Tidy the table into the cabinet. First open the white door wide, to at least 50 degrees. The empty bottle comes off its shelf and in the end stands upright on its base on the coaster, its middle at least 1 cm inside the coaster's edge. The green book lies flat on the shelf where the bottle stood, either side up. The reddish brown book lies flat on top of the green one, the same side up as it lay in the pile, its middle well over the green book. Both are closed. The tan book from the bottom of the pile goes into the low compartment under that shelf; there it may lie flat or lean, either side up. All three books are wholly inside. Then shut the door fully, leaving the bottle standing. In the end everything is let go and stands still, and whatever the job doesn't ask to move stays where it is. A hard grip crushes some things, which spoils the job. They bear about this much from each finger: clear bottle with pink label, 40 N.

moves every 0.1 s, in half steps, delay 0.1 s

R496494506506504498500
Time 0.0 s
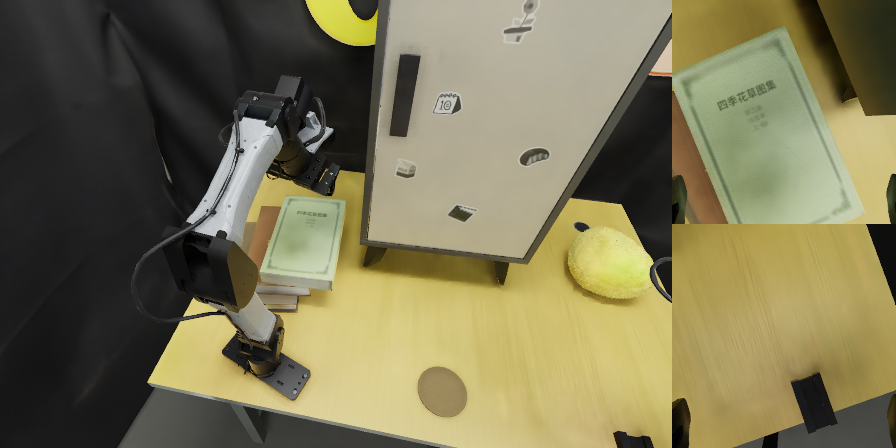C547 R638628314522588541588500452098 L485629404522589540587500450098

R493488514510508498500
R456468534526508494500
R419448549539508490500
R385430561552504485495
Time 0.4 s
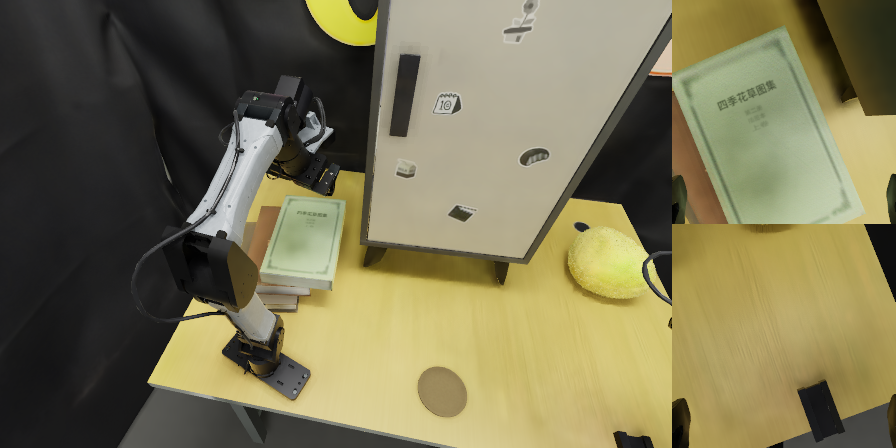C547 R634626318524586546588501452098 L485629404522589540587500450098

R377416564560506483495
R378414571563508485491
R383416577562508487493
R382416582563506489493
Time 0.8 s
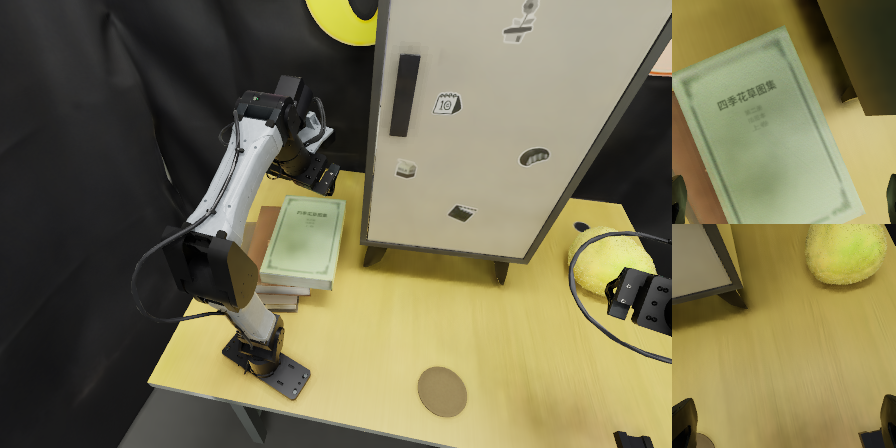C547 R607615328522568570593505465090 L485629404522589540587500450098

R382412582565506490500
R376406582566504492494
R370404583566500492500
R367400582566500492494
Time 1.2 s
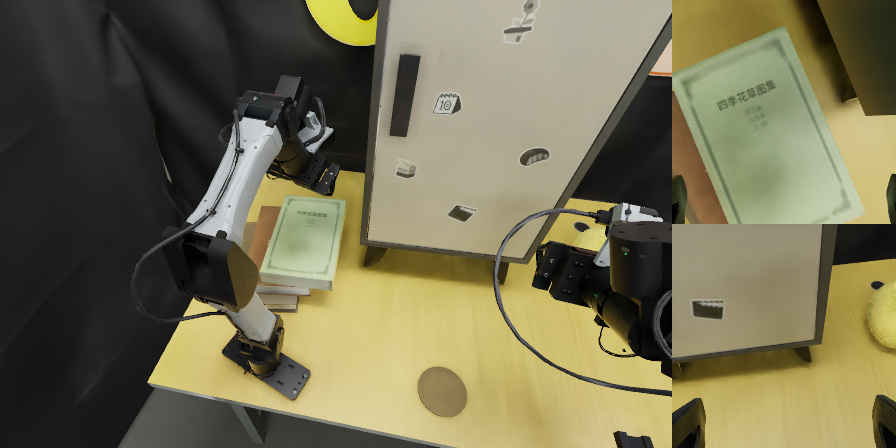C547 R581605340516545588597508478082 L485629404522589540587500450098

R365398576566496492500
R363396572566494492494
R363396566566492492500
R360402565563492491494
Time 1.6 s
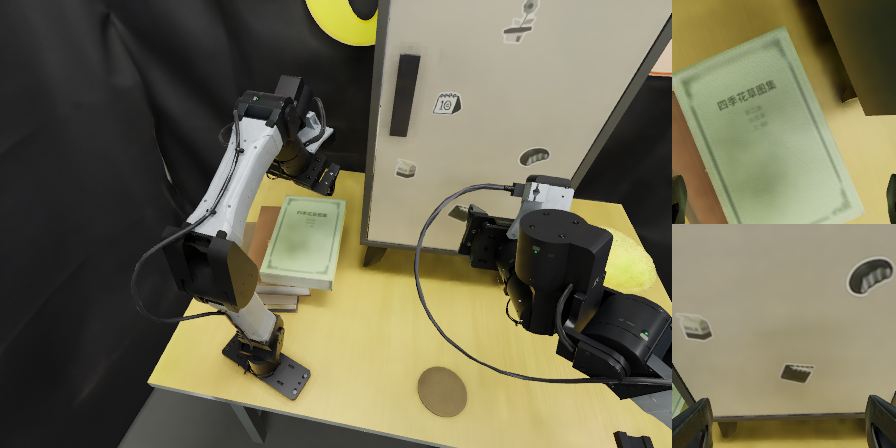C547 R555595352509518598599507489075 L485629404522589540587500450098

R357410562559490491500
R373428570548488491500
R390432574538488493500
R434440586525492498500
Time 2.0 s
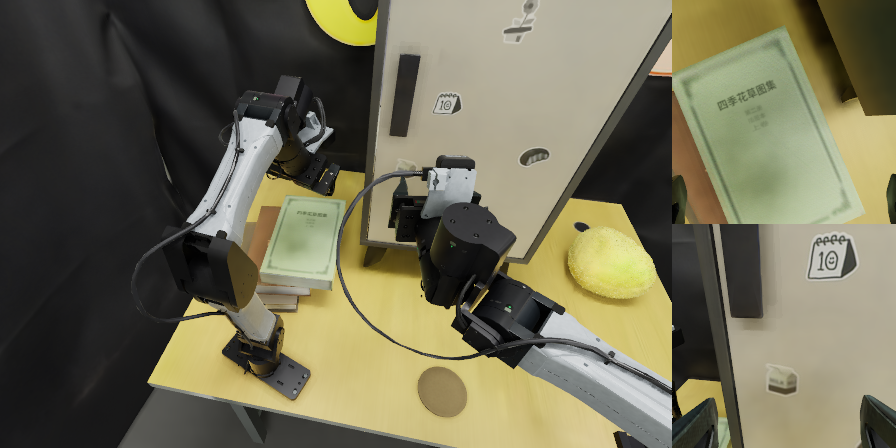C547 R531591365502496600600499498071 L485629404522589540587500450098

R459452595513492499500
R486464601506496500500
R495478602
R493490587499498498500
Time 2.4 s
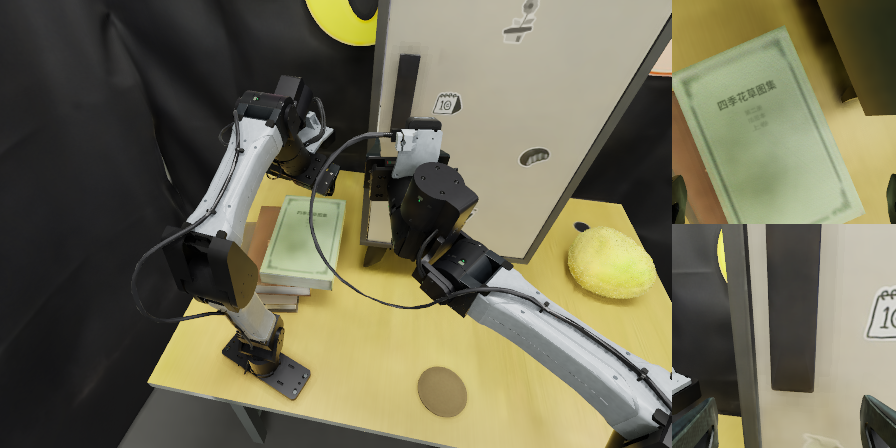C547 R524583381501488599600500499071 L485629404522589540587500450098

R490498574
R494500548499498498500
R497498529
R499500513500498500495
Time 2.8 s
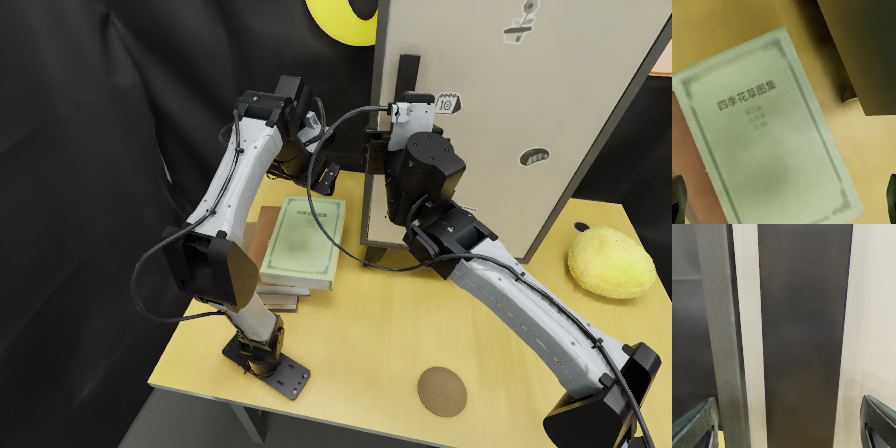C547 R524581392501487599600500499071 L485629404522589540587500450098

R498498510500498500495
R499502507500498500490
R499502507500500500490
R499504509500500500490
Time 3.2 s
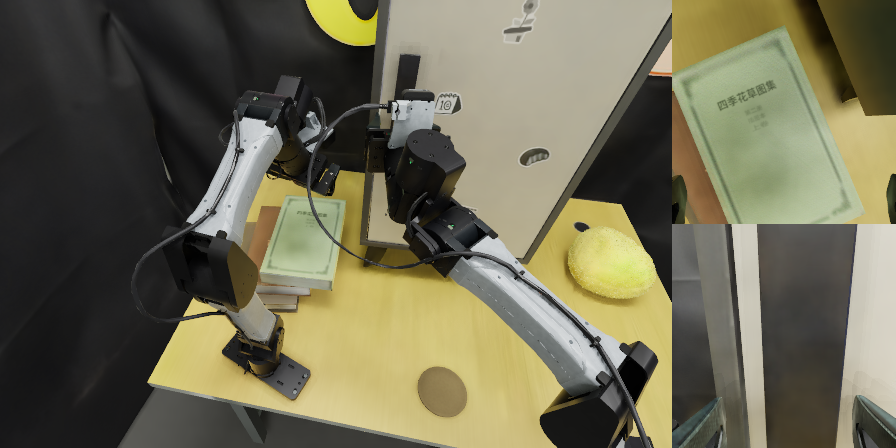C547 R524581392501487599600500499061 L485629404522589540587500450098

R499504509500500500490
R499504507500500500490
R500504504500500500490
R501500502500498500490
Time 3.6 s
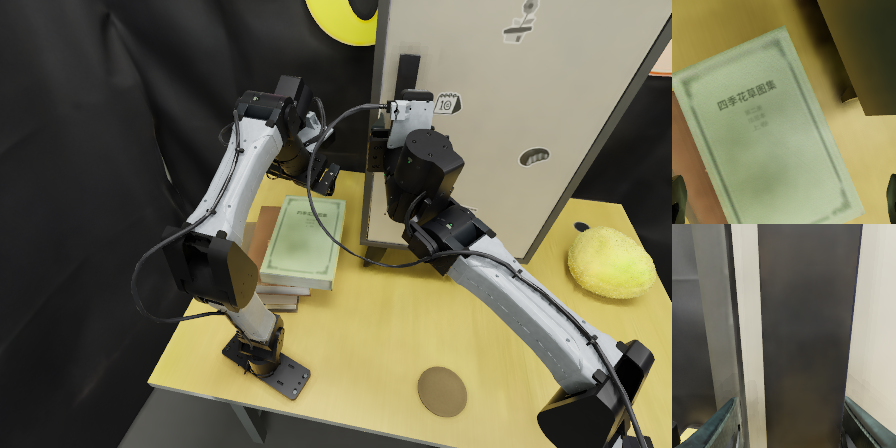C547 R524581393501487599600500499046 L485629404522589540587500450098

R500498500501498502490
R500498500501498502490
R497498497501498502490
R492498497500498500490
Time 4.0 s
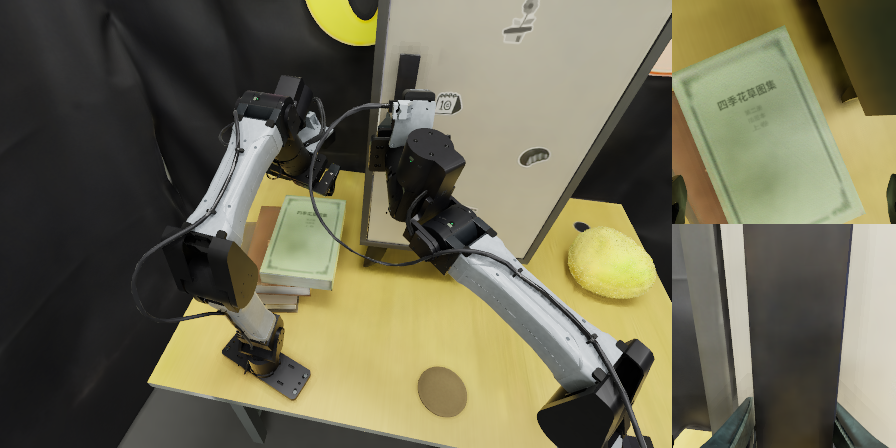C547 R525581394502487599600500498032 L485629404522589540587500450098

R492498497500498500490
R495498498500498500490
R495498498500498500495
R495498498500498500495
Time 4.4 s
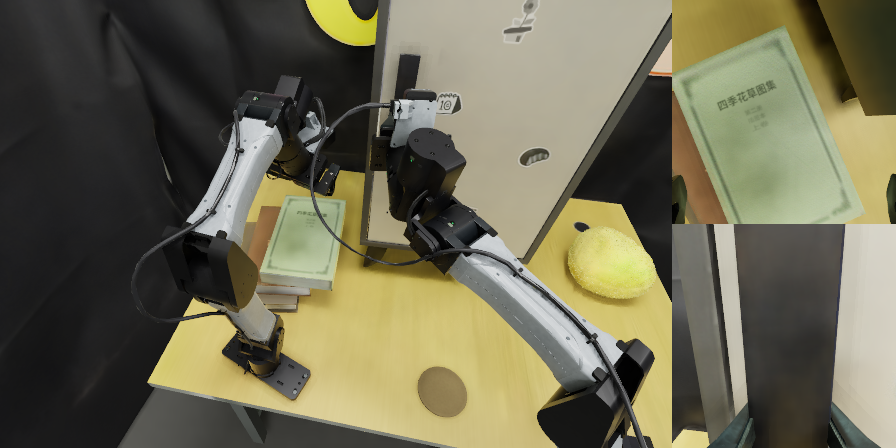C547 R525581394502487599600500498029 L485629404522589540587500450098

R493494488503494501495
R492488480503490503505
R491488441505478502500
R490488402505468502500
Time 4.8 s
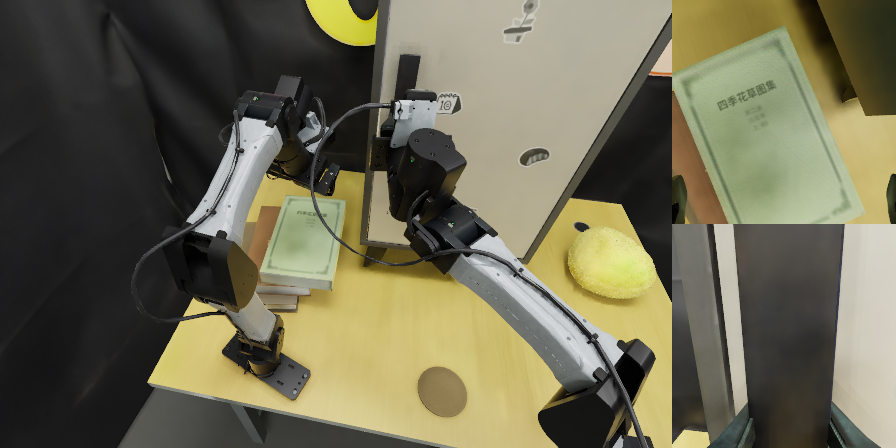C547 R525581393501486599600500499029 L485629404522589540587500450098

R495494368501458502500
R502496354500458500500
R513500349497458499500
R521502348497460497500
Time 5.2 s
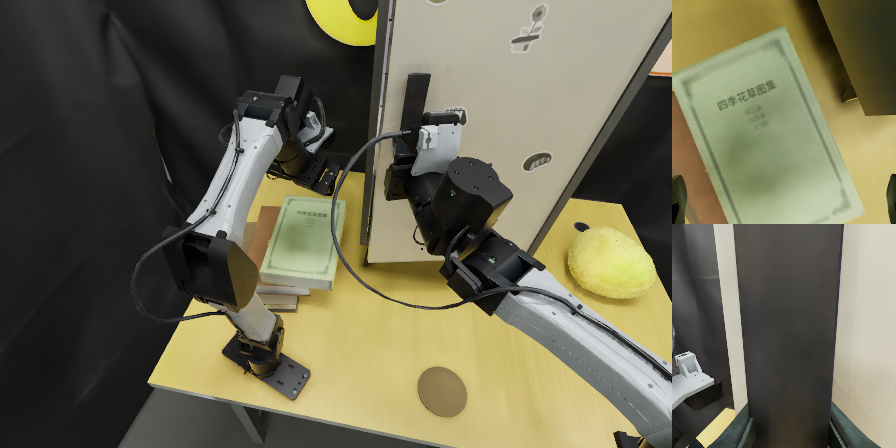C547 R526581375480487597598500520029 L485629404522589540587500450098

R531506351497460497500
R540508351497458497500
R547510353497454497500
R552512355496452495500
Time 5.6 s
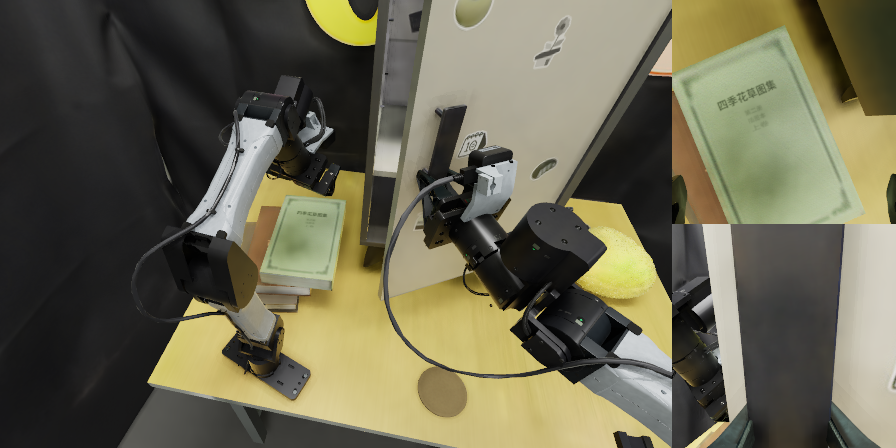C547 R532582353461488591592501539029 L485629404522589540587500450098

R557510357497446499500
R560506358498442501500
R565492356505438507500
R571480353511438511500
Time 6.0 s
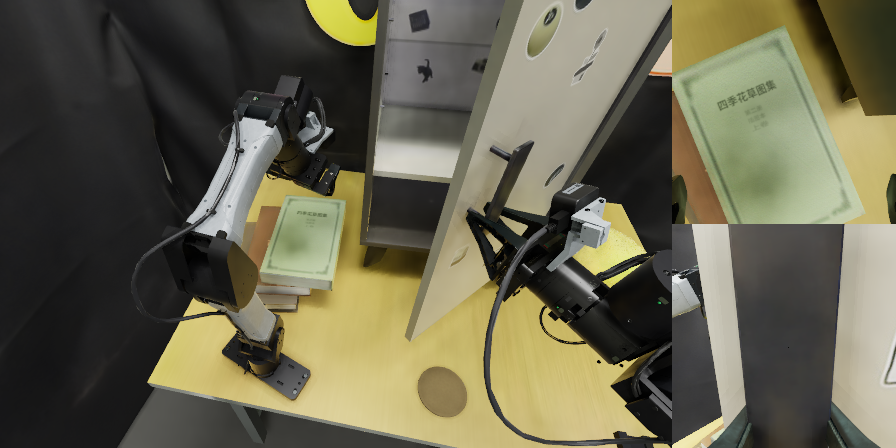C547 R545582334442489581581501559029 L485629404522589540587500450098

R577472357521442513500
R582464359528448514500
R574466382527460513500
R563470402525472509500
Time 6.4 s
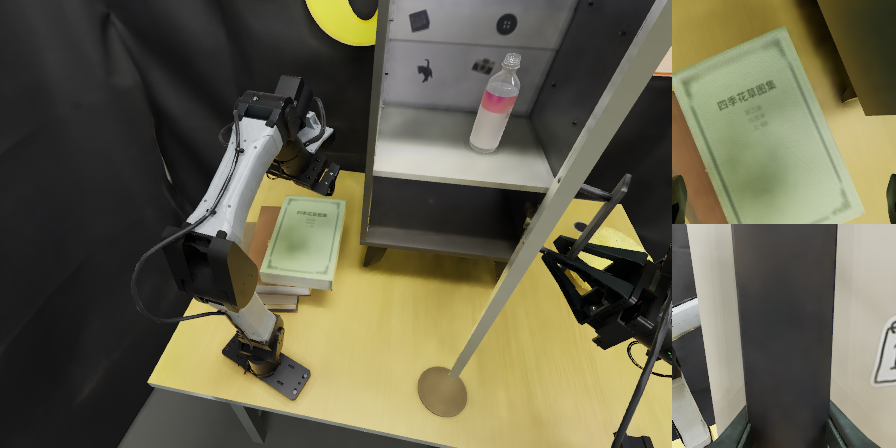C547 R563581320429481568569501573029 L485629404522589540587500450098

R547476431520484507500
R539482449518494506500
R526486470513500505500
R519490483509504507500
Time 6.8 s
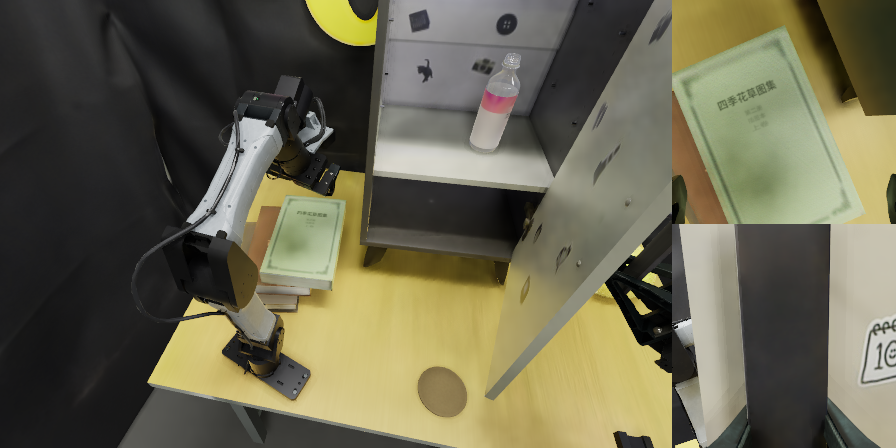C547 R574581314426475563564502576029 L485629404522589540587500450098

R510490487509506505500
R508492492509506505500
R508492492509508505500
R506492493509508505500
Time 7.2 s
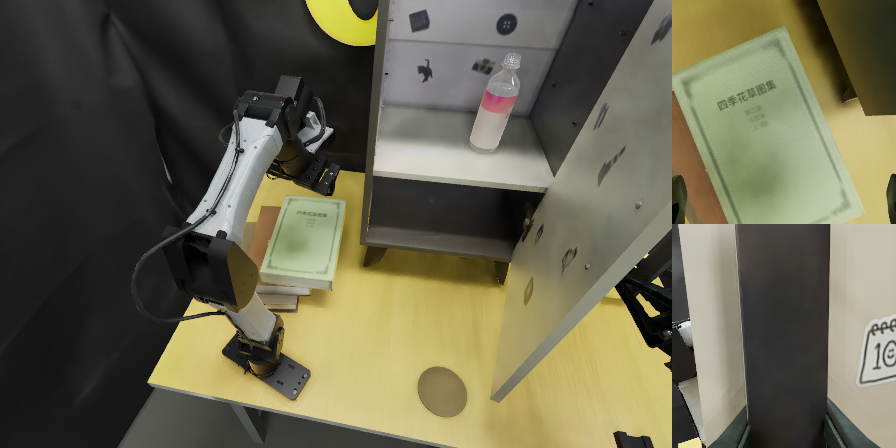C547 R576581314426475562564502577029 L485629404522589540587500450098

R506492493509508505500
R506492493509508505500
R506492493507508506500
R504492494506506504500
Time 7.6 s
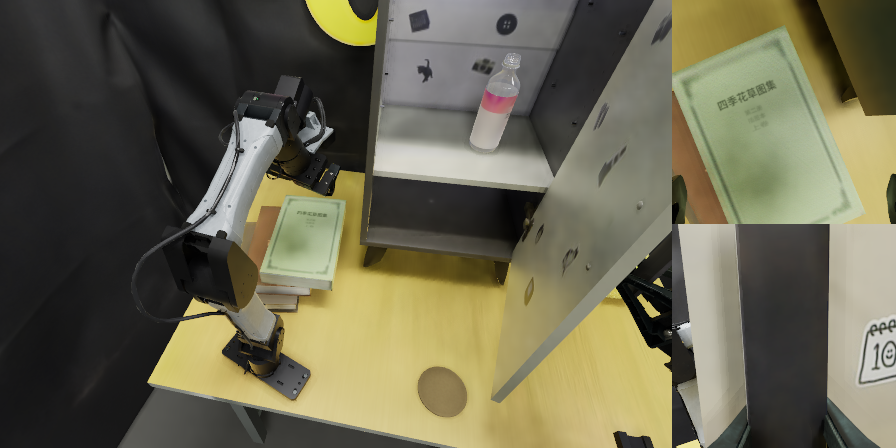C547 R576581314426474562564502577029 L485629404522589540587500450098

R502494495505504502500
R500494496
R500494496
R500494496
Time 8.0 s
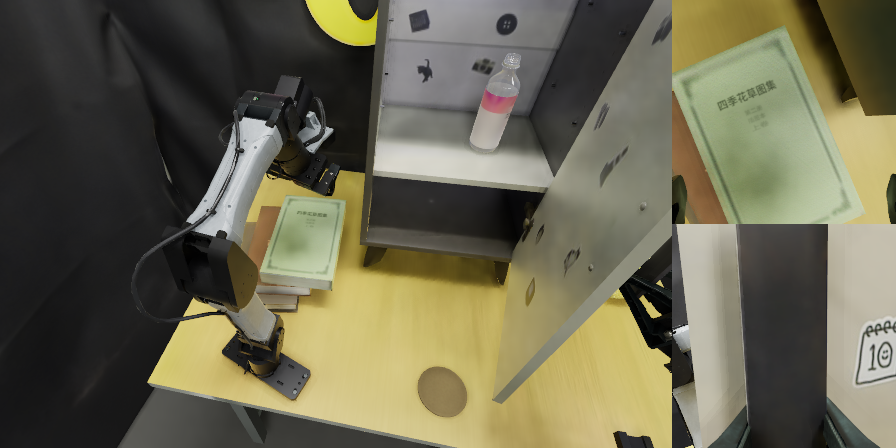C547 R577581314428472563566502575029 L485629404522589540587500450098

R498494494
R498494496
R498494496
R498494494
R498494496
R498494496
R498494496 L510490502508498492500
R498494496 L519478503517494484500
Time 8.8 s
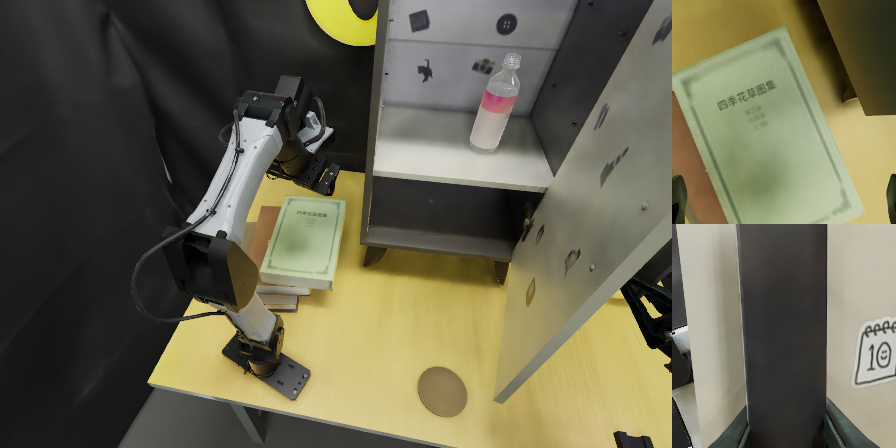C547 R577581314428472564566502575029 L485629404522589540587500450098

R498494496 L542452476534496468500
R498494496 L564426445552498452500
R498496496 L590404419556508442493
R498496496 L604394411554514438493
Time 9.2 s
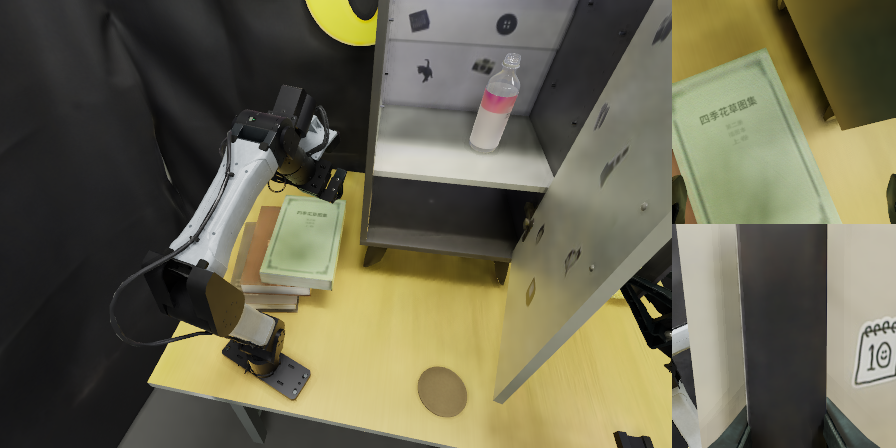C547 R577581314428472564566502575029 L492626398533579551586497449097

R498496496 L625396430542522445493
R498496496 L637408449533524454500
R498496496 L646416480527520465500
R498496496 L647418499525514472500
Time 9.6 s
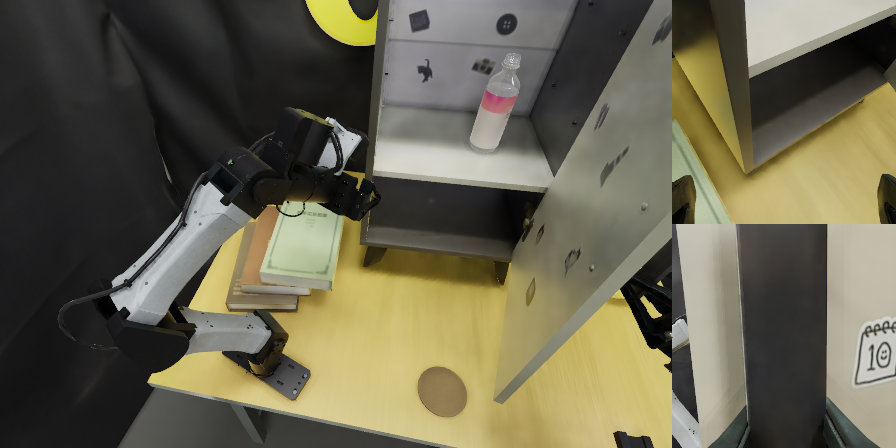C547 R577581314428472564566502575029 L512612380563555555571488430089

R498496496 L647414530527506476500
R498496496 L647402551530502474500
R498496496 L639396574534496473500
R498496496 L630396589537494474500
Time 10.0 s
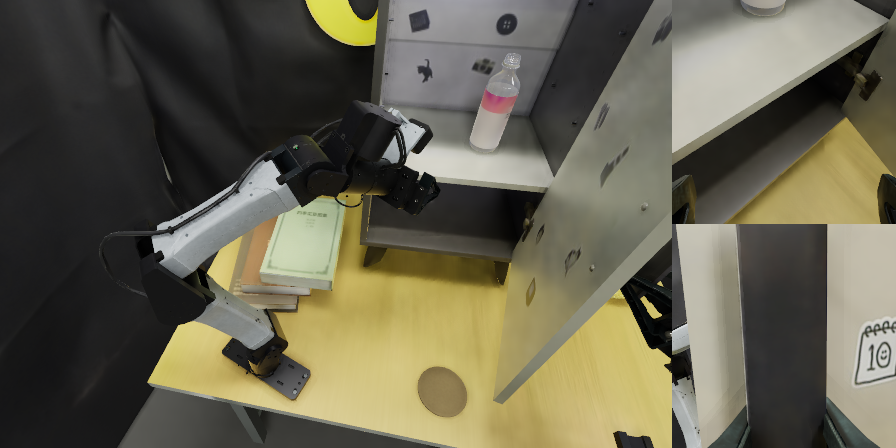C547 R577581314428472564566502575029 L538607383570548553564491423089

R497496497 L618394605539492473500
R497496497 L610400619539490475500
R498496496 L594414627536488478500
R498496496 L583424630535488479500
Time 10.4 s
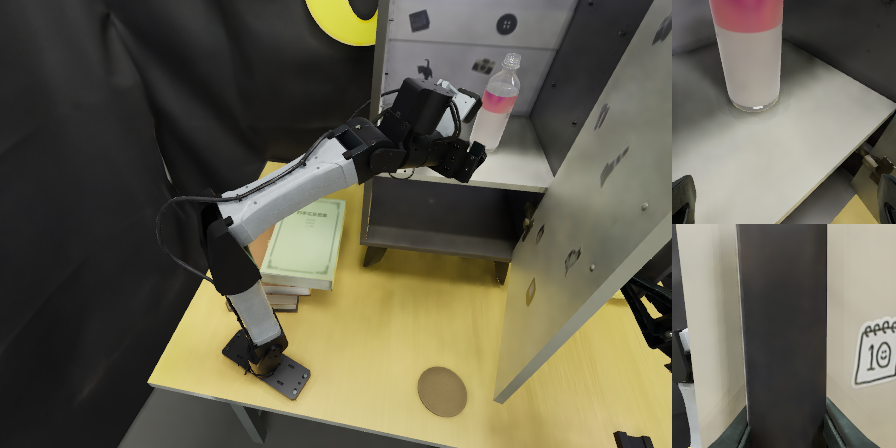C547 R577581314428472564566502575029 L559599399572535560565496424089

R498496496 L555440596525490483500
R498496496 L533452562519494488500
R497496497 L512456528513498490500
R497496497 L501454513513498490500
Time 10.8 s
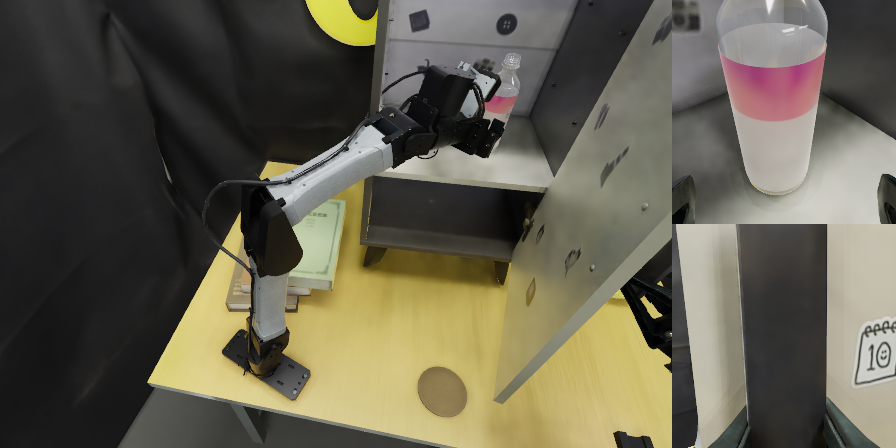C547 R577581314428472564566502575029 L569597414570528566568500427089

R498496496 L497460508511498491500
R498496496 L499468507510498492500
R498496496 L499470507508498492500
R498496496 L499472507508498492500
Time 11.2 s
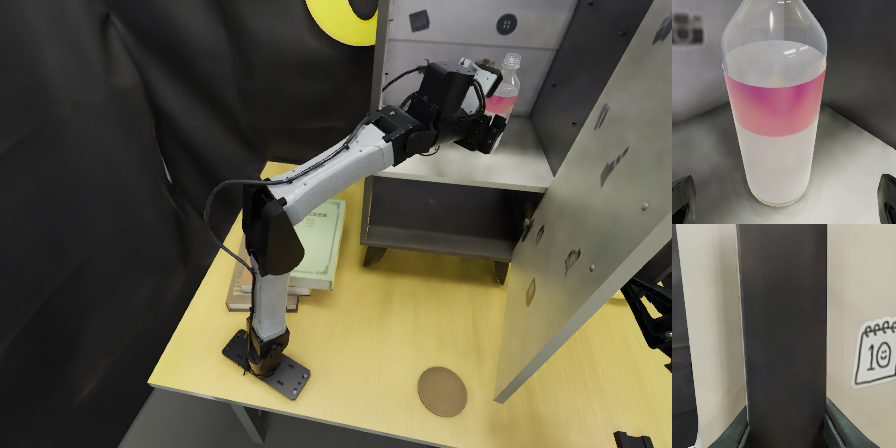C547 R577581314428472564566502575029 L569595414571525566568500427089

R497496497 L496474506507498495500
R497496497 L496480506505498496500
R497496497 L497486503
R498496496 L499496503
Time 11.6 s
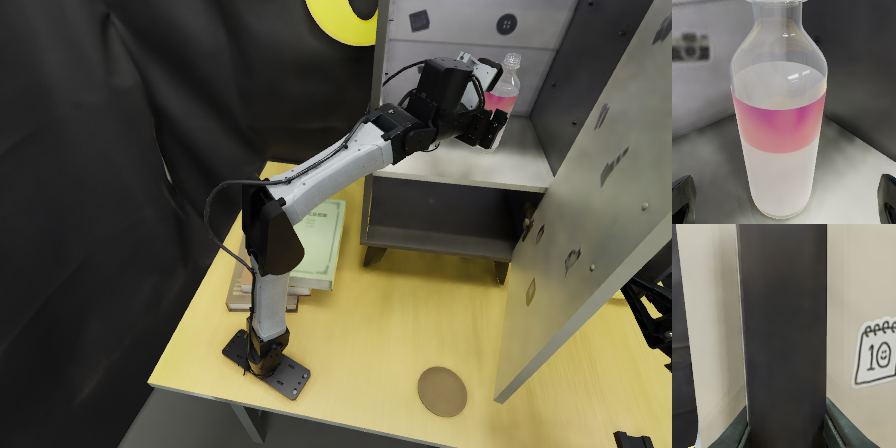C547 R577581314428472564566502575029 L569591415571522567569500427089

R498496496 L501504502
R498496496 L503506501
R498496496 L503506501
R498496496 L503506501
R497496497 L502504499
R497496497 L500504500
R498496496
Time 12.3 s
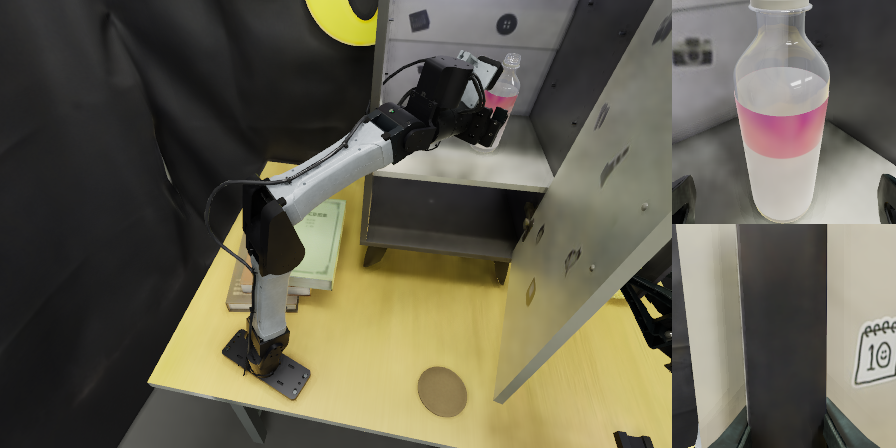C547 R577581314428472564566502575029 L569591415571521567569500428089

R498496496
R498496496 L507506506
R498496496 L514508512
R497496497 L533514532
R497496497 L547522550499502503500
R498496496 L554526557
R498496496 L555530555
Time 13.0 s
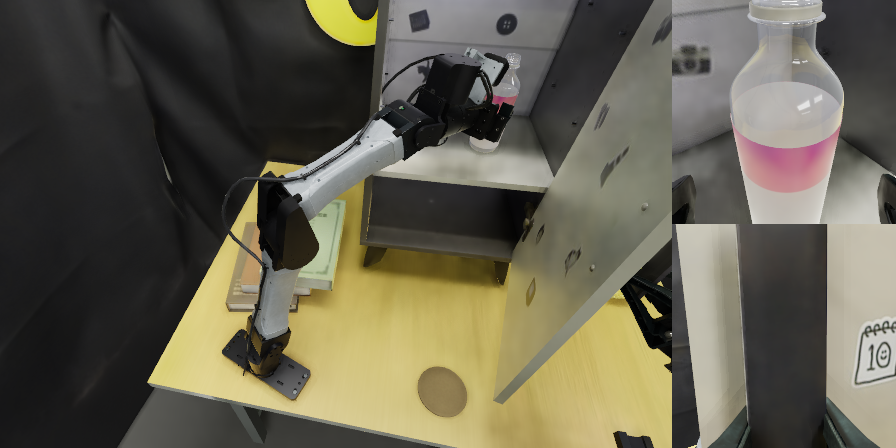C547 R577581314428472564566502575029 L574591422570520569570500429089

R498496496 L543522534
R497496497 L529512518499504503500
R497496497 L512506502499504503495
R498496496 L505502496499504503495
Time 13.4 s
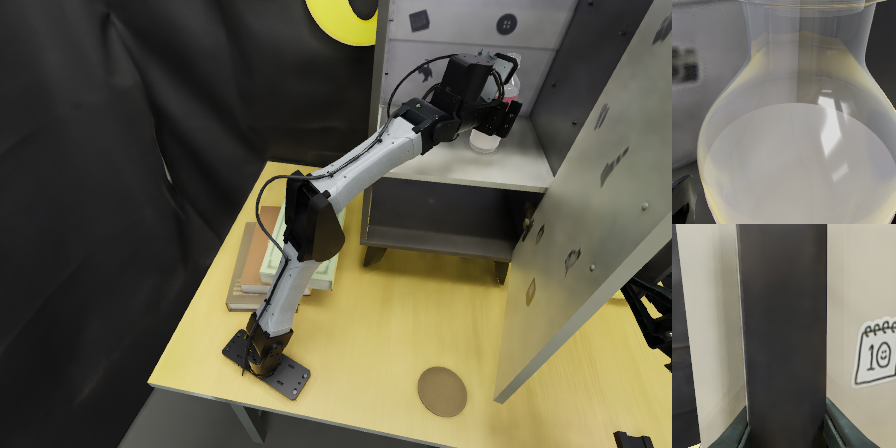C547 R577581314428472564566502575029 L581594429569520569570501429088

R498496496 L502506495499504503494
R498496496 L502508495497504503494
R498496496 L503512497497504503494
R497496497 L503510497497504503494
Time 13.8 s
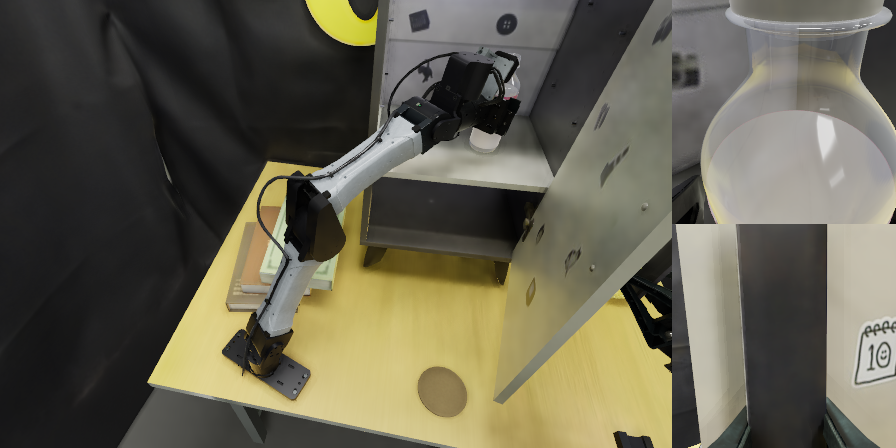C547 R577581314428472564566502575029 L581594429570520569570501429080

R497496497 L503508497496502502494
R498496496 L503508497498502501494
R498496496 L502504499498502501494
R498496496 L502504499500500500494
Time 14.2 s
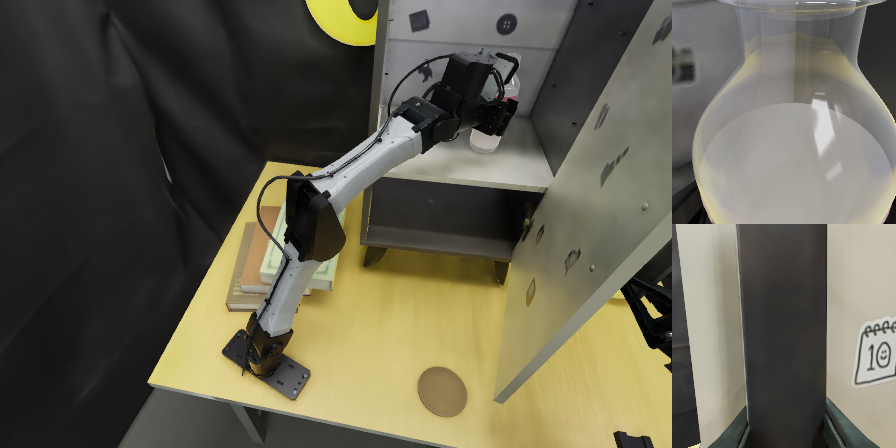C547 R577581314428472564566502575029 L581594428570521568570501428071

R497496497 L502504499500500500494
R497496497 L500502500500500500494
R498496496 L501502502500500500494
R498496496 L500502500500500500494
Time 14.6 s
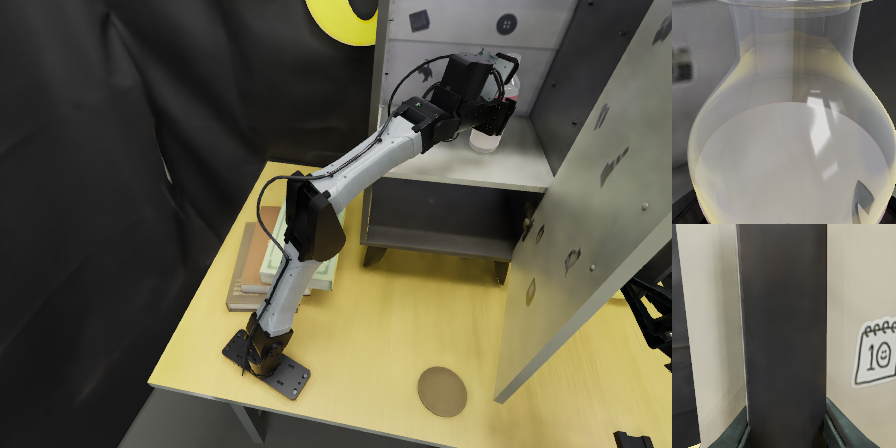C547 R577581314428472564566502575029 L581594428570521568569501428063

R498496496 L501502502500500500494
R497496497 L501502502500500500494
R497496497 L501502502500500500495
R497496497 L500502500500500500495
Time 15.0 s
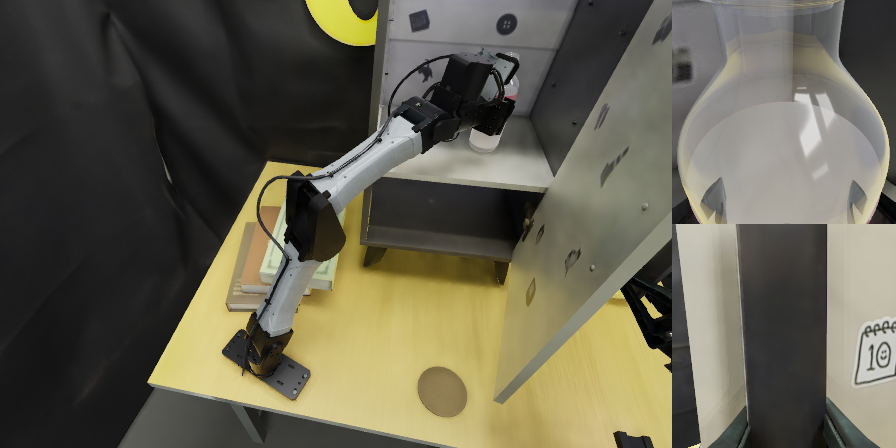C547 R577581314428472564566502575029 L581594428571521568569501428059

R498496496 L495500498498500501507
R498496496 L487498495
R498496496 L463484485497496503500
R497496497 L441470477497494503500
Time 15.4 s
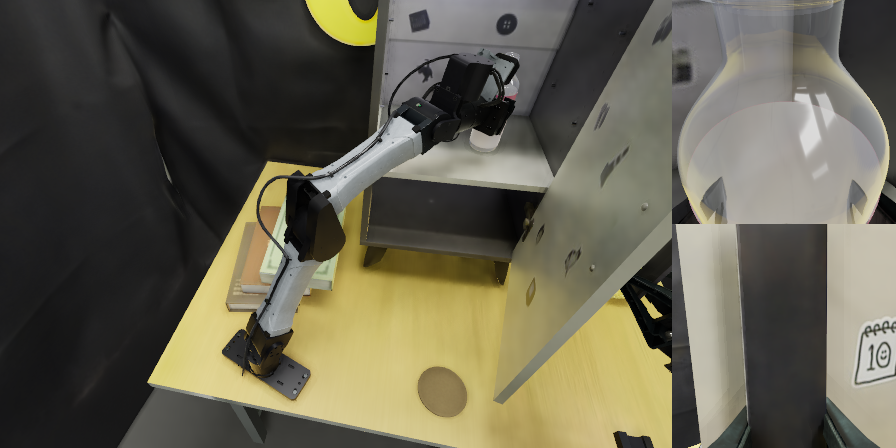C547 R577581314428472564566502575029 L581594428571521568569500428059

R497496497 L423460439495490504500
R498496496 L412448403494486502500
R498496496 L409444365496484500500
R498496496 L416444340498486494500
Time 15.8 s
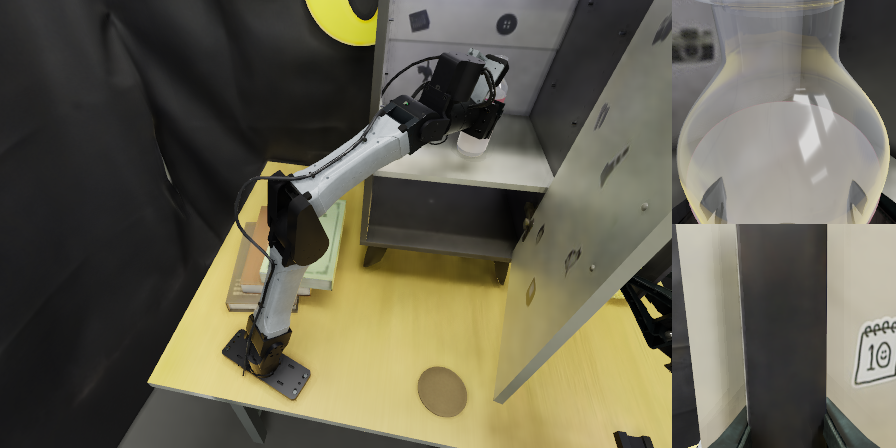C547 R577581314428472564566502575029 L574594424568526569571501430059

R497496497 L416464340497486493500
R497496497 L413482354495484493500
R498496496 L414510371493484494500
R498496496 L418530381494484496500
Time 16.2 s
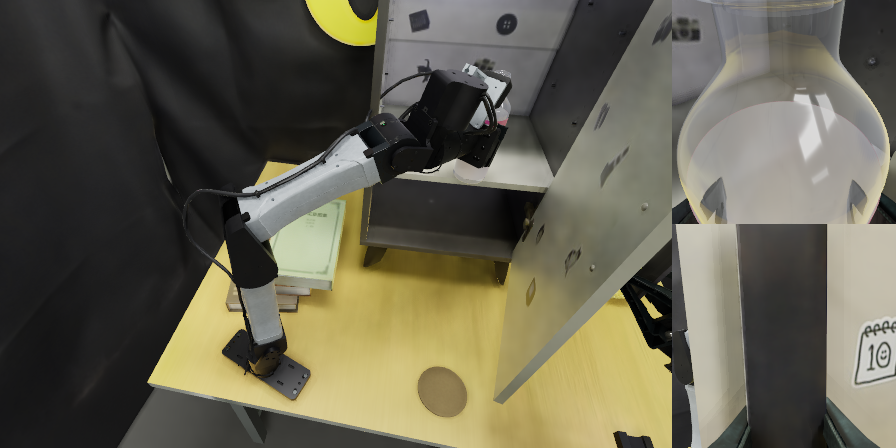C547 R577581314428472564566502575029 L563589392568526569571500430059

R498496496 L417554389492486497500
R497496497 L420560397492486497500
R497496497 L421570405493488494500
R498496496 L424576411494488492500
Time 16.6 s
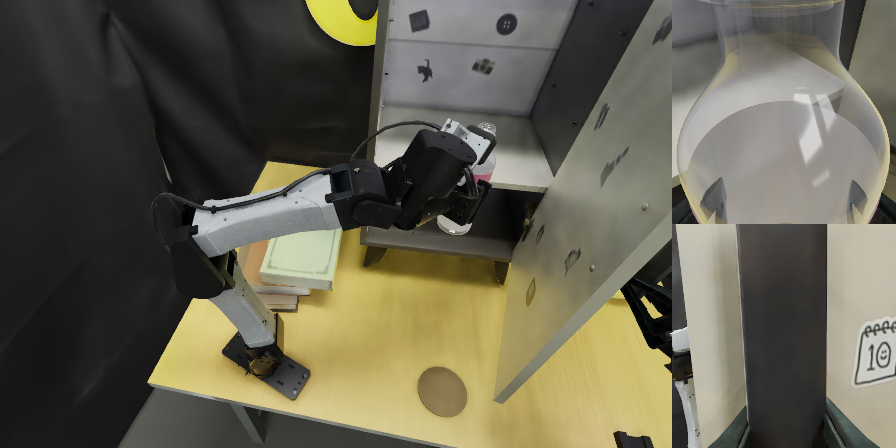C547 R577581314428472564566502575029 L554601370568531567570499429059

R498496496 L424588417494490492500
R498496496 L427588420495492489500
R497496497 L430590425496494484500
R497496497 L431594429497496482500
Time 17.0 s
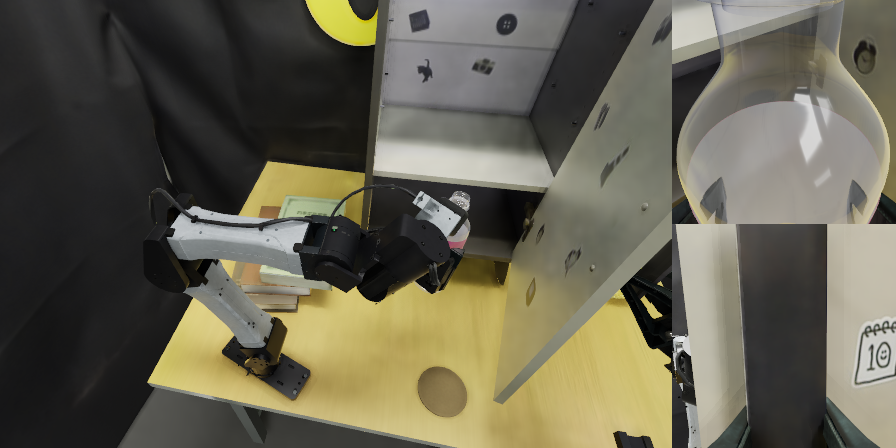C547 R577581314428472564566502575029 L544620353569535563567500426059

R497496497 L433596433496498480500
R498496496 L436596436498500479500
R498496496 L438598439497506477500
R498496496 L437600442496508476500
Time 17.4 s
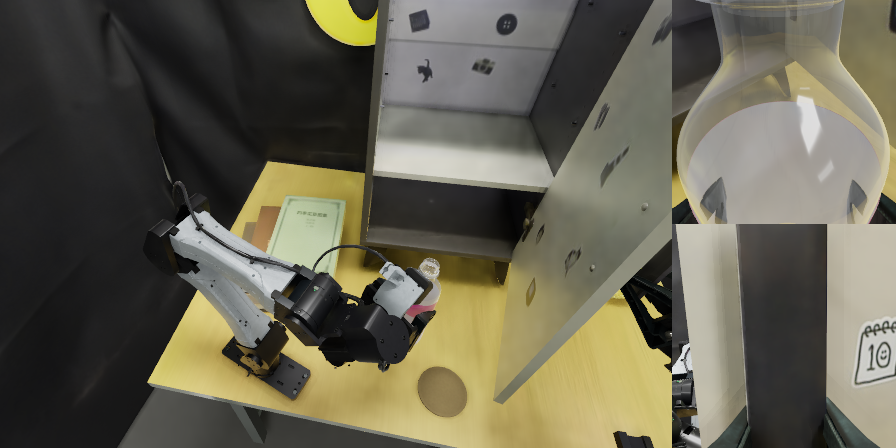C547 R577581314428472564566502575029 L534642338575534557560500420059

R497496497 L437598444496514474500
R497496497 L443594441495518472500
R498496496 L455584456497514471500
R498496496 L471574467497510471500
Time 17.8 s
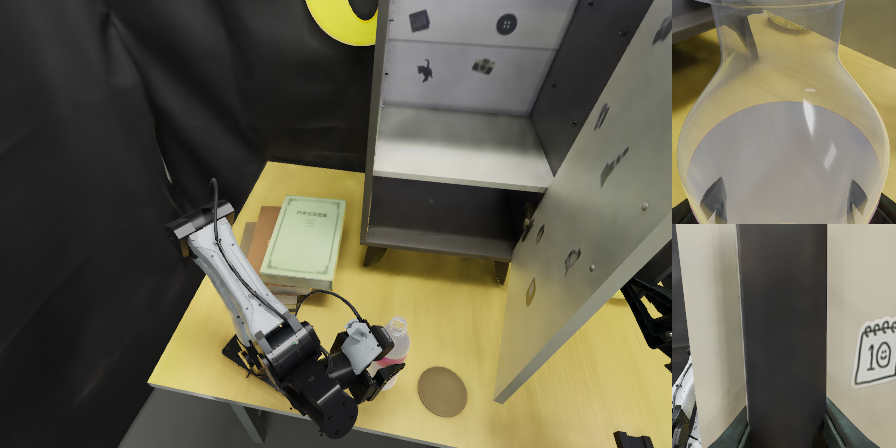C547 R577581314428472564566502575029 L524664326584531544547499412059

R498496496 L486554486501502476500
R497496497 L495542498502498480500
R497496497 L498516505502496484500
R497496497 L499504507506496489500
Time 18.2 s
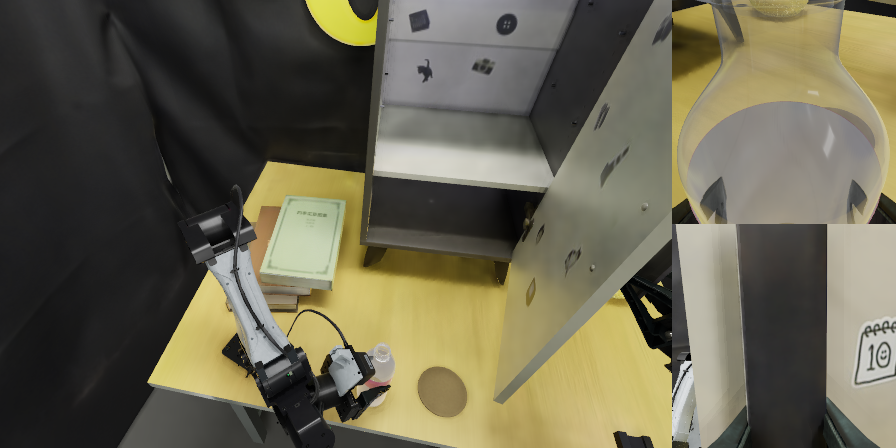C547 R577581314428472564566502575029 L520677324588525541543499410059

R498496496 L495504504506500498500
R498496496 L495504504507500501500
R498496496 L494504502505500502500
R497496497 L494506502505500502500
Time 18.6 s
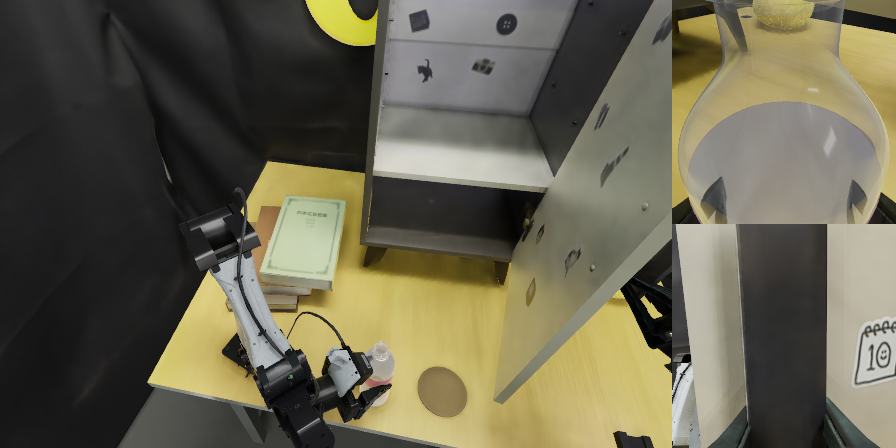C547 R577581314428472564566502575029 L521677324588521543544497410059

R497496497 L495504504506502504500
R498496496 L495504504506502504500
R498496496 L495506504504502505500
R498496496 L495506504506502504500
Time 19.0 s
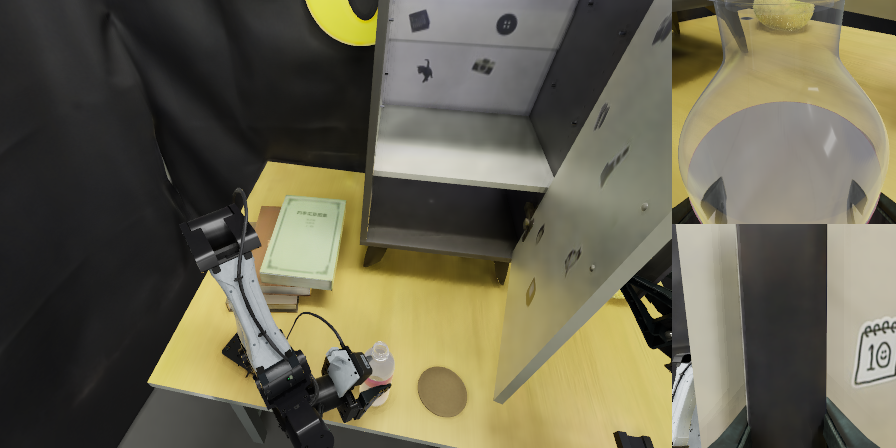C547 R577581314428472564566502575029 L521677324588521543544497410059

R497496497 L496504502504502505500
R497496497 L496504502
R497496497 L496504502
R498496496 L499504503
R498496496
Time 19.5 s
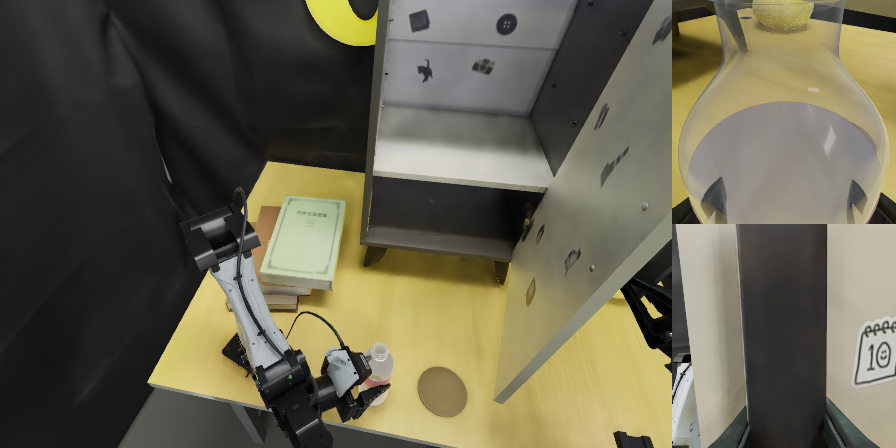C547 R577581314428472564566502575029 L520677324588521542544498410059

R498496496
R497496497
R497496497
R497496497
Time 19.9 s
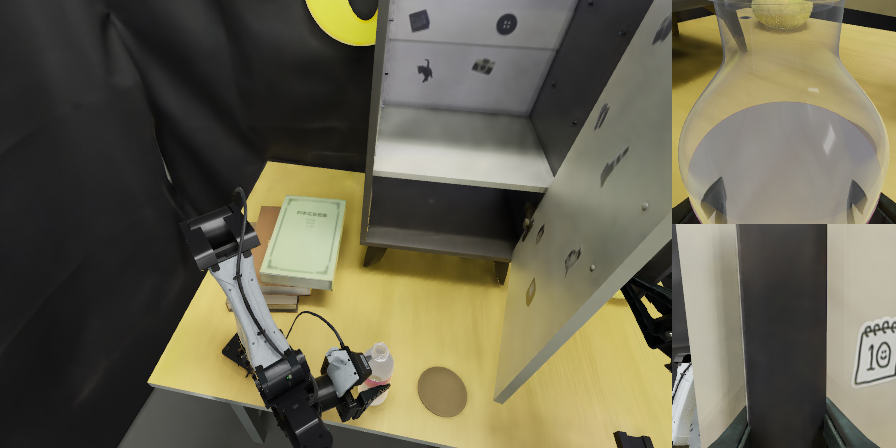C547 R577581314428472564566502575029 L520677324588521542543499410059

R498496496
R498496496
R498496496 L500502500500500500534
R497496497 L500502500500500500534
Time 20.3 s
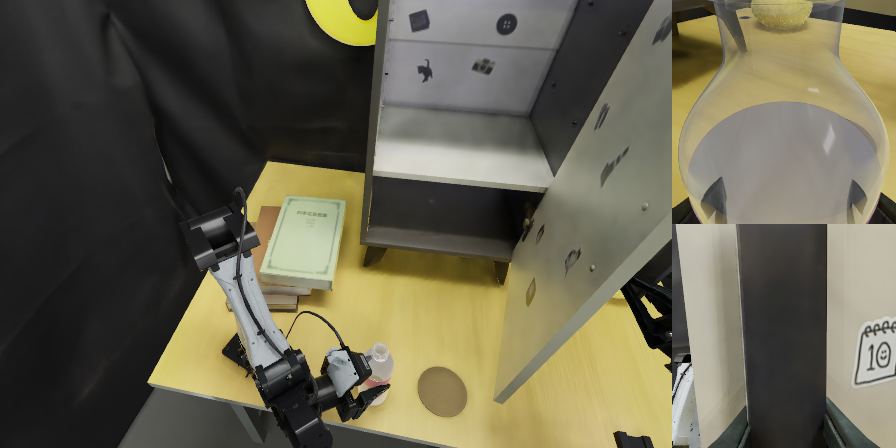C547 R577581314428472564566502575029 L520678324588522542543500410066

R497496497 L502494499500498496520
R497496497 L505482496496496491500
R498496496 L505480496496496491500
R498496496 L505480496495496489500
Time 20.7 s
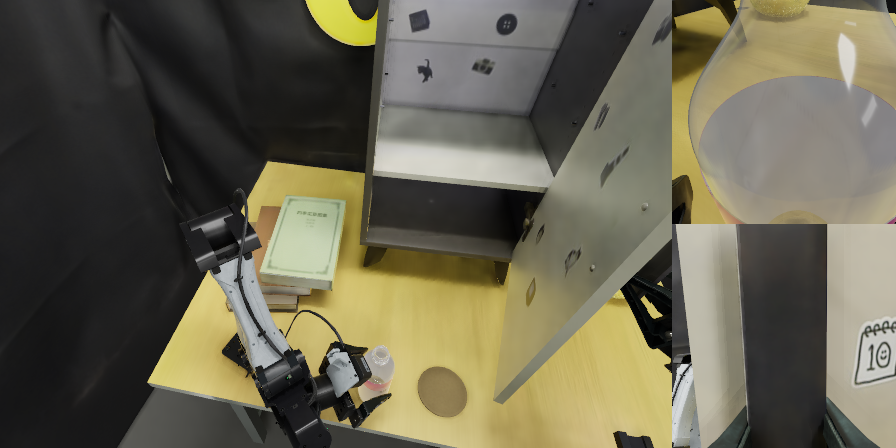C547 R577581314428472564566502575029 L519680325588525541542504409092

R498496496 L498484505499494498500
R497496497 L486492514505494507500
R497496497 L472480520504494520500
R497496497 L460470523503494533500
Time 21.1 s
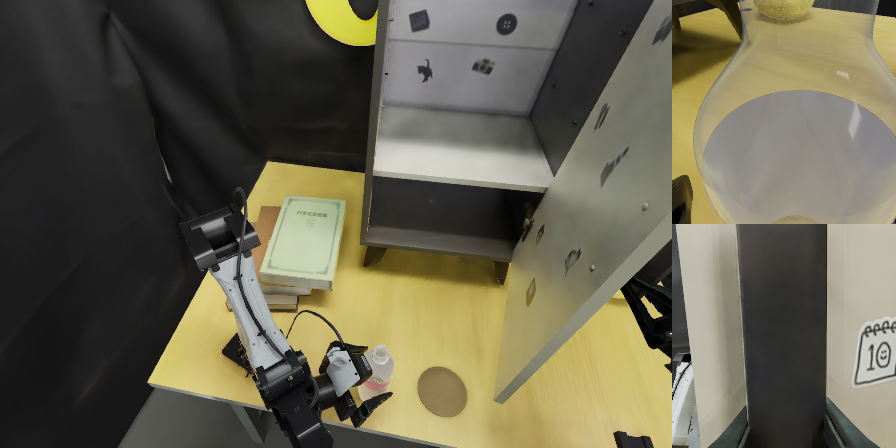C547 R577581314428472564566502575029 L519678325587525543544503410092

R498496496 L453446513494496544500
R498496496 L447434507491498551500
R498496496 L461422505489496552500
R497496497 L477414507490494554500
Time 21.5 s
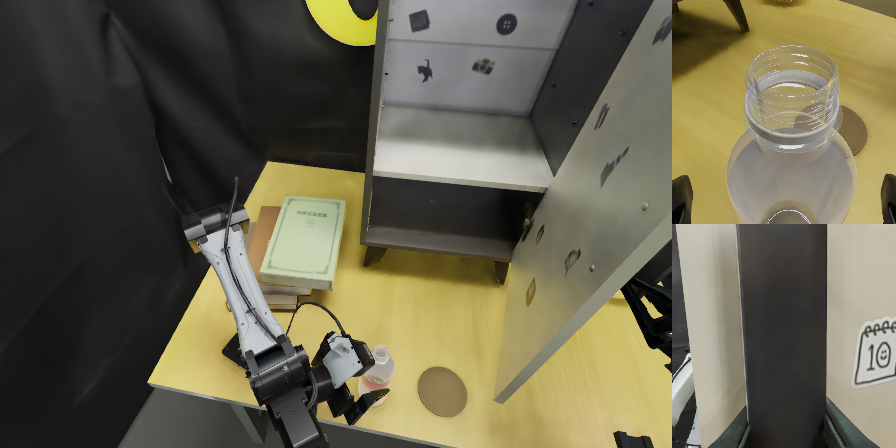C547 R577581314428472564566502575029 L516666322582540540543501410092

R497496497 L508410536489480552500
R497496497 L533408558489472552500
R498496496 L537448599498462557500
R498496496 L530484620505460563500
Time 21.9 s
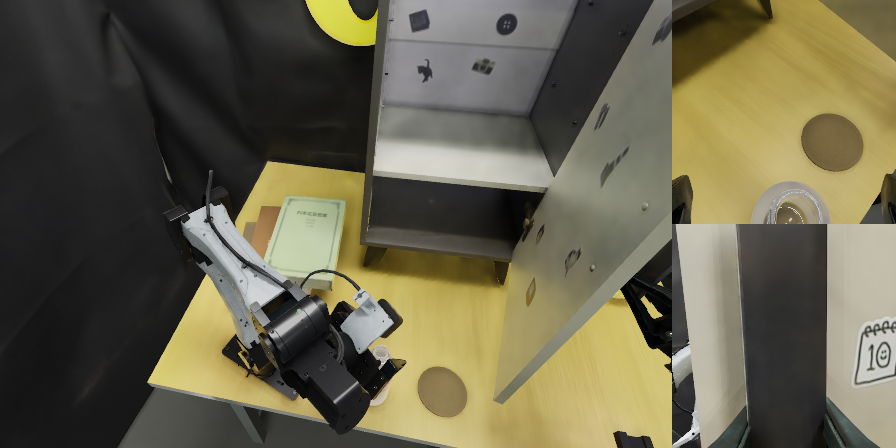C547 R577581314428472564566502575029 L521647328567558547559498419092

R498496496 L511532641515458567500
R497496497 L501552647520458568500
R497496497 L480570649527456569495
R497496497 L469574649530454568495
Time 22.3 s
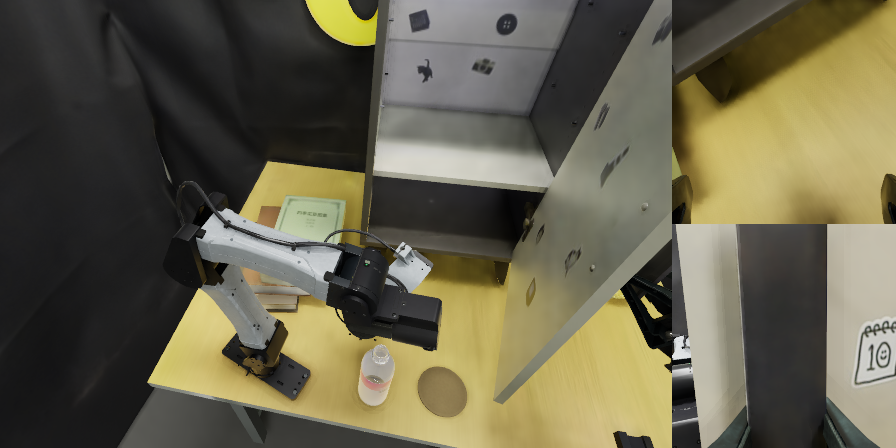C547 R577581314428472564566502575029 L525650353528568567578524443092

R498496496 L450572640539456573494
R498496496 L432568639548456578500
R498496496 L410564627550462589500
R497496497 L397556617552466598500
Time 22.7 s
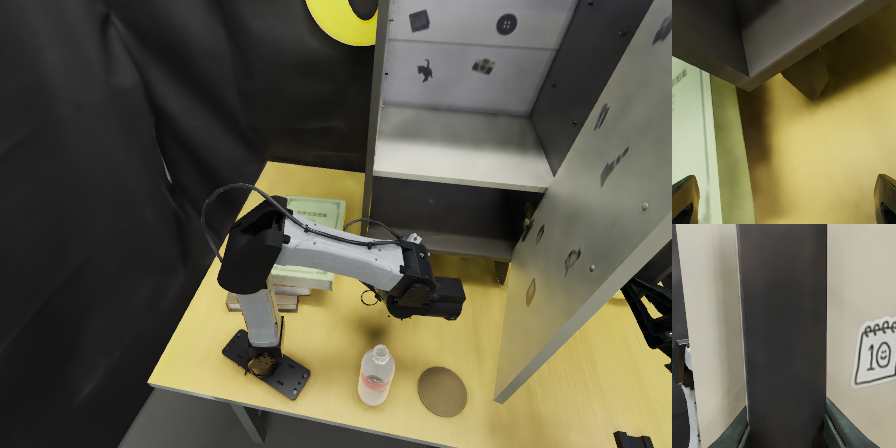C547 R577581314428472564566502575029 L519663376483557580573562472086

R497496497 L412540580536476580500
R497496497 L434524549521486561500
R498496496 L461500521511496532500
R498496496 L477488507507500517500
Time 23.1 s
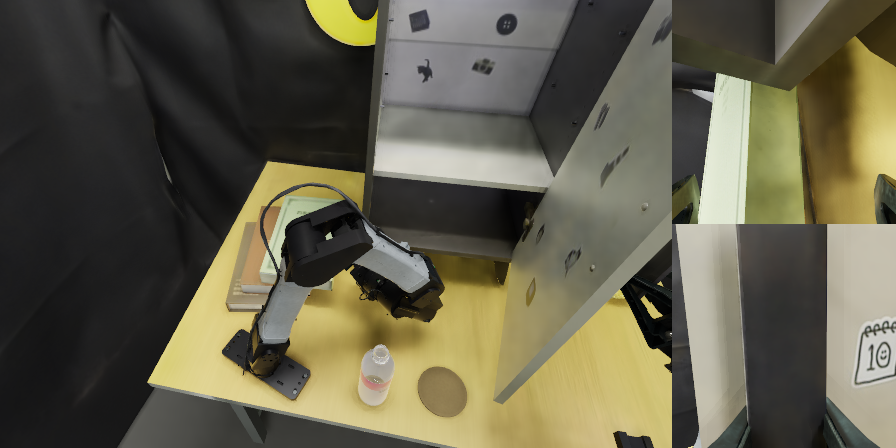C547 R577581314428472564566502575029 L507673389453532582547588493086

R498496496 L483488501504500514500
R497496497 L482490499501500513500
R497496497 L482492499499500513500
R497496497 L484494498499500513500
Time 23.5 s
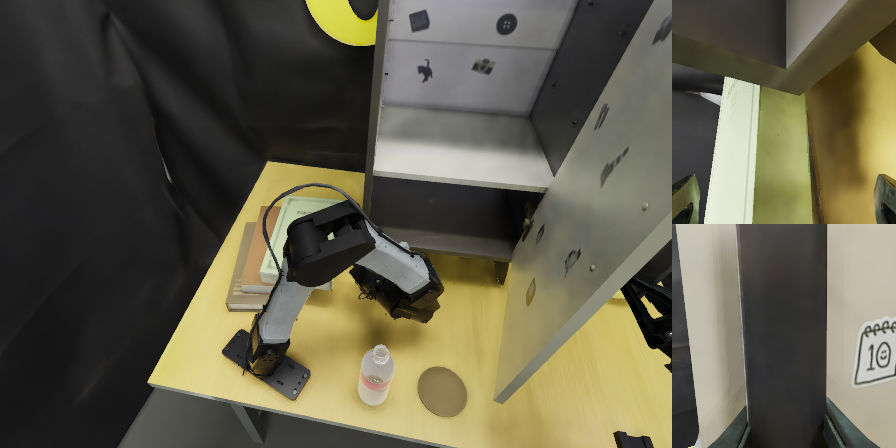C547 R577581314428472564566502575029 L507673390453529583546589495086

R498496496 L485494500498500512500
R498496496 L489496500499498509500
R498496496 L494500500
R497496497
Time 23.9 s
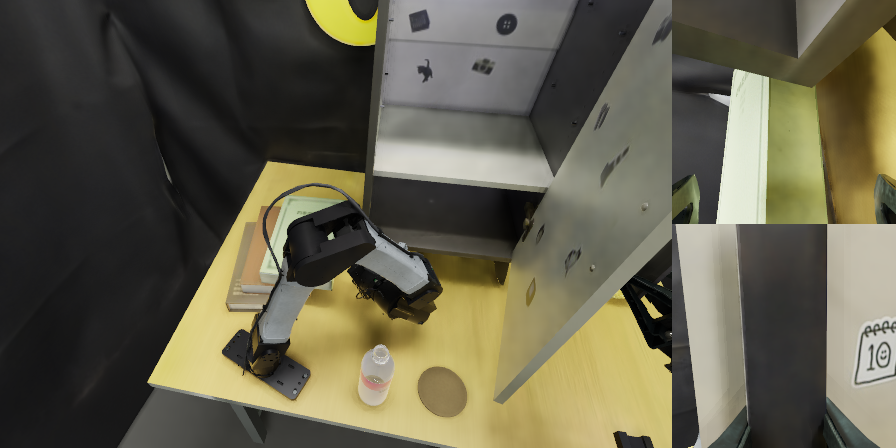C547 R577581314428472564566502575029 L505672390451527583541591495086

R497496497
R497496497
R498496496
R498496496
R498496496 L505502502503506497500
R497496497 L509502505507512495500
R497496497 L490512502508516494494
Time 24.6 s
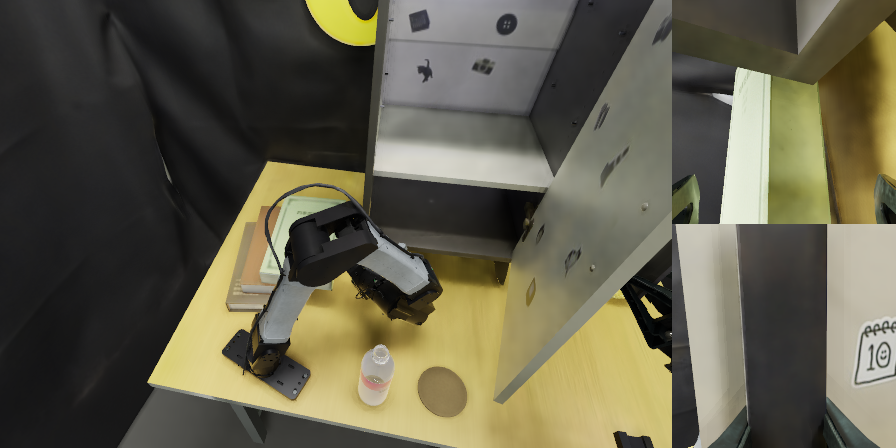C547 R577581314428472564566502575029 L504672390451526583539592495086

R497496497 L472518496510518492494
R498496496 L453520491506512489500
R498496496 L447522492504508488500
R498496496 L455510495503506492500
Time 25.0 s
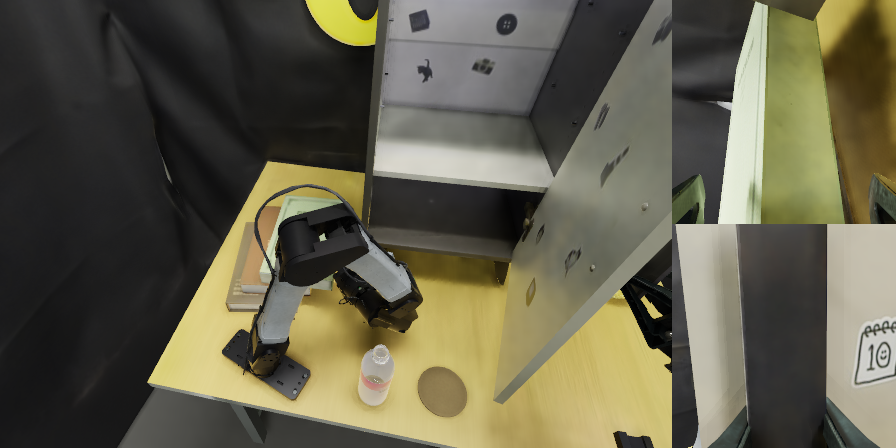C547 R577581314428472564566502575029 L497675389455522587536593495080

R497496497 L462500497501504497500
R497496497 L479464502504506500481
R497496497 L487434505507510506481
R498496496 L492408508508512510473
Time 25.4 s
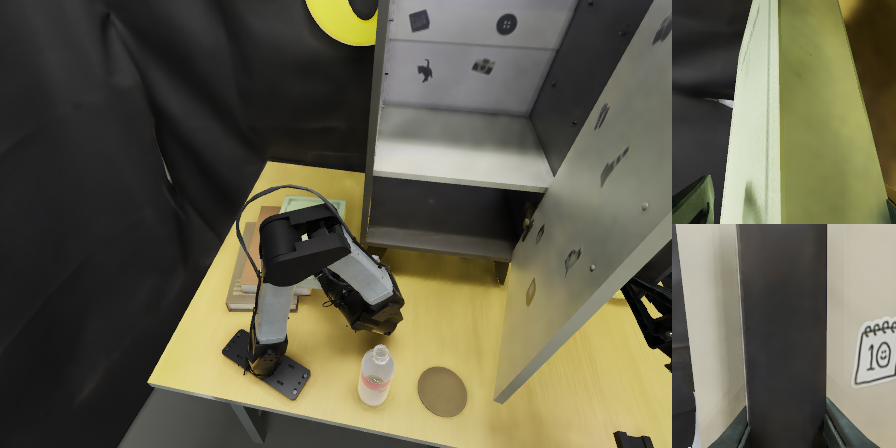C547 R577581314428472564566502575029 L490675388456522587536593494067

R498496496 L494390511511514515483
R498496496 L497380514514516518470
R497496497 L502376516515518520479
R497496497 L505372517513522525467
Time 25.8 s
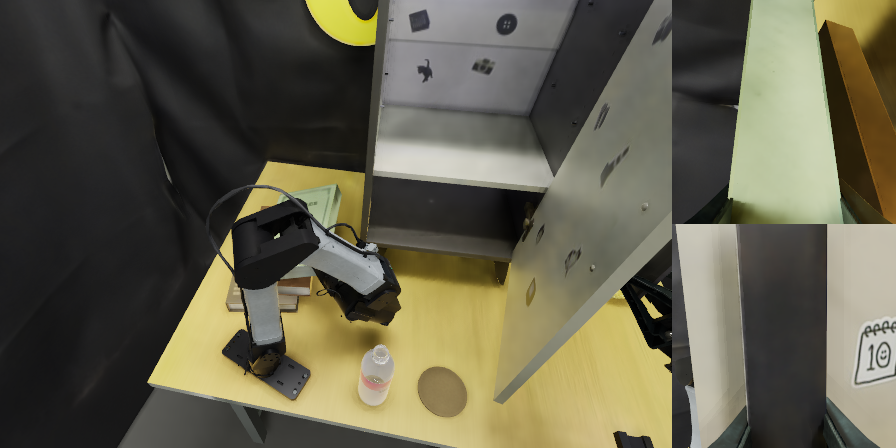C547 R577581314428472564566502575029 L488663389458520588534594495040

R497496497 L510360520514526533467
R498496496 L506352519506530550460
R498496496 L502348521499530565460
R498496496 L490348517490532576460
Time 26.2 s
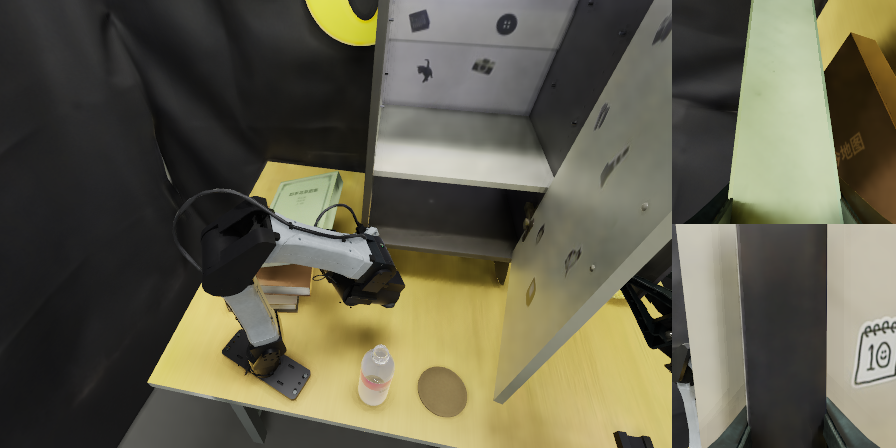C547 R577581314428472564566502575029 L488651390461522589531595490040

R497496497 L485350515489530576490
R497496497 L480358510489532576490
R497496497 L476366506487530577490
R498496496 L472380501488530574490
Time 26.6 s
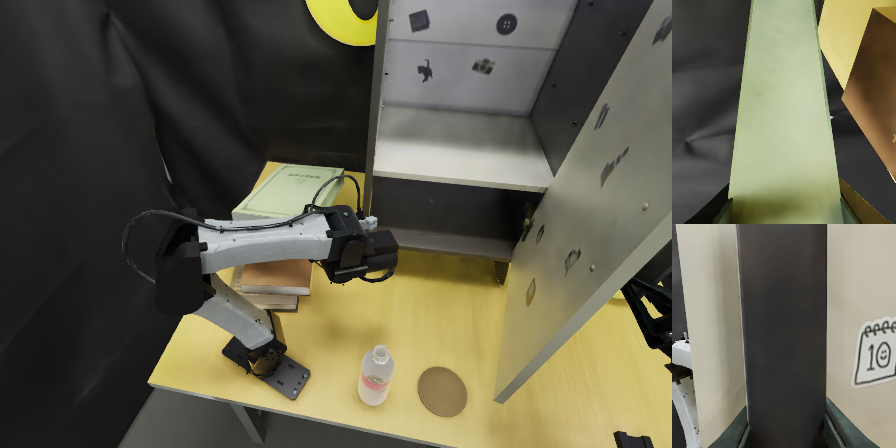C547 R577581314428472564566502575029 L484636391467526591498596472040

R498496496 L473388498489530572490
R498496496 L474398496492532568490
R497496497 L476400495494534563490
R497496497 L480406493495536561490
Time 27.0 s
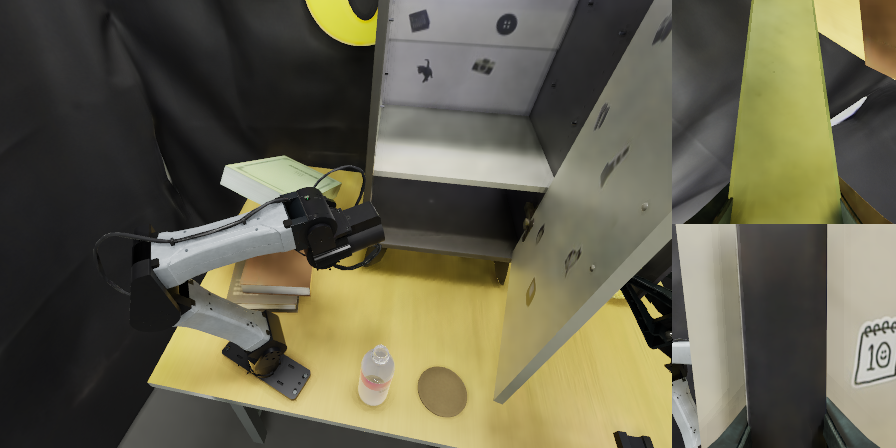C547 R577581314428472564566502575029 L480627389474531591459582460040

R497496497 L484410494497540555490
R498496496 L494418492497544551490
R498496496 L500426489498550546490
R498496496 L513438484495558539490
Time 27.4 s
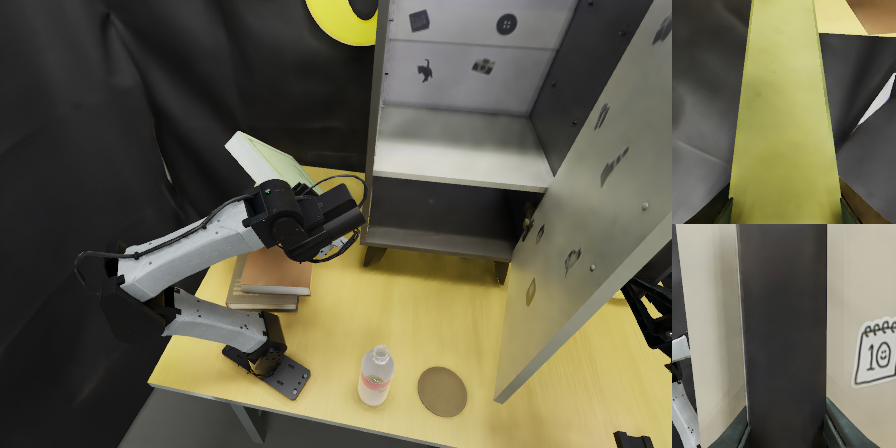C547 R577581314428472564566502575029 L478622386484537591426557464040

R497496497 L524448479493564529490
R497496497 L543464467483566507490
R497496497 L557474459478566488490
R498496496 L569488454465548458490
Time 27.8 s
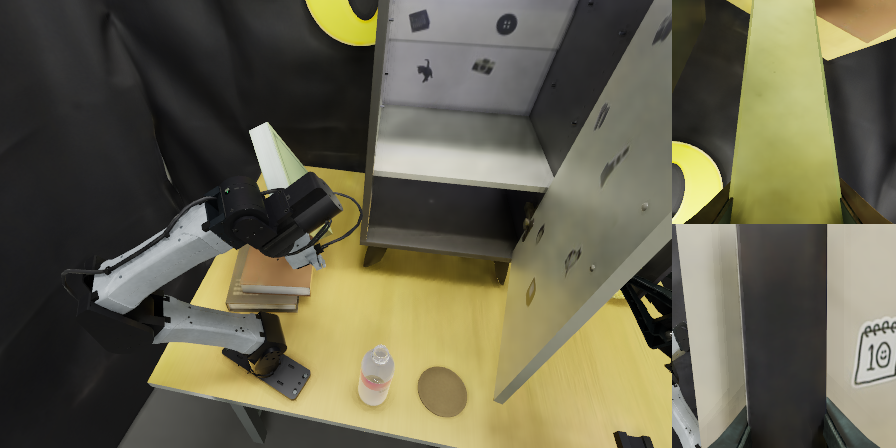C547 R577581314428472564566502575029 L478623381503551586408536482040

R499496498 L576498449454530437490
R498496496 L576486449450506417490
R498496496 L579474450448490407490
R498496496 L596446455455480393490
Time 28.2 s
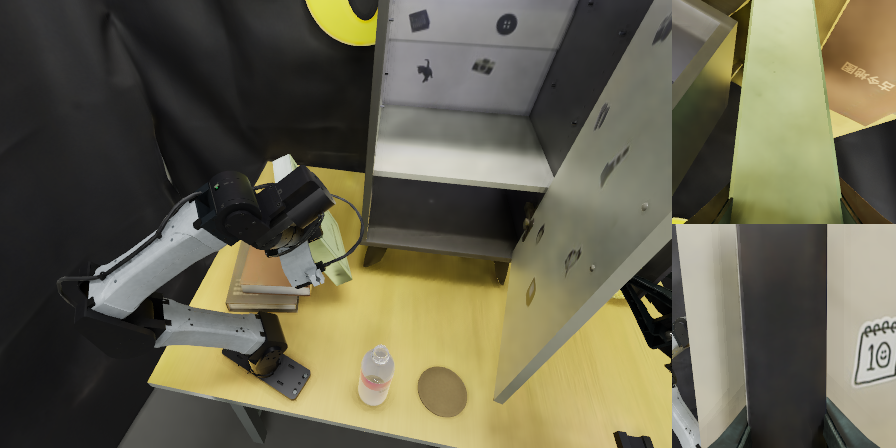C547 R577581314428472564566502575029 L484631372520574564411541481040

R497496497 L609424461464474383490
R497496497 L634410457479480383490
R497496497 L656398452489486381490
R499496498 L666408452504492394490
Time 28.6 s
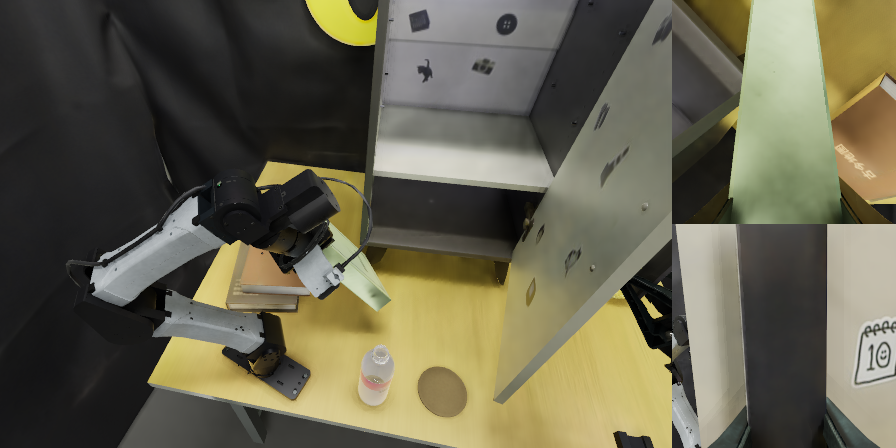C547 R577581314428472564566502575029 L494632362538579549427558463040

R499496498 L664424457512492408490
R499496498 L633434470511492428490
R498496496 L604432478507496439490
R498496496 L570418497503492440490
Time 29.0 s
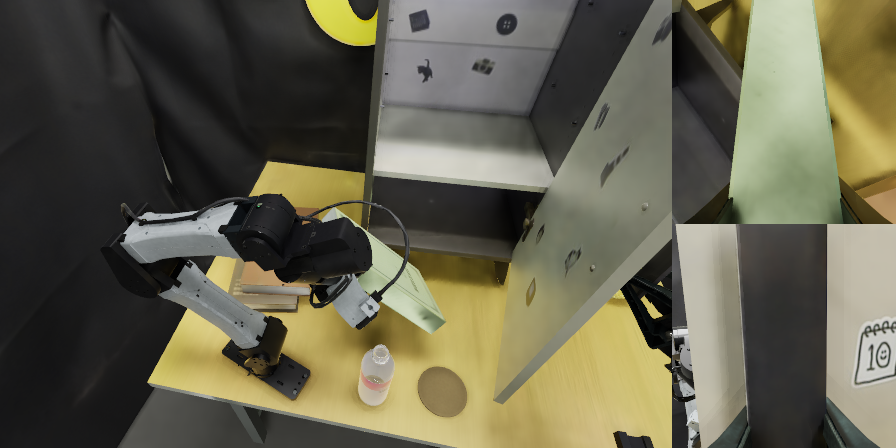C547 R577581314428472564566502575029 L512635351553571546434569470040

R498496496 L550410505504490442490
R498496496 L542410508503490445490
R498496496 L541414509502490447490
R498496496 L539416510502492447490
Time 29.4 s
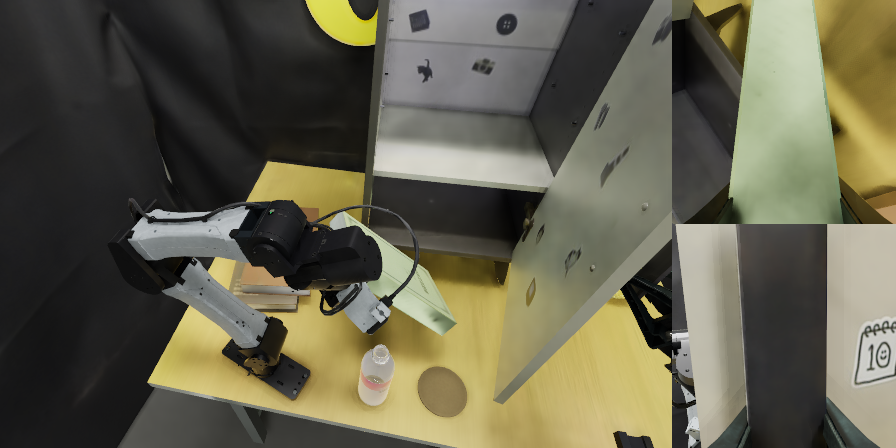C547 R577581314428472564566502575029 L515635350555569546436571470040

R498496496 L539416510503492449490
R498496496 L540420507501492452490
R498496496 L538430503500494459490
R497496497 L539442499498496464490
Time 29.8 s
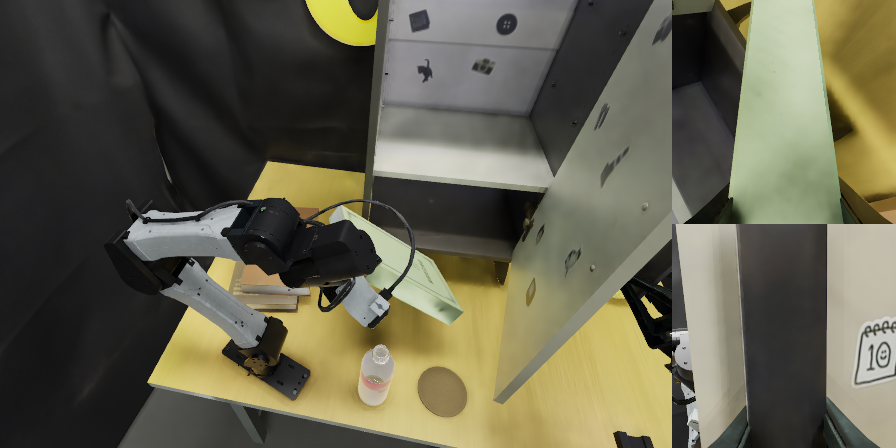C547 R577581314428472564566502575029 L515631352559564549443576470040

R497496497 L535450496496498469490
R498496496 L532460493496500474490
R499496498 L526468494495502478490
R499496498 L521478493496502484490
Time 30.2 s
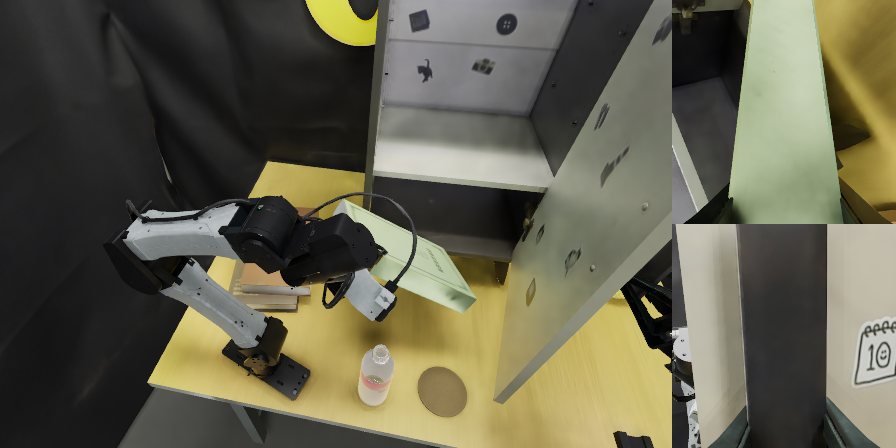C547 R577581314428472564566502575029 L518627352564558551450581470040

R499496498 L515486494496502491490
R499496498 L509492496498502494490
R499496498 L505498496
R499496498 L503502497
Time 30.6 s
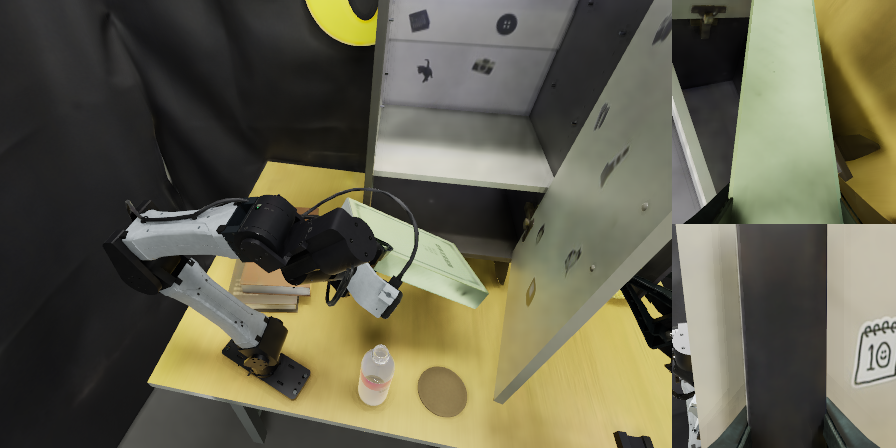C547 R577581314428472564566502575029 L519625352567555550455584469040

R499496498
R499496498 L501504497
R499496498 L499504498
R499496498 L499504498
R499496498 L499504498
R499496498 L499504498
R499496498 L499504498
R499496498 L499504498
R499496498 L499504498
R499496498 L511488489499510492490
R499496498 L518472480498518486490
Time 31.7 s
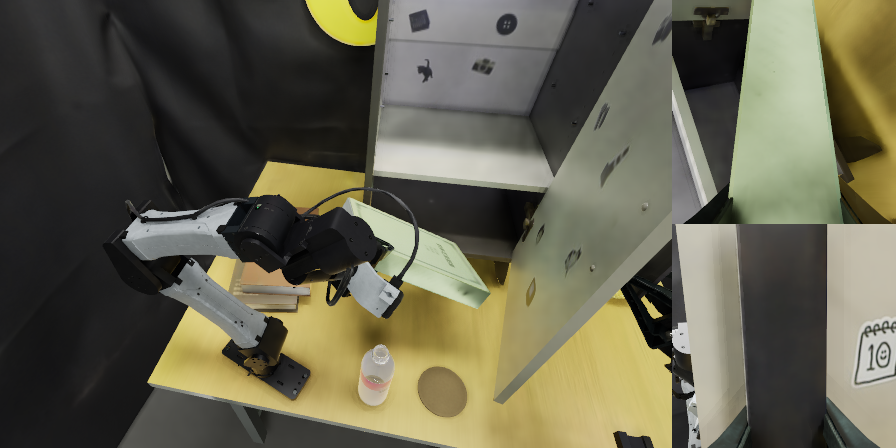C547 R577581314428472564566502575029 L520624352568554549455584469040

R499496498 L521438463500538468490
R499496498 L520412450502554454490
R499496498 L515382442507566439490
R499496498 L512364436509570429490
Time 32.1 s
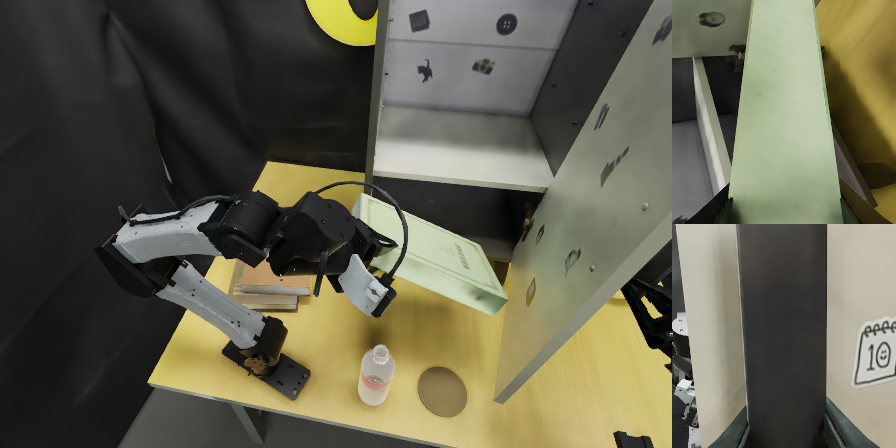C547 R577581314428472564566502575029 L520617348582544537462589476040

R499496498 L513358438515566427490
R499496498 L515356437516564424490
R499496498 L517366443520560429490
R499496498 L516376446526556433490
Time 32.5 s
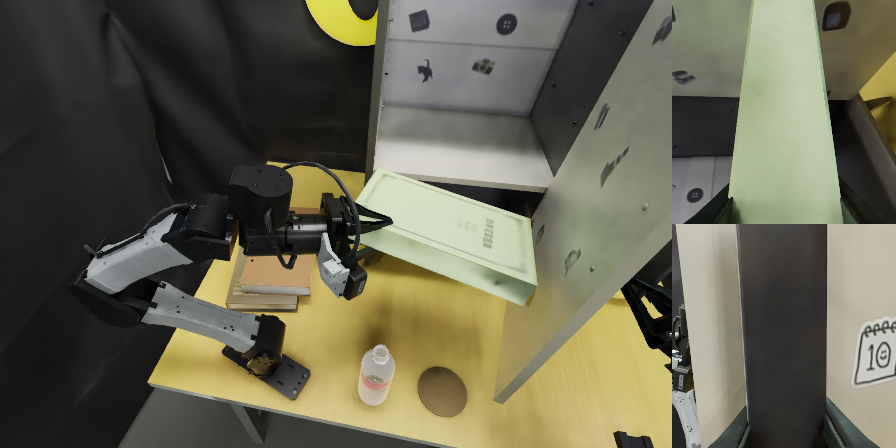C547 R577581314428472564566502575029 L518601346597516520487598486040

R499496498 L518392460532550441490
R499496498 L518404471536544446490
R499496498 L527422502541536457490
R499496498 L537438526542528465490
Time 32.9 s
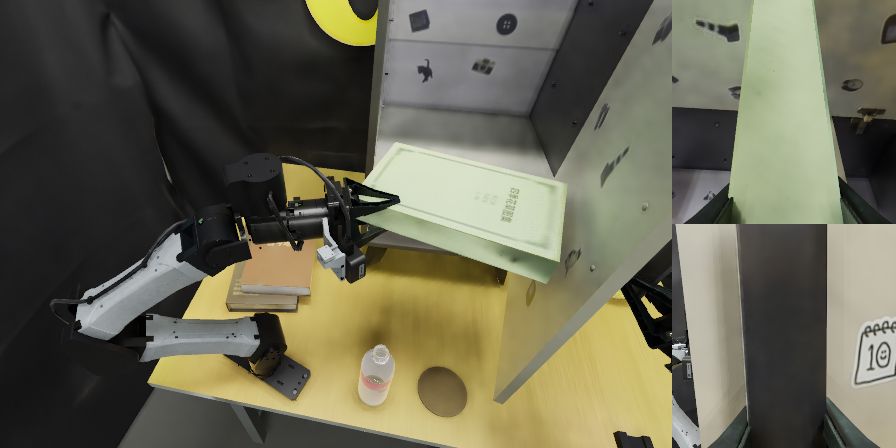C547 R577581314428472564566502575029 L521593349599497513504600495040

R499496498 L549454555538516476490
R499496498 L554468573533508480490
R499496498 L551470587526496480490
R499496498 L545466596524482479490
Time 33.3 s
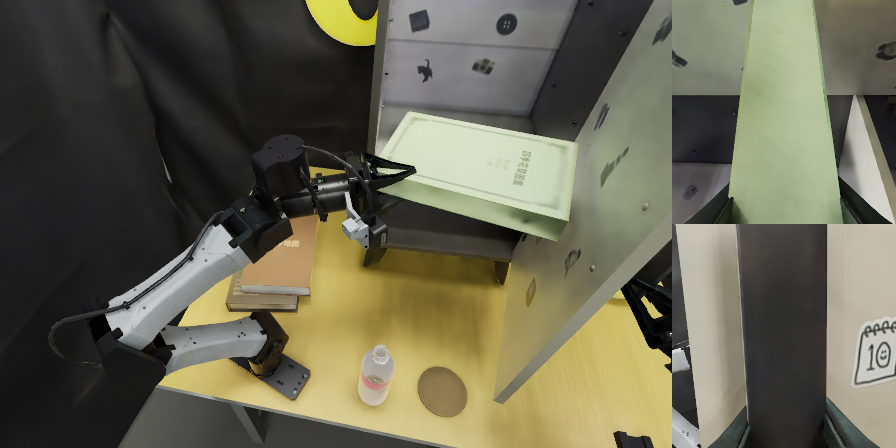C547 R577581314428472564566502575029 L530592365598491515509600505040

R499496498 L541462593520474476490
R499496498 L538450586523470471490
R499496498 L535452568523474471490
R499496498 L533458553521478472490
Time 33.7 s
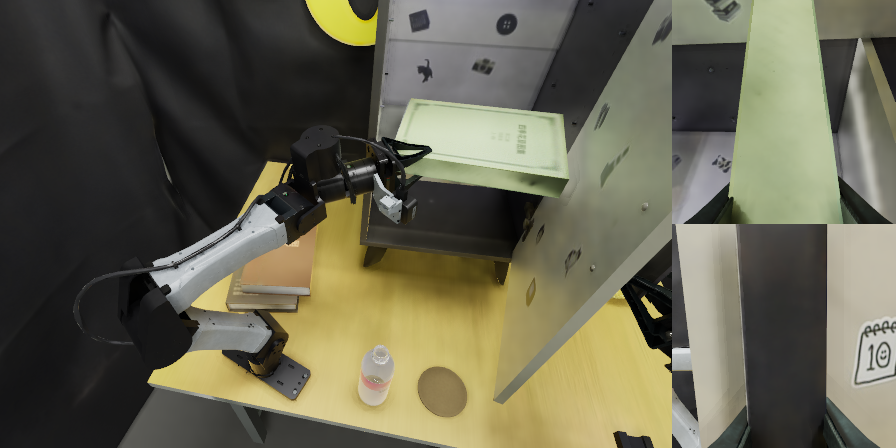C547 R577581314428472564566502575029 L539596384595490531509599507040

R499496498 L524488527514490481490
R499496498 L517512510510498487490
R499496498 L513544505501502497490
R499496498 L516566508496502506490
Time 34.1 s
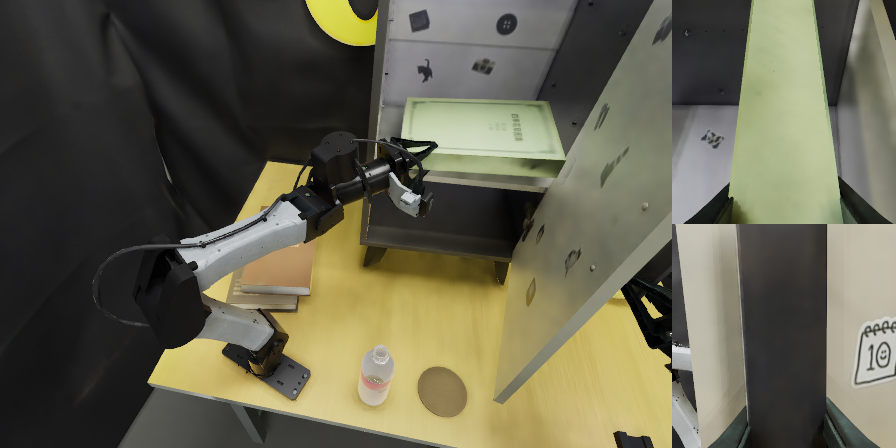C547 R577581314428472564566502575029 L543601392591489541508599507040

R499496498 L516566506493504509490
R499496498 L512560504491504510490
R499496498 L508526494497506503490
R499496498 L504504490501508497490
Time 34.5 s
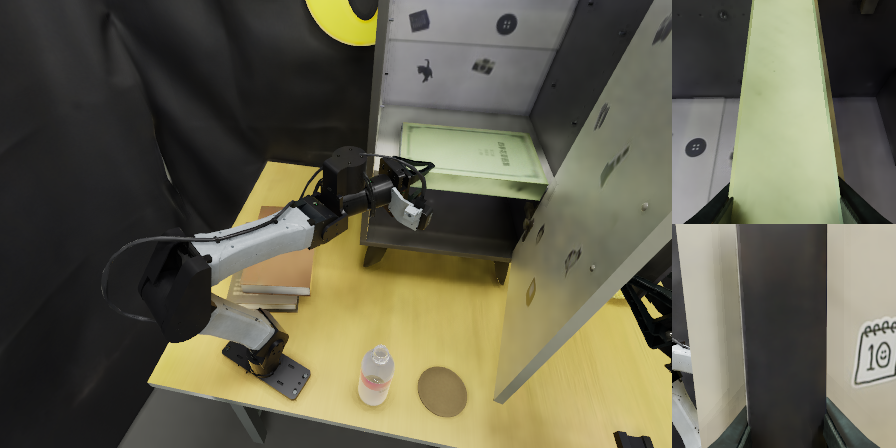C547 R577581314428472564566502575029 L545614395590500544500600500040

R499496498 L504504490501508497531
R499496498 L506504489501508497531
R499496498 L506506489499508498528
R499496498 L510534487492510508500
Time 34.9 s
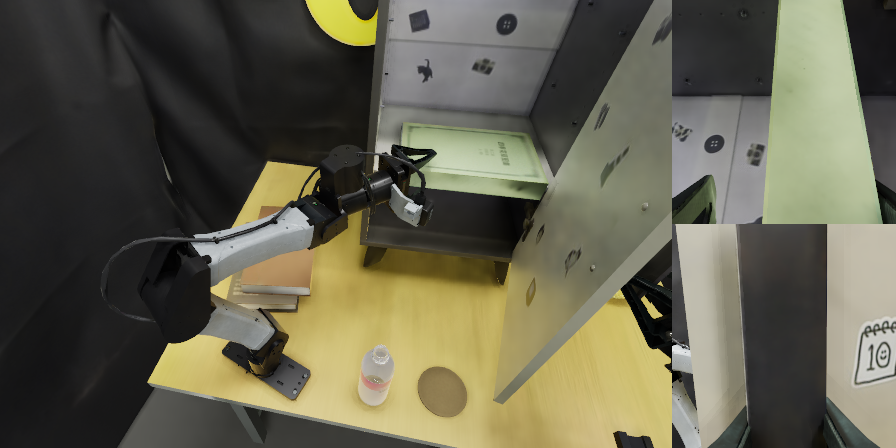C547 R577581314428472564566502575029 L544610395589494545504600505070

R499496498 L509536490490510508500
R499496498 L507532491492508508500
R499496498 L507532491492508508500
R499496498 L508532492492506508500
R499496498 L506530498492504508500
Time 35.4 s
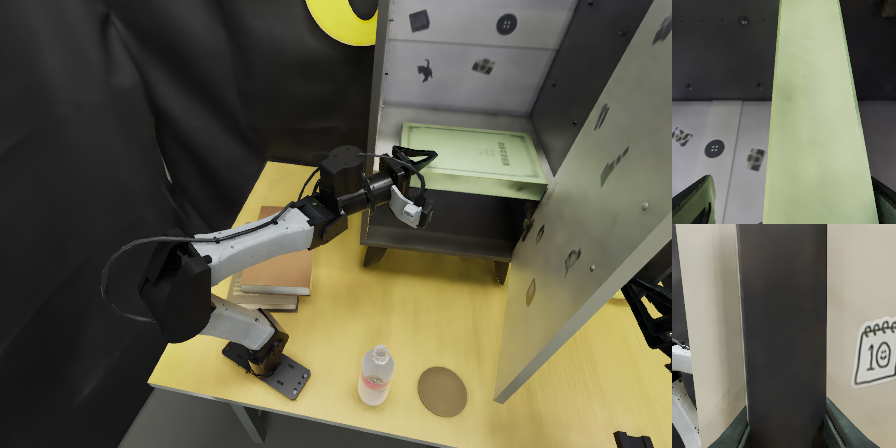C547 R577581314428472564566502575029 L545611394590494542505600505070

R499496498 L503526501492500508500
R499496498 L502522504492498506500
R499496498 L502520504493498505500
R499496498 L500516504495498504500
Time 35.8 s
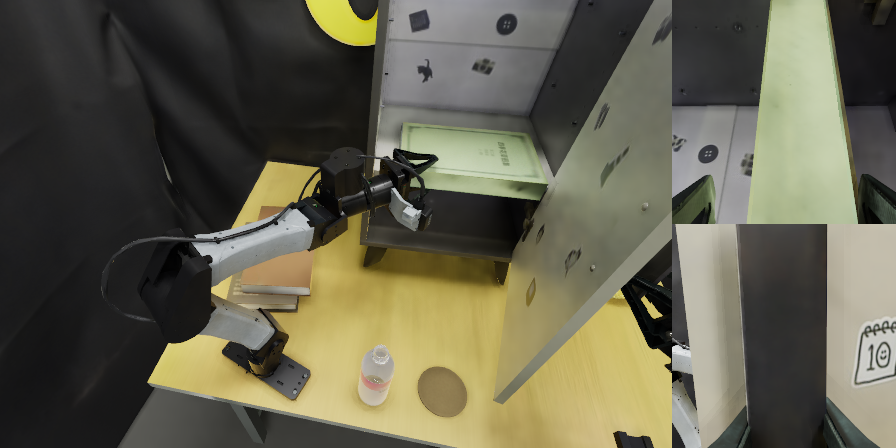C547 R577581314428472564566502575029 L545612394591496541503600503070

R499496498 L500512504
R499496498 L500506504
R499496498 L500502504
R499496498 L501502502
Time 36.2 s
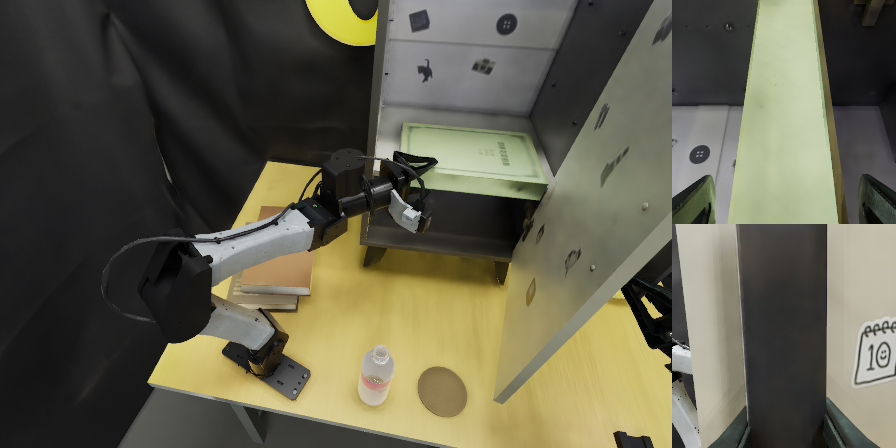C547 R577581314428472564566502575029 L545614394591498541502600501070

R499496498
R499496498
R499496498
R499496498
R499496498
R499496498
R499496498
R499496498 L496504495497496503500
R499496498 L490510491496490506500
R499496498 L486514471494482511500
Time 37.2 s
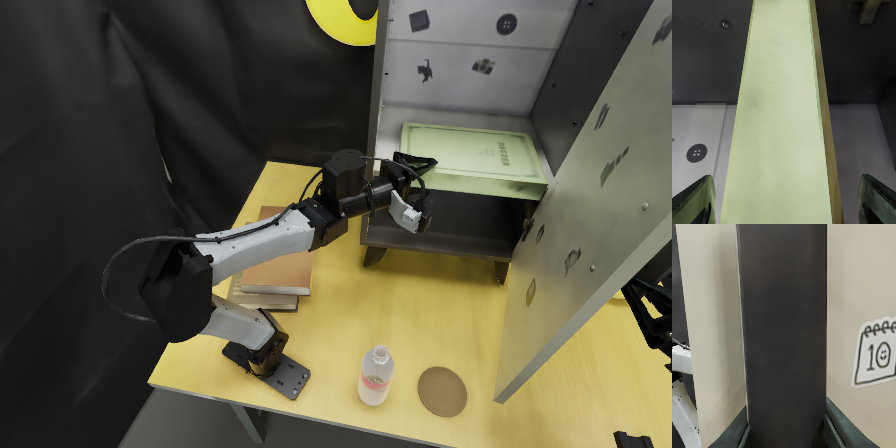C547 R577581314428472564566502575029 L545615394591499542501600500070

R499496498 L480512456493476514500
R499496498 L501492465491460519500
R499496498 L522480486488446524500
R499496498 L555458501487442525500
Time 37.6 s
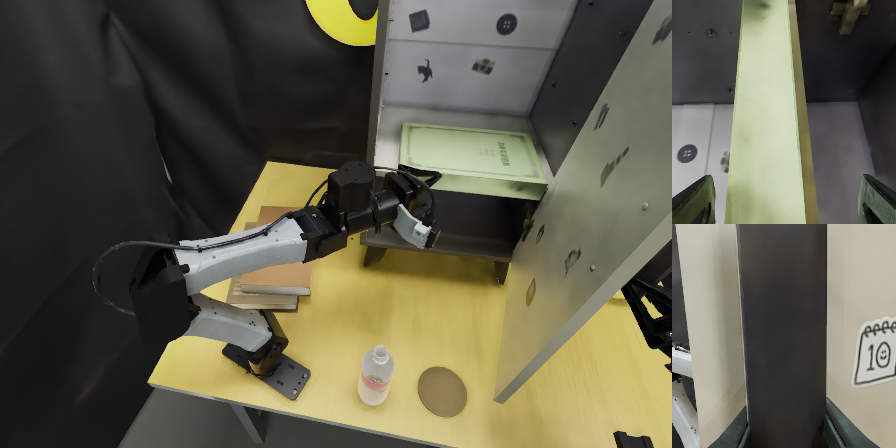C547 R577581314428472564566502575029 L547616385587507549494600496070

R499496498 L566442507490442522500
R499496498 L549446525492452512500
R499496498 L531454539496462506500
R499496498 L504472561498466501500
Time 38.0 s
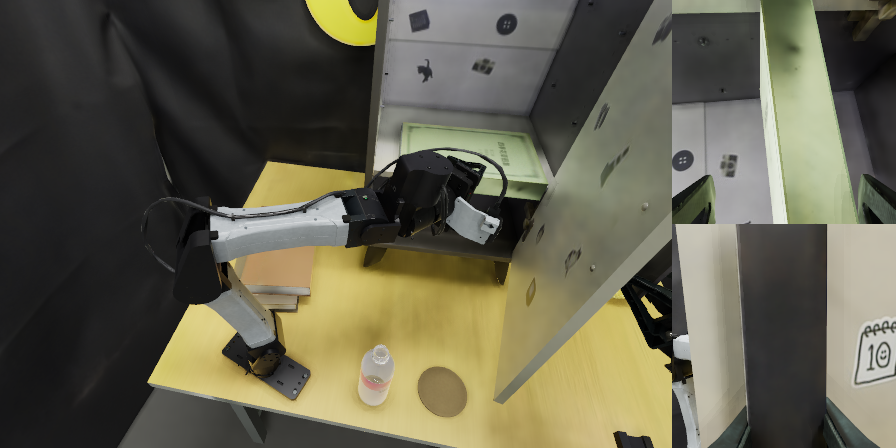C547 R577581314428472564566502575029 L562608383574517564486598490070

R499496498 L495474571499470498500
R499496498 L490478580500472496500
R499496498 L490476584500472496500
R499496498 L487480594501470497500
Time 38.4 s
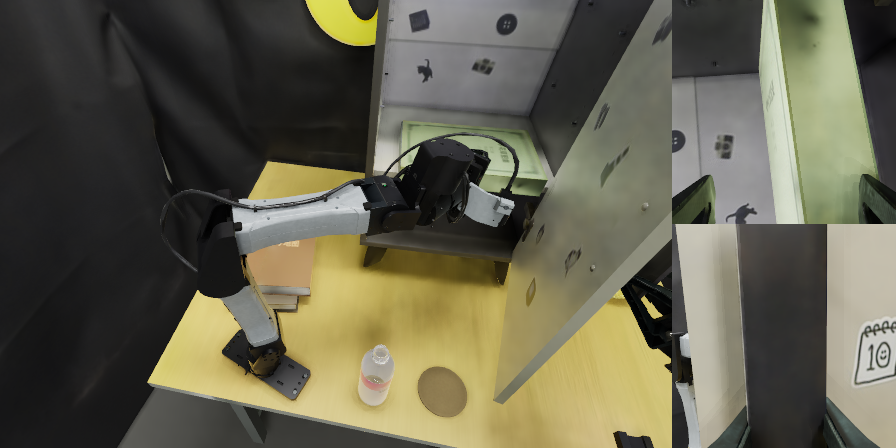C547 R577581314428472564566502575029 L564607391566519573486598487070

R499496498 L486482597501468497500
R499496498 L486484580504472498500
R499496498 L485486563504478498500
R499496498 L475486523502486499500
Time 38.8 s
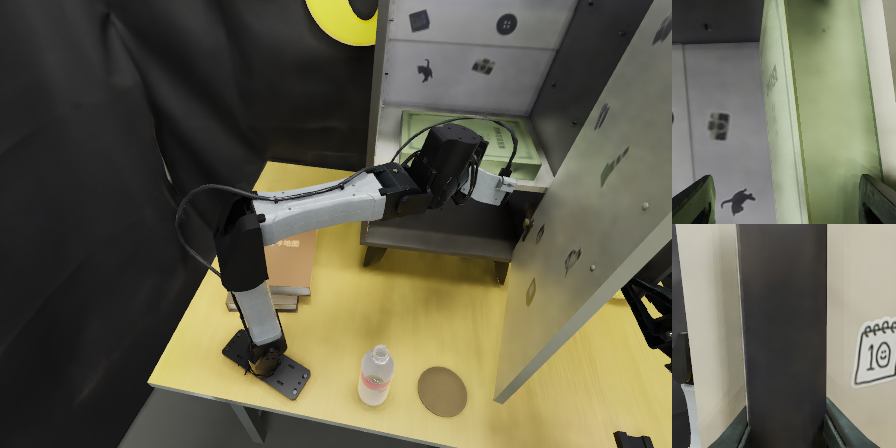C547 R577581314428472564566502575029 L564607402558519579488598485070

R499496498 L467484499502490499500
R499496498 L443482452499494498500
R499496498 L419480410497498497500
R499496498 L397508400483486485500
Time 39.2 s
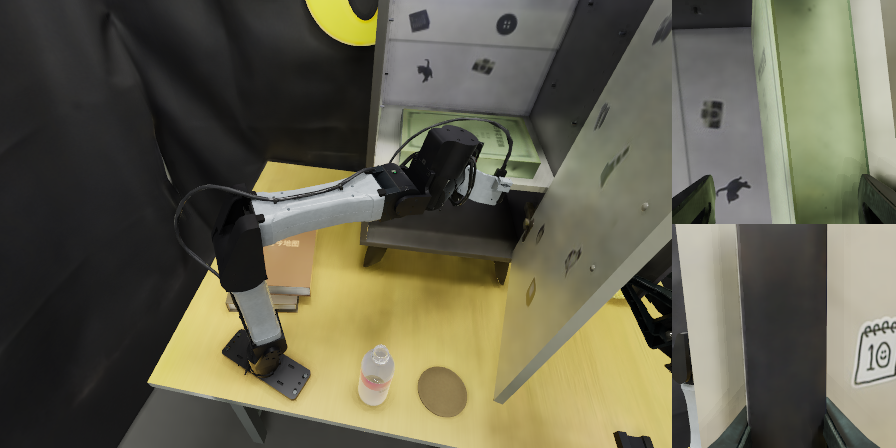C547 R577581314428472564566502575029 L561609401555521581486598484070

R499496498 L387532417472468475500
R499496498 L385588459461446473508
R499496498 L390630485457434475508
R499496498 L391650494460430476510
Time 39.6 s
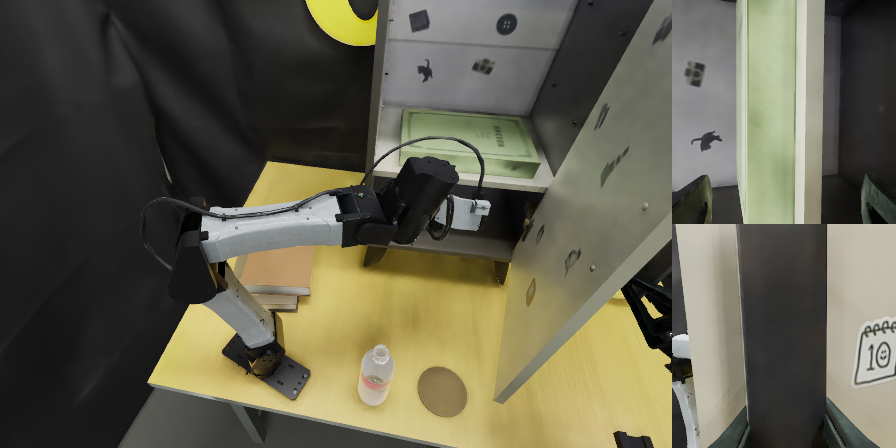C547 R577581314428472564566502575029 L546615387547527584499595470075

R499496498 L387646493465428473506
R499496498 L381634491474426468500
R499496498 L378632493480424467500
R499496498 L370640496485420469500
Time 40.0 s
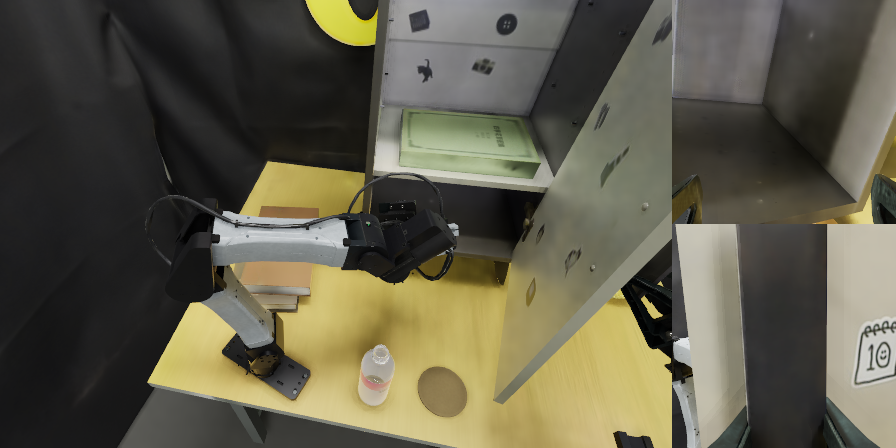C547 R577581314428472564566502575029 L531640385521541589520587455083

R499496498 L365646498487416475500
R499496498 L354638498494406481500
R499496498 L342626496499398487500
R499496498 L336600492508384503500
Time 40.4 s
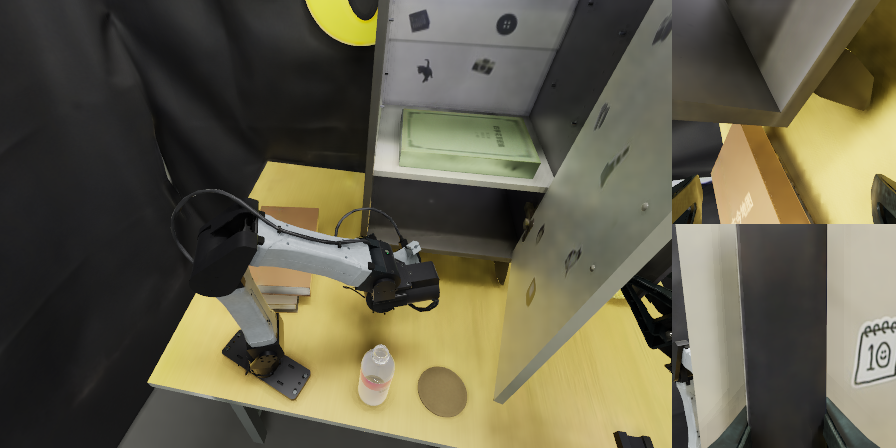C547 R577581314428472564566502575029 L513665384489548587545580461083

R499496498 L329582485510376518500
R499496498 L371552487508402525500
R499496498 L416522492504432524500
R499496498 L460490493504464514500
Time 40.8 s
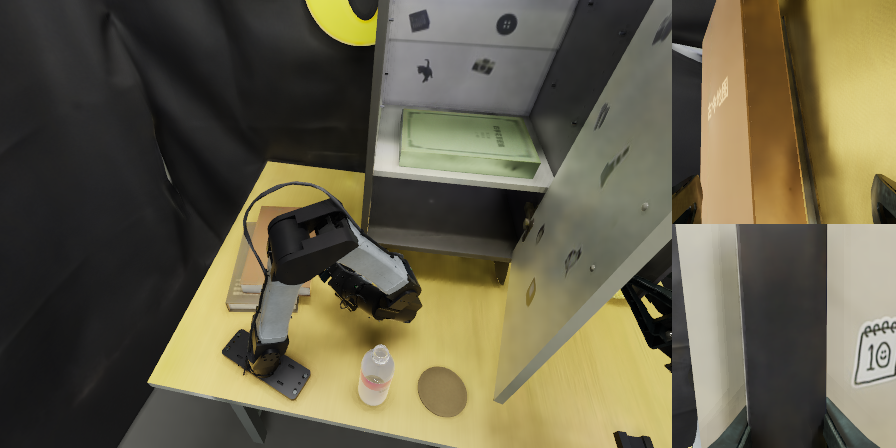C547 R577581314428472564566502575029 L492683384441543568551585490083

R499496498 L480478493501482513500
R499496498 L482474492497492514500
R499496498 L482476494495496515500
R499496498 L482478494494496518500
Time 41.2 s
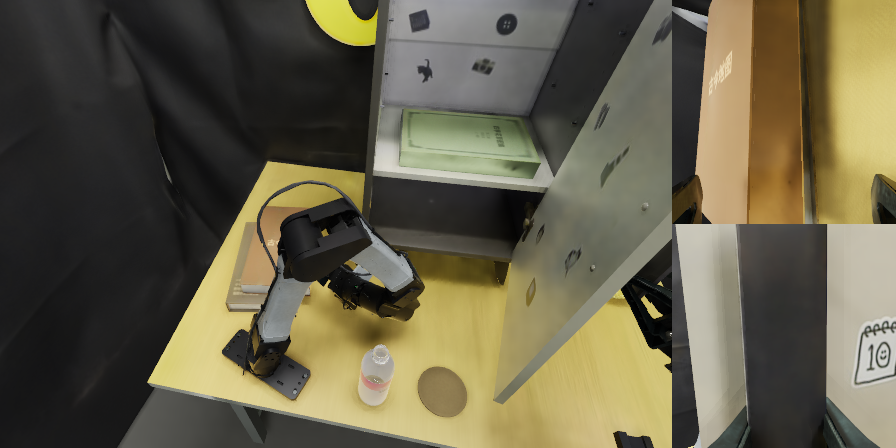C547 R577581314428472564566502575029 L491683384435542563553585498083

R499496498 L483478496494498518500
R499496498 L485478495494498516500
R499496498 L486482497495498513500
R499496498 L488486498496500510500
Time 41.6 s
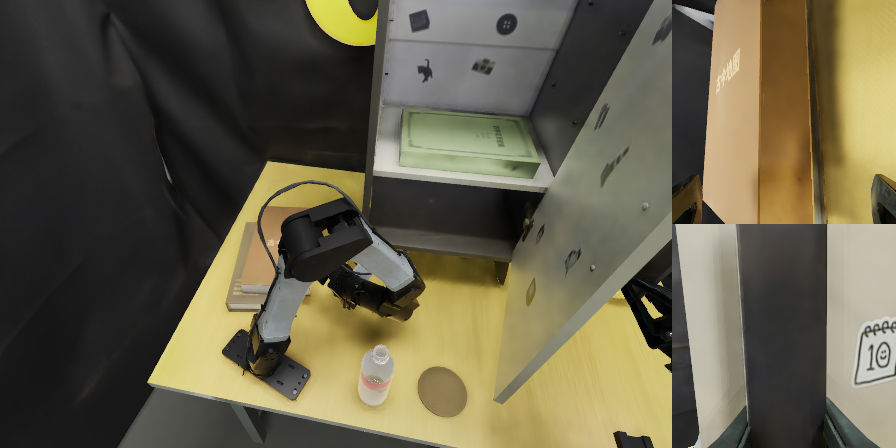C547 R577581314428472564566502575029 L490682383433541562551586498083

R499496498 L493490499497500508500
R499496498 L497494499
R499496498
R499496498
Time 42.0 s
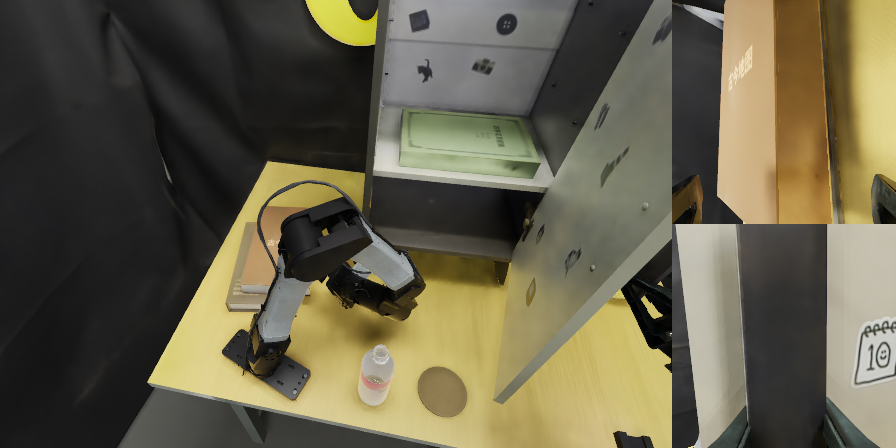C547 R577581314428472564566502575029 L489680383431539561547588497083

R499496498
R499496498
R499496498 L500510511501504497500
R499496498 L500516522501506497500
R499496498 L481528543503506497500
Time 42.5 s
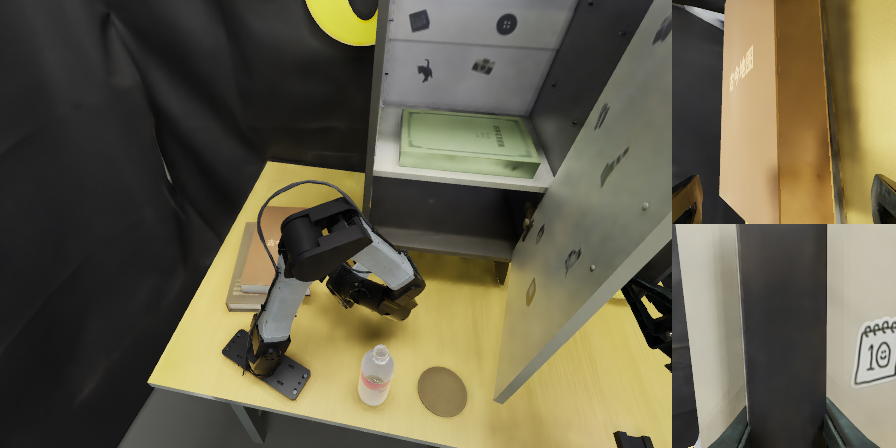C547 R577581314428472564566502575029 L488681383431539561547588496083

R499496498 L465534560505508496500
R499496498 L449534565506506498500
R499496498 L453528563508506494500
R499496498 L465508551509508496500
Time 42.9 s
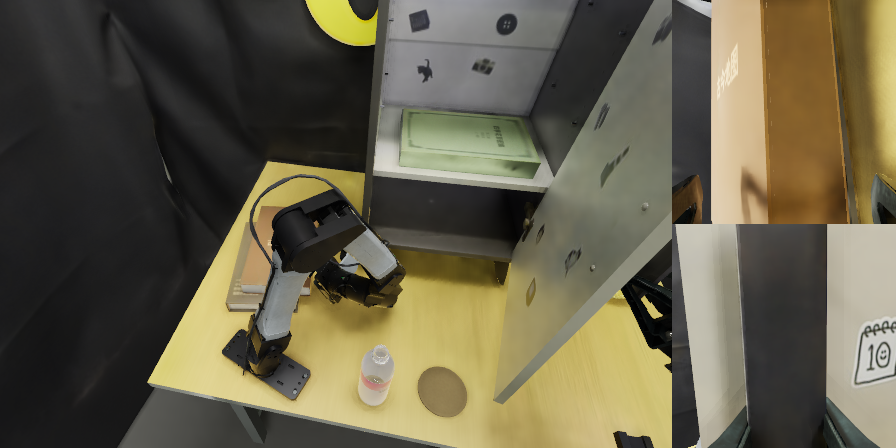C547 R577581314428472564566502575029 L479686390428539557544590494083

R499496498 L469494539508508499500
R499496498 L479456528510510504482
R499496498 L481428521512512508482
R499496498 L482406518514512512473
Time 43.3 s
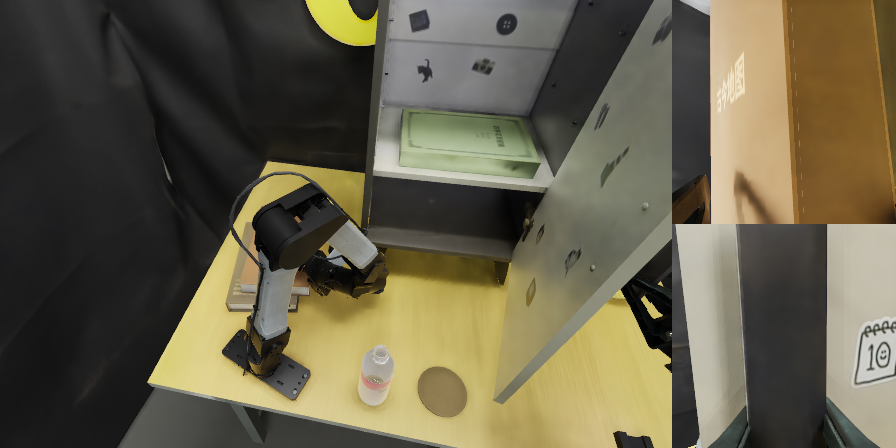C547 R577581314428472564566502575029 L474685394428540557545589494071

R499496498 L478384520517514519482
R499496498 L475368523517516525471
R499496498 L479358528520518526480
R499496498 L483350531519524531464
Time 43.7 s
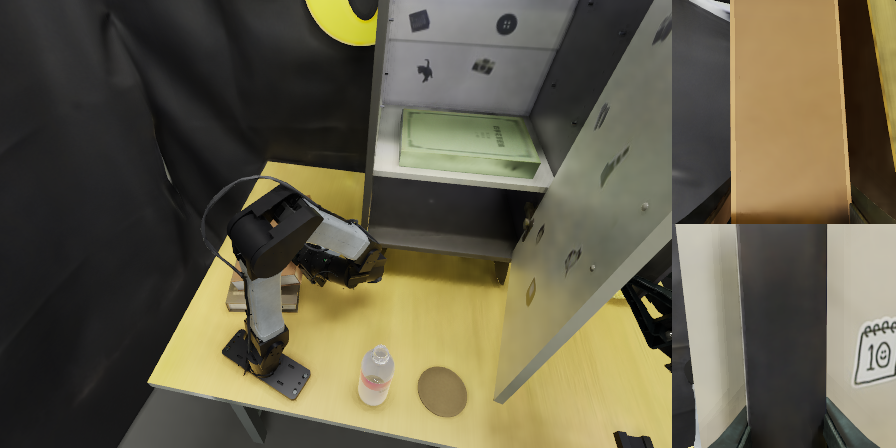C547 R577581314428472564566502575029 L471675394428540557545589494043

R499496498 L487342531516528539467
R499496498 L486334523502542551460
R499496498 L481324517490552558461
R499496498 L476320506483562559461
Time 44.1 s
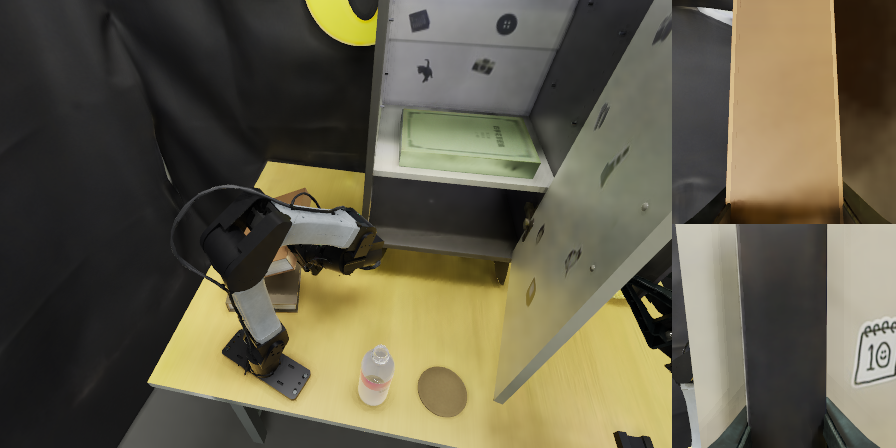C547 R577581314428472564566502575029 L469664394431542559540590483040

R499496498 L474320500482566560490
R499496498 L474332496483568557490
R499496498 L474342494486566554490
R499496498 L481352495491566545490
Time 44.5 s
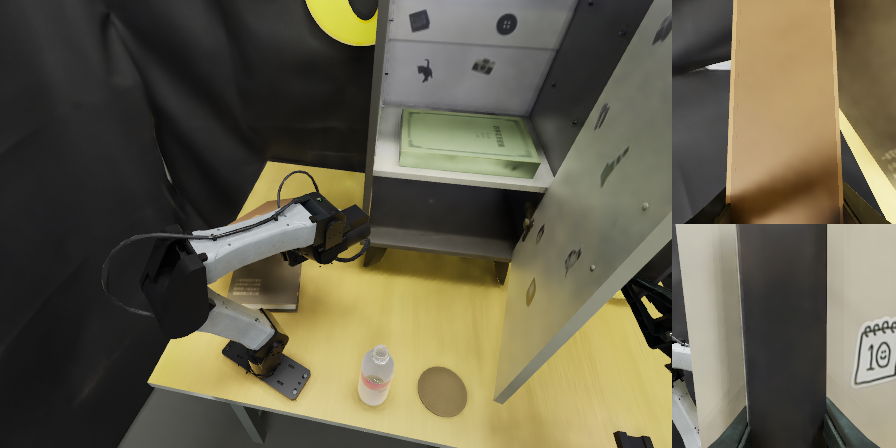C547 R577581314428472564566502575029 L466649390446551567518585451040

R499496498 L487358495497566534490
R499496498 L499366498504568524490
R499496498 L508372499510570513490
R499496498 L528388499514570503490
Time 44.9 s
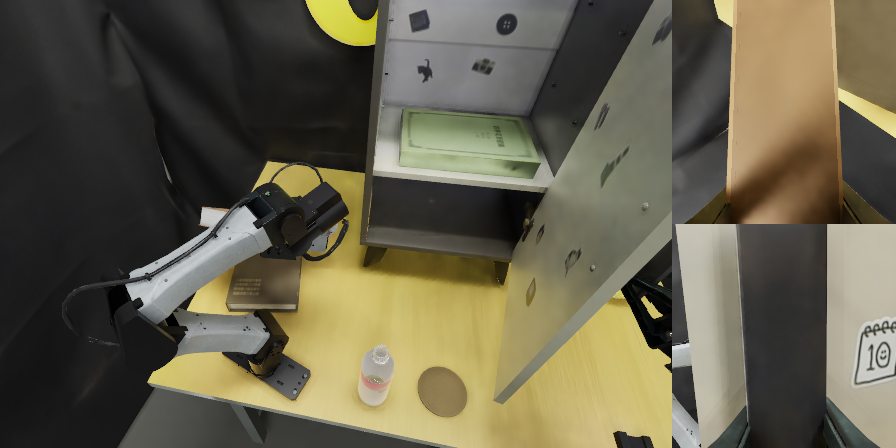C547 R577581314428472564566502575029 L465640384468563571483570431040

R499496498 L548398500516570491490
R499496498 L579418497514564472490
R499496498 L604430495510558452490
R499496498 L628436485506540426490
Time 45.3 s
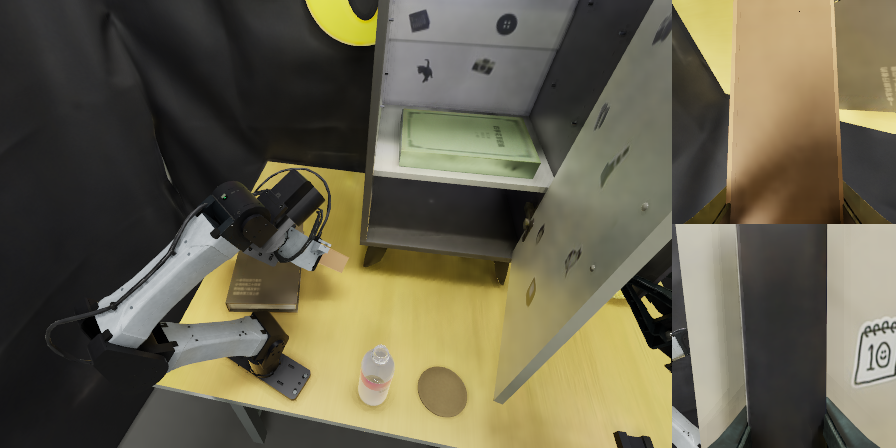C547 R577581314428472564566502575029 L469638376492575566455556431040

R499496498 L652436474501526404490
R499496498 L660422463498510397490
R499496498 L661410459492498393490
R499496498 L640398476499494403490
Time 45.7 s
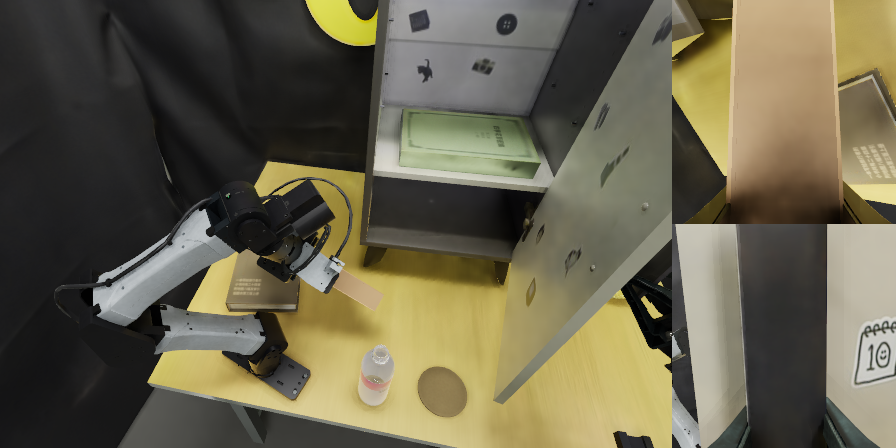C547 R577581314428472564566502575029 L484642365519585549449551431040

R499496498 L620392491504492412490
R499496498 L593392515513488423490
R499496498 L581392527520486429490
R499496498 L574392532521486431490
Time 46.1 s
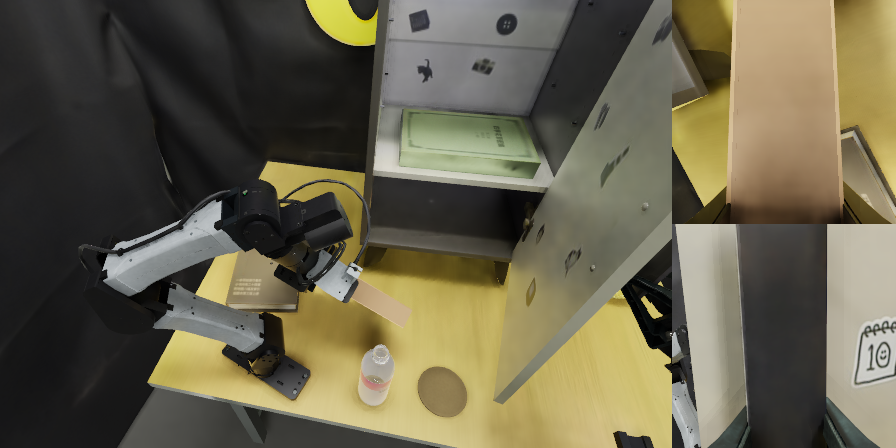C547 R577581314428472564566502575029 L492642358528588540452548427040

R499496498 L572396533522488432490
R499496498 L570396533522488434490
R499496498 L570396533524488434490
R499496498 L569400534523490436490
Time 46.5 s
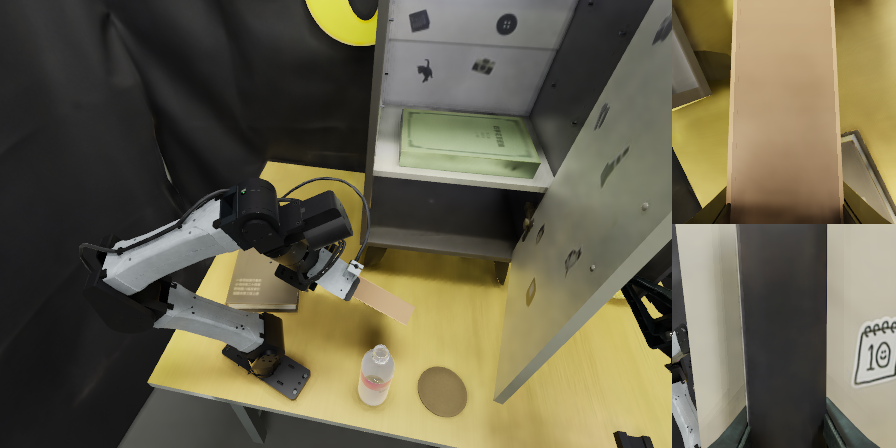C547 R577581314428472564566502575029 L493641358530587540455550426040

R499496498 L566414533521490441490
R499496498 L566432529517492452490
R499496498 L566448524513494460490
R499496498 L564454519509498466490
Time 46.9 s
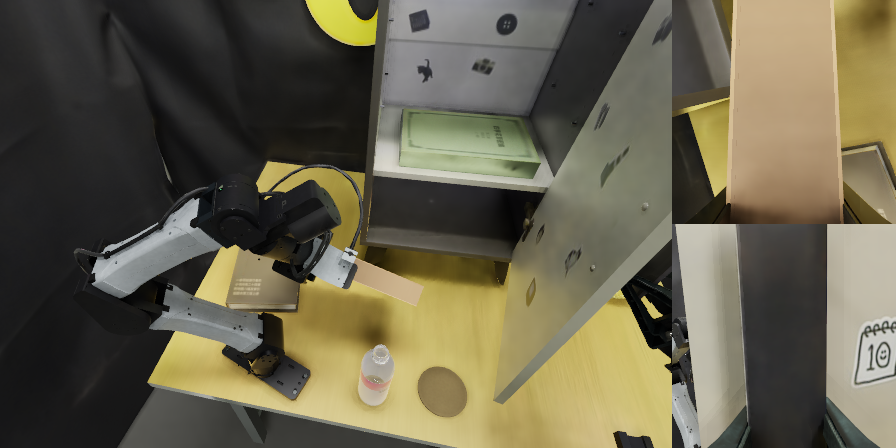C547 R577581314428472564566502575029 L493634360539580546463559428040

R499496498 L560458514508500466490
R499496498 L557462511506500467490
R499496498 L551464509505502470490
R499496498 L546468507504502474490
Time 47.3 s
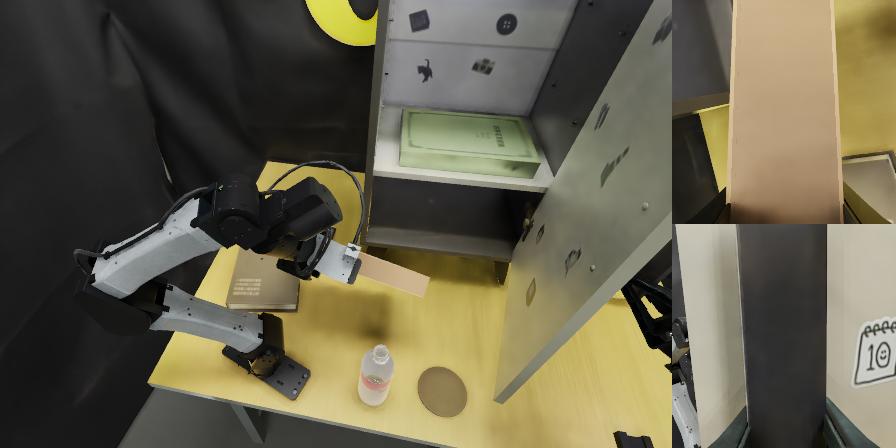C547 R577581314428472564566502575029 L496633361542577548467562429040

R499496498 L541474505504502479490
R499496498 L534478503503502481490
R499496498 L527480502502502484490
R499496498 L520484500501502487490
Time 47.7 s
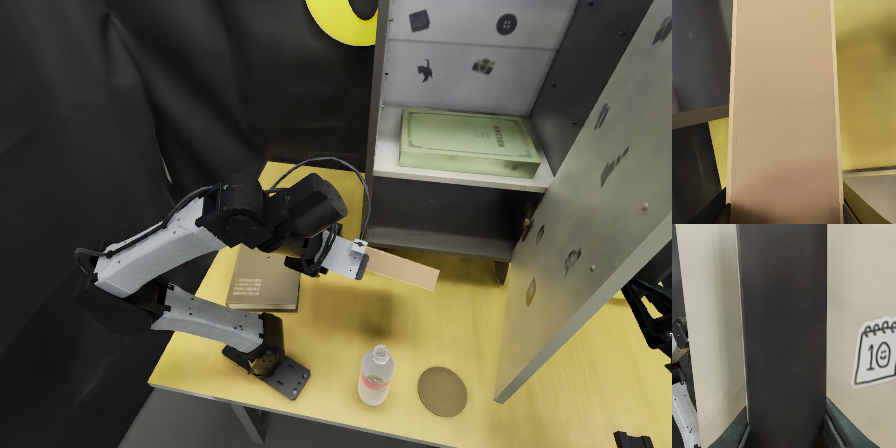C547 R577581314428472564566502575029 L499631362545575549470564429040

R499496498 L515488500502502490490
R499496498 L510492498501502493490
R499496498 L506496500
R499496498 L504496500
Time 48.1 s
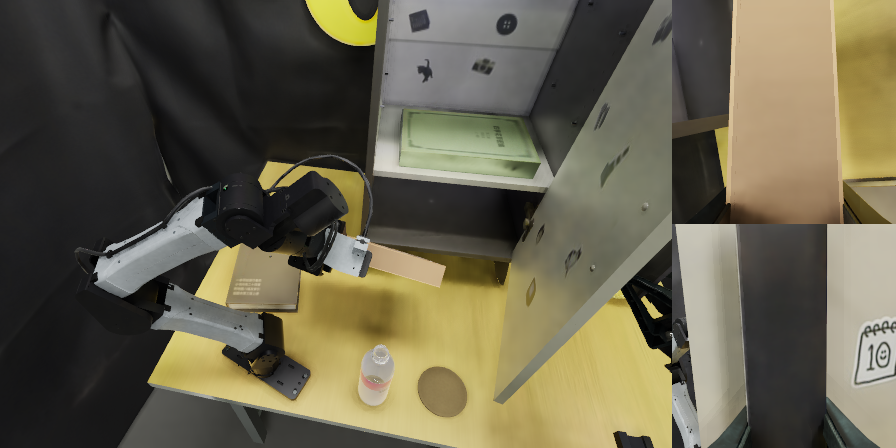C547 R577581314428472564566502575029 L501630362548573549472566430040

R499496498 L504496500
R499496498 L506498500
R499496498 L507498501
R499496498 L507498501
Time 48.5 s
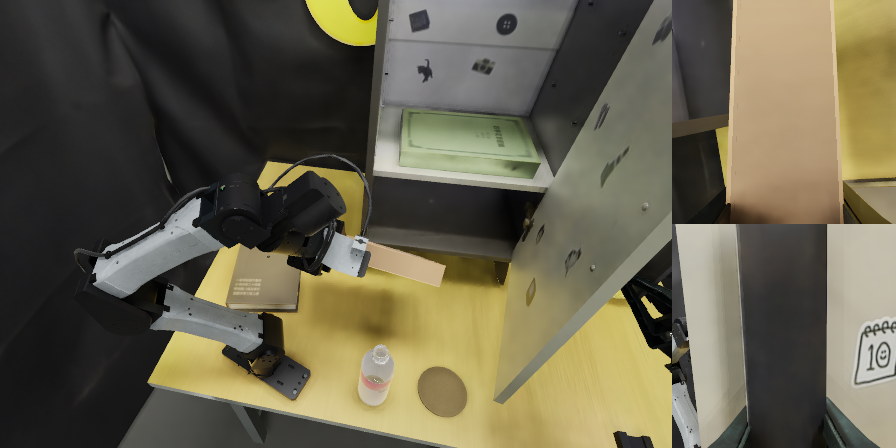C547 R577581314428472564566502575029 L501630362548572549472566430040

R499496498 L507498501
R499496498 L507498501
R499496498 L507498501
R499496498 L507498501
R499496498 L507498501
R499496498 L507496501
R499496498 L507496501
R499496498 L507494501
R499496498 L507494501
R499496498 L524478496503506486490
R499496498 L541460494505512476490
R499496498 L557436481514526466490
R499496498 L567416468521540457490
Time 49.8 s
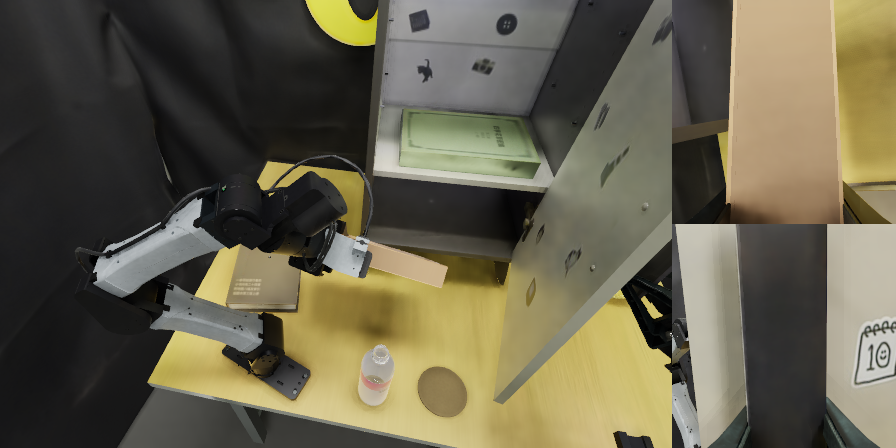C547 R577581314428472564566502575029 L502629362551571549472567432040

R499496498 L570394455526548448490
R499496498 L569378454530548442490
R499496498 L568364456535544438490
R499496498 L566352461538540434490
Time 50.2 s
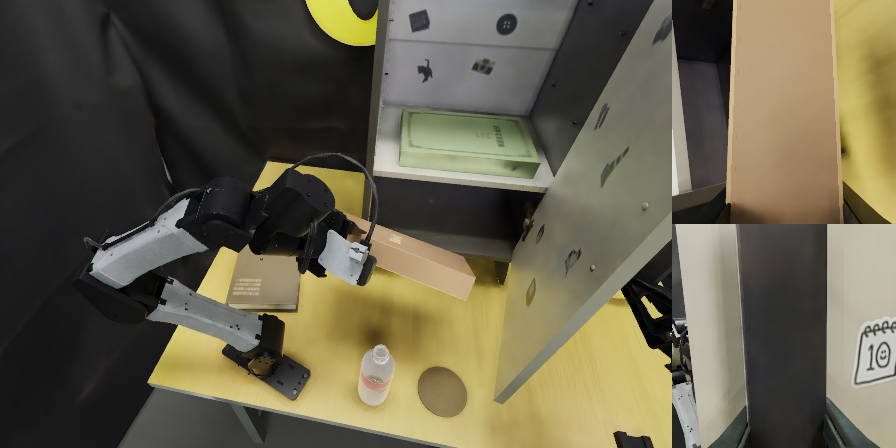C547 R577581314428472564566502575029 L510619355572556541469579447040

R499496498 L562340476543528432490
R499496498 L556324488545518427490
R499496498 L551314503548508423490
R499496498 L547304513549502419490
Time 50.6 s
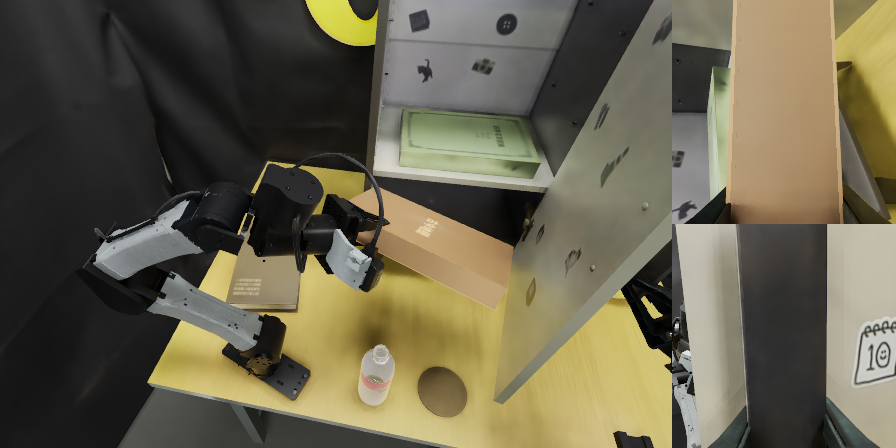C547 R577581314428472564566502575029 L518607351587534537476592470040

R499496498 L551308524546496422490
R499496498 L555314533545492425490
R499496498 L555330549537490433490
R499496498 L552346556532492437490
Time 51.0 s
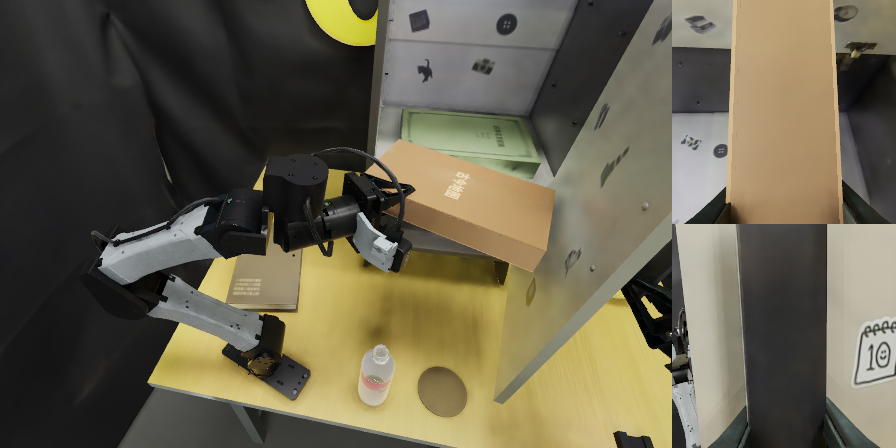C547 R577581314428472564566502575029 L528595358588510546493599491040

R499496498 L541362572525488442490
R499496498 L534372577523486445490
R499496498 L531384578520484448490
R499496498 L529390579519480451490
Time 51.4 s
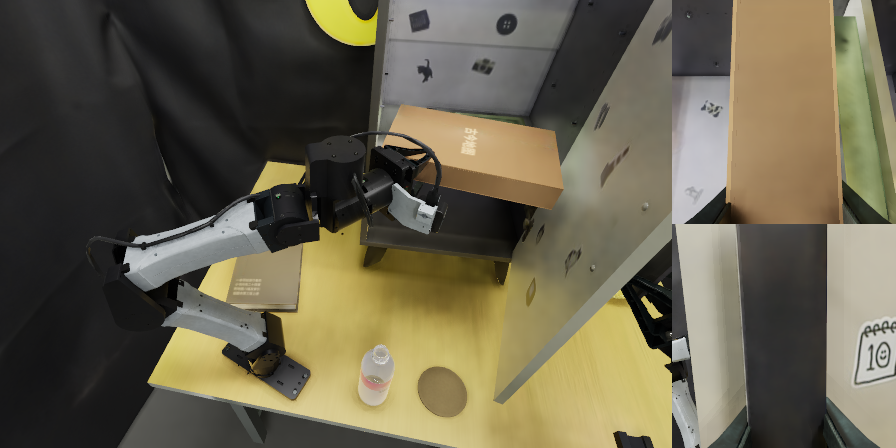C547 R577581314428472564566502575029 L537592376578502563499600499040

R499496498 L533394573519480451490
R499496498 L534392570519480451490
R499496498 L530388557520486450490
R499496498 L525382544521492448490
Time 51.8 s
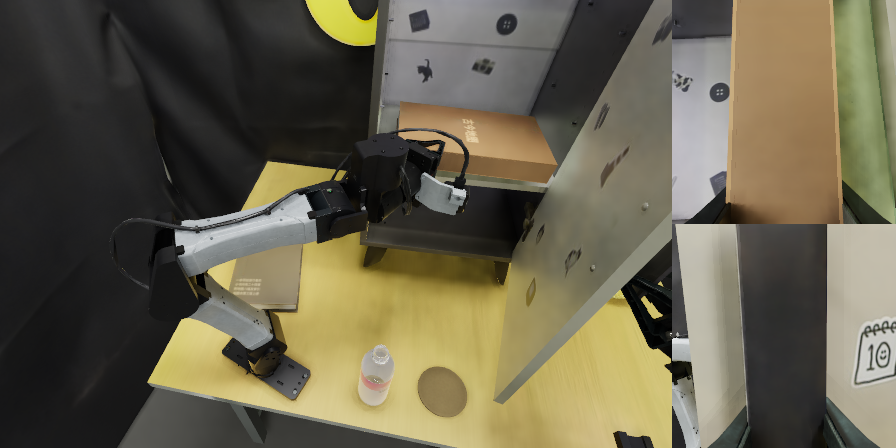C547 R577581314428472564566502575029 L546600392565505576495600498039

R499496498 L513390521521500452490
R499496498 L507412506518506460490
R499496498 L506442498514508470490
R499496498 L510474498509510481490
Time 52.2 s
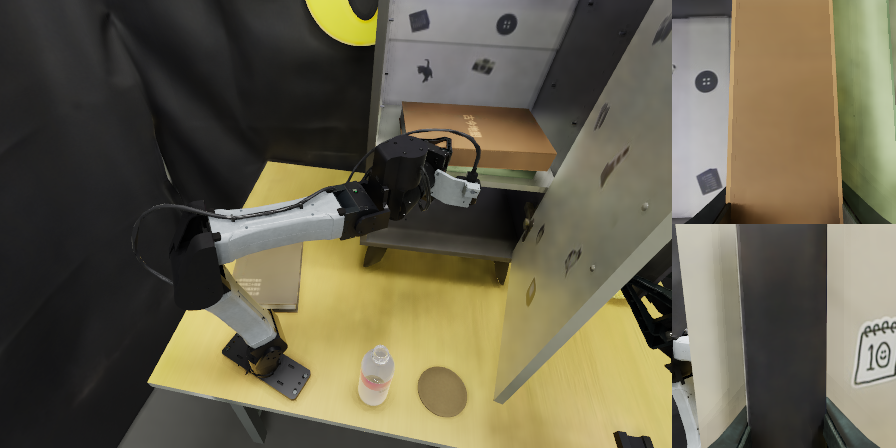C547 R577581314428472564566502575029 L550602399559503580497600499040

R499496498 L513494499506510489490
R499496498 L516512502503510497490
R499496498 L515508500502510499490
R499496498 L515504500502510499490
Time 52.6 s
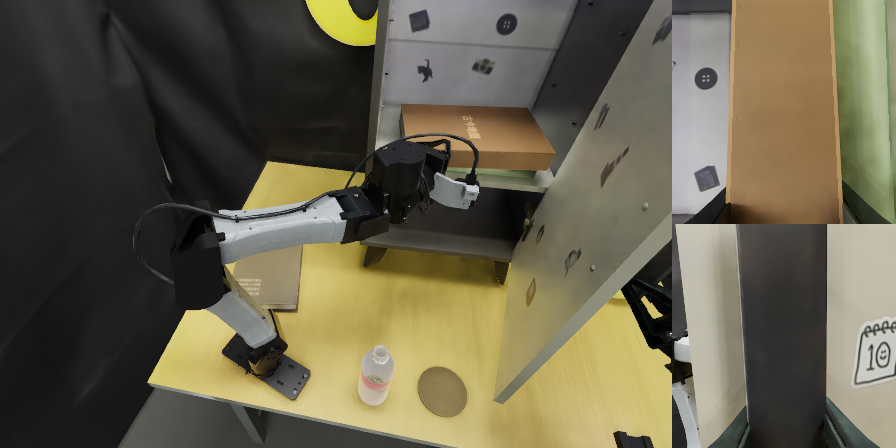C547 R577581314428472564566502575029 L550604400559500581499600500040

R499496498 L514502498500510500531
R499496498 L514502498500510500531
R499496498 L514504498500510500528
R499496498 L518530497496512512500
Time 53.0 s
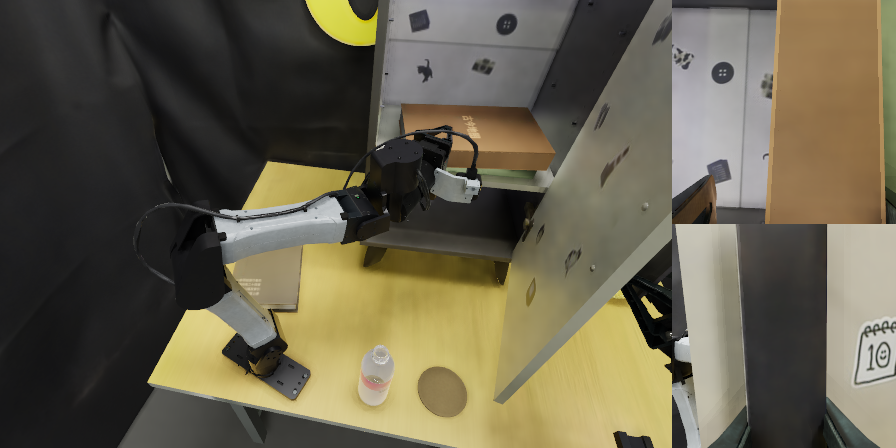C547 R577581314428472564566502575029 L550600400558495581505600503069

R499496498 L518532497496512512500
R499496498 L516530496496510512500
R499496498 L517530495496510512500
R499496498 L515530494496508512500
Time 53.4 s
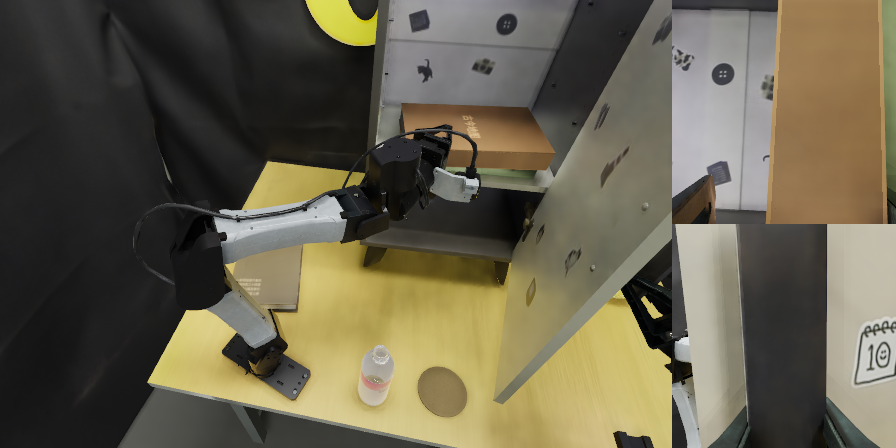C547 R577581314428472564566502575029 L550600401559495581505600503070

R499496498 L515530494496508512500
R499496498 L513530495496506510500
R499496498 L511528495496504510500
R499496498 L509528496496502510500
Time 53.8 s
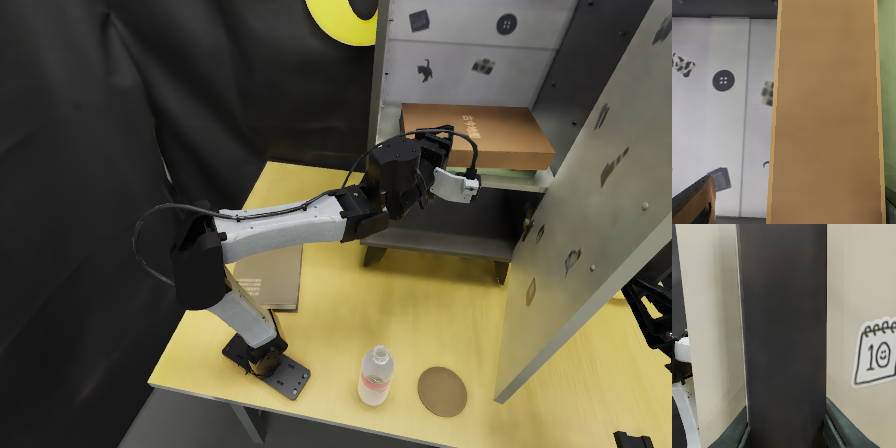C547 R577581314428472564566502575029 L551600400561495579505600503070

R499496498 L504528500496500510500
R499496498 L502528504496498510500
R499496498 L502526504496498510500
R499496498 L502522504497496508500
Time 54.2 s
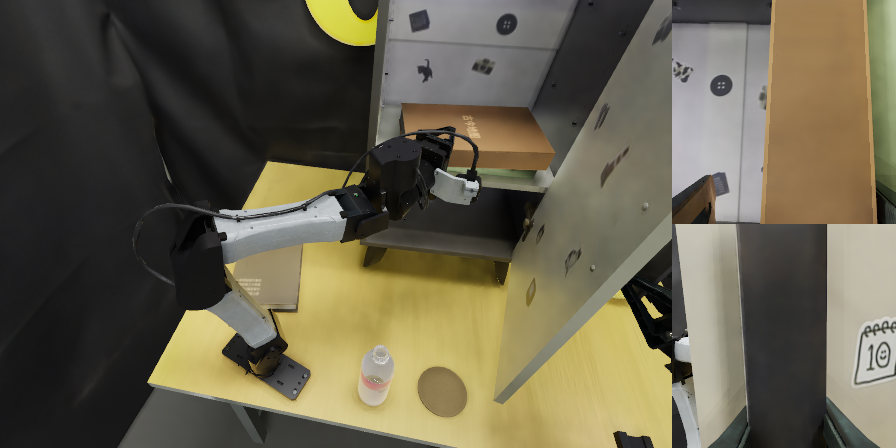C547 R577581314428472564566502575029 L551601400562496578504600502070

R499496498 L499518503496496506500
R499496498 L499510503
R499496498 L498504501
R499496498
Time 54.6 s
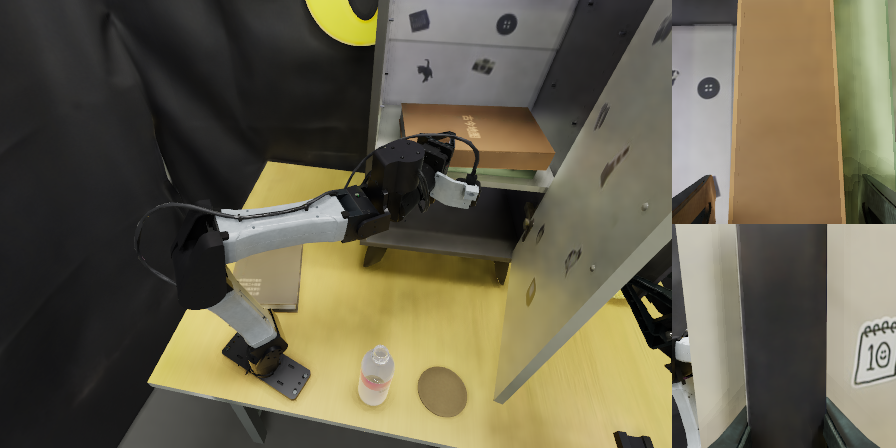C547 R577581314428472564566502575029 L552604400562499578500600501070

R499496498
R499496498
R499496498 L494502490498496501500
R499496498 L490508480497494503500
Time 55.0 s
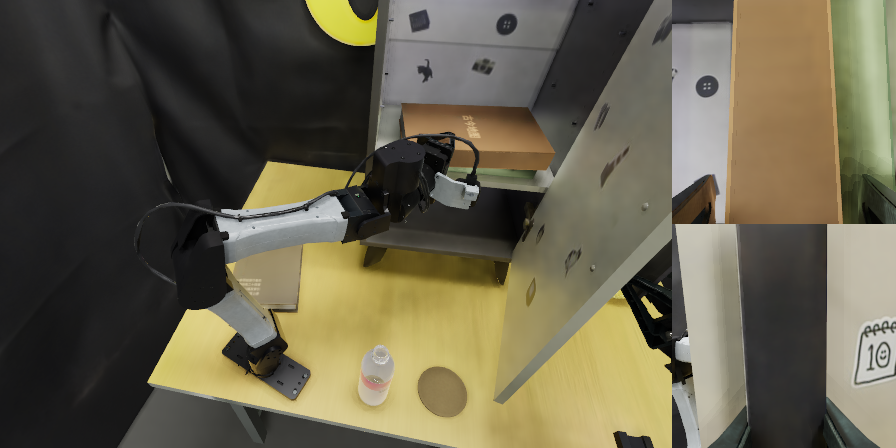C547 R577581314428472564566502575029 L552604400561500579500600501070

R499496498 L494522448493498514500
R499496498 L492530423488502522500
R499496498 L505492433477510527500
R499496498 L516452461468516528500
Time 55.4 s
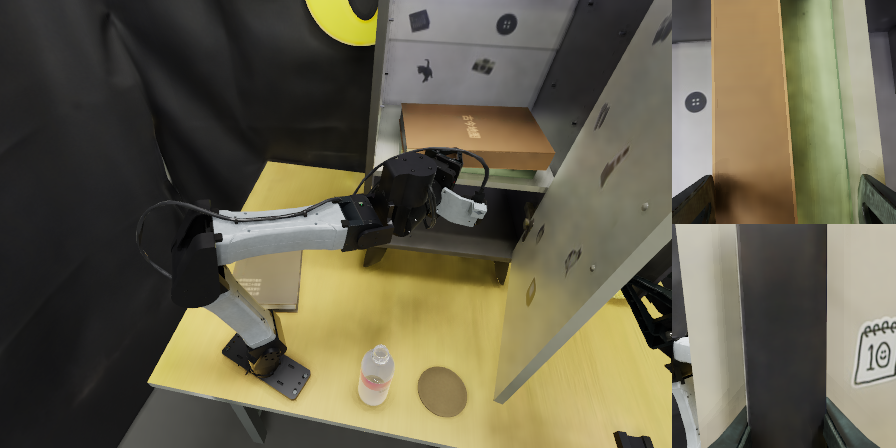C547 R577581314428472564566502575029 L554608391563508577491600497070

R499496498 L514420514477506512500
R499496498 L509434546485496500500
R499496498 L498488568491488504500
R499496498 L498508579493484505500
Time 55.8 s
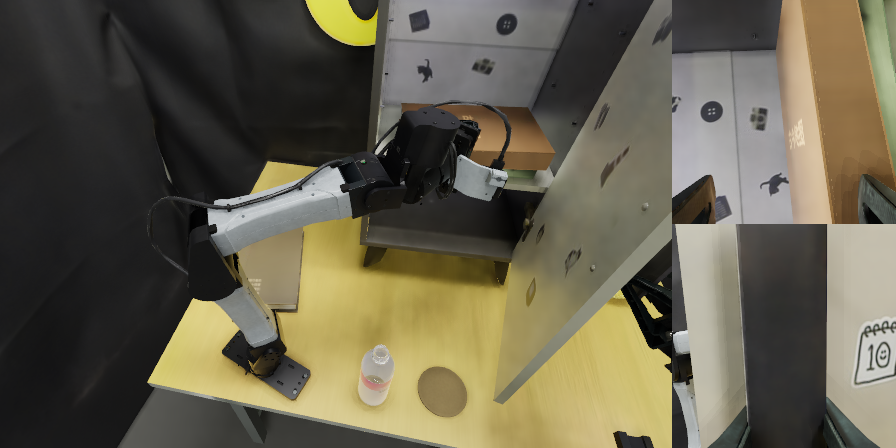C547 R577581314429472564566502575029 L556593392563515576489599489070

R499496498 L495504580496484502500
R499496498 L484498598499476498500
R499496498 L481498590500476500500
R499496498 L483498574502480499500
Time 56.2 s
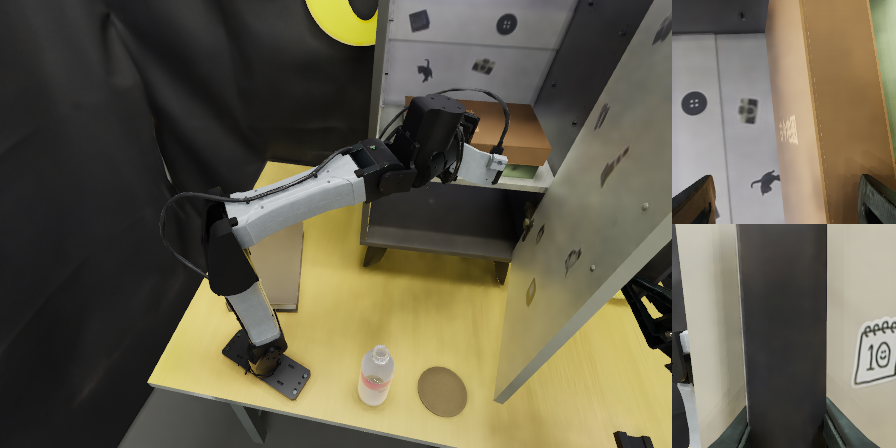C547 R577581314429472564566502575029 L557595402559519578488598486070

R499496498 L475498534502486499500
R499496498 L467498505501490502500
R499496498 L448500453499500503500
R499496498 L430500406495508504500
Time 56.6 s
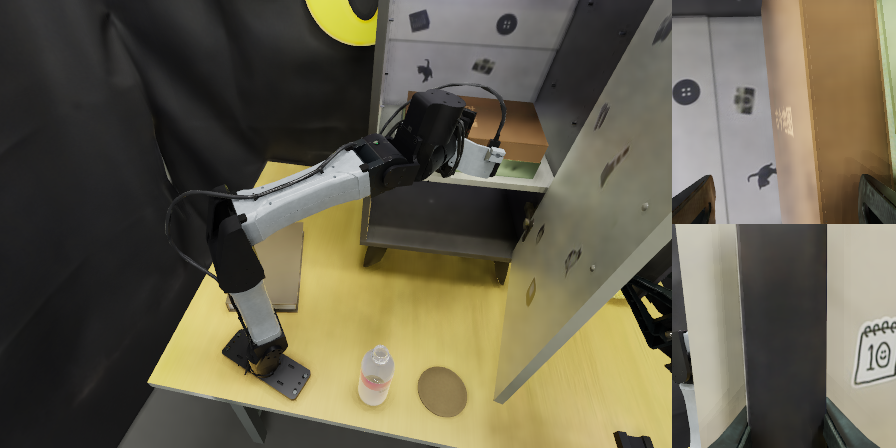C547 R577581314429472564566502575029 L556596405556520580487598485070

R499496498 L406518383483518505500
R499496498 L392532387471524503500
R499496498 L373578419456518508507
R499496498 L373620434445516514507
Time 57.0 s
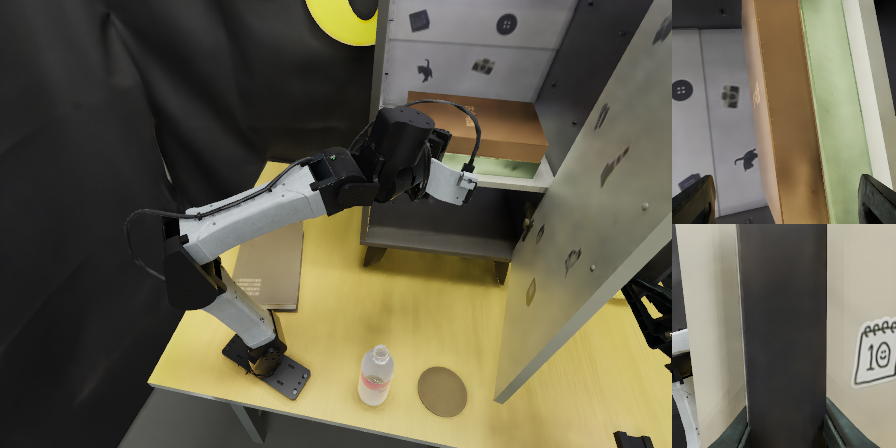C547 R577581314429472564566502575029 L542598389562527574483596479071

R499496498 L376642448439512519525
R499496498 L379644449436508518521
R499496498 L384640455435502516511
R499496498 L388640460434496514500
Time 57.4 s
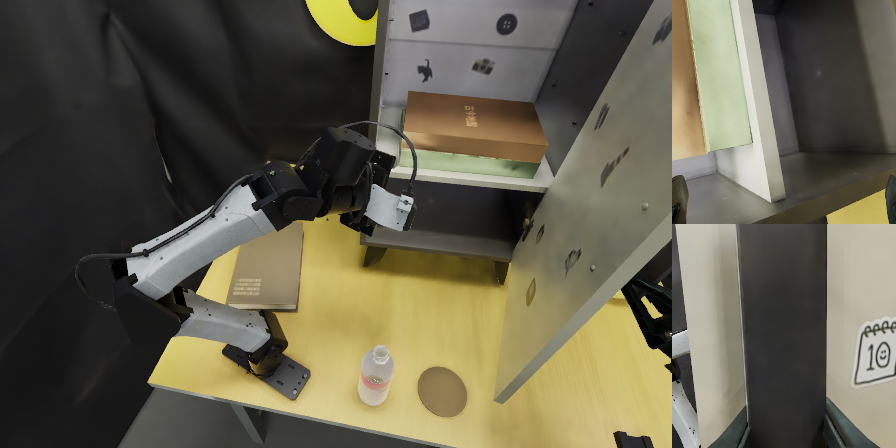C547 R577581314429472564566502575029 L520616383559549564476586455097

R499496498 L394642479434486513500
R499496498 L404642493434480513500
R499496498 L413640510435476510500
R499496498 L423640523434474508500
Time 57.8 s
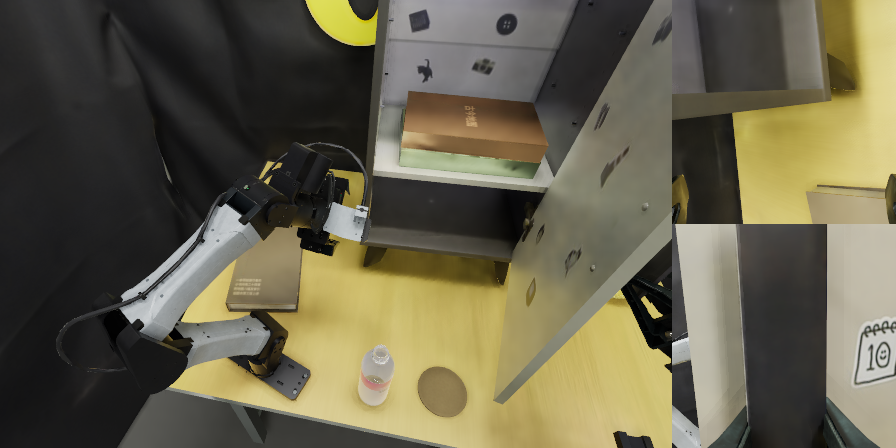C547 R577581314429472564566502575029 L500637385545571554481567428097

R499496498 L433646537431472507500
R499496498 L441648546432472504500
R499496498 L464658550429478506500
R499496498 L484662554430482508500
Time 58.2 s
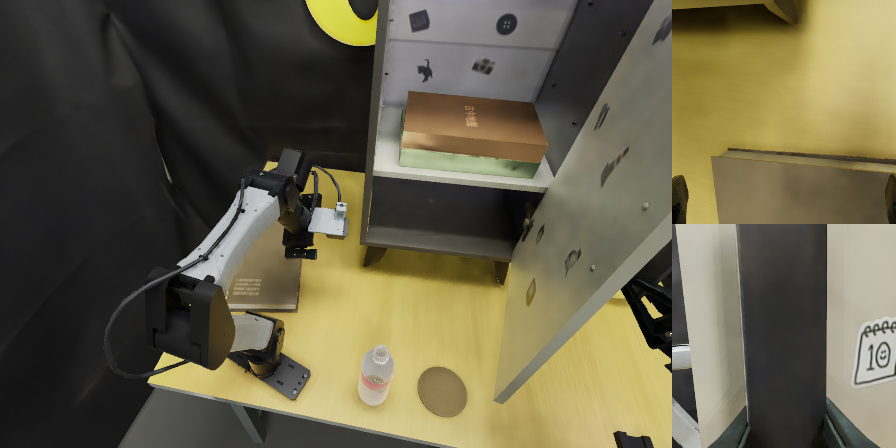C547 R577581314429472564566502575029 L486662394527591531496533406097

R499496498 L506626541446492505500
R499496498 L516584528463496500500
R499496498 L516522522487498495500
R499496498 L513492516499498492500
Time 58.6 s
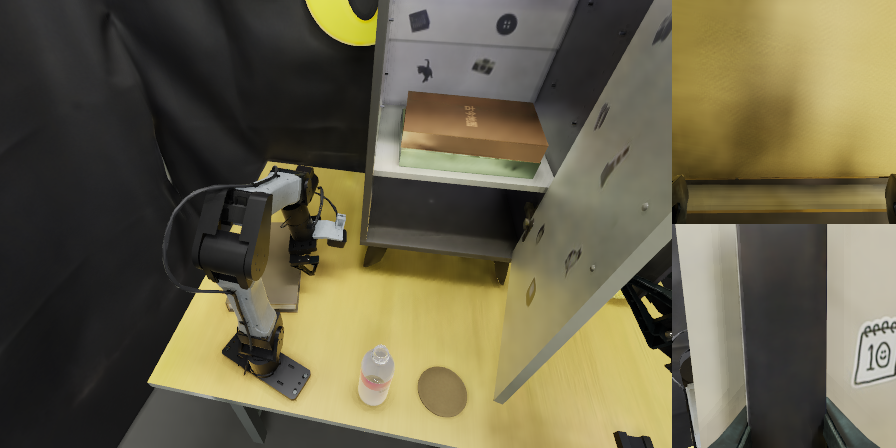C547 R577581314429472564566502575029 L484685399519598501500501400097

R499496498 L510486504499500492500
R499496498 L510488498497500493500
R499496498 L509488496497500493500
R499496498 L509488496497500493500
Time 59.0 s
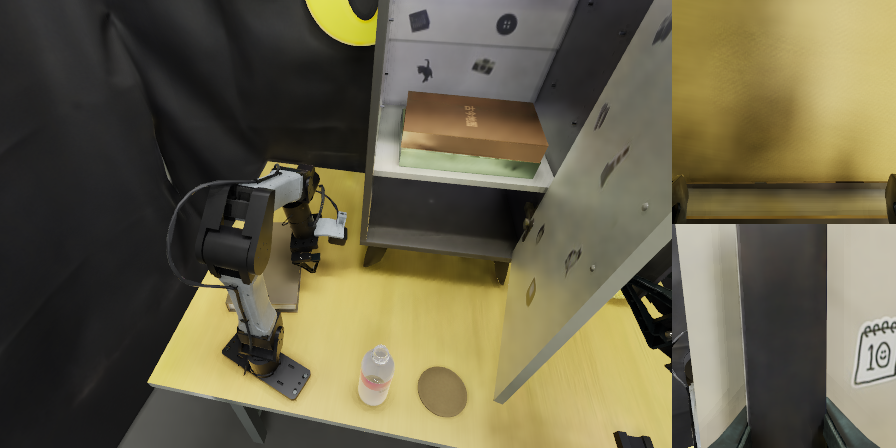C547 R577581314429472564566502575029 L485686401519598502500502400097

R499496498 L508490494498500494500
R499496498 L505494491
R499496498 L501496493
R499496498 L500498494
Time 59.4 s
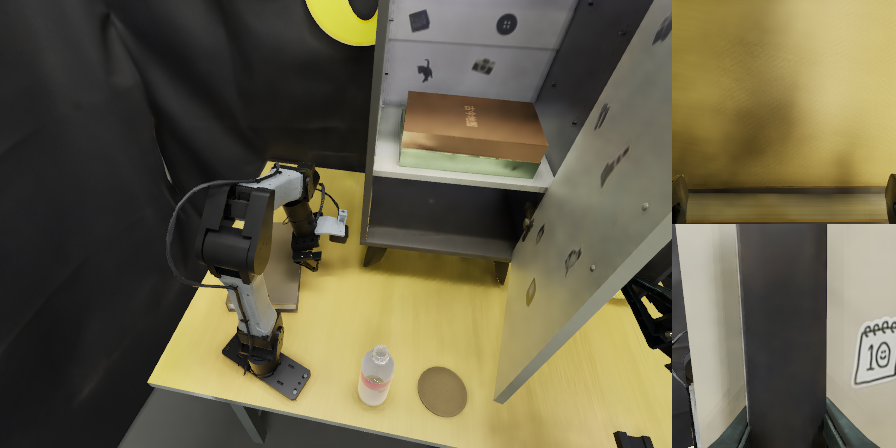C547 R577581314429472564566502575029 L486685401522598501500501400097

R499496498
R499496498
R499496498
R499496498
R499496498 L500510511506500500500
R499496498 L502522521510500498500
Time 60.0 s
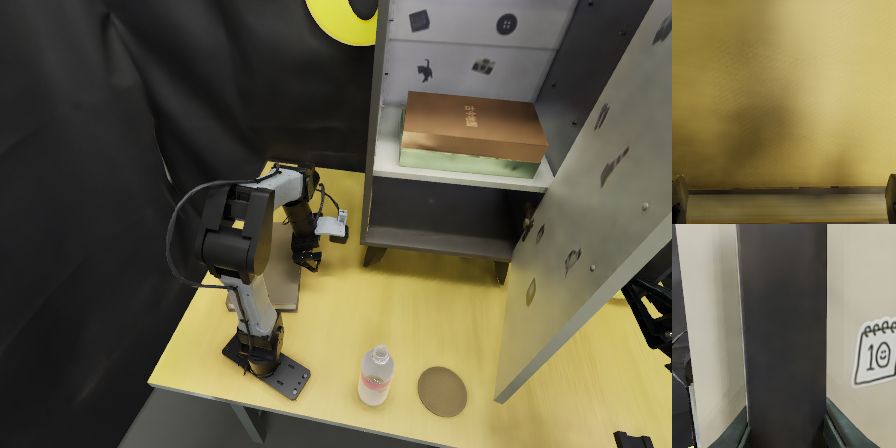C547 R577581314429472564566502575029 L486685401522598501500501400097

R499496498 L497554519508502499500
R499496498 L491582510
R499496498 L474586500498502501500
R499496498 L461574495496504502500
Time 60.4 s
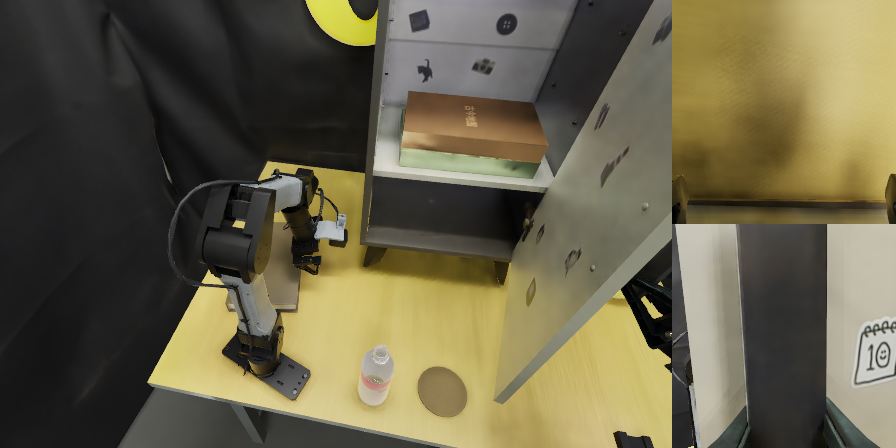C547 R577581314429472564566502575029 L485691401523597503501503400097

R499496498 L444546506498500501500
R499496498 L433528511498496501500
R499496498 L426522516498494501500
R499496498 L413522519496488506500
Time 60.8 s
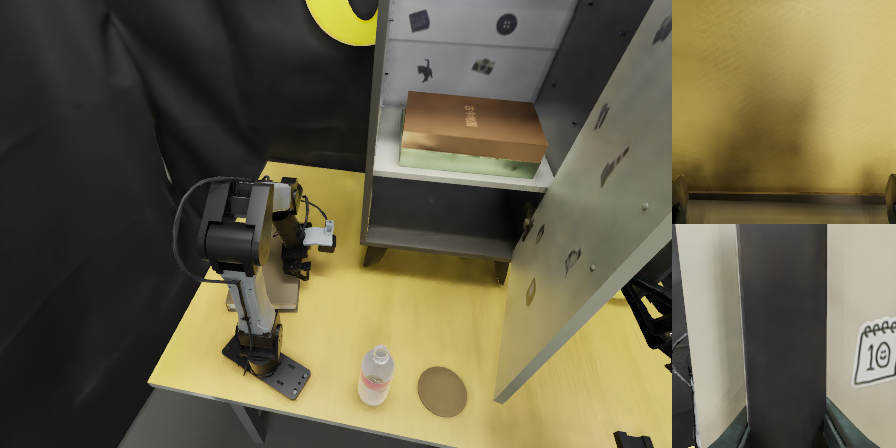C547 R577581314429472564566502575029 L479695402527596503503502400097

R499496498 L396526522495484513500
R499496498 L387528519493482520500
R499496498 L384530514492482523500
R499496498 L380532509490484524500
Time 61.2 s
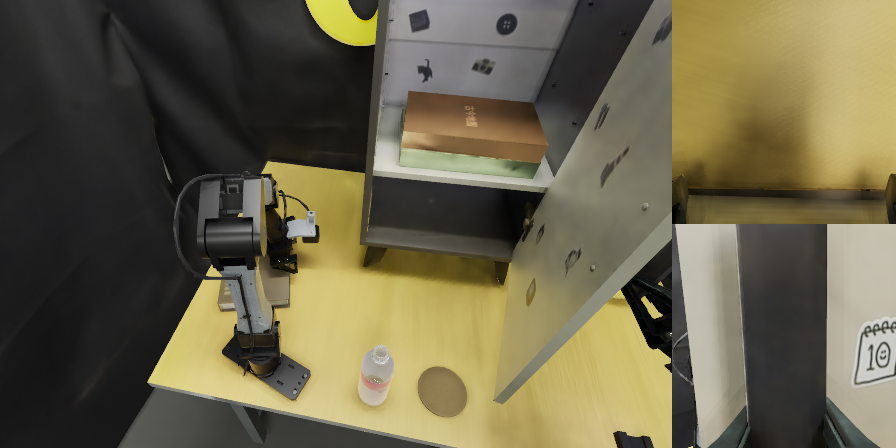C547 R577581314429472564566502575029 L470694407533594507513503401097

R499496498 L378536503490484524500
R499496498 L376538500488484524500
R499496498 L376540493487488527500
R499496498 L376542489486490528500
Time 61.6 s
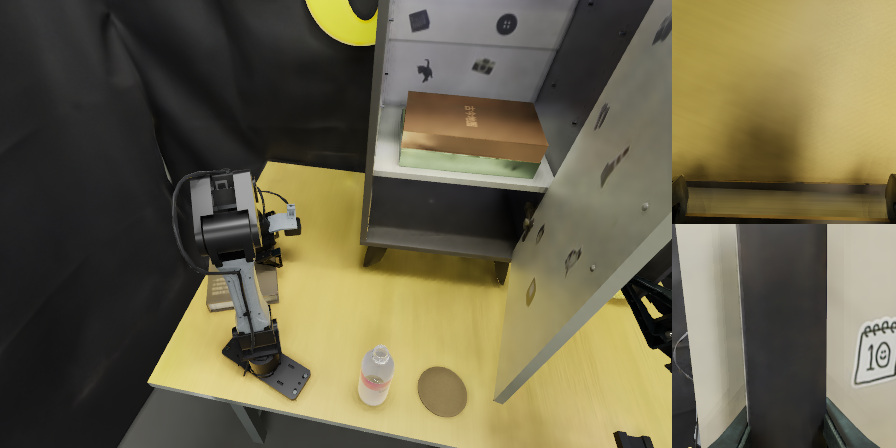C547 R577581314429472564566502575029 L459693411534593511522503403097

R499496498 L376544484486492528500
R499496498 L378546482486494528500
R499496498 L389546479484494528500
R499496498 L405548479483496531500
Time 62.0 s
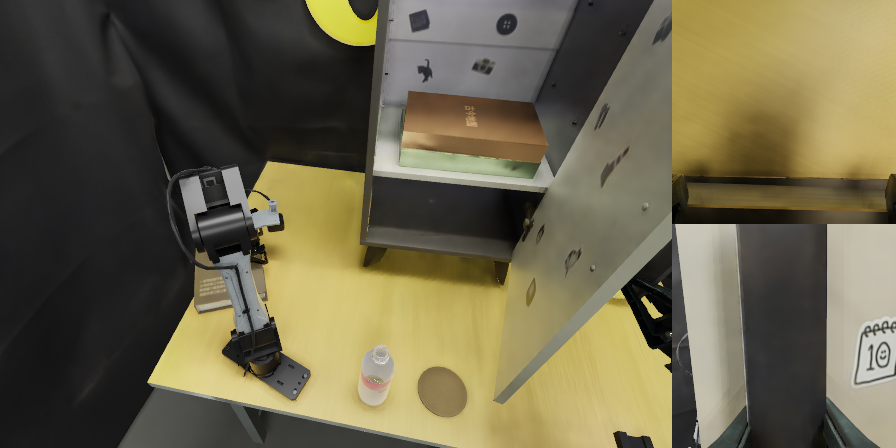C547 R577581314429472564566502575029 L448692412535593513528503404097

R499496498 L434548478482496529500
R499496498 L458546477480494530500
R499496498 L497532471477498529500
R499496498 L533520465474500526500
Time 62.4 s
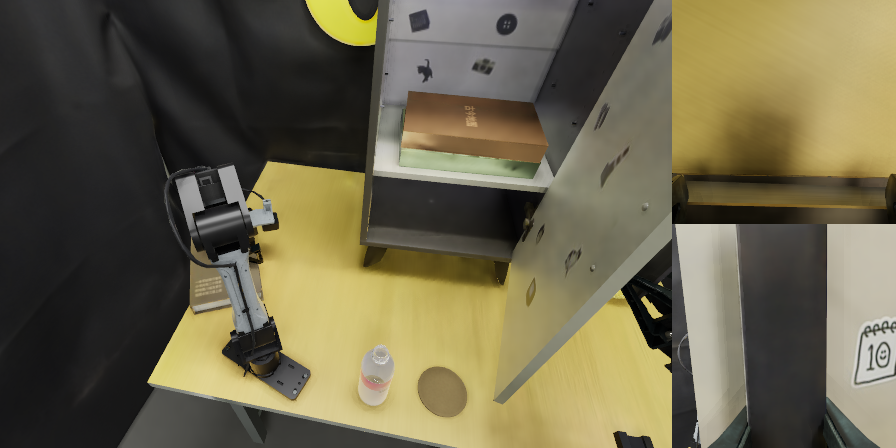C547 R577581314429472564566502575029 L446692412533593513529503404097

R499496498 L534478462477498518500
R499496498 L531434465483496507500
R499496498 L481416480495466487500
R499496498 L437418494501438471500
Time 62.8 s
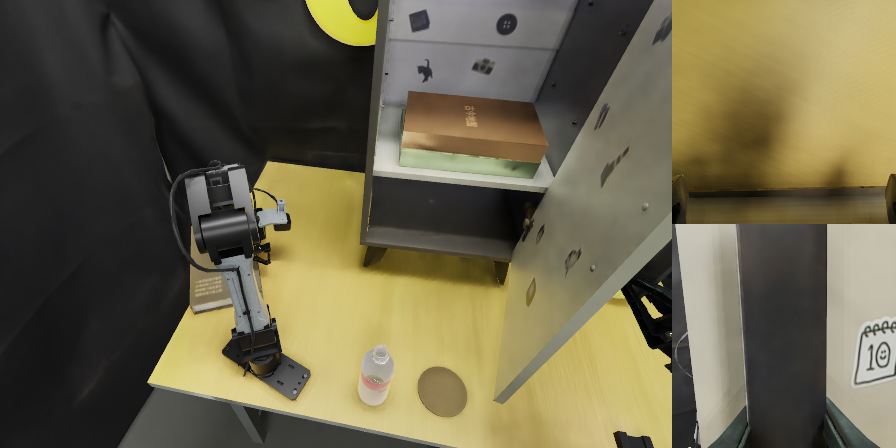C547 R577581314429472564566502575029 L452690410526596505527498404097

R499496498 L392448486501410452500
R499496498 L378468482501398441500
R499496498 L378482477502396432493
R499496498 L381488480504396427493
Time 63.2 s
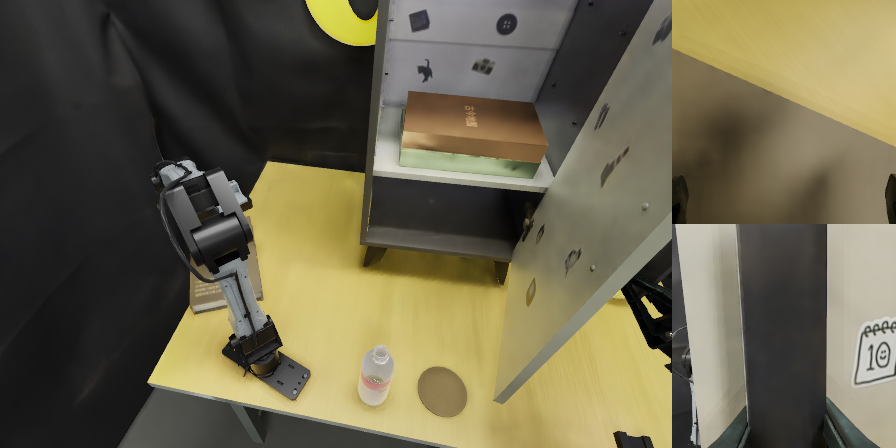C547 R577581314429472564566502575029 L431677408536590526569494428096

R499496498 L389498479505400420495
R499496498 L396500479508402414500
R499496498 L412516476505410403500
R499496498 L424528473503416393500
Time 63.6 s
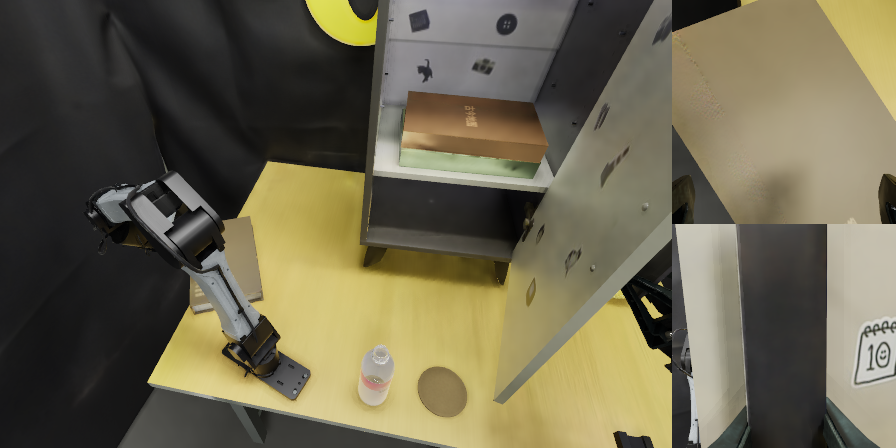C547 R577581314429472564566502575029 L409677402543574552590465475090

R499496498 L440542471498428386500
R499496498 L453546470497436384500
R499496498 L468540476498456412500
R499496498 L482534482498472438500
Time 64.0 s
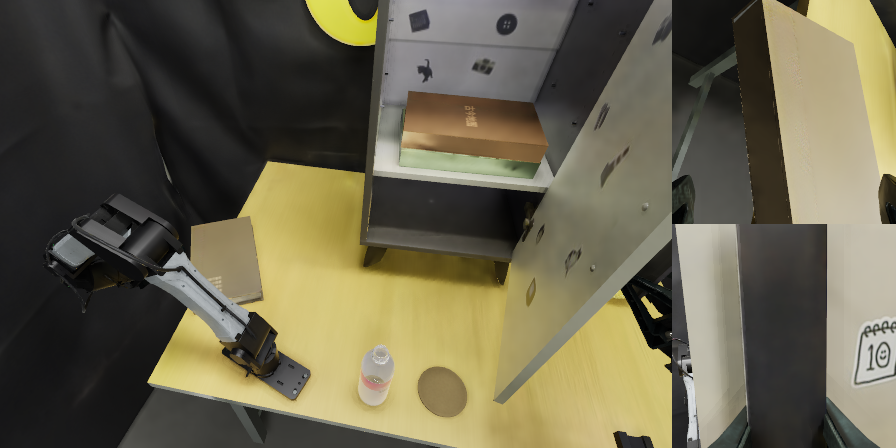C547 R577581314429472564566502575029 L395686396551550570565424507090

R499496498 L497514493500486463500
R499496498 L504502500502494478500
R499496498 L512502502501498482500
R499496498 L512504502500498485500
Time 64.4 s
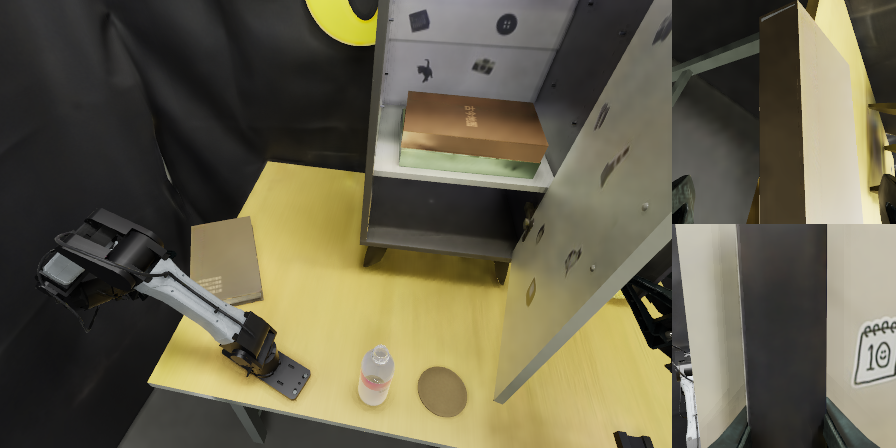C547 R577581314429472564566502575029 L393688394552542574552415512090

R499496498 L512508502499500487500
R499496498 L512510502499500487500
R499496498 L511510500499500487500
R499496498 L506506500499500492500
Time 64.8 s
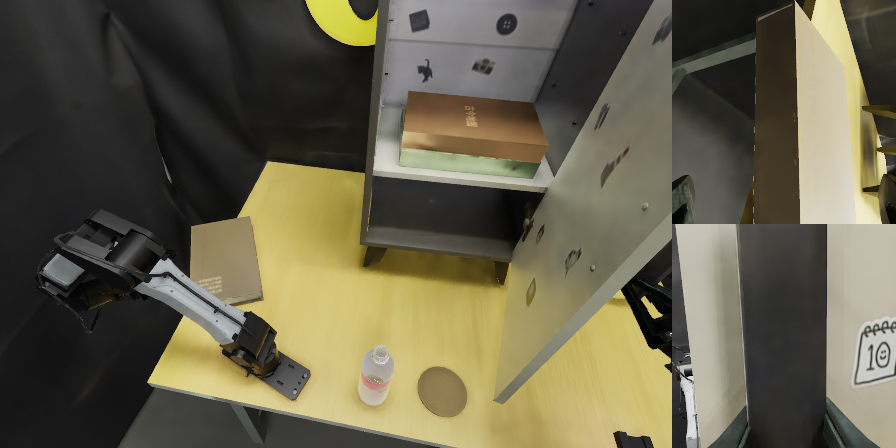C547 R577581314429472564566502575029 L393688395553540574548413513090

R499496498 L504502498
R499496498
R499496498
R499496498
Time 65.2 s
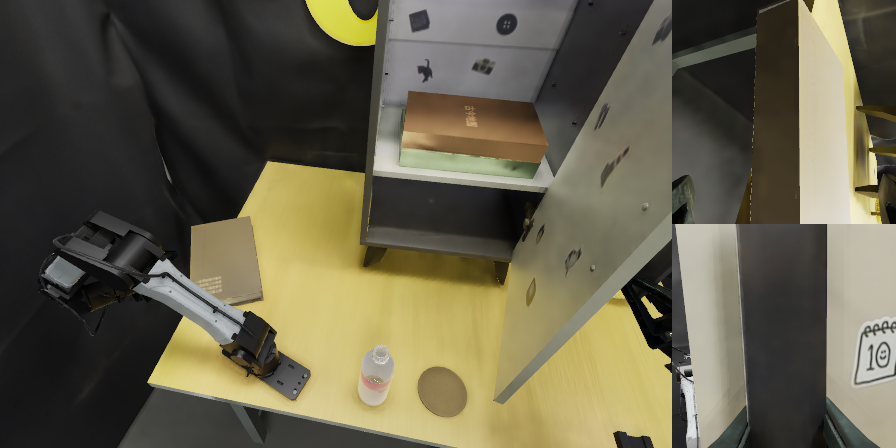C547 R577581314429472564566502575029 L394689394554539574545412513090

R499496498
R499496498 L506502504499504503500
R499496498 L512506508497506503500
R499496498 L530518524495510504500
R499496498 L547528539493512505500
R499496498 L561538548493510505500
R499496498 L560538551498504510500
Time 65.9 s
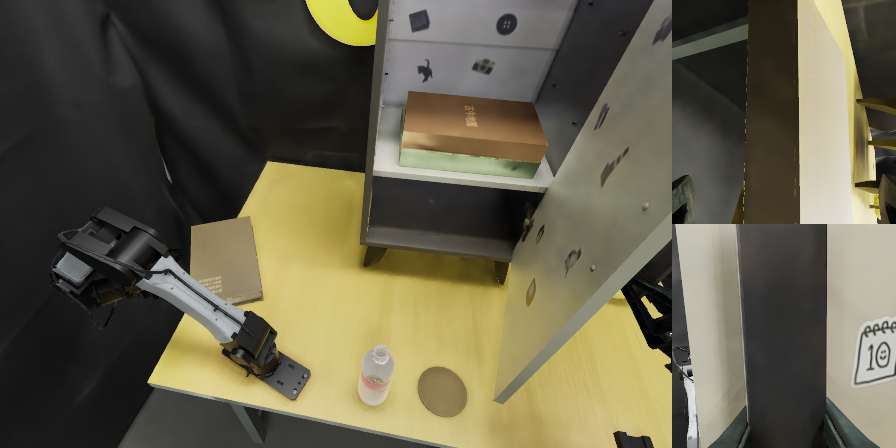C547 R577581314429472564566502575029 L400692398559539571544411512090

R499496498 L550526542502498510500
R499496498 L539518536504496509500
R499496498 L529490527504494505489
R499496498 L526466522502494499489
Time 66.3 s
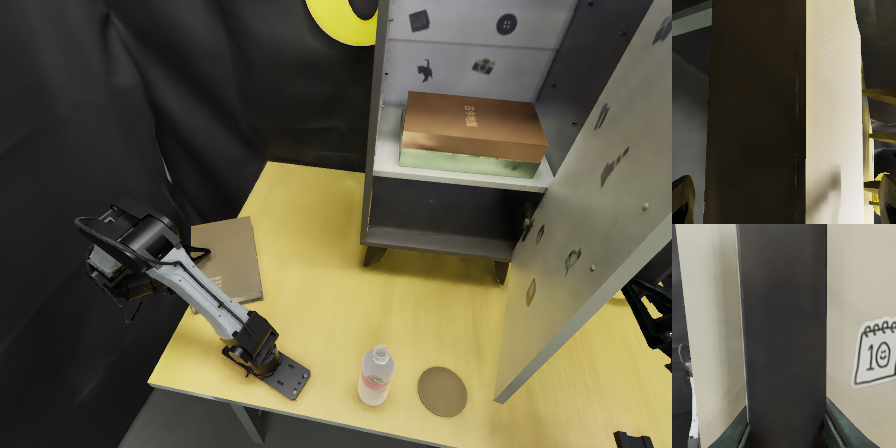C547 R577581314429472564566502575029 L412697403562540568543410513088

R499496498 L520430518503492497475
R499496498 L518406516505492491481
R499496498 L523384514505492487470
R499496498 L528368516508490482480
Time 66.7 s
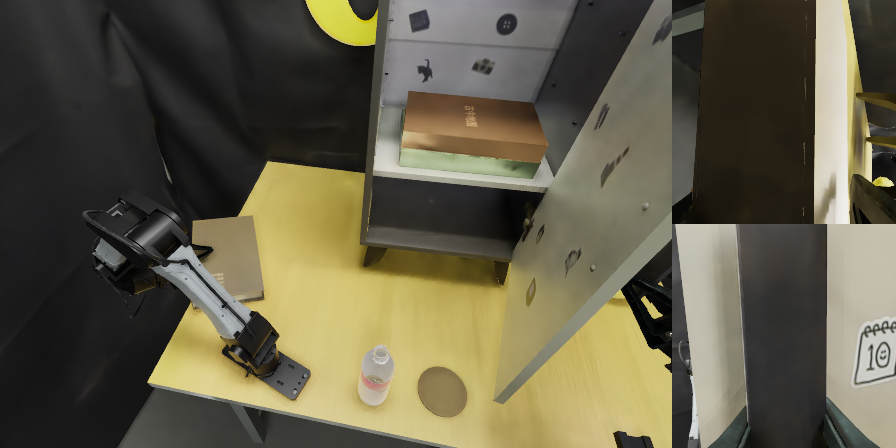C547 R577581314429472564566502575029 L414692405561540568543411515057

R499496498 L533354517507490475463
R499496498 L532352515506490474471
R499496498 L541352509504496483460
R499496498 L556336505504502488460
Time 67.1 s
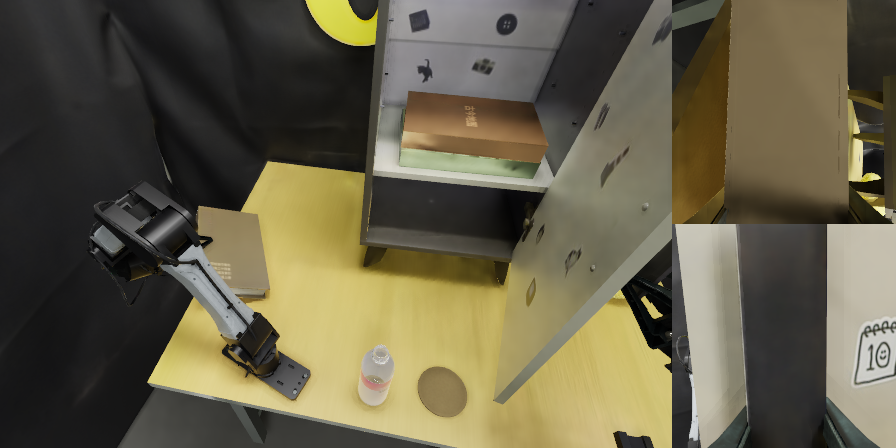C547 R577581314429472564566502575029 L417681406562541567543411514040

R499496498 L584332499506518510460
R499496498 L609336496507532527490
R499496498 L619358489513542542490
R499496498 L618378486516546550490
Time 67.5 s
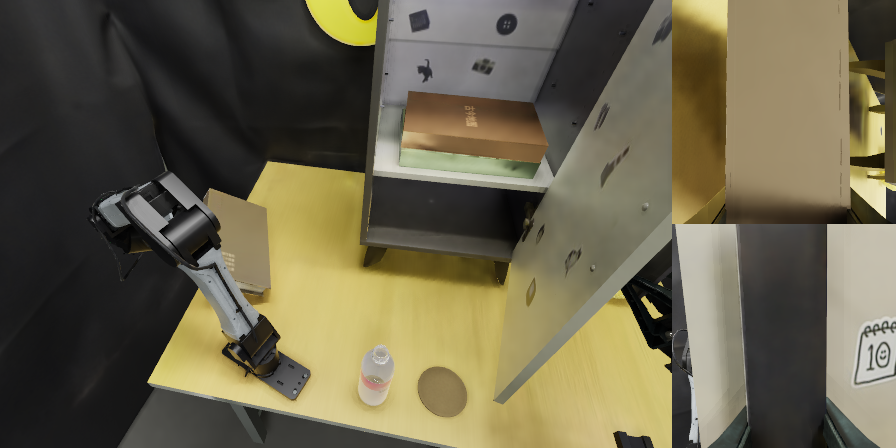C547 R577581314429472564566502575029 L426666405564553556561421505040

R499496498 L607400481522546552490
R499496498 L597416479525548555490
R499496498 L594426471529548555490
R499496498 L595436467529550555490
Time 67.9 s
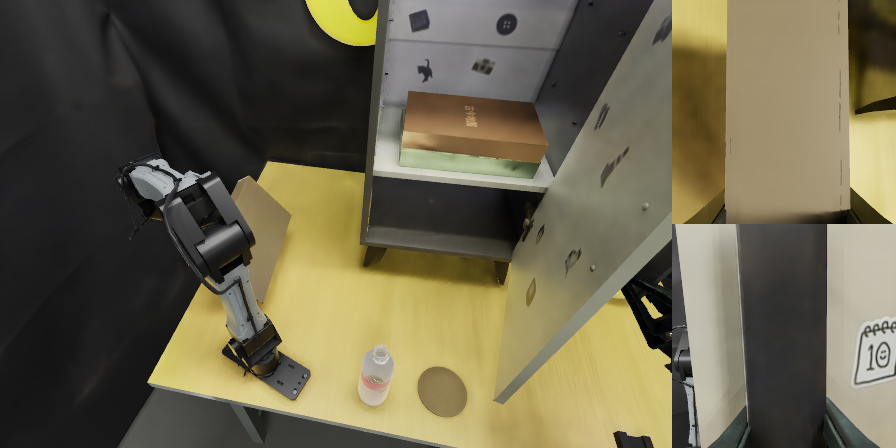C547 R577581314429472564566502575029 L439658403559569542580443483040

R499496498 L596446455529554553490
R499496498 L597456451529556553490
R499496498 L596464445532558552490
R499496498 L595466441535558553490
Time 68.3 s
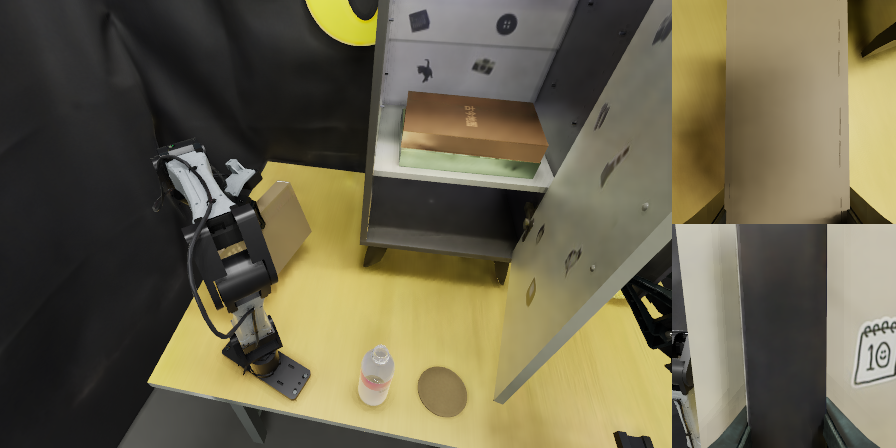C547 R577581314429472564566502575029 L456652395546584530581475447040

R499496498 L593464444544560549490
R499496498 L590462451549560545490
R499496498 L591460464558560534490
R499496498 L591454479565560525490
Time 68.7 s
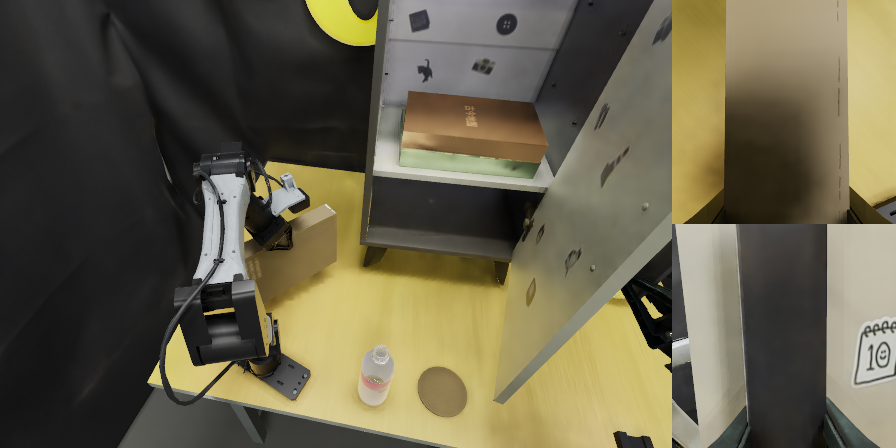C547 R577581314429472564566502575029 L473651381536590524556500417040

R499496498 L596446492574556510490
R499496498 L607434507579554497490
R499496498 L621422514586552482490
R499496498 L634408520586550468490
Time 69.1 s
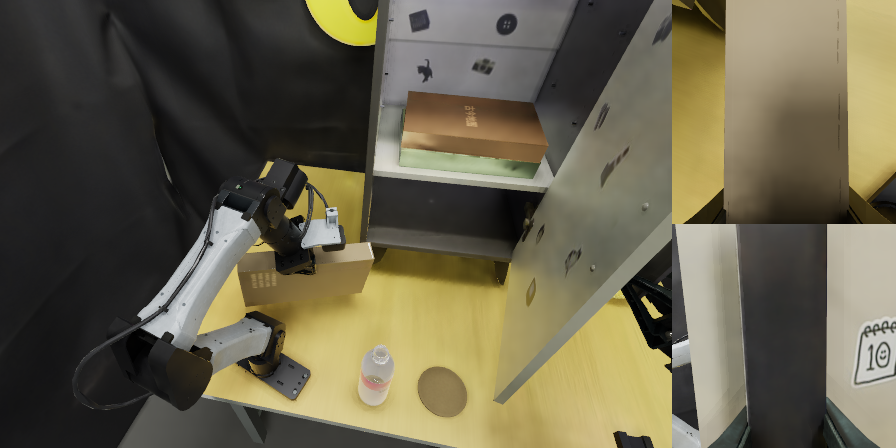C547 R577581314429472564566502575029 L488651367536591522513519403040

R499496498 L642402514584546456490
R499496498 L648396506581544449490
R499496498 L629396507563532443490
R499496498 L612396509547520441490
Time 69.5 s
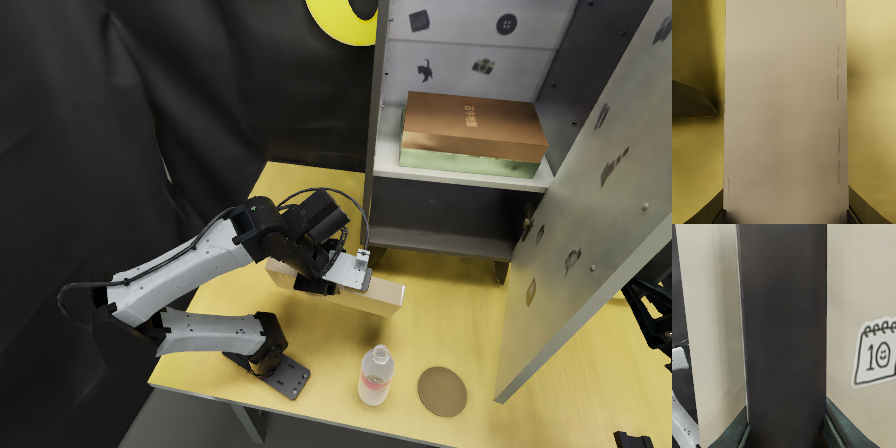C547 R577581314429472564566502575029 L502652356545587522470537412040

R499496498 L587394531535500440490
R499496498 L572396543534490442490
R499496498 L568398548531486444490
R499496498 L566396548531486444490
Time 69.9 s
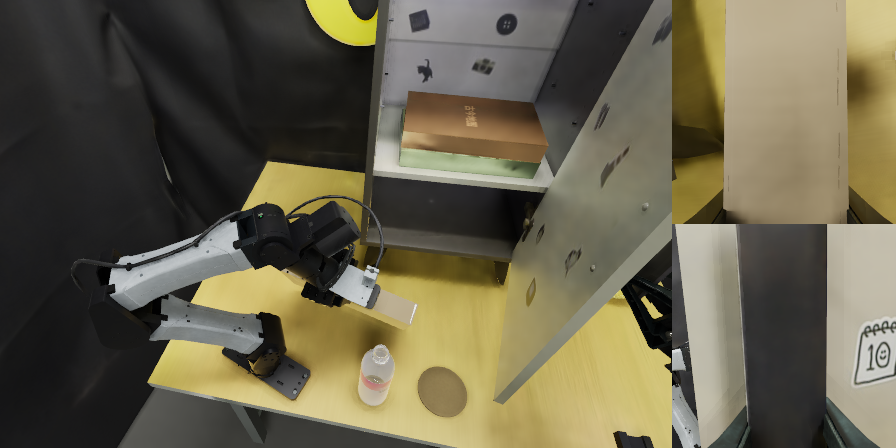C547 R577581314429472564566502575029 L507652352549585520462541417040

R499496498 L566396548528486443490
R499496498 L567394546528486443490
R499496498 L566396544526488444490
R499496498 L565402540525490446490
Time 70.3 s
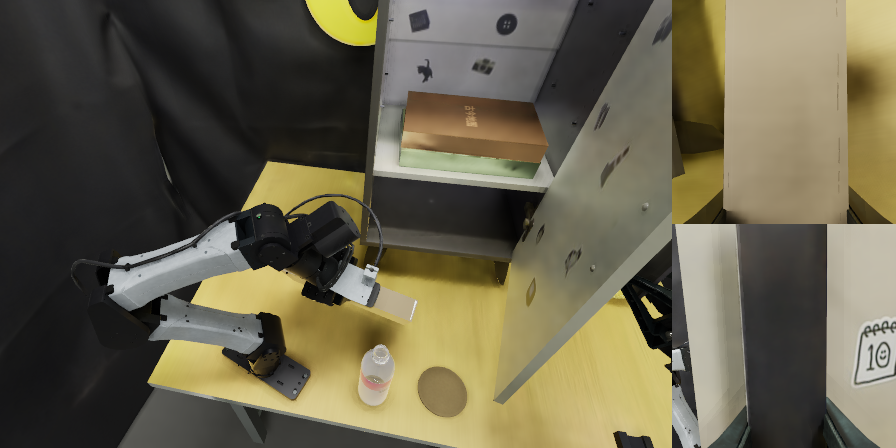C547 R577581314429472564566502575029 L507651354550583524465545418040

R499496498 L564410534520492450490
R499496498 L562418528516496456490
R499496498 L559428523513498460490
R499496498 L554436516511500465490
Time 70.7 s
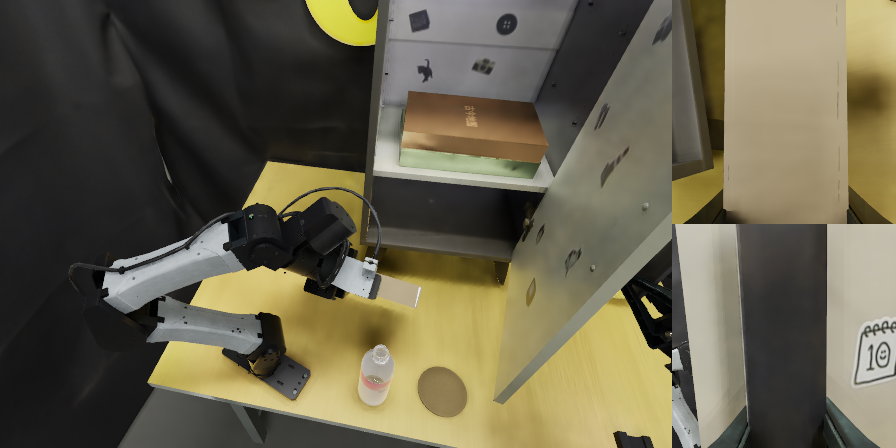C547 R577581314429472564566502575029 L508647356556577530471552419040

R499496498 L549448514508500468490
R499496498 L541456511508500473490
R499496498 L534462509506500478490
R499496498 L531468507505502481490
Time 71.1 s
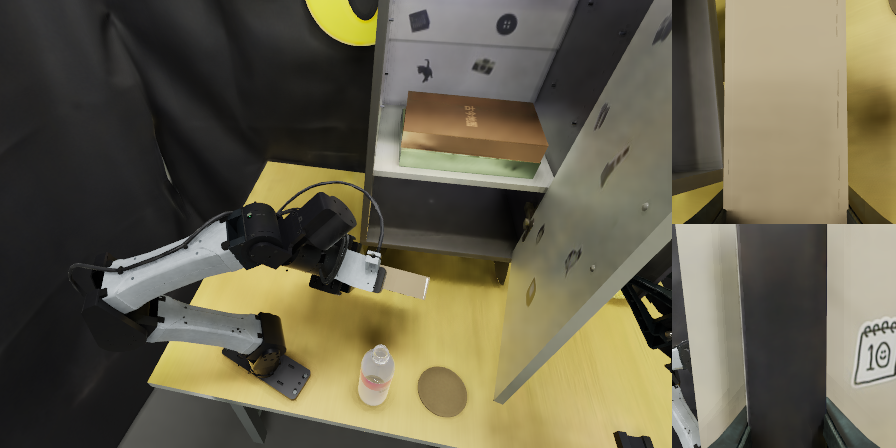C547 R577581314429472564566502575029 L511643358561573532475556421040

R499496498 L525474507505500485490
R499496498 L521478504504502488490
R499496498 L514484503502502490490
R499496498 L510488502501500493490
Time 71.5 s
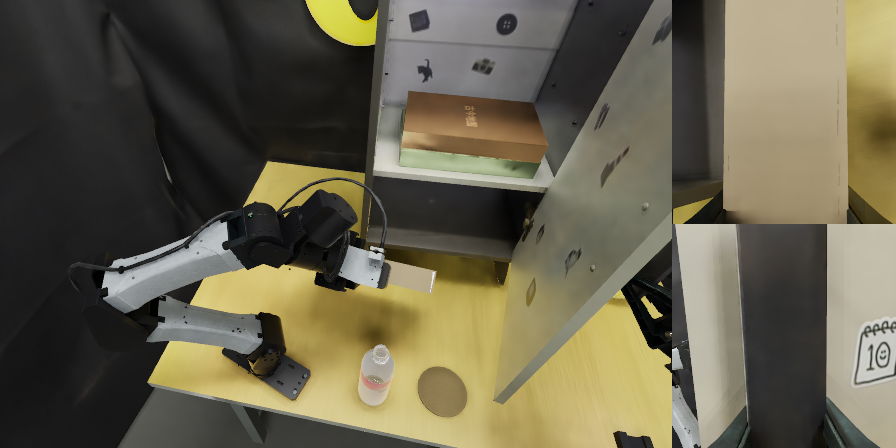C547 R577581314429472564566502575029 L514641358564569533478558421040

R499496498 L506492500
R499496498 L504494498
R499496498 L502494499
R499496498 L502494499
R499496498 L502494499
R499496498 L504494498
R499496498 L502494499
R499496498 L503494501
R499496498 L503496501
R499496498 L502496499
R499496498 L504496498
R499496498 L504496500
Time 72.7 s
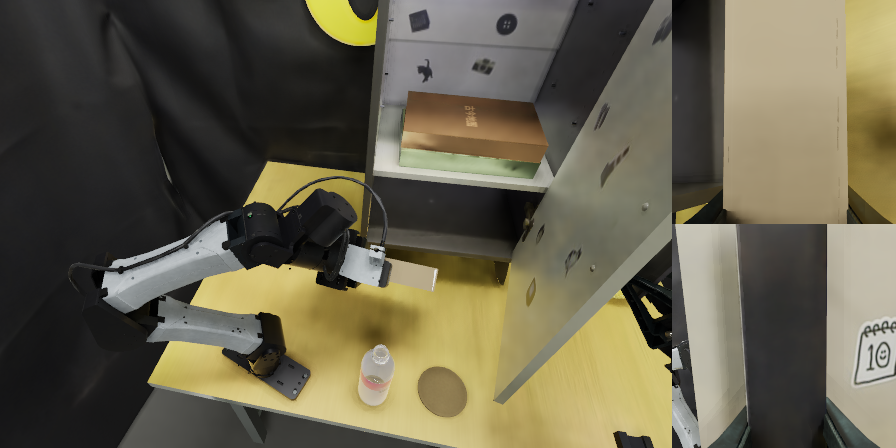C547 R577581314429472564566502575029 L515640358566568533479559422040

R499496498 L503498501
R499496498 L504498500
R499496498 L517482499504502490490
R499496498 L530466500509504481490
R499496498 L550448485523510471490
R499496498 L566434472532516463490
R499496498 L577432461541518459490
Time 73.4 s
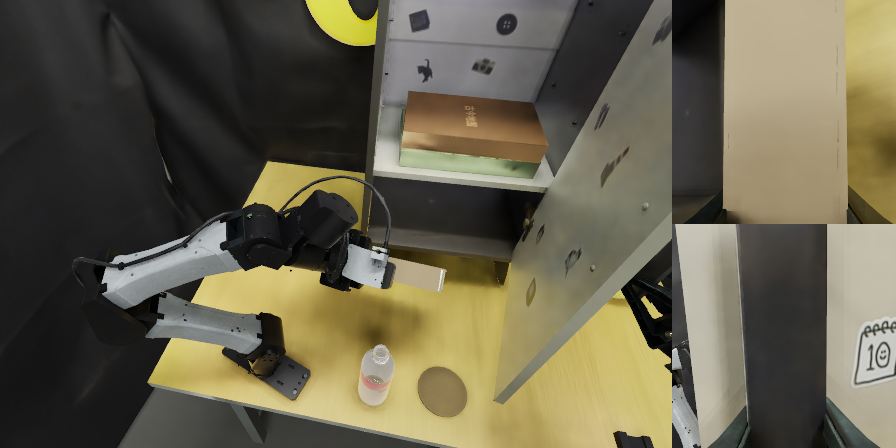C547 R577581314429472564566502575029 L518636356571562533479563426040

R499496498 L582440463548516458490
R499496498 L576462485555502466490
R499496498 L571478503561490470490
R499496498 L564494528562476476490
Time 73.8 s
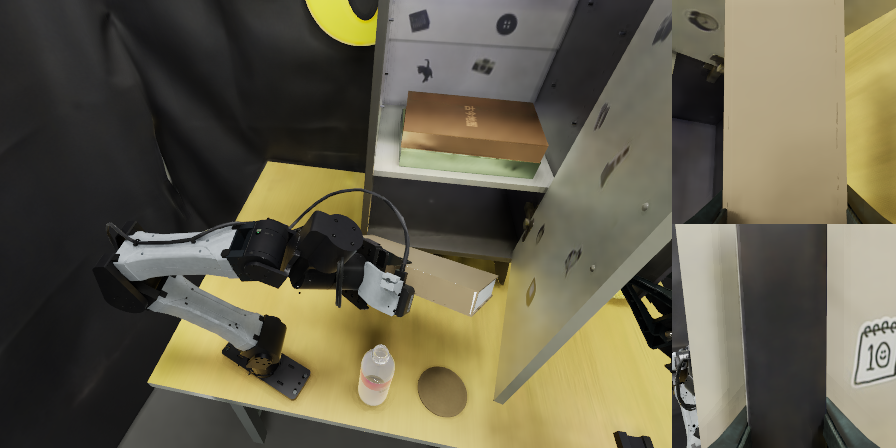C547 R577581314429472564566502575029 L530629346586541529481580443040

R499496498 L556502541561468479490
R499496498 L551506555553464482490
R499496498 L548506558547464483490
R499496498 L549506560538470482490
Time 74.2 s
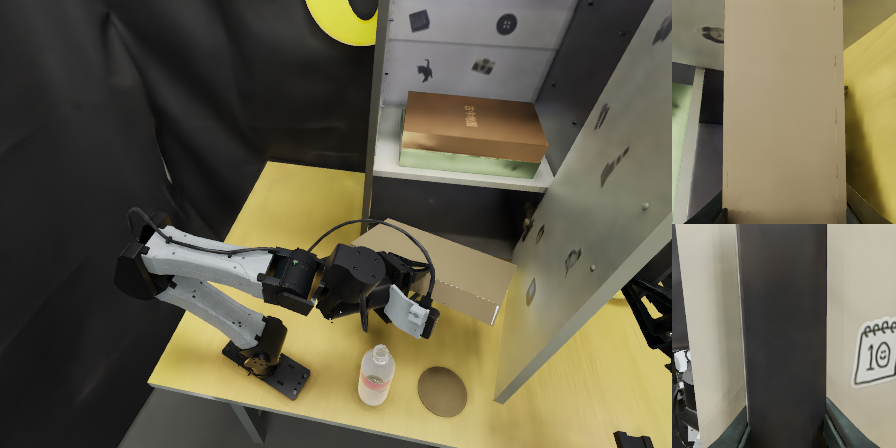C547 R577581314429472564566502575029 L540634348585528544488593465040

R499496498 L549508560534474482490
R499496498 L546504563531480481490
R499496498 L541502563530486479490
R499496498 L533492564529490477490
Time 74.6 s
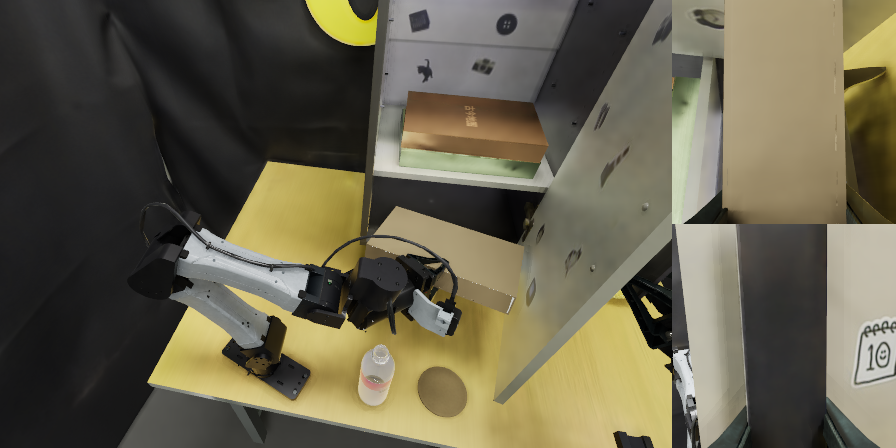C547 R577581314429472564566502575029 L549639356581517556494598479040

R499496498 L528484562530494472490
R499496498 L526482572530490474490
R499496498 L523482581530486474490
R499496498 L524496588526478480490
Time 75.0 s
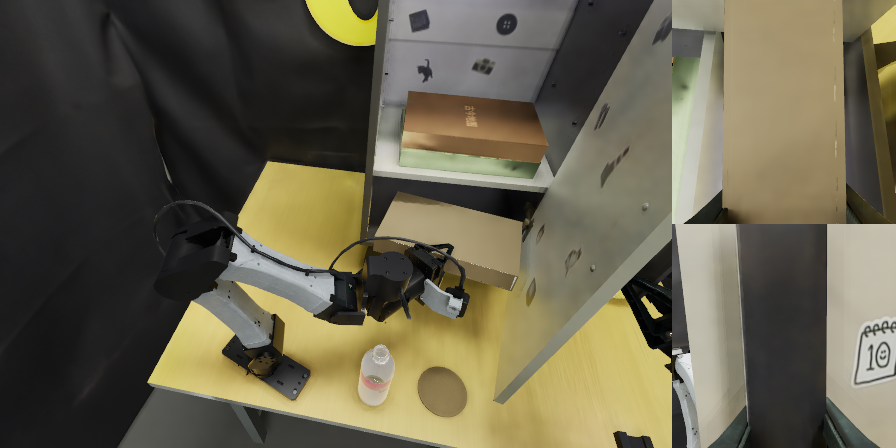C547 R577581314429472564566502575029 L555642369576506564501600490040

R499496498 L524508590523474482490
R499496498 L525518570518478486490
R499496498 L524514553516484487490
R499496498 L517506530514492486490
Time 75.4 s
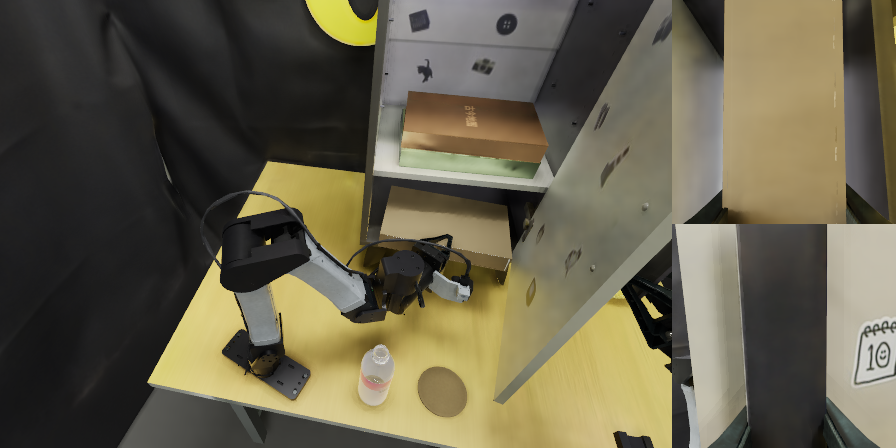C547 R577581314429472564566502575029 L559653383566503575499600497040

R499496498 L513502516511498485490
R499496498 L509508511508500488490
R499496498 L505520511504500494490
R499496498 L502518510503500497490
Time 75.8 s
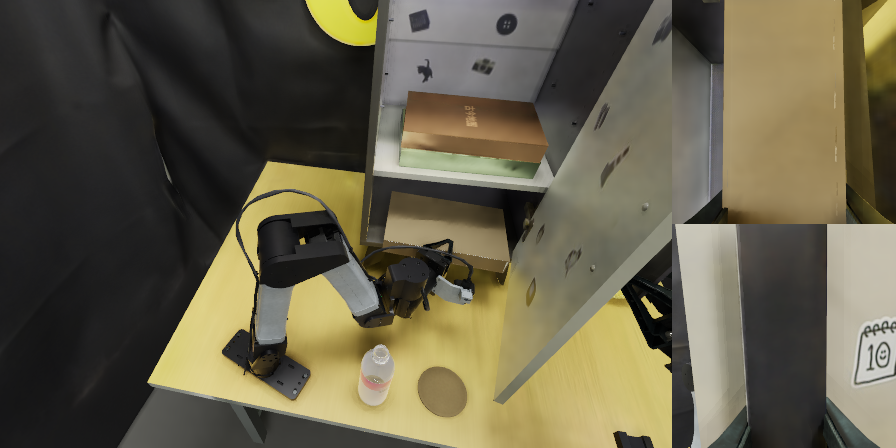C547 R577581314429472564566502575029 L562660387564502577498600499040

L499516507502500499490
R499496498 L498508505
R499496498 L497506503
R499496498 L496504502503502501531
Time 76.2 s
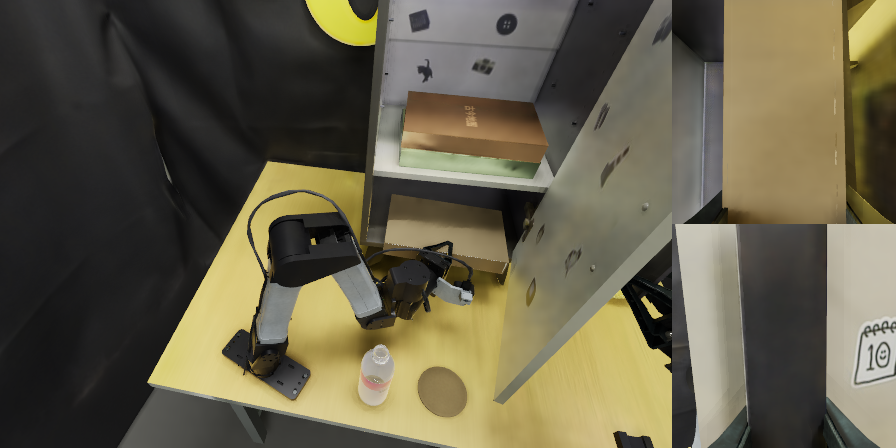C547 R577581314429472564566502575029 L562662388563502577499600499040

R499496498 L496504502503502501531
L496506502503502501528
L494528500498502510500
L493536499496502512500
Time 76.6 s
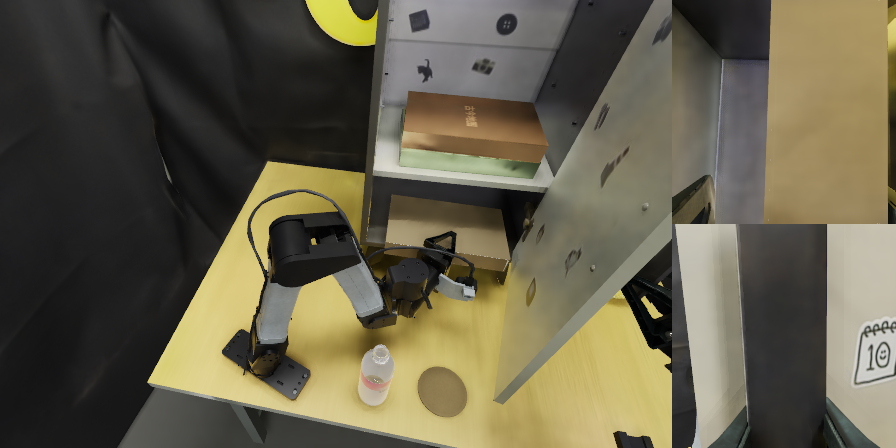C547 R577581314429472564566502575029 L563658388563496578504600502070

L492538501496502512500
L492538501496502512500
L493536499496502512500
L495530498496500510500
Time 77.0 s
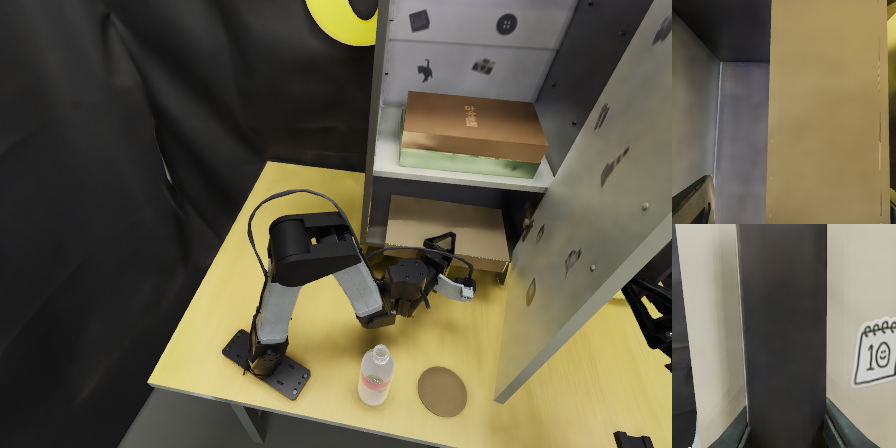C547 R577581314429472564566502575029 L563659388564497577503600502070

L495524498498500510500
L495524498498500510500
L495524498498500510500
L497522499498500510500
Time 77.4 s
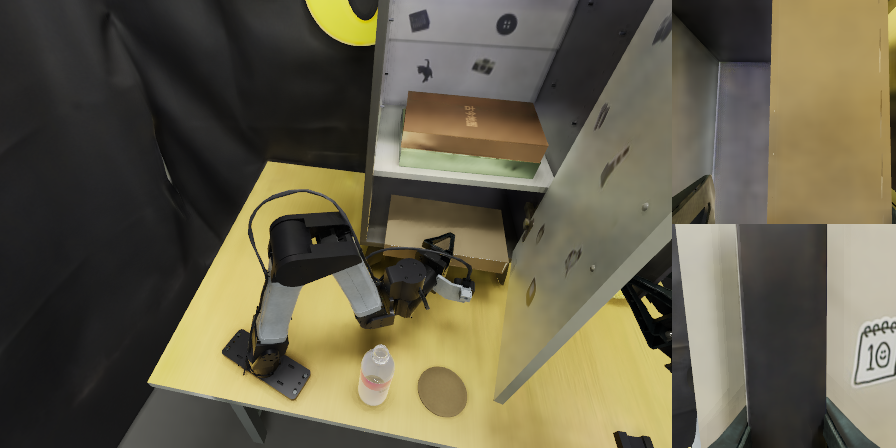C547 R577581314429472564566502575029 L562660388564497577503600502070

L499522498496500510500
L499522498496500510500
L499522498498500510500
L499520498498500510500
L501518497497500508500
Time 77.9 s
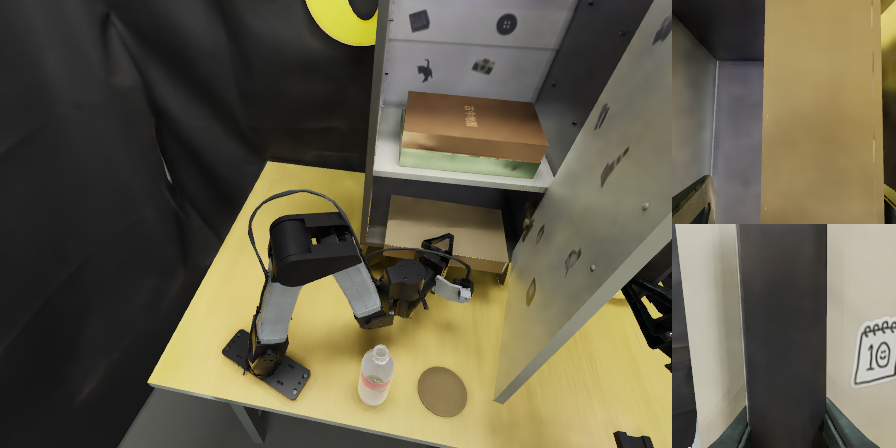C547 R577581314429472564566502575029 L562660388564498577502600501070

L502512499498500505500
L502506499
hold
hold
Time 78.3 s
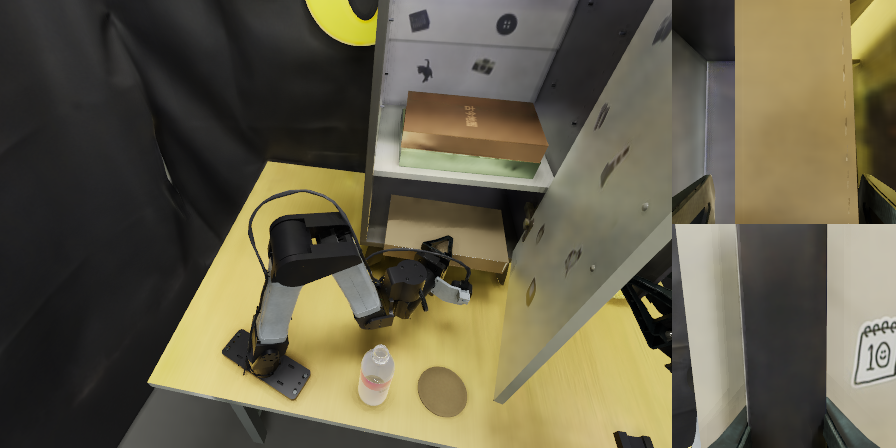C547 R577581314429472564566502575029 L562662388564500577499600500070

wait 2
L508496482502514499500
L511494465502526499500
L502508438500542504500
L494514418497554508500
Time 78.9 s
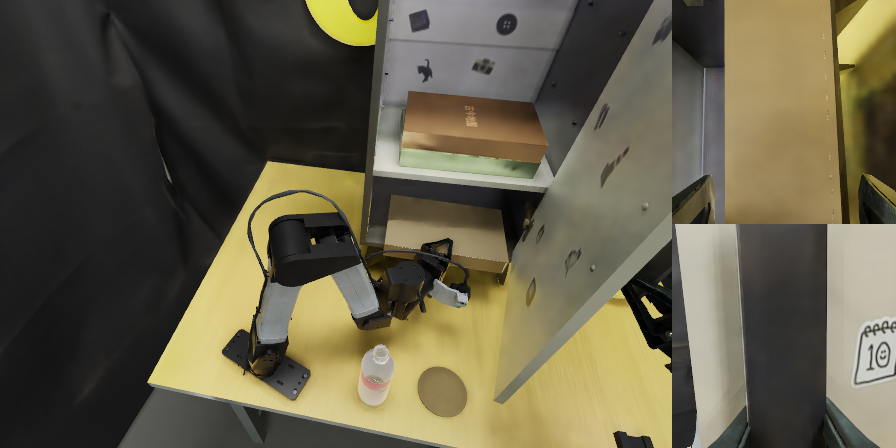C547 R577581314429472564566502575029 L561664386567502574497600500070

L484516431489536520500
L481514449481514532500
L492478475480492530500
L496456495481476527500
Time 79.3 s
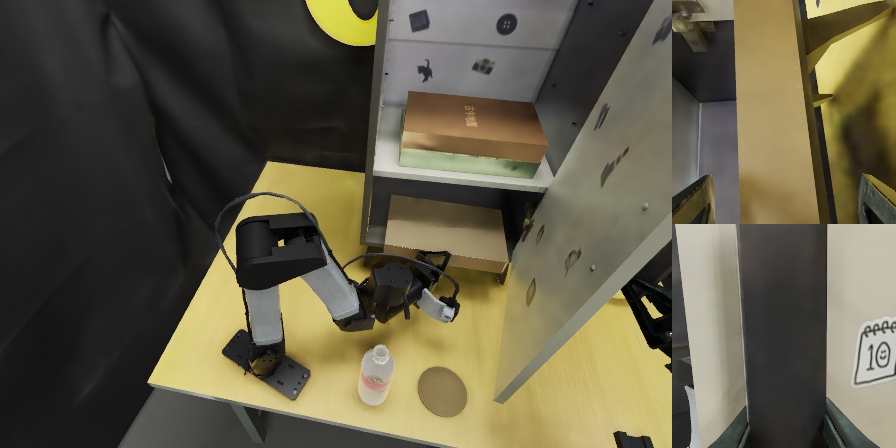C547 R577581314429472564566502575029 L558663377577511563490599495070

L511452526487474516500
L512464545494478507500
L507496564496482506500
L506510576498482505500
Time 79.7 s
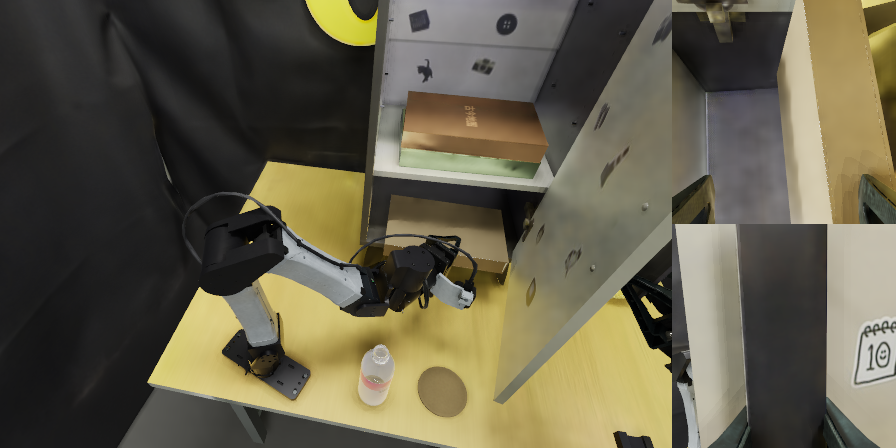C547 R577581314429472564566502575029 L560652379571516569488599489070

L512508580500482504500
L508506588500478504500
L505504595502476504500
L500502600502474504500
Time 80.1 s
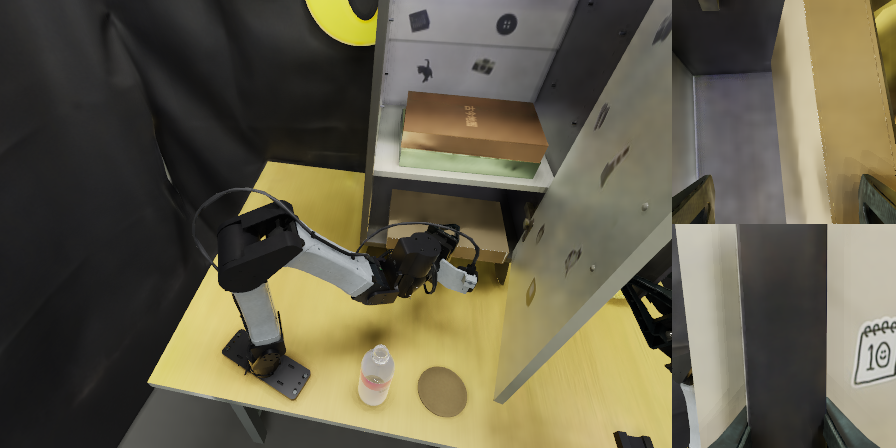C547 R577581314429472564566502575029 L563653389566518573488598487070

L498502598502474504500
L498500598502472504500
L497500581503476503500
L495498567503480503500
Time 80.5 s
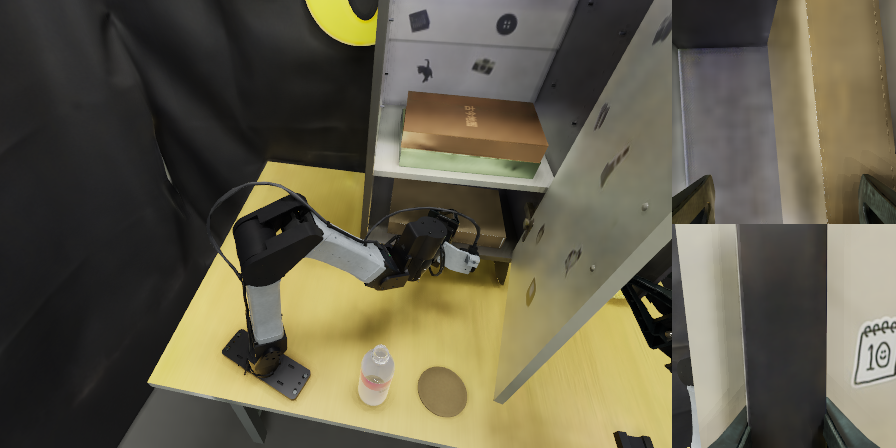C547 R577581314429472564566502575029 L564654399560519578489598485070

L483498531503486503500
L474498504502490506500
L450500458496496506500
L428502415492500508500
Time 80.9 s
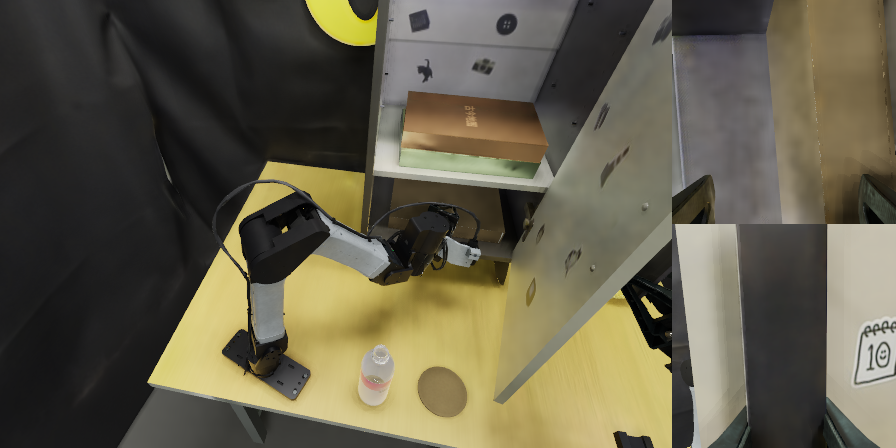C547 R577581314429472564566502575029 L563654403556520581488598484070

L417500374469500498500
L420500356449498487500
L410498353425486475522
L398510350405478470522
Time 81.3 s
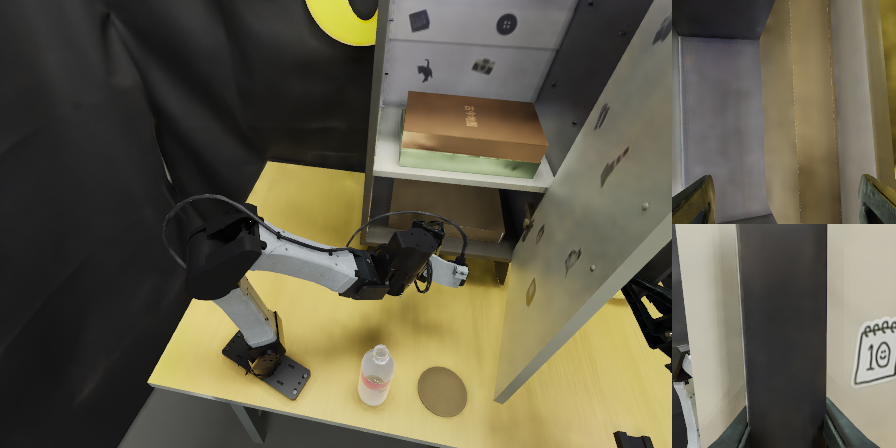C547 R577581314429472564566502575029 L552649383560527575494595471075

L392508350398474469515
L390492351395472466500
L382494357396470470500
L376498363396468474500
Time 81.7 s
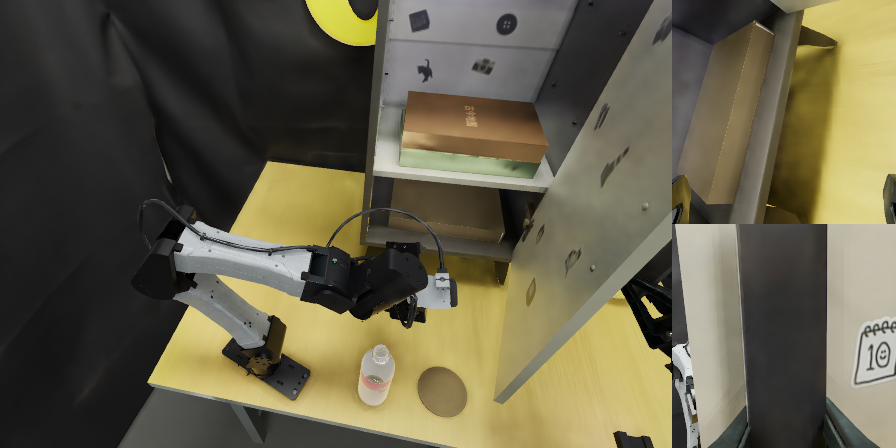C547 R577581314429472564566502575029 L540644355567547557512569428094

L368514375401466485500
L362524387404464493500
L357538406420466505500
L357544421432470513500
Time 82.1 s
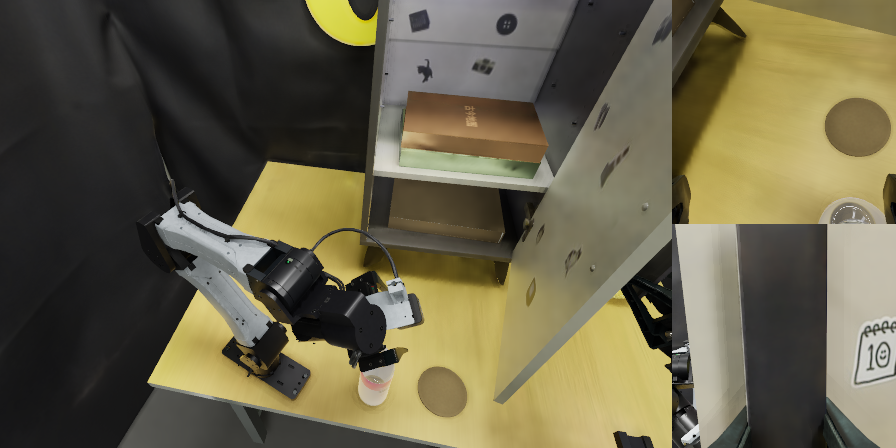C547 R577581314429472564566502575029 L522644329571564530520522405094

L389534447457482516500
L425520466478492514500
L462506492491492510500
L480500504498494505500
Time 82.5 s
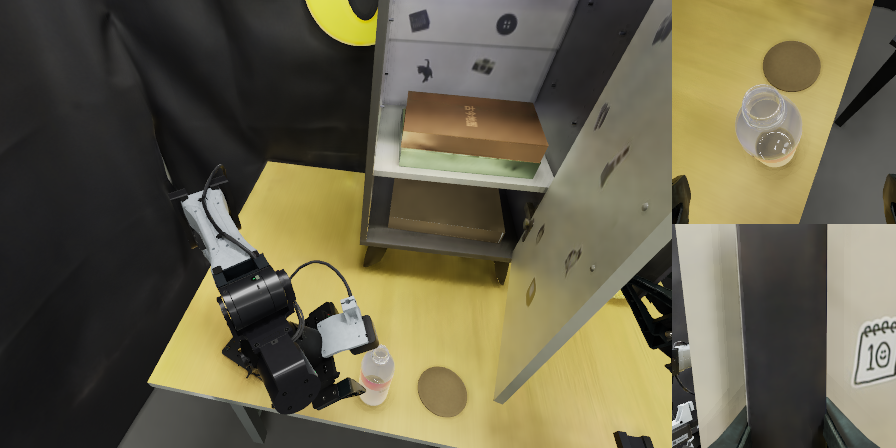C547 R577581314429472564566502575029 L506648316567573514521499402094

L491498510502496504500
L493498509506498504500
L495498509508500503500
L495498509508502503500
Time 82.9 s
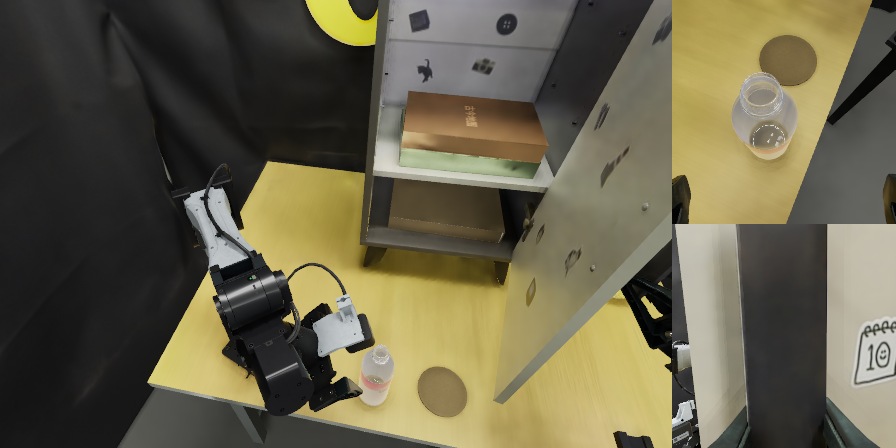C547 R577581314429472564566502575029 L505648316566574513524496403094

L496496506507502501500
L498496505
hold
hold
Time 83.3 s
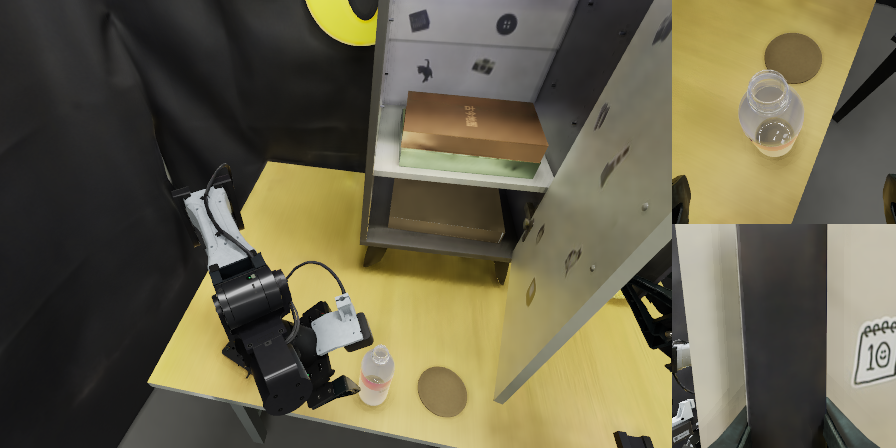C547 R577581314429472564566502575029 L504648317565574515524498403094

hold
hold
hold
R497498499 L523502499496488480500
R496498500 L546504500493474462500
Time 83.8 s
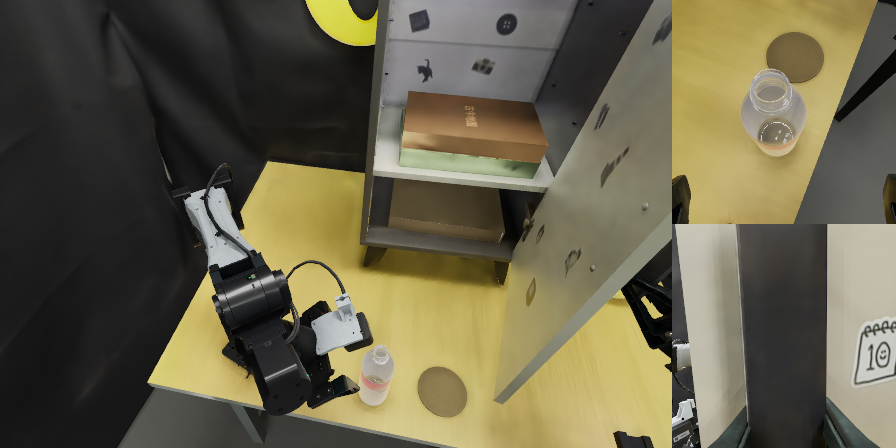C547 R577581314429472564566502575029 L504648317565575515524499403095

R483498505499504498500 L566542507498462442500
R470498512498506496500 L579572513503454429500
R449498523496512495500 L576588510508464432500
R435500531492518492500 L568578502507478434500
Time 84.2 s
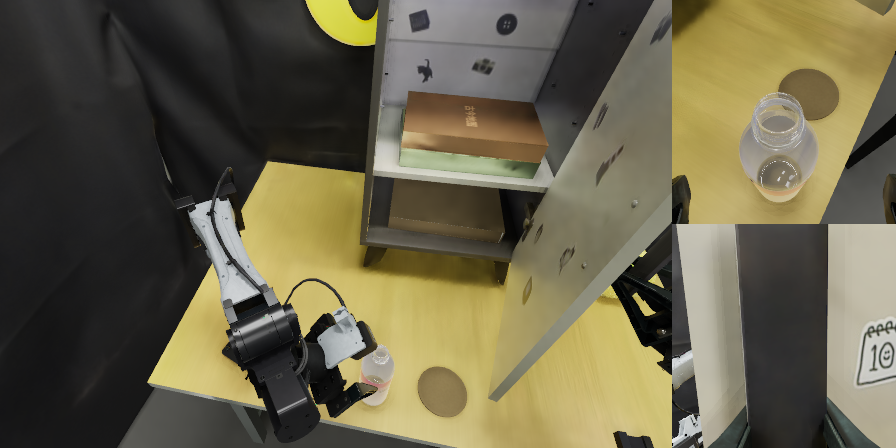C547 R574580315428474564566502575029 L512658319576558530537500407095

R419502549488526488500 L558564504505488439500
R410504559485532485500 L548560510505492444500
R403504575485536485500 L529552518511494463500
R404502586490538487500 L514546522511496480500
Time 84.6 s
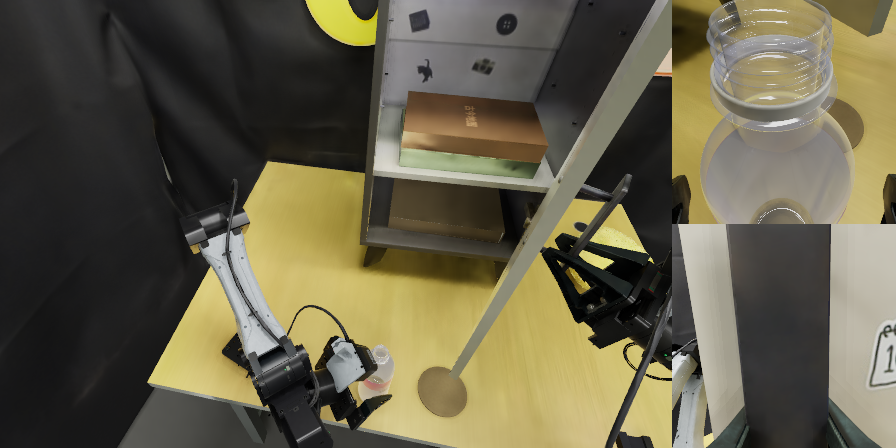C547 R558580323435482574574503567030 L518674322585536540542501409095

R407502595497538493500 L509516511504498488495
R408502601501536497500 L506504508501498491495
R413502612504534500500 L504500505499498492492
R412502621507534501500 L501502508500498494492
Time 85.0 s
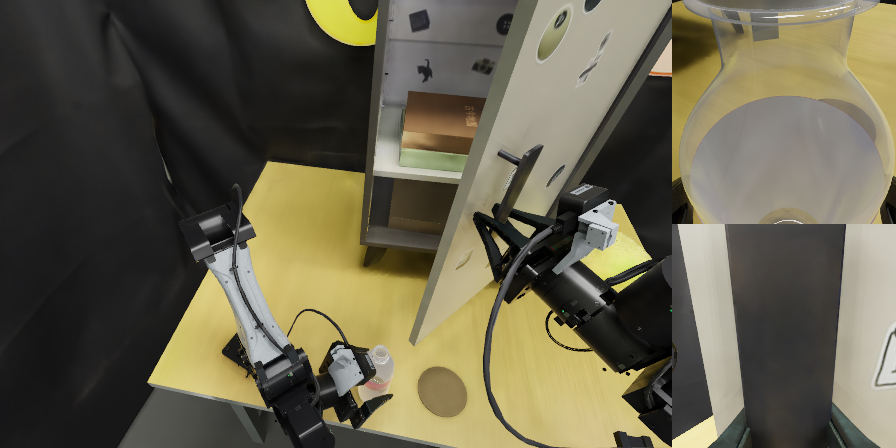C547 R543581337452491587587501549029 L520677323586530540542502409089

R418502630508532503500 L498504510501498497492
R420502635510530502500 L498506512503498497492
R430506638509526501500 L498504510501498497492
R435508640509524501500 L499502507501498497492
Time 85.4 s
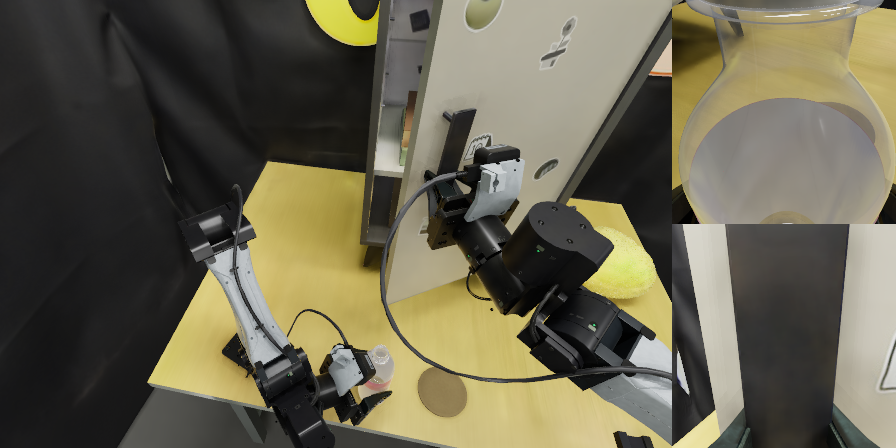C547 R532580357474492596596501526029 L520678324587529541542501409078

R448508641508524499500 L501498502499498498492
R455510640508524499500 L500498500500498500492
R463510628507518497500 L501488497501502502492
R470512614507512497500 L503478492504504505492
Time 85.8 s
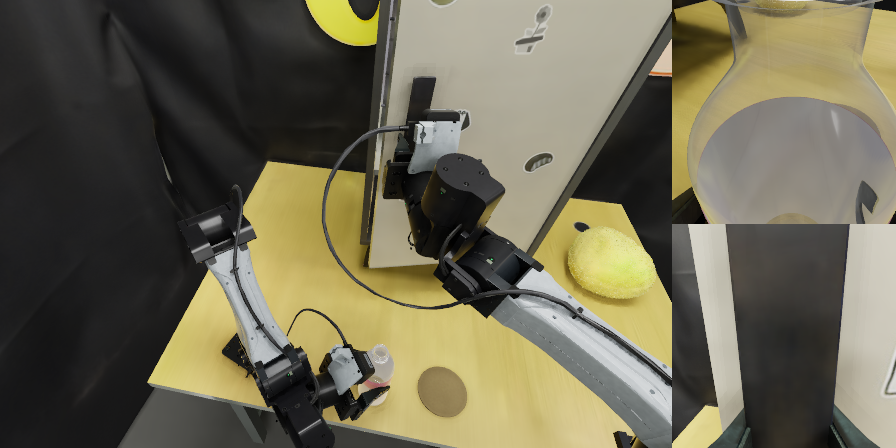C547 R527580378498490599600501502029 L520678324587528542543502410066

R474514589505500496500 L528456480500508500492
R479514574502488495500 L553440467495512498492
R479516554502480495500 L593442468493514494492
R479516543502478495500 L625446461492518490495
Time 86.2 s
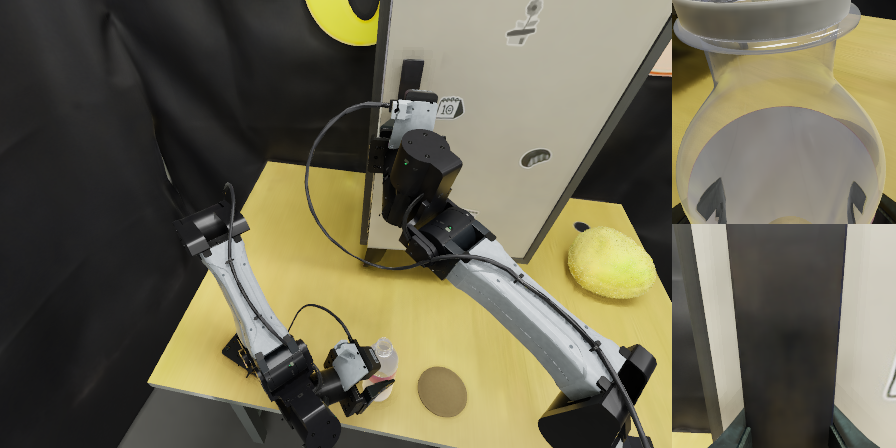C547 R526580390511488599599501489029 L523673325586527542544502410060

R478516535502476495540 L648464466494518492495
R479516533502476495540 L660474463495518493506
R469540535495476489540 L656476463492516490500
R447596544479478476521 L647470467488514486500
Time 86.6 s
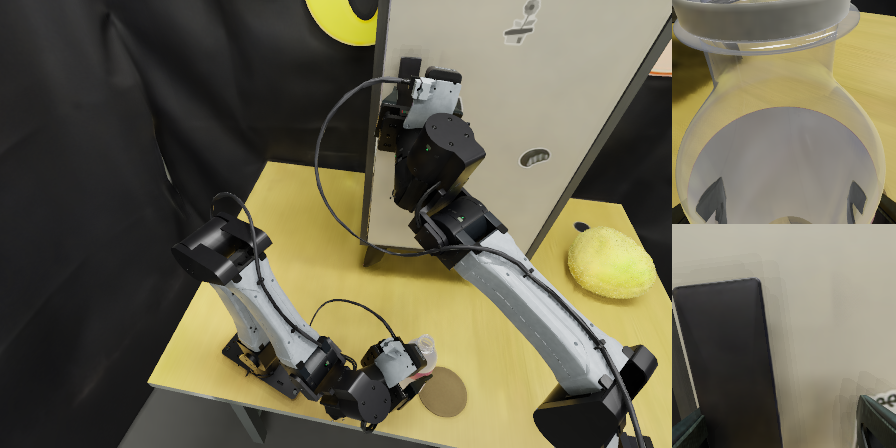C547 R530568389512477597599512491071 L542674327584529546546506412059

R444612547472478470512 L600486469488512486500
R437622550469478467500 L557510476491510489500
R434620545469478467500 L525520477493512494500
R439606536472480470500 L515522479495510498500
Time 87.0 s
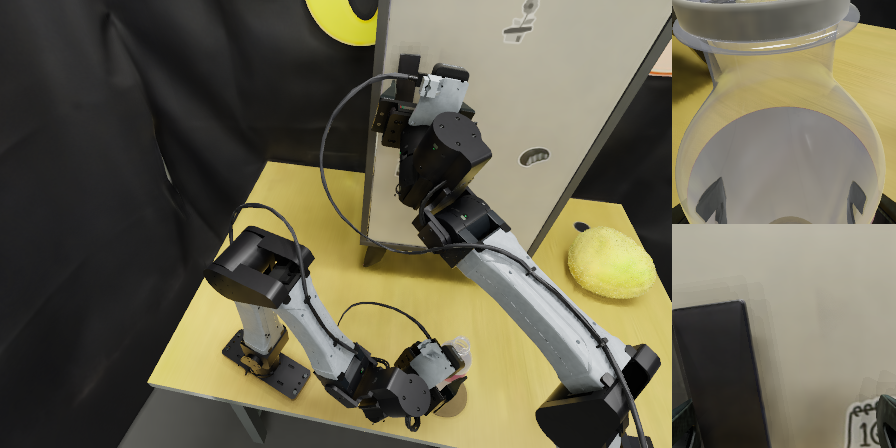C547 R531569391510477597599512492087 L556675326584528546547504412059

R451584529477484477500 L509514481495510498500
R465558519485488485500 L510508483495510498500
R476538514492494490500 L508508484495510498500
R485526511493498494500 L508508484496510500500
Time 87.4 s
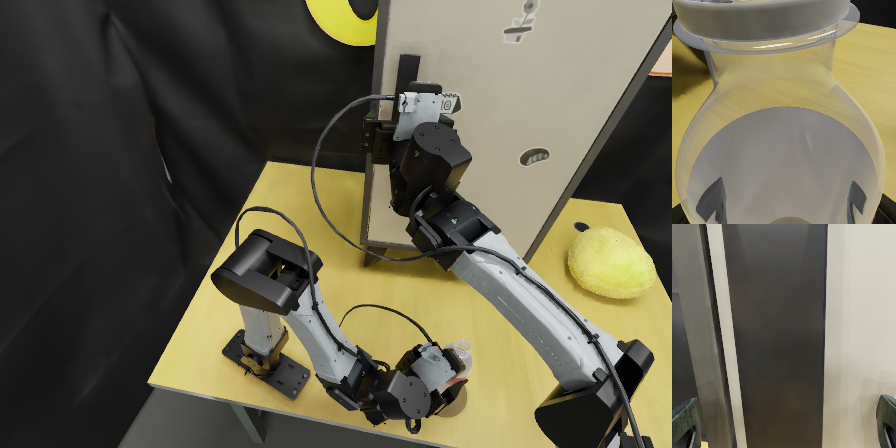C547 R525578394502485599600502499087 L556676326585527545546503411059

R492516508 L508508484496510500500
R496506502 L508508484496508500500
R503492497 L506508484494508500500
R505488496 L505506487496506500500
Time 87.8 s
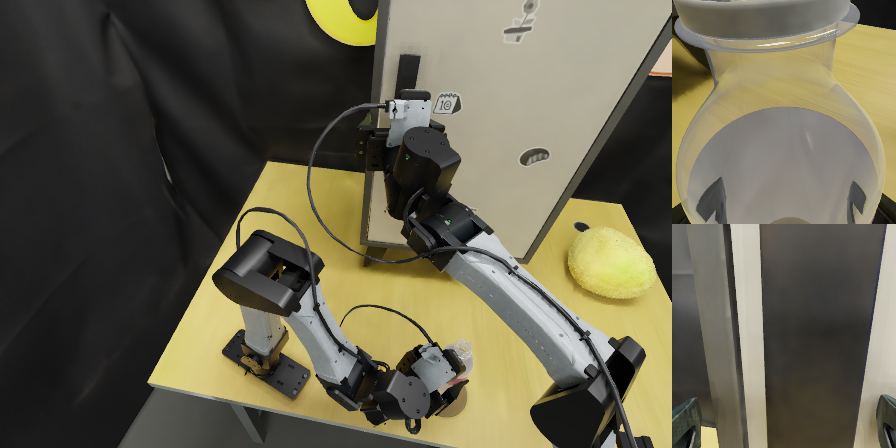C547 R523583395500488599600499500087 L556676326585527545546504411059

R505488496 L504506488494506500500
R505488496 L504506488494506500500
R504490498 L504506488494506502500
R504494498 L502506490496506500500
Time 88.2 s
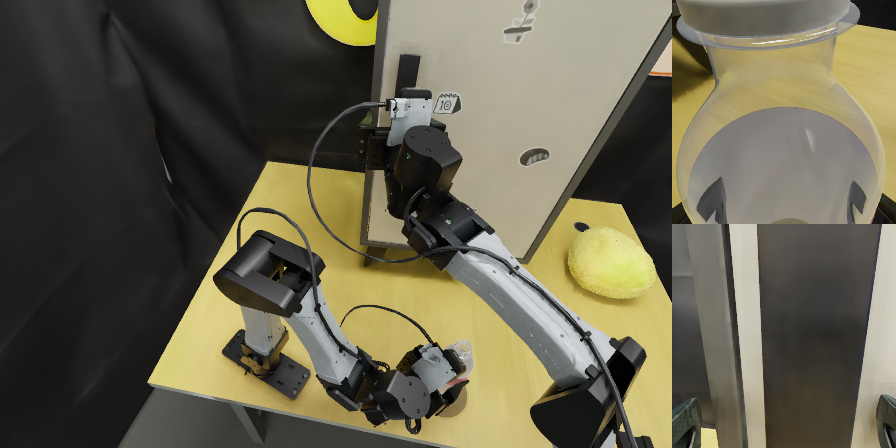C547 R524582395500488599600499500087 L557676326585527545546503411059

L502506490496506502500
L502506490496506502500
L501506493
L500506494
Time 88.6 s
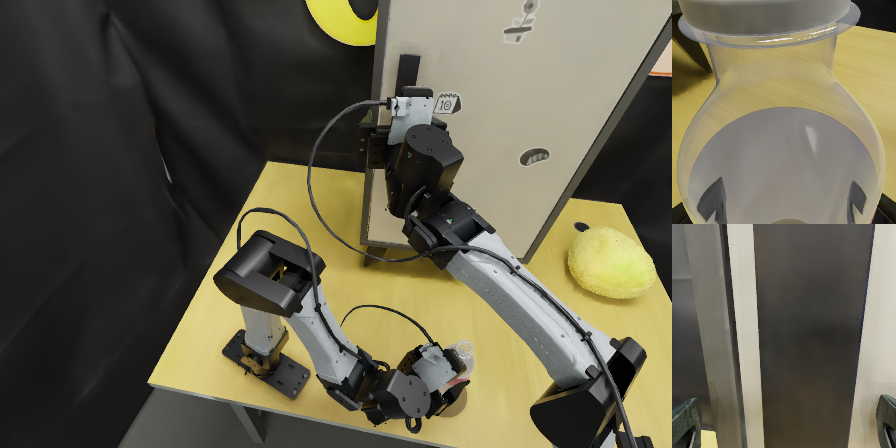C547 R524581395500487599600500500087 L557676326586527544545502411059

L500506494
L500506494
L500506494
L500506494
L500506496
L500504496
L500504496
L498504496
L498504496
L498504496
L498504496
L499504498
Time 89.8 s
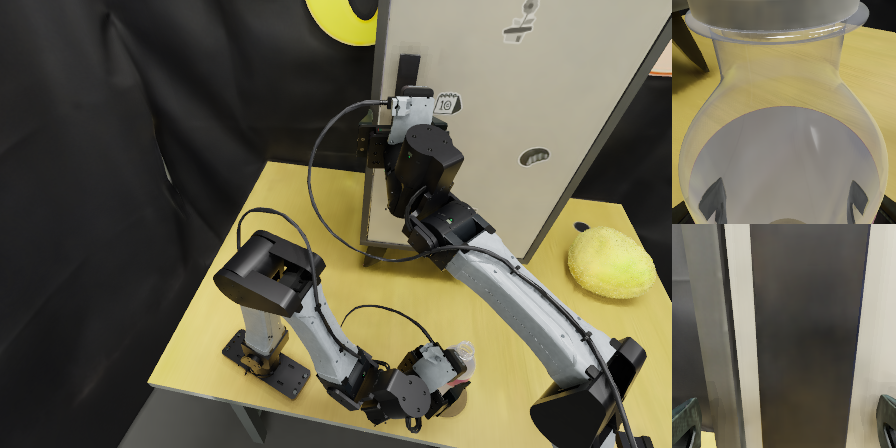C547 R524581395501487599600500499087 L557676325586527543544502410059

L499504498
L499504498
L499504498
L499504498
L497504499
hold
R499502483 L497504499501500502534
R501504465 L497504499501500502534
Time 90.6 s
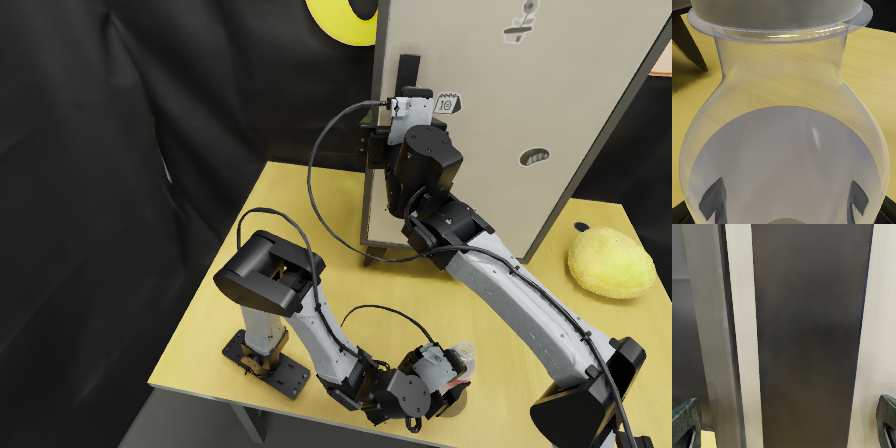C547 R524582395501487599600500499087 L557677324587528541542500409066

R504504416 L496496510506492500520
R510480368506500504500 L496482528511484495500
R527446332513500510500 L496478532510482494500
R548418324520500516500 L496478532510482494500
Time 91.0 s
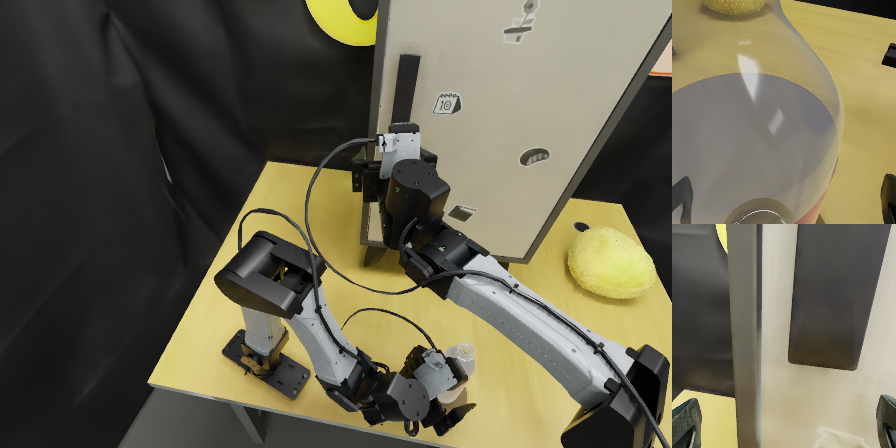C547 R521594385499496600600493501087 L558680321588532534536498407092

R560420364520504516500 L473492533511480506500
R556438405516506513500 L450504532513478521500
R535462455509506507500 L417486519508478529500
R518486480503504501500 L393462508505480533500
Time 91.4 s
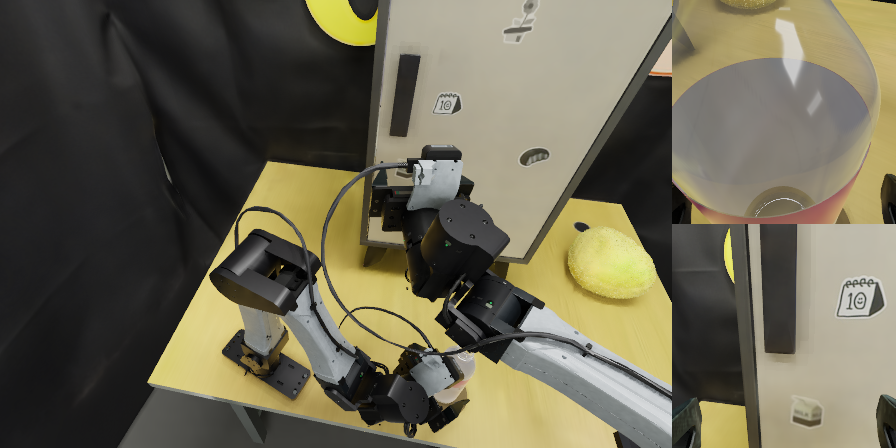C547 R528584364499487599600500501087 L554681323585537539540505408092

R507492491 L392426491497484525500
R505490491 L396414489495484519500
R502490490 L426428490496488512500
R502490490 L454440489497490503500
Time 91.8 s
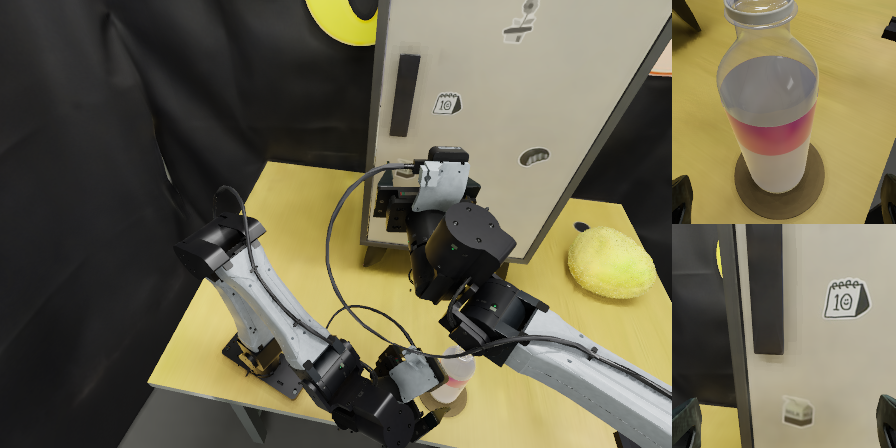C547 R529584363501487599600500499087 L541668315581547535539501408092

R502490490 L474466506503490501500
R505490491 L485476515504490498500
R506490493 L493478520505490496500
R505492496 L496476517504492494500
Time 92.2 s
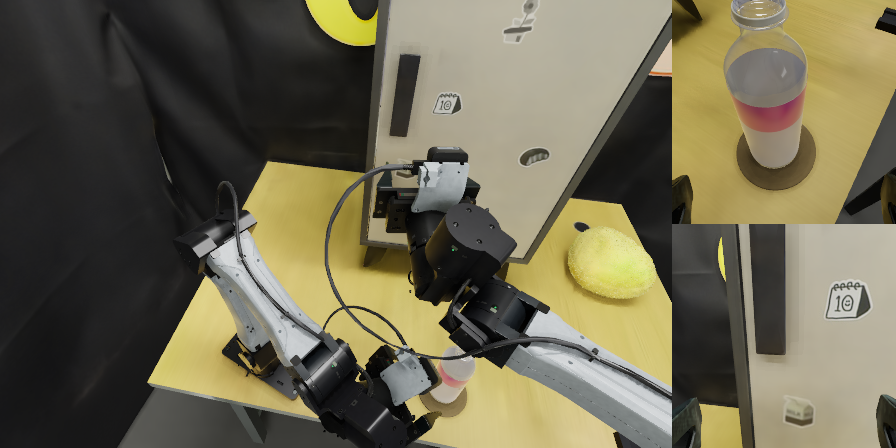C547 R529584363500487599600500500087 L537665313579551535540501408092

R504498498 L499472513503492492500
L501472513502492490500
L502474510502494490500
L501480508501496493500
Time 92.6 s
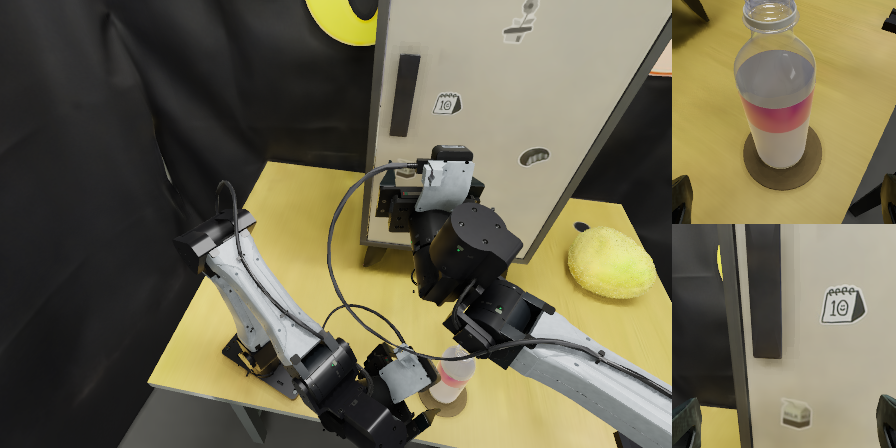C547 R529583362500487599600500500087 L536664314578550537542502409092

L500488504
L501496502
hold
hold
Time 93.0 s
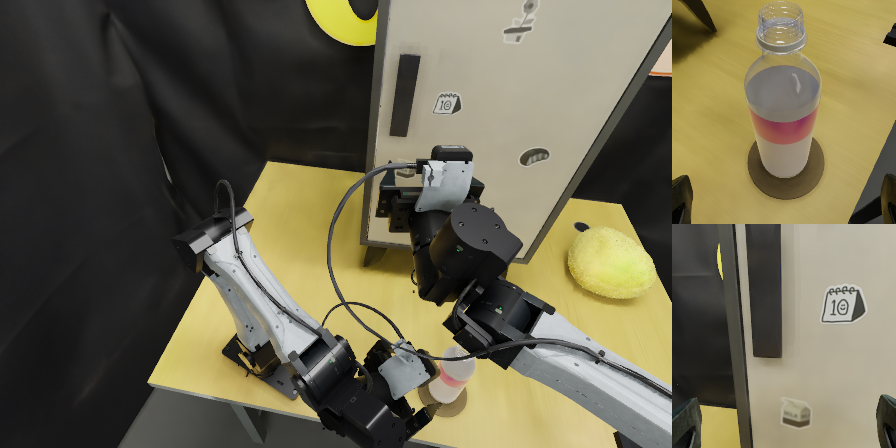C547 R529583362500487599600500500087 L537662315579548538543501410092

hold
hold
hold
hold
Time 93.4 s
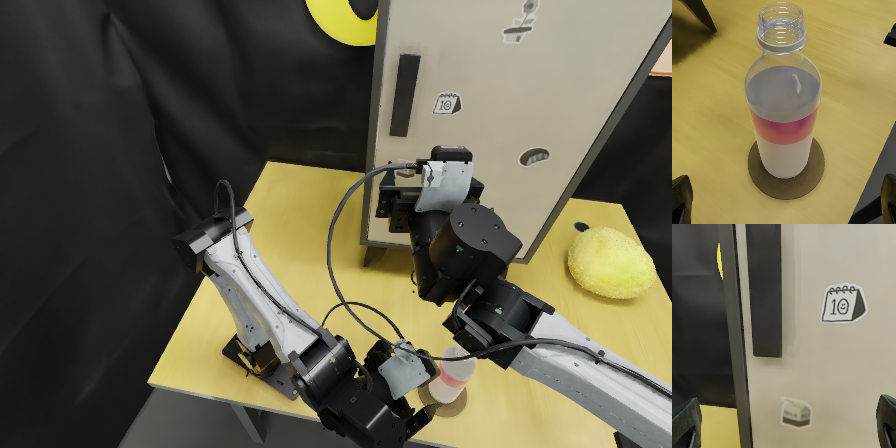C547 R529583362500487599600500500087 L537662315579548538543501410092

hold
hold
hold
hold
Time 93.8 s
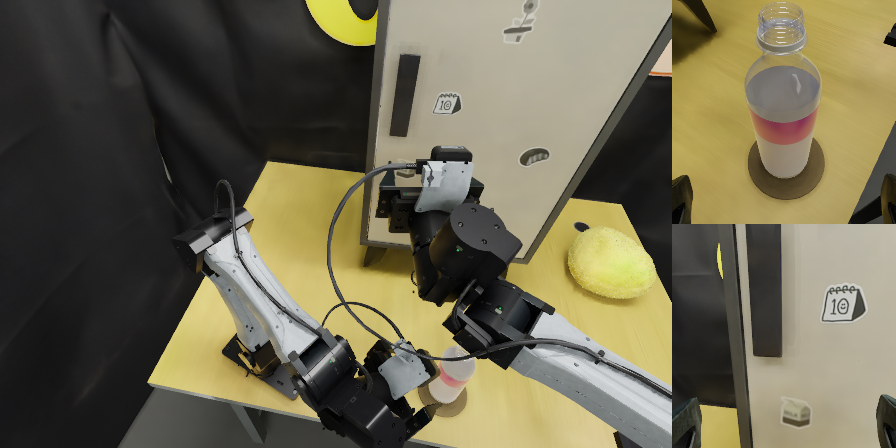C547 R529583362500487599600500500087 L537662315579548538543501410092

hold
hold
hold
hold
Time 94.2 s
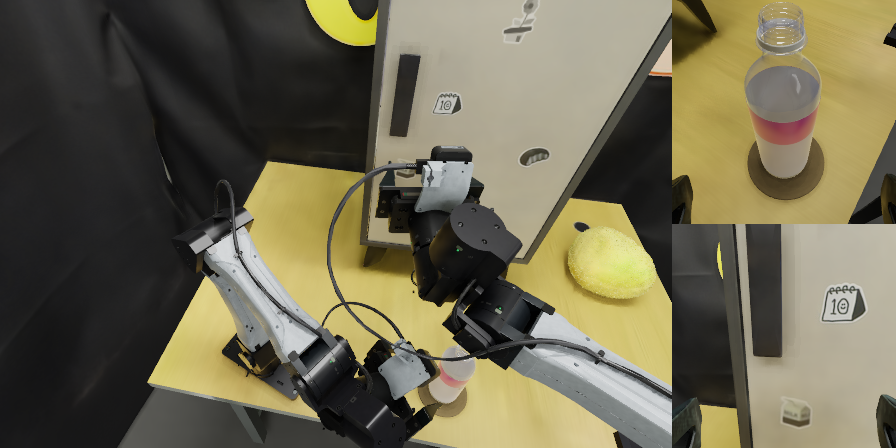C547 R529583362500487599600500500087 L537662315579548538543501410092

done
